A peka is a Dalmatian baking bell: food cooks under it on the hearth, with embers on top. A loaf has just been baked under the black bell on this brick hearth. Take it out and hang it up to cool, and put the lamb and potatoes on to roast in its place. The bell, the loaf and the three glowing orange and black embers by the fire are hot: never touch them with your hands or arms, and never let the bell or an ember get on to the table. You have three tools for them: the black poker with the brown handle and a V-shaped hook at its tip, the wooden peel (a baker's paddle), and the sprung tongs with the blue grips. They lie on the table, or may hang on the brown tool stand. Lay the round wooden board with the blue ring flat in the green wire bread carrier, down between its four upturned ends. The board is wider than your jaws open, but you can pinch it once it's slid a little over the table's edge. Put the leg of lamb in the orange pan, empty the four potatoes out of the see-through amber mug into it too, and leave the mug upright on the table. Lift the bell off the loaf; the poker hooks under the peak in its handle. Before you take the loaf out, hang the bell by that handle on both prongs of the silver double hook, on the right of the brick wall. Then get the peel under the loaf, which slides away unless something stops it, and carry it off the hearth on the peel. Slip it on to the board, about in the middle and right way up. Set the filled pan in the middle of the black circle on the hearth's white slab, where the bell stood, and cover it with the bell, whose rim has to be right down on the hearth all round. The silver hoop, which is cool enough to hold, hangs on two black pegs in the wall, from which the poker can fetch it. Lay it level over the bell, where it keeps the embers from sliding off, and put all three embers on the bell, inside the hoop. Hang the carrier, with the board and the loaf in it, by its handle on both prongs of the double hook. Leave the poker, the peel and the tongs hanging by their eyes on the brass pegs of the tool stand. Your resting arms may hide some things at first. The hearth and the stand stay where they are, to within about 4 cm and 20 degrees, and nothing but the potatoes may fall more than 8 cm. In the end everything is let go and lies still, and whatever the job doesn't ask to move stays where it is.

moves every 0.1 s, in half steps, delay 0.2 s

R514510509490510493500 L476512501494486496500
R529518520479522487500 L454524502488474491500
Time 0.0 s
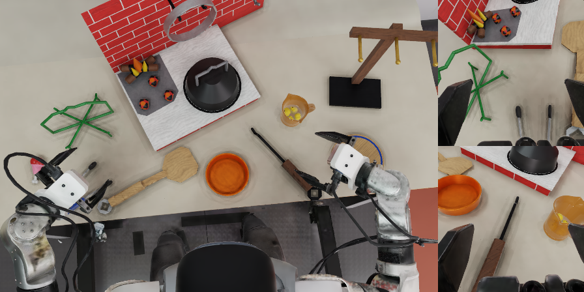C577 R542711292424545546546487588082e576695225 L438702282540553575567539436082e429693208

R539526526471528482492 L436534501483464487492
R539526526471530480492 L432536498483460487492
R541530526471530480492 L430536498483460487491
R545530524469532480495 L432534500483462487495
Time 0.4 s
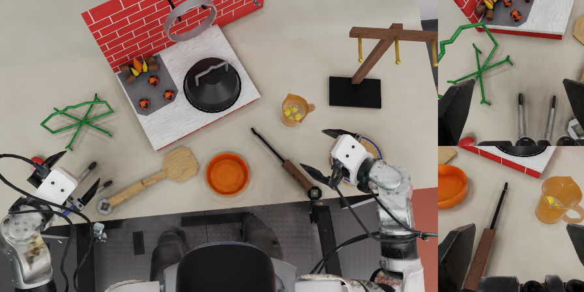C577 R547713296433556549555493583077e577692228 L431706282532556576577531444077e429693208

R547532524469532480493 L430534500481462487494
R547532522467532480495 L430534500481462489500
R547532522467532480493 L430536498481460489494
R549532523467534478495 L430536498481460489495
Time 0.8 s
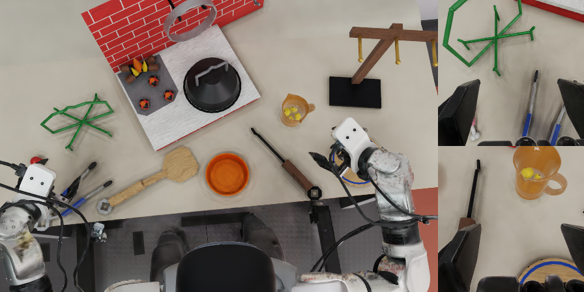C577 R553718301448571548568500573068e578689235 L420712283520562576590518461068e429693210

R551534521467534478493 L430536498481460489493
R551532519469532478495 L432534496483462489495
R540524510479522485500 L452524496486474493500
R534522508481520487500 L460522496488478495500
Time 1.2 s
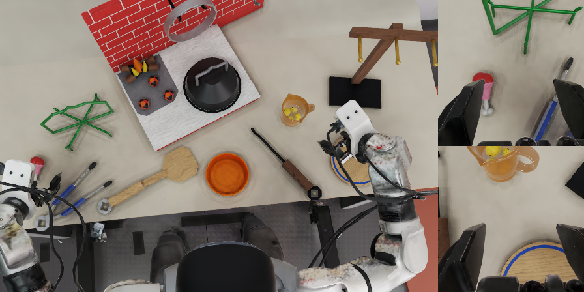C577 R559722305465584542580504560060e576686244 L408718283508569572598508482060e427693214

R529518512483518487500 L462518498490480495500
R527512515485518487500 L462516498490480495500
R526512509487516489500 L466514496490484497500
R524510507487514489492 L478508497494490500500
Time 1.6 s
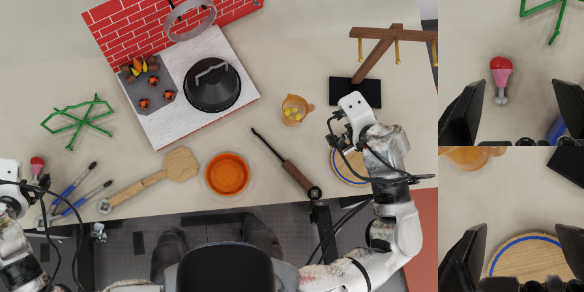C577 R564726308476590536587503550059e574684250 L402722283502573568600501495059e427692218

R522508509488512491492 L488502499
R522506509490512491495 L494496500
R520508507490510491500 L496494502
R518506509490510491500 L496494502
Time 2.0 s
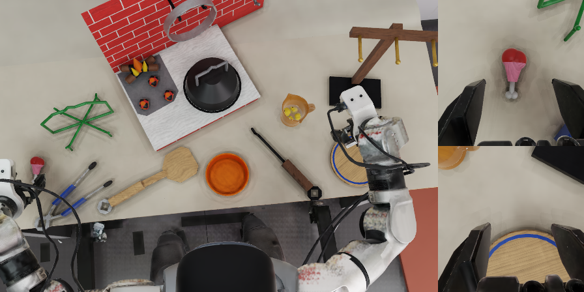C577 R568728309483594530590503543052e571682255 L399724282500575566600499501059e426691220

R520504509491510489500 L496494502
R516500507494508492500 L496494502
R510498505498504494500 L498496502
R506496504
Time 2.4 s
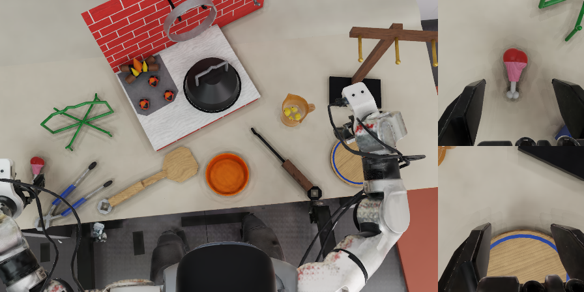C577 R570730310488596525593502537051e569681258 L398723282499575566600500501059e426691220

R504494504
R504494504
R502492504
R502494504
R502496504
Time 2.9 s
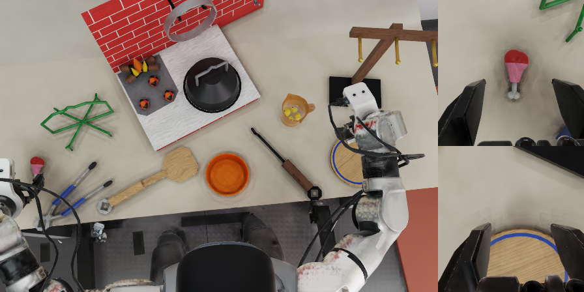C577 R571730310489596525593501536051e568681259 L398723282499575566600500501059e426691220

R502496502
hold
hold
hold
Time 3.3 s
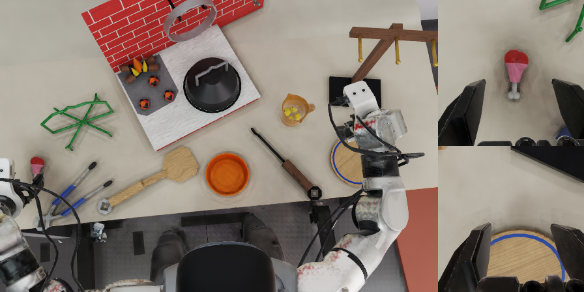C577 R571729310490596525593500536051e568681259 L398723282499575566600500501059e426691220

L499510510500508500500
L499522522500516500500
L499532524498514500500
L499536518496510500500
L501532514496506500500
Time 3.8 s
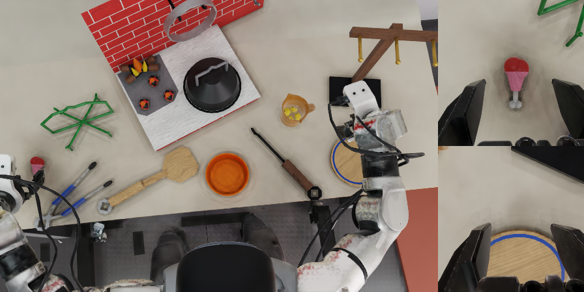C577 R571729310490596525593500536051e568681259 L398724286502574567600501496059e426691223

L502524508
L504522506
L504520506
L505520510
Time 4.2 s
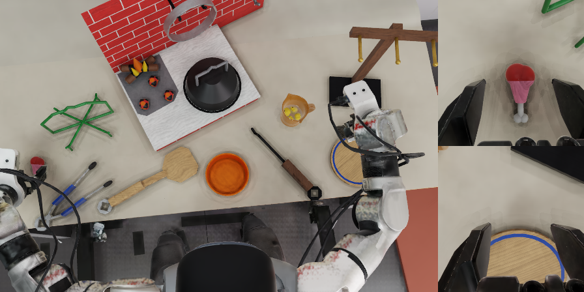C577 R571729310490596525593500536051e568681259 L397728288503575566600502493059e426691227

L503520510
L503518510
L504516508
L504514504500500498460
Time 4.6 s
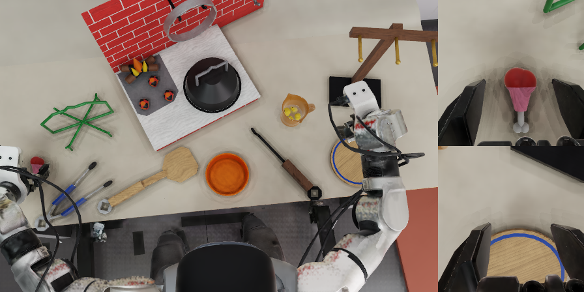C577 R571729310490596525593500536051e568681259 L398731290504575566600502492059e427691229

L504510500500500498460
L504506500500502498460
L504504500500502498471
L504504500500500498471
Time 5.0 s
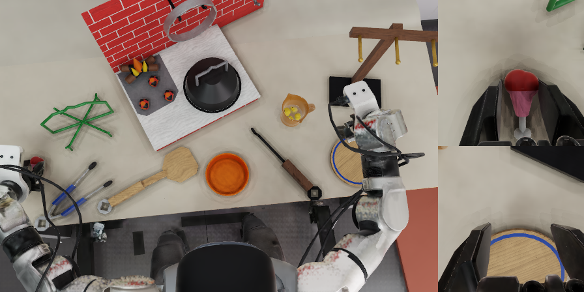C577 R571729310490596525593500536051e568681259 L398732291504575566600502493029e427692230

L504504500498500498471
L506504500
L504504500
L502504498
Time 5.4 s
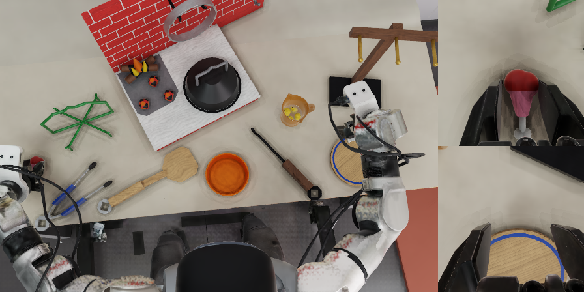C577 R571729310490596525593500536051e568681259 L398732291504575566600501492029e427692230

L502504498
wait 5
L516462497500504500490
L528422493500510498490
L556420497502520498490
L572436508508526500490
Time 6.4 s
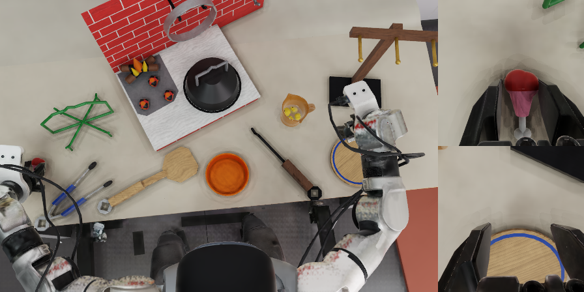C577 R571729310490596525593500536051e568681259 L399731289506577563600500491029e427691229

L580462506506528500490
L580468506508528500490
L582476504508530500490
L580480502508530500490
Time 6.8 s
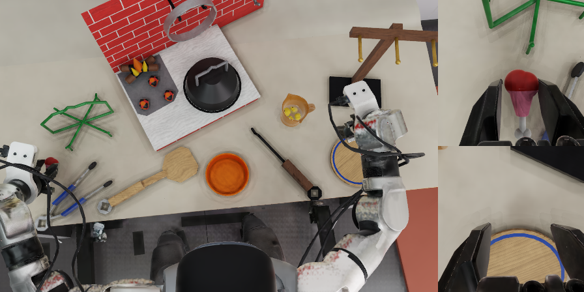C577 R571729310490596525593500536051e568681259 L411723288516577562597499477029e426690224

L580480502506530502490
L582484502506530502490
L582488500504530500490
L582488498504530500490
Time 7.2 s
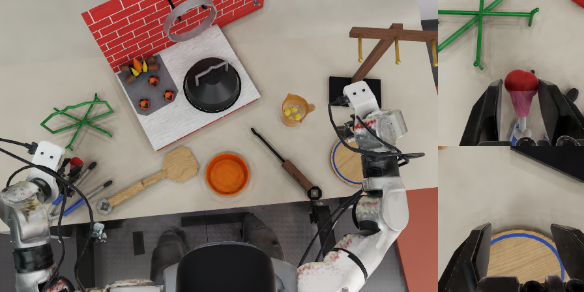C577 R571729310490596525593500536051e568681259 L426721288527576559592499460029e426692221

L582488498504530500490
L582488500506530500490
L582490500506528500490
L584490498506530500490
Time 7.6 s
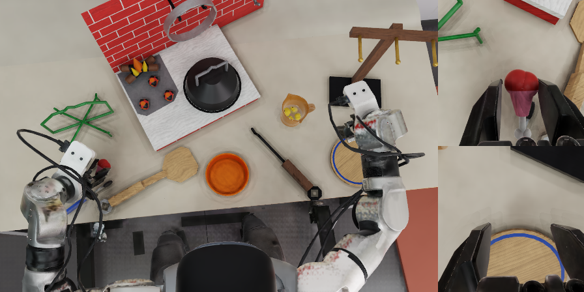C577 R571729310490596525593500536051e568681259 L440721287538576553583497444029e427693222

L582490498504530500490
L582492498504530500490
L584494498504528500490
L582494496504528500490
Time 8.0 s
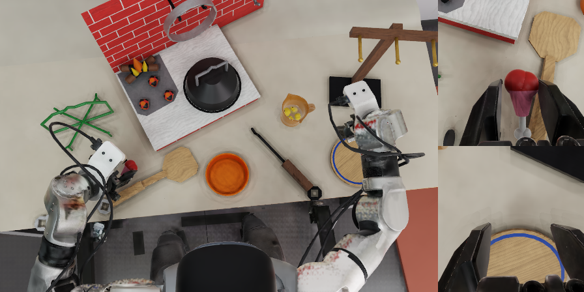C577 R571729310490596525593500536051e568681259 L455720286547575546572498430029e428694225

L582496496504530500490
L582498496502530500490
L580498496502528502490
L580500494502528502490
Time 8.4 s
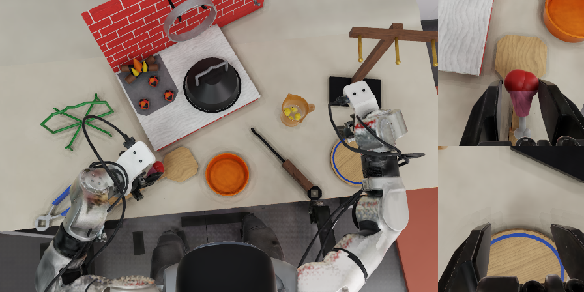C577 R571729310490596525593500536051e568681259 L469720285555575537558498419029e430695232

L582502494504530502490
L580502496504530502490
L578502498504528502490
L576504500504526502490
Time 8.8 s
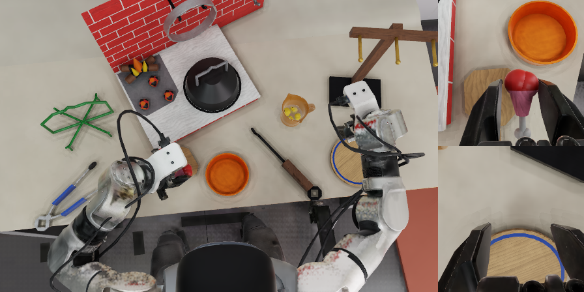C577 R571729310490596525593500536051e568681259 L484720284561575527542498409029e434697241

L570504500504524502490
L546502502504516502490
L538500506504514502490
L538498508506512502490
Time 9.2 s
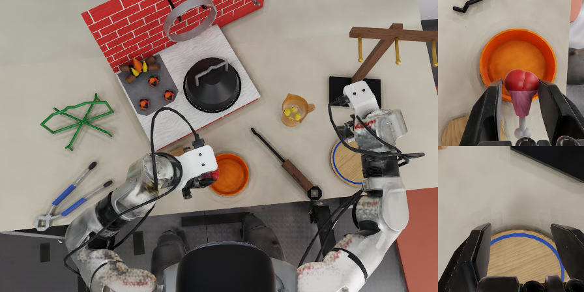C577 R571729310490596525593500536051e568681259 L497721282564575516526498404029e440697249

L540494508506512500490
L532496506506510500490
L526494509506508498490
L524492509506508498490
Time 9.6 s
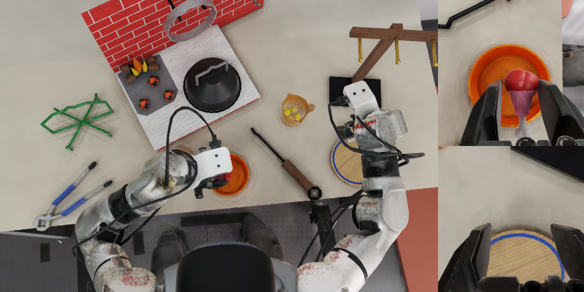C577 R571729310490596525593500536051e568681259 L504722282564576511519498402029e444697253

L524490509506508498490
L522490509508506498490
L522490509508506498490
L519490511506506498490
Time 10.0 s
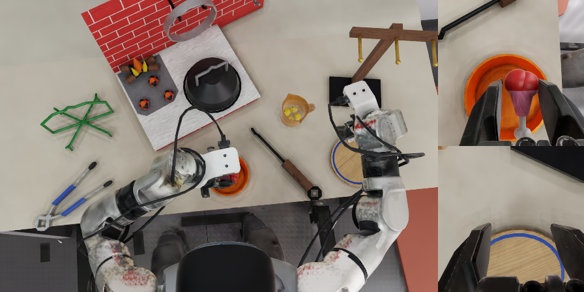C577 R571729310490596525593500536051e568681259 L507722281564577508515498401029e447697255

L515488511506504496490
L509488511506502496490
L508488508506502496490
L506488508506500496490
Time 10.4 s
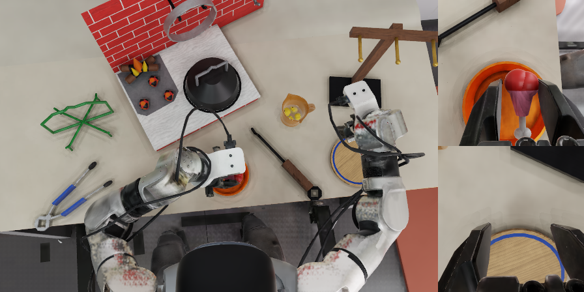C577 R571729310490596525593500536051e568681259 L509723282564577506512498401029e448697256

L506488508506500496490
L505488510506500496490
L506490508506500498490
L504492506
L502494504
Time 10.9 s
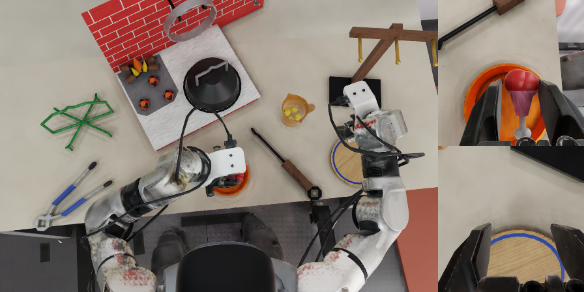C577 R571729310490596525593500536051e568681259 L509722282565576507512499401029e448697256

hold
hold
hold
hold
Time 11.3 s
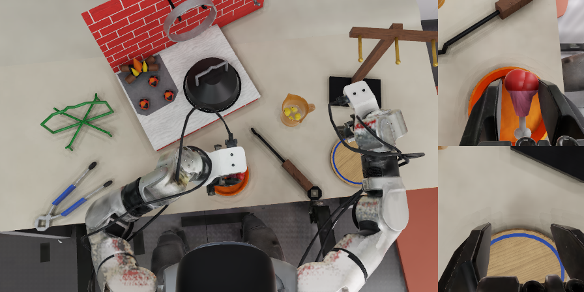C577 R571729310490596525593500536051e568681259 L510721282565576508512501401029e448696256

L496516500500504498490
L492530498500506498490
L492532498500506498490
L496530498
L498526498
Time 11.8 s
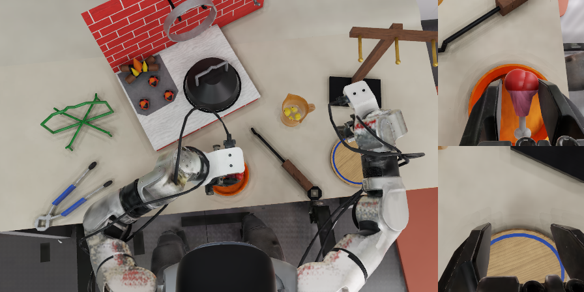C577 R571729310490596525593500536051e568681259 L509723283566575508511501401029e447697255

L496526498
L498520498
L498518498
L498520498
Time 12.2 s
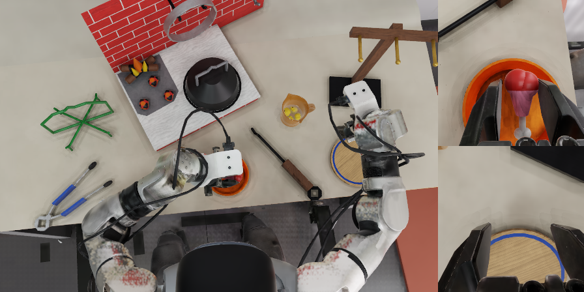C577 R571729310490596525593500536051e568681259 L509727283566575507509501400029e447698253

L498522496
L498522496
L500516496
L500512496498502500514
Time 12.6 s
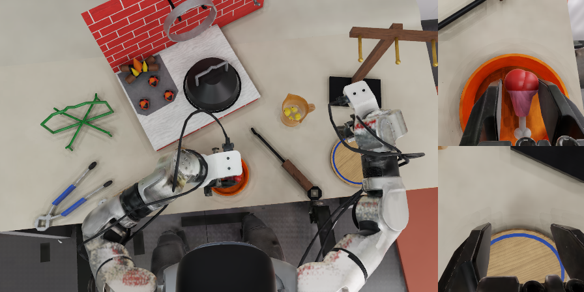C577 R571729310490596525593500536051e568681259 L509730283566575507509502400029e447699253

L500508496498502500507
L500506496498500500505
L498506496
L498506494
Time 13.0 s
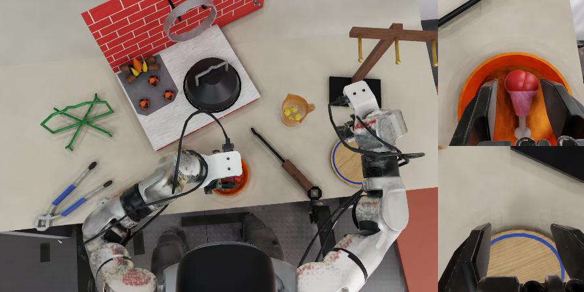C577 R571729310490596525593500536051e568681259 L509731283566575507509502400037e447700252

L500504496
hold
hold
hold
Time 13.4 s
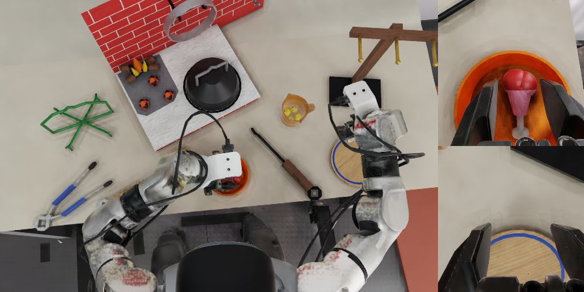C577 R571729310490596525593500536051e568681259 L509731283566575507509501400037e447700252

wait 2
R498522498
R496544498500498502500
R496548500
R498540502
R498522502
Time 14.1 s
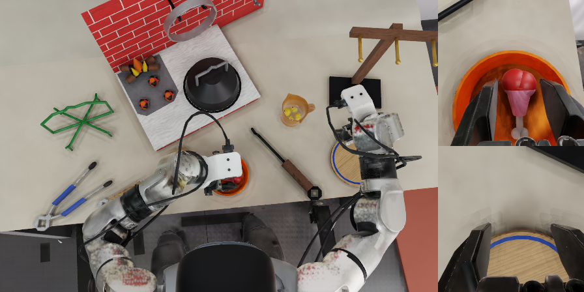C577 R570734309489596524593501537051e568683259 L509731282566575507509501400037e447700252

R498512500
R499512488
R501512478
R504512466
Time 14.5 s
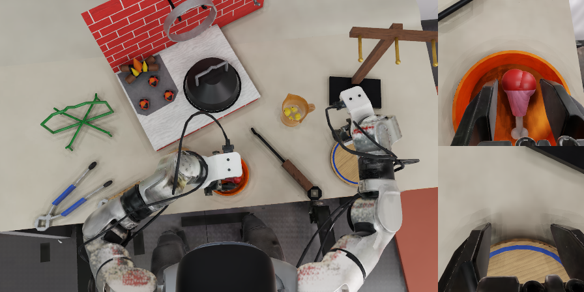C577 R570736311488596526593501537051e567684258 L509731282566575507509501400037e447700252

R506512456494502500500
R506512452494502500500
R507510448494502500500
R507510450494502502500
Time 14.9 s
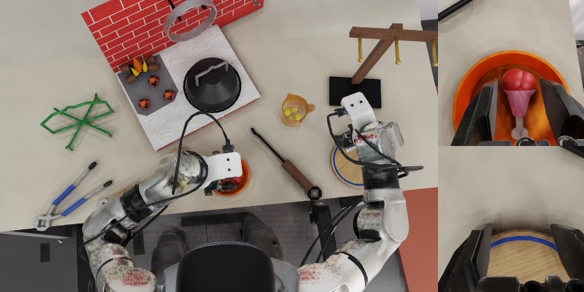C577 R571736307489595528592500538051e570685254 L509731282566575507509501400037e447700252

R504510454494504502500
R504510462494504502500
R504512470494504502500
R503512472494504502500
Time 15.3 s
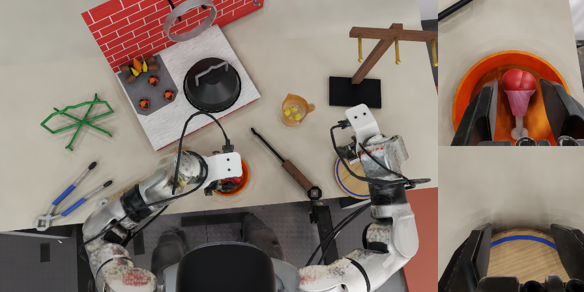C577 R573736301489595528592499538051e574686248 L509731282566575507509501400037e447700252

R503510472494502502500
R506510470494502500500
R506510470494504500500
R506510470494504502500
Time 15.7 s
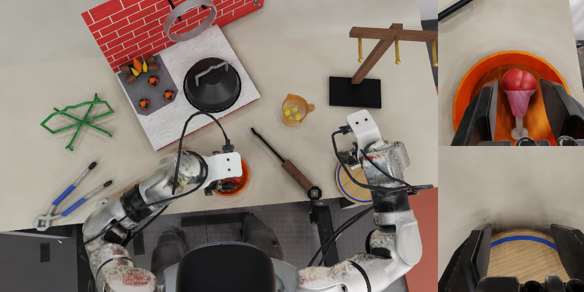C577 R573736298489595528592499538051e575687245 L509731282566575507509501400037e447700252

R503510474494504502500
R503510480494502502500
R503510486494502500500
R503510486494502502500
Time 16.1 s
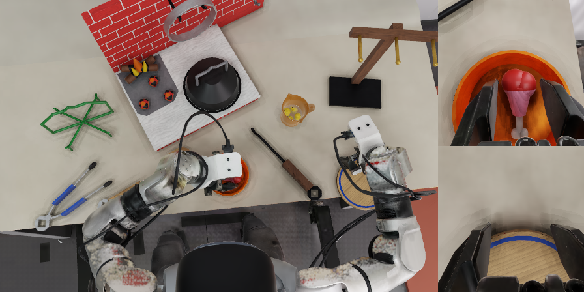C577 R574736295489595528593500538051e576687243 L509731282566575507509501400037e447700252

R503510486494502500500
R503510488494502502500
R503510488494504500500
R503510488494504500500
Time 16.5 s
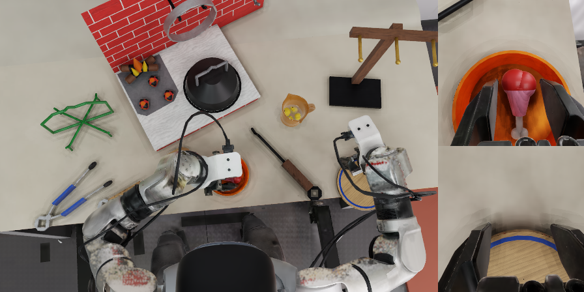C577 R574736295489595528592500538051e576687243 L509731282566575507509501400037e447700252

R501508490
R501510490
R500508492
R498508492
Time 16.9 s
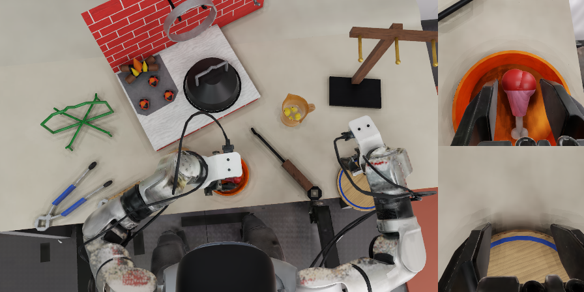C577 R574736295489596527593500538051e576687243 L509731282566575507509501400037e447700252

R500510492
R500508492
R498508492
R498508492
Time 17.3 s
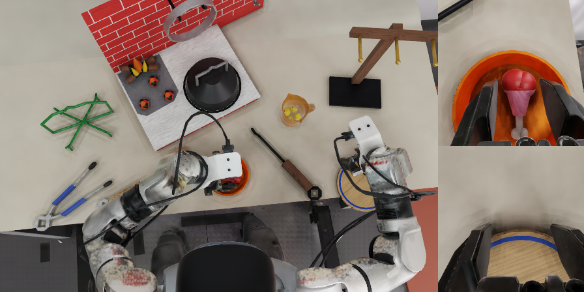C577 R574736295489596527593500537051e577686243 L509731282566575507509501400037e447700252

R500508492
R498508492
R498482498 L498470500
R498454506 L498440500
R502446492512492501500 L496422500506502498500
R511450483530486502500 L492424498510500499500
R512460469542480502492 L486448493524502495500
R511450483554478501492 L482468493536502492500
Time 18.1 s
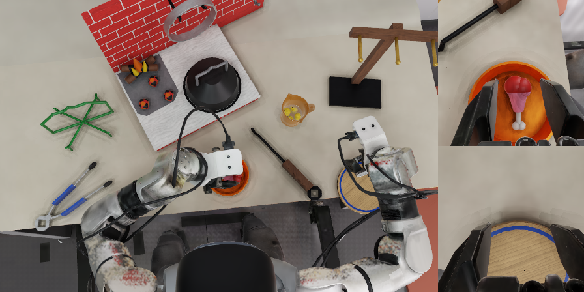C577 R575732290490597524593501536051e578684240 L508722282566575508509504400037e446697254

R513448487558476497495 L480480495545504490500
R513448491560476495500 L482476499551504491500
R513454491559478487500 L484476499553506491500
R515458489555478479500 L484476499553506491500
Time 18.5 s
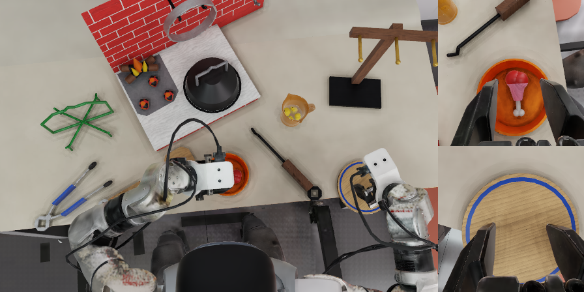C577 R578731280484590541589495544043e580685220 L505718280569570521508521403037e440697249

R509466488549480473500 L484474499551506491500
R509472488548482468500 L484474499551506491500
R503478486544484466500 L484476497553506491500
R503480486542484466500 L484476497553506491500
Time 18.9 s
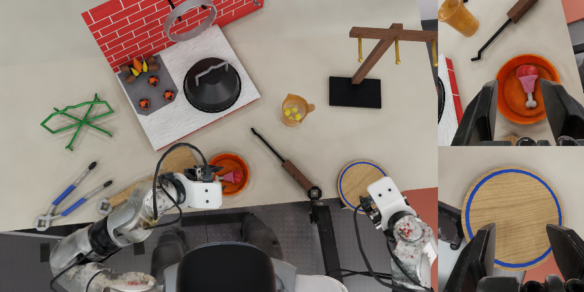C577 R580728275487577562584475549043e574688203 L501716279572558537508547412037e433698237

R499482484540484464494 L482474495552506493500
R499486480538484466494 L478476497552502497500
R497492476536484466500 L472482499550498501500
R495494476536484468500 L470482498550496503500
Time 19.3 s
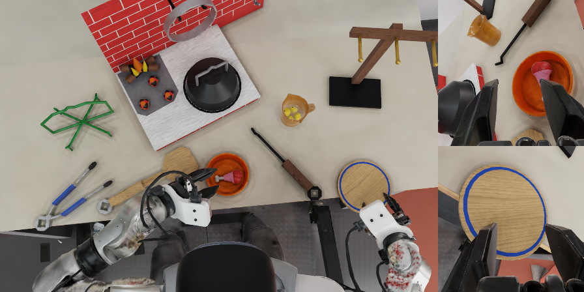C577 R581726271495563578574450545040e566690194 L497713278576542551509570429037e429695226

R495494472536486468500 L468484500548492506495
R494496470534486470500 L468486498546490510495
R494498470532486470500 L466488500545488512500
R494498470532486468500 L464488498545488512500
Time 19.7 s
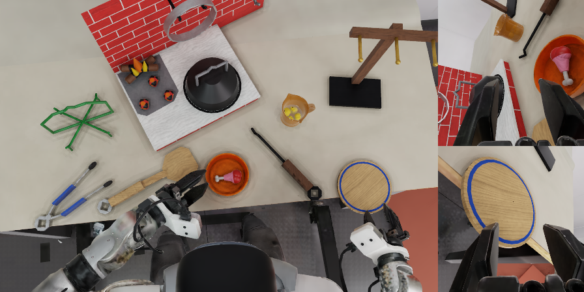C577 R582726267500546589559428537038e560692189 L492710278572527564510587452033e427691217

R493502474532488468500 L466488498545488512500
R491506478530490468500 L464490498543486512500
R489516483528492465500 L464490498543486512500
R489520485524494463500 L462492496543486512500
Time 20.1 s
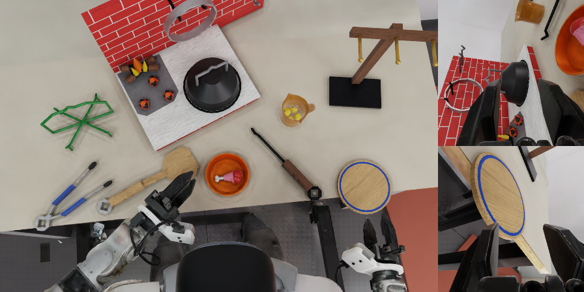C577 R582727263502529596542413525038e556695189 L486708278565512575507597478032e426689211

R489526489520496465494 L476498497528492509500
R488524491516498469494 L488502497512496507500
R490522495513500475500 L496504498
R494512494507500484500 L498504498
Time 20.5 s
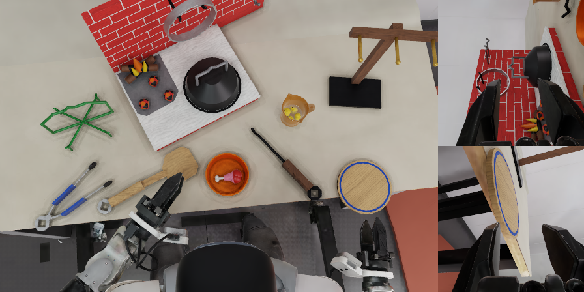C577 R581730262505513599521403512034e553700192 L481706278559498580502600500032e427689207

R492512496507500488500 L498506496
R490512497509500488500 L500506496
R490514499511500487500 L500504496e507506490
R490516497509500484500
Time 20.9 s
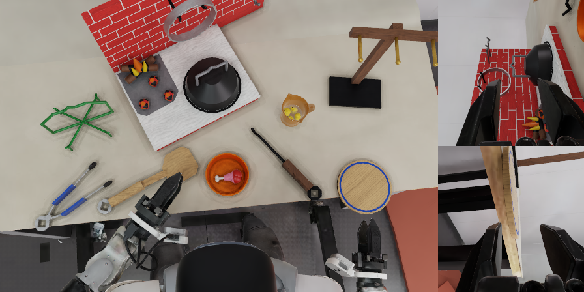C577 R580733262506507600509401506033e551703194 L480706278559498581502600501032e428689207

R492512496507500488500
R492508496504498494500
R494502498
R492500498
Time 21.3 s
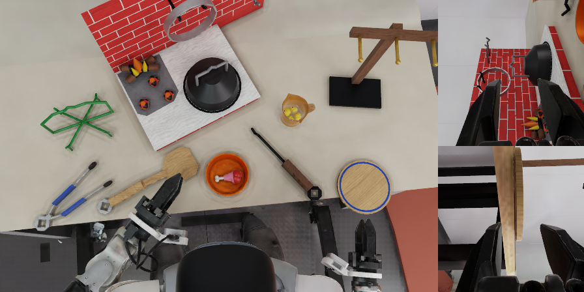C577 R580735262507501600500400501033e551704196 L480706278559498581502600501032e428690206

R494498498
R494498498
R494498498
hold
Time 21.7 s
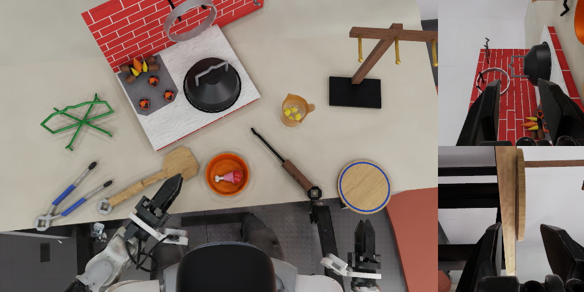C577 R579735262507501600500400501033e551704196 L480707278559499581501600501032e428690206

hold
hold
hold
hold
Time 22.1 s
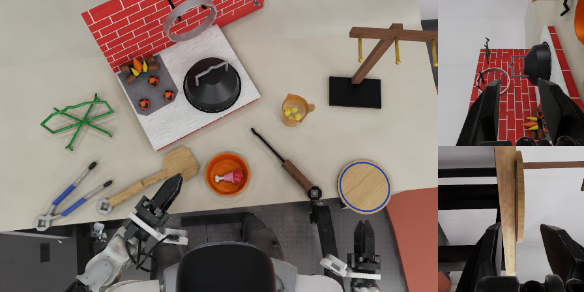C577 R579735261506501600500400501033e551704196 L480707278559499581502600501032e428690206

R501500514500502500494
R503500526500500500494
R504500530
R503500520
R503500516500502500495
R505500516500502500495
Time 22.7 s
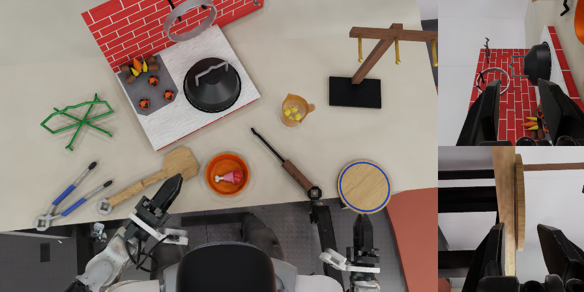C577 R579735265506500600501400500028e551705198 L480707278559499581502600501032e428690206

R503498520
R503498520
R503498520
R503498518
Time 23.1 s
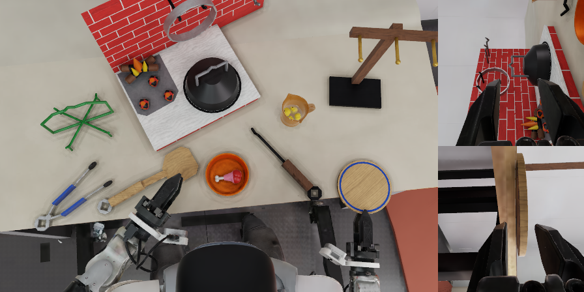C577 R579735267506501600501400501023e551706199 L480707278559499581502600501032e428690206

R503498512500500500477
R504498508500500500477
R502498506500500498491
R502502504498500498495
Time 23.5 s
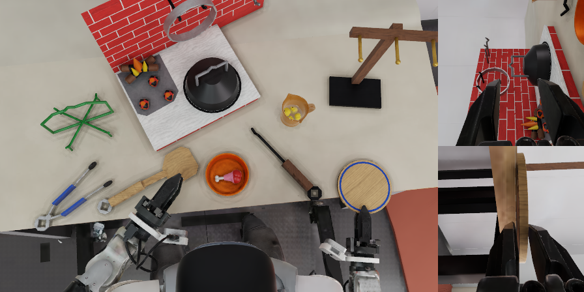C577 R579735269506500600501400500008e551707200 L480707278559499581502600501032e428690206

R502502504498500498495
R500502504500500500495
R502502502
hold
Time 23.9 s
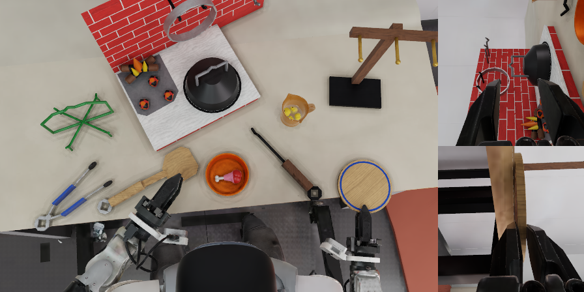C577 R579735270506500600501400500006e552707200 L480707278559499581502600501032e428690206

hold
hold
hold
R498468500
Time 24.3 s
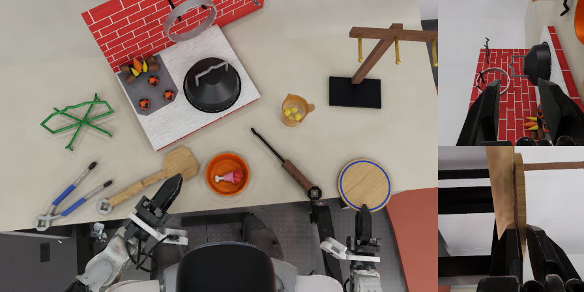C577 R579735270506500600501400500006e552706200 L480707278559499581502600501032e428690206

R496436500498498500495
R474408507502490500495
R449396519508480500495
R427422524508472502495
R419446524508468502495
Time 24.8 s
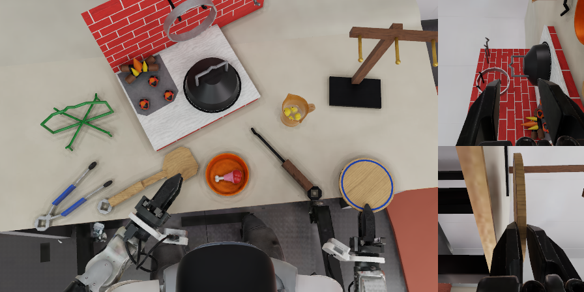C577 R577727270503504600500400504006e550704196 L480707278559499581502600501032e428690206

R419468522506468502495
R417474520506468502495
R415474520506468502495
R417474520506468502495
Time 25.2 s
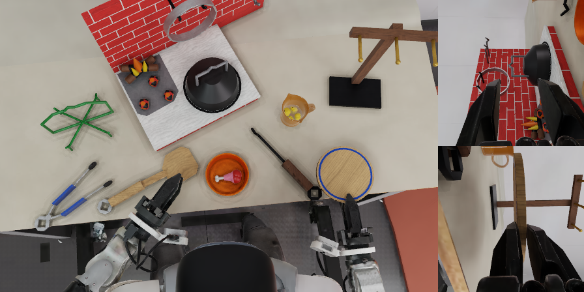C577 R564719274486503599500400503006e550703194 L480707278559499581502600501032e428690206

R415474522506466502495
R413474521504466502495
R415474520504466502495
R415474518506466502495
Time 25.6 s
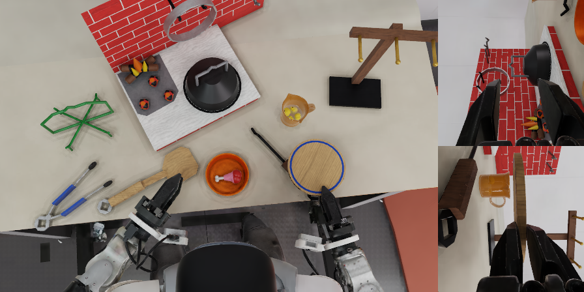C577 R551717278468503595500400503006e550704196 L480707278559499581502600501032e428690206

R413474518506466504495
R415474516504468504495
R413474516504468504495
R411472515504466504495
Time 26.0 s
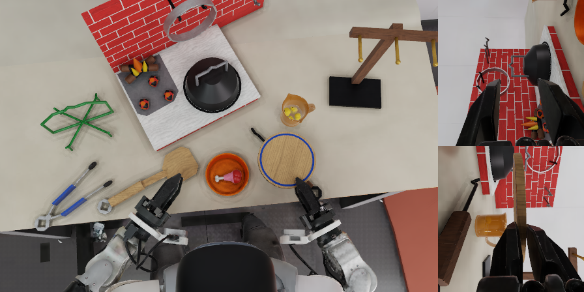C577 R537714281450503587499400502006e552706200 L480707278559499581502600501032e428690206

R413474516504466506495
R415474514504466506495
R415476514502468506495
R421478512502470506495
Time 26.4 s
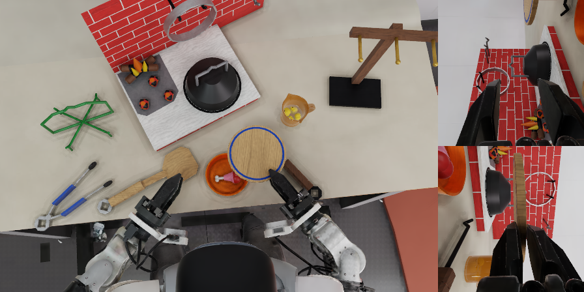C577 R522711285435502576499400502006e553709207 L480707278559499581502600501032e428690206

R444482507502478506495
R454484506502482506495
R458484506502484504495
R458482506502484506495
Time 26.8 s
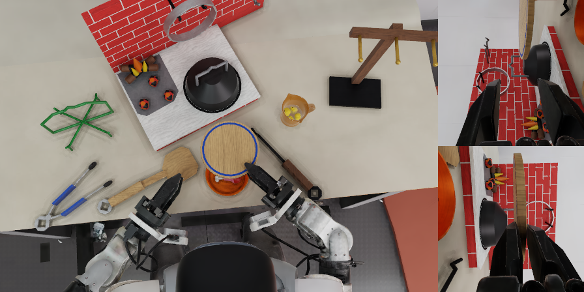C577 R511710287424502565499400502006e553712215 L480707278559499581502600501032e428690206

R464482504502486506495
R470482502502488506495
R474482503504490506495
R476482503504490506495
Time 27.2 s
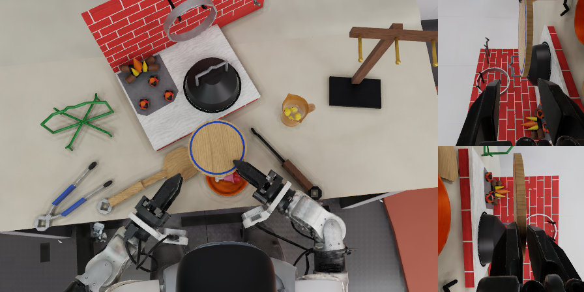C577 R505709288419503559498400502007e553713220 L480707278559499581502600501032e428690206

R476482503504490506495
R474482501504490506495
R478482501504492506495
R484482499504494506495
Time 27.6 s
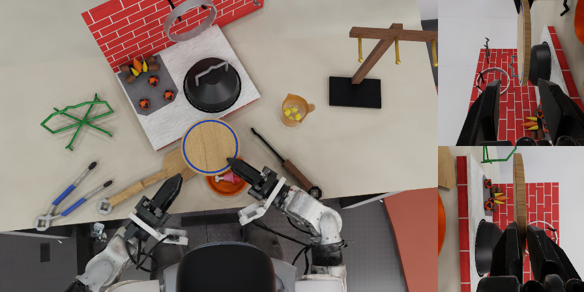C577 R502709289417503555498400502007e553713223 L480707278559499581502600501032e428690206

R488482499504496506495
R490482497504496506495
R490482499504496506495
R492482500504496506495
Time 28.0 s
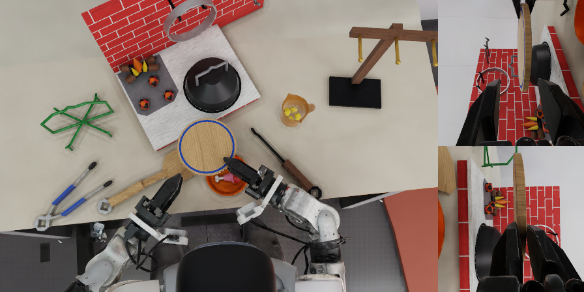C577 R501709289416503553498400502007e553713224 L480707278559499581502600501032e428690206

R492482500504496506495
R494486498504498506495
R496490498
R498494498
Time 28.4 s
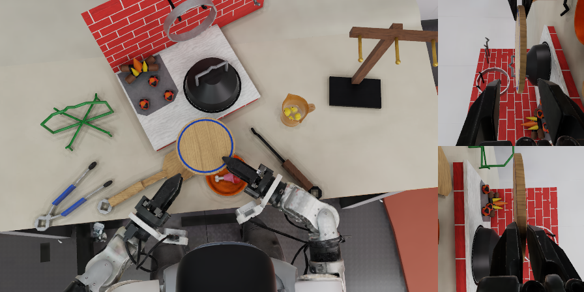C577 R500708289415502553499400502007e553713225 L480707278559499581502600501032e428690206

hold
hold
hold
hold
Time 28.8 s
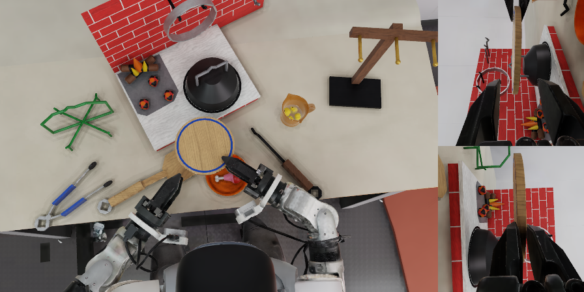C577 R500707289415499552501400501007e552713225 L480707278559499581502600501032e428690206

hold
L509500513500500500494
L517500525500502500494
L519502529
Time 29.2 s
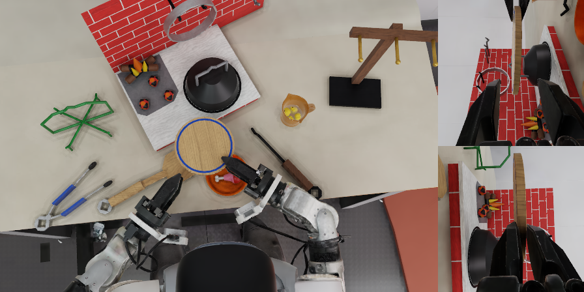C577 R500707289415499552501400501007e552713225 L481707278559499581502600501031e428690206

L511508517
L507508512498500500495
L507504512500498500495
L509502515
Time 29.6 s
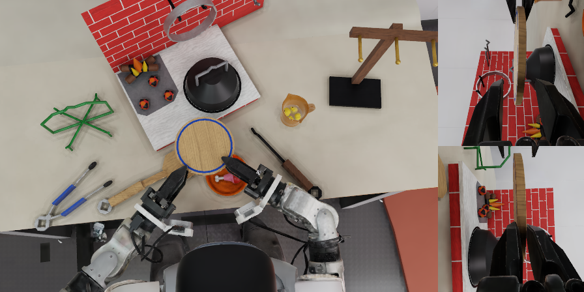C577 R500707289415499552501400501007e552713225 L483706282560498580502600501026e430694210

L511502515
L509502515
L509502515
L507502510
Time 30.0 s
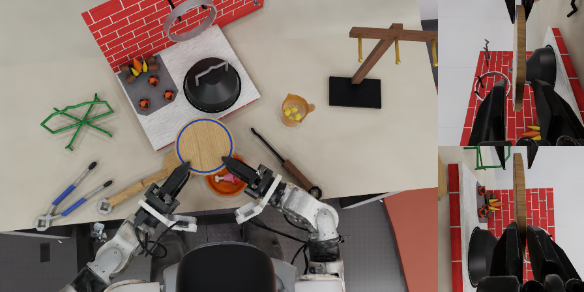C577 R500707289415499552501400501007e552713225 L485707285559498581502600501022e431697211

L504500506500502500478
L502500502500502502478
L502500502500500502491
R500496500 L500500502500500500494
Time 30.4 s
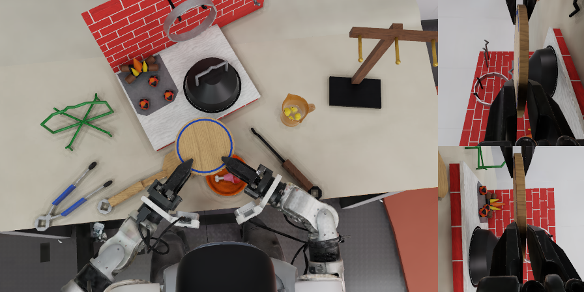C577 R500707289415500552500400501006e552713225 L486707286559498581502600501008e431698213

R498496500 L500500502500500500494
R498496500 L502498502500500500494
R500496500 L500498502
hold
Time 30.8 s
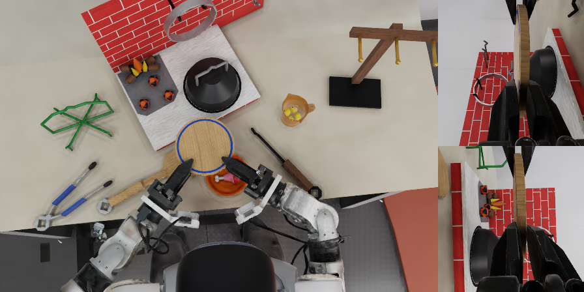C577 R500707289415500553500400501006e552713225 L486707286559498580501600501007e431698213

hold
hold
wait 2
R498498500500498500521
R498498500500498500521
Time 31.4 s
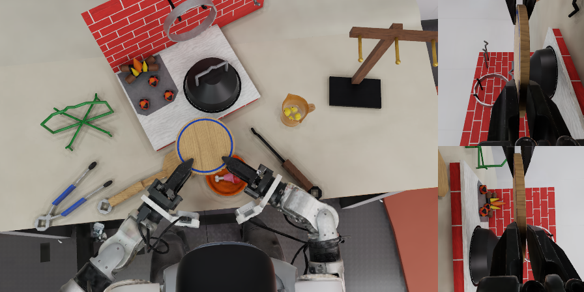C577 R500707289415500553500400501006e552713225 L486707286559498580501600501007e431698213

R498504500500500496515
R504512502496502494500
R504512502498502494500
R504510502
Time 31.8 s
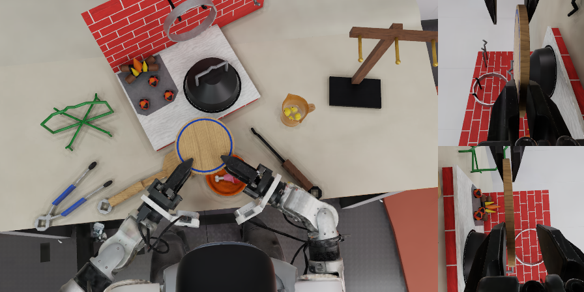C577 R499705288414497551503400500026e552713225 L486707286559499581501600501007e431698213

R502506502
R529504487498502500508 L486500497502492504494
R554502471498502500508 L472500495502484506494
R568494459500500502505 L460498494503476510494
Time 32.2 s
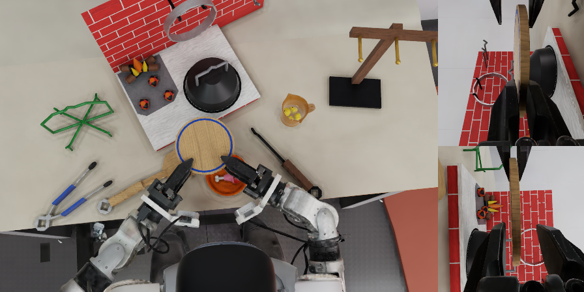C577 R500707288414500552500400501028e553713224 L486707286559499581501600500007e431698213

R546486470 L472492499504482508494
R539488490493506512505 L458492500502476508494
R538492504481514519505 L442496501500470508494
R537498516471522525507 L424500504494462508494
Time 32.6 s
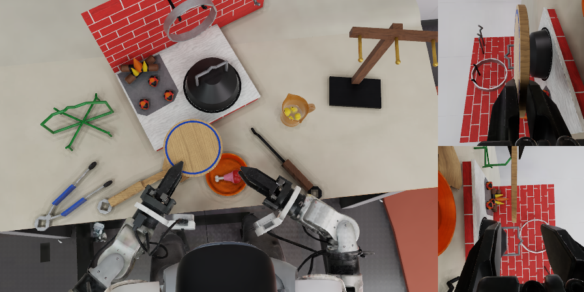C577 R509708283415501553500400503035e559710218 L480708285549502587497600500007e432697208

R531500526469524526505 L417498512492460508494
R527500527469524526508 L413500516488462503494
R523504525469522526506 L413504518484462499494
R515504517479516517500 L441502511488474499494e507502490
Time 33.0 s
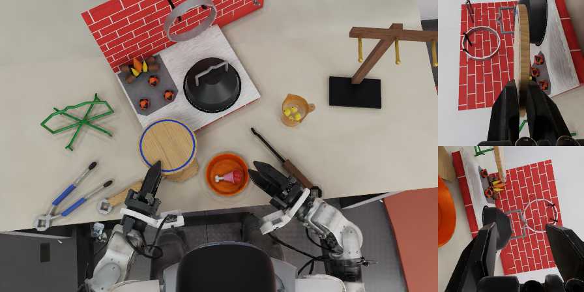C577 R515707286422500562514403518043e559709215 L468709286530508595493600494007e432695204

R515500517479516517505 L441502511488474497494
R517502519475518519505 L431504512486472497494
R513500515481514517500 L445504511488478499494
R513500517479514519505 L439504511486474499494
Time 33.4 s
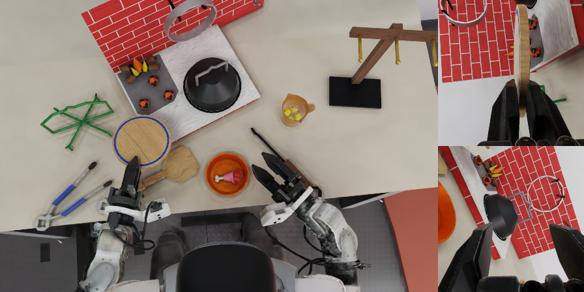C577 R518709289429502571528409530050e557710214 L456710288513516598496599484007e432694202

R515502519475516521505 L427506514484470499494
R513500515481514517500 L441504511488476499494
R513502515481514515505 L437506513488476497494
R515502517477516517505 L427508518486472497494
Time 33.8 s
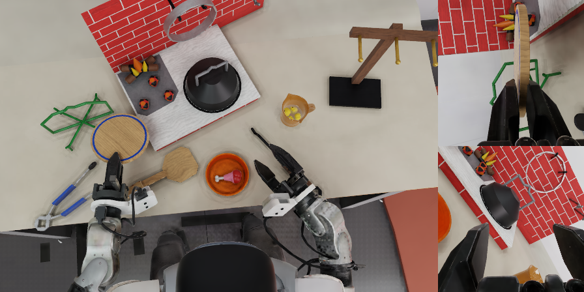C577 R521709293436504577541417539055e555711213 L446711290498525597500597475007e432695204

R513502513481514515500 L435504517488474497494
R513500515481514517505 L433506521488474493494e501514524
R513500517479514517505 L431506524488474491494e500514530
R513500517481514515500 L431504524490476491494
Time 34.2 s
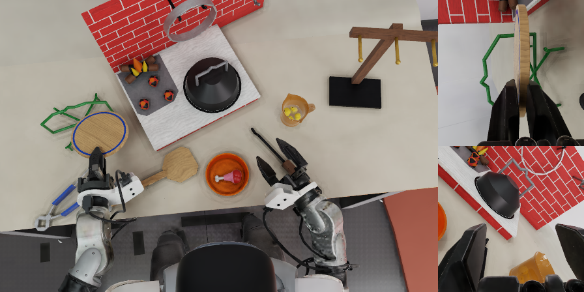C577 R523710295442509581551427544061e552712213 L436712293486532594507595468007e431696207

R517500517477516517506 L455504512494484496494
R519502521473520521505 L474502503498492498494
R521502523471522525507 L488496501
R523504523469522524505 L492494502
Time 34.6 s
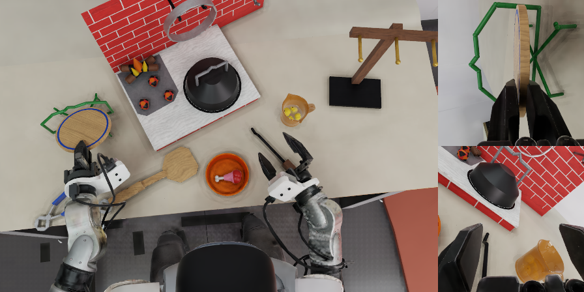C577 R526711298449515585563439548067e550713214 L428714296478538590515592465007e431697211

R521504521471522523508 L492494502
R519504519473518519505 L492494502
R515506515477516515500 L494494502
R512504509487510509500 L496496502
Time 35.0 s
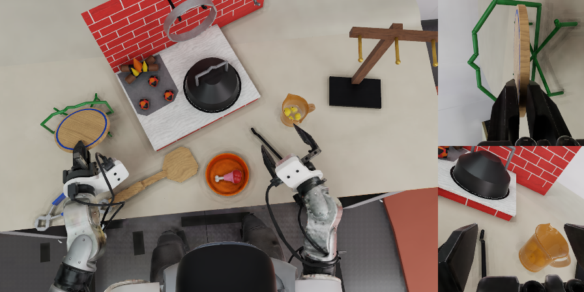C577 R529712302457523587576458549076e546714219 L428714296478538590516592465007e431697211

R510502507490510507505
R509500511487510509505
R511498513485512511500
R511502513485512509500
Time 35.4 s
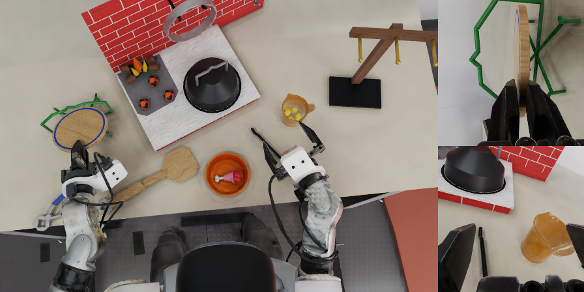C577 R531713304461529587582469547080e545715222 L427713297477538590515592465007e431697211

R508502506490508505500
R504500502496504502500
hold
R500494502
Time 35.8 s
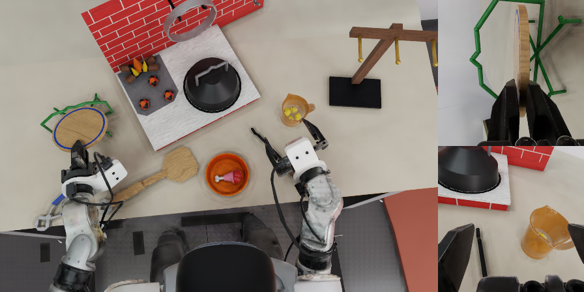C577 R532713306464534587586477545081e544715226 L427713297477537590515593465007e431697212

R500496502
R500496502
R500496502
R500496500
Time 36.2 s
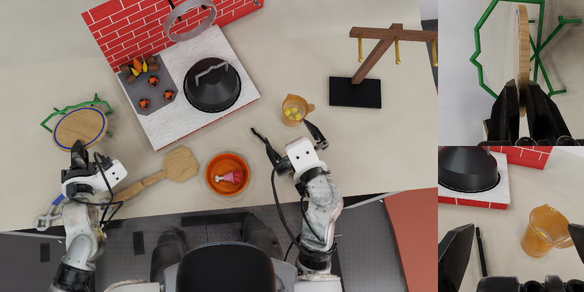C577 R532713306465534587587477544081e544715226 L427713297477537590515593465007e431697212

R498496500
hold
hold
hold
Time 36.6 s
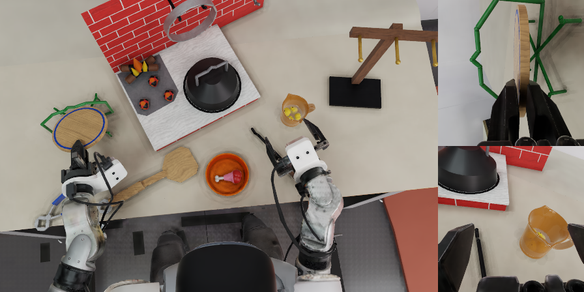C577 R533713306465534587587477544081e544715226 L427713297477537590515593465007e431697212

L493510520498500500494
L486518537496498498494
L488522531
L491532520494500498494
L493536516
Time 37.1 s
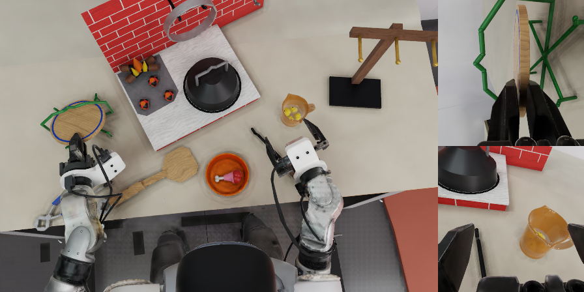C577 R533713306465534587587477544081e544715226 L425713301476537590515593466007e431698215

L495530518
L497524514
L499518510
L499514510
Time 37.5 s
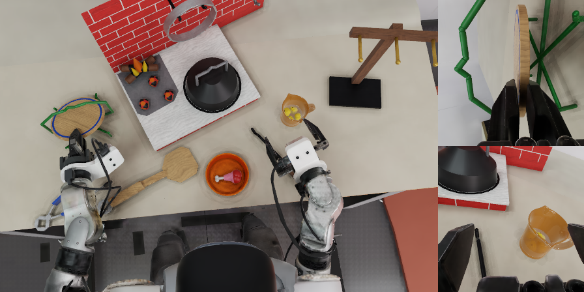C577 R532713306465534587587476544081e544715226 L424718304476538589516592465007e431699219

L502514506498500498514
L502514504
L502516500498500498513
L502516500
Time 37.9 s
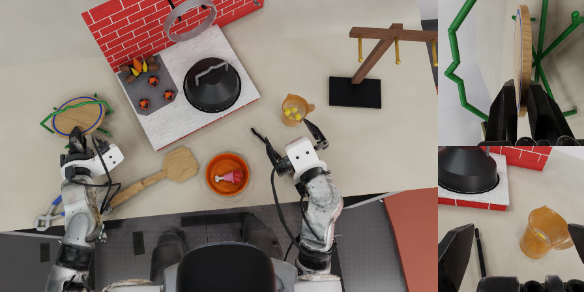C577 R532713306465534587587476544081e544715226 L423720306476538589516592465014e432700220

L504516500498502498512
L504516500498502498511
L504516500498502498515
L504516500498500498510
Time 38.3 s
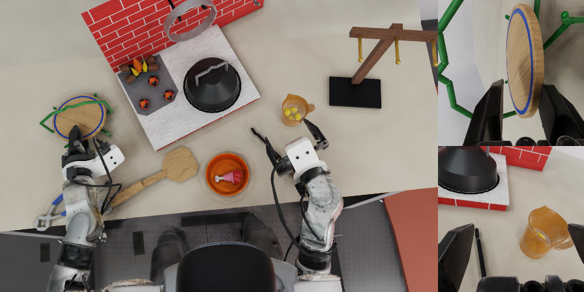C577 R532713306465534587587477544081e544715226 L423722306476539589516592464029e432700220

L504512500500500498506
L504506500
L502504500
L502504500
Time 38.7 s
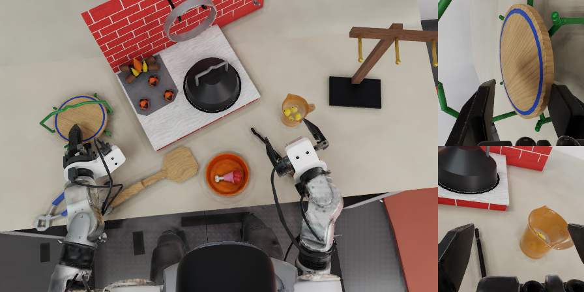C577 R532713306465534587587477544081e544715226 L423724306476539589517592465042e433701220

L502504500
L504504500
L504502500
hold
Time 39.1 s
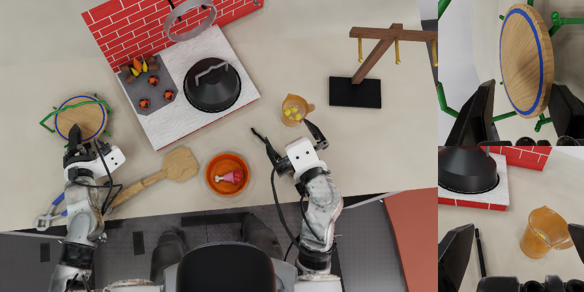C577 R532713306465534587587477544081e544715226 L423724306477538589516592465042e433701220

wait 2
R500500502e500500502
R500498504502502500500e502500502
R495494510504502502500e502500504
R493490514508504504500e502500506
R489486517510504507500e504500508
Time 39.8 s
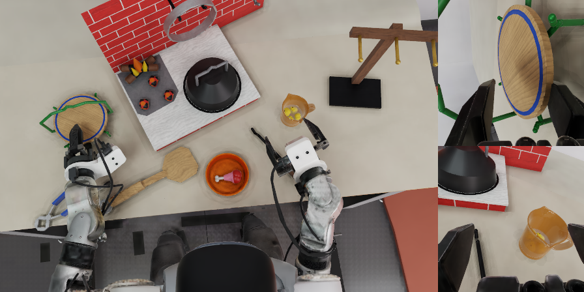C577 R533712306466533588587476543081e544715226 L423724306477539589517592464042e433701220

R487484521512506507500e503498510
R485482523512506509500e503498512
R485480525513508511500e503498514
R485478525513512513500e505498514
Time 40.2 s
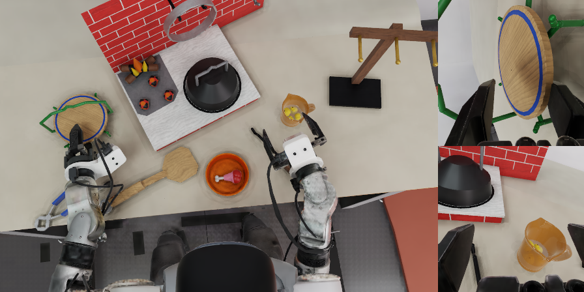C577 R531710309468527591589477538081e544715227 L423724306477539589517592464042e433701220

R485478527513514513500e505498516
R485480525511514515500e505498516
R487482525511516517500e505498516
R489484521509518518500e505496516
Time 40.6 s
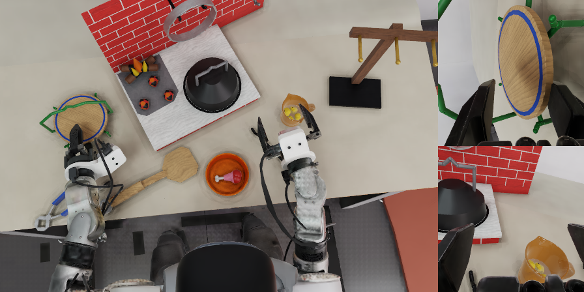C577 R529706314474517595594480529081e545715230 L423724306477539589517592464042e433701220

R491488520507520520500e505496518
R495492518505522520500e505496518
R497498516501524520500e505496518
R501504514497526520500e503496520
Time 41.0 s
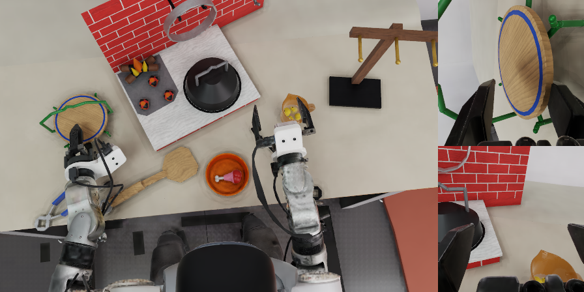C577 R527703318484509598598489517081e545714233 L423724306477539589517592464042e433701220

R503510510495528518500e503496518
R508518506493528518500e505494518
R510522503489528515500e505494516
R512526499487530515500e505494518
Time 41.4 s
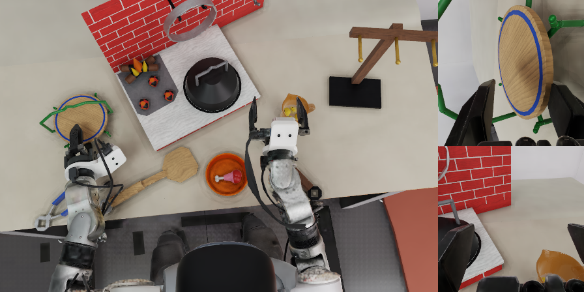C577 R527704320500510600600499500081e546714236 L423724306477539589517592464042e433701220

R512530495485530513500e503494518
R515534491483530511500e503494516
R517534487482528509500e503494516
R517534485480528505500e503494516
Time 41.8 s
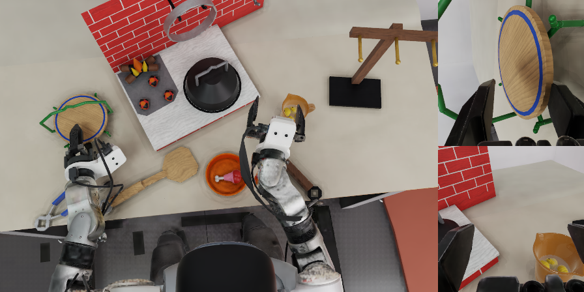C577 R529708319516518597598507482081e546713239 L423724306477539589517592464042e433701220

R519532483480528503500e503494516
R517530483482526503500e501494514
R519528481484524501500e503494512
R517526483484520499500e503496510
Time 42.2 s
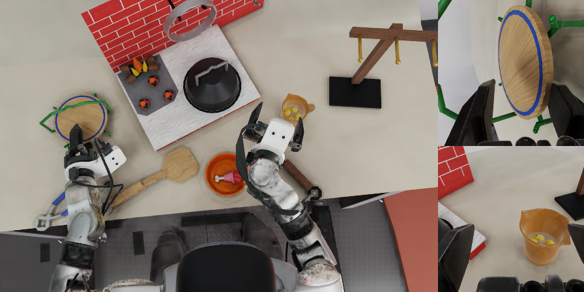C577 R532714316531529590594506466081e547712241 L423724306477539589517592464042e433701220

R517520485486518499500e503496510
R515516487488516499500e502496508
R513510491492512500500e502496506
R510506497496508500500e502498506
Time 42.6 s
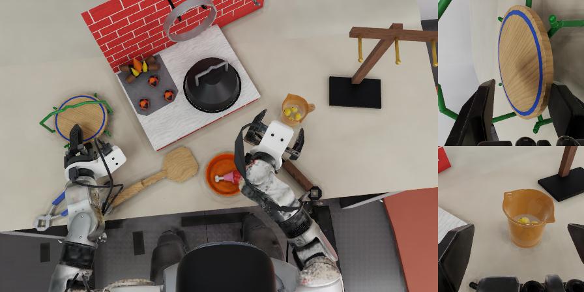C577 R534719312541537583589503455081e547711242 L423724306477539589517592464042e433701220

R508500500e502498504
R506498502
R506496504
R506496504
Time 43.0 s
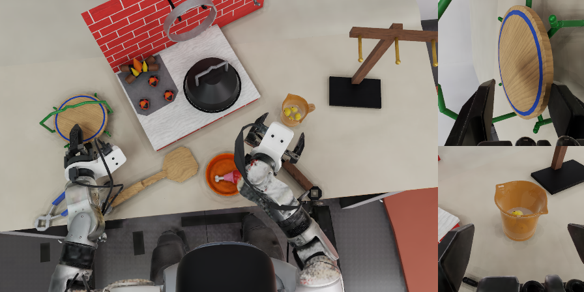C577 R534720311544540580588501452081e547711243 L423724306477539589517592464042e433701220

R506496504
R506498502
R504498502
hold
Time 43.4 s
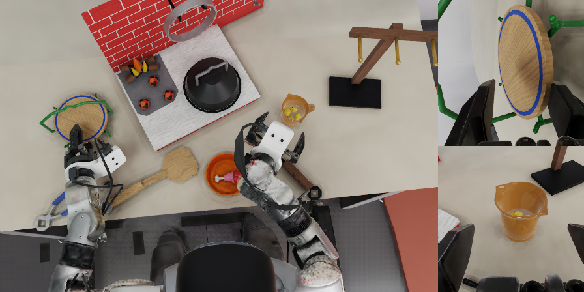C577 R535720311544540580587501451081e547711243 L423724306477539589517592464042e433701220

hold
hold
hold
R509518513500502498500 L503496486498500500505
R519536527 L505492474500500500505
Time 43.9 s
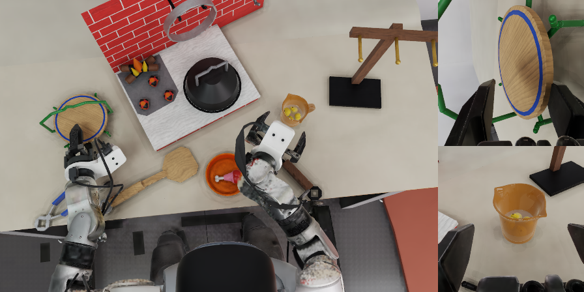C577 R535720312545540580587501451081e547711243 L423724306477539589517592464042e433701220

R526542537 L508488464500500500506
R526538541 L508482464
R526530541 L510464458
R526528541 L510446454
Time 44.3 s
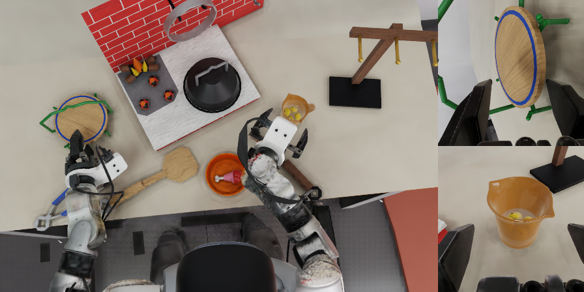C577 R538725316546540579587500450081e547711244 L425724301478540589517591463048e432700216

R517518525502502498460 L516446455499502488500
R509508511502502498460 L522456455495504476500
R500500502502500500460 L526476459492508464500
R498498502500498500460 L528486463492510460500
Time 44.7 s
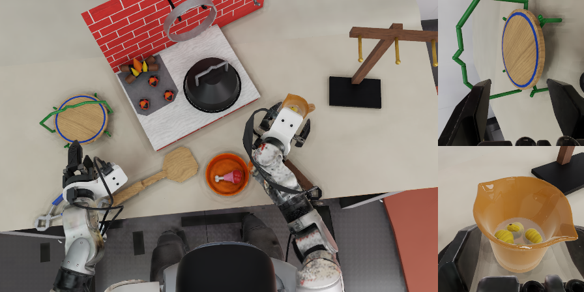C577 R542730321547540579586500449061e547710247 L427717293480542589520590462049e431697209

R498498502500498500460 L528494465490510455500
R498498502500498500460 L528496463488510455500
R498498502 L528498463488510455500
L528500463488510455500
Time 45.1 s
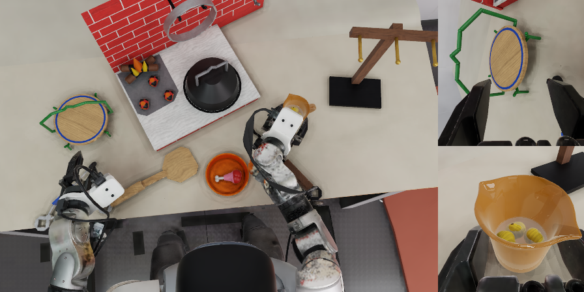C577 R542730322547540579586500449054e546710247 L432714287496550586538581455049e432694203

L524504465486512455500
L520510465482512457500
L516516467480512457500
L514520469478514459500
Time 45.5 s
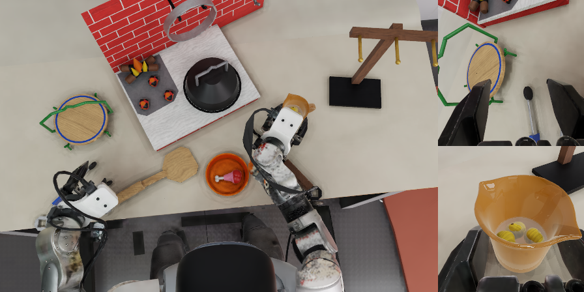C577 R542730322546540579586500449054e546710247 L437714281516555582553566446049e434694199

L510524470476514459496
L509526472476516461500
L507526474476516463500
L509528472474518463500
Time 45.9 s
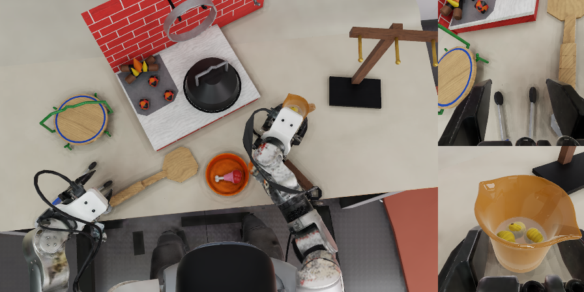C577 R542730322546540579586500450054e546710247 L440717277537559572560545433047e433694200

L509528474476516463500
L507526476478514467500
L505522478481510473500
L503514484489506483500
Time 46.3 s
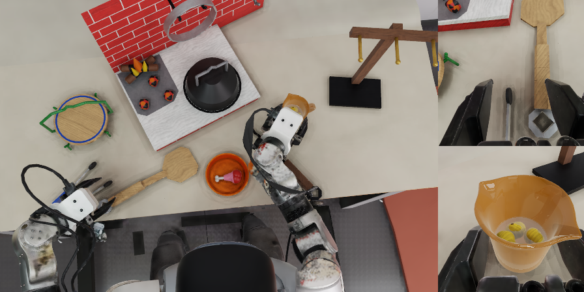C577 R542730322546540579586500450054e547710247 L442720273556558559558523422046e431694203

L503512486489506483500
L503512486489508481500
L503514484485508479500
L503516484487506479500e489490511
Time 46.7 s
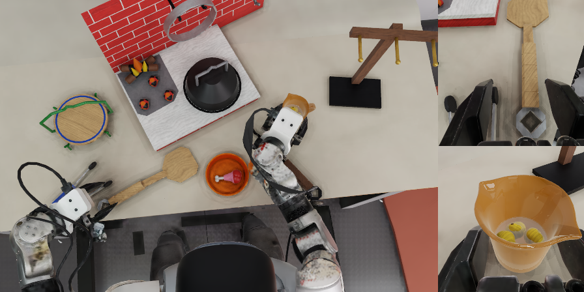C577 R542730322546540579586500450054e547710247 L442723271565555552556512418046e431694206

L503510488491504485500e490488505
L500506492494500492500
L500504496
hold
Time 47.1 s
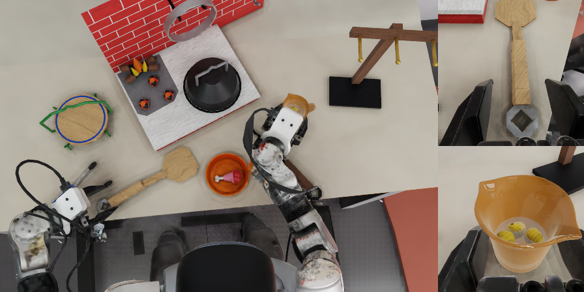C577 R542730322546540579586500450055e547710247 L443724270572553545552502415046e429694209

L498502496
hold
hold
hold
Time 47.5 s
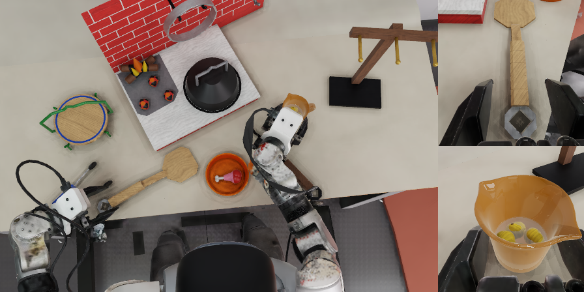C577 R542730322546540579586500450055e547710247 L443725269573552545552501415046e429694208

hold
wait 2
R498452500
R496404500502498500490
R486400495502482496490
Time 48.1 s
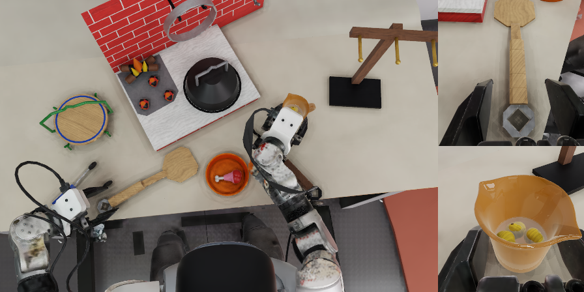C577 R542729322546540579586500450055e547709247 L443725269573552545553500415046e429693208

R478426491500468492490
R475466487499460488490
R471492486499458486490
R469508484501456486490
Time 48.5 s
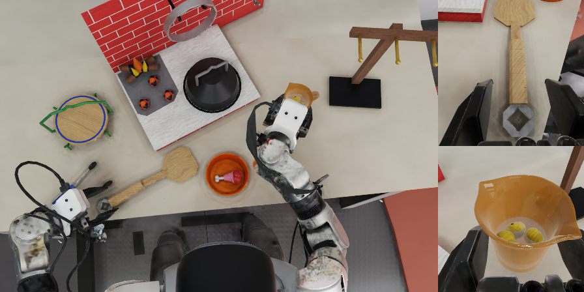C577 R540713322538536585591499460055e552706249 L443725269573552545553500415046e429693208

R469510486501454486490
R473506487503456486490
R473504489503456488490
R473506487503456488490
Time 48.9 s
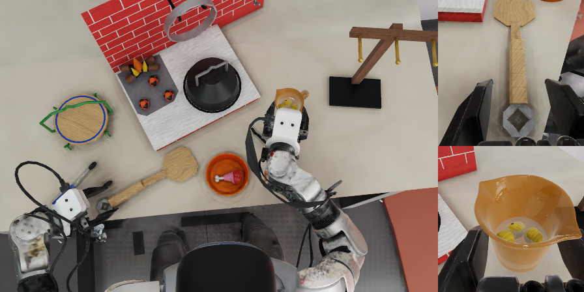C577 R535713320517533593598490486055e560704246 L443725269573552545553500415046e429693208

R475506487503456488490
R475506487505458488490
R477504489505458488490
R477504489505458488490
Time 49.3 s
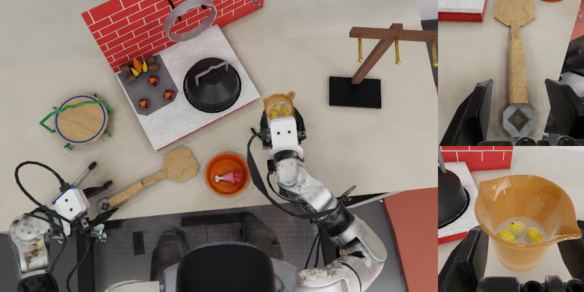C577 R530715317492531595598483514055e566700243 L443725269572552545553500415046e429693208

R479504489505458488490
R479506489503458488490
R483508489503460486490
R483508489505460486490
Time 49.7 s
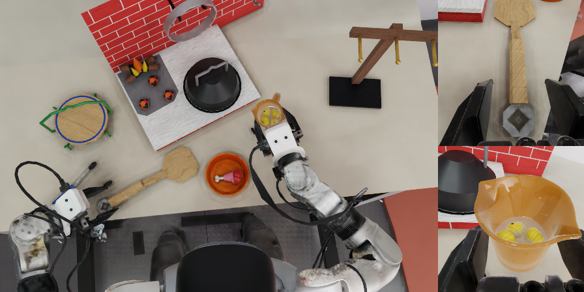C577 R524715315468530590589476539055e571696242 L443725269572552545553500415046e429693208

R482504491505458486490
R484502491505458486490
R484504491505460486490
R484506491505460486490
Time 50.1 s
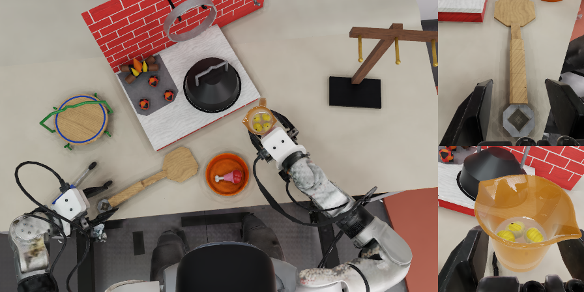C577 R519716312448533579573469561055e573693242 L443725269572552545553500415046e429693208

R486504493505460486490
R488506493505460486490
R488506491505460486490
R488506491505460486490
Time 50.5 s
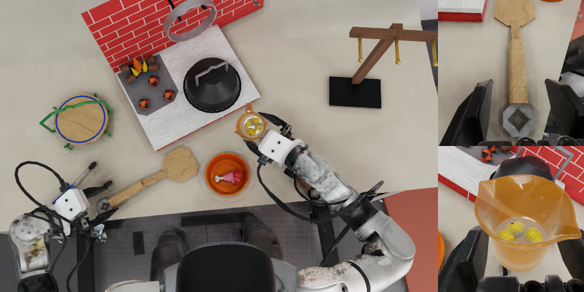C577 R514717309431536563551462578055e574690245 L443725269572552545553500415046e429693208

R484506491505460486490
R484506493505460488490
R486506493503460488490
R488506493503460488490
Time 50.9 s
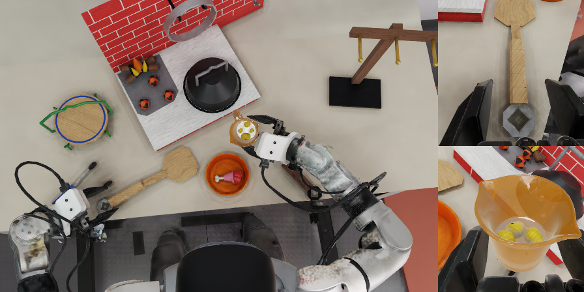C577 R510718306419540543524457587055e572689249 L443725269572552545553500415046e429693208

R488506493503462486490
R488506493503464488490
R492506496503470490490
R494504498502476492490
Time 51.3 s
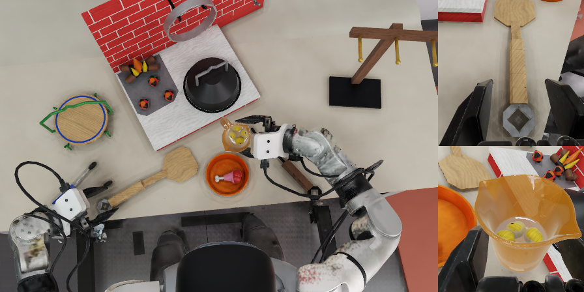C577 R506719303414546520496454589055e568689255 L443725269572552545553500415046e429693208

R496502500502478492490
R494500500502478494490
R494502500500478494490
R498502502500486496490
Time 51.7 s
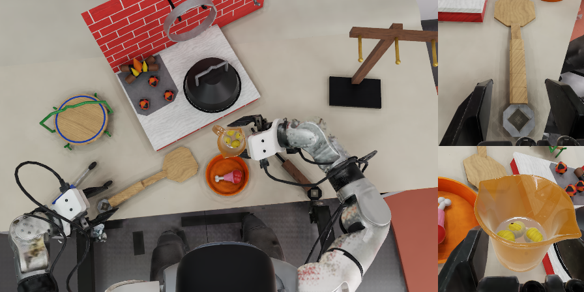C577 R504720301414552505477454585055e564689259 L443725269572552545553500415046e429693208

R502498506
R504496508
R502494508
R501494510
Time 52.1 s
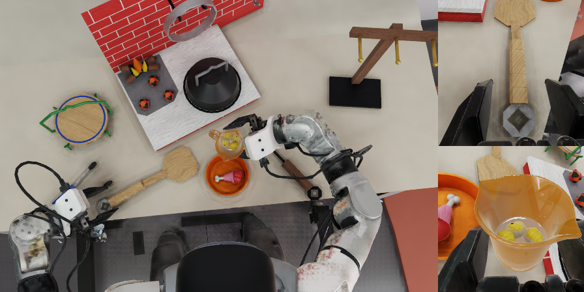C577 R503721300416554496467454582054e560689262 L443725269572552545553500415046e429693208

R501494510
R502494508
R500494504
R500494502
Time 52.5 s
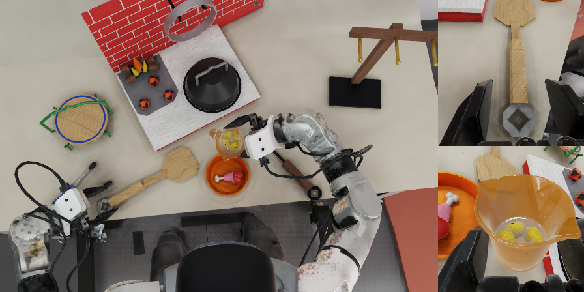C577 R503721300416555497467454583054e560689262 L443725269572552545553500415046e429693208

hold
hold
hold
hold
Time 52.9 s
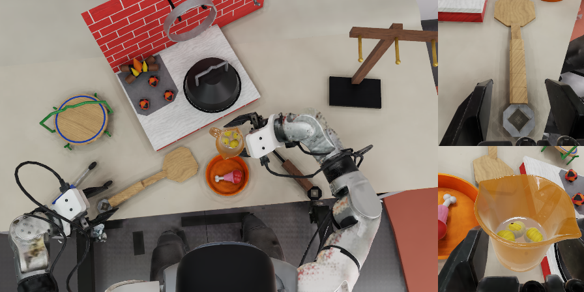C577 R503720301416553497468454583054e561689262 L443725269572552545553500415046e429693208

hold
R502502502514502497490
R502502502530502496490
R502504500542500492490
R498504498544498492490
R498502498544496492490
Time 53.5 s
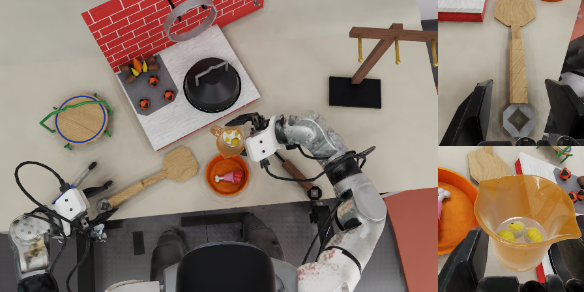C577 R504720302416554505470446578054e563688260 L443725269572552545553500415046e429693208

R498502498545498490490
R500500500547498490490
R500498502546500492490
R500500502544500492490
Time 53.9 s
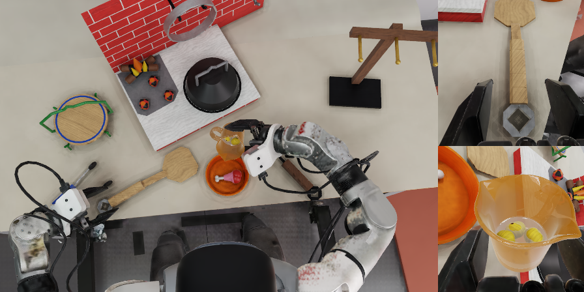C577 R504720302418555519466428561054e566688257 L443725269572552545553500415046e429693208

R500500500544500492490
R500500498544500492490
R500500498544500492490
R500500496544500492490
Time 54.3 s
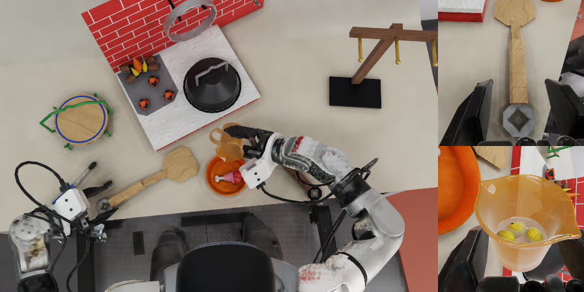C577 R504720302420551533463416541054e569688253 L443725269572552545553500415046e429693208

R500500496544500492490
R500500496542500492490
R498498496542500492490
R500498494540500492490
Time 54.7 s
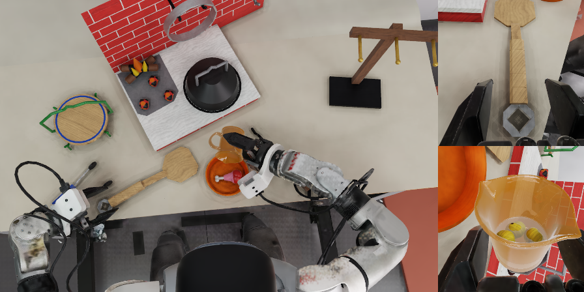C577 R503720301422544544460410519054e571690249 L443725269572552545553500415046e429693208

R499500490538500492490
R499498490534500494490
R499496490534500494490
R495494488532500494490
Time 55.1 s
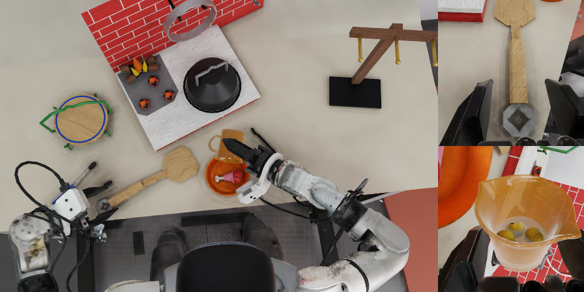C577 R504719300424536554457410499054e572692246 L443725269572552545553500415046e429693208

R495494486532500494490
R495494486532498496490
R495494486532498496490
R495494486532498496490
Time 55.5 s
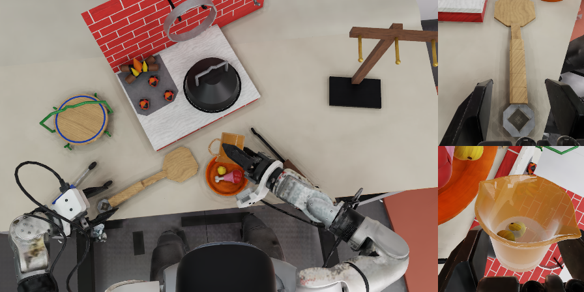C577 R504718298425528560454413483054e573694243 L443725269572552545553500415046e429693208

R493494484532500496490
R493494484532500496490
R493494482532498496490
R495496486522498497490
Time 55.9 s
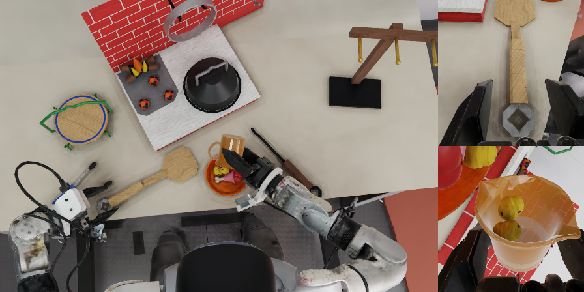C577 R504717297426518565452418468054e572696240 L443725269572552545553500415046e429693208

R497500490510498497490
R496502494
R496504492
R496504492
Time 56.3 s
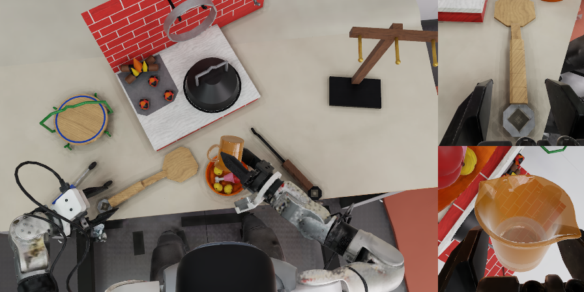C577 R503716296426512566451423459055e572697239 L443725269572552545553500415046e429693208

R496504492
R496502494
R498502496
hold
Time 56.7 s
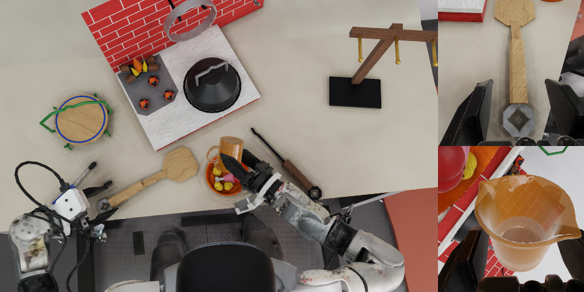C577 R503716295426512566451424458055e572697238 L443725269572552545553500415046e429693208

hold
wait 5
R501494510486500503490
R503490520470500504490
R503486526458500508490
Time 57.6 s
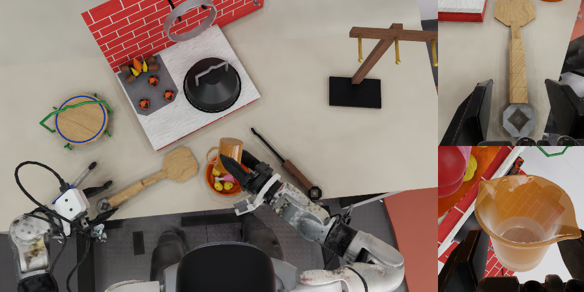C577 R503716295425512566451423459055e572697239 L443725269572552545553500415046e429693208

R505486526454500508490
R505488524452500507490
R507486526452500507490
R515490525453504512490
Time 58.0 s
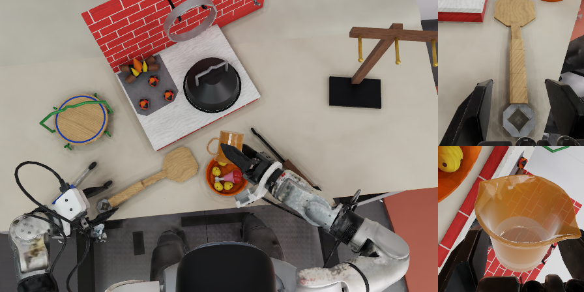C577 R503714299425524561454414477055e573693243 L443725269572552545553500415046e429693208

R525490523455508516490
R541494516463514522490
R552492511471520527490
R560494507476524531490
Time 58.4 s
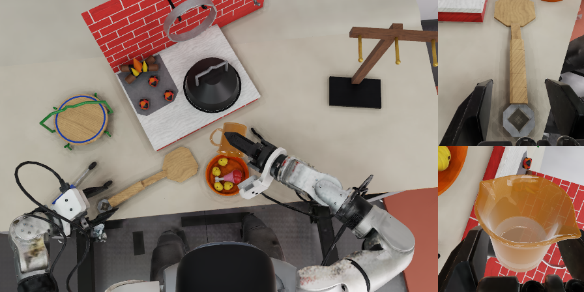C577 R505714302424535554459409502055e574689247 L443725269572552545553500415046e429693208

R560492505478526533490
R562490507480526533490
R562490505480526533490
R564490507480526533490
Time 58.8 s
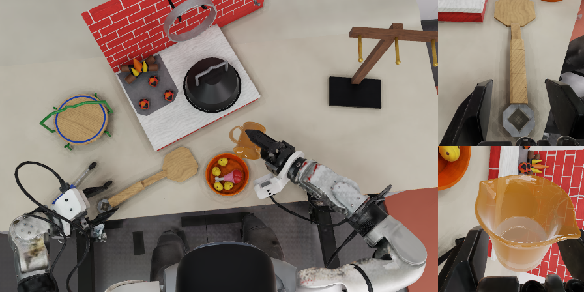C577 R515715302426532559477405522055e577686241 L443725269572552545553500415046e429693208

R564492507480526533490
R564490507480528533490
R564490505480528531490
R566490505482528531490
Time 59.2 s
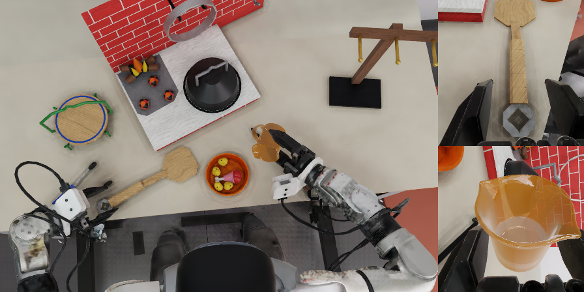C577 R526716301431528567498407537055e580684236 L443725269572552545553500415046e429693208

R566490505482526533490
R568492506482526533490
R568490508482528533490
R568490508480528533490
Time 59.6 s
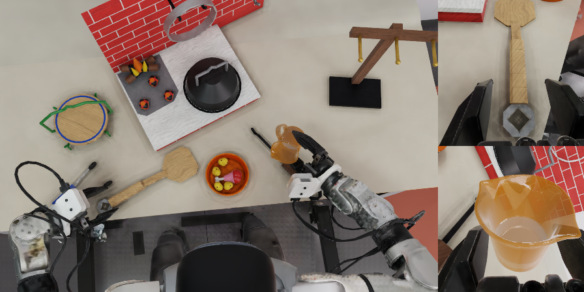C577 R536717301437526573521415548055e581682232 L443725269572552545553500415046e429693208

R568490506480528533490
R570492504480528531490
R570492504482528531490
R572490506482528531490
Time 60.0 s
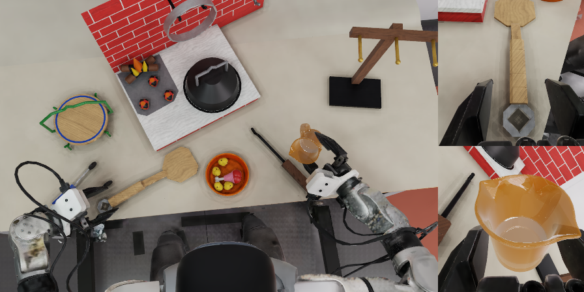C577 R546718300445526579544428554055e582680229 L443725269572552545553500415046e429693208

R572490506482528531490
R574490506482528529490
R572490506482528529490
R574490506484528529490
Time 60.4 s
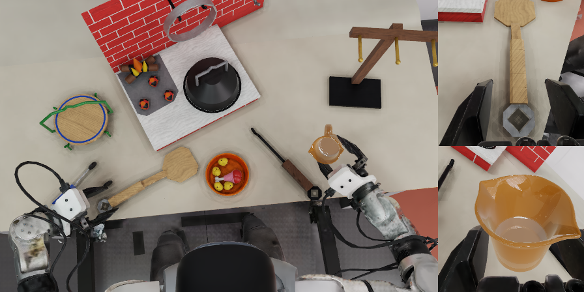C577 R557720299453528584564446554055e582679227 L443725269572552545553500415046e429693208

R574490504484528531490
R576490504484528529490
R576490504482528529490
R578490504483530527490
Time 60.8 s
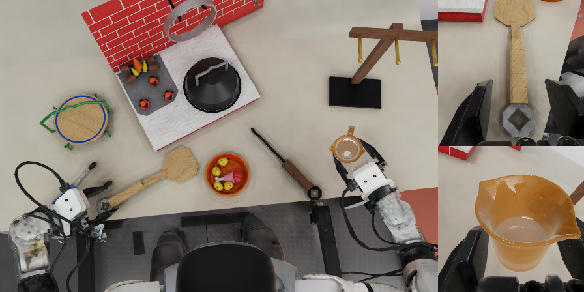C577 R567721299460532586581467549055e583678226 L443725269572552545553500415046e429693208

R578492504483530527490
R574498502483528525490
R572502504485526523490
R554498503491518514490
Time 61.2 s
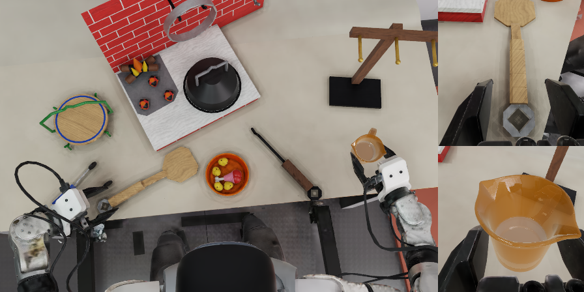C577 R577722298467537587591489539055e583677225 L443725269572552545553500415046e429693208

R538504506498512506490
R524512505502506502490
R522516505502506498490
R520514499
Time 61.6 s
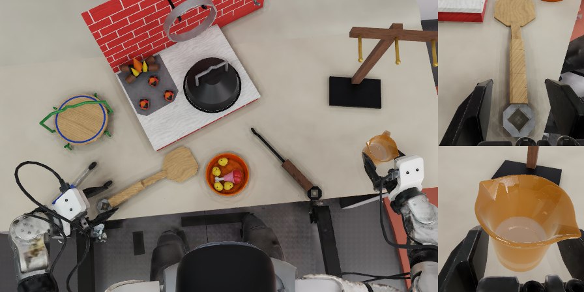C577 R583724298472540587595501531055e583678225 L443725269572552545553500415046e429693208

R520508499
R518506501
R516506503
R516506503
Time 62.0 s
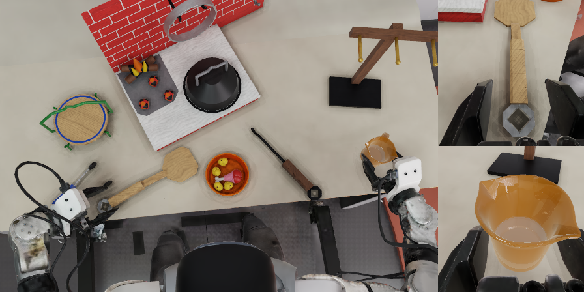C577 R584729298472540587596502530055e582682226 L443725269572552545553500415046e429693208

R516506503
R516504501
R516502497500502496529
R514502495498502498529
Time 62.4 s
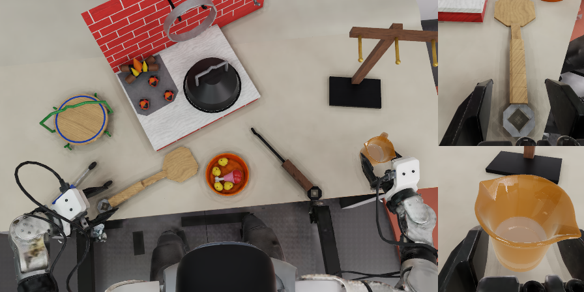C577 R584730299472538588595501530055e581685227 L443725269572552545553500415046e429693208

R514500497498502498524
R516496499500504496506
R516496499
R512494501
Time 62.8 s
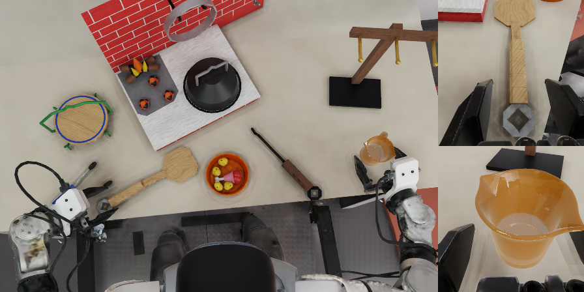C577 R584731299472539588595501530081e581685227 L443725269572552545553500415046e429693208

R510494501
R506496500
R504496500
hold
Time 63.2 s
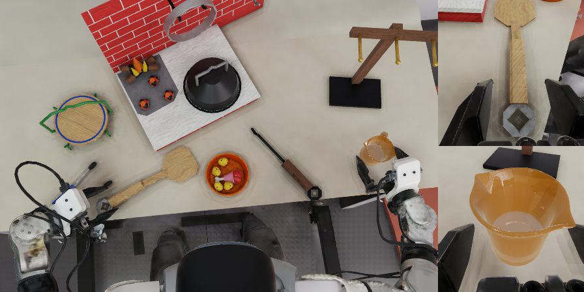C577 R585731298473540588596500529081e581685227 L443725269572552545553500415046e429693208

hold
hold
hold
R507482476
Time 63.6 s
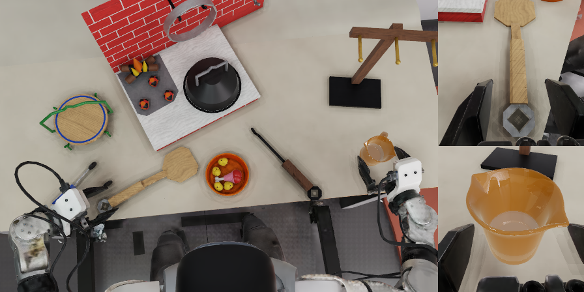C577 R586731298474540588596499529081e581684226 L443725269572552545553500415046e429693208

R514466453
R513452441502498502500
R509444446506496504500
R478438457506486504484
R450434467508476502484
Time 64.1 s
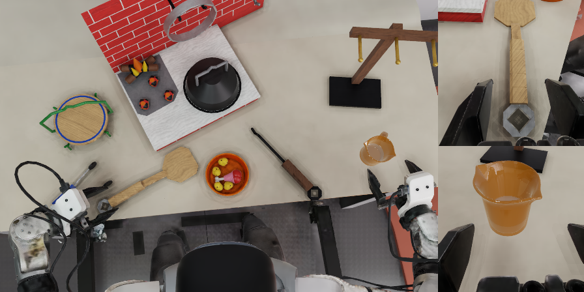C577 R590726289476543587596498528081e583676221 L443725269572552545553500415046e429693208

R421456488504472502484
R412478499500472500491
R418496504496476498495
R418510496490476495490
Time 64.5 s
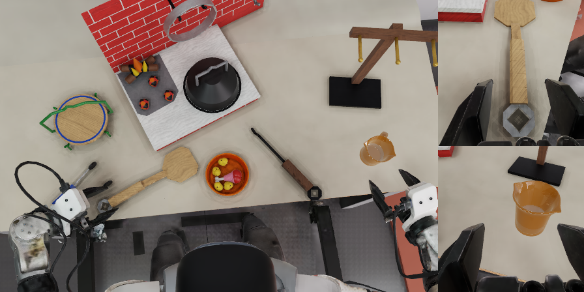C577 R582717283464542584592498540061e583665220 L443725269572552545553500415046e429693208

R416518494488476493491
R420524490484478493495
R421530488480480493500
R421530488480482491500
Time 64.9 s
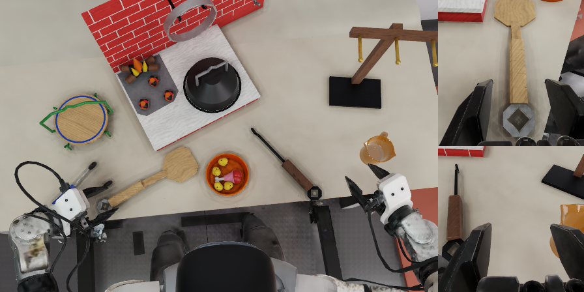C577 R568717284454546576584496553051e583660225 L443725269572552545553500415046e429693208

R425532488480482491500
R451526487484488493500
R460526490486492495490
R464524492486494495490
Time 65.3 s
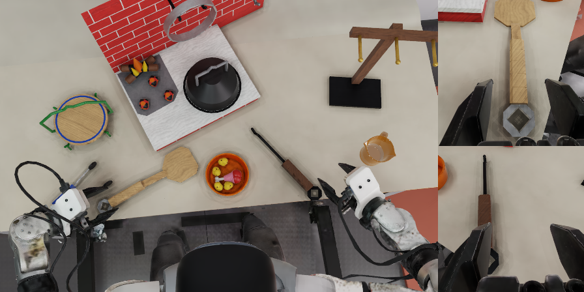C577 R555720284449554566578497563050e582659227 L443725269572552545553500415046e429693208

R462522496488494497495
R470524490488494497500
R476522491490496497500
R478518493492496498500
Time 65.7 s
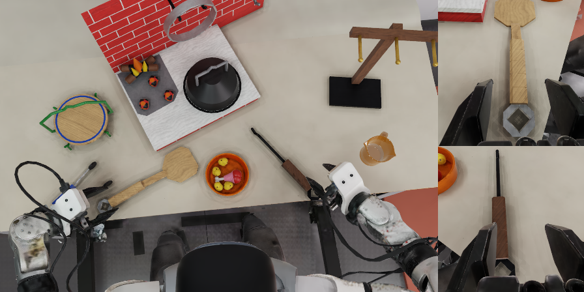C577 R549722285448559561575499566041e583662227 L443725269572552545553500415046e429693208

R480514493492496498500
R480514493492496498500
R480512493494496498500
R480512495494496500500
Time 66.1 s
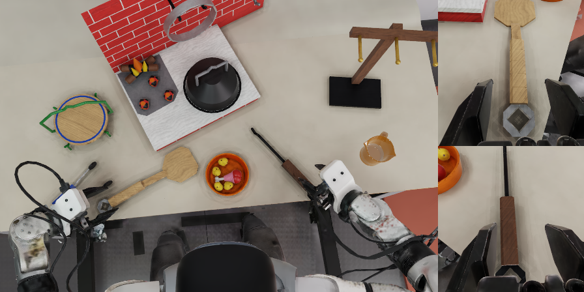C577 R545724285448562558574500567041e583665227 L443725269572552545553500415046e429693208

R486510493
R492506494
R494504494
R492502496
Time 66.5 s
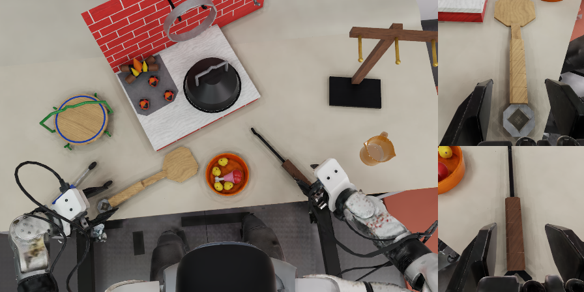C577 R544726285448564556574501568041e583667227 L443725269572552545553500415046e429693208

R494502496
R492502496
R494502498
R496502498
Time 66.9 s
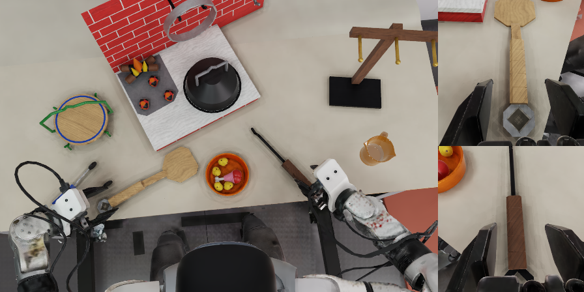C577 R543726284447564556574501568041e583667227 L443725269572552545553500415046e429693208

hold
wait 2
R487514509
R479526519
R485526515
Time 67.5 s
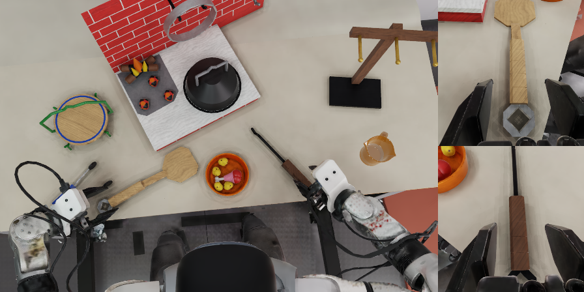C577 R542726284447564555573502568041e583668227 L443725269572552545553500415046e429693208

R495530510498500494500
R493526512
R489522517
R497518510
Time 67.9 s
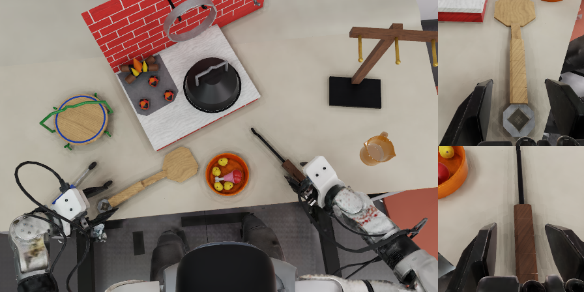C577 R538730287445563555572502569041e583676228 L443725269572552545553500415046e429693208

R500514508
R498512508
R495510512
R495512512
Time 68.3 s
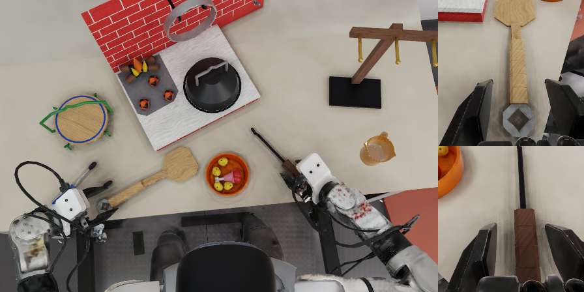C577 R537733289446564555572502569041e582680230 L443725269572552545553500415046e429693208

R495512512
R496510508
R500506506500502498460
R502502504500502498460
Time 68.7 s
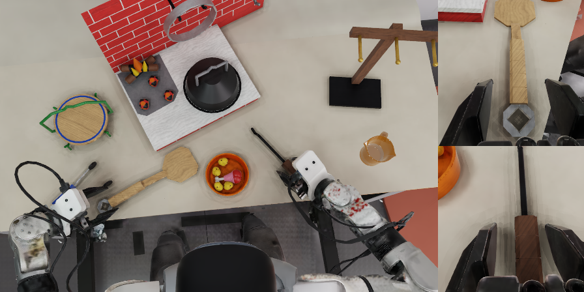C577 R535735290446564555572502569041e581683231 L443725269572552545553500415046e429693208

R502498504500500500474
R500498502500500500483
R502498502500500500483
R502498502500500500483
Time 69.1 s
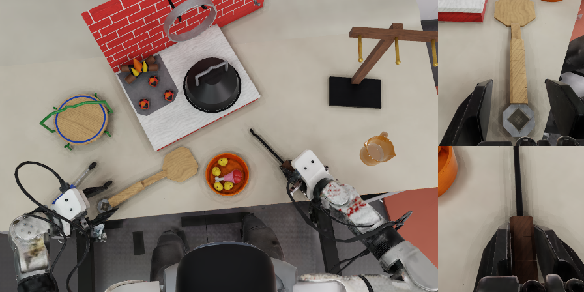C577 R535735291447564555572501569018e581683232 L443725269572552545553500415046e429693208

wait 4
R496460504502502500490
R492422506
R461406516508506506490
R435412527513512513490
R424440534515516515490
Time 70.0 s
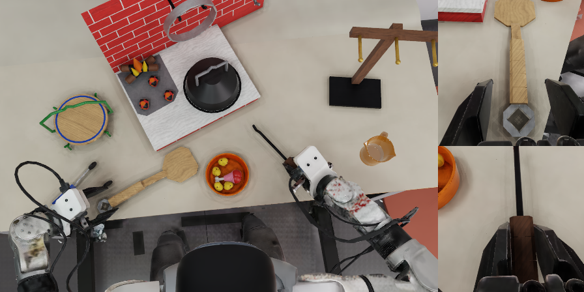C577 R535728292448564556573500568018e582680233 L443725269572552545553500415046e429693208

R430464530513516513490
R443480527511514511490
R467492514506510504490
R471498511504510502490
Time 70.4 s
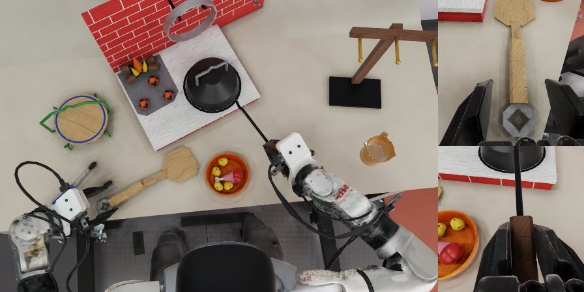C577 R523716299449554567579500561018e579683238 L443725269572552545553500415046e429693208

R469498510502508502490
R465496512502508504490
R475500511502508502490
R480502509502506502490
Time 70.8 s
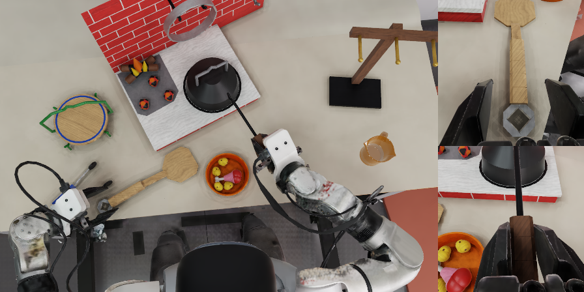C577 R517715301451551571583500556018e576689243 L443725269572552545553500415046e429693208

R482500509502506502490
R484498509
R484498509502504502490
R482498507502504502490
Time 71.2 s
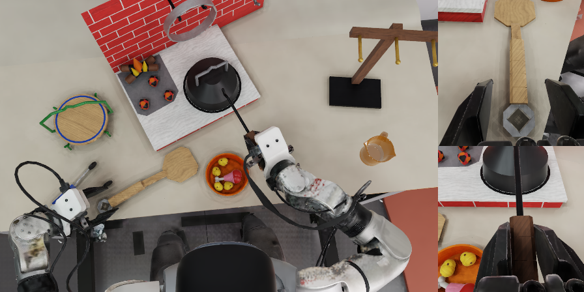C577 R514715303454550573585501553018e572692245 L443725269572552545553500415046e429693208

R484498505
R490498503
R496496502
R494496502
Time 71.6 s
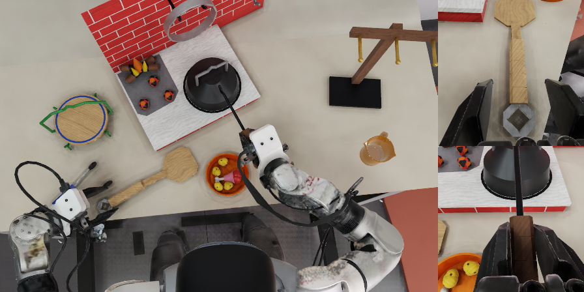C577 R512716304455549574586501551018e570693247 L443725269572552545553500415046e429693208

R494496500
R494494500
R496496500
R496496500
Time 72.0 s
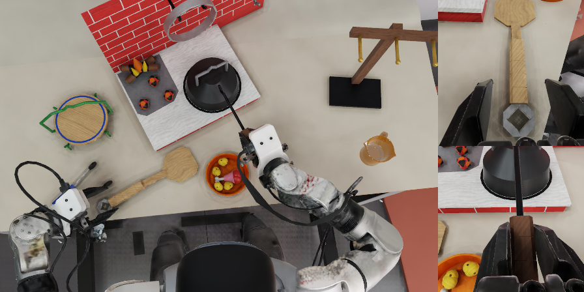C577 R512716304455549575586501551018e570694247 L443725269572552545553500415046e429693208

R496498500
hold
hold
hold
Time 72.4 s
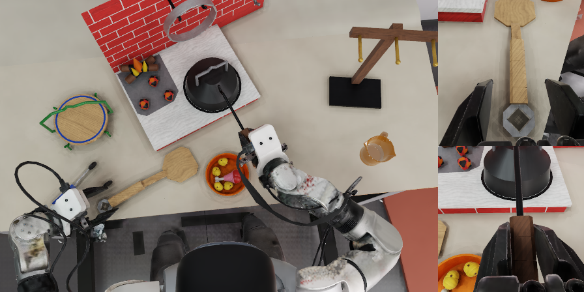C577 R511715304455549575586501551018e570694248 L443725269572552545553500415046e429693208

R493500514502502500490
R487500525
R493504526
R497510522498504498490
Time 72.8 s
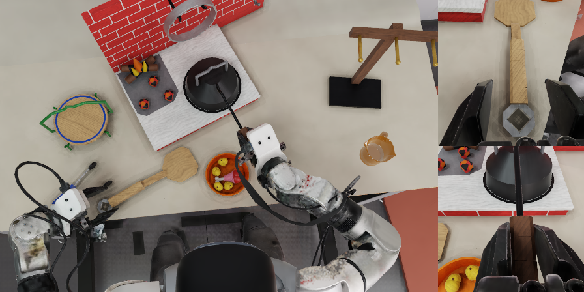C577 R510715305454548575586501551018e569694248 L443725269572552545553500415046e429693208

R497510520
R493506520
R499506514
R499506512
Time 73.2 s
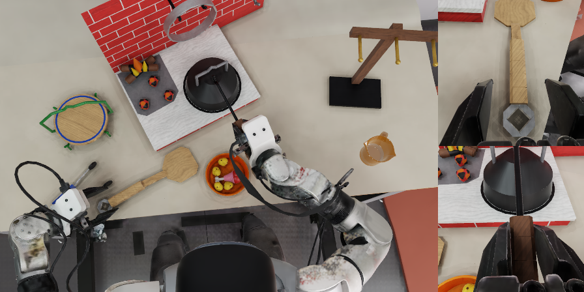C577 R508715310455547576587501550018e566695251 L443725269572552545553500415046e429693208

R497506512
R495504516
R495506516
R497504512
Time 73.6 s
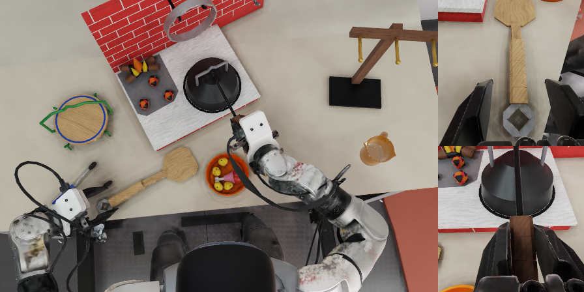C577 R507715312456547576587501550018e565695253 L443725269572552545553500415046e429693208

R500504506
R502504502
R502502502
hold
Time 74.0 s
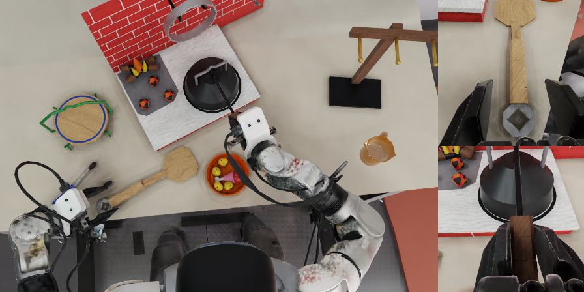C577 R506715313456548576587501550018e563695254 L443725269572552545553500415046e429693208

hold
hold
hold
hold
hold
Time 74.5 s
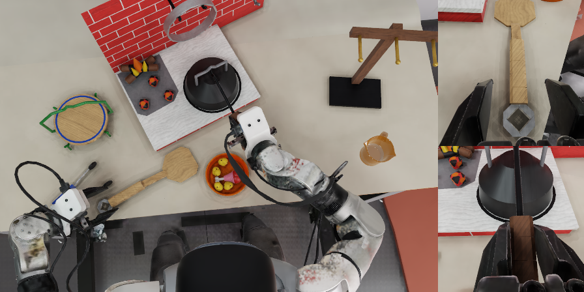C577 R506716313456548576587500550018e563695254 L443725269572552545553500415046e429693208

R500498500
R500496500
R500490500
R500486500
R500480500
R502478500
R502472500
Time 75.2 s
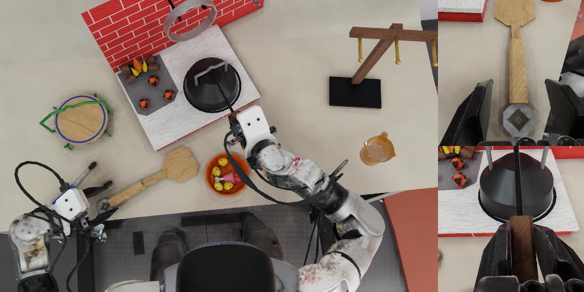C577 R506714313456549575587501550018e563694255 L443725269572552545553500415046e429693208

R502470500
R502464500
R502458500
R506452500
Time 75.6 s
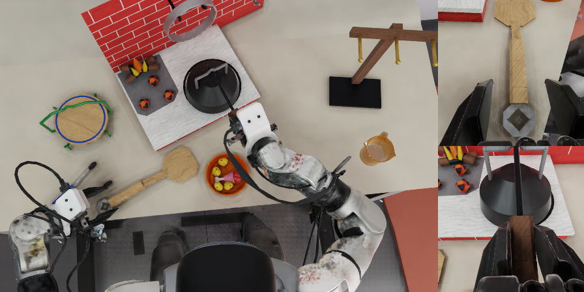C577 R506710314456549575586501550018e563692257 L443725269572552545553500415046e429693208

R510446503
R524444509498502500490
R533444514
R553448523494502498490
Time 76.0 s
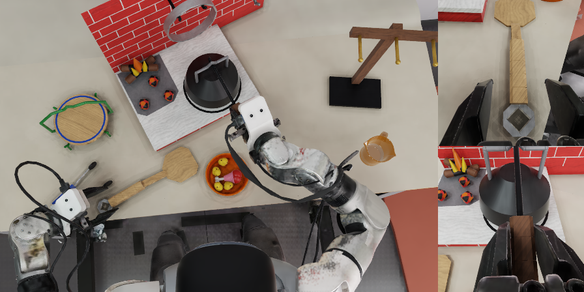C577 R507702314456549575586500551018e564688259 L443725269572552545553500415046e429693208

R563448529494502498490
R568454536492502498490
R568460538492500500490
R558470533494502500490
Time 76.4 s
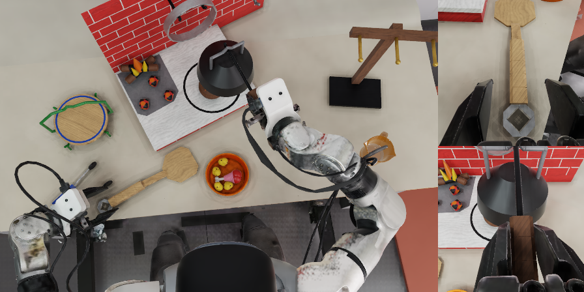C577 R515693318458552574587499550018e568680260 L443725269572552545553500415046e429693208

R560468539494504498490
R556468541494504498490
R558472541494506496490
R543490526496504498490
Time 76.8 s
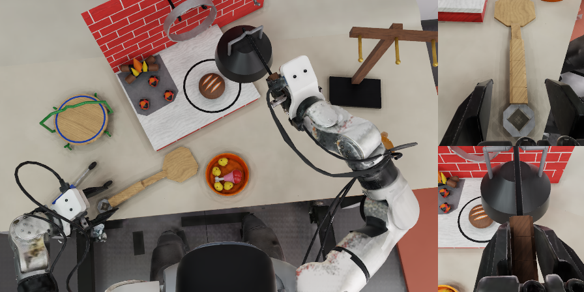C577 R524687324457555572586501551018e569673260 L443725269572552545553500415046e429693208

R537490522498504498490
R533484524498504498490
R531478526
R531486522498506498490
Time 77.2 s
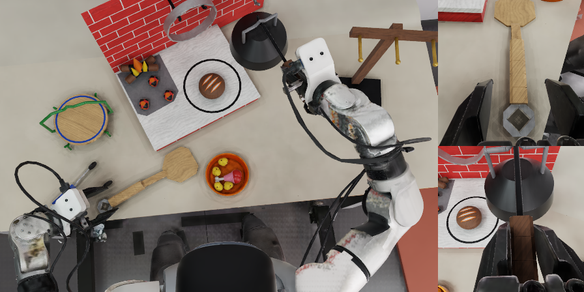C577 R530684328458558570586501551018e568668261 L443725269572552545553500415046e429693208

R525492515
R521490515
R517490515
R517488515500502498490
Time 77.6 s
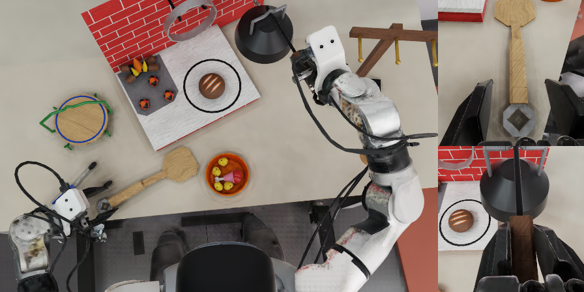C577 R534682331460559570587501550018e567665263 L443725269572552545553500415046e429693208

R515486517
R513490513
R510494509
R506494504
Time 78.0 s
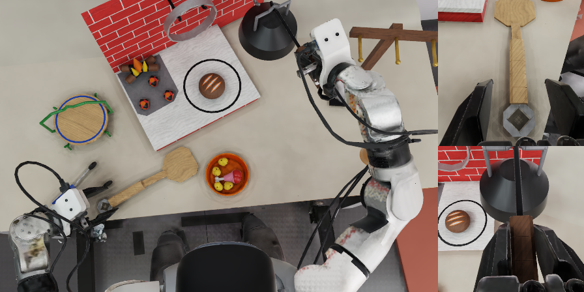C577 R536681333460561569587501550018e566663263 L443725269572552545553500415046e429693208

R506492504
R504492504
R504492504
R504492504
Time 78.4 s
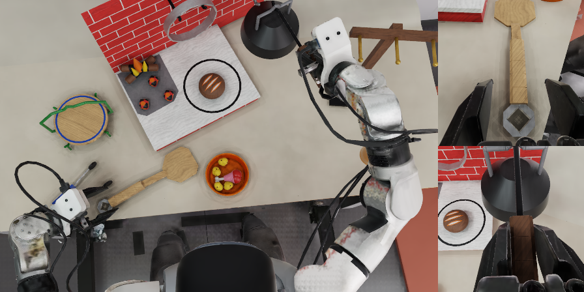C577 R536681333461561569587501549018e566662264 L443725269572552545553500415046e429693208

R504494502
R504498502
hold
hold
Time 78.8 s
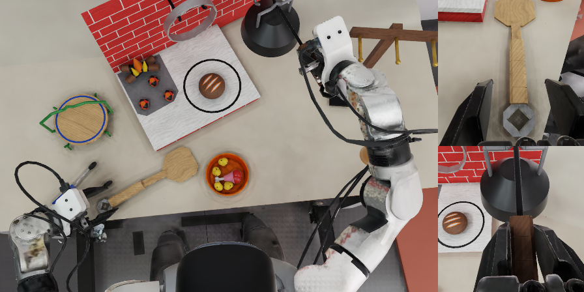C577 R537681334461560570587500549018e566662264 L443725269572552545553500415046e429693208

hold
hold
R498500504
R494500508
R489500513
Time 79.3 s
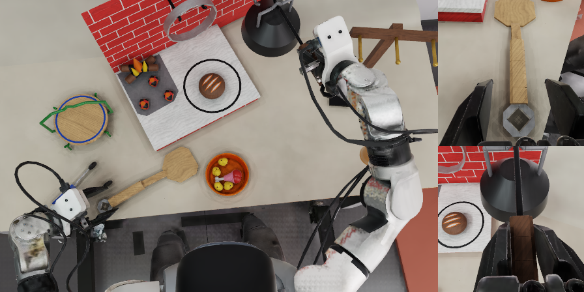C577 R537681334461560570587500549018e566662264 L443725269572552545553500415046e429693208

R483500517
R481502523
R481504527
R483508523
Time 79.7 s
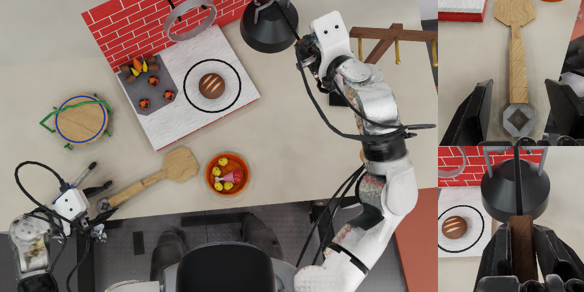C577 R535680337461560570587500549018e563662266 L443725269572552545553500415046e429693208

R487510519498500498490
R491516514
R493518512
R496522506
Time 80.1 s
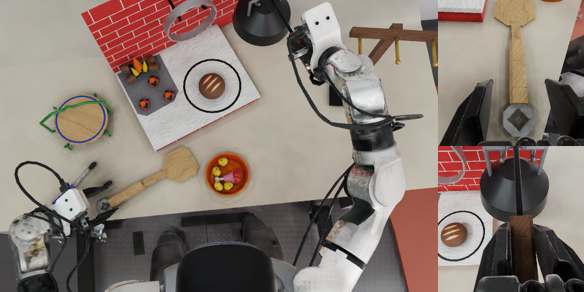C577 R532681340461560570587500549018e559661268 L443725269572552545553500415046e429693208

R496526502
R494524500
R492518500
R492520498
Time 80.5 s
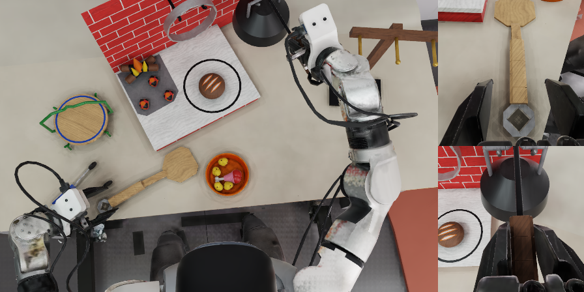C577 R532684342461560570587500549018e558662269 L443725269572552545553500415046e429693208

R492518498
R492514498
R492514498
R492514496
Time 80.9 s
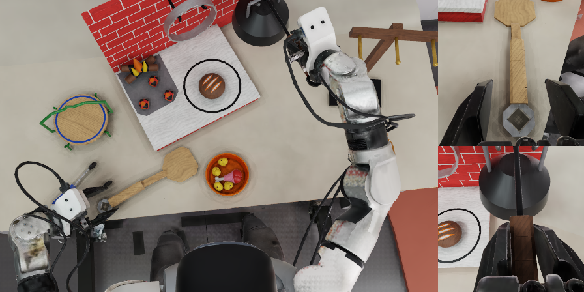C577 R532686342461560570587499549018e559664269 L443725269572552545553500415046e429693208

R492510496
R490506495
R494506498
R494508498
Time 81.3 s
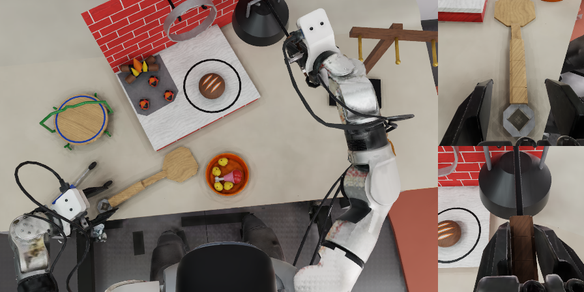C577 R532687342461560570587499549018e559665269 L443725269572552545553500415046e429693208

R494508498
R496506498
R496504498
R498504498
hold
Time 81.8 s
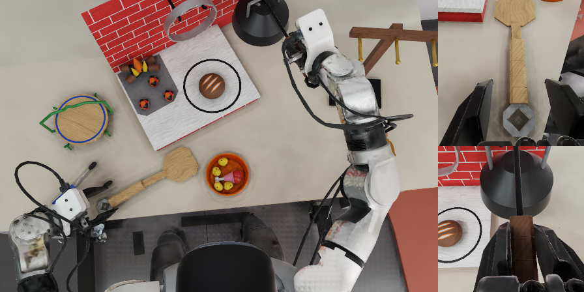C577 R531688342461560570587500549018e559665269 L443725269572552545553500415046e429693208

hold
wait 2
L516512509
L527520517
L527520515
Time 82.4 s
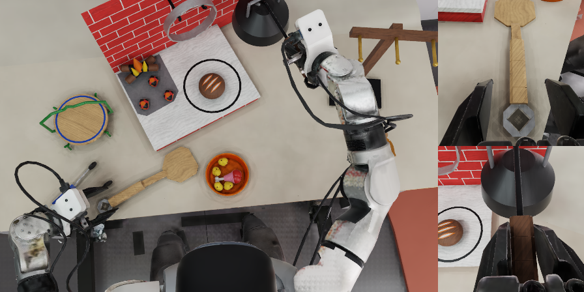C577 R531688341461560569587500549018e559665269 L443725269572552545553500415046e429694208

L525520511
L525518511
L525518513
L518512509
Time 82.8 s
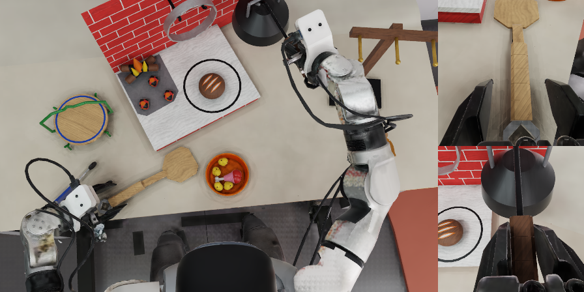C577 R531688341461560569587500549018e559665269 L447728272572552546553500415046e430695210

L514510507
L516508507
L518510509
L518510507
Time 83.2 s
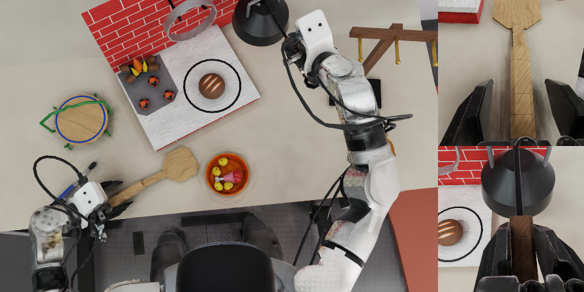C577 R531688341461560569587500549018e559665269 L450730273572552546553500415046e431697211

L516510507
L514508507
L510504505502502500460
L506502502502502500460
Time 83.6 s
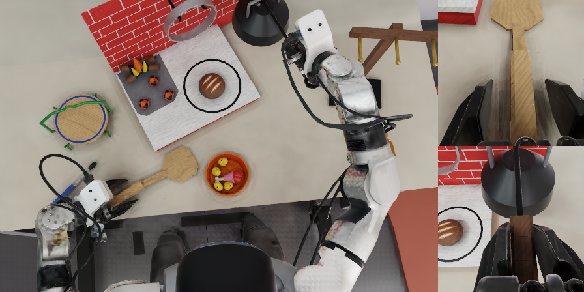C577 R531688341461560569587500549018e559665269 L452732275572552546553500415046e432698211

L504502500502502500469
L504500500502502500483
L504500500500500498483
L504500500500500498483
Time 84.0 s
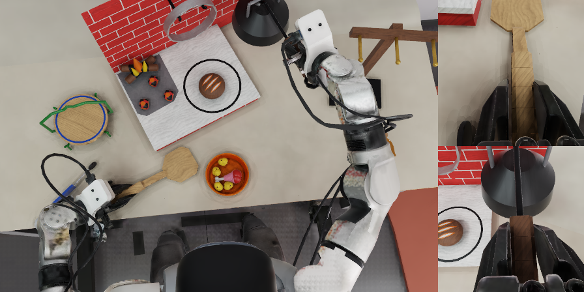C577 R531688341461560569587500549018e559665269 L453732275572552546553501415018e432698212

hold
hold
hold
hold
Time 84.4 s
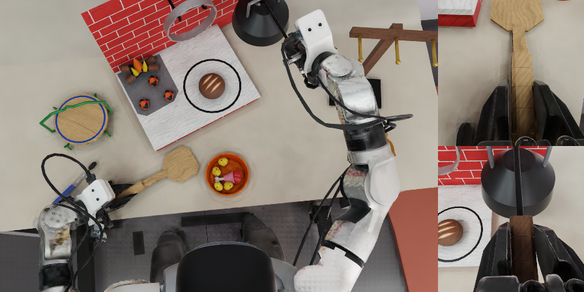C577 R531688341461560569587500549018e559665268 L453732275572552546553501415018e432698212

R509500486 L504472502
R516500471 L504442504500498500490
R516498465500500502490 L502426506
R512492461 L515432527502486502490
R516492457 L528442545500476504490
R512492467 L524462537500478504490
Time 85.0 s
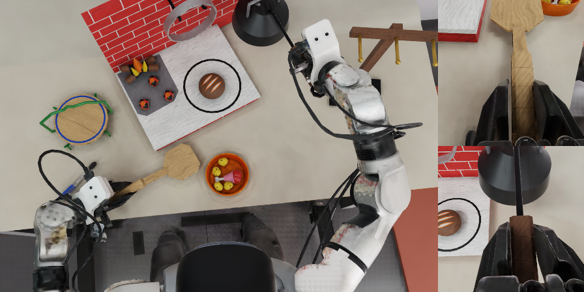C577 R535689337461561569587500549018e564667265 L454724276572552546554500416018e430695211

R504496466502496502490 L526478539498476506490
R504500462502492504490 L530490548496468508490
R488522469502482504490 L537494552492464508490
R461532482504468506490 L534502542488464507490
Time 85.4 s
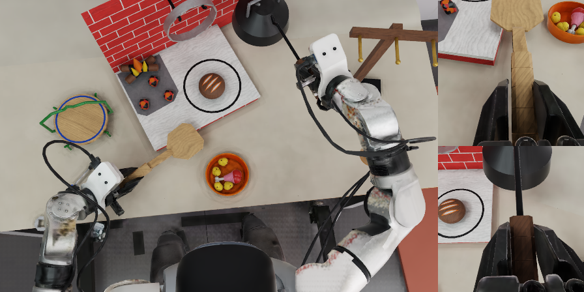C577 R538690330461562568587501550018e569668261 L459718283563554556566501425018e429695214

R444542497504464504490 L528506534486466507490
R448554501500468498490 L525508527485468509490
R458546506500476496490 L517508521488474507490
R463550510498484492490 L506510508492486508490
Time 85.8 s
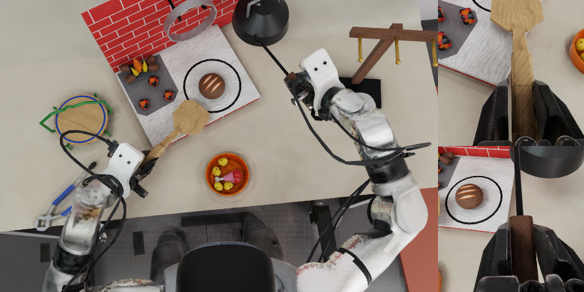C577 R531697326448561560577503564018e570671259 L466716292549558565580500440018e432700223

R461552514496486492490 L496508500496494506490
R461548516495488490490 L496502500
R479530513498494492490 L498496502
R485526511498496492490 L498498502
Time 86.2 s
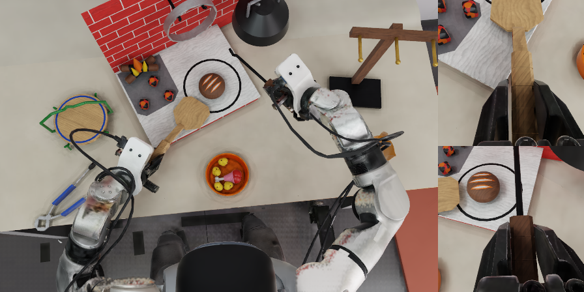C577 R522707327443564551568503573018e566675263 L468718293542563566585499447018e435703229

R483524511498496494490 L498496502e488488497
R479524511498494494490 L498496504e486486497
R485518511500496494490
R489514509
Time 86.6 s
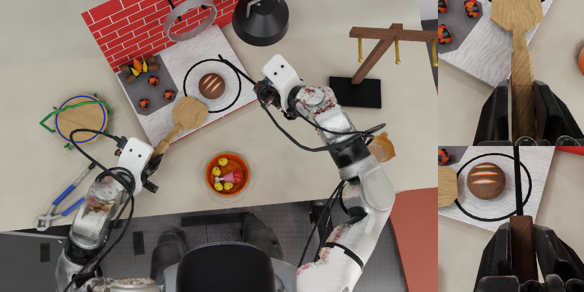C577 R518712328444568547565502576018e561677266 L467718293541563566585501447018e435702229

R489510509500498496490
R489508509
R490508507500498496490
R492508508
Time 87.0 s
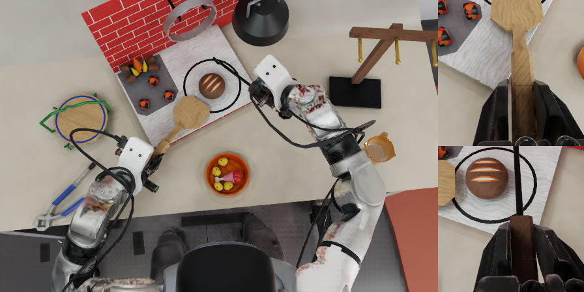C577 R516716328444570545564502577018e558677268 L468718294541563566585500447018e434701229

R492506506500498498490
R496500506 Le490490497
R498496506 Le492490498
R498496504
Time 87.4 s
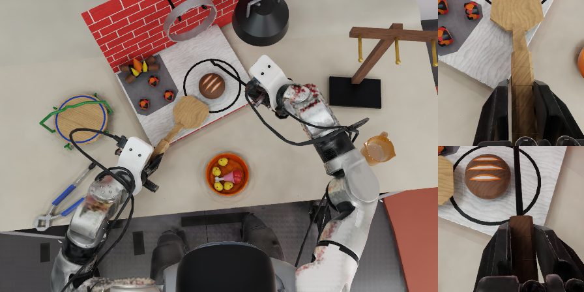C577 R514718329445571543563502577018e556678269 L467718294541563566585501447018e433701229

R496496504
R496494504
R498496504
hold
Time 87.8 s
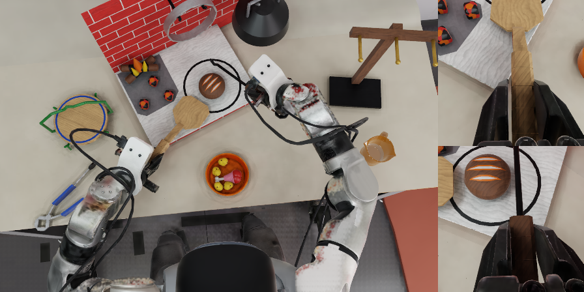C577 R514718329445571543563502578018e555678269 L468718294541563566585500447018e433700229

hold
hold
hold
R500516498 L502504502
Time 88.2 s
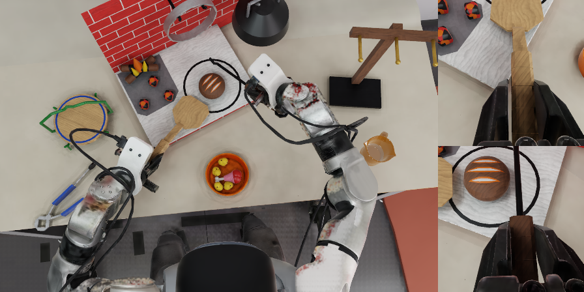C577 R514717330445571544563501578018e555678269 L468718294541563566585500447018e433700229

R502534496500498500490 L504510502
R502542496 L506514504
R504542498 L506516506
R504526498 L507516510498498500490
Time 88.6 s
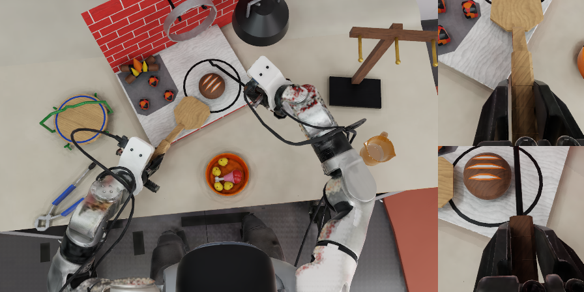C577 R514720329444571544562501578018e555679269 L468719294542563566585500447018e433700229

R504516498 L509514513
R502508498 L513508519
R504508498 L515506523
R504508496 L517502529
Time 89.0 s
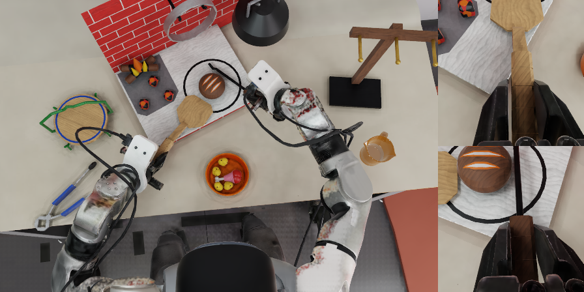C577 R514724329444571544562501578018e554681269 L470721296541563566585499447018e434701230

R502506496 L517504527
R502504498 L517502527
R500504498 L519502527
L519502529
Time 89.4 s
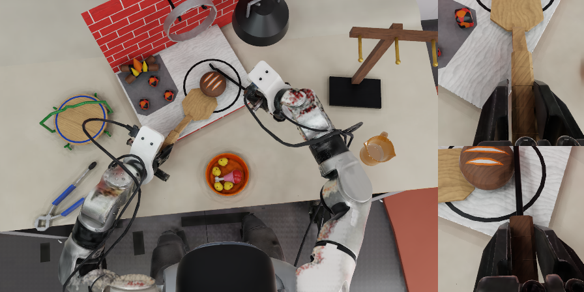C577 R514724329445571544562501578018e554681269 L473721300541563566585499447018e436702235

L517502529
L517502527
L515502523
L513500519
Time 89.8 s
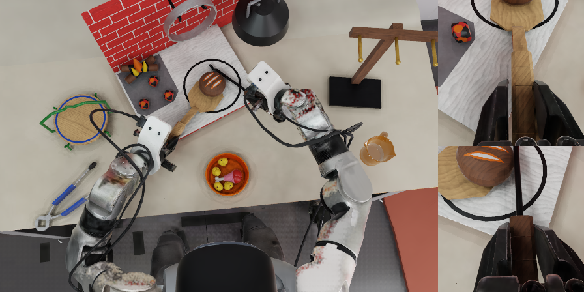C577 R514725329445571543562501578018e554681268 L476721305541563565585499447018e439702240

L509500513
L509500511
L509500513
L511498515
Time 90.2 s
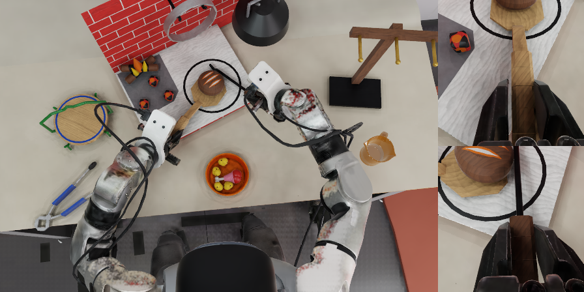C577 R514725329445571544562501578018e554681268 L477721308541564565585499448018e441702243

L513498517
L509498511
L506498506
L504498502
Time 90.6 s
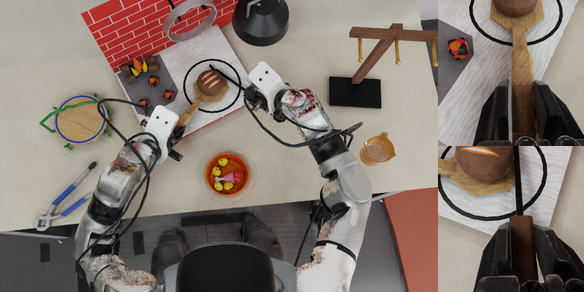C577 R514725329445571543562501578018e554681268 L479722310541564565585499448018e442702245

L504498502
hold
L504498502
hold
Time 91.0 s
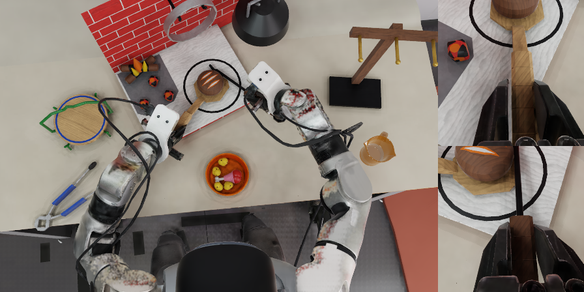C577 R514725329445571543562501578018e554681268 L479722311541564565585499448018e442701246

hold
hold
hold
R504470504
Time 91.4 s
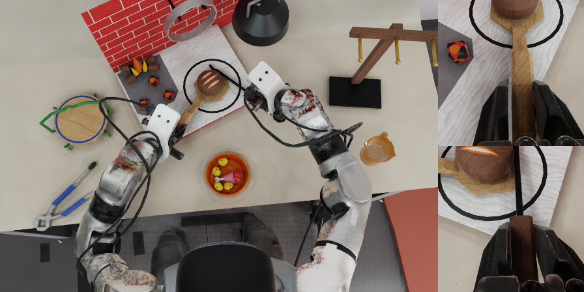C577 R514725329445571543562501578018e554681269 L479722311540564566585500448018e442701246

R506440506
R506418508
R520418503506504508490 L500488498
R536424498509510515490 L498478498
R538430494511510519490 L498470496
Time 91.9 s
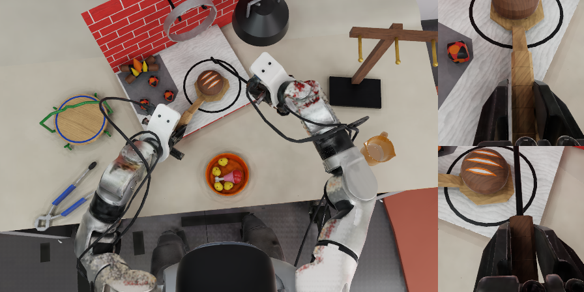C577 R516716330445571544562500578018e556677269 L479722311540564565585500448018e442701246

R538432494515512521490 L491462487506500496490
R546432494517516523490 L483460477508500494490
R542438494517516521490 L483462475510500495490
R538436502517522519490 L480458469510498493490
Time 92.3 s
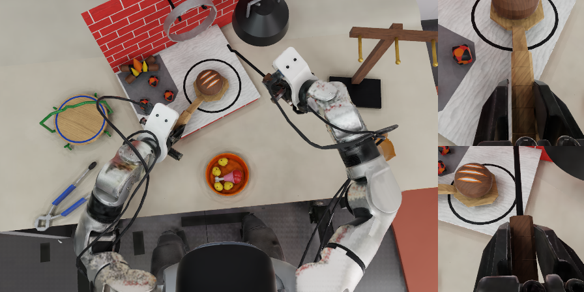C577 R524705329443564552569502573018e564674264 L478717309541564565585500447018e442701246

R544434508519528517490 L472452462512498493490e466490462
R545442514515534511490 L463456448510496495490e461490448
R541452518512536507490 L463460438508494492490
R527466515508528504490 L479468451507496490490
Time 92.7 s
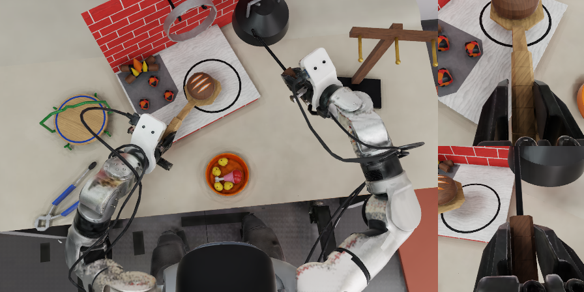C577 R533697330447553566579502562018e570674259 L473712303541559569586500449018e438701241

R520480507504516502490 L464474452504494496490
R512488503504508502490 L455478448504492496490e462474424
R508490500 L457484450502492496490e462468420
R506490502 L456480460504494494490
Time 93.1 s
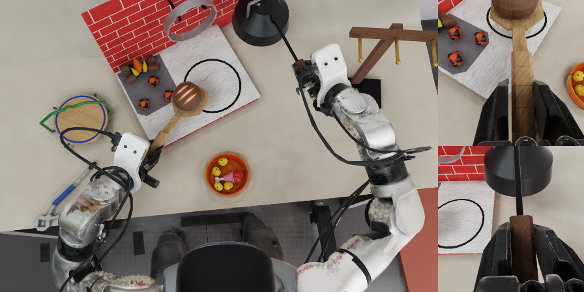C577 R536693332456550574586501550018e571674258 L467707293541557572588498452018e433700231

R506488502 L448478467506496494490
R506490502 L443488473
R504492502 L435488479504494502490
R502496500 L429490478
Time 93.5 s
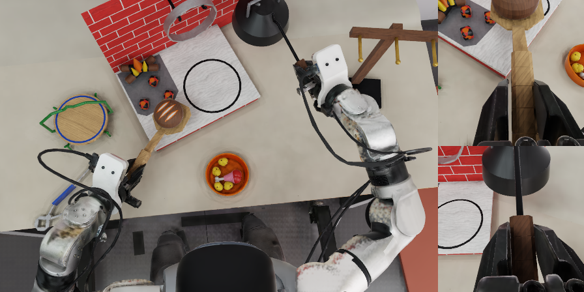C577 R537692332457550575587501549018e572674257 L459707285540557572589495455018e429695217

L431496480
L427492482502496502490
L423494478502496502490
L429498478500494504490
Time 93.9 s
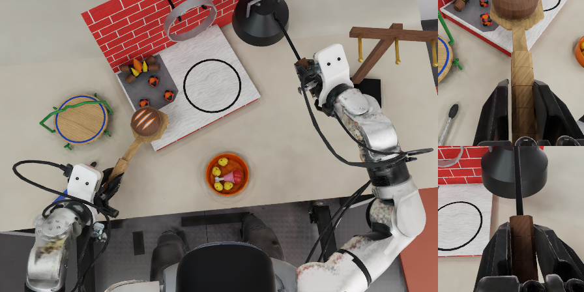C577 R537692332457549576587501549018e572674257 L449707280539556572590494456018e428691207

L427498480502494504490
L423500476
L427502478498496504490
L427506482500496506490
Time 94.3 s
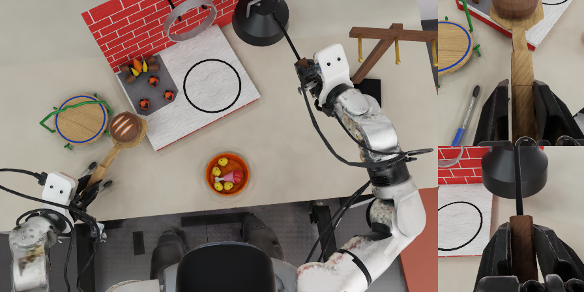C577 R537692332457549576587501549018e572674257 L438707276538557573590494458018e429688203

L421510484500496506490
L427512486500494506490
L428520490498496506490
L432524496
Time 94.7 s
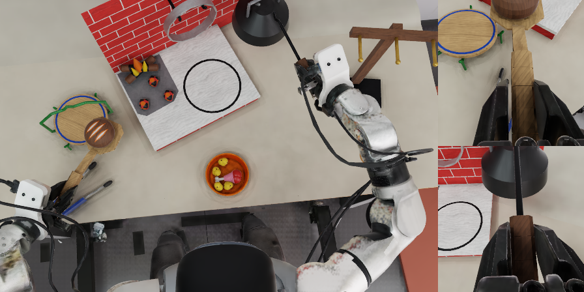C577 R537692332457549576587501549018e572674257 L426708274536557574591495460018e428686201

L432524498500496506490
L454518496
L464516496
L468512498500500506490
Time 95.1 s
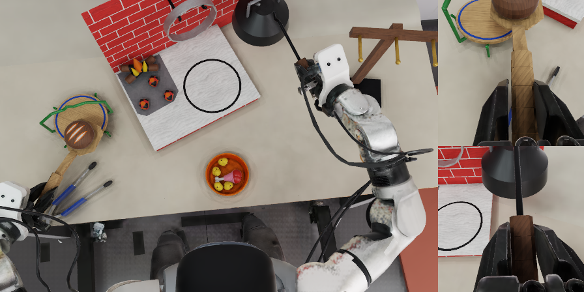C577 R537692332457549576587501549018e572674257 L415712274534557575592496461018e427686205

L464512500
L468510498
L472508499
L476506497500498504490
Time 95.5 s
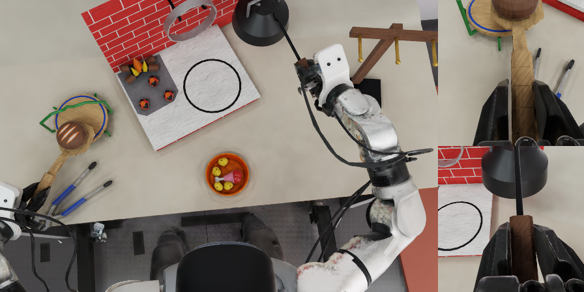C577 R537692332457549576587501549018e572674257 L411715275533557575592498461018e426687207

L478506497
L478504497
L478504497
L482502495
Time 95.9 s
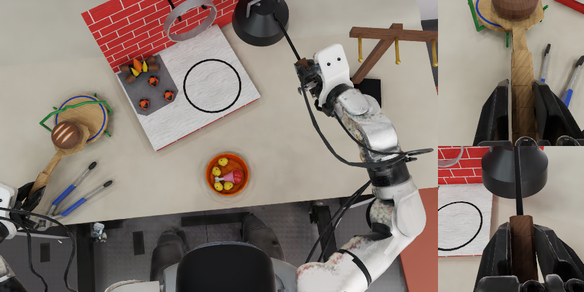C577 R537692332457549576587501549018e572674257 L408716275532557575592498462018e426688210

L488498495
L492496496
L494494498
L494494498
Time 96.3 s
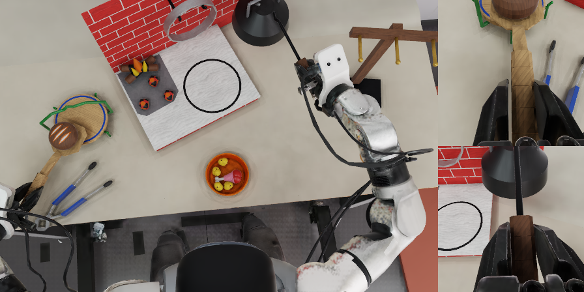C577 R537692332457549576587501549018e572674257 L406717275532557575592498462018e426688211

L492492498
L494494498
L496496498
hold
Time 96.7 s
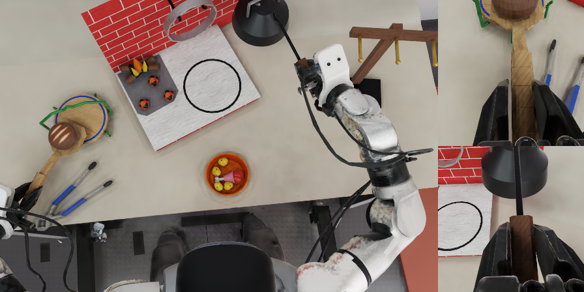C577 R537692332457549576587501549018e572674257 L406717275532558575592499462018e425687211

hold
hold
hold
hold
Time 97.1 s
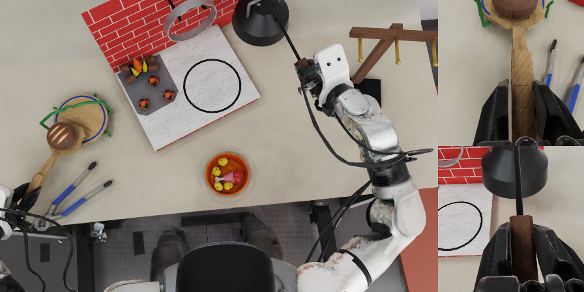C577 R537692332457549576587501549018e572674257 L405717275531558575592499462018e425687211

L505500512494500504490
L511500527490500505490
L516502535484500507490
L516506535482500507490
L513498525478498507490
L507492514478498509490
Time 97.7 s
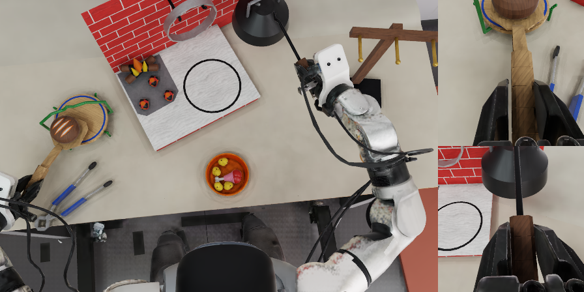C577 R537692332457549576587501549018e572674257 L407716279529563572592501462018e424685214

L506486508476498509490
L506480508478498507490
L506478508476498507490
L504480506476498507490
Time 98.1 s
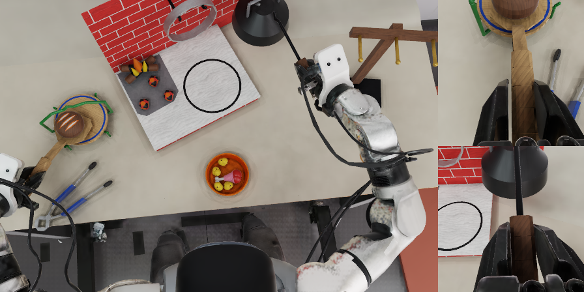C577 R537692332457549576587501549018e572674257 L408713283525573563592501461018e422680218

L506482506476498507490
L504486506476496507490
L502486506474496509490
L500488504472494509490
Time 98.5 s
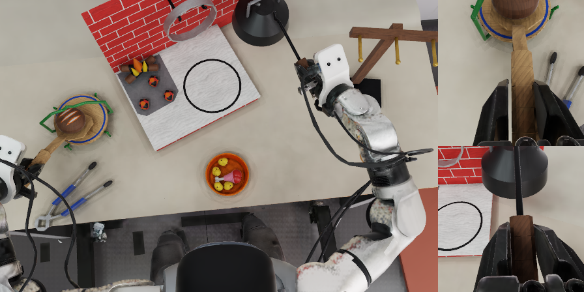C577 R537692332457549576587501549018e572674257 L410707285521582554592502460018e421673223

L494502496478494507490
L489514487484494505490
L487514487492494504490
L490504495
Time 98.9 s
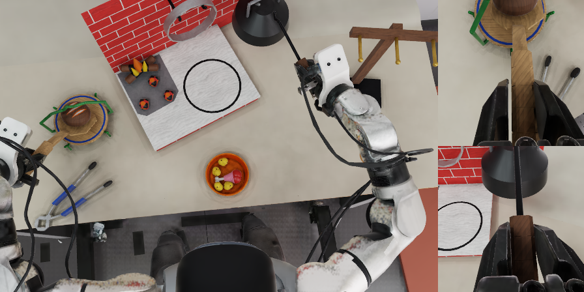C577 R537692332457549576587501549018e572674257 L412704288519588544592501460018e422668229

L492500500
L492496502
L494496502
L496500500
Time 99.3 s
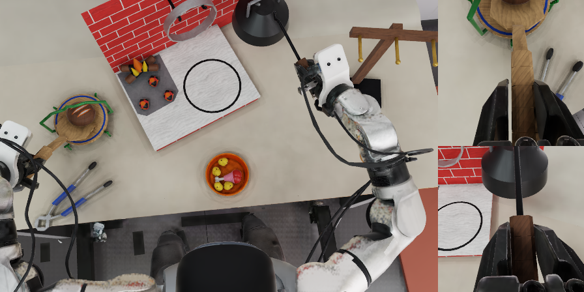C577 R537692332457549576587501549018e572674257 L411705286518589542592500461018e422668229

hold
hold
hold
hold
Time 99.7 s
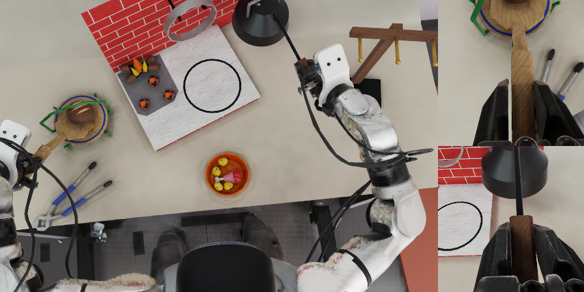C577 R537692332457549576587501549018e572674257 L410705286517589543592501462018e422668229

hold
L497500490
L491500480
L491498478
L495496480
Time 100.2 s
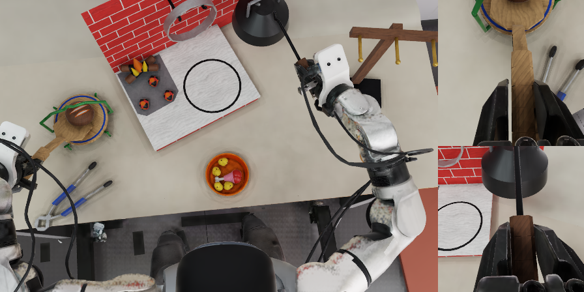C577 R537692332457549576587501549018e572674257 L409706285516589542593501463018e422668228

L495496480
L495494478
L495494482
L495492486
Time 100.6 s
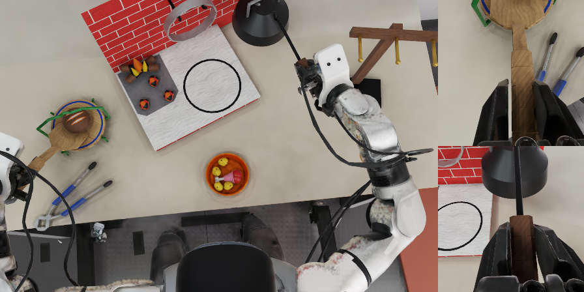C577 R537691332457549576587501549018e572674257 L407706280516590542593501463018e421666224

L495492490
L497494488
L497498486
L497498486
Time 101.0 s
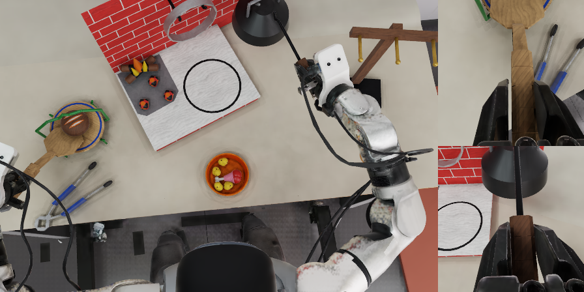C577 R537691332457549576587501549018e572674257 L406705277516589542593501463018e421667221

L497496490
L500498496
hold
hold
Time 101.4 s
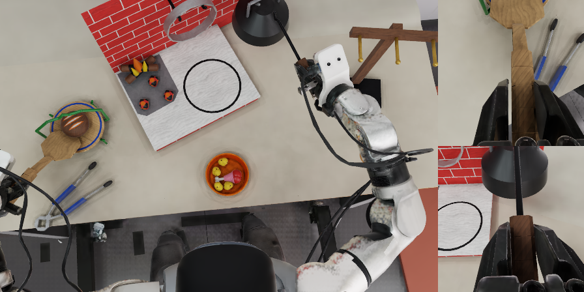C577 R537691332457549576587501549018e572674257 L405705275516589543593502463018e421667219

hold
hold
hold
hold
hold
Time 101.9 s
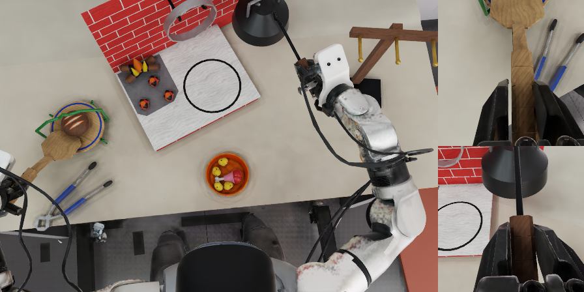C577 R537691332457549576587501549018e572674257 L405705275516589543593502463018e421668219

hold
L498504494502500496490
L495508488508500494490
L493510486512500495490
L491506487514498497490
L492504492516500497490
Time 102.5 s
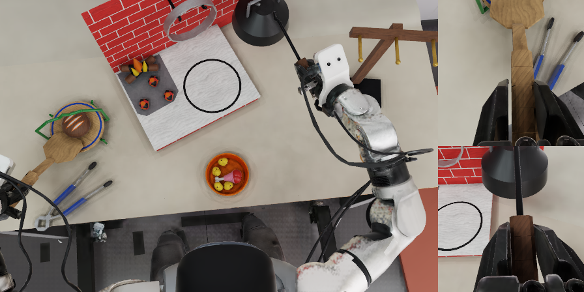C577 R537691332457549576587501549018e572674257 L405707273519587545593499463018e421670217

L493506490516500497490
L496504498512502499490
L500502504508502500490
L503500512
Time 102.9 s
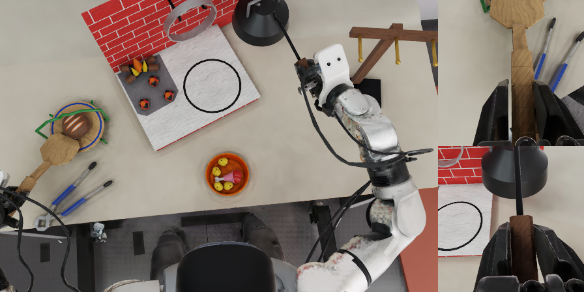C577 R537691332457549576587501549018e572674257 L404708271521582553593500464018e422674213

L505502514e498488506
L507502514e498484508
L509500515
L505502510
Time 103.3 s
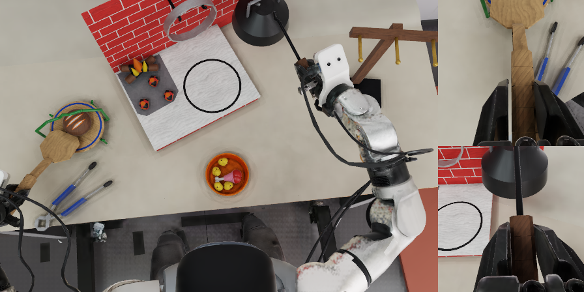C577 R537691332457549576587501549018e572674257 L404708272521581555593502463018e422675213

L504502506
hold
hold
hold
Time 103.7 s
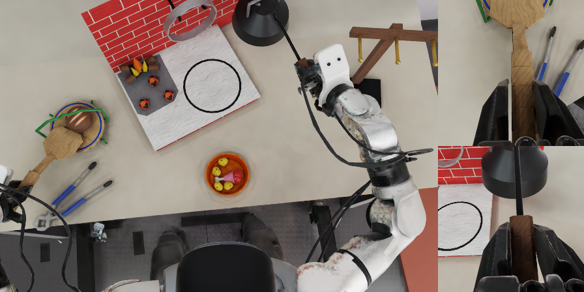C577 R537691332457549576587501549018e572674257 L405709274521581555593501463018e422673214

hold
hold
hold
L496494496500504498490
L494490492500510498490
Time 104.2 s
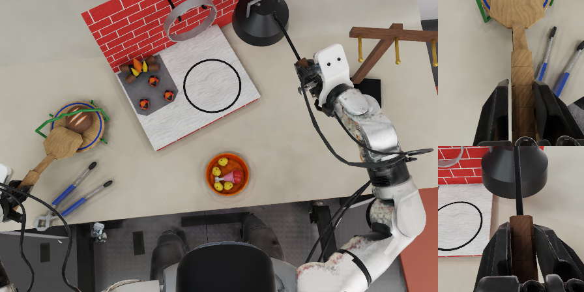C577 R537691332457549576587501549018e572674257 L405709274521581555593501463018e422673214

L493486490502512498490
L494484492504512498490
L498482500506506498490
L500478506510502497490
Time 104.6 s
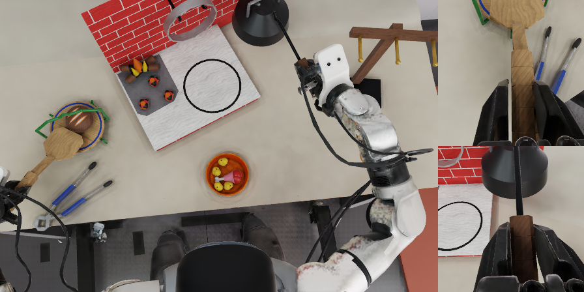C577 R537691332457549576587501549018e572674257 L405707273525580554591500458018e422672215

L507482516504500498490
L511484525500500500490
L515490529494500502490e499470522
L517496529492500502490e499468522
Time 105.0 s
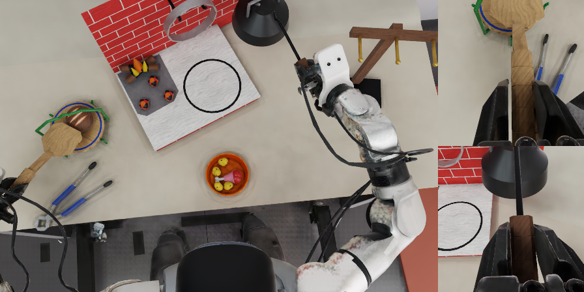C577 R537691332457549576587501549018e572674257 L405703275527578557590501456018e422671216

L519496529492500502490
L517498527492498500490
L513500525490496501490
L511502523488496503490
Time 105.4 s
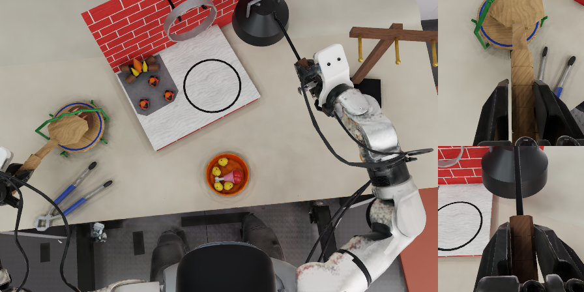C577 R537691332457549576587501549018e572674257 L408701281526580554589502455018e421666220

L507506516486496503490
L505512510482496503490
L500518504480496505490
L498520500480496507490
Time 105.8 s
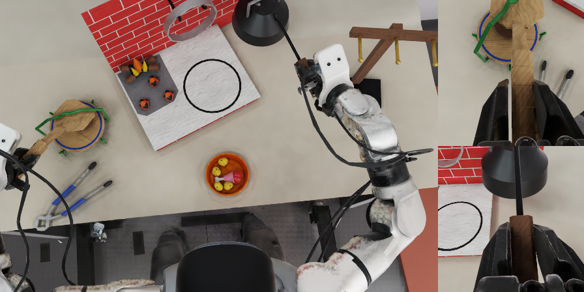C577 R537691332457549576587501549018e572674257 L412697288525582552589502454018e422663226

L496518498482496507490
L496512502486496505490
L500508506488498505490
L498506506488496505490
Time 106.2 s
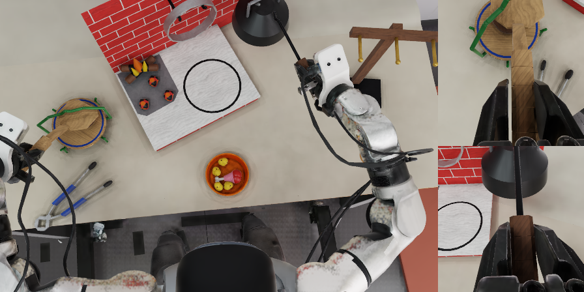C577 R537691332457549576587501549018e572674257 L413699290522586545589501455018e422664231

L498506502492498506490
L494506498494498504490
L496504498
hold
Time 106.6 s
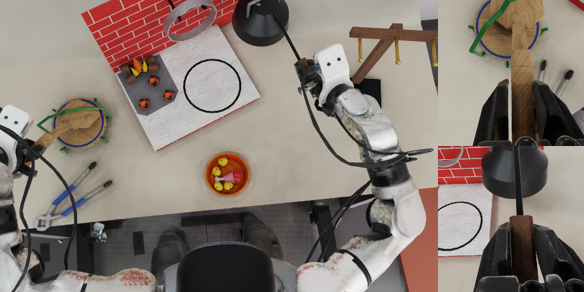C577 R537691332457549576587501549018e572674257 L413699291520589541590500455018e423665234

hold
hold
hold
hold
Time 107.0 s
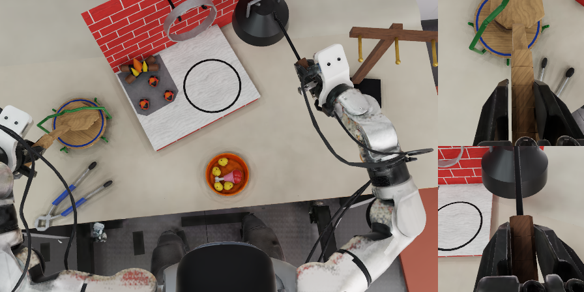C577 R537691332457549576587501549018e572674257 L413699290520589540590500455018e423665234

L498500498
L496500494
L494500492
L495500490
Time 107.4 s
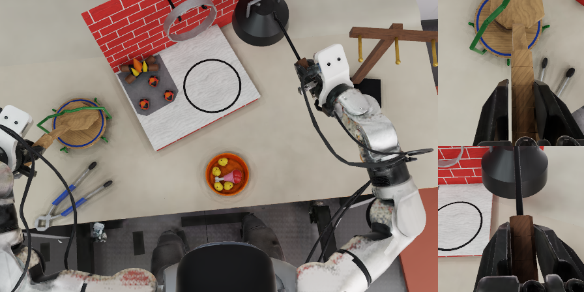C577 R537691332457549576587501549018e572674257 L413699290519589540590501455018e423665234

L494500492
L492500492
L492500492
L493500490
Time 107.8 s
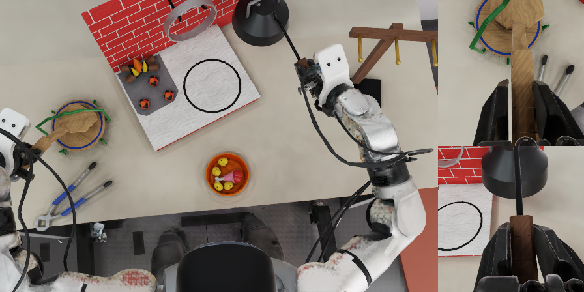C577 R537691332457549576587501549018e572674257 L412699289520589540589500455018e423665233

L494500492
L496500496
hold
L496500498
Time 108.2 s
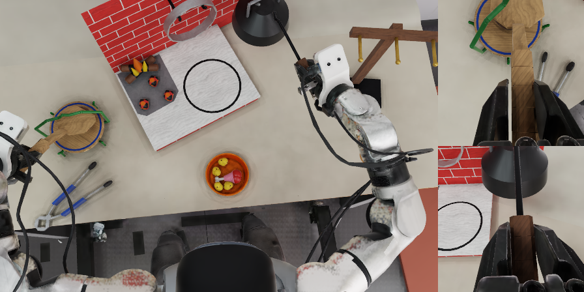C577 R537691332457549576587501549018e572674257 L411699288520589540589500455018e423664232

hold
hold
hold
hold
L500496496
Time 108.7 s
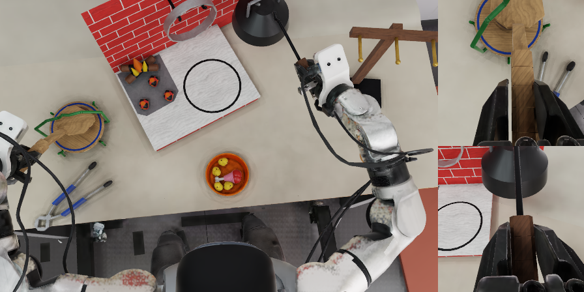C577 R537691332457549576587501549018e572674257 L411699288520589540589500455018e422664232

L502490492
L507488486
L513488483
L519488481
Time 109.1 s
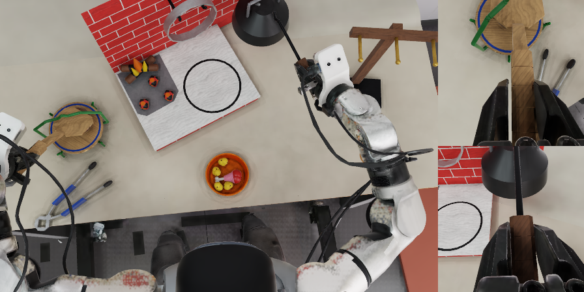C577 R537691332457549576587501549018e572674257 L410699287519590540590501456018e423663231

L525486481
L529486477504502496490
L535486476506504494490
L540492468507502488490
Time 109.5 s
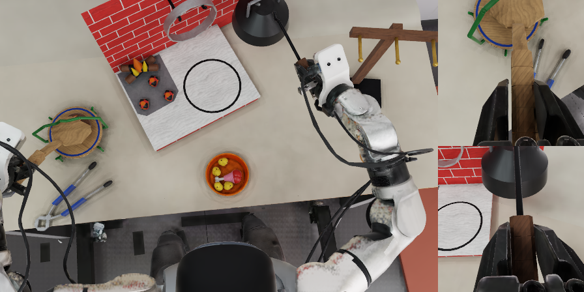C577 R537691332457549576587501549018e572674257 L411697281516591538590502457018e424656225

L534508454503500488490
L533512446501500490490
L535516446501502490490
L538532472499510488490
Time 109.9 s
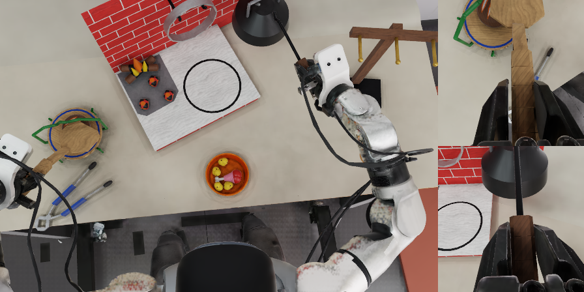C577 R537691332457549576587501549018e572674257 L418693276519588543589503455018e430644219

L540552496497518484490
L550562511501528480490
L557546519515536479490
L556544507517538479490
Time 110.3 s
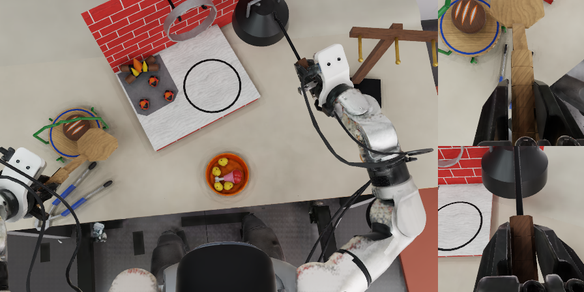C577 R537691332457549576587501549018e572674257 L425696274529585544585498447018e428649213

L556548497515540481490
L553548491515540481490
L553548489517542481490
L549548487517542481490
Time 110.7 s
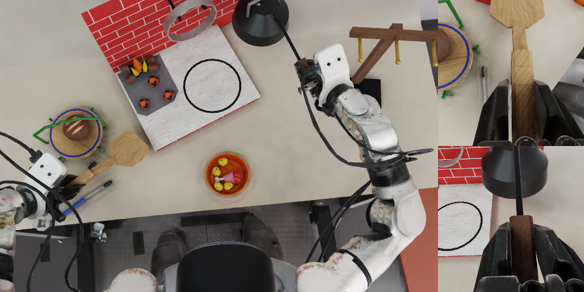C577 R537691332457549576587501549018e572674257 L434705274549577542570494429018e426651217

L547548486517540481490
L545548486517540483490
L545546484517540483490
L543546484515538485490
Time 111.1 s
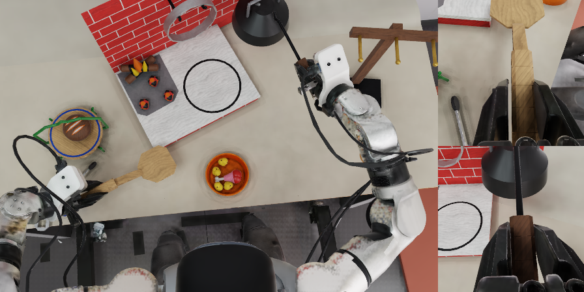C577 R537691332457549576587501549018e572674257 L443714272567566534550494414018e424657223

L539542486515536485490
L524528491511524491490
L512528495506514494490
L506530496504508498490
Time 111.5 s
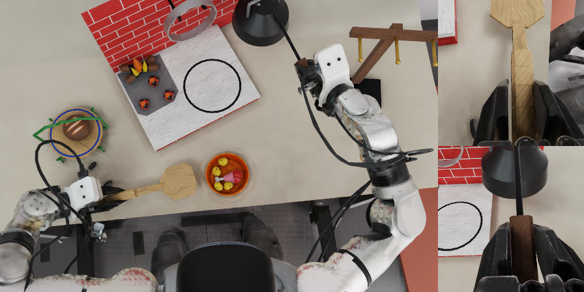C577 R537691332457549576587501549018e572674257 L451722270579556523529498404018e422665231

L506534494502506498490
L502528496502504498490
L502516498
L502512502
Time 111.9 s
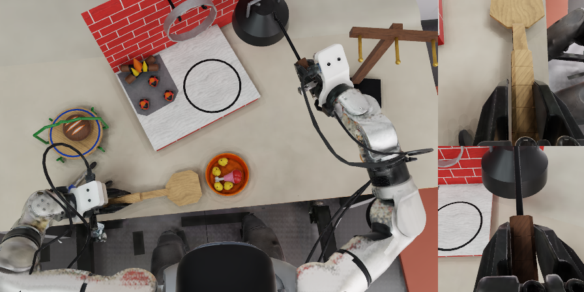C577 R537691332457549576587501549018e572674257 L452727269582554520524500403018e423670233

L502512502
L502516502
L502516502
L502516502
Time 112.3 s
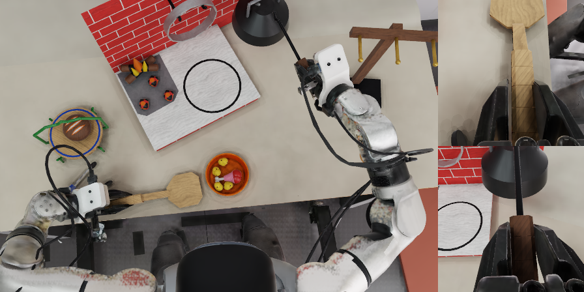C577 R537691332457549576587501549018e572674257 L452730269582554519523500403018e423673234

L500512502
L500506502500500498523
L502504502500500498523
L502504500498498500518
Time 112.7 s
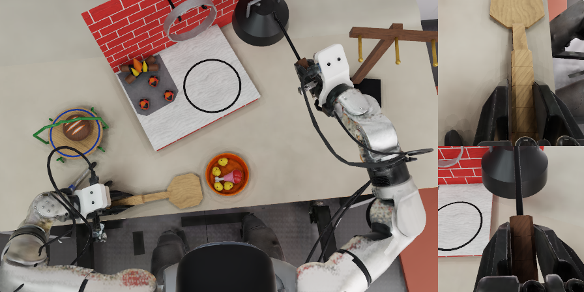C577 R537691332457549576587501549018e572674257 L452732269582554519522501403020e423675235

hold
L502502498
L502502496
hold
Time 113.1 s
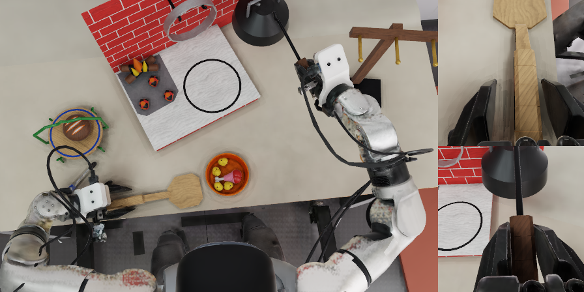C577 R537691332457549576587501549018e572674257 L452732269582554520523501403039e423676235

hold
hold
hold
hold
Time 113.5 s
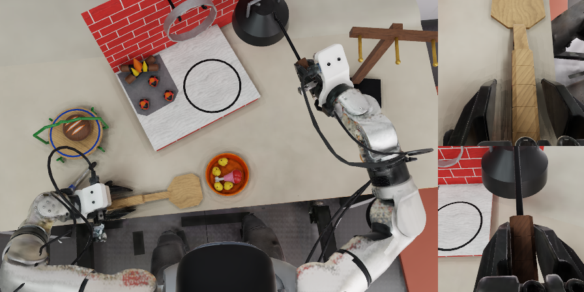C577 R537691332457549576587501549018e572674257 L452732269582554519523500403039e423674235

L502456500
L506410500502502500500
L540422500502498502496
L578460498500494502500
L588486499500492504500
L588494501502490508495
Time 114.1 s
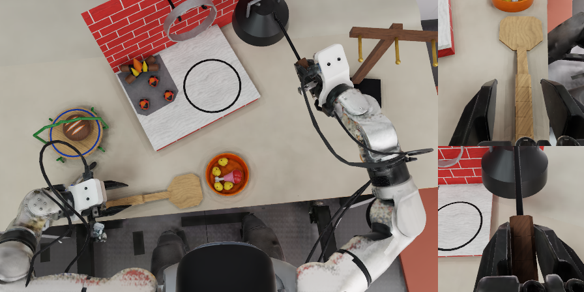C577 R537691332457549576587501549018e572674257 L454721270580556523526502403037e422665230

L588502503502488508495
L590504503503488510500
L560502501502492506500
L562500501502494506495
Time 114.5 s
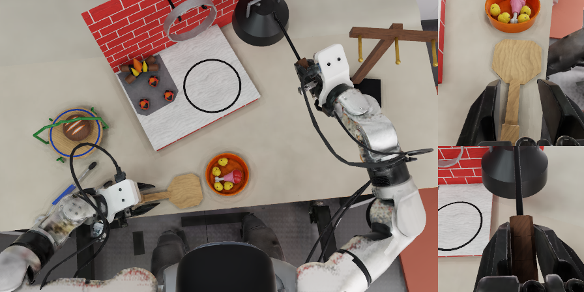C577 R537691332457549576587501549018e572674257 L469720270575559529534504406032e423661228

L570502504504490508495
L588500503504490508500
L560500497502492506500
L558500499500492506494
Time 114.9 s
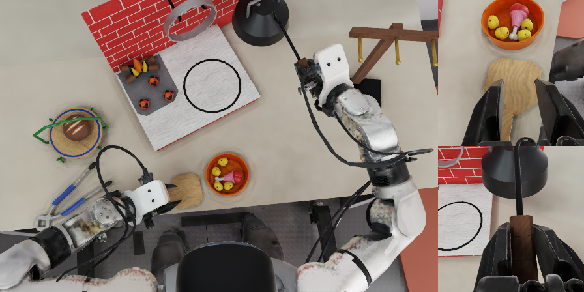C577 R537691332457549576587501549018e572674257 L480721271569563535539508408027e423663231

L566500501502488508494
L580500500502490508500
L552502497502492508500
L540500498502492506495
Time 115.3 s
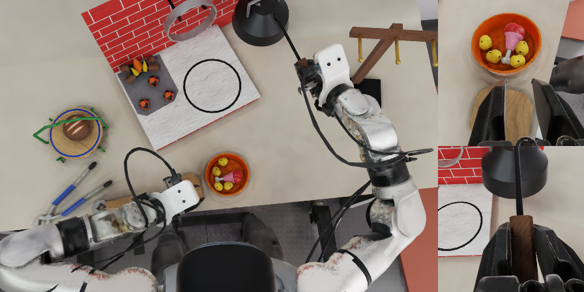C577 R537691332457549576587501549018e572674257 L492721272564565540545511411022e425669240

L540498500502492504495
L544496498502496502500
L534496500502496504500
L526496503
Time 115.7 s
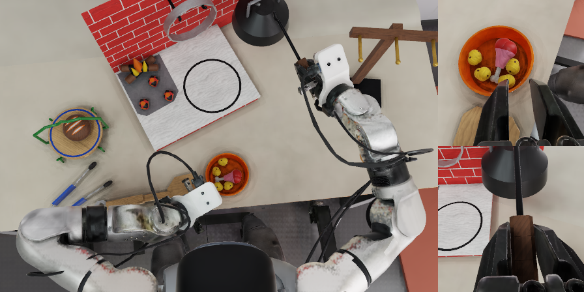C577 R537691332457549576587501549018e572674257 L500722272559568544549513414017e429675249

L524496503502496502500
L522496503
L524494501
L522492503502498500500
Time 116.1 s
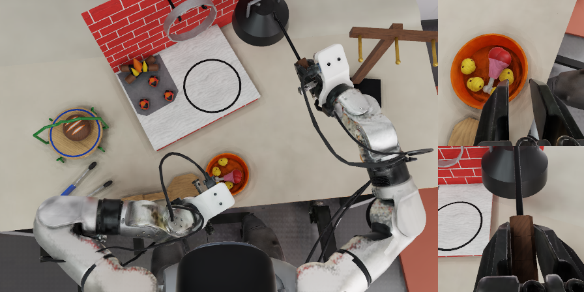C577 R537691332457549576587501549018e572674257 L504723272556569545551515415017e434678255

L524492503
L518492501
L510492501
L508492500
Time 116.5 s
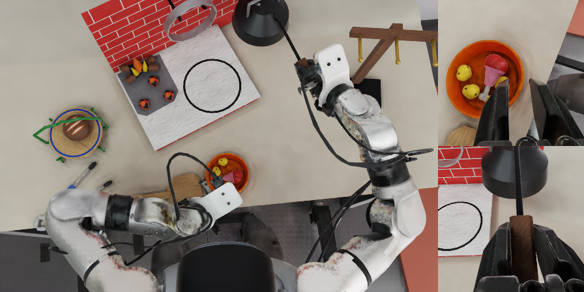C577 R537691332457549576587501549018e572674257 L507723272554570546552515416017e437680258

L510492501
L510492499
L510492499
L506492500
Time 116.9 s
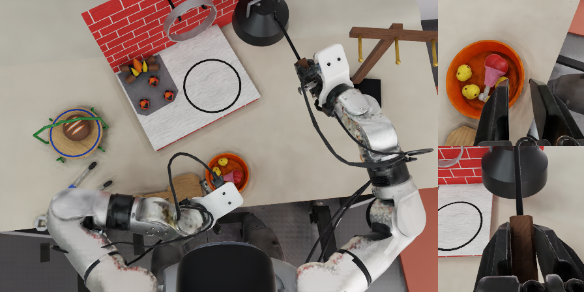C577 R537691332457549576587501549018e572674257 L507723272554570546552516416017e438680258

L504494498
L504496498
hold
hold
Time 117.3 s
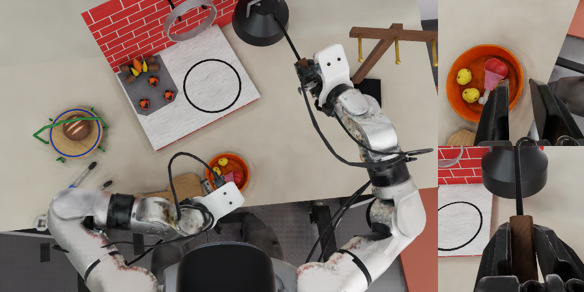C577 R537691332457549576587501549018e572674257 L507722273555569547552515416017e438680258

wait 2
L504516502
L506528504502498500500
L503534510
L501526510
L502522508
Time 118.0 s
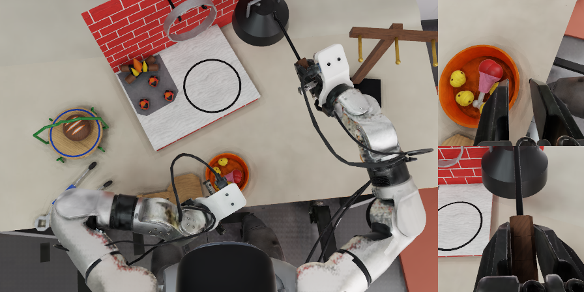C577 R537691332457549576587501549018e572674257 L509724272556569546551515416017e439682258

L502520506
L502520506
L502520504
L502520504
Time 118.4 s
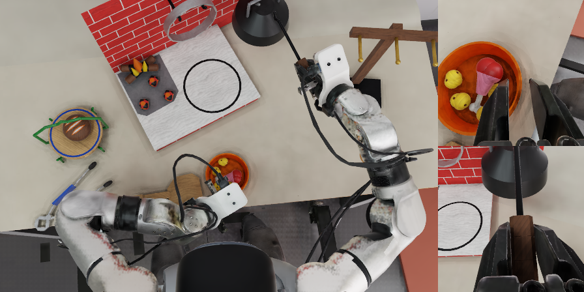C577 R537691332457549576587501549018e572674257 L509728274555569547552516416017e440685258

L502518504
L502512504500498500483
L500508500500498500483
L500506498498500500495
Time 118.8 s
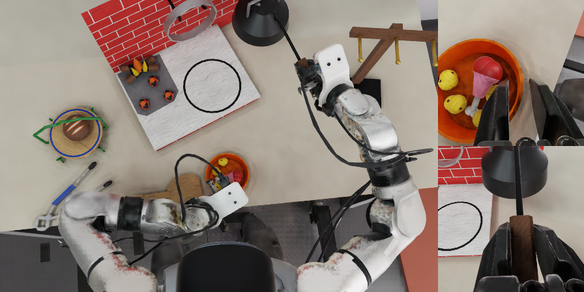C577 R537691332457549576587501549018e572674257 L510730274555569548552516416011e441686257

L498506498
L498506498
L498506498
L498506498
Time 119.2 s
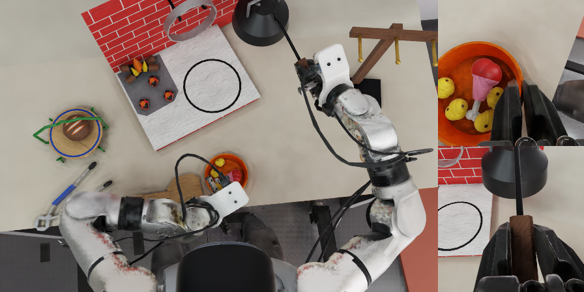C577 R537691332457549576587501549018e572674257 L510731275555568548553516416004e441687257

L498506498
L498506498
L498506498
L496506498
L496506498
L496504498
L496506498
L496506496
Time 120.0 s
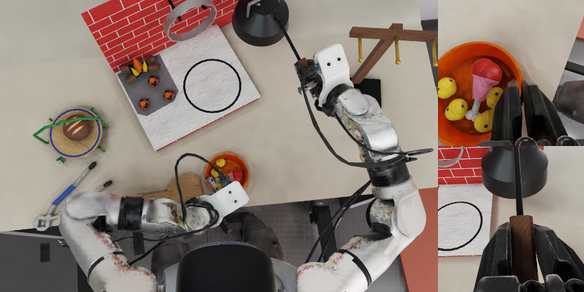C577 R537691332457549576587501549018e572674257 L510731275556568548553516416004e441686258

L496506498
L496504498
L496504496
L496504498
L496478498
L496450498
L498424502
L507406512504498494497
L504430538504496494497
L501452562502494494497
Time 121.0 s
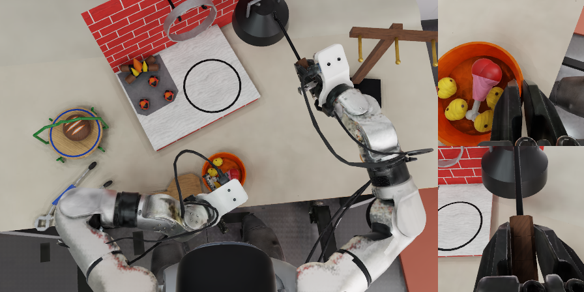C577 R537691332457549576587501549018e572674257 L509724275553571547552516416004e440682259

L496468574502492496497
L496474584504490496497
L495480588506490496497
L495482594508490494497
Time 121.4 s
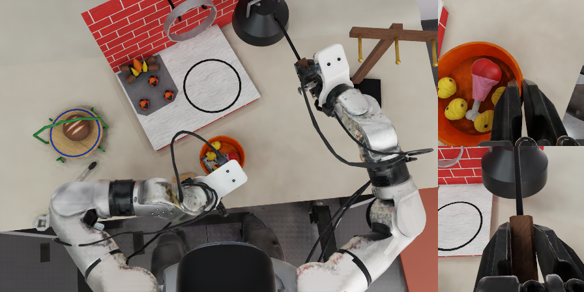C577 R537691332457549576587501549018e572674257 L508718283553571547554515417004e440677260

L495480598510492495497
L495478600510492495497
L495474600510492497497
L495474600510490497497
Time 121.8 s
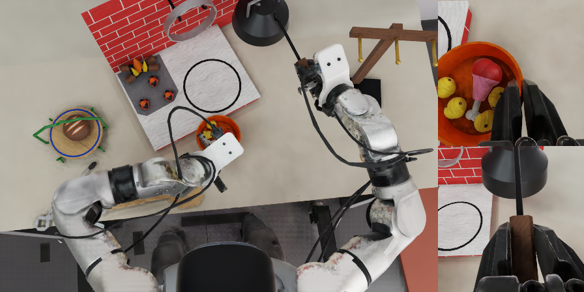C577 R537691332457549576587501549018e572674257 L506719296551572548558513419004e441676262

L493472600510490495497
L493472596510490495497
L496470574512492495497
L499468564512494495497
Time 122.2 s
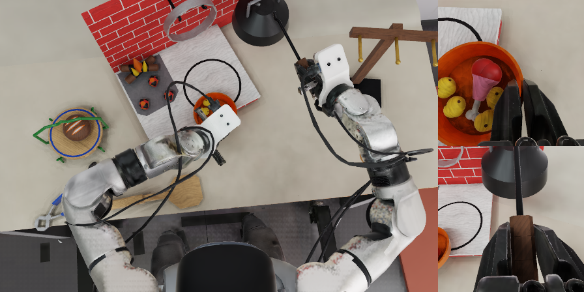C577 R537691332457549576587501549018e572674257 L504720310548572550561513422004e446675265

L501470556512496497497
L503468556512496497497
L501468552512496497497
L502466544510496495497
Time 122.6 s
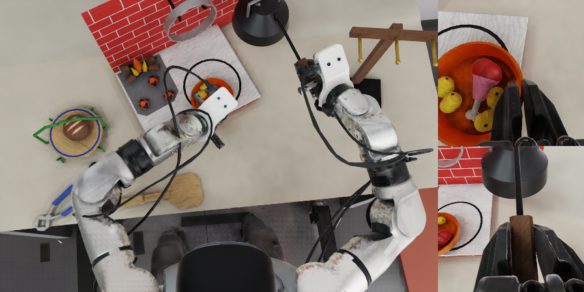C577 R537691332457549576587501549018e572674257 L503721318547572552564513424004e449676267

L504466540510498495497
L506466536510498497497
L506466536512498497497
L506466536512498497497
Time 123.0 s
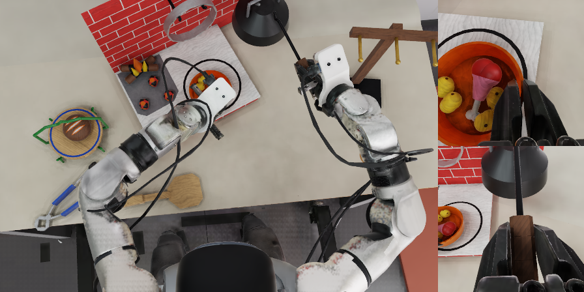C577 R537691332457549576587501549018e572674257 L502721322546572552565513425004e452675268

L506466534512500497497
L507466528512500497497
L507466522510500497497
L509466518510500495497
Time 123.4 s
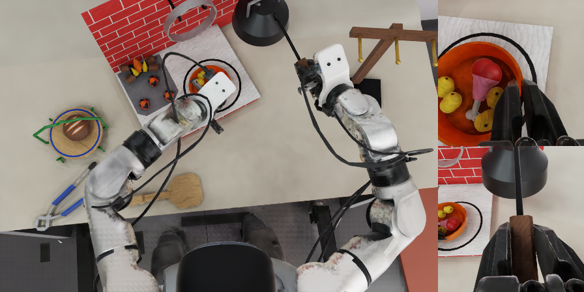C577 R537691332457549576587501549018e572674257 L502721325545571553566514426004e454675268

L509466516510500497497
L511466517512502497497
L509466516510500497497
L507472514508500496497
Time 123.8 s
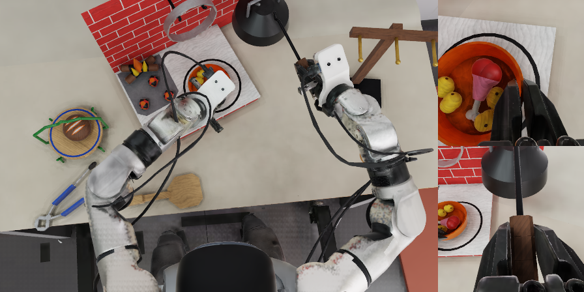C577 R537691332457549576587501549018e572674257 L502720326545571554566514426004e454675269

L504482508506500496497
L504492504
L502496502
hold
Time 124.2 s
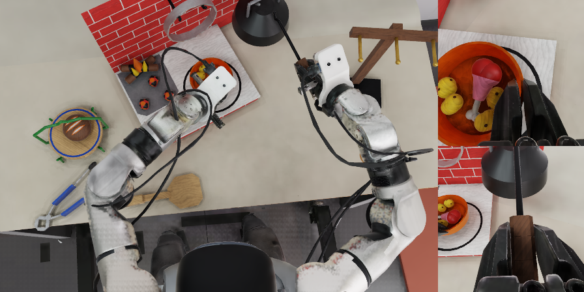C577 R537691332457549576587501549018e572674257 L503717328547568556566516426004e455674269

hold
hold
hold
hold
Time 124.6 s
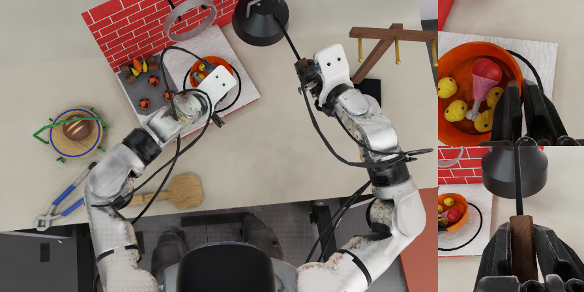C577 R537691332457549576587501549018e572674257 L503716328547568557566516427004e455674269

hold
L500512498
L500522498498500502497
L502524498
L500520502
L496520502
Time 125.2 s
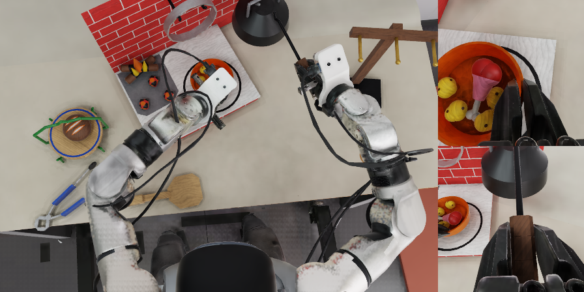C577 R537691332457549576587501549018e572674257 L503719328547568556565516426004e455675269

L496518502
L496518500
L498518500
L498512500500500502514
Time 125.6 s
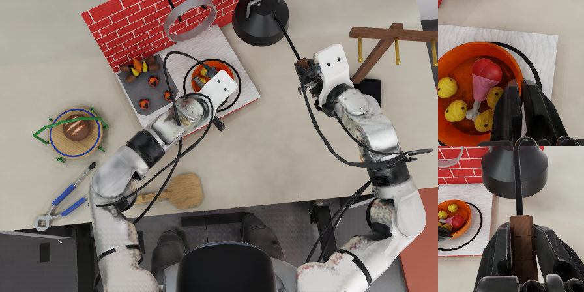C577 R537691332457549576587501549018e572674257 L503722328547568556566516426004e456677269

L498508502500500502511
L496506500500500502507
L496506500
L498506498
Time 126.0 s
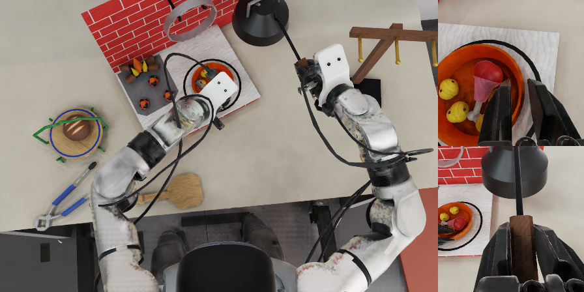C577 R537691332457549576587501549018e572674257 L504723328547568557566516426014e456678268

L496506498
L496506498
L496504498
L498504500
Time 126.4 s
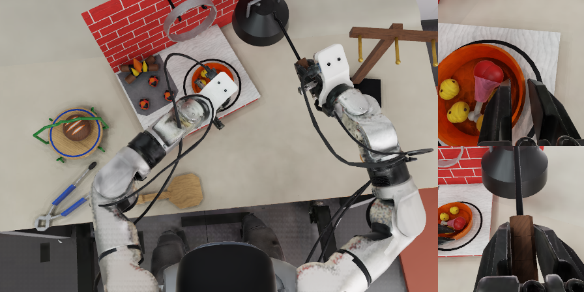C577 R537691332457549576587501549018e572674257 L503723328547568557566517426014e456678268

hold
hold
hold
hold
hold
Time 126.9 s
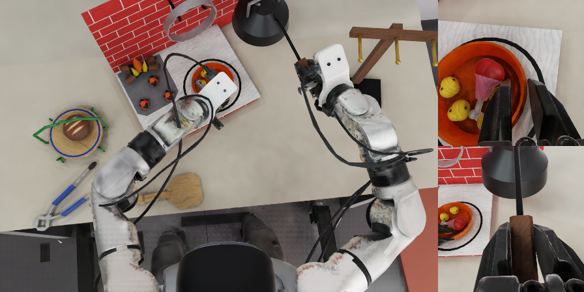C577 R537691332457549576587501549018e571674258 L503723328546568557566517426014e456678268

R493500516500498498490 L500484498
R484502531 L500468498
R482502541 L502440496500500498510
R484506539 L502418498502500496510
R493504526 L502440496502500496506
R495504520 L483462479507500490500
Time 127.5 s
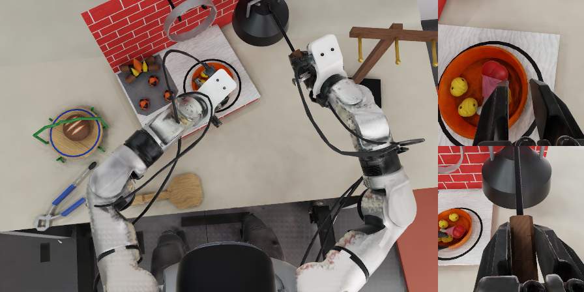C577 R534691337456549576587501550018e568674261 L502718328545569557566517427021e454675268

R491502520 L462474464515500485500
R485498523 L452468455519502481500
R491498516 L467466448521506477500
R498500508 L465464450523506475500
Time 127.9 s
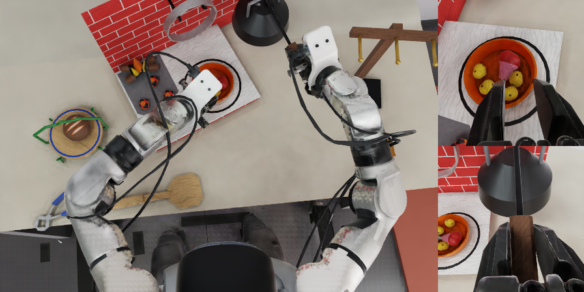C577 R533692341457549576587501549018e564673265 L494713324546565561568518429024e445674264

L459466450525504475500
R494498502 L480466469521504483500
R494498500 L480466469521504483500
R494498500 L466468464523504481500
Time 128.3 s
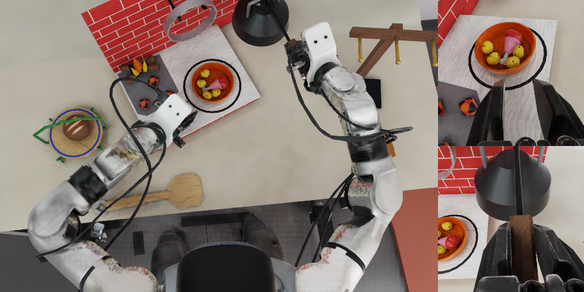C577 R533692343457549576587501549018e563673266 L484711315552553567571517431024e431676252

R494496500 L444474453525502479500
R496496500 L472468468521504483500
L471464470523504481500
L460468466523502481500
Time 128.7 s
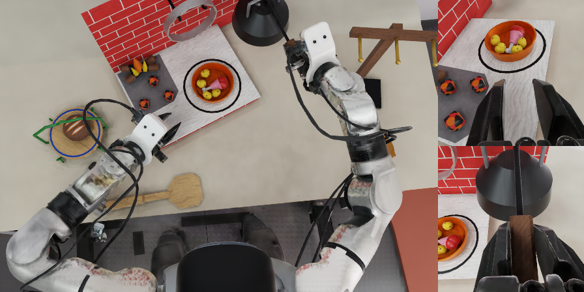C577 R532692343457549576587501549018e563673266 L476710308556542572572517433024e425675241

L442474455523500479500
L463470472521502485500
L459470472521500485500
L450474465521500485500
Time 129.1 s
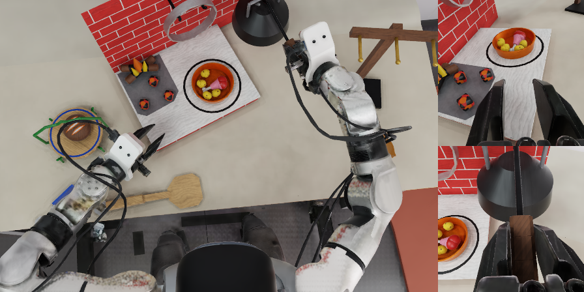C577 R532692343457549576587500549018e563673266 L468707302560529575574516435024e422673232

L434480455521498483500
L453476472519498487500
L449478471515496489500
L442482463510494493500
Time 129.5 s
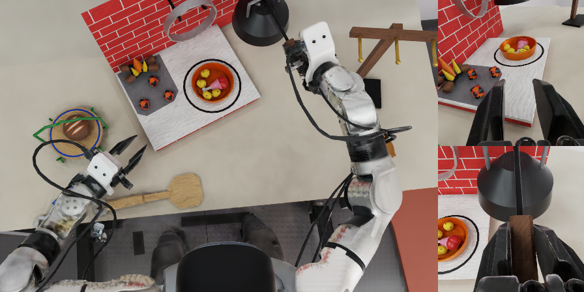C577 R532692343457549576587500549018e563673266 L460705295562516577575517436024e422671227

L428486452508492492500
L448486467506494494500
L448486467504494496500
L438490461500492500500
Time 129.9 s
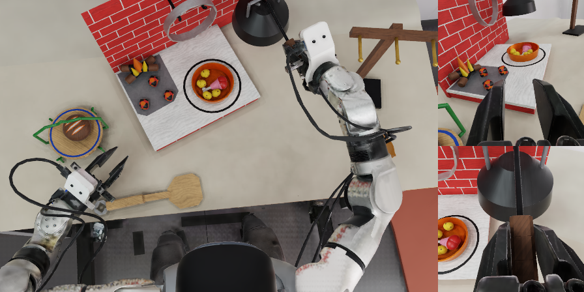C577 R532692343457549576587500549018e563673266 L451702288561508579577516439024e421669224

L424494450496490502500
L446492467498492502500
L444494467494490506500
L438496459489490509500
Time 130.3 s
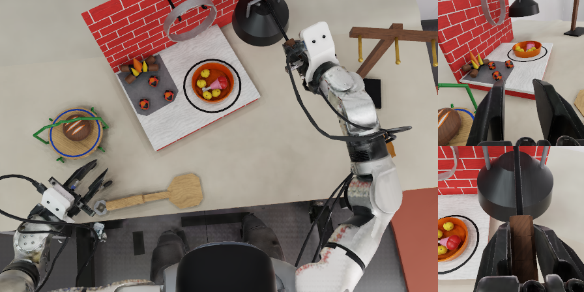C577 R532692343457549576587500549018e563673266 L442701282559507580579515441024e422666222

L428498452485488511500
L444496465489488509500
L450498469491490510500
L455496472492492508500
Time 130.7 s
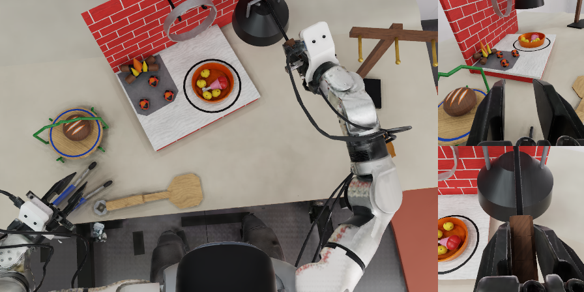C577 R532692343457549576587500549018e563673266 L433700275555513582581515443024e422662221

L457482484498496508500e502492460
L467458510510500507500
L477464513512502507500
L480488495502498504500
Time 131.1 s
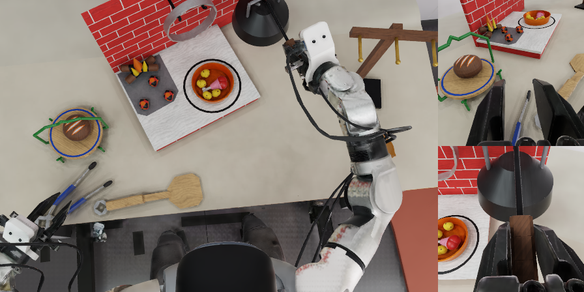C577 R532692343457549576587500549018e563673266 L425702268550523583583513446024e423661216

L477500487496494504500
L477504485494494504500e504504470
L477504487494494504500e504506466
L479508485492494504500
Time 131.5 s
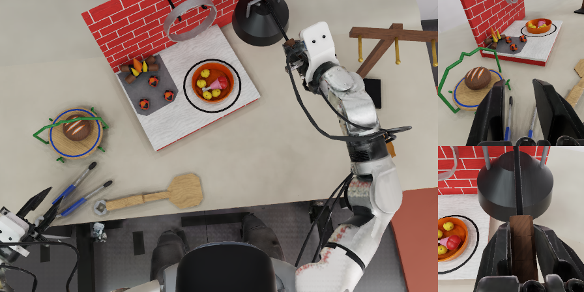C577 R532692343457549576587500549018e563673266 L423698268551521583582517445024e423660214

L487510489492496504500
L488506491494496502500
L490506491496496502500
L490508491496496502500
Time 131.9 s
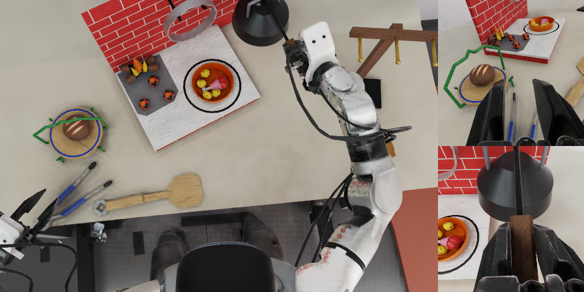C577 R532692343457549576587500549018e563673266 L421698267550522584583517446024e423661210

L492508494
L492510492494496502500
L494504494
L496500498e500504492
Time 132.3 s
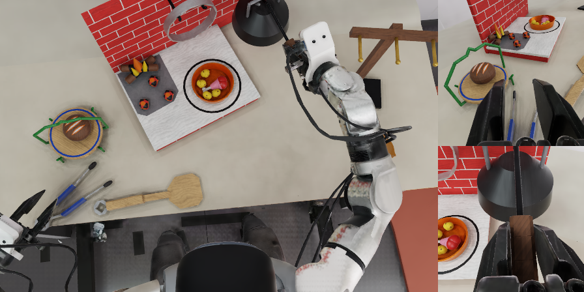C577 R532692343457549576587500549018e563673266 L421698267549523584583517447024e423661210

Le500506492
hold
hold
hold
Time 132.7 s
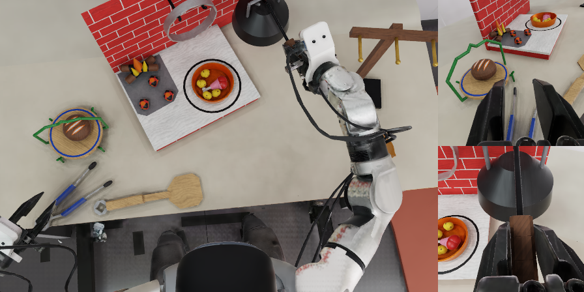C577 R532692343457549576587500549018e563673266 L420698266548524584583517447024e423661209

hold
R500498502
R500494502
R500490500
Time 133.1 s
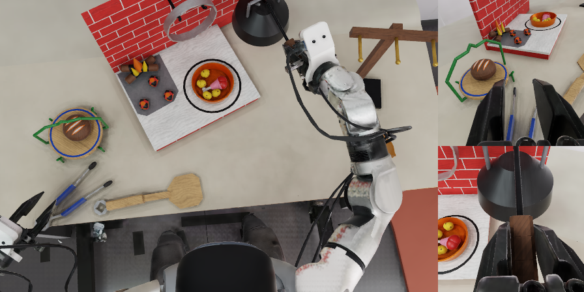C577 R532692343457549576587500549018e563672266 L420698266548525584583517447024e423661209

R502490498
R502486498
R502478500
R502476500
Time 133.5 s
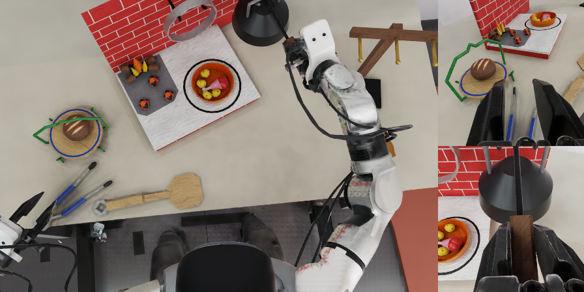C577 R532690343457549576587500550018e562671266 L420699266548525584583517447024e423661209

R504478500
R508482494
R509482490
R511486479
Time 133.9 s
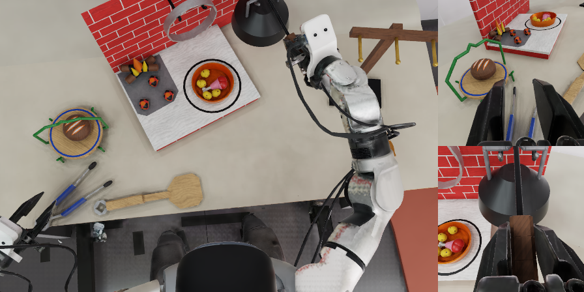C577 R532686343457550575587500550018e562669266 L420699266548525584583517447024e423661209

R513490473
R516496461
R512498455
R499504448
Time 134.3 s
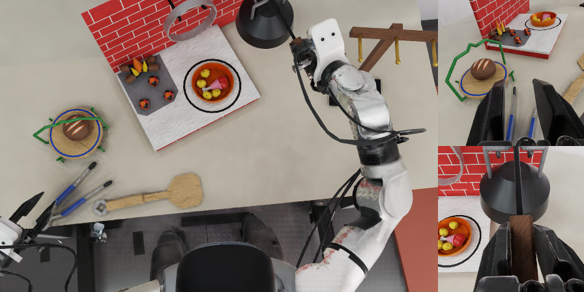C577 R535685339458550575587500549018e566669264 L420699266548525584583517447024e423661209

R483506445500498504490
R463512444
R451516445
R440520453500498502490
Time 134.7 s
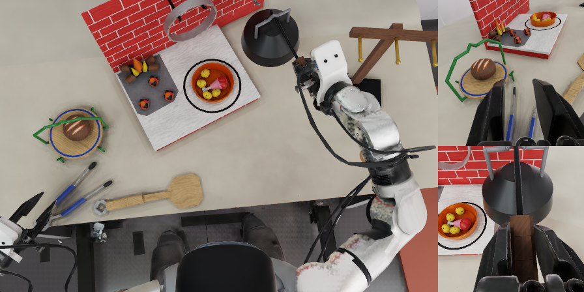C577 R535688330458551575587500549018e571672258 L420699266548525584583517447024e423661209

R432522458
R445520471
R447524473
R449524477498502502490
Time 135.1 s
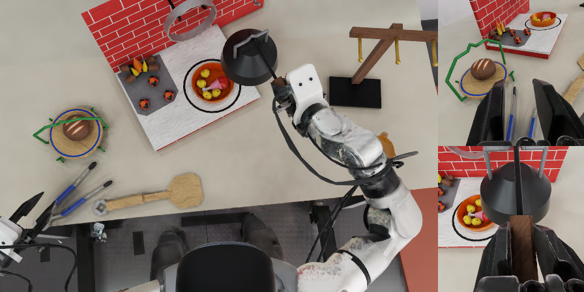C577 R524692321456551574586500551018e571677257 L420699266548525584583517447024e423661209

R447524477
R471518486
R477514489
R476514491
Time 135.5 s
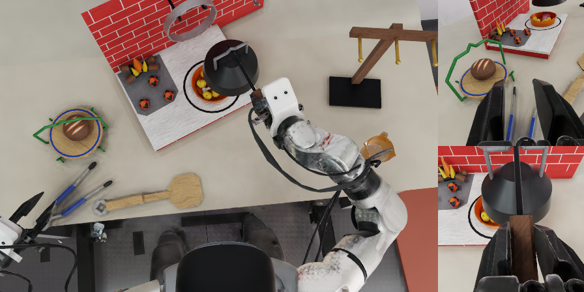C577 R515696317456552573586501551018e568682259 L420699266548525584583517447024e423661209

R470516490498502502490
R476514493
R482512493
R484508493
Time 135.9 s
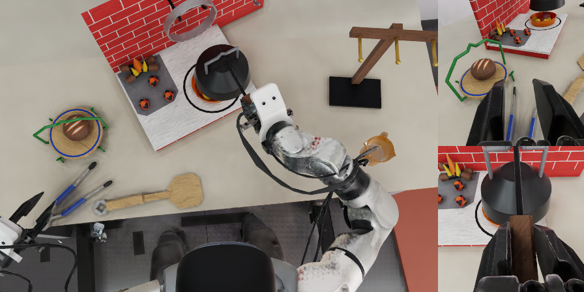C577 R511698316457552574586501550018e565684260 L420699266548525584583517447024e423661209

R484506495
R484508495
R484508495
R488506495
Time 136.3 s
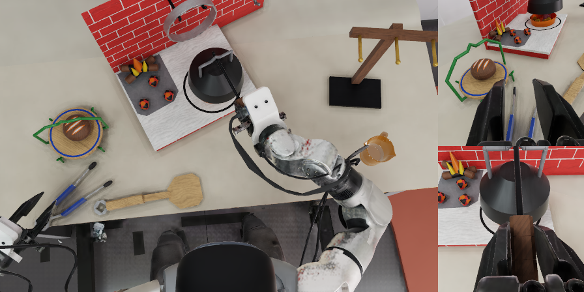C577 R508699315457552574586501550018e564686261 L420699266548525584583517447024e423661209

R494504498
hold
hold
hold
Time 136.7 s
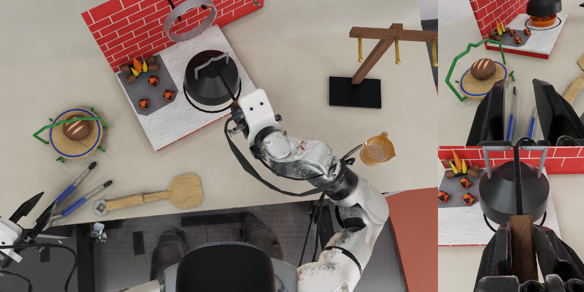C577 R507700314457552573586501550018e563687261 L420699266548525584583517447024e423661209

R500504500
R500506502
R500512502500502500490
R500516502
R500524502
R502528502
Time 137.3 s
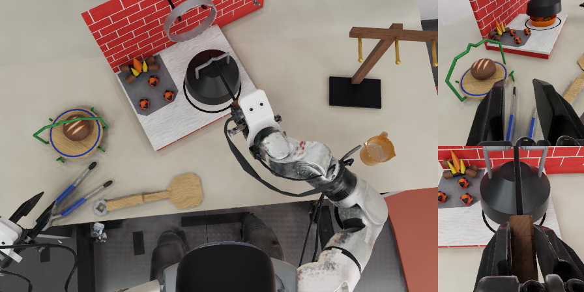C577 R507701314458552574587501549018e563688261 L420699266548525584583517447024e423661209

R502532502
R502532502
R500532502
R500528502
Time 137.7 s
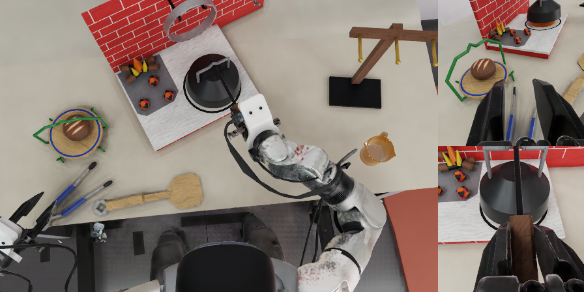C577 R507706314458552574587501549018e563690259 L420699266548525584583517447024e423661209

R500520502
R500516502
R498516502
R500518500
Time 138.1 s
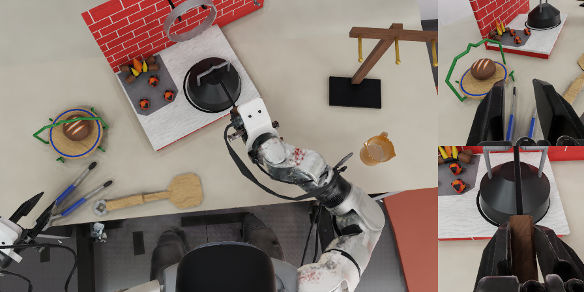C577 R507710315458552574587501549018e563692258 L420699266548525584583517447024e423661209

R500518500
R500520498
R500518498
R502516498
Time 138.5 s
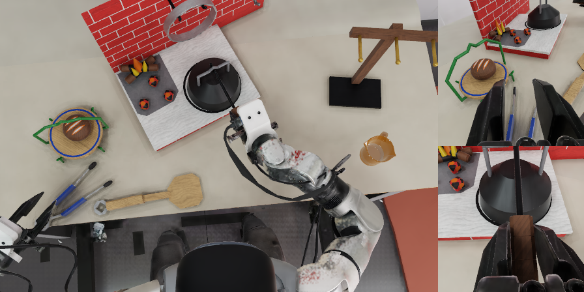C577 R507712315458551575587501549018e562693257 L420699266548525584583517447024e423661209

R502512498
R500510498
R500508498
R500506498
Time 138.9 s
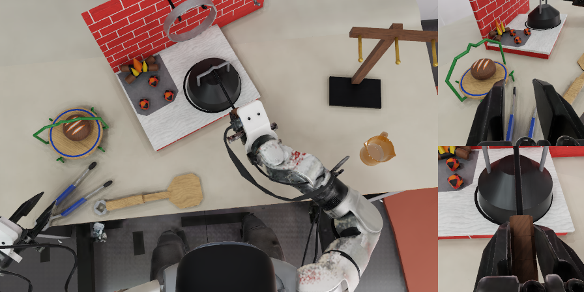C577 R507714315458551575587501549018e562694256 L420699266548525584583517447024e423661209

R502506498
R500506498
R500506498
R502504498
hold
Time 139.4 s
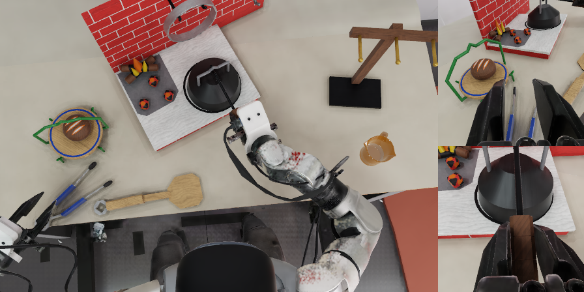C577 R507714315458552574587501549018e562694256 L420699266548525584583517447024e423661209

hold
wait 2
R511500479
R524500457
R529496443
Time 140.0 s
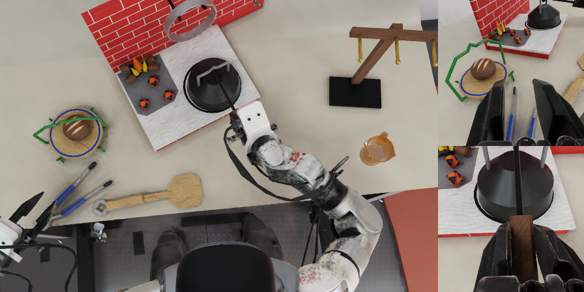C577 R507715314458552574587501549018e563694255 L420699266548525584583517447024e423661209

R527490441
R493484448502494502490
R462480454500488502490
R432480466496482500490
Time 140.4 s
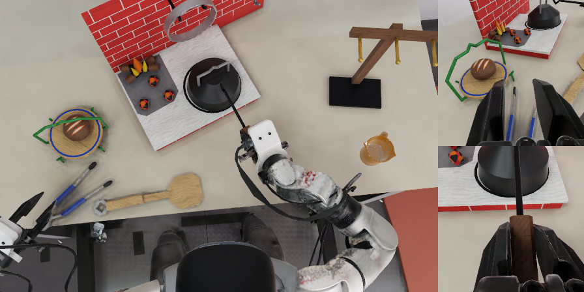C577 R512716305459553574587500549018e568694249 L420699266548525584583517447024e423661209

R423490472494480496490
R419492476492480496490
R455504484492488496490
R453504484492488496490
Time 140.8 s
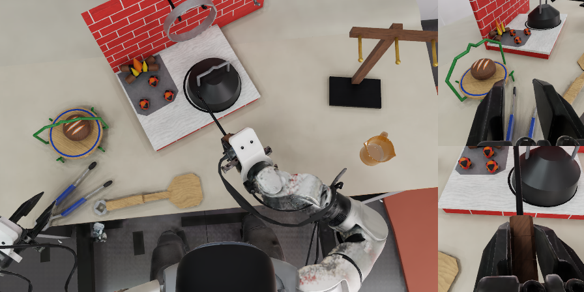C577 R500711299450552569581501558018e564695254 L420699266548525584583517447024e423661209

R441502485494488494490
R421494482494484496490
R453502486494490494490
R455506486494492494490
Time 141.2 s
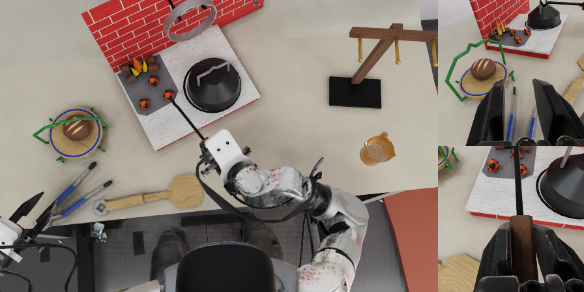C577 R489710297445555563576501565018e556695260 L420699266548525584583517447024e423661209

R443506483494492496490
R421502478494488498490
R451506485496494496490
R453508486496496496490
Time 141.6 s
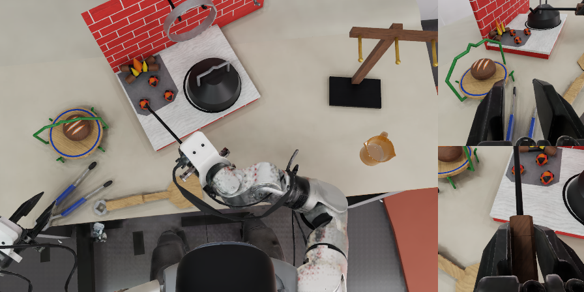C577 R479709294442557558571501570018e547695264 L420699266548525584583517447024e423661209

R443508481
R423506474496496498490
R453506488
R454510490
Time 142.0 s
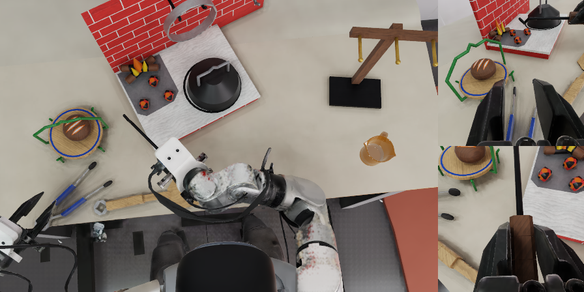C577 R468710290440559555568502573018e537695265 L420699266548525584583517447024e423661209

R443512483
R429512476500502498490
R453512488
R462510492
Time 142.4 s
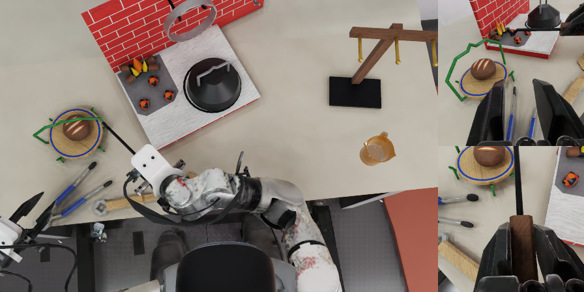C577 R458711286440560554568502573018e527694265 L420699266548525584583517447024e423661209

R464508490
R461506486500502500490
R469506488
R474504491
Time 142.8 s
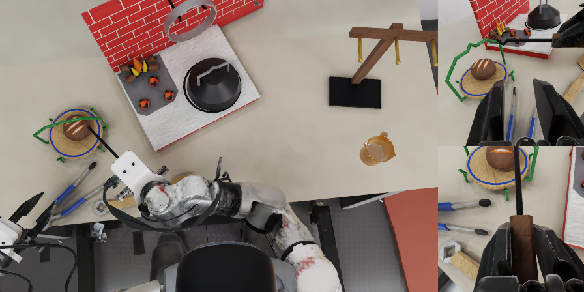C577 R451712284442561555569501572018e520694263 L420699266548525584583517447024e423661209

R476502491
R478502491
R479502489
R481502489
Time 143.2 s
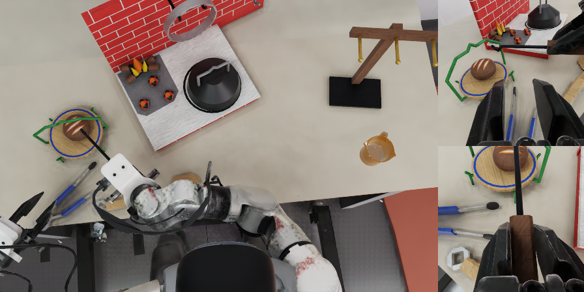C577 R447713283443561555570501571018e516693261 L420699266548525584583517447024e423661209

R481500489
R486500493
R490498493
R494498494
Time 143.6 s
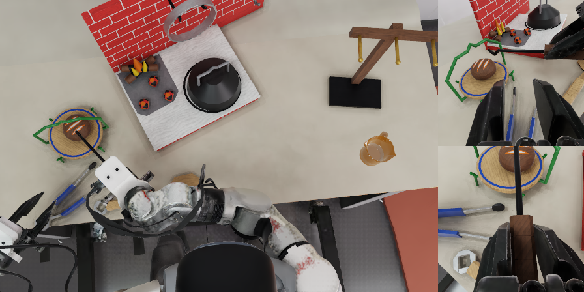C577 R444714282443561556571501571018e514692260 L420699266548525584583517447024e423661209

R494496494
R492496494
R492498494
R496500496
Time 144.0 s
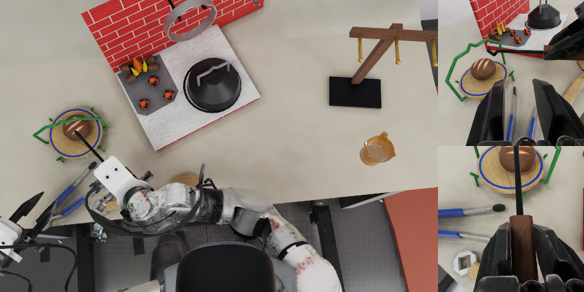C577 R444714282443561556570501571018e514692260 L420699266548525584583517447024e423661209

R498500496
R498498496
hold
hold
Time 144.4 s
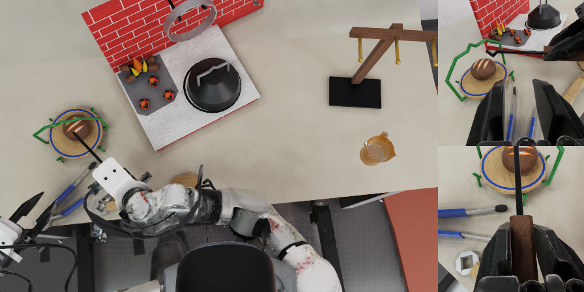C577 R443714282443560555570501571018e513692260 L420699266548525584583517447024e423661209

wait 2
R489500509
R481500519500502500490
R485502521
R489504523
R489504521
R487502521
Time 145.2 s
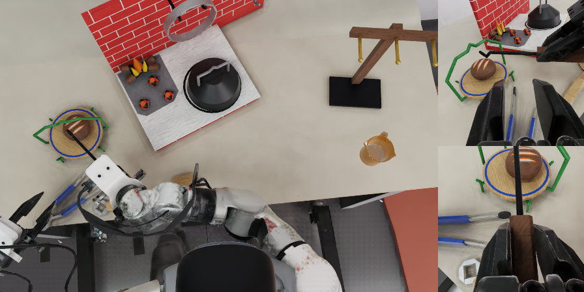C577 R440713283443560555570501572018e511690260 L420699266548525584583517447024e423661209

R493504516
R495502516
R493500516
R491500518
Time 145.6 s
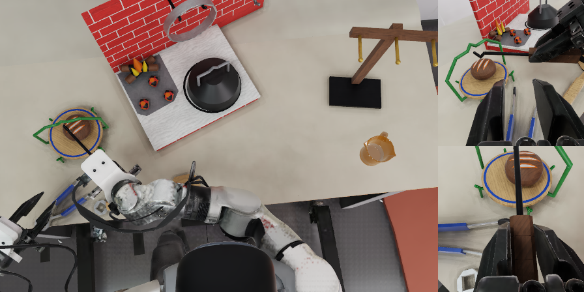C577 R438714285443560555570501571018e509687260 L420699266548525584583517447024e423661209

R491502518
R497502514
R501502510
R504502508
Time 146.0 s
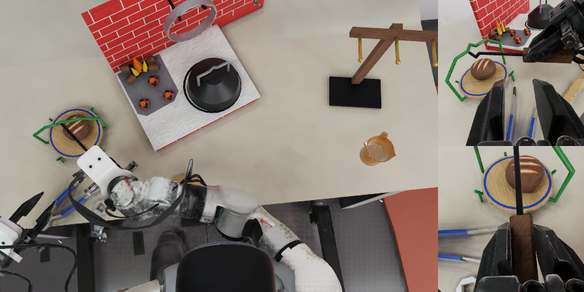C577 R436714287443560555570501571018e507686259 L420699266548525584583517447024e423661209

R504500508
R504500506
R504502508
R504502506
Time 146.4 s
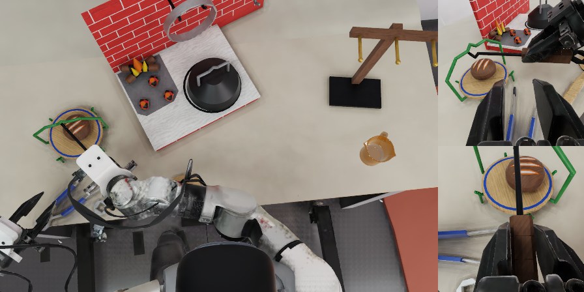C577 R436714287443560555570501571018e507685259 L420699266548525584583517447024e423661209

R502500504
hold
hold
hold
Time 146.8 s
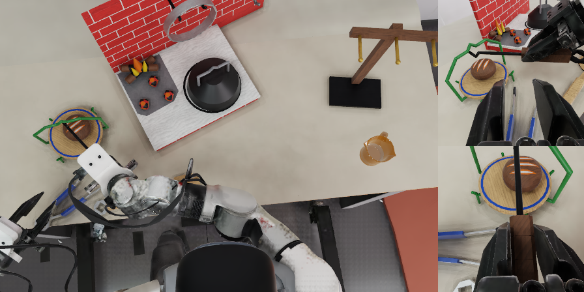C577 R436714288443561556571501571018e507685259 L420699266548525584583517447024e423661209

hold
R500498500
R500494500
R500490500
R500488498
R500484498
R500482498
R500478498
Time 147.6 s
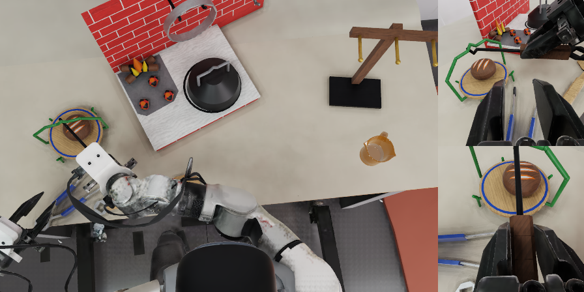C577 R436712288443560556571501571018e507684260 L420699266548525584583517447024e423661209

R502476498
R500468498
R498462498
R502456500
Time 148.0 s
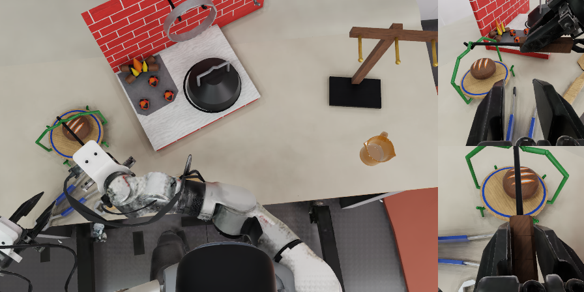C577 R436708288443561556570500571018e506682260 L420699266548525584583517447024e423661209

R504450498
R518448499502498502490
R530448502504498504490
R548448500506496506490
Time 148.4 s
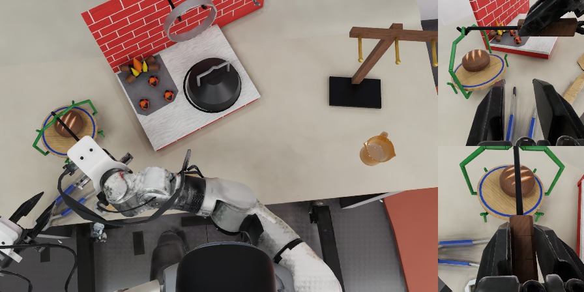C577 R437701288443560556570500571018e507679262 L420699266548525584583517447024e423661209

R560452501508494508490
R544466496506494506490
R546470496510494507490
R556474499510494507490
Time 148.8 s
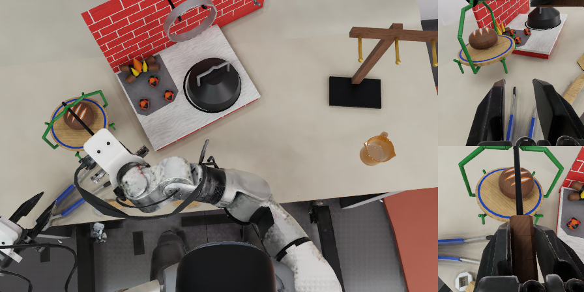C577 R446693291442556559570499571018e513681266 L420699266548525584583517447024e423661209

R562474501510494509490
R562470497512492509490
R568470502512492509490
R566472501512494509490
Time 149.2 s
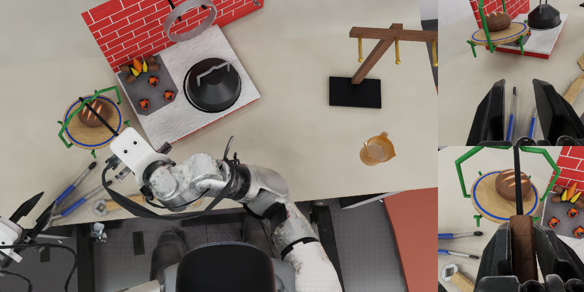C577 R456689291438551560569497573018e521685268 L420699266548525584583517447024e423661209

R566472501510494509490
R568472504510494509490
R564474505510494507490
R562474505508492506490
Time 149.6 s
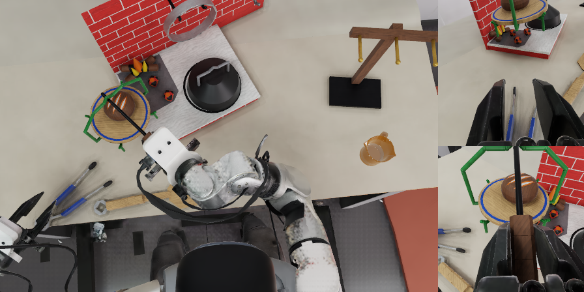C577 R468685293435544562567495574018e532687270 L420699266548525584583517447024e423661209

R568474508506494506490e558500495
R566476509504496504490
R563476511502494504490
R567476518502494502490
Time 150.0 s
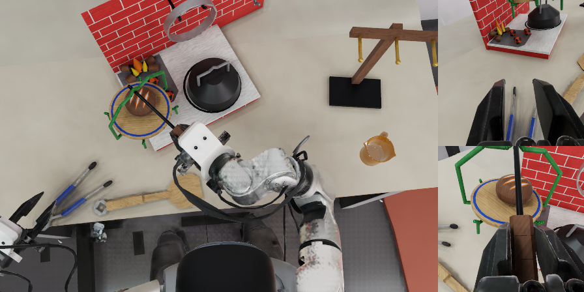C577 R481681295433540563566493575018e543687269 L420699266548525584583517447024e423661209

R565478519e569476486
R565476521498496500490e571466484
R567476526
R559476527494498502490
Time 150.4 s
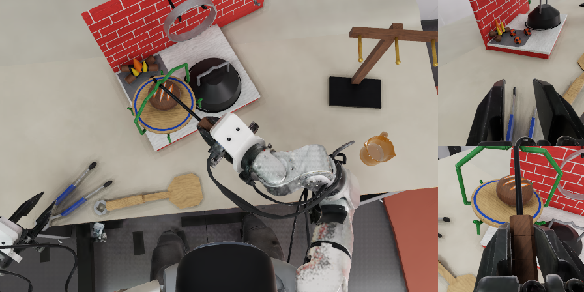C577 R493678298431540561563491577018e553685268 L420699266548525584583517447024e423661209

R564478531494500500490
R572478536492500496490e553456475
R570476536494500498490e556450469
R568474538494500498490
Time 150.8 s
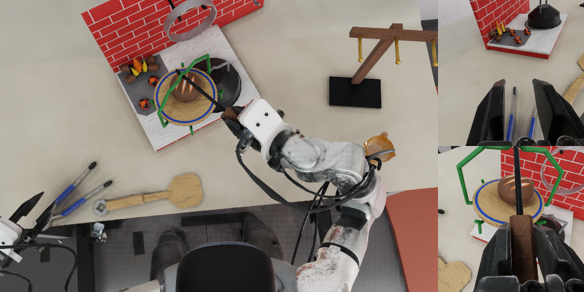C577 R503676302430543557561493579018e562679265 L420699266548525584583517447024e423661209

R562474535494498500490
R564474537494502498490
R566478541494504498490
R568482546494506498490
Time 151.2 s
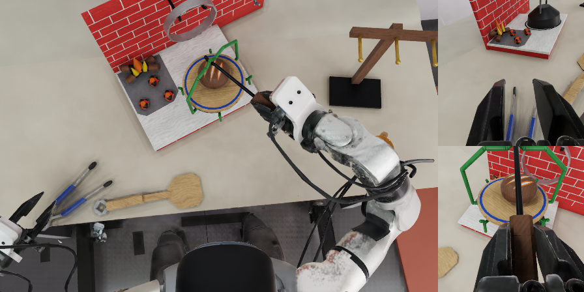C577 R515673307432549555560494580018e570671260 L420699266548525584583517447024e423661209

R566486543494506498490
R566492549494512498490
R567496556492516496490
R554498543494516498490
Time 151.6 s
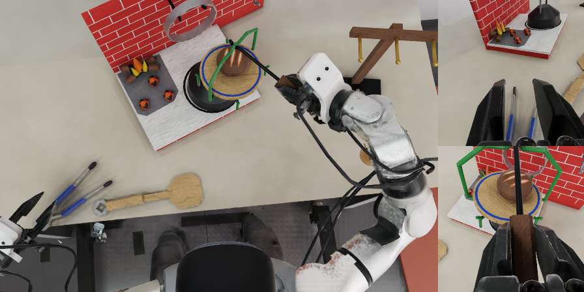C577 R525670314434553553561497579018e572665258 L420699266548525584583517447024e423661209

R548508545494522498490
R538518546494526500490
R530508540498522500490
R522512537498524500490
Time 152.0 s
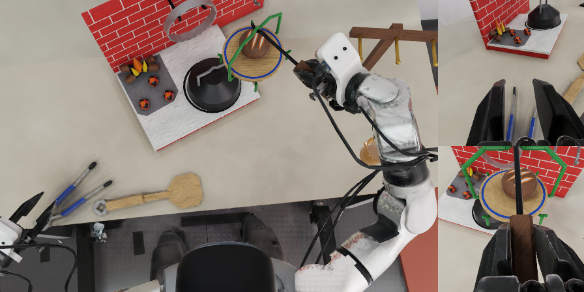C577 R533672321441558556568499573018e570662259 L420699266548525584583517447024e423661209

R514512535500524500490
R512514533498524502490
R513502523500518502490
R511502519500516502490
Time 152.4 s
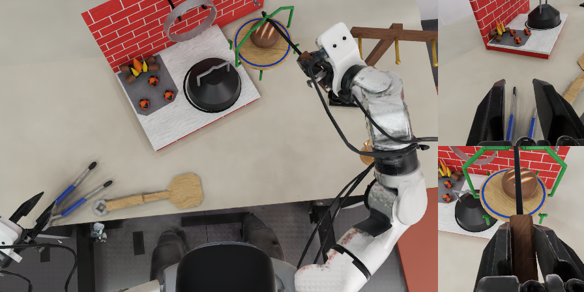C577 R536677328449560562577500564018e567663262 L420699266548525584583517447024e423661209

R507502518502514502490
R505500518502514502490
R507502516502514502490
R507500510502510502490
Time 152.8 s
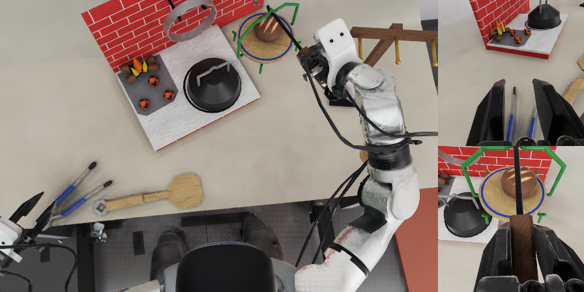C577 R536679331455561565582500557018e565664264 L420699266548525584583517447024e423661209

R505498510502510502490
R503498512502510504490
R501498512500510504490
R504494508502506504490
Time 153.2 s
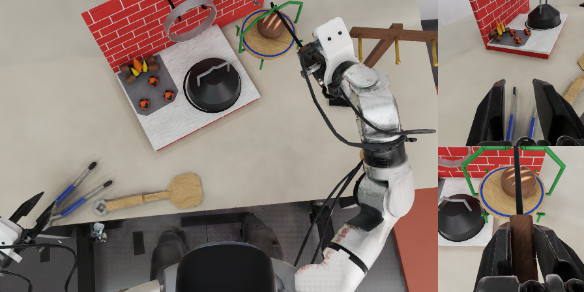C577 R537681333459562567585500552018e564665265 L420699266548525584583517447024e423661209

R504492504
R502488502
R502488502
R502488502
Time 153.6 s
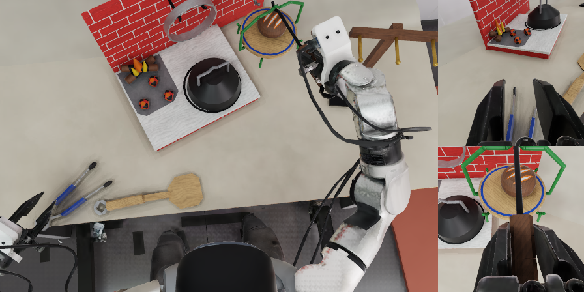C577 R537682334461562568587501550018e563666266 L420699266548525584583517447024e423661209

R502488502
R502488502
R502490502
R502494502
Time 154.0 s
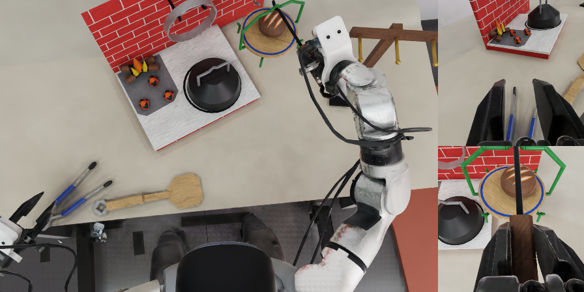C577 R537682334461562568587501549018e563666266 L420699266548525584583517447024e423661209

hold
hold
hold
hold
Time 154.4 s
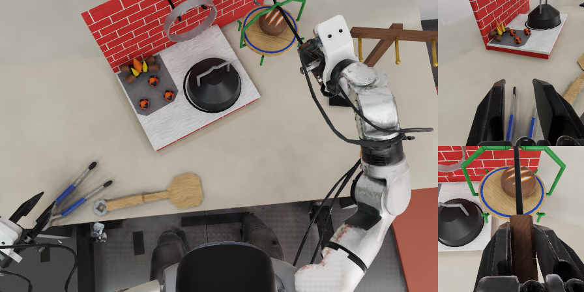C577 R537681334461561569587501549018e563666266 L420699266548525584583517447024e423661209

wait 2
R496500504
R494500508
R489502513
R485506519
R481506523
R481508525
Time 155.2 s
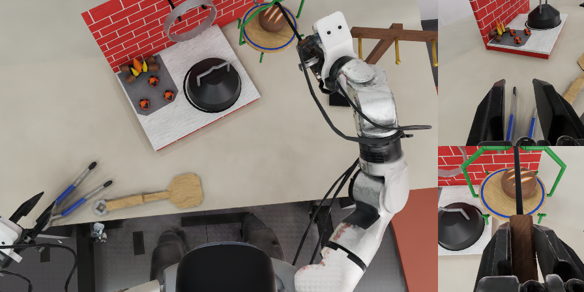C577 R536680336460560569587501549018e562665267 L420699266548525584583517447024e423661209

R485512523
R489516519
R491522514
R493524510
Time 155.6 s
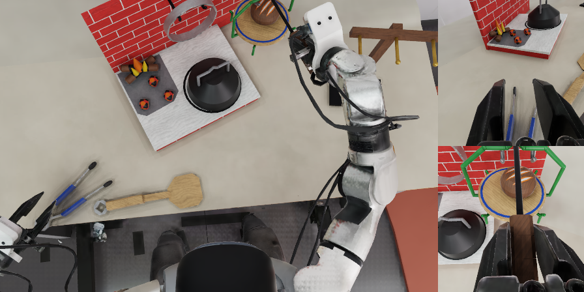C577 R533680340460560569587501549018e558664269 L420699266548525584583517447024e423661209

R494526504
R498530502
R496526500
R494520500
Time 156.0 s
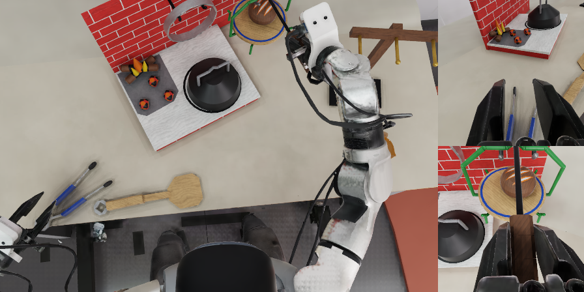C577 R532684341460560569587501549018e557665270 L420699266548525584583517447024e423661209

R494524498
R494526496
R492524496
R492522496
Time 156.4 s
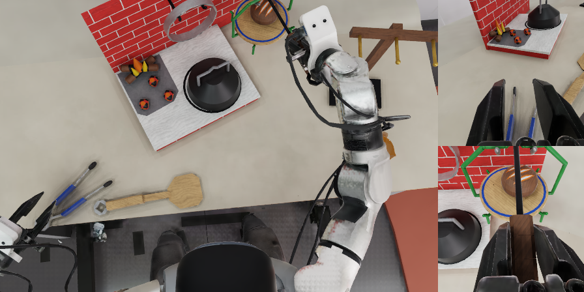C577 R532686342461559570587500549018e557667270 L420699266548525584583517447024e423661209

R492518496
R494516496
R494512496
R494514496
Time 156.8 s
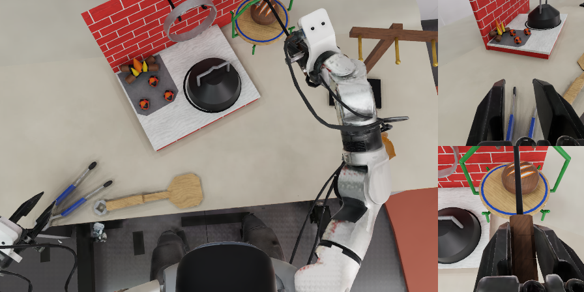C577 R532687342461559570587500549018e557668269 L420699266548525584583517447024e423661209

R494514496
R494514496
R496512496
R498508496
R498506498
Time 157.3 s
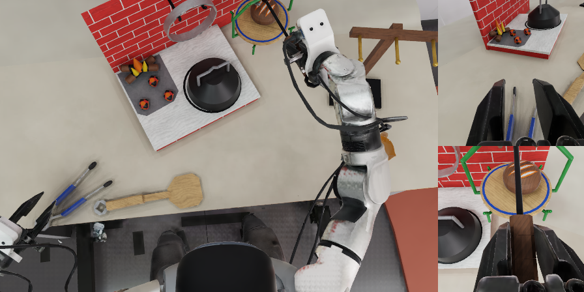C577 R532688342460560570587501549018e557668270 L420699266548525584583517447024e423661209

hold
hold
hold
hold
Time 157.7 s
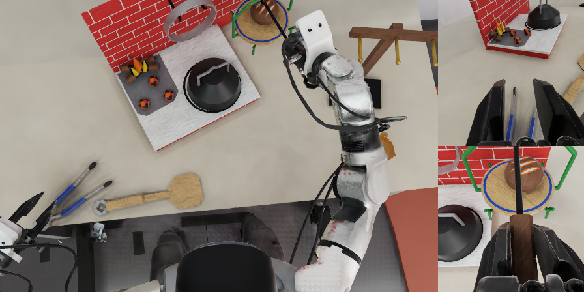C577 R531689341460560569587501549018e558669269 L420699266548525584583517447024e423661209

R513502477
R526502455
R531496440
R527486437
R503480436503502510490
R481476435505504520490
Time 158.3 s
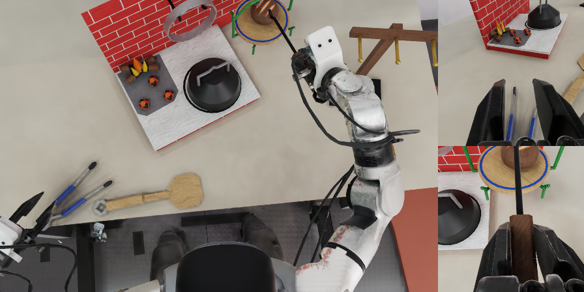C577 R537691334461562568587501549018e564673265 L420699266548525584583517447024e423661209

R448476451505502520490
R431478470505498512490
R421482482506496506490
R452490490e487502511
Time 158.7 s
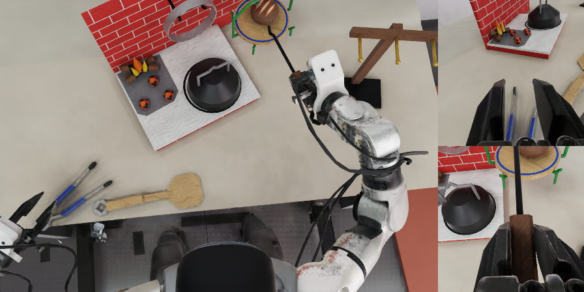C577 R532690324457558569588508547018e567679261 L420699266548525584583517447024e423661209

R450492493502498500490e489490511
R438496501500496498490
R418500500498490500490
R446504501498496496490
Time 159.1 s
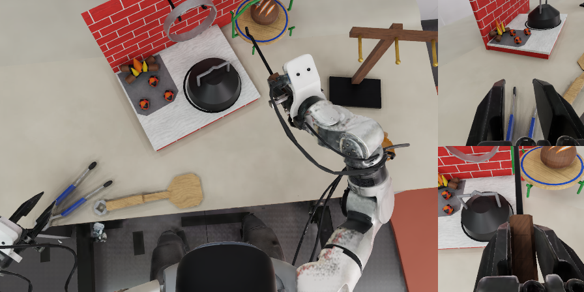C577 R521688322456556570587507549018e563681264 L420699266548525584583517447024e423661209

R458502504500502496490
R462500508502504496490
R464498508504506498490e481492511
R474498509504506498490e488490507
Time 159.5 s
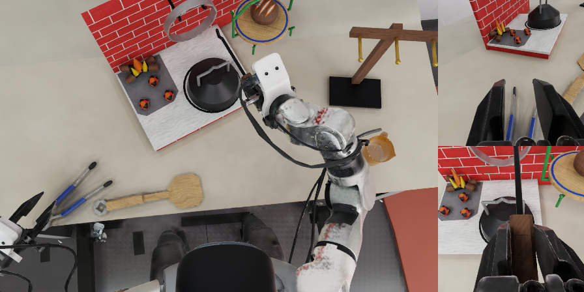C577 R510688322454557568585506553018e556681268 L420699266548525584583517447024e423661209

R478498507502504498490
R480498507502504500490
R484498505502504500490
R486496505
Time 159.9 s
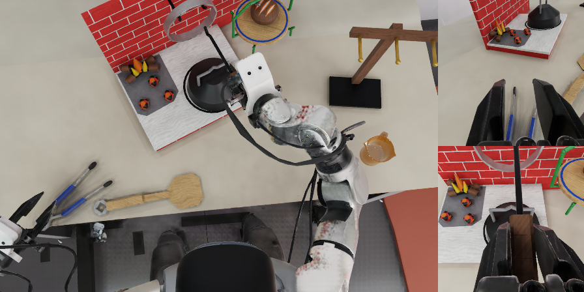C577 R505688323457557570586503551018e553680270 L420699266548525584583517447024e423661209

R486496507504504498490
R486494507
R492496506
R500496506
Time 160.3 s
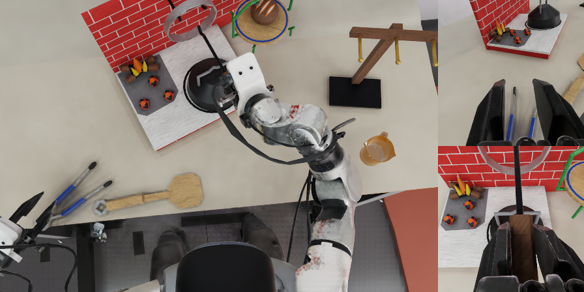C577 R501688323457556571586502550018e550680270 L420699266548525584583517447024e423661209

R500496504
R500496504
R500496504
R502496504
R500496502
hold
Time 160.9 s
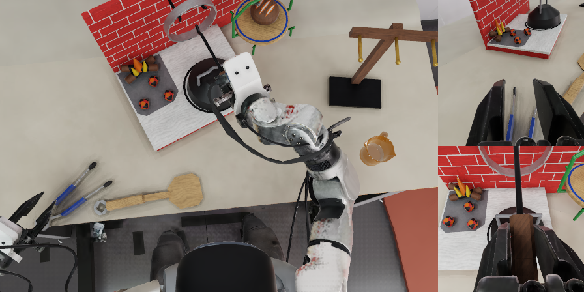C577 R501688324458556572587501550018e549680271 L420699266548525584583517447024e423661209

hold
hold
hold
R493498516
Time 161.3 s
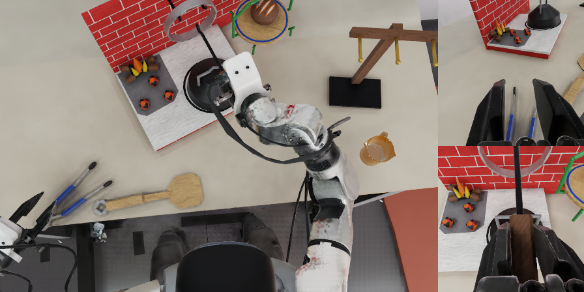C577 R501688324459556572587501549018e549680271 L420699266548525584583517447024e423661209

R487498527
R491502526
R493508522
R491506520
R491502522
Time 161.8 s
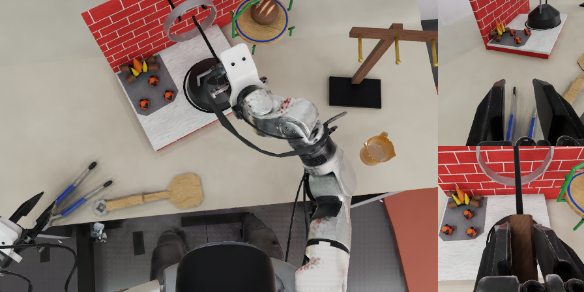C577 R499687328459555572587501549018e547678272 L420699266548525584583517447024e423661209

R495504516
R495504512
R493504512
R491500514
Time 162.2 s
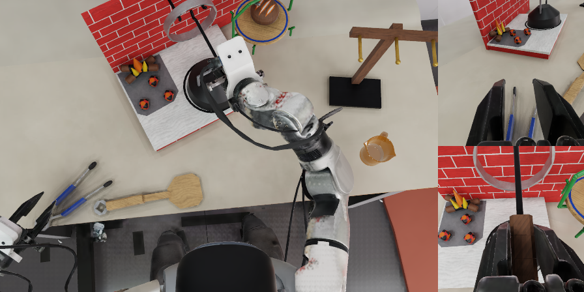C577 R497688331459555572587501549018e545676273 L420699266548525584583517447024e423661209

R493502516
R495502512
R500502508
R500502502
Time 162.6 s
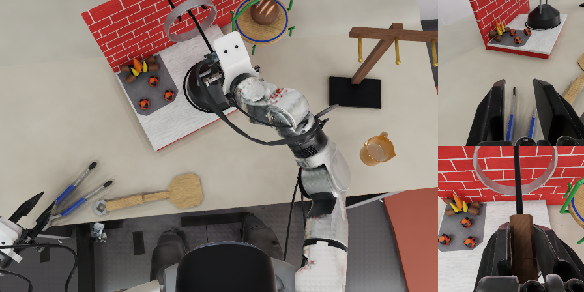C577 R496688333459555572587501549018e544674273 L420699266548525584583517447024e423661209

hold
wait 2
R498498500 L511498517512494507500
R498494500 L524494531523486515500
R498488500 L538492538531484520500
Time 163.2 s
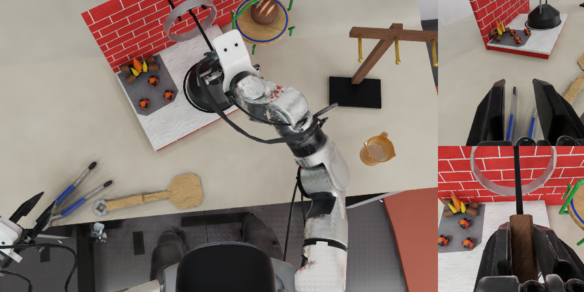C577 R496688334459556572587501548018e543674274 L420698267547524585584518448024e423661209

R500486500 L542490538535484520500
R502484498 L542490536535484520500e498514500
R502480498 L542494530531484520500e499522484
R502478498 L542500530527484521500
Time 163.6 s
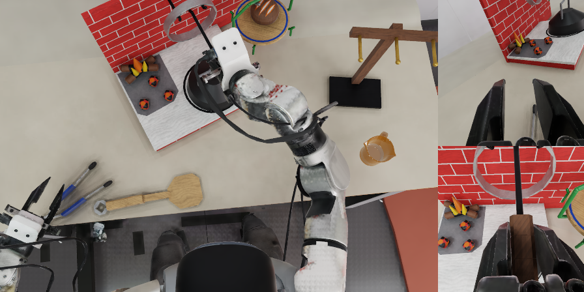C577 R496686334459555573587500549018e543673274 L425696274534512593586536464024e423661212

R504476500 L546498538529486524500
R506476494 L546496538531484524505
R511480491 L546498536529484524505
R515484479 L546500536529484526500
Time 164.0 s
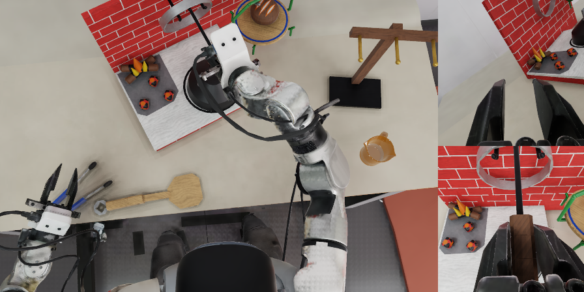C577 R495682333459556572587500550018e543670274 L430695281522496598584552484025e423667209

R518484471 L544498538529484526500
R520488461 L548500539527484527500
R522490455502498502490 L552500539525484529500
R518494453502494502490 L560504543520486535500
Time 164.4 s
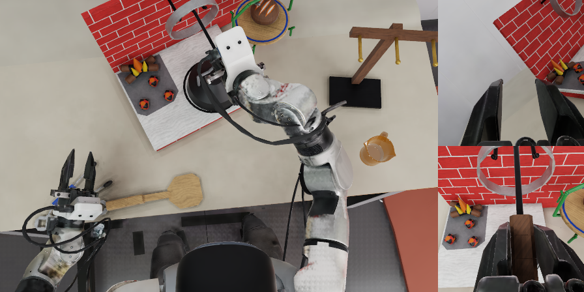C577 R498680330459556572587500549018e544671274 L436693288511479597577564505028e424677209

R512496455502490502490 L564508547514488541500
R502498460502486502490 L568514546504492546500
R498502464502484502490 L568516544498496548500
R491506472502482502490 L570518542492498548500
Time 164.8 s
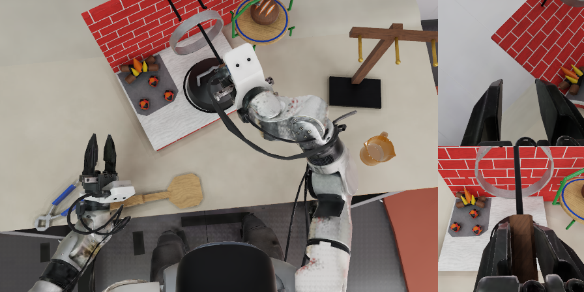C577 R500679322456555571585500552018e548675272 L445695297507470595562576520028e426688214

R487510475502480502490 L568518542490498546500
R485512477502480502490 L568518540490498546500
R487514479504482502490e525506489 L566516539492498548500
R489514479502482502490e525504489 L562512537492498546500
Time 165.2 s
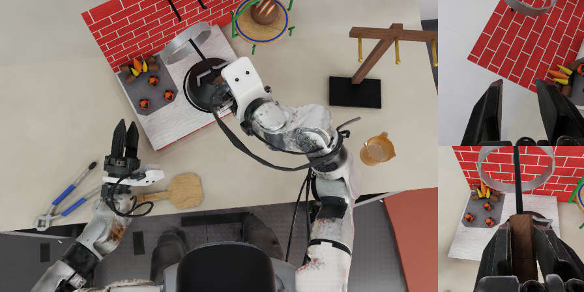C577 R498681317448553566579501561018e550677271 L456699305511478597539591516028e428694222

R489514481502484502490 L554508533494498540500
R487512483500486502490 L543504524496498532500e524518539
R494508492502492502490 L535502520499498526500
R498504496500494502490 L527496517501498522500
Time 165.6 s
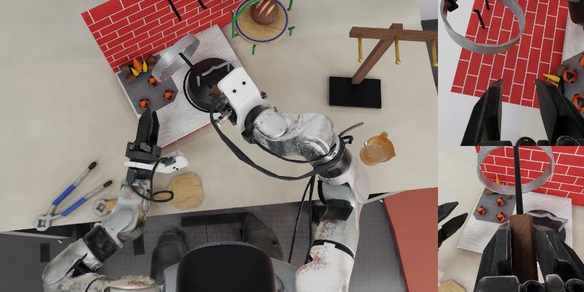C577 R496683313440552561571501570018e553678270 L466704312514489598516598508028e432699232

R500504498 L525488517503500518500
R502504498500498502490 L521488513503500516500
R502504498e512496495 L519486511503500512500
R500504498500498502490e512496495 L519486511505502512500
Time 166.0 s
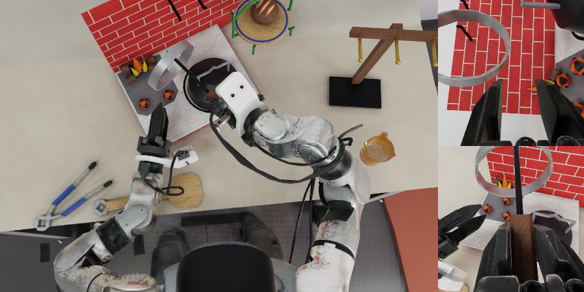C577 R494684312437551558568501573018e554679269 L470706315514495599504600504028e435701236

L519484511505502510500
R494502494500494502490 L514482507506502508500
R496502494 L510478503508502504500
L508476502508502502500
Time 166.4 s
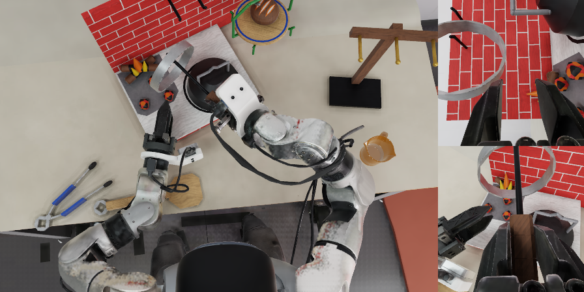C577 R494684311436551557567500574018e555679269 L472708316514498599498600502028e437701239

R504502502 L508474502508502500500
R504502502 L508476502508502500500
R504502502 L508474502508502500500
R504500502 L508478500508502500500
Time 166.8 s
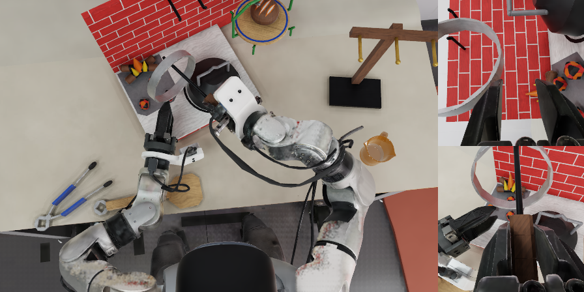C577 R493685310435551556565500576018e555679269 L473708316513499599496600502028e437701240

L506486500
L502494500
L502496500
hold
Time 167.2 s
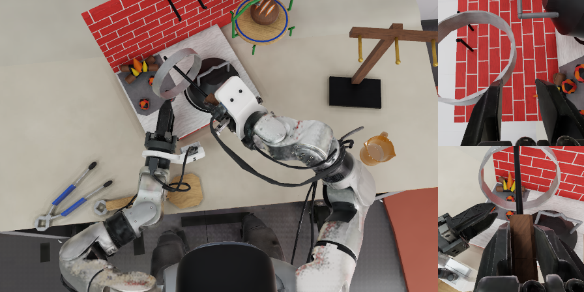C577 R494685310435551556566500575018e555679269 L473705317514496599496600505028e437701240

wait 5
L510498505494502494500
L520496507489502487500
L523496515483502483500
L519498519485502483500
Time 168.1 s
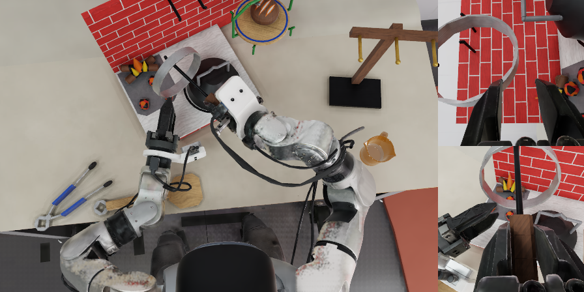C577 R494685310435551556566501575018e556679269 L475704317515495599498600505028e438701241

L511502515489500489500
L503508516492500496500
L499508518
L497508520
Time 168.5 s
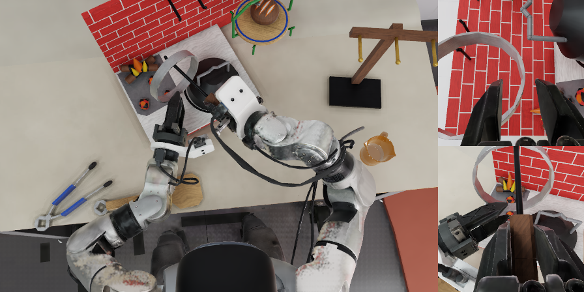C577 R494685310435551556566501575018e556679269 L479703319516500599506600499028e440701244

L499506518
L499506518
L499504518
L497504514
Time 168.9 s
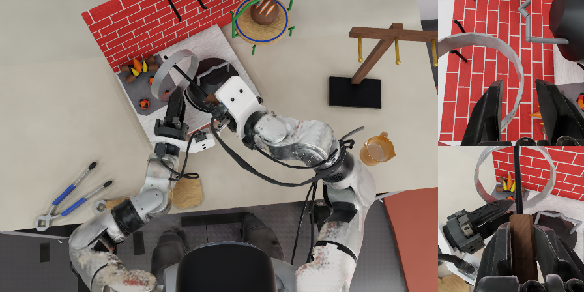C577 R494685310435551556566501575018e556679269 L479704322516502599506600497028e441701246

L496504508498498498472
L498502504498498498472
L498502504498498498485
L496502504
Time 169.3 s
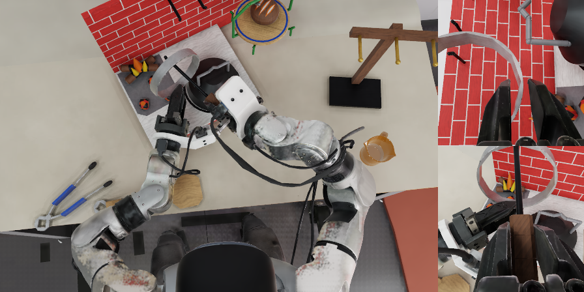C577 R494685310435551556566501575018e556679269 L479704324516502599506600497007e442700247

L496502502
L496502502
hold
hold
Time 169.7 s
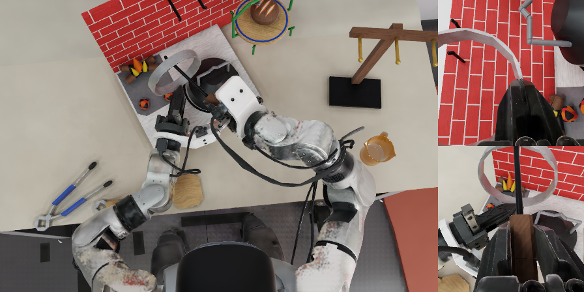C577 R494685310435551556566501575018e556679269 L479704324516502599507600497000e442701247

hold
hold
L500502500500500500526
L500502500500500500526
L500500500500502500518
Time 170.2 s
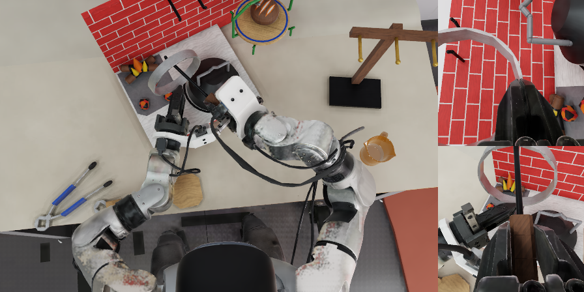C577 R494685310435551556566501575018e556679269 L479704324515502599507600497004e442700247

hold
hold
hold
hold
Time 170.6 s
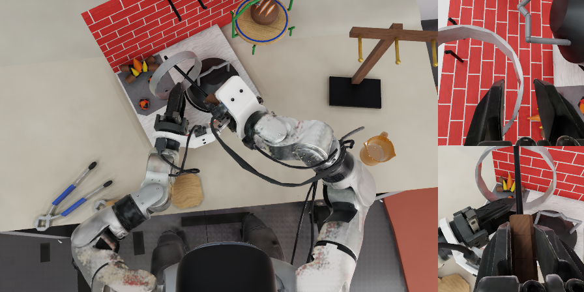C577 R494685310435551556566501575018e556679269 L479704324516503599507600496025e442700247

L497500482
L496500466
L496496460
L501494474
L501496480502500502506
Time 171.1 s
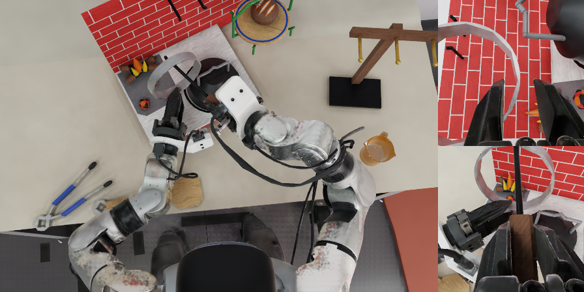C577 R494685310435551556566501575018e556679269 L478704321516503599507600496026e441701245

L499498480500500502506
L499500478
L499500480
L501500480
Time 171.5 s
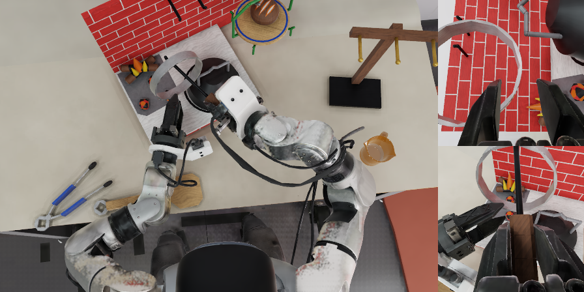C577 R494685310435551556566501575018e556679269 L478704317516502599507600497031e439701243

L499502480
L501500482
L501502488
L500502492
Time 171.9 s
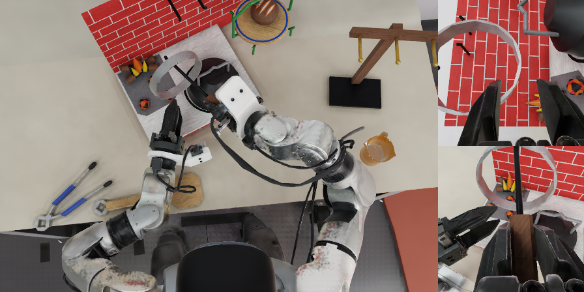C577 R494685310435551556566501575018e556679269 L477703314516502599507600496031e438701241

L500504496
L500502496
hold
L502502496
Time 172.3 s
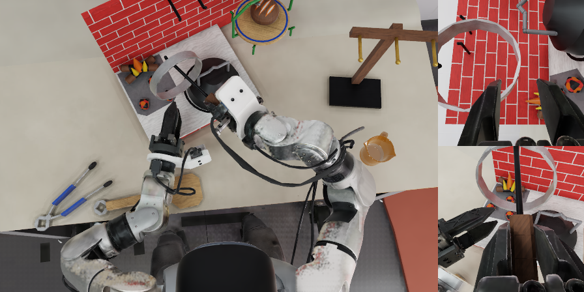C577 R494685310435551556566501575018e556679269 L477703314516502599507600497031e438701240

hold
hold
hold
hold
hold
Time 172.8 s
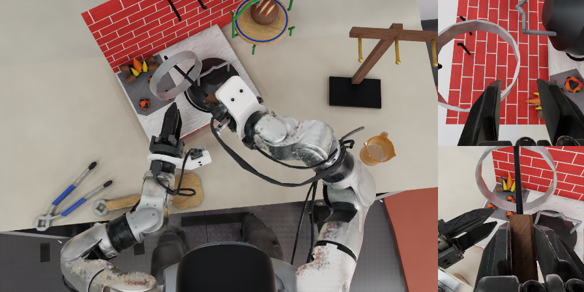C577 R494685310435551556566501575018e556679269 L477704313516502599507600496031e438701240

L505502518
L508502530498500498500
L508504538
L502504530
L501504526498500498495
L501500522498500498495
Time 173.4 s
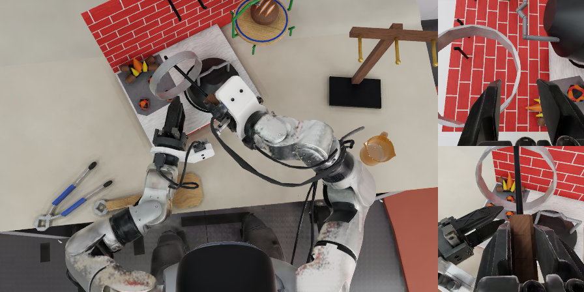C577 R494685310435551556566501575018e556679269 L479704317516503599507600496031e440701243

L503498522
L503496522
L501498520
L501498520
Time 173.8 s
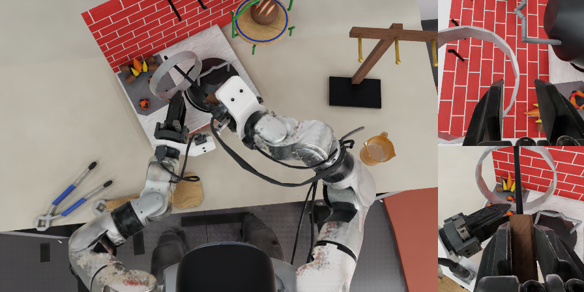C577 R494685310435551556566501575018e556679269 L479705321516504599507600495027e441701245

L501498516
L499496512502498498473
L498494508502498498473
L498496506500500498487
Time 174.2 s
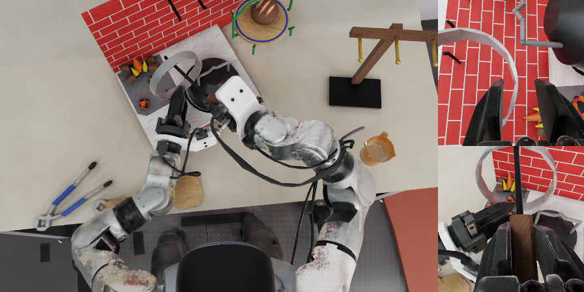C577 R494685310435551556566501575018e556679269 L480705323516504599507600495020e442701246

L498500504
L498500504
L498500504
hold
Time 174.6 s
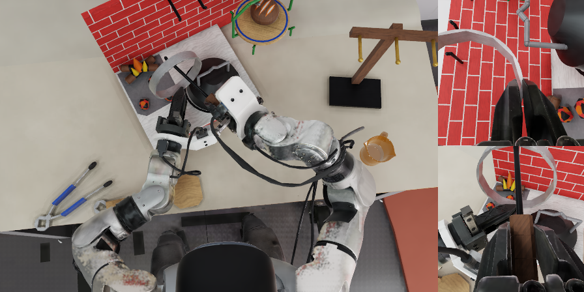C577 R494685310435551556566501575018e556679269 L480704323517503599508600496003e442701247

hold
hold
hold
L498498500
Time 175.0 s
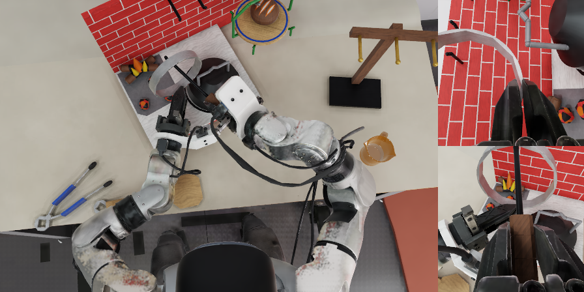C577 R494685310435551557566501575018e556679269 L480704324517503599508600495003e442701247

L498496500
L498492500
L496486502
L492482506
L487480511
L481482517
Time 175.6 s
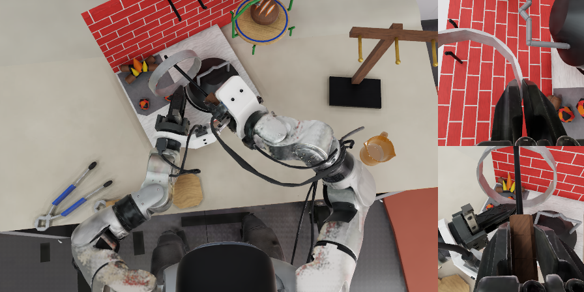C577 R494684311435550557566501575018e556679269 L479704324516505599508599494003e442700247

R500504500 L481484519
R500506498 L481486517
R500506498 L481486515
R500506498 L485486513
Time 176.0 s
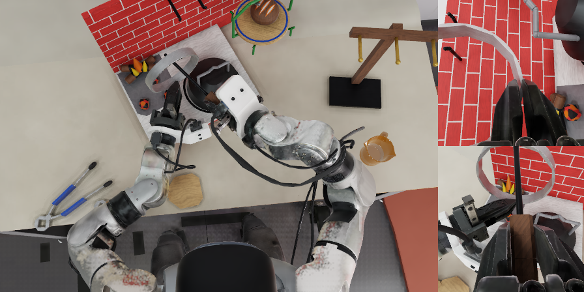C577 R494684311435550557566501575018e556679269 L477703326517506598508599493003e441699248

L491486514506502500498
L493486512506502500498
L493486510506502500498
L493484510
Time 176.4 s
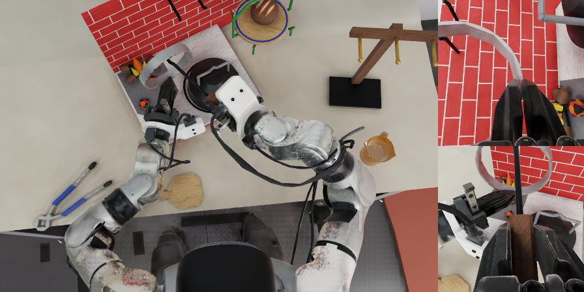C577 R494685311435551557566500575018e556679269 L474703329515506599508599492003e440698248

L496484508
L500484506506502500498
L502484502506502500498
L502484502506500500498
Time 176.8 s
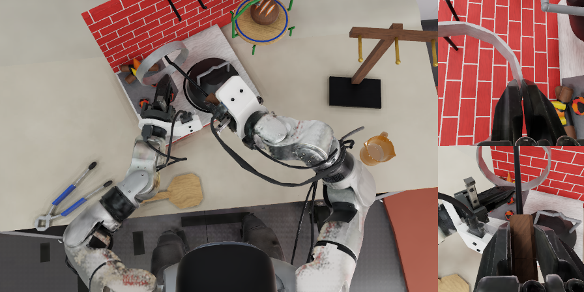C577 R494685310435551557566501575018e556679269 L472703330515506599508599492003e439697248

L502484502506500500498
L504484502506502500498
L506486500506502500498
L504490500
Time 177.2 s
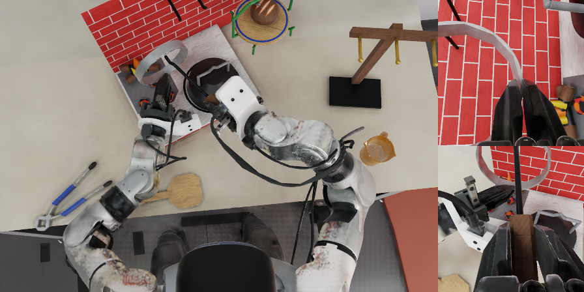C577 R494685310435551557566501575018e556679269 L472702330515506599508599493003e439697248

L500494500
hold
hold
hold
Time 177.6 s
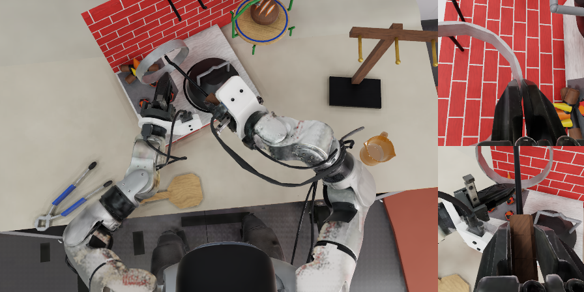C577 R494685310435551557566501575018e555679269 L472701330516504599508600495003e439697248

hold
R496498502
R492496502496504498490
R488494503496506498490
R488496501494506496490
R490498501494506496490
R490496501494506496490
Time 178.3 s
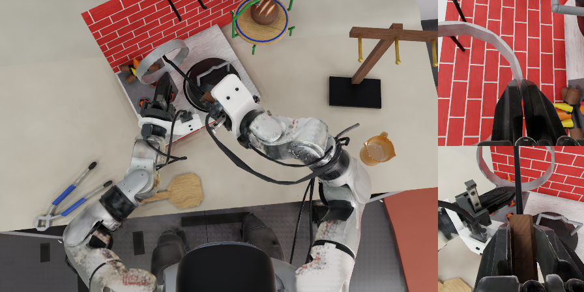C577 R492684311436551558568501574018e553678270 L472701330516504599508600495003e439697248

R490496499494506496490
R488496499494506494490
R492494500494504496490
R494492500496504496490
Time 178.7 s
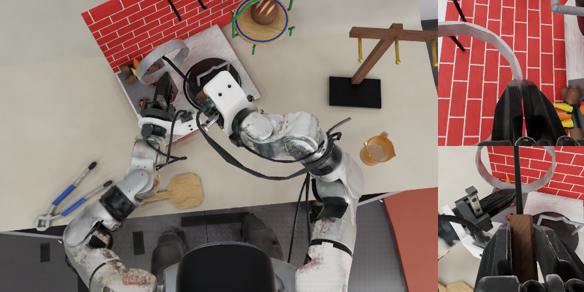C577 R490683311440554559571501571018e550677271 L472701330516504599508600495003e439697248

R498492500
R498490498
R500492498
R500496498
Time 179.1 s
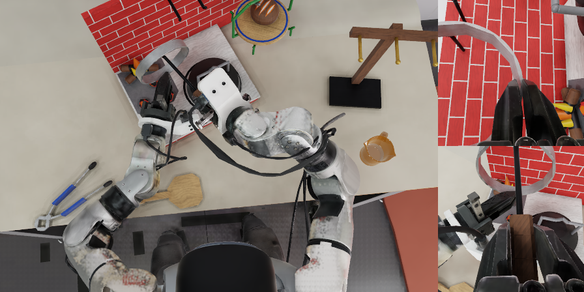C577 R489681311442556560572501569018e548675272 L472701330516504599508600495003e439697248

hold
hold
L500500500500500500516
L500500500500500500516
L500500500500500500511
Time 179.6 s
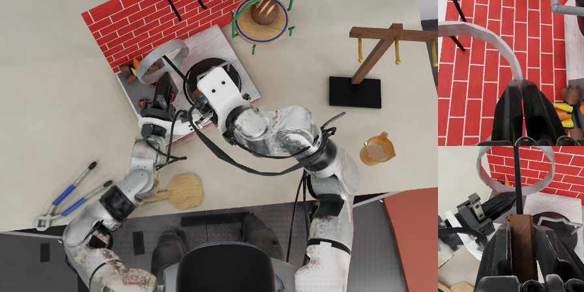C577 R489681311442556559572501569018e548674273 L472701330516504599508600495005e439697248

hold
hold
hold
hold
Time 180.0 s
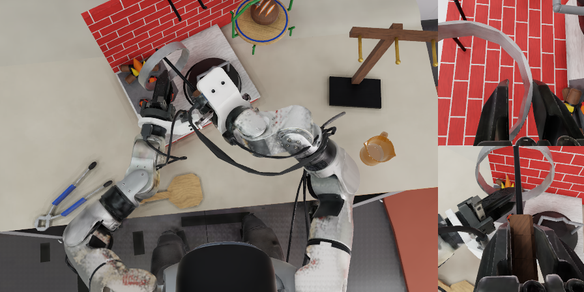C577 R489681311442557559572501569018e548674273 L472701330516503599508600495017e439697248

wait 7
L502502498500502500500
L502502498502506502500
L502502496504508502500
L502506496504508502500
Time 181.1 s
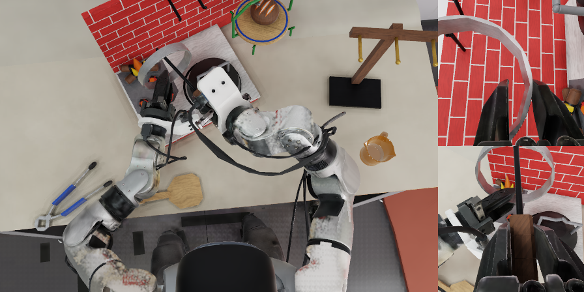C577 R489681311442556559572501569018e548674273 L473701330516503599508600496017e439697248

L500510496502506502500
L498510498502506502500
L498510496502506502500
L498510496500506502500
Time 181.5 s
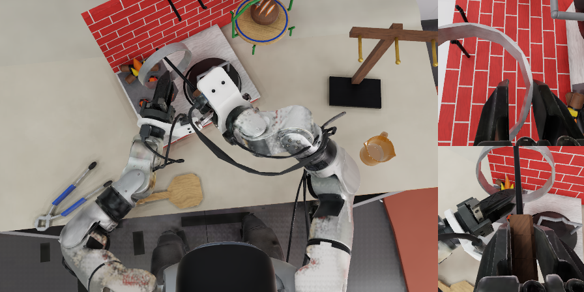C577 R489681311442556559572501569018e548674273 L473700330521500598506600498017e438696248

L500510496502506502500
L500510496502506502500
L498510496502506502500
L498510496502506502500
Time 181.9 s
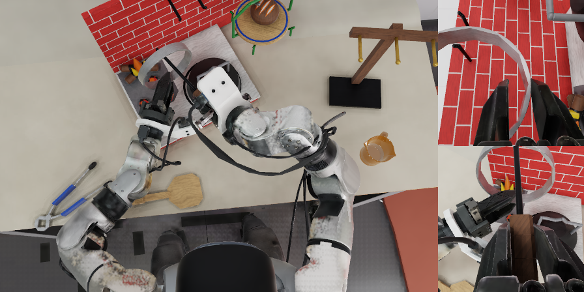C577 R489681311442556559572501569018e548674273 L474701329526499597504600500017e437696247

L498510498500502502482
L496508500498500500482
L494508500498498500494
L496508500498498500495
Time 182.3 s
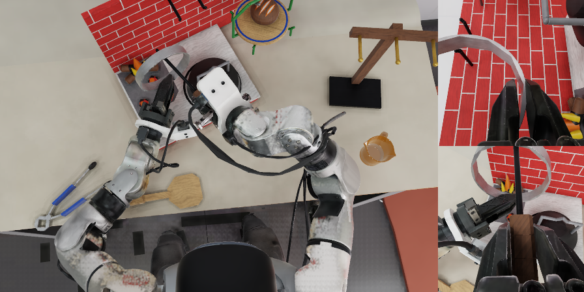C577 R489681311442557559572501569018e548674273 L474701329529497596503600502006e437695247

L494508500498498500495
L496508500498498500495
L496508500
L496506500
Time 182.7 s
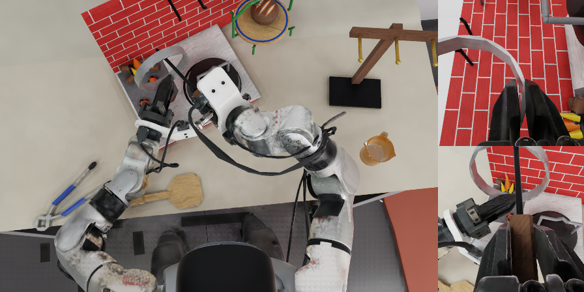C577 R489681311442557559572501569018e548674273 L474701329529497596503600502006e437695246

L498506500
L498506500
L498504500
L498504500
hold
R500510500
R500520500
R516522495
R535518488 L504494500
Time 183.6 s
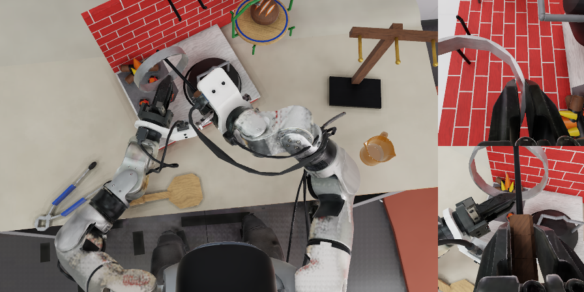C577 R489682311442557559572501569018e548675272 L473702329528498596503600501006e437696246

R555516479 L502490502
R561512473 L500490502
R559510481505490486490 L502492500
R553508491509484476490 L502492500
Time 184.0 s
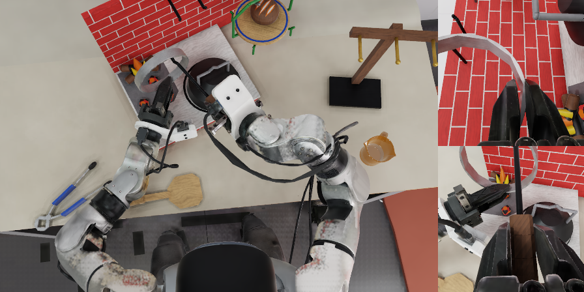C577 R496685309442556559573502569018e554678270 L473703328528499596503600500006e437696246

R548520495510476464490 L504492500
R550522501510476460490e539458482 L504492500
R552522505510478458490e543448476 L508492498498504496495
R550526505510478458490 L514492495494504492495
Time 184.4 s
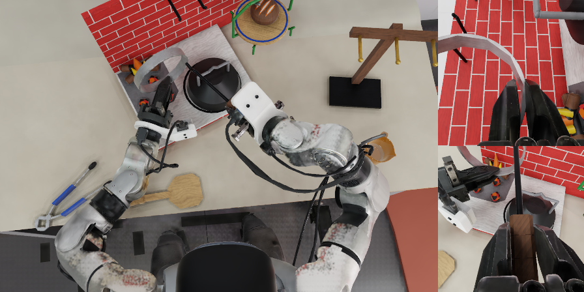C577 R505685308443559558565489575018e561675266 L473703329527499596503600500006e437696246

R544530502508476460490 L522492491489506485495
R548526504510476458490 L529492489485506481495
R550524505510478458490 L535492486477506475495
R552524507512478461490 L541492484473506471495
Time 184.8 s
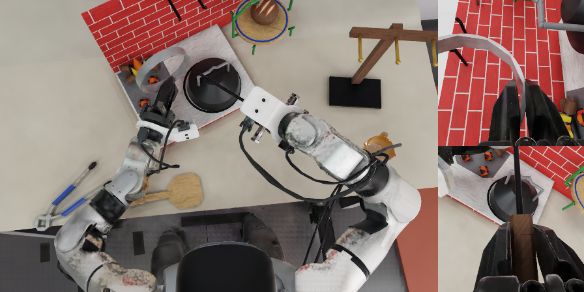C577 R513686309450566556549469581018e568667262 L475702328530501595508600496006e437696246

R554524507510478460490 L541492486470504468495
R554522507512478461490 L539492490470504468495
R552520507512478461490 L532492494468502470495
R554520507512480461490 L530494494468500470495
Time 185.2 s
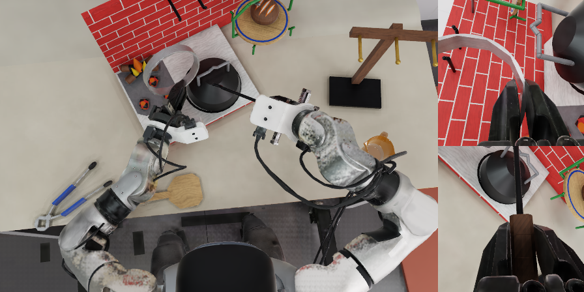C577 R522688310457572555528453584018e572661257 L482701325534511594524595480006e438697247

R554518509512480461490 L528496495465498472495
R556518509512480461490 L526500497465496472495
R556518511512480461490 L522500501463496474495
R560518511512482461490 L522502501463496474495
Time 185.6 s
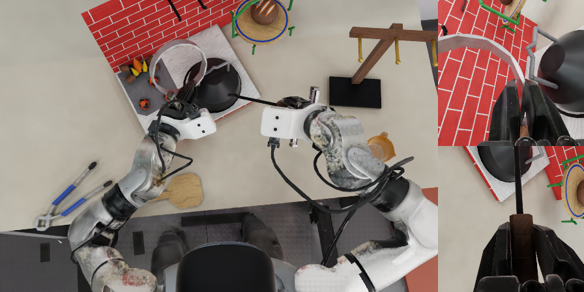C577 R529690310465576555503442581018e575659252 L487699325536523590540584463006e442697251

R562520509512482461490 L520502501463494474495
R562520509512482461490 L518506501463494474495
R560518509512482461490 L520504501463494474495
R560518509512482463490 L520504501463494474495
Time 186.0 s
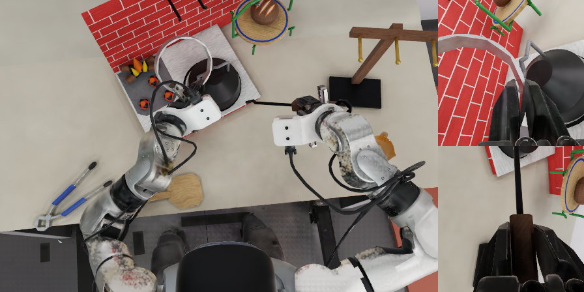C577 R537692312473577558478437574018e577658249 L491698325538535585554567449006e447696256

R562518509512482463490 L524504501461496474495
R562518509512482463490 L524504501461496476495
R562516511512482461490 L528504503461496476495
R563516511512482461490 L532504504461498476495
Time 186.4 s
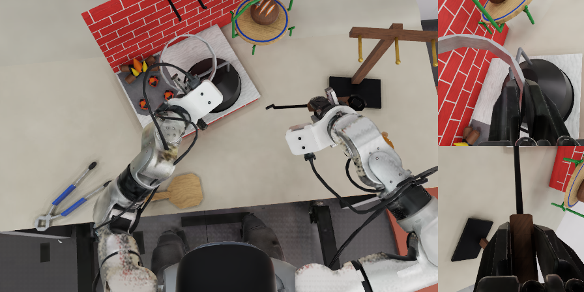C577 R545693313481576562454438563018e578657245 L494698326542546578565545439006e453694260

R563514511510482462490 L540504504461498476495
R563514511506480462490 L544502504461500476495
R562512511502480462490 L544504504465500480495
R561510513502480462490 L540504504469500484495
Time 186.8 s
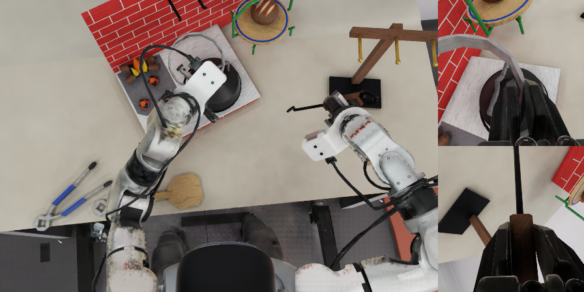C577 R553695315488575565432446549018e579657243 L500697327548555569572520434006e459689265

R557508515500478464490 L534504502477502489495
R557510515498476464490 L528502501480504491495
R557510515498478464490 L520502499490504495495
R559510513498478462490 L516500497
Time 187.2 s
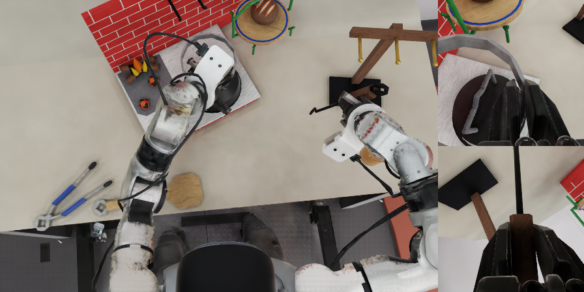C577 R561695317493575565414462535018e578657245 L505697329553561560574502433006e465684268

R555510513498480466490 L514498495
R552508511498484470490 L512498495
R546508508497488476490 L512498495
R534506506499494484490 L512498495
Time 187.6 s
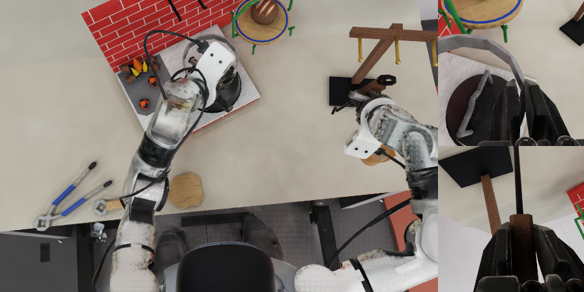C577 R568695319497576564404481519018e577657248 L506697329554562558574498433006e466683269

R530508506501496486490 L510498497
R528506505501496486490 L508498496
R528504507501494486490 L504496498
R528504507501494486490 L502496500
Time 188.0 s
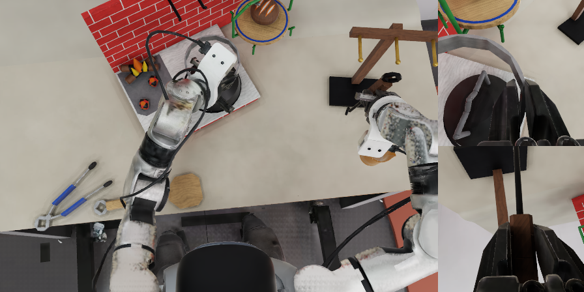C577 R572696320500577564401491512018e576657249 L507697328554562557573498432006e467683269

R530506508501494484490
R524506507501498488490
R518504505500500494490
R512504503
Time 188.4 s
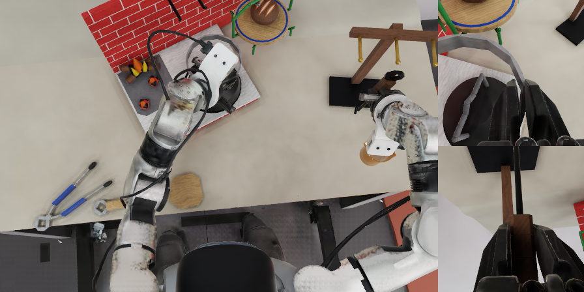C577 R575696321502577564400498505018e576656250 L508696328555561557573499431006e467683269

R510504503
R510504505
R510502505
R510502503
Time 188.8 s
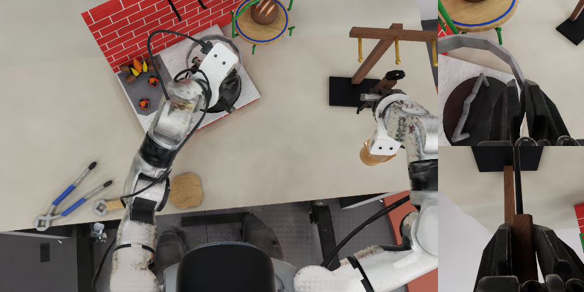C577 R576696321502577563400499504018e576656250 L508697328555562557573499432006e467683269

R504502502
hold
hold
hold
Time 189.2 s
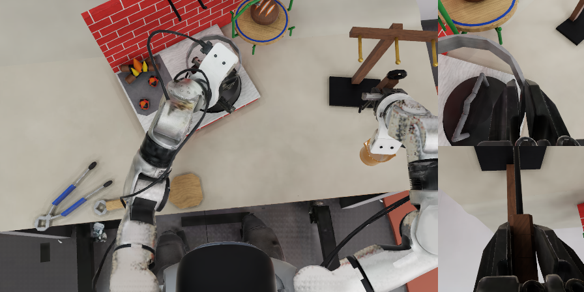C577 R577696321503577564400500506018e575656250 L508697328555562557573499432006e467683269

L500506500500500500514
L500514500500498500506
L498526500
L498536498
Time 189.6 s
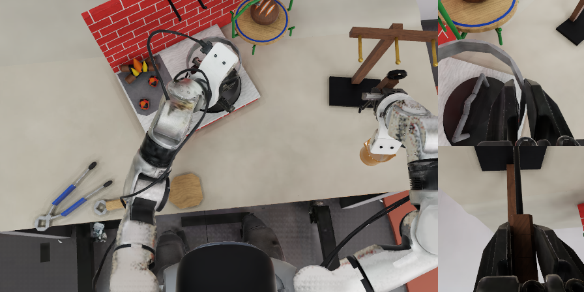C577 R577696322503577564400500506018e575657250 L508697328555561557573499431011e467683269

L500542500
L502546500
L502546500
L500544500
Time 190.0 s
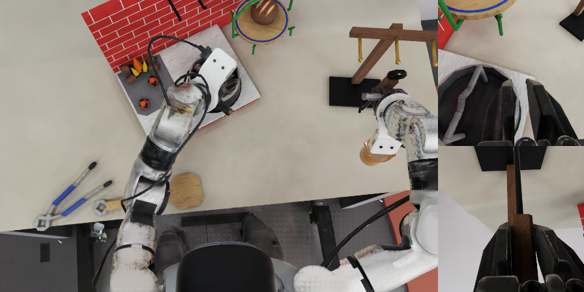C577 R577696322503577564400500506018e575657250 L507702328555561557573498432011e466686268

L500532500
L500526498
L500526498
L500528498
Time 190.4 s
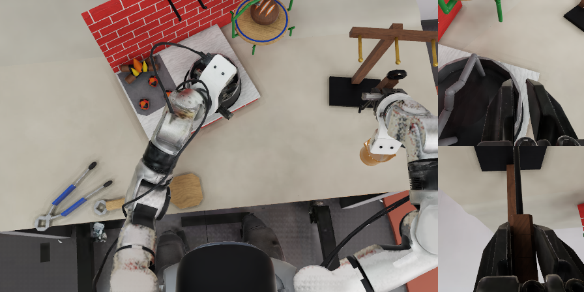C577 R577697322503577564400500506018e575657250 L507708329555561557573499432011e466690266

L500520498
L500520498
L500522496
L500522496
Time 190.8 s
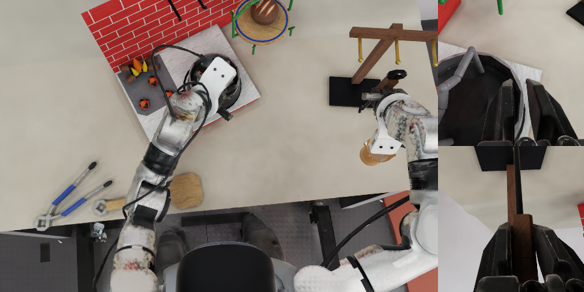C577 R577697322503577564400500506018e575657250 L507711329555561558573499432011e466691265

L500518496
L502518498
L502516496
L500512496
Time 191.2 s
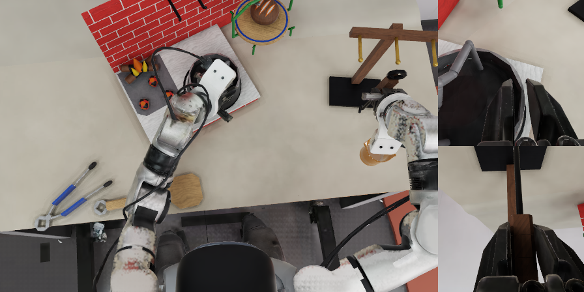C577 R577697322503577564400500506018e575657250 L507713329555561558573499432011e466692265

L500510496
L500508496
L500508496
L500508496
L500506498
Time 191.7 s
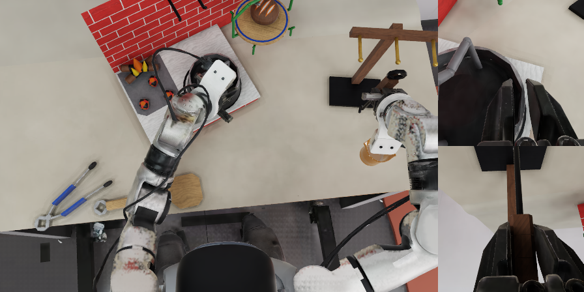C577 R577697322503577564400500506018e575657250 L507714329555561557573499432011e466692265

hold
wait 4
R504500506 L498484498
R505500512500502498490 L496470496
R507498518 L489450487
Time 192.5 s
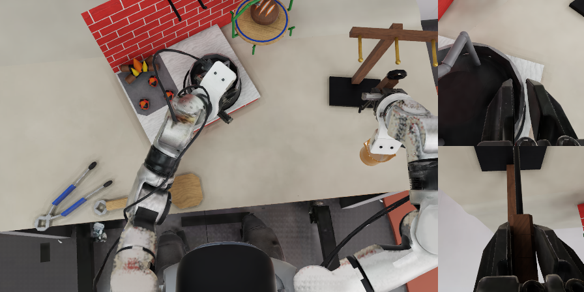C577 R577697322503577564400500506018e575657251 L507714328554562557573498432011e466692265

R509496518 L485436483
R509498515 L469436470
R509498511 L458444462498502500500
R506498508 L444470455496502502506
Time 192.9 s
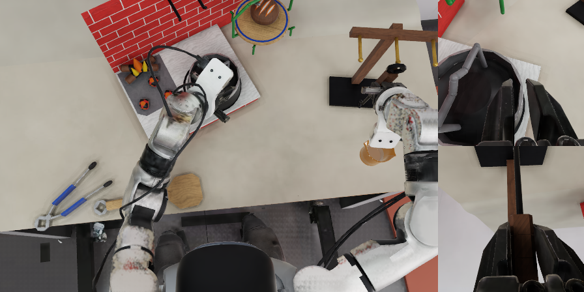C577 R577697325504577564400500506018e574657254 L505707326553562558574500432011e464691265

R504496508 L441498449494502502506
R504498508 L439512449494502502500
R502498506 L460504464
R502498506 L458504466496502502506
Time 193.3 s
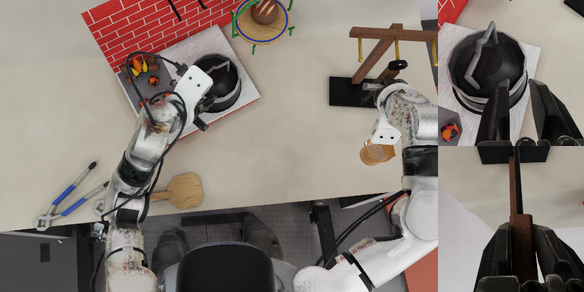C577 R578697327505577564400500507018e572657256 L494703319552564556574500432017e456691263

R502496506 L448508461496502502506
R502496508 L432512456494500504500
R502496504 L458504468
R502496504 L456504468496502500506
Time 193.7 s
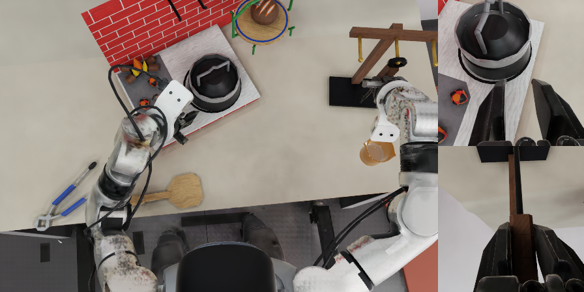C577 R578697328505577564400500507018e571657257 L485705312550567554573501432022e447693258

R502496506 L446510463496502500506
R504498508 L430512456498500502500
R504498504 L458502470
R504498506 L455498472500502500505e456484456
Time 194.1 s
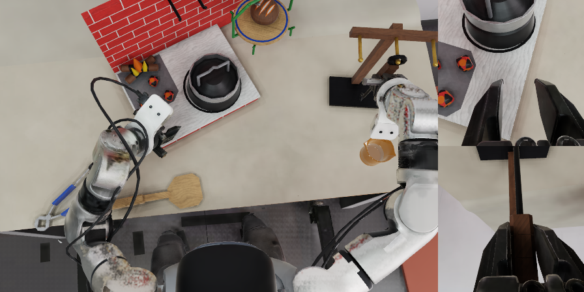C577 R578697329504577564400500507018e570657258 L475708305549570552572500431027e439693252

R501496510 L446502467498502500505e453476445
R503496512 L430508458496500502500
R506496508 L457500474
R506500504 L453496476502500500506
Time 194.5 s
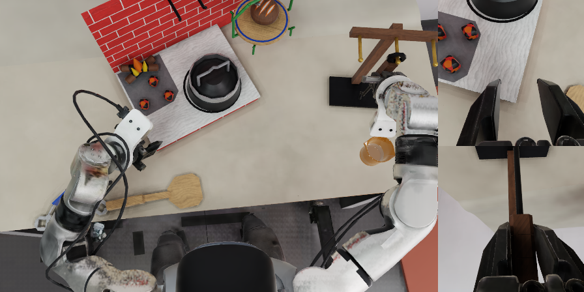C577 R578697330504577564400500507018e569658260 L466711298548573549572500430032e431691242

R504502504 L444502469500500500506
R502504504 L426508460498498504500
R502504502 L447496477
R504502500498500498517 L443494479504498502505
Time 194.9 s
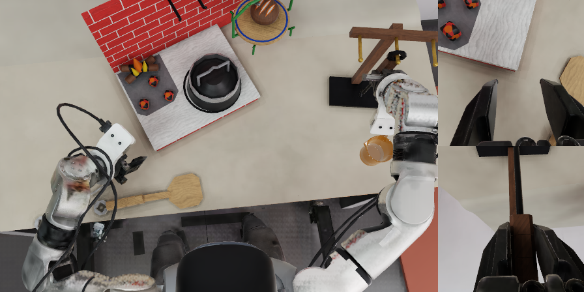C577 R578698331504577564400500507018e568658261 L457713291548575546571498429037e426689233

R502500500498500498517 L433500472502498504505
R504500500498500498514 L418506464500496506500
L439496479504498504500
L439496479504498506506
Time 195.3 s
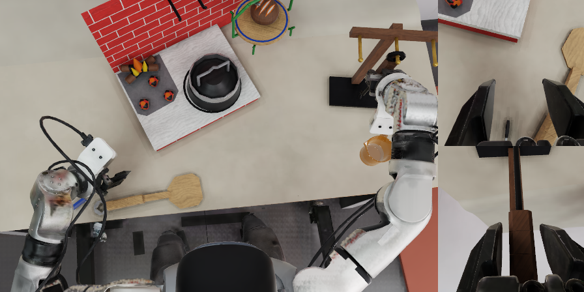C577 R578698332505577564400500507033e567658261 L448716285547576544570498429042e424686223

L431500472502498506506
L418506462498498508500
L437498475502498506500
L435500473502498508506
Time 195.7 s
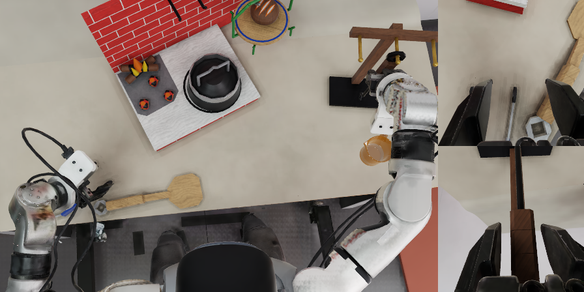C577 R578698331505577563400501507034e567658261 L439718279546577543570498428047e424685217

L430502466500498508506
L422508460498496508500
L437504471500496506500
L445502473500496504505
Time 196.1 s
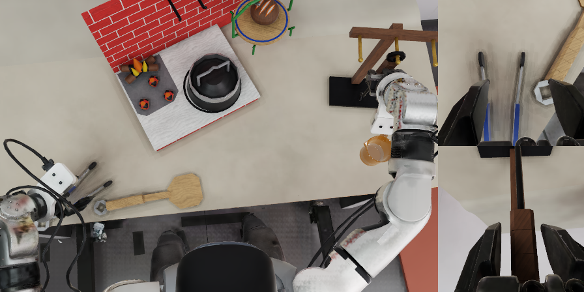C577 R578698331505577563400501507034e567658262 L429719273544579542569500428053e424684213

L451502473498498504505e494476492
L451502473e494472494
L461500480
L467498486
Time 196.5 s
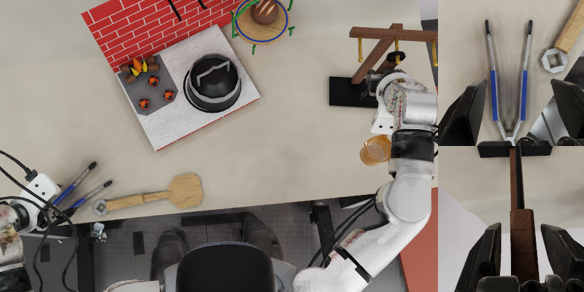C577 R578698331505577563400501507034e567658262 L421721268542581540569500427057e424683211

L471498484500496502500
L475498487
L475498487e496478500
L473498487498496504500e494474500
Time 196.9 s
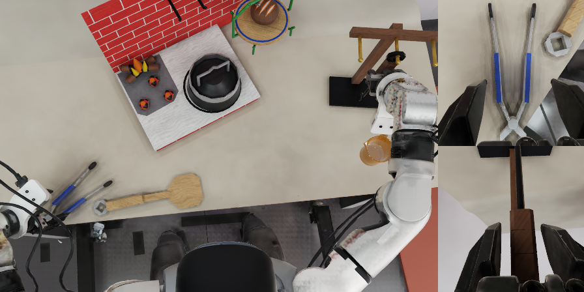C577 R578698331505577563400501507034e567658262 L417722266542581541569501427057e423681211

L477498489
L482496493
L484494495
L488492497
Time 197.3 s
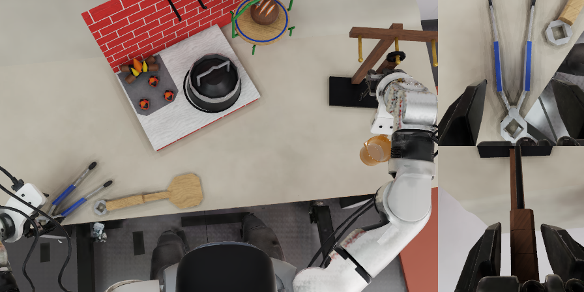C577 R578698331505577563400501507034e567658262 L415723264541582539568501427057e423678211

L488494497
L488492499
L488492499
L492494498
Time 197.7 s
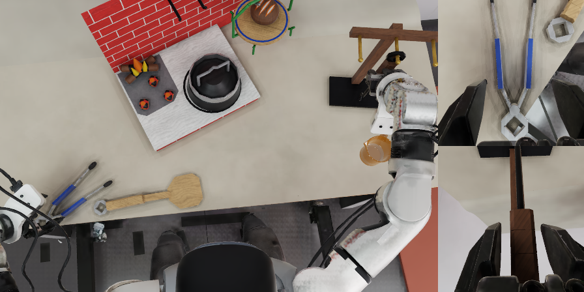C577 R578698331505577563400501507034e567658262 L414723264541582540568501427057e423678211

L496496500
L498498500
hold
hold
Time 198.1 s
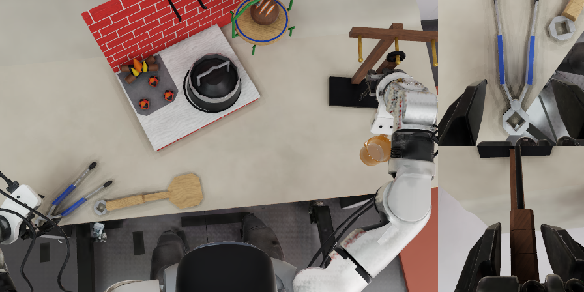C577 R578698331505577563400501507034e567658261 L413722264540582540570501428057e423678211

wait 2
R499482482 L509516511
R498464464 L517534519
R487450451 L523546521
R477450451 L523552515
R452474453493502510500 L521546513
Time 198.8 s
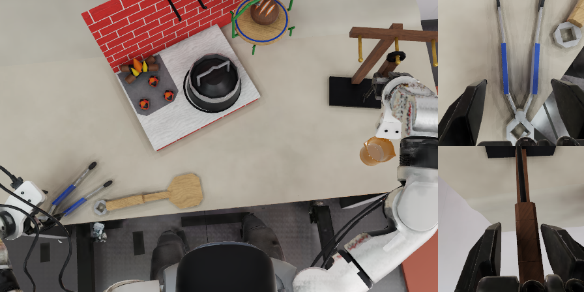C577 R580694327507577563400502509034e570656258 L414724267540581542570502428057e423679212

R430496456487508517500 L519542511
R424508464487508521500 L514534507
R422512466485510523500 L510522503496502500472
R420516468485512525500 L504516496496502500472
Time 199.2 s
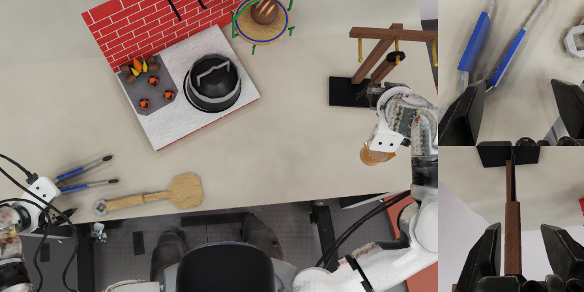C577 R574690319506580560401498512034e574654252 L418731270540581542570502429057e423683214

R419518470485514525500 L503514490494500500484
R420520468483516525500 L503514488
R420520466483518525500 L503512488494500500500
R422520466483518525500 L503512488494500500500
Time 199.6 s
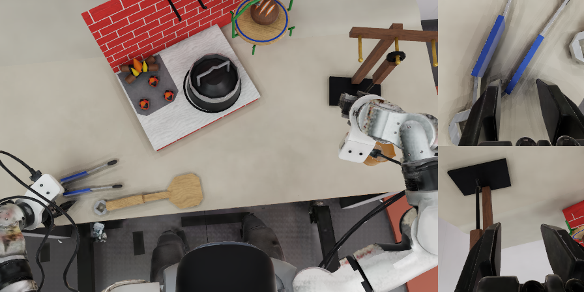C577 R560693314500585552403488519034e575654251 L418732271540581542569503428030e424684215

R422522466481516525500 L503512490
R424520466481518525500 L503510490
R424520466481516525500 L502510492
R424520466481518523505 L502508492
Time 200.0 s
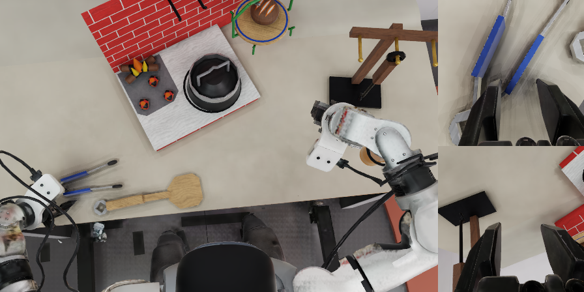C577 R547696309494590544407479531034e574655251 L418732272540581542569504428030e424684215

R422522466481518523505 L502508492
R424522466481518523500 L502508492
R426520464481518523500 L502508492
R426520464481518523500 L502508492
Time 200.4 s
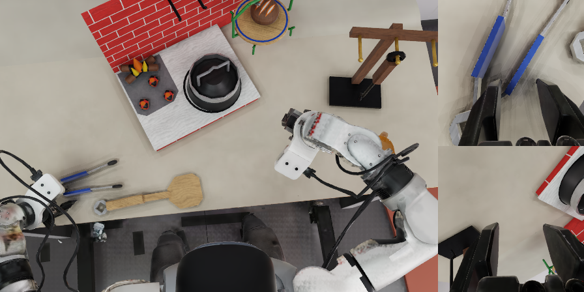C577 R534700303486592535414471542038e573656254 L419732272540581542569504428030e424684215

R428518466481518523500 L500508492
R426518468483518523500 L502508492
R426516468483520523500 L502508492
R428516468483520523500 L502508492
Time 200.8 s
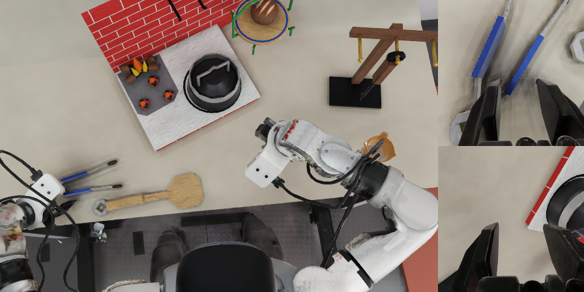C577 R521703297478594527422466553038e570658259 L419732272540581542569504428030e424684215

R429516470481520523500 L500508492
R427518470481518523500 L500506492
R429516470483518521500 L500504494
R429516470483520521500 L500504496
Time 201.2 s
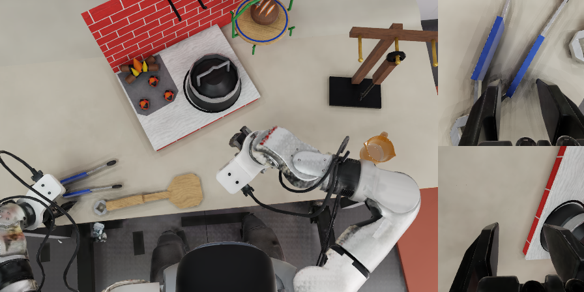C577 R507707292468593520432463564038e564662265 L419732271540582541569503427030e424684215

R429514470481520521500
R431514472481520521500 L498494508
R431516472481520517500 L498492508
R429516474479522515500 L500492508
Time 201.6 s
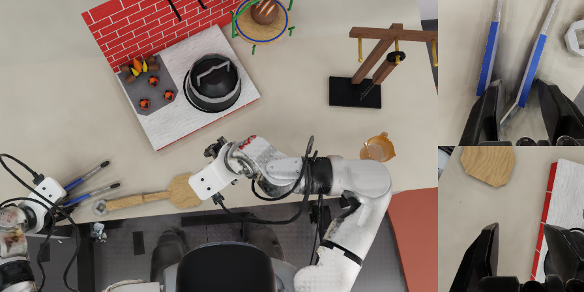C577 R494711286459590513443463574038e555667270 L419734269541583539569499428030e424684214

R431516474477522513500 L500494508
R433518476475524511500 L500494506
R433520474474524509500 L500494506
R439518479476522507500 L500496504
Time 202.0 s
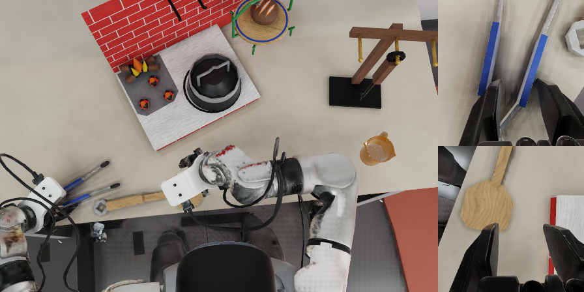C577 R481714280453588506454469583038e544673273 L419734269541583539569500428030e424684214

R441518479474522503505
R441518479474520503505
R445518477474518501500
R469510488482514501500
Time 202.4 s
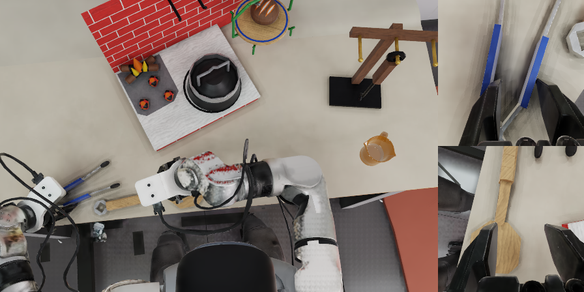C577 R469718275451587499464481592041e532679273 L419734270540582540569501428030e424684215

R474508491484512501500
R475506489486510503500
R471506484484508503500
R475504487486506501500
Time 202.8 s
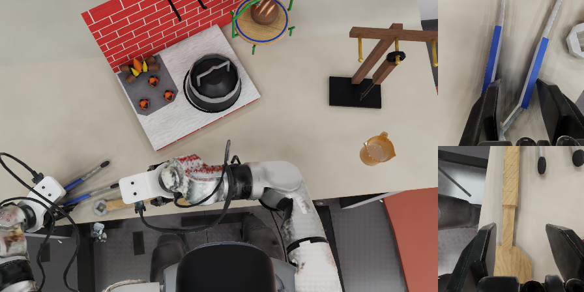C577 R463721272452587495472490595042e525681271 L419733270541582540569501428030e424684215

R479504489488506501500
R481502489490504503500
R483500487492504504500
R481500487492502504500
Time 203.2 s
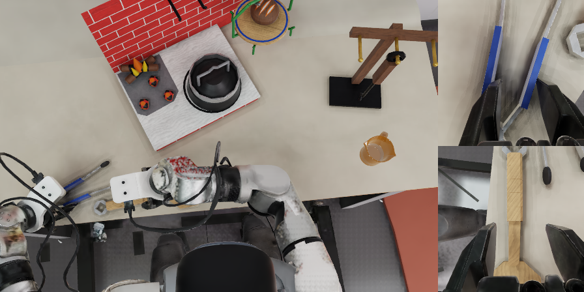C577 R459722271452587491476497597042e521682269 L419733270541582540569501428030e424684215

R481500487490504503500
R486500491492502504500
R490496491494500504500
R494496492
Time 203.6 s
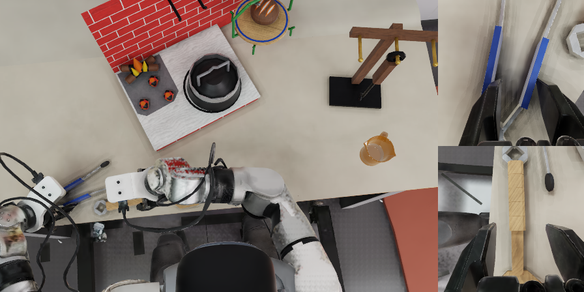C577 R456723270452587489479500598042e518683268 L419733270541582540569501428030e424684215

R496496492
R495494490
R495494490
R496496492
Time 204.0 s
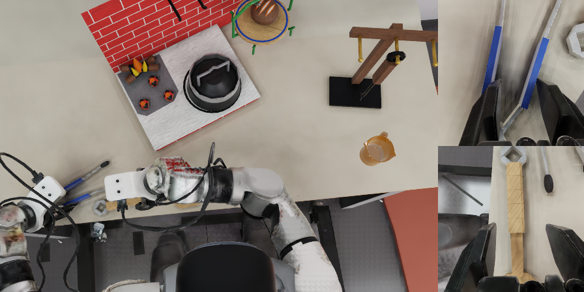C577 R456723270451587489479501598042e518683268 L419733270541582540569501428030e424684215

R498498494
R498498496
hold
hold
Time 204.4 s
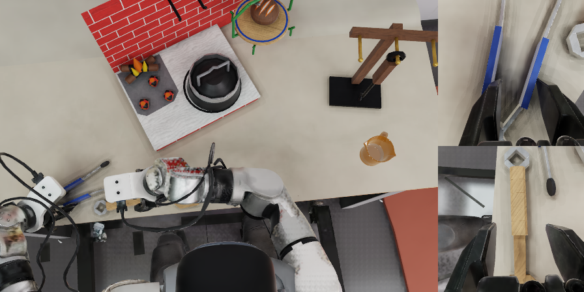C577 R455723269450586488479501598042e518683268 L419733270541582540569501428030e424684215

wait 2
R490516497 L500482500
R478534497 L500462500
R476542501 L500454498
R484540509 L502458500500502498500
R490530507 L502466502
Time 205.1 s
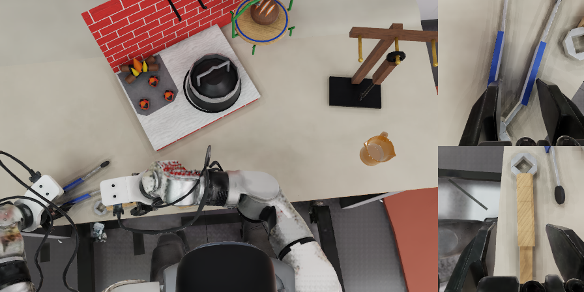C577 R453725267450585485477503597042e516684266 L418730270540583540569501428030e423682214

R492526506 L500480502500506498510
R492522504 L498492500498510498510
R494522506 L496500500498510498506
R494520504 L494506494496510500500
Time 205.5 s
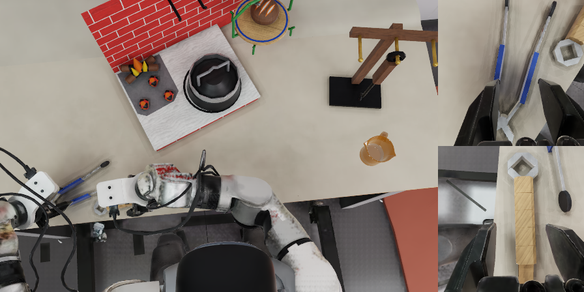C577 R450730267450585486478503597042e513686264 L419724271542582539567502426036e423679214

R496516504 L494506492496506502500
R500510504 L494504496498512502508e497490516
R502508504 L494502500498518502508e497490526
R502506504 L494500502498524500513
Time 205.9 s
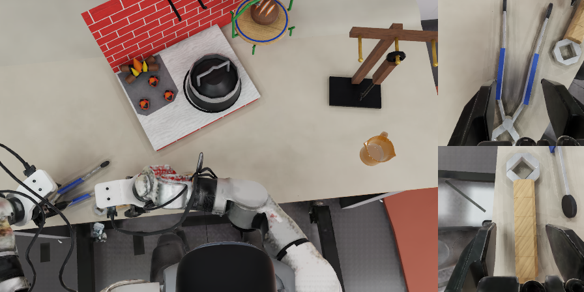C577 R449732267450585486478503598042e512686263 L419723271544582537562502422041e422679217

R504506504 L494504496496524500509
R502504502504500500460 L491508489494514502505
R502502502504500500460 L495514486492506500500
R502502502502500500473 L497512490
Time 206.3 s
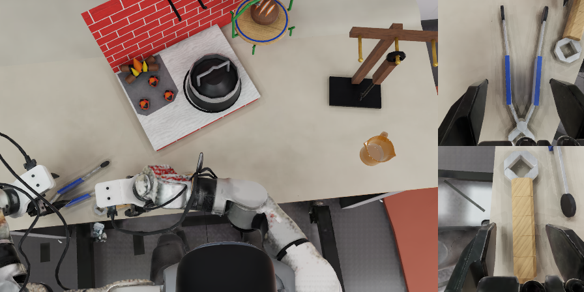C577 R449733267450585487478502598035e512686263 L418722273549581532551504414055e422679222

R502502502500500498484 L498506494
R502502502500500498484 L498506494
R502502504502502498484 L500506494
L500504496
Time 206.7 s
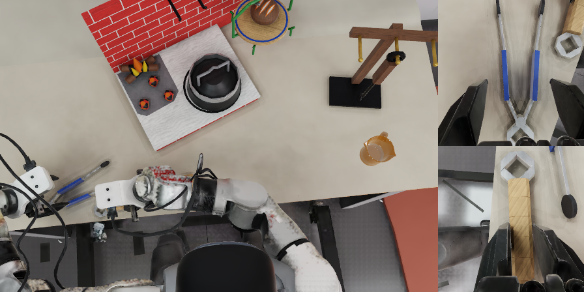C577 R448733267449585487478501598018e512686263 L417722272549582530549502413055e422679223

L500504498
hold
hold
hold
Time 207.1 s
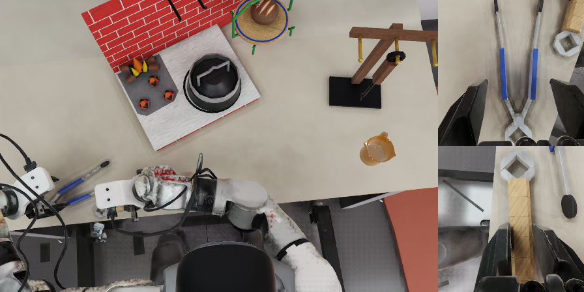C577 R448733267450585487478501598018e512686263 L417723272549582529549501413055e422680223

hold
L508512504502500500513
L516522509502500500513
L514518507500502500506
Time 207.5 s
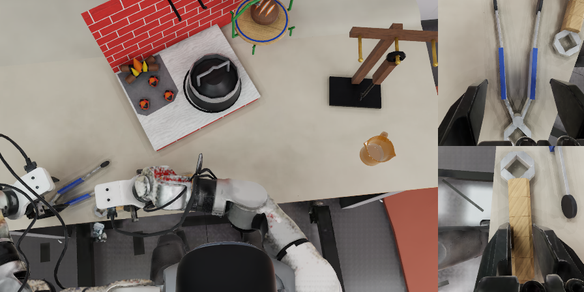C577 R448733267450586488478501598018e512686263 L417723272549582529550501413058e422680223

L510520505
L508522504
L504518502e500494502
L502516502e498492502
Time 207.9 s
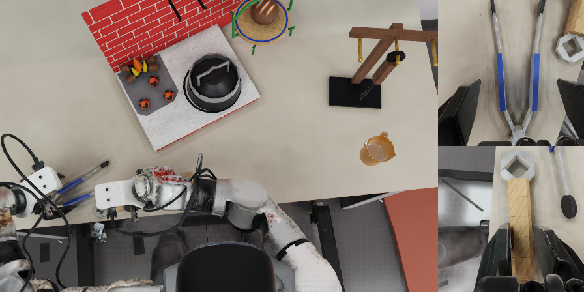C577 R448733267450586488478501598018e512686263 L420727273550582528549500413068e423681224

L504514502
L506516504
L506514504
L504514504
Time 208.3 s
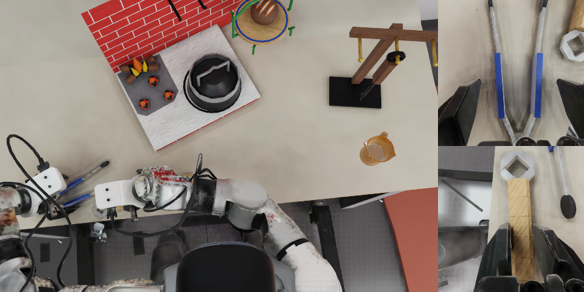C577 R448733267450586488478501598018e512686263 L420730273550582528548500413068e423682224

L502516502
L500512502
L500504502
hold
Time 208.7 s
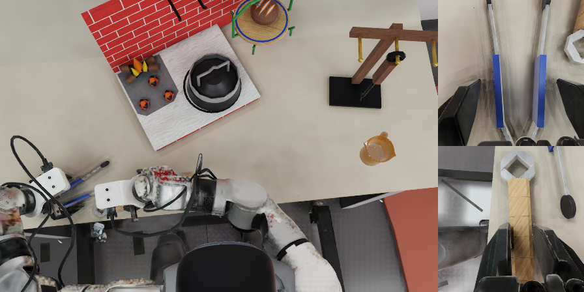C577 R448733267450586488478501598018e512686263 L421733273550582528549500413068e423683225

L500500502502500502462
L500500500502500502462
L500500500500500500476
L500498502500500500494
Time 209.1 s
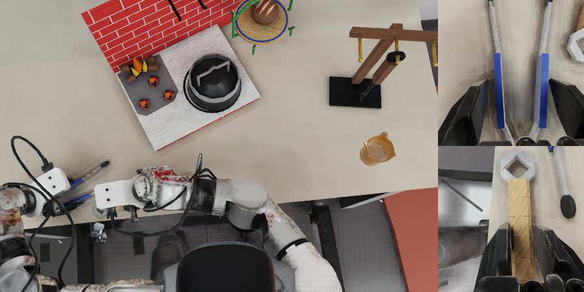C577 R448733267450586488478501598018e512686263 L421733273550582528549500413045e423683225

hold
hold
hold
L500500498500500500506
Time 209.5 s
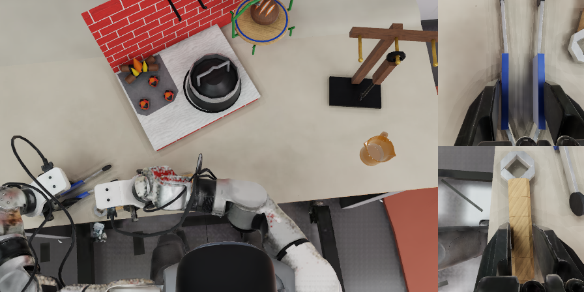C577 R448733267450586488478501598018e512686263 L421733274549582529549501413034e423683225

hold
hold
hold
hold
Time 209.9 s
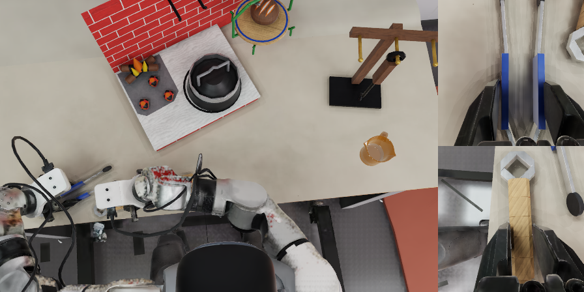C577 R448733267450586488478501598018e512686263 L421733273549582528549500413034e423683225

R506470502500502502490
R510440507500502504490
R508414502500502508490
R495428490499498510490
R514440501503508516490
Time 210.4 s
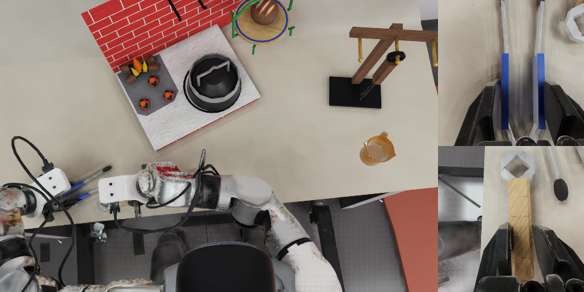C577 R451729270451587491482500598018e514685265 L421733273549582528549500413034e423683225

R533444518507518522490
R531448514507514524490
R533450514511516527490
R541452522514520531490
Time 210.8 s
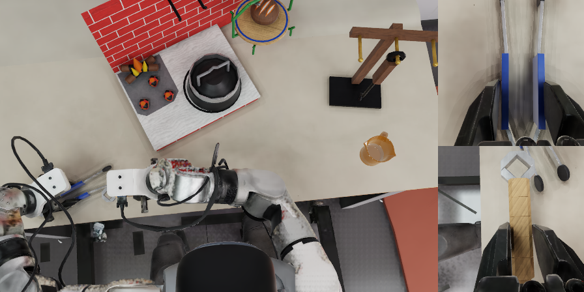C577 R457721273445584498490496599018e520686267 L421733273549582528549501413034e423683225

R531458516513516525490
R531454518515516525490 Le498488504
R541454524515520529490e554522493 Le498488504
R533462518511516525490e548514497
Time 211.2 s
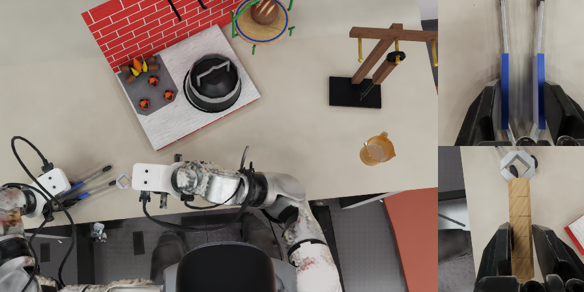C577 R464716277437577511504489599018e530692267 L421733273549582529549501413034e423683225

R533456518513516527490 L502504500
R535450520514518531490
R531460520513516525490
R531456522515516527490
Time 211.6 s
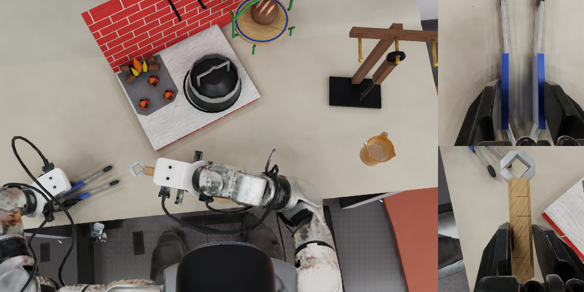C577 R473712281431568524519485597018e538695265 L421733273550582528549501413034e423682225

R541454526517520529490
R533460522513516525490e551502483
R527456519515514525490e547496486 L506470502
R527458517513514525490 L512440505
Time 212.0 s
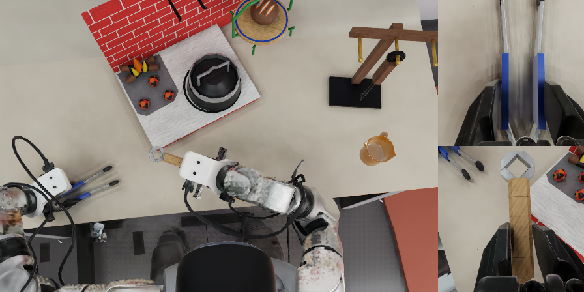C577 R482708286429558539534481592018e547699260 L421733273550582528549500413034e423681225

R533458520513518527490 L520424505502502498500
R535454524517518527490 L549442515504506494500
R539454526517520527490 L571462518504508492500
R539452528519520527490 L583474518504508492500e500460498
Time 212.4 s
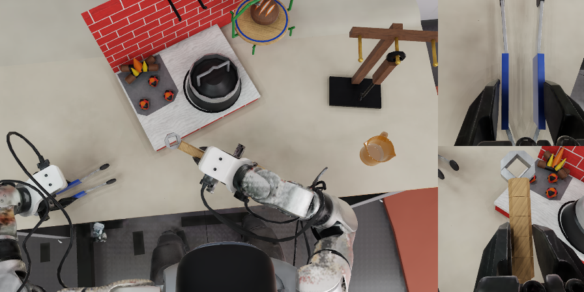C577 R489705290428549550547481586018e555700256 L422724273548583527548501413034e421674223

R539452526519520527490e538498466 L583486516504508494500e500470502
R543454528519520525490e538496466 L585494514502508496500
R541454526517520525490 L588504511500510496500
R539452524517518527490 L583504512500510498500
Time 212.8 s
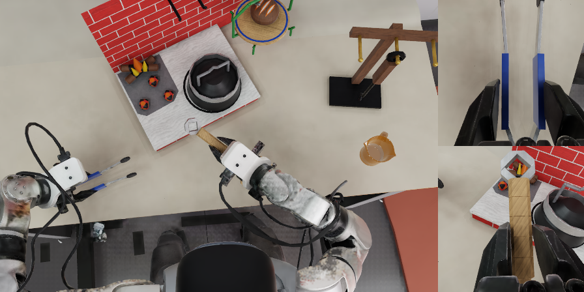C577 R497701296432537563561481577018e561701249 L436720277552581527544502410034e421668223

R545452526519520525490 L583508512500510498500
R545454526519520523490 L580512510498510500500
R545454526519520523490 L580512510498510502500
R549456529519522523490 L578514510498510504500
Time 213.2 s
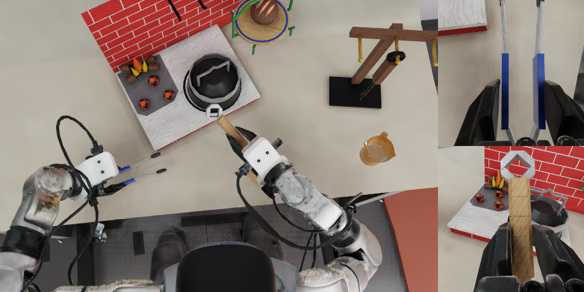C577 R505697300437525574572485567018e565702243 L451719280556579526538503408034e421671225

R549456529517522523490 L576514510498510506500
R549456527519522523490e507502478 L576514510498510506500
R551458525519522523490e507500480 L575514512498510506500
R551462525519522521490 L575514512498510504500
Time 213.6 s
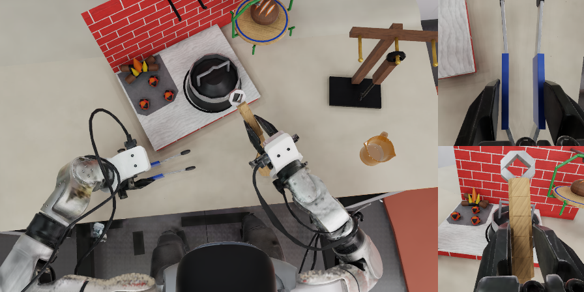C577 R514692305446513583583489555018e565704238 L465720283558579522532503405033e423677233

R553464523521522521490 L575512514500510504500
R555468523523522519490 L575512514500512504500
R557470521523522517490 L575510516502512506500
R557472517527520513490 L575510518502510506500
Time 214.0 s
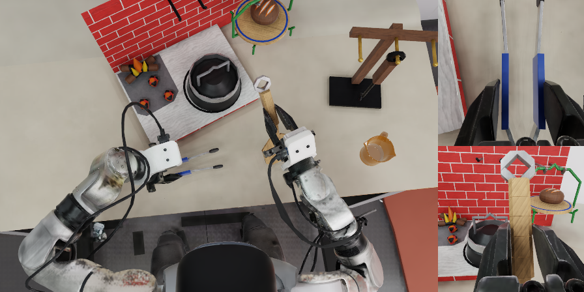C577 R523689310458501591591495542018e566705234 L480721286559579517526502403033e428683243

R559478515527520511490 L573510520502508506500
R559480513530520510490 L573508522502508504500
R560482511530520508490 L573508524502506504500
R562486509532520506490 L577506524502506504500
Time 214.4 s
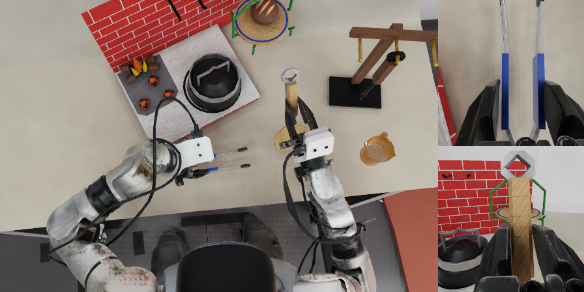C577 R533688314471488595596498529018e563707230 L494723288559580513518502402033e437687254

R560488509532520506490 L577504524502506504500
R560488507532520504490 L575502524502504504500
R560488507530518504490 L575502526502504504500
R556486505530518504490 L571502524
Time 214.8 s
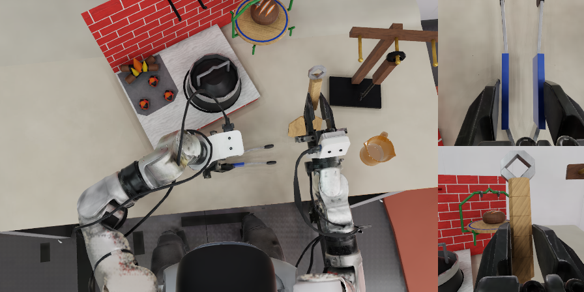C577 R544689317485474595599498515018e559710229 L508724291559581509514501401033e449689262

R538484500524512503490 L549500521
R530484498522510501490 L543498516504502502500
R524484499520508501490 L541494516
R524486499518508501490 L545494512504504500500
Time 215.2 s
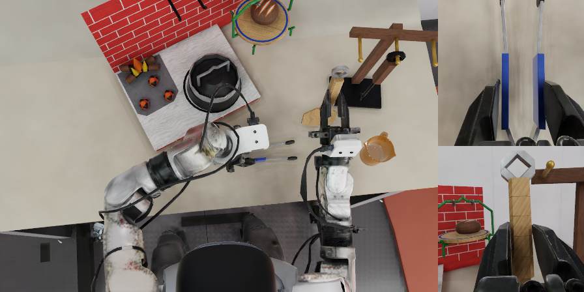C577 R553689319495463593600499505018e556711231 L518725294557582508514500401033e459688266

R520486497516506501490 L537494512
R516484497516504501490 L532494510504504500500
R512482497514504501490 L528492507504506500500
R510482497514502501490 L526492505504506500500
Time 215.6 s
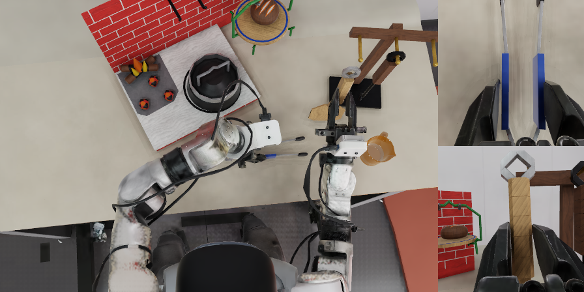C577 R558690320501457591600500499018e555711234 L524726296557582507514499401033e465687267

R508482496514502501490 L528492503504506500500
R506484496514502501490 L528492503504504500500
R506484496512502501490 L526490503504504500500
R502482494510500499490 L520490503506504500500
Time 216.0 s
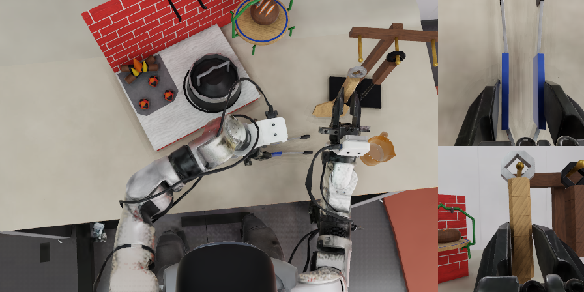C577 R560690320503454589600500496018e554711235 L527726297557582506513499401033e469686268

R498480494510500499490 L514490501506506500500
R496480494510498499490 L514490499506506500500
R496480496508498498490 L514490499506506500500
R494482496508498500490 L512490499506506500500
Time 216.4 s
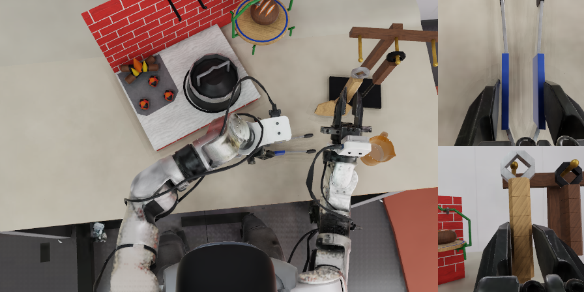C577 R562690320505453588600501495018e554711236 L528726298557582506513499401033e471685268

R494480496508498500490 L512490499506506500500
R494482496508498500490 L510492497
R496488496 L508494496
R498494498 L504496498
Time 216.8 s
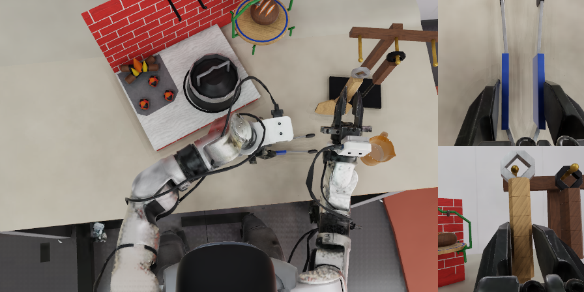C577 R561689320504451587600500495018e554711236 L529725298556582507512500401033e471685268

hold
hold
hold
R500498506 L500510500
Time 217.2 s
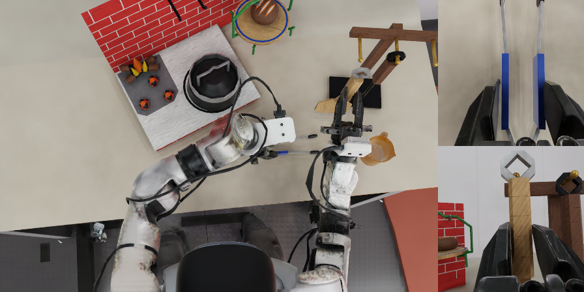C577 R561688320504450586600501496018e554711237 L530725298557582507511501401033e472685268

R499498514 L500518498
R501500520498502498490 L500526498
R503506520 L498528500
R503506516 L500528500
R503506514 L500528500
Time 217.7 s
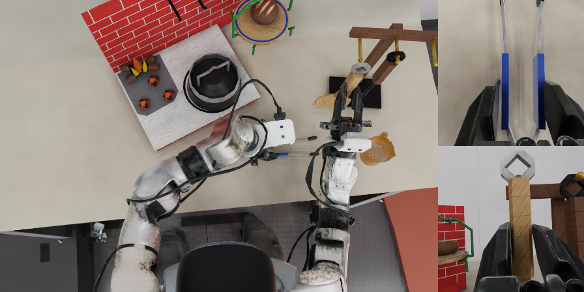C577 R561687322504449586600501496018e553711239 L530727297557582507510501401033e472686268

R503506514 L498530500498500502500
R505504514 L498530498
R505504512 L498522498
R503504512 L498514498
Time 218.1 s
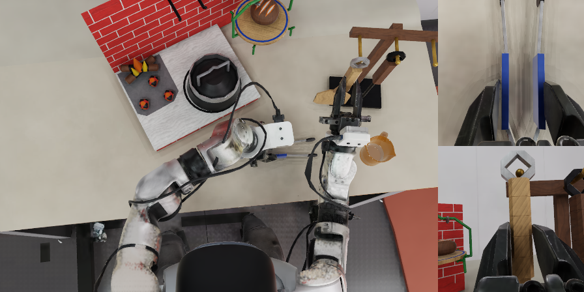C577 R561687325504449586600501496018e553710242 L530731298556582507510502401033e472687267

R503504512 L498508500
R503504514 L500506498
R503506514 L500506498498500500529
R503506516 L498506498498500500529
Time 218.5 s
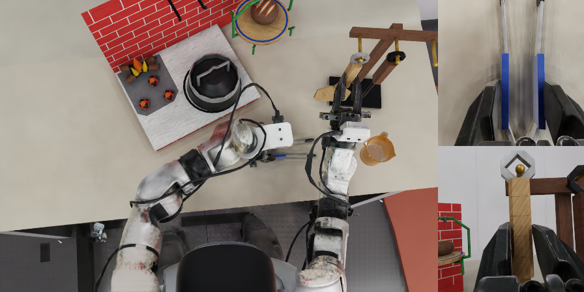C577 R561687327504450586600501496018e553709244 L530733298556583507510501401033e473688266

R503506512 L498504498498498500516
R504510508 L500504498
R502514506
R502512504498500498518
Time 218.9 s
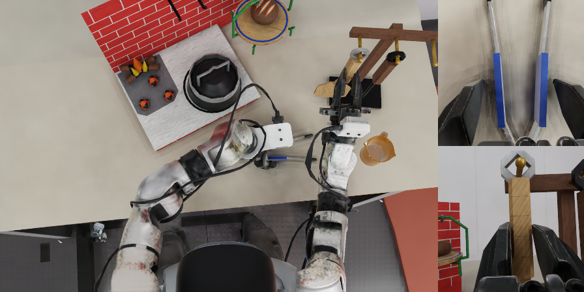C577 R561688329504450586600501496018e552708247 L530733298556583506510501401061e473688266

R500508504498500500518
R500504502498500500514
R500504502
R500506502
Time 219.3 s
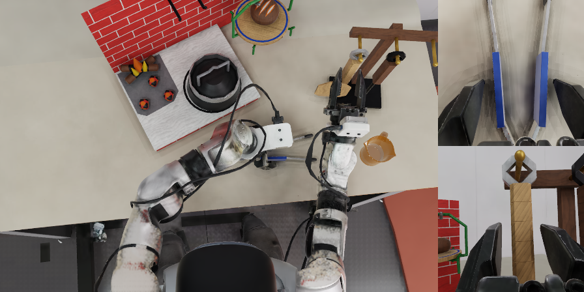C577 R561689329504450586600500496033e552708248 L530733298556583506511501401061e473688266

R500506502
R500504502
R500504502
hold
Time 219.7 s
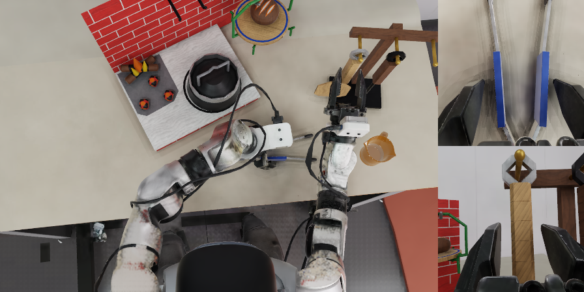C577 R561689330504450586600500496034e552708248 L530733298556583507511501401061e473688266

hold
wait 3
R499506486 L498470498
R497514472 L496440496
R496516460 L498416494
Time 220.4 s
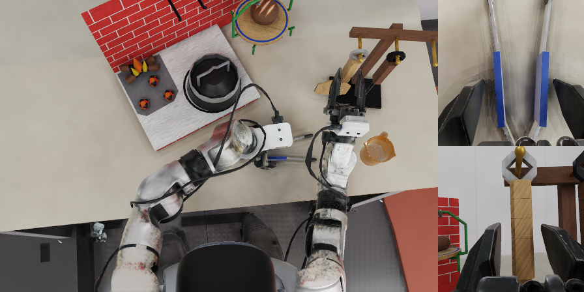C577 R561690330504451587600500496034e552708247 L530733298556583507511500401061e473688267

R495508472 L500438494
R495506472 L475460487504496494500
R498512466 L447470481509490490500
R498518456 L433464476511486489500
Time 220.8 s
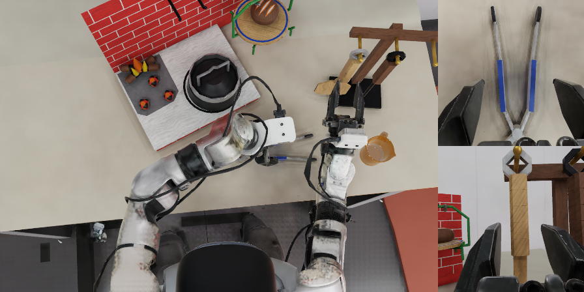C577 R561692324504451587600500495034e552710242 L529723297556583507511501401061e470684268

R497508472 L465468480509494490500
R493504480496498494500 L463472480509494490500
R489506481491498489500 L445478483511490491500
R487510477485496485500 L427476478513486489500
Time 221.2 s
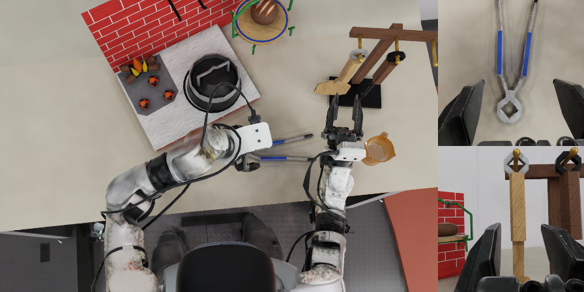C577 R561695319504451587600499495034e552712237 L519719294559579515519504402061e458688265

R489504485491496487500 L455476484511492491500
R488502491489496485500 L455476484511492489500
R488502495485496483500 L443478483511488489500
R488502493479496479500 L425478480513484489500
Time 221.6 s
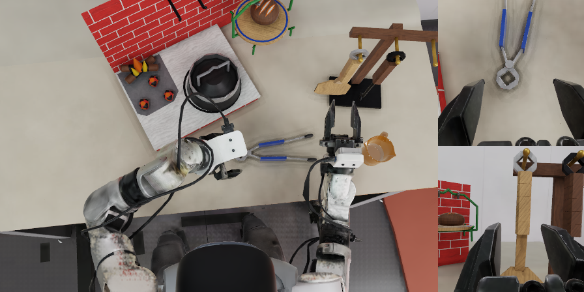C577 R559696316499456590600492498034e554712231 L508717291562575523526508404061e448692259

R490502495485498487500 L455476486513492491500
R490502495485498487505 L453476488513492491500
R490504495483498483505 L445476485513490489500
R488504493479496479500 L427478478513484489500
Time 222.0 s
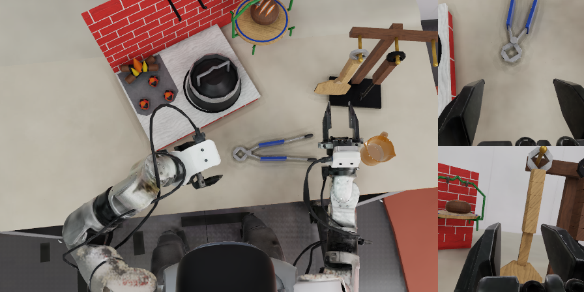C577 R557696315493465593598482501035e558711228 L497715288563571532535511407061e439694249

R492504494485498485500 L455476486513492491500
R492504494485498485500 L452474490515492491500e463486432
R492504494483498483500 L441476487515490489500
R492504492481498479500 L425478480513486489500
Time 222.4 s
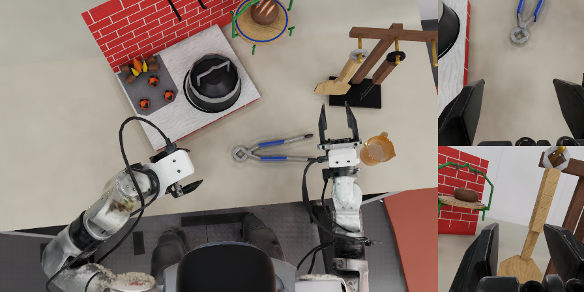C577 R554696315487475596596473506038e561709225 L486713285564565541543513411061e431695237

R496504494485500487500 L454472490515492491500
R496504494485500487505 L450470493516492493500
R494506494483498483505 L439474487515490491500
R492506492479498479500 L421478482515484491500
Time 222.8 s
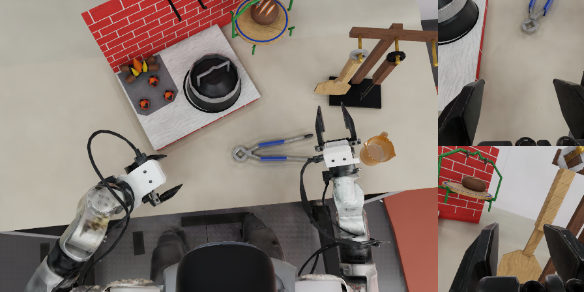C577 R552696314483485598593464511039e565707224 L476710281564559549551515415061e427692222

R496506492485500485500 L442478493514488495500
R496506492485500487500 L442478491514490497500
R494506492483498485500 L433482484512488495500
R492504492479498481500 L417486478510484493500
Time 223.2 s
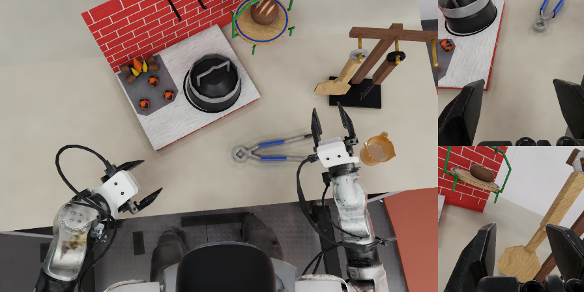C577 R551697313481496598588456516043e568704224 L466707279564551558559516421061e428692210

R496506494483498487500 L441486487508490496500e510492464
R496504494483498487500 L441486485508490496500
R496504494483498483500 L435486481508490492500
R492502492481498479500 L421484476511484491500
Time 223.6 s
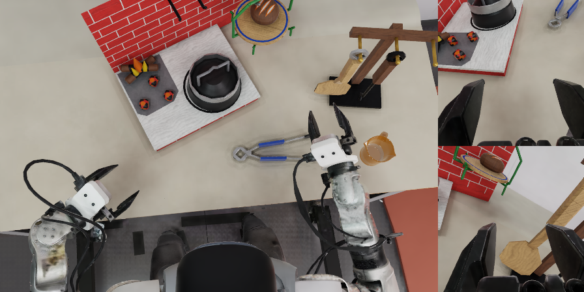C577 R549697312478508597583450522043e571701225 L454705276561545566566518427061e431693202

R498506494485500485500 L445488481506490494500
R498506492483500487506 L443488481506490494500
R498506492483500485506 L435488479506488492500
R494504492479498479500 L419486474509484488500
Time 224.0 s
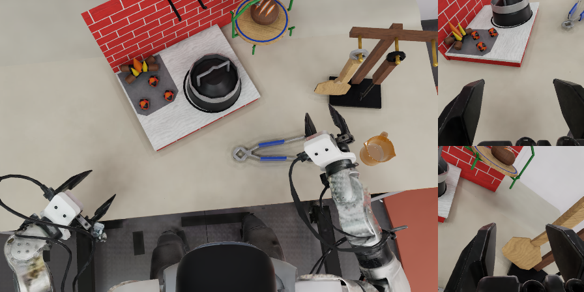C577 R547697311478519596577444529044e574697227 L443702273557538573572519433061e433693199

R498506494485500485500e515472519 L443490479506490492500
R500508494483500485500 L443488479506490492500
R498508492481500485500 L437486477508488492500
R496504494481500479500 L421482474509484490500
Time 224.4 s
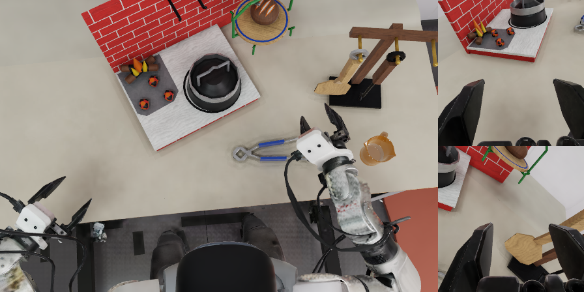C577 R545697310477530593571439537048e576693232 L432701270553531579578518440061e434694199

R500508492485502485500 L443486479506488494500e488480497
R500512492479500481500 L471492486502494496500e490476491
R497512490473500475500 L494496494
R495514490468498468500
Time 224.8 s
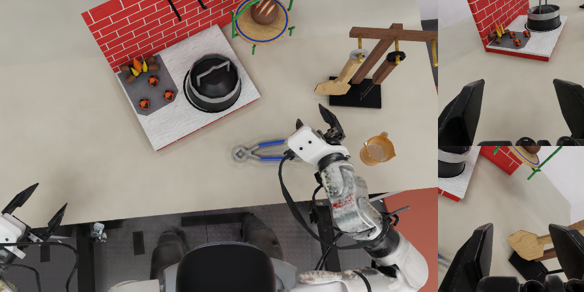C577 R542697309479540589563436544048e578688238 L421698267548524584583517447061e433694200

R497528484464500466500
R499538484462500466500
R497540484464500466500e479448555
R501542486464502466505e473450553 Le494482492
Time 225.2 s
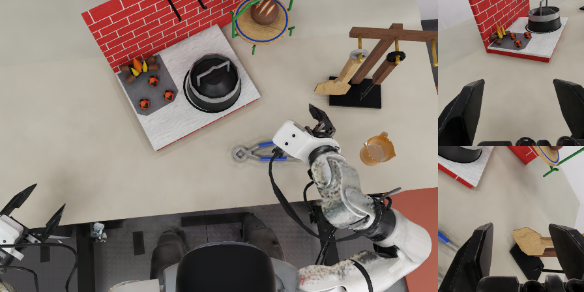C577 R538697308483556581549433556048e576680248 L421698267548523584583517448061e433692199

R501546484462502466505 Le492480492
R501546486462502466500
R499544486464502466500
R499544486464502466500
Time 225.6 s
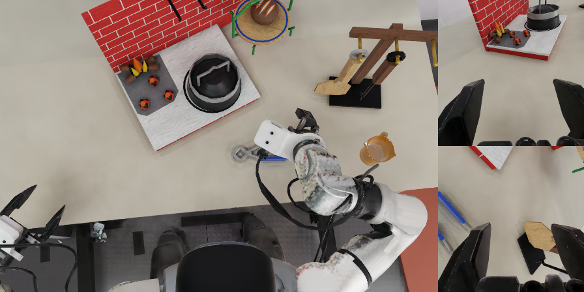C577 R535702306493572569532437570052e571671259 L421698267549524584583517447061e432690198

R497544484464502466500
R497540486466502466505
R497536488466502468505
R497534490468502468500
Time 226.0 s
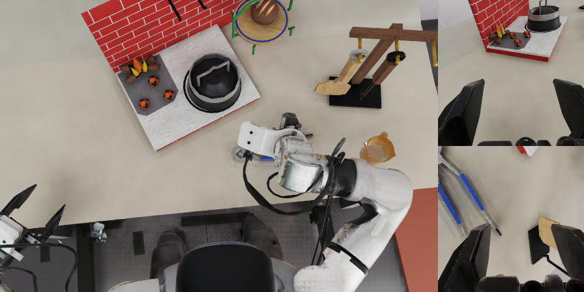C577 R532708304508584553516446583053e561662267 L421698267549523584583517447061e432690198

R494528496472502468500 Le494484496
R492526498472500468500 Le494484496
R492524498474502469500e415466512
R492524500474500469500e412472505
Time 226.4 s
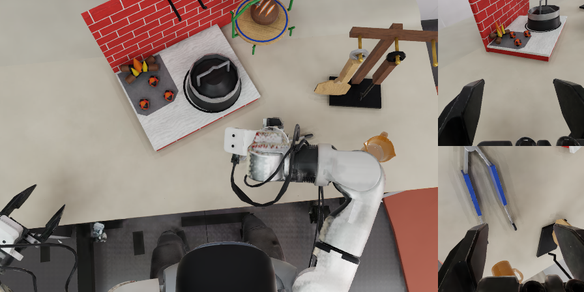C577 R529714300524590536503462593056e549657272 L421698267549524584583517447061e432689197

R492526494471502470500
R500518500481504481500
R500510508487504483505
R496508508487504483505
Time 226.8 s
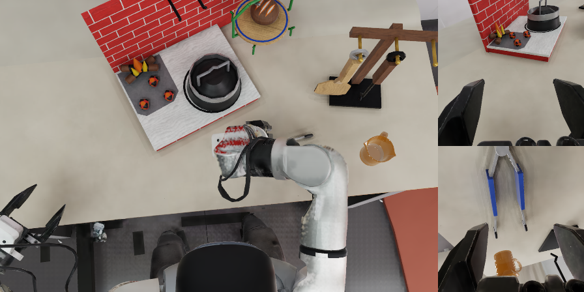C577 R527719298541589521493480598056e533653273 L421698267549524584583517447061e431688197

R488508507487500483500
R497500512497502490500
R497500512496502492500
R493502510495502490500 Le496488498
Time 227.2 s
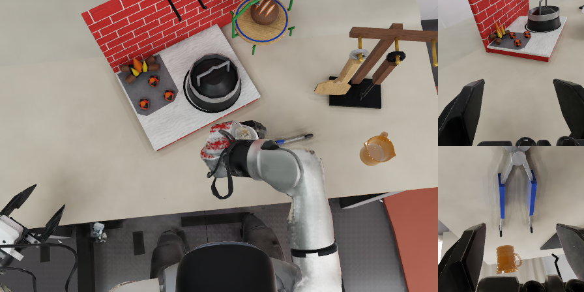C577 R526722297550585512491491599061e525656272 L421698267549523584583517447061e431687197

R491504510493500488500 Le496488498
R493504510493500486500
R497502510495502490500
R499498512
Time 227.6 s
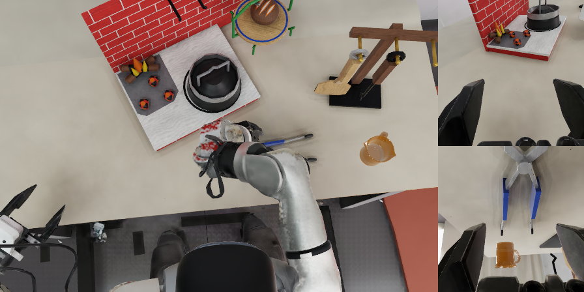C577 R524723296557582508488499599061e520658271 L421698267549524584583517447061e431686197

R503496512
R501496510
R501496510
R501496510
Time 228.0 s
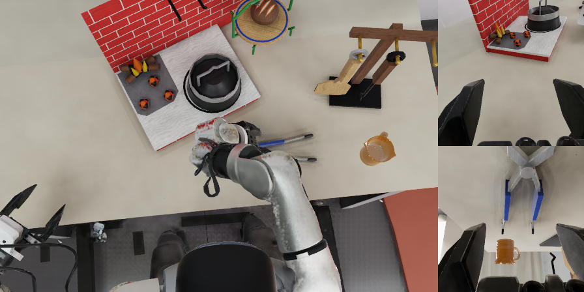C577 R524723296560580505488502599061e518660271 L421698267549524584583517447061e431686197

R500498508
R500498504
hold
hold
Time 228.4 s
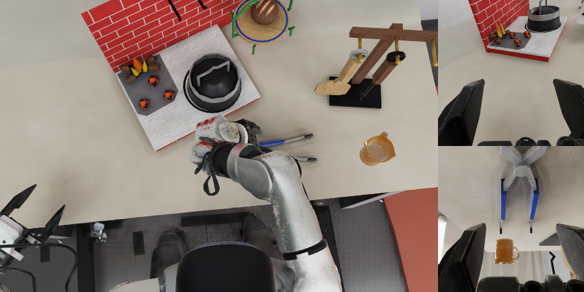C577 R524723297559580506489501599061e518660271 L421698267548524584583517447061e431686197

hold
R510518501
R520532501
R518528503500502502500
R518522507
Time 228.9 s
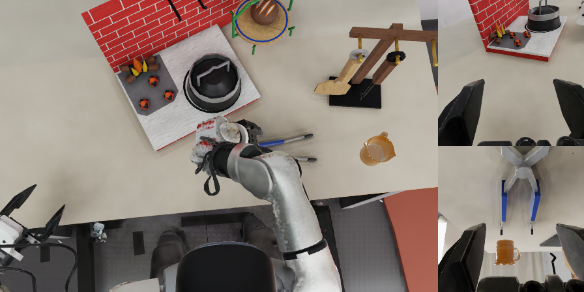C577 R525725297559580505489502599061e518661271 L421698267549524584583517447061e431686197

R518522507
R514518505
R512514505
R512514505
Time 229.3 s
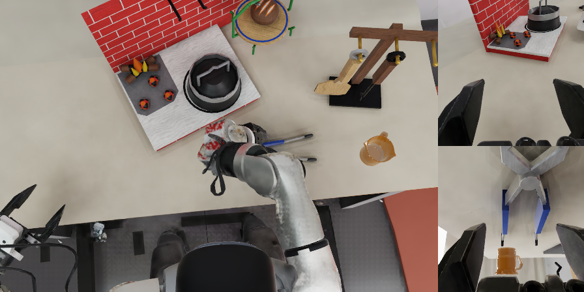C577 R528730297559581504491502600061e520664272 L421698267549524584583517447061e431686197

R512514503
R510512505
R510512505
R512514505
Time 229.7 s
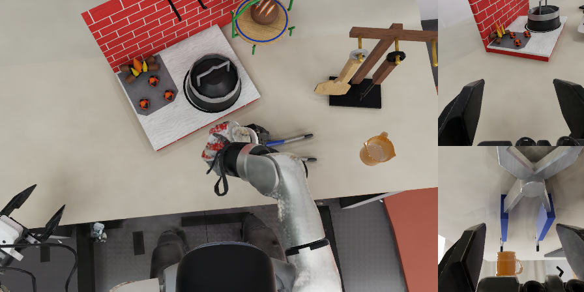C577 R530732297559581504490502600061e521666273 L421698267549524584583517447061e431686197

R510510505
R506506504
R502502502
R502500502502500500469
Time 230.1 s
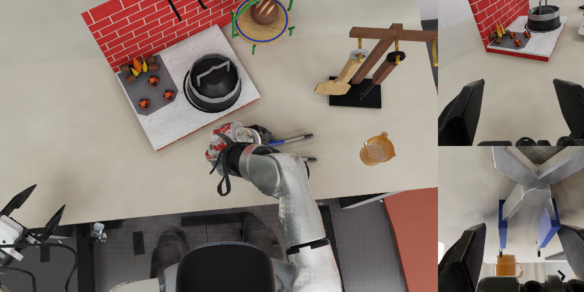C577 R531734297559581504490502600061e522667273 L421698267549524584583517447061e431686197

R502500500502500500469
R502500500500500500482
R500500498500500500495
hold
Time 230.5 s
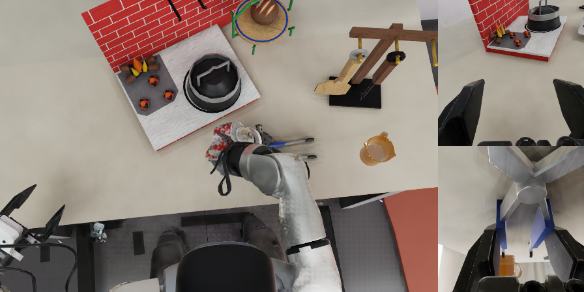C577 R531734298559581505490500600035e522668273 L421698267549524584583517447061e431686197

hold
R500500498500500500506
hold
hold
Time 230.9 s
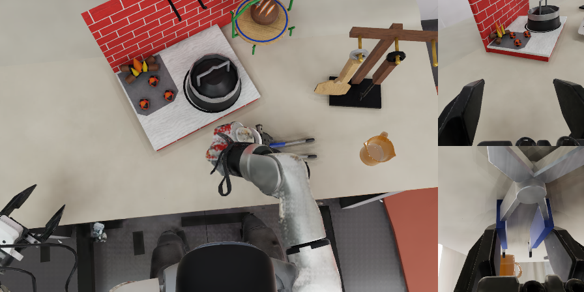C577 R531734298559581506490500599034e523668273 L421698267549524584583517447061e431686197

hold
hold
R498468500
R496434502500500502500
R482408503503498510500
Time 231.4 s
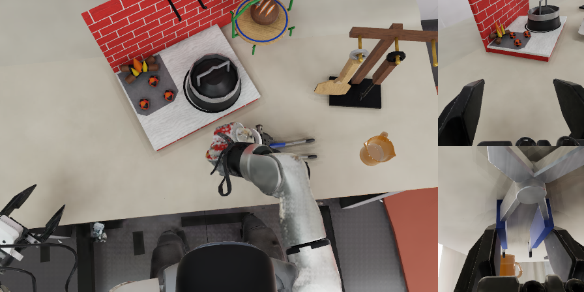C577 R531734298559581506490500599034e523666273 L421698267549524584583517447061e431686197

R470404498503496518500
R452414498507492528500
R440424501508488534500
R430432502510486539500
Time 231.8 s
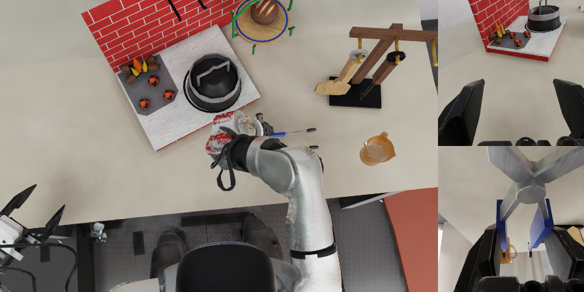C577 R528717300553584510489495599034e526653272 L421698267549524584583517447061e431686197

R426430506512486541500
R425436508514486541500
R425442510514486543500
R425452512516486541500
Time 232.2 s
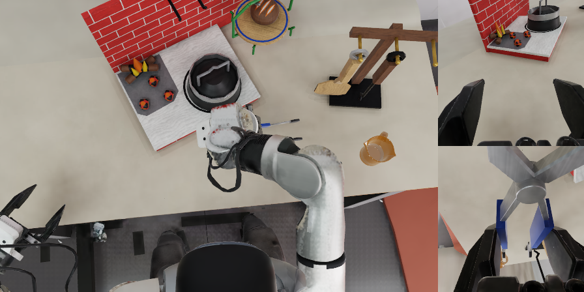C577 R518705301532593518486486598034e530642268 L421698267549524584583517447061e431686197

R423456514518486541500
R423462516520486541500
R423464516520486543500
R425470516520488543500
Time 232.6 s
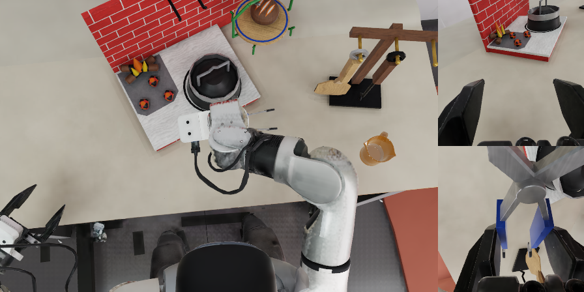C577 R506697303508595529484473595034e534639267 L421698267549524584583517447061e431686197

R425470516520488541500
R423470516520488541500
R423468516520486543500
R425466516520488545500
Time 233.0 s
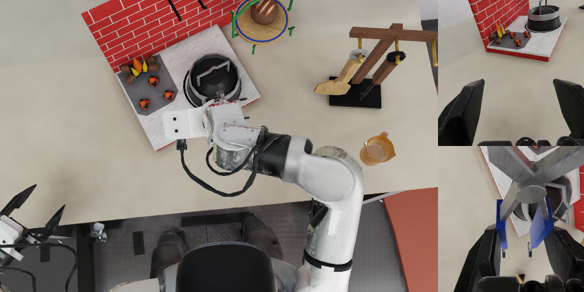C577 R494693306484591539486459590034e536641268 L421698267549524584583517447061e431686197

R425464516522488545500
R427468516520492545500
R431470520516496547500
R441478521510502547500
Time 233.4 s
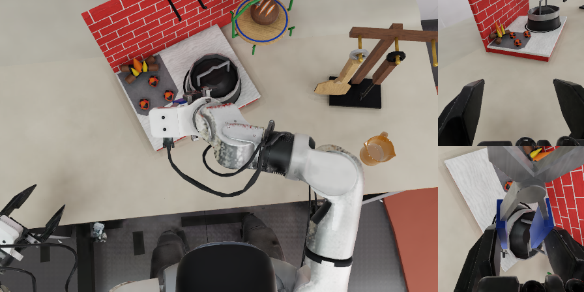C577 R483690310461579547492446584034e538645270 L421698267549524584583517447061e431686197

R449482525505508548500
R461490524500514546500
R469494526496518546500
R475496527492520544500
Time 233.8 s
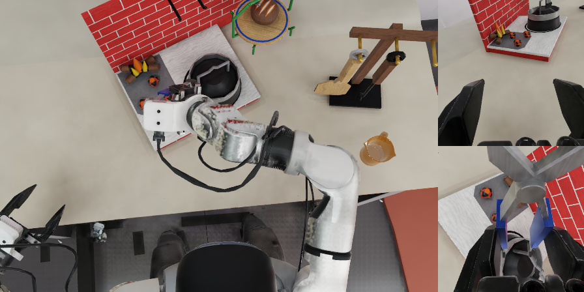C577 R475690314445566552509443582034e539652273 L421698267549524584583517447061e431686197

R475496527492520544500
R477496525492520544500
R477496525492520546500
R477494527492520546500
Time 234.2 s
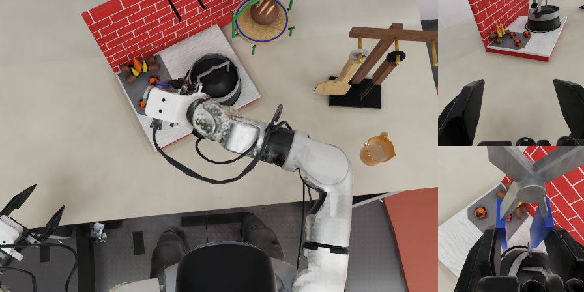C577 R472693318439556556531452582034e539660274 L421698267549524584583517447061e431686197

R479492527492520546500
R480492529492520544500
R480494529492522544500
R481492527492520542500
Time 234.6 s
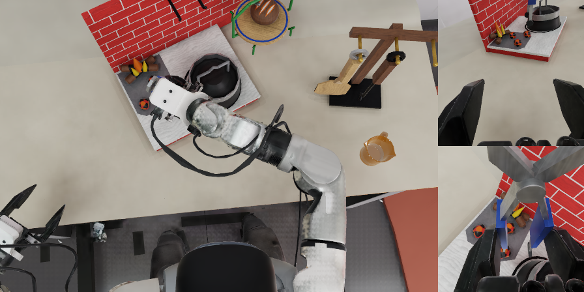C577 R469697323435546561551467579034e538669275 L421698267549524584583517447061e431686197

R485490525492518538500
R487488521494514532500
R489486513499508524500
R491488510499508520500
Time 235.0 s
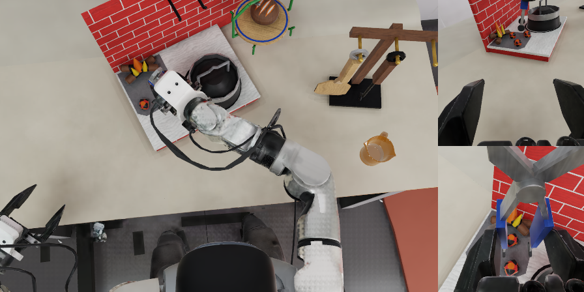C577 R467699327435537566566483573034e536676274 L421698267549524584583517447061e431686197

R489488509497508522500
R487490511497510524500
R489490513497510524500
R491490510497508520500
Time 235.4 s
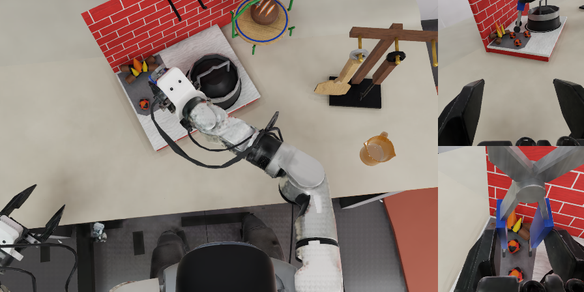C577 R466700329436532569571492570034e534679273 L421698267549524584583517447061e431686197

R492486506499504514500
R492484500500500508500
R492484498502498506500
R492486496502498506500
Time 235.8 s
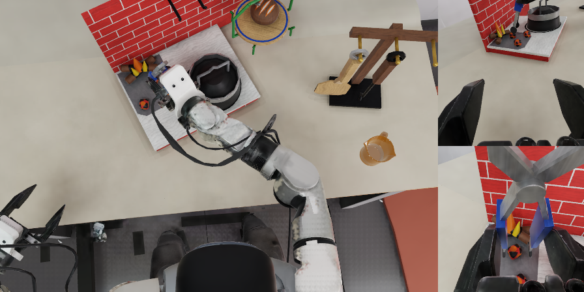C577 R466701331437529572575498566034e532681272 L421698267549524584583517447061e431686197

R492484496502498506500
R492486498
R496494498
R498496500
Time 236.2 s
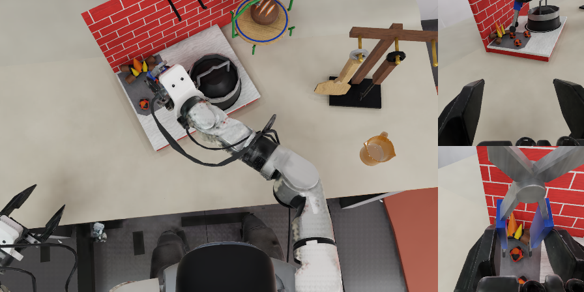C577 R465700331436528572574499567034e532681272 L421698267549524584583517447061e431686197

hold
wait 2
R496512502
R494520506
R498522508
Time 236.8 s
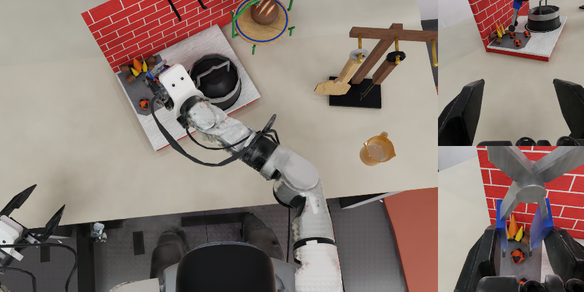C577 R465699331436527572574500567034e532681272 L421698267549524584583517447061e431686197

R504522508
R502522506
R498524504
R500518504
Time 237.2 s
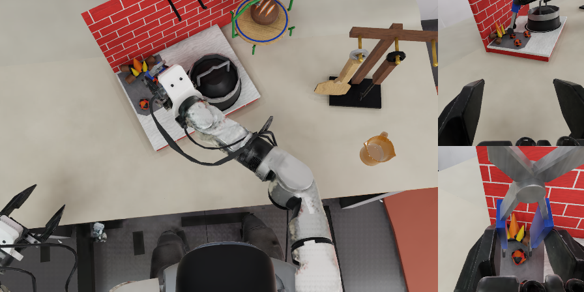C577 R464701332436526572575501567034e530682272 L421698267549524584583517447061e431686197

R504518502
R502520500
R500522500
R500516500498500498490
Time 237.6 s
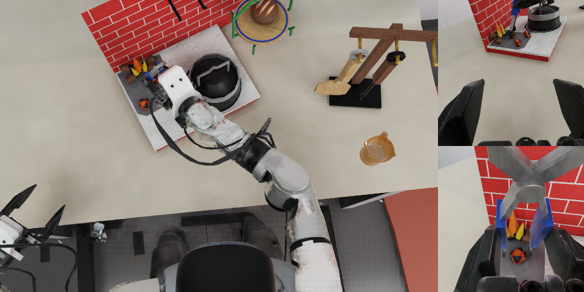C577 R464704332436526572575501566034e529683271 L421698267549524584583517447061e431686197

R502510500
R502508498498500498487
R502508498498500498488
R500508498500500498489
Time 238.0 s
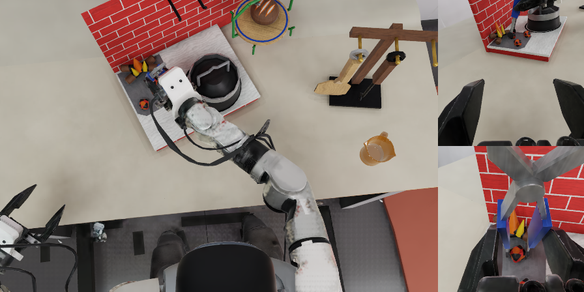C577 R464705332436526572575501566031e528684271 L421698267549524584583517447061e431686197

R500508498500500498489
R502508498
R500506498
R500506498
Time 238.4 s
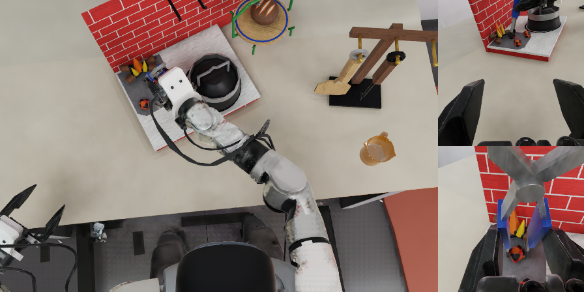C577 R464705332436526572575501566031e528684271 L421698267549524584583517447061e431686197

R502506500
R500506500
R502504500
R502504500
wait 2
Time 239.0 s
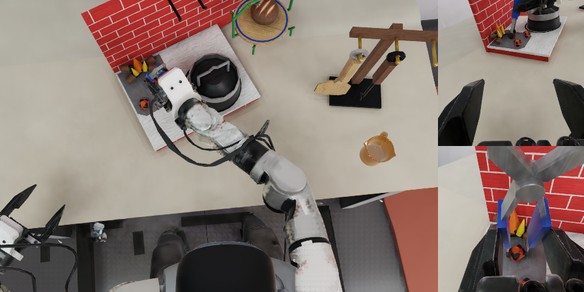C577 R464706332436526572575500566031e528684271 L421698267549524584583517447061e431686197

R502478500
R502452500
R508428502
R512408505502498506490
R538412508504500508490
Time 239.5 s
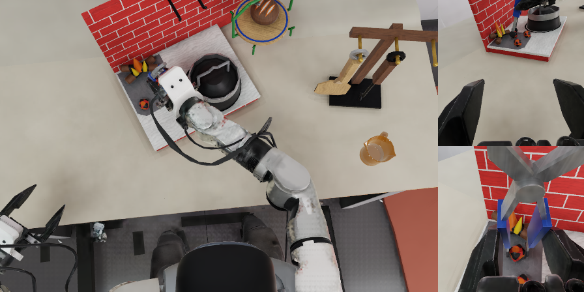C577 R465703332437529572575499567031e530682272 L421698267549524584583517447061e431686197

R560418511503504510490
R567428512505510512490
R562438507503514512490
R550448505503514512490
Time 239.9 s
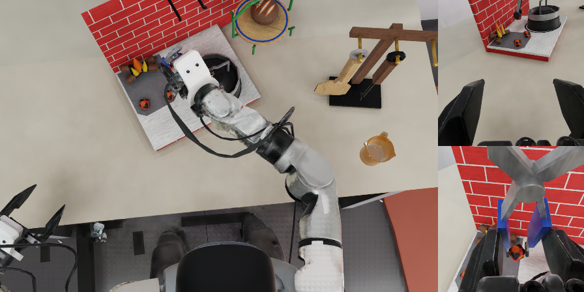C577 R475692335439528574577499564031e539677273 L421698267549524584583517447061e431686197

R553454513503514510490
R557460519502514508490
R553464521502514506490
R535484514500508504490
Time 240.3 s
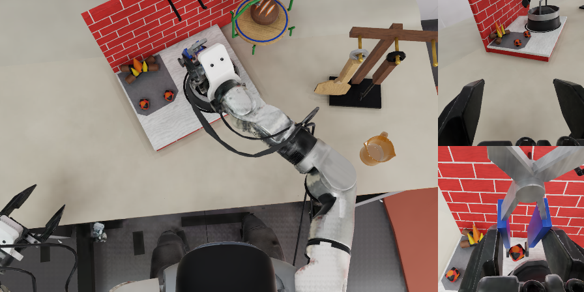C577 R486687337445527579582500557031e547675273 L421698267549524584583517447061e431686197

R522500509500504502490
R518506509
R512506507
R510500505506502502490
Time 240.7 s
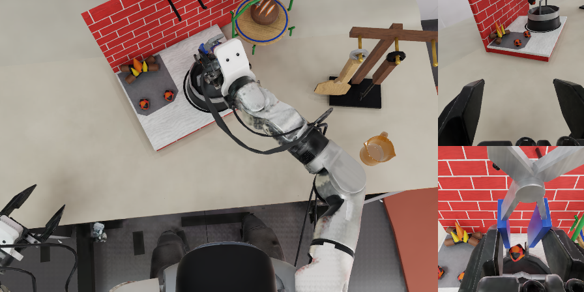C577 R492688339449529581585501553031e550675272 L421698267549524584583517447061e431686197

R504494504506502504490
R502492502506500504490
R502494502506500504490
R500498500506500504490
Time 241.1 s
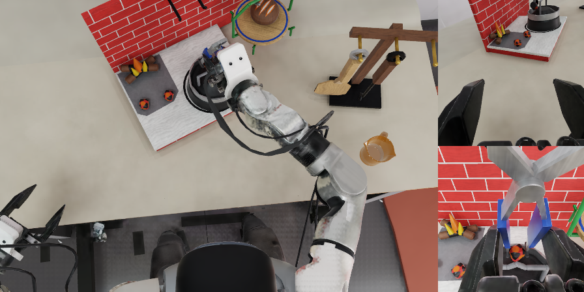C577 R494692339450530581585500552031e551677271 L421698267549524584583517447061e431686197

R502500500
R502494500
R498484502
R500484502
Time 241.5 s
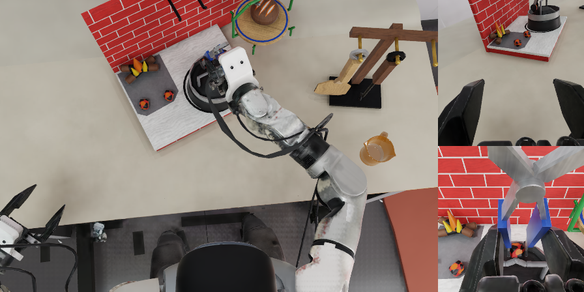C577 R494694338450529581585500553030e551678271 L421698267549524584583517447061e431686197

R500484504
R500484504
R500486504
R500486504
R500488504
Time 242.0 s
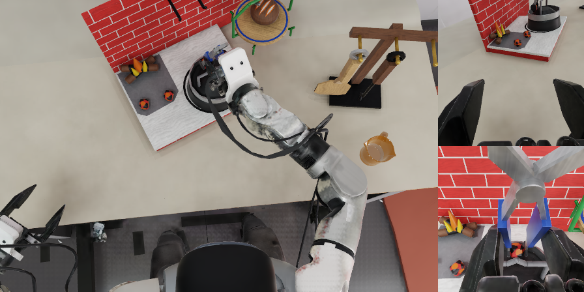C577 R494694338450529581585500553030e551678271 L421698267549524584583517447061e431686197

R500492502
R500494502
R500496500
hold
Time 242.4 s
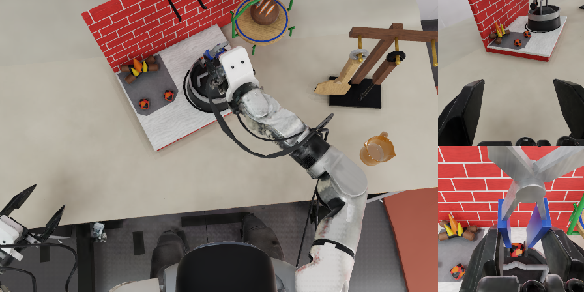C577 R494693338449528582585501552030e551678271 L421698267549524584583517447061e431686197

R500498500500500500508
hold
hold
hold
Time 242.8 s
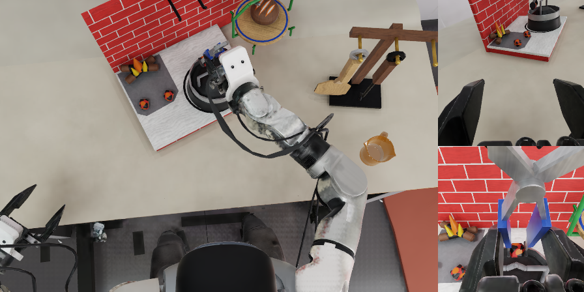C577 R494692339449527582585501552030e551678271 L421698267549524584583517447061e431686197

hold
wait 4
R498500500500500500509
hold
hold
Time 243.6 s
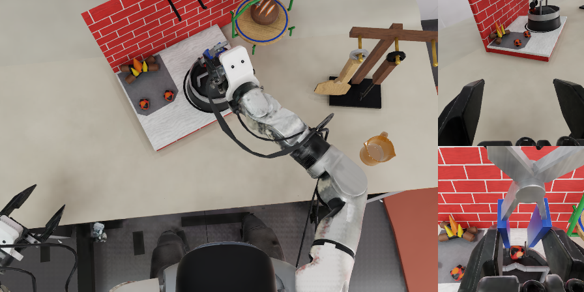C577 R494692339449527582585500552031e551678271 L421698267549524584583517447061e431686197

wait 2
R496476504
R493452510
R489438509
R489440509496498500500
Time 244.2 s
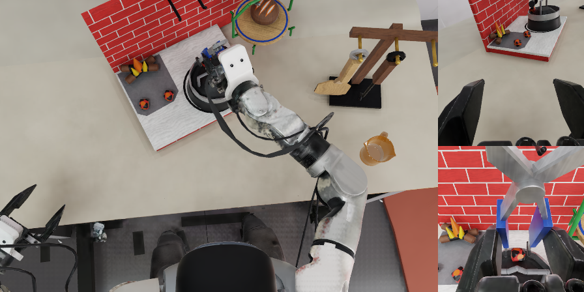C577 R493689339449527582585500553033e551677271 L421698267549524584583517447061e431686197

R467478488496488500500
R449514471494480498500
R446530465496478498500
R444534463498478498500
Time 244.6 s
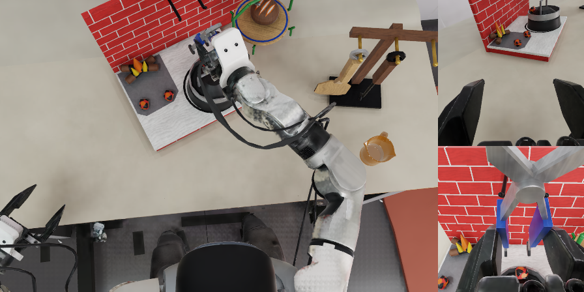C577 R489680339446527580583500556033e548671273 L421698267549524584583517447061e431686197

R442538461498476498500
R444536461498476498500
R444536461500478498500
R446538461500478498500
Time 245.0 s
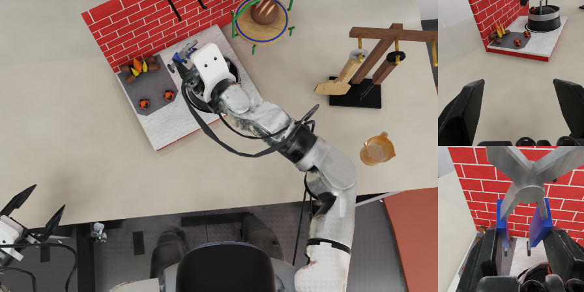C577 R479686332435529571574501567033e545673273 L421698267549524584583517447061e431686197

R448536463500478498500
R467526478500486500500
R479528485500490500500
R485530485500492500500
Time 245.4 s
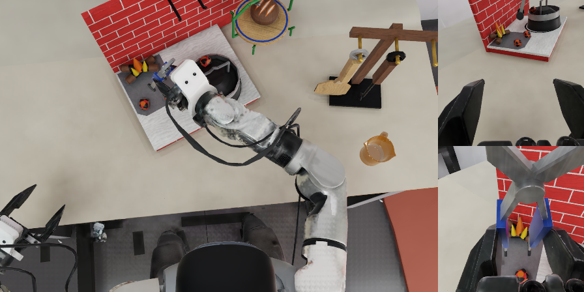C577 R469691325426529561564501577033e542676273 L421698267549524584583517447061e431686197

R483530481502492500500
R485526485502492500500
R487520485502492500500
R489518487502494502500
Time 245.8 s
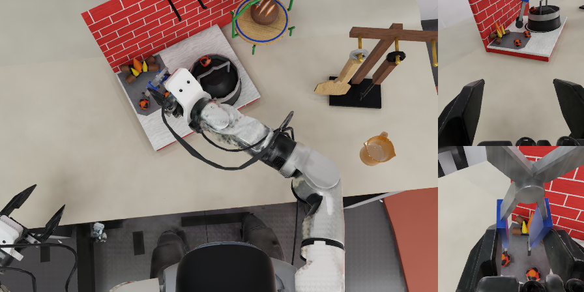C577 R466695322423529557560501580033e540678273 L421698267549524584583517447061e431686197

R491518489
R489518489500496500500
R491516489500494500500
R494516492
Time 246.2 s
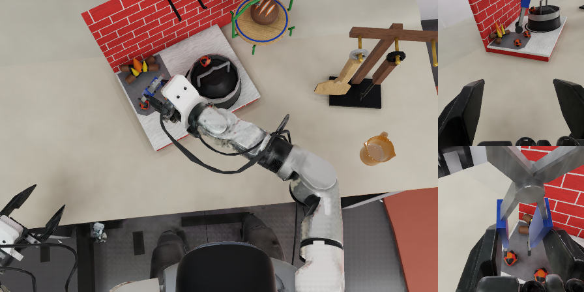C577 R464697320421527555557501582033e540680273 L421698267549524584583517447061e431686197

R496514494
R498510496
R498508498
R498508498
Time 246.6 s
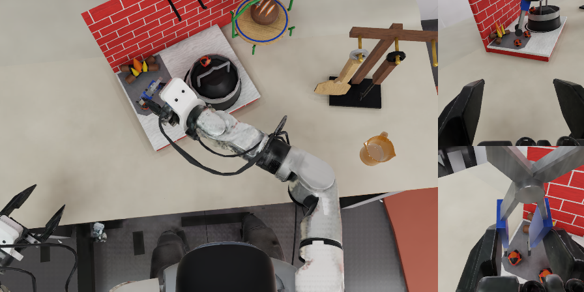C577 R463698319420527553555501583033e539681272 L421698267549524584583517447061e431686197

R500508498
R500506498
hold
hold
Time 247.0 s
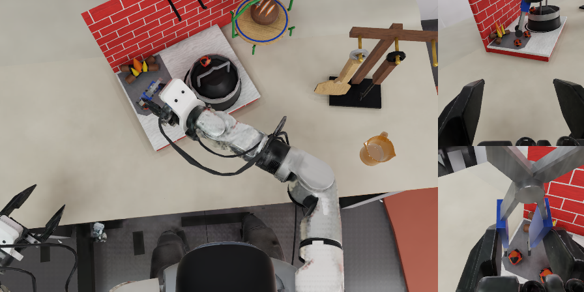C577 R463699319420527553555501583033e539681272 L421698267549524584583517447061e431686197

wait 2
R496512502500500500509
R492520504
R494520504
R498516506
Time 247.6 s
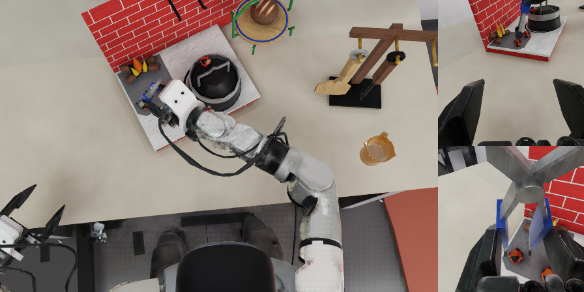C577 R462700319419527553555501584033e539682272 L421698267549524584583517447061e431686197

R498516506
R496516506
R500512506
R500512502
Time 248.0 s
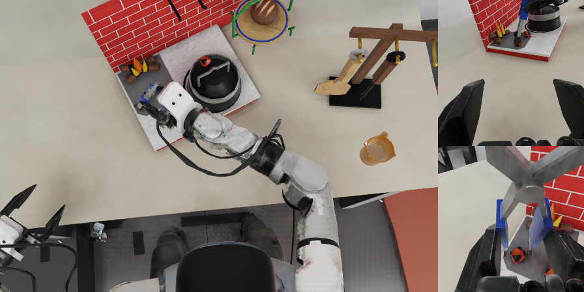C577 R461703319420527553555501584033e537683272 L421698267549524584583517447061e431686197

R500514502
R500516500
R500510502500498498490
R500506500
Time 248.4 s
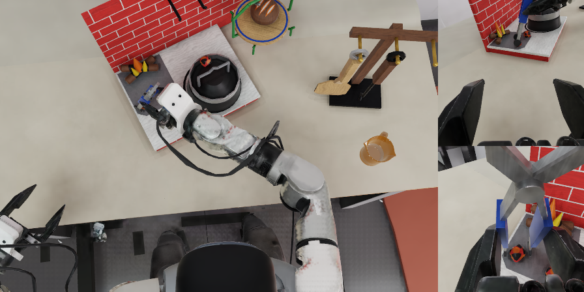C577 R461705320420527553555501583033e536684271 L421698267549524584583517447061e431686197

R500502500500500498487
R500498500500500500489
R498500500500500500489
R498498498500500500489
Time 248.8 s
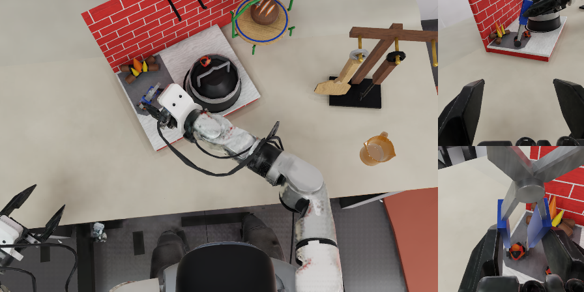C577 R461706320419528552555501584031e535685271 L421698267549524584583517447061e431686197

hold
hold
hold
hold
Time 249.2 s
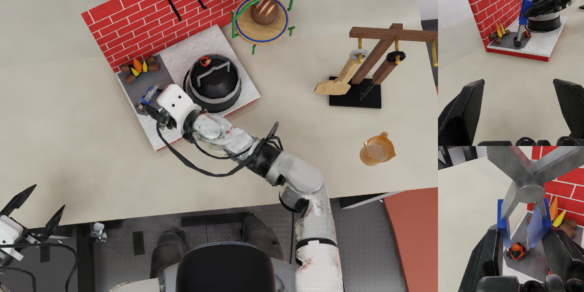C577 R460706319419528552554501584031e535685271 L421698267549524584583517447061e431686197

R502474502
R502448502
R514430493498502504490
R527428483498504508490
R545440474497506512490
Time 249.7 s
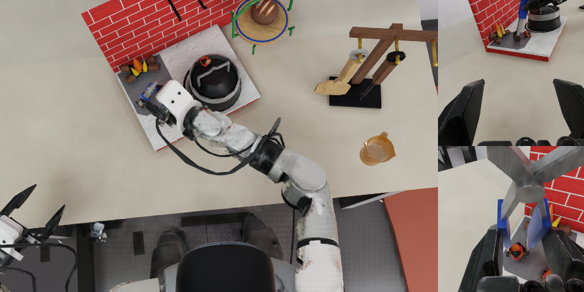C577 R461701320420528553555500584031e537682272 L421698267549524584583517447061e431686197

R552450467499506514490
R550462469497506514490
R553462473499510512490
R561460481499514510490
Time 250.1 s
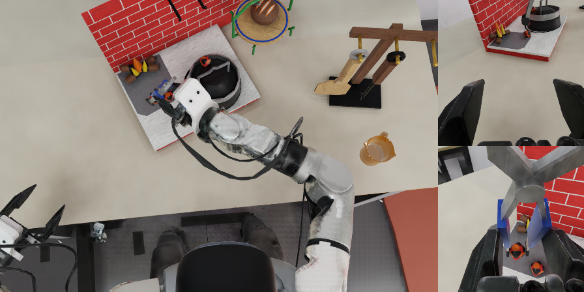C577 R470692317421524557559503581031e547679271 L421698267549524584583517447061e431686197

R561464485500516508490
R560466493498518506490
R568468500498522504490
R566472505498522502490
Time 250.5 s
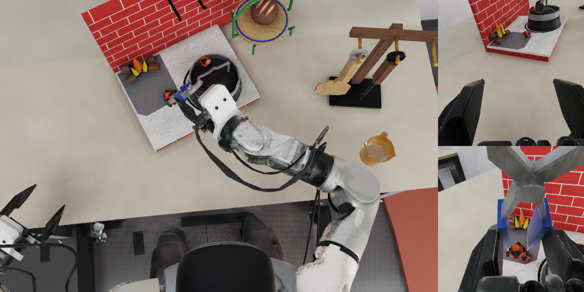C577 R482686314426521564566505575031e558678268 L421698267549524584583517447061e431686197

R566476509498522500490
R571478516498524498490
R569480518498522496490
R560496531496518496490
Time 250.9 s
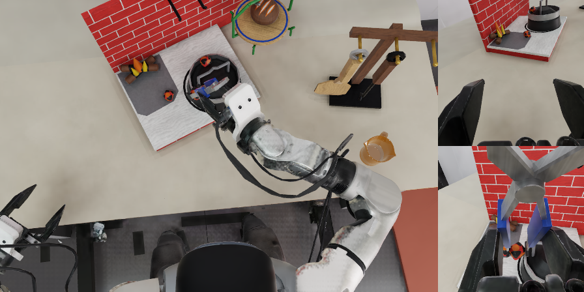C577 R494681316435522573575505565031e564675264 L421698267549524584583517447061e431686197

R554512547496516494490e506504494
R551516555496516494490e500508498
R541524550498514494490
R526530537498508496490
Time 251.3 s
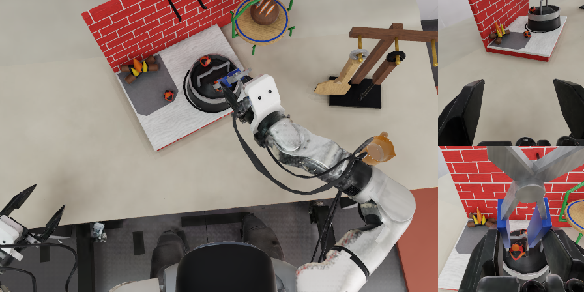C577 R503681321444526579582503557031e568673262 L421698267549524584583517447061e431686197

R517532529498506498490
R513524521
R507520514
R504520508
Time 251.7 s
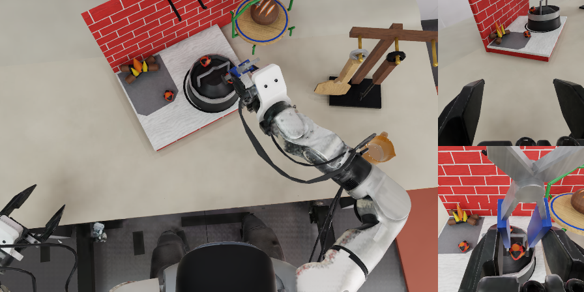C577 R507686327448529581584501554031e567675262 L421698267549524584583517447061e431686197

R502520506
R502518506
R504512506
R504512506
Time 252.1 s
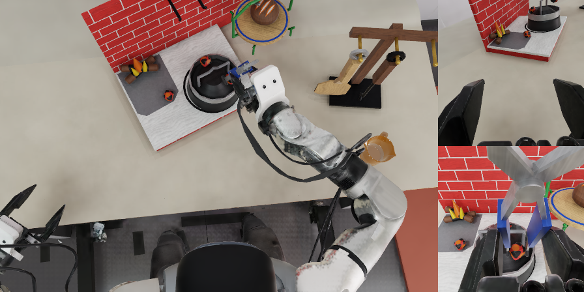C577 R507689328449529581585501553031e566677262 L421698267549524584583517447061e431686197

R502514506
R502514506
R504508504
R506504504
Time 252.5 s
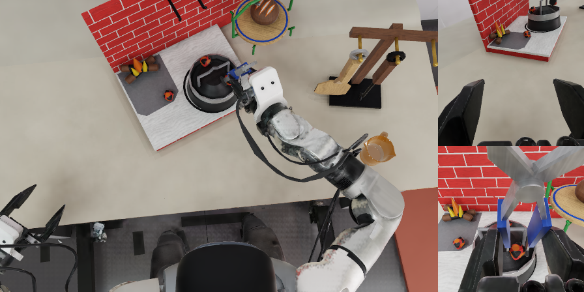C577 R506692328449529581585501553031e566678262 L421698267549524584583517447061e431686197

R504502502
R504502502
R504502502
R504502502
R504500502
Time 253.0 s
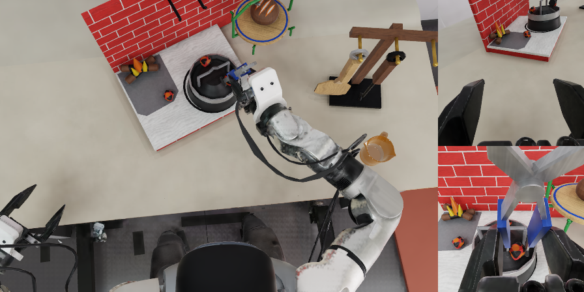C577 R506692328449529581585501553031e565679262 L421698267549524584583517447061e431686197

R502498502
R502498502
hold
hold
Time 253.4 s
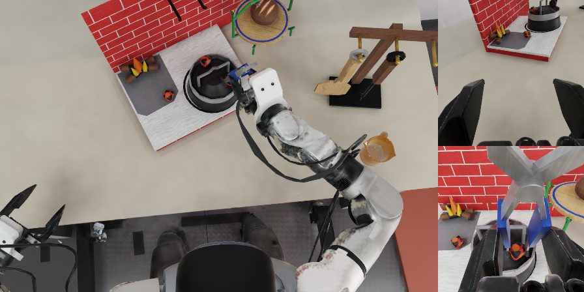C577 R507693328449529581585501553031e565679262 L421698267549524584583517447061e431686197

R500500500500500500508
hold
hold
hold
hold
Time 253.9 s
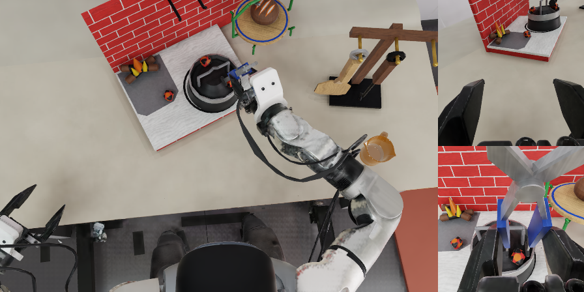C577 R507692328449528581585501552031e565679262 L421698267549524584583517447061e431686197

hold
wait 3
R500500500500500500509
hold
hold
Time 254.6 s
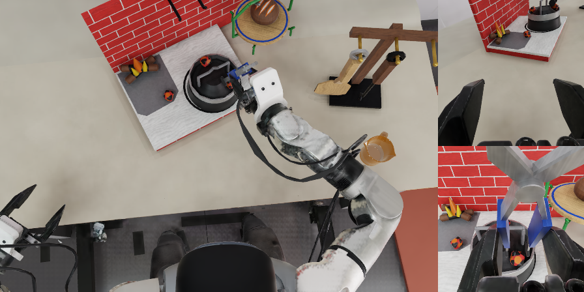C577 R507692328449528581585501552032e565679262 L421698267549524584583517447061e431686197

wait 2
R506474498
R512446497
R504428492500496500500
R495424490
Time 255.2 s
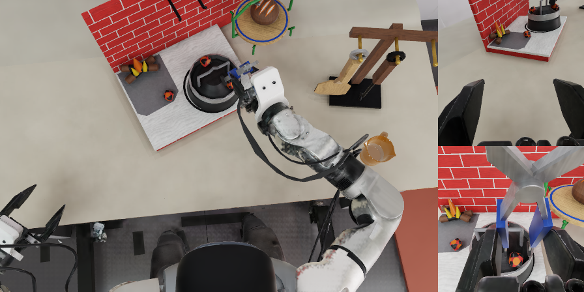C577 R508690329450528582585501552033e566678262 L421698267549524584583517447061e431686197

R462450490502490502500
R438474493504484502500
R426488494506482502500
R428502498506484500500
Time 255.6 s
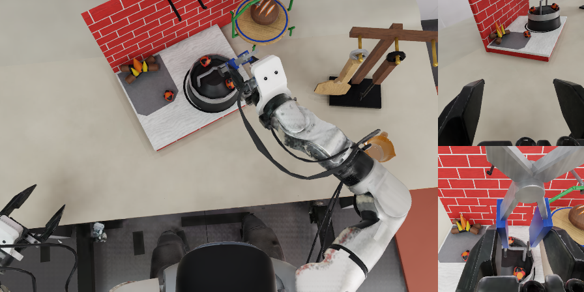C577 R504678327445526580582501557033e565672264 L421698267549524584583517447061e431686197

R426512498506482500500
R428514498506482500500
R442532499502484498500
R450550499500484496500
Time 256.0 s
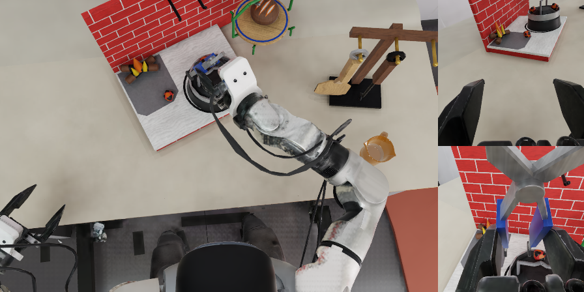C577 R489679326435523573575501566033e557674269 L421698267549524584583517447061e431686197

R460558500498486496500
R476542501500490496500
R486536501498494496500
R488536499498494496500
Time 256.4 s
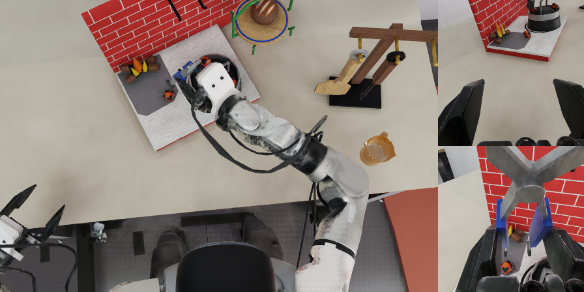C577 R480687325429524566568501573033e552678271 L421698267549524584583517447061e431686197

R486538497498494496500
R490532497498494496500
R490524497498494498500
R492520498
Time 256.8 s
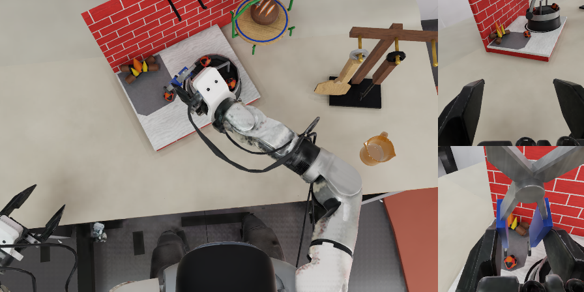C577 R478693325427526563565501576033e550680271 L421698267549524584583517447061e431686197

R492518498
R492518498500496498500
R492518498
R494516500498496498500
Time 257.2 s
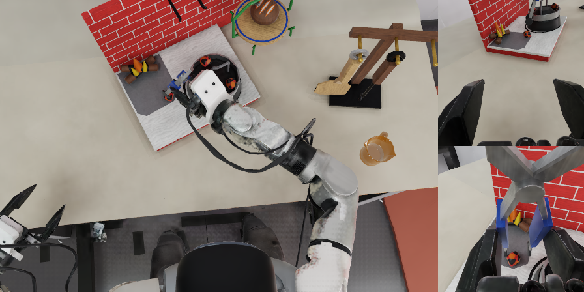C577 R477697324425527561564501577033e548682271 L421698267549524584583517447061e431686197

R496510498
R498506498
R496502498
R496502498
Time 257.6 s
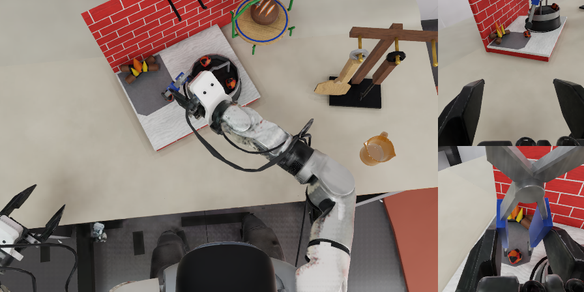C577 R476699324425528560562502578033e548682270 L421698267549524584583517447061e431686197

hold
hold
hold
hold
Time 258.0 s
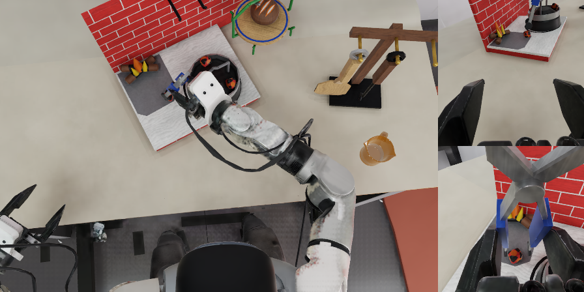C577 R476699324425528559562502578033e548682271 L421698267549524584583517447061e431686197

hold
R498496500
hold
hold
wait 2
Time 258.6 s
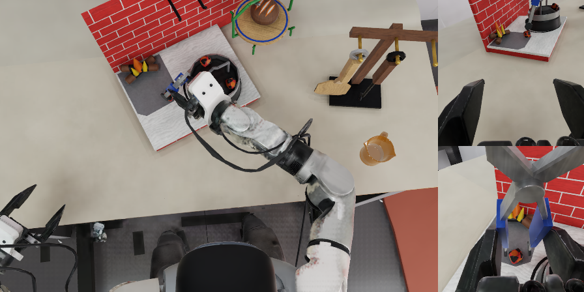C577 R476699324424528559562501578033e547682271 L421698267549524584583517447061e431686197

R496510500
R492520502
R494520504
R500524506
R502522506
R500524506
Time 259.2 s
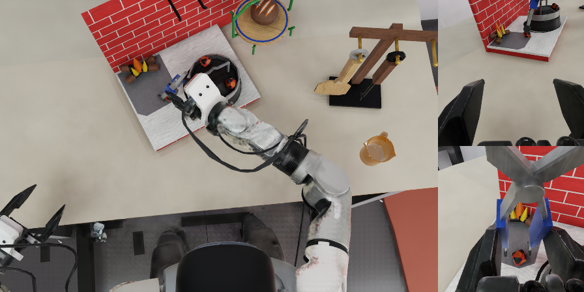C577 R474701324424527559561501579033e546683271 L421698267549524584583517447061e431686197

R502518504
R504518502
R504520502
R504522502
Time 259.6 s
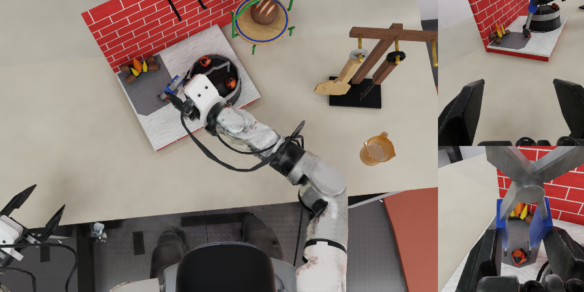C577 R473703325424527559562501579033e544685270 L421698267549524584583517447061e431686197

R502516500500500498490
R504510500
R502508500500500498487
R502508500500500500489
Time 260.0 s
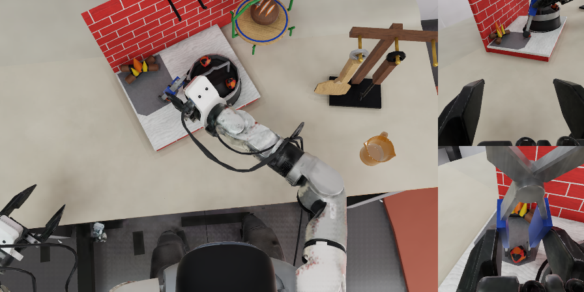C577 R473705325424527559562501579031e544685270 L421698267549524584583517447061e431686197

R504508500498502500489
R504508500498502498489
R502506498
R502506498
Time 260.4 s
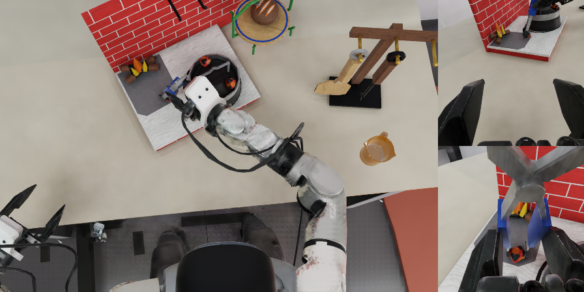C577 R473705325424527559561501579031e544686270 L421698267549524584583517447061e431686197

R502506498
R502506500
R502504500
R502504500
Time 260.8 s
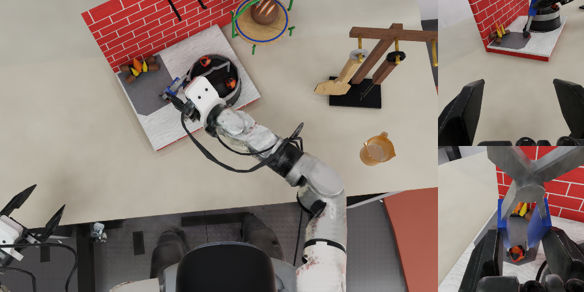C577 R473706325424527559562501579030e544686270 L421698267549524584583517447061e431686197

hold
hold
hold
R502476500
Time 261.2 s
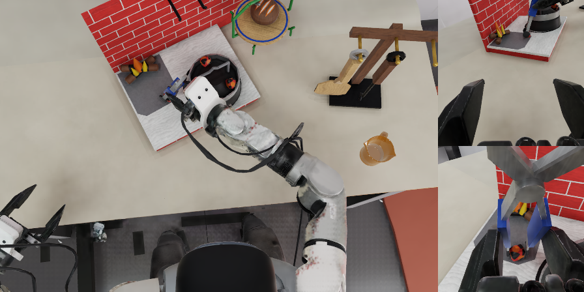C577 R474706325424528559562501579030e544685270 L421698267549524584583517447061e431686197

R502452500
R500434496498502506490
R496422494497506514490
R501440488493514518490
R507458486489520521490
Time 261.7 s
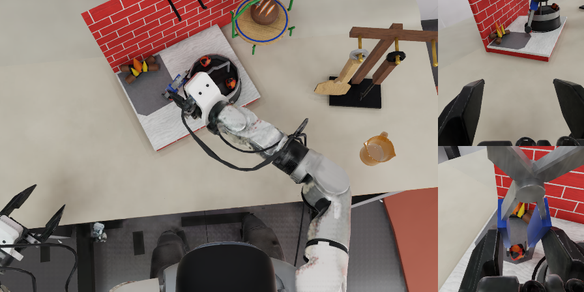C577 R475701324425530559563502578030e546683271 L421698267549524584583517447061e431686197

R519452475493526520490
R532440466499528516490
R542420458512522507490
R548412454518518499490
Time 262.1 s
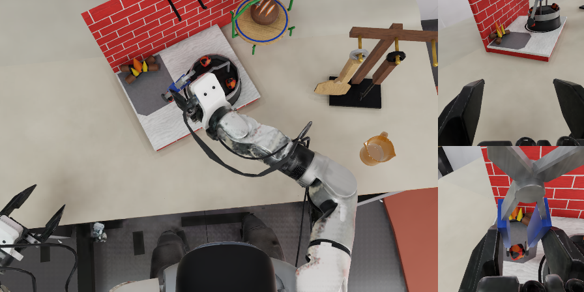C577 R478695321432529567572511568030e550682270 L421698267549524584583517447061e431686197

R561438483515518491490
R560464505507518490490
R553482521502516494490
R535498520502510498490
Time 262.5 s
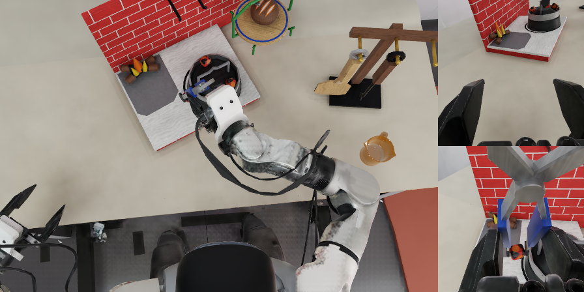C577 R488685317442527577581504559030e557680268 L421698267549524584583517447061e431686197

R521506519502506500490
R517512521502506502490
R513504519504506502490
R507504514504504504490
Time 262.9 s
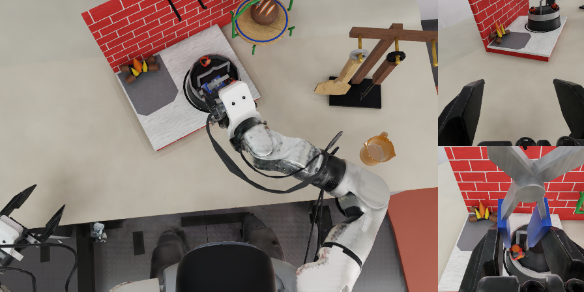C577 R495687319448530580584501555030e560679266 L421698267549524584583517447061e431686197

R503502512504502504490
R503504512504502504490
R501502510506502504490
R499504510506502504490
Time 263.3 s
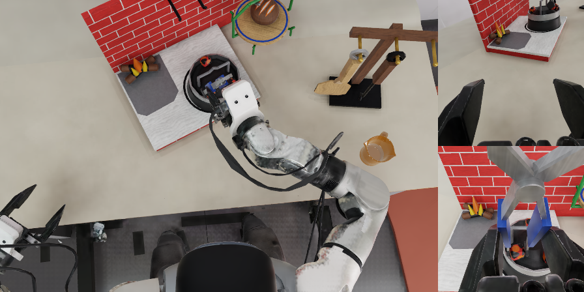C577 R496691321449531580585501553030e561680266 L421698267549524584583517447061e431686197

R499504510506502504490
R500500508504502504490
R500494506504502504490
R500490506
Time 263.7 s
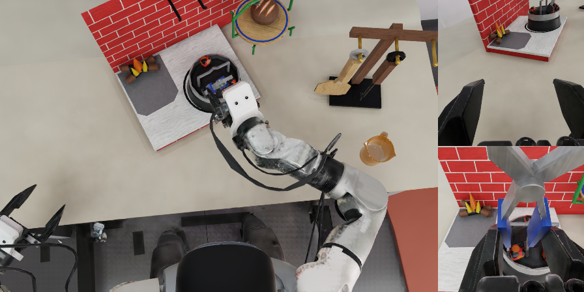C577 R496693321449531581585500553030e560681265 L421698267549524584583517447061e431686197

R500490506
R500492506
R500490506
R500490504
R500492502
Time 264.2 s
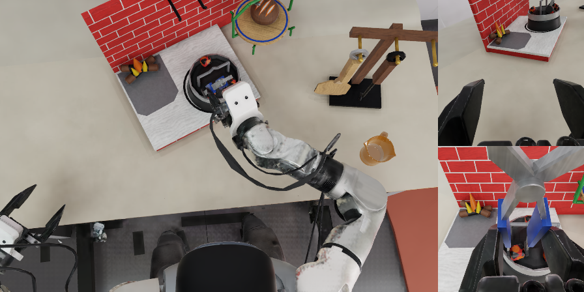C577 R496693322449530581585501553030e560682265 L421698267549524584583517447061e431686197

R500494502
R500496500
hold
hold
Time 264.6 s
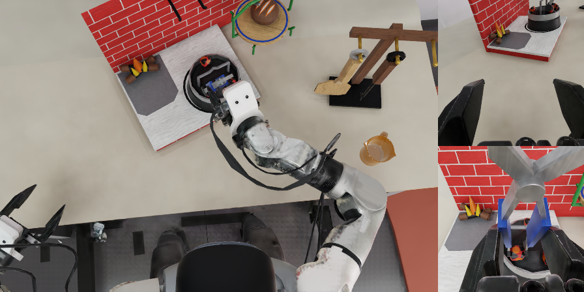C577 R496693322449529581585501553030e560682265 L421698267549524584583517447061e431686197

R500500500500500500508
hold
hold
hold
hold
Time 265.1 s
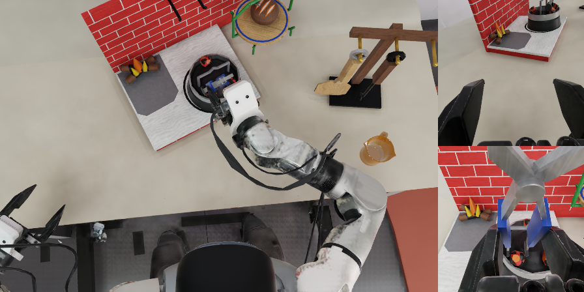C577 R496692322449528581585501553031e560682265 L421698267549524584583517447061e431686197

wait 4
R498500500500500500509
hold
hold
hold
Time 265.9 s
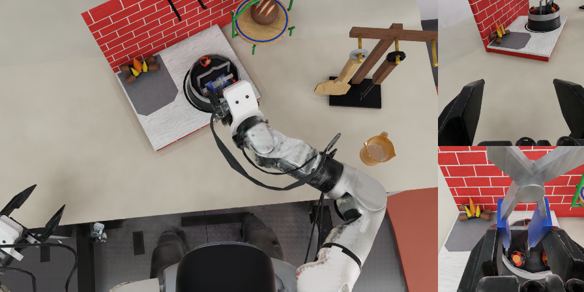C577 R496692322449528581585501553032e560681265 L421698267549524584583517447061e431686197

hold
R498472494
R497442488
R511428477498500502500
R529434473496504504500
R553466475492508506500
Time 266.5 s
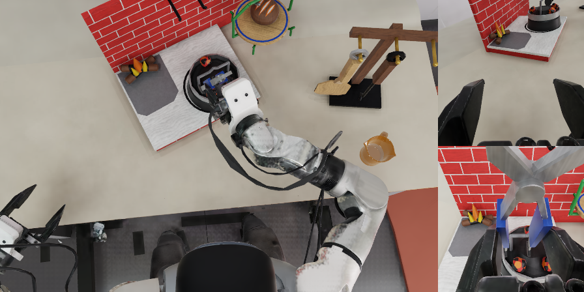C577 R496686321450527582585501552033e561679266 L421698267549524584583517447061e431686197

R565488477492508508500
R577504480491510510500
R551500487496506508500
R547498488496506508500e528506465
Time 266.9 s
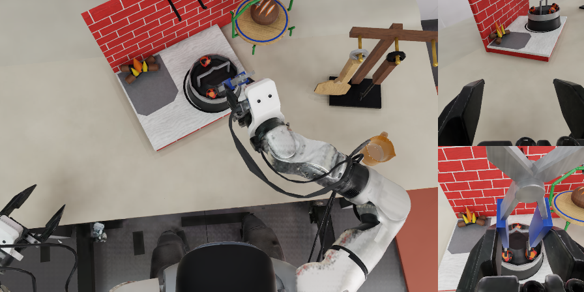C577 R507681318454530584588504546033e568675261 L421698267549524584583517447061e431686197

R559502491494508506500e530502458
R581510490492512504500
R555500491496508502500
R552502495494506502500
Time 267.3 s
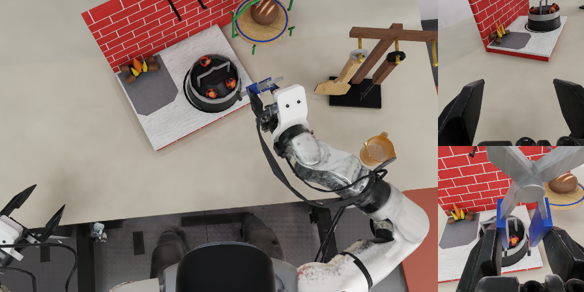C577 R518682316459531585591509541033e574675254 L421698267549524584583517447061e431686197

R562506499492508500500
R582514500488512497500
R558506503492508500500e512494471
R558506503492508500500e509496474
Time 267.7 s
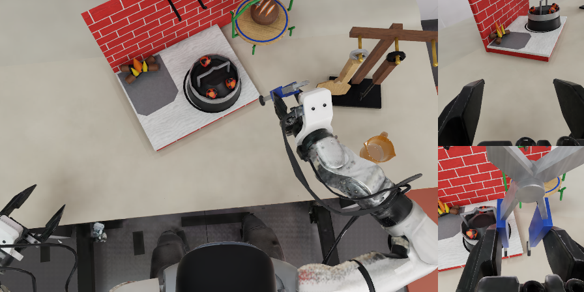C577 R529684315463536586593510536033e579672246 L421698267549524584583517447061e431686197

R568510504490510495500
R588514505488514491500
R562508503492510496500
R562510503490510497500
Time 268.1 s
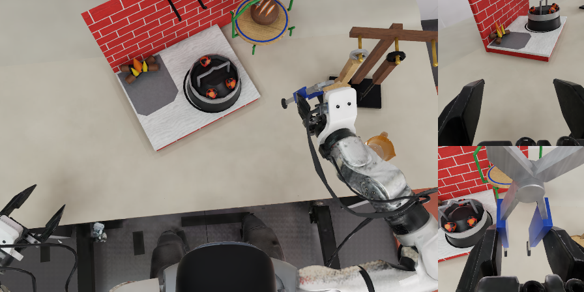C577 R540686315469541586595510530033e581669240 L421698267549524584583517447061e431686197

R570512504490510495500e503494484
R588516505486514493500e503496484
R566510503492510496500
R568508504492512494500
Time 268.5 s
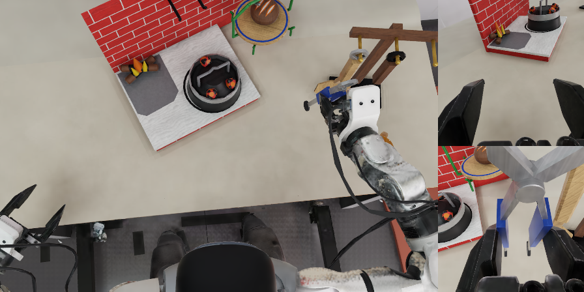C577 R552689316475547585597509524033e582666237 L421698267549524584583517447061e431686197

R576512504490514493500
R592514505488516491500
R570514502490512493500
R572512502492514494500e500504502
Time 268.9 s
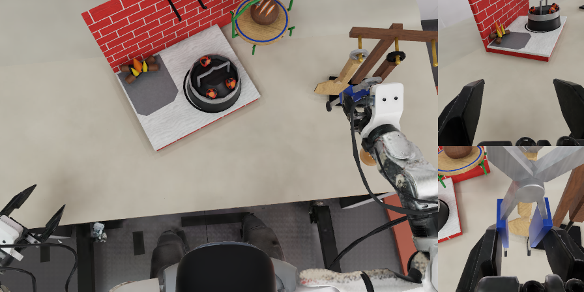C577 R563690317481551584598508517033e582666236 L421698267549524584583517447061e431686197

R578512502492516494500e500506504
R588510505492520494500
R568506502494516496500
R558514499492514498500
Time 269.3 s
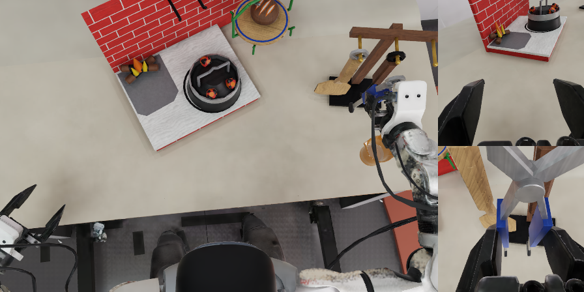C577 R575692318490555583599505509033e582666236 L421698267549524584583517447061e431686197

R552514499492512498500
R552510501494512496500
R546512496494510496500
R538512496494508498500
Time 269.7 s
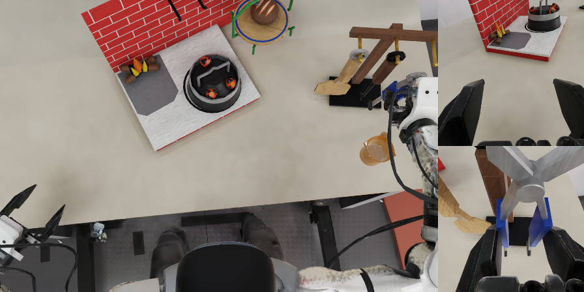C577 R584693319496556583600503502033e582667238 L421698267549524584583517447061e431686197

R530510496494506498500
R526508495494506500500
R526508495496506500500
R526508495496506500500
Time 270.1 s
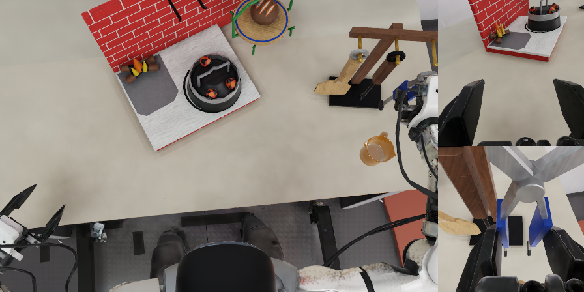C577 R589694320500558582600502498033e581667240 L421698267549524584583517447061e431686197

R524508497496506498500
R518504497498506498500
R512504495
R508504494
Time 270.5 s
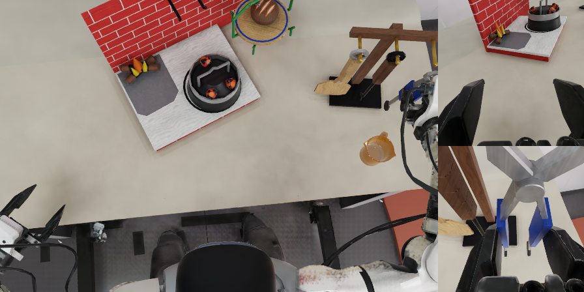C577 R592694320502558581600502496033e581667241 L421698267549524584583517447061e431686197

R508500496
R508500496
R508500496
R506500496
R504500496
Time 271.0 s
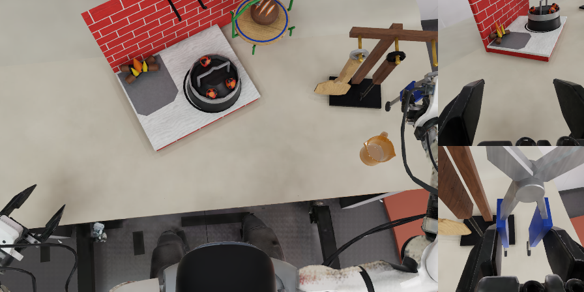C577 R593695320503559581600501495033e581667241 L421698267549524584583517447061e431686197

hold
hold
hold
hold
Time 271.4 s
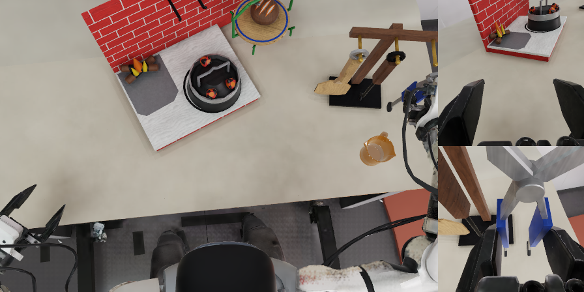C577 R594695319504559581600501494033e581667241 L421698267549524584583517447061e431686197

R500502506
R499502514498498500500
R501502518
R503506516496498498500
R503510514
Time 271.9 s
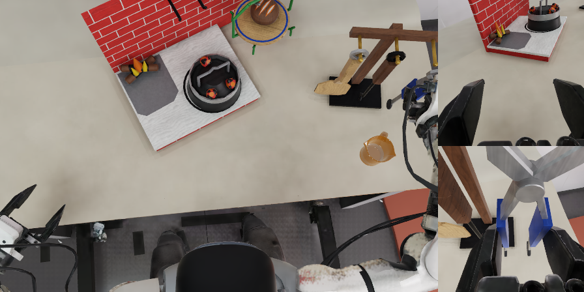C577 R593694321503558581600502495033e581667242 L421698267549524584583517447061e431686197

R499508514
R499508512
R499506512
R497504514
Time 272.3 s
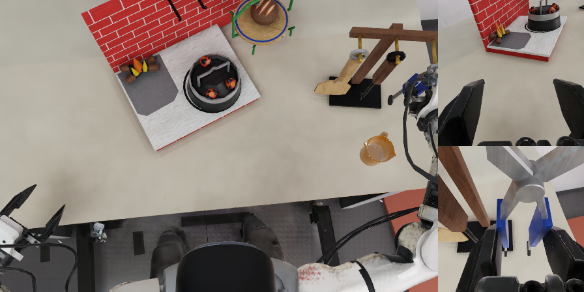C577 R594695323504559580600501495033e579668246 L421698267549524584583517447061e431686197

R497504514
R497504514
R497504514
R497506516
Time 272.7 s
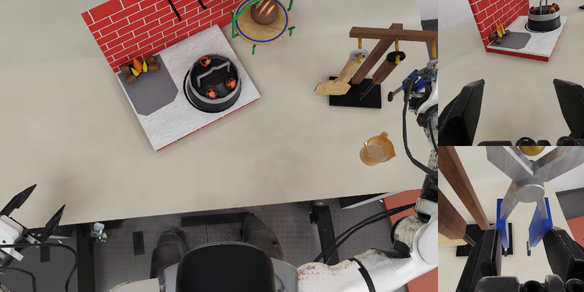C577 R594695326504559580600501495033e578668248 L421698267549524584583517447061e431686197

R497504518
R497504514
R497508510
R493512510
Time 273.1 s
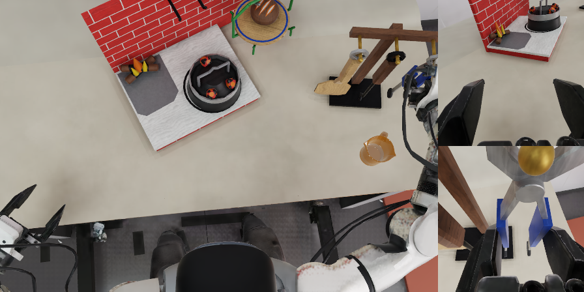C577 R595695328504560580600501494033e577668251 L421698267549524584583517447061e431686197

R491508510502496498520
R494504508500496498520
R494504506500496498510
R494504504
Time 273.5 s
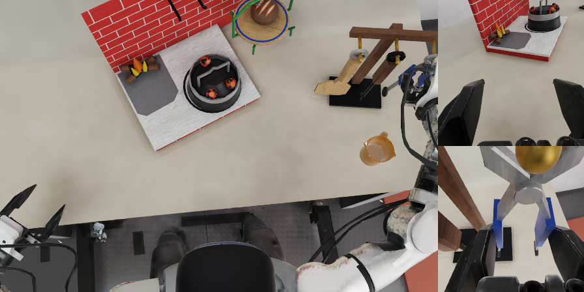C577 R595696329504560580600501494046e576668252 L421698267549524584583517447061e431686197

R492502504
R490502503
R492500504
R494500504
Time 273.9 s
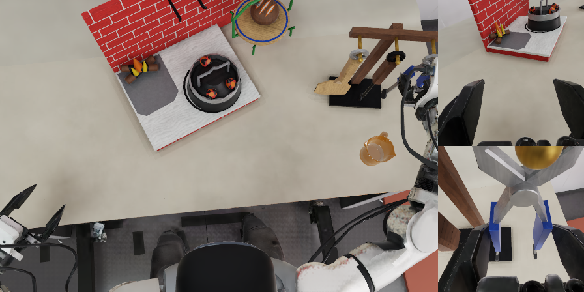C577 R595697329504560580600501495051e576669252 L421698267549524584583517447061e431686197

hold
hold
hold
hold
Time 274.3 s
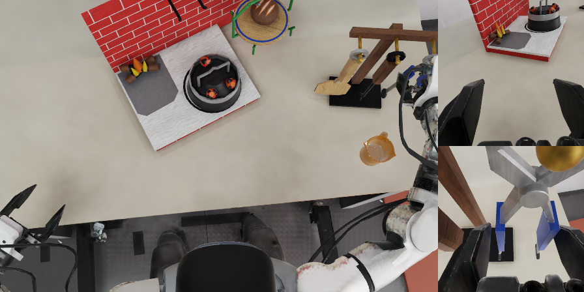C577 R594697329503560580600500496051e576668251 L421698267549524584583517447061e431686197

R499486478
R498472456
R489462441500500502507
R481454443502498504507
R479468449504498504500
R478480459504496506500
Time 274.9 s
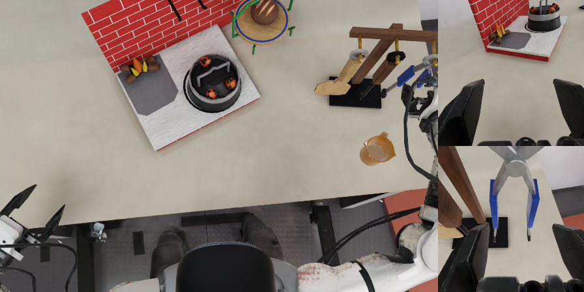C577 R595694321505561579600498495056e580666244 L421698267549524584583517447061e431686197

R479484473508496506500
R483476481510498505500
R487478485508500502500
R486474493510500503500
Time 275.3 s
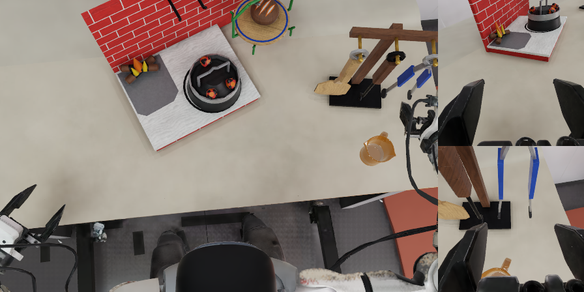C577 R594694312504563577600499495058e582661234 L421698267549524584583517447061e431686197

R488472499512498505500e505512484
R492468500512498503500e507524484
R498476492506500498500
R503488486
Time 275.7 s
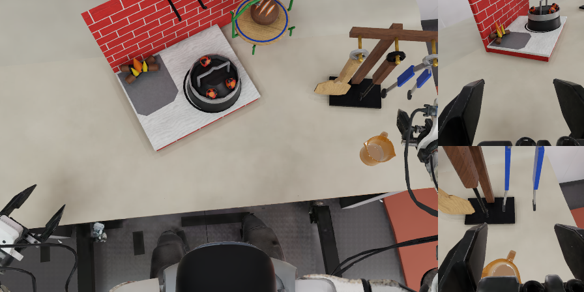C577 R591693309502561579600502496058e582659230 L421698267549524584583517447061e431686197

R502490492
R504492496
R506496498
R506498498
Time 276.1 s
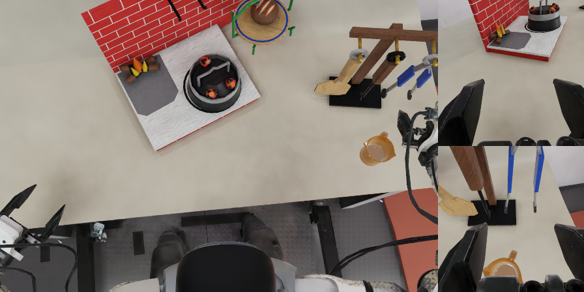C577 R591691308502560580600501497058e583662228 L421698267549524584583517447061e431686197

R506498498
R506498498
R504498498
R504498498
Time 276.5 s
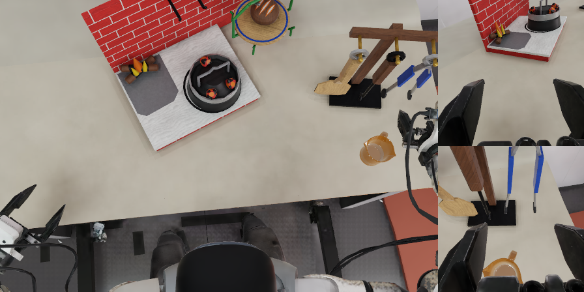C577 R591691307502560580600501496058e583662228 L421698267549524584583517447061e431686197

hold
hold
hold
hold
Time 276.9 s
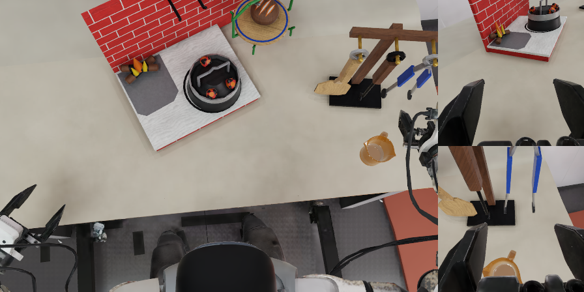C577 R591691307503560580600501496058e583662228 L421698267549524584583517447061e431686197

hold
hold
hold
hold
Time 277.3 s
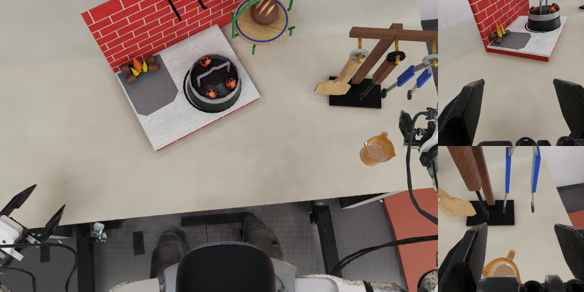C577 R592691307503560580600500496058e583662228 L421698267549524584583517447061e431686197

hold
hold
hold
hold
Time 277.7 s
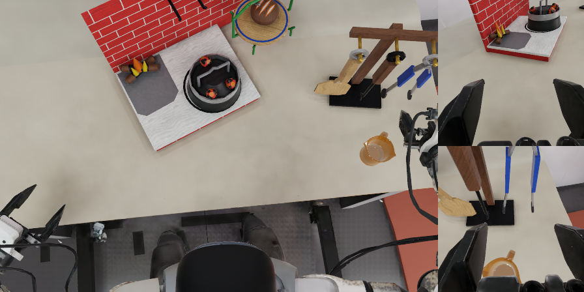C577 R592691307503560580600500496058e583662228 L421698267549524584583517447061e431686197

hold
hold
hold
hold
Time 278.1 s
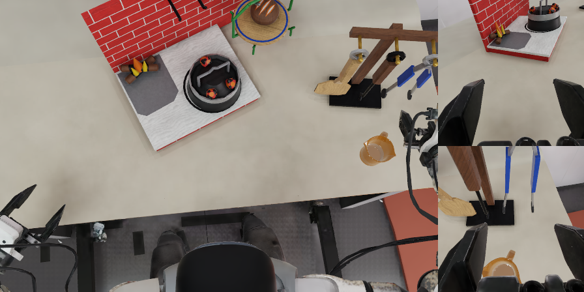C577 R592691307503560580600500496058e583662228 L421698267549524584583517447061e431686197

done
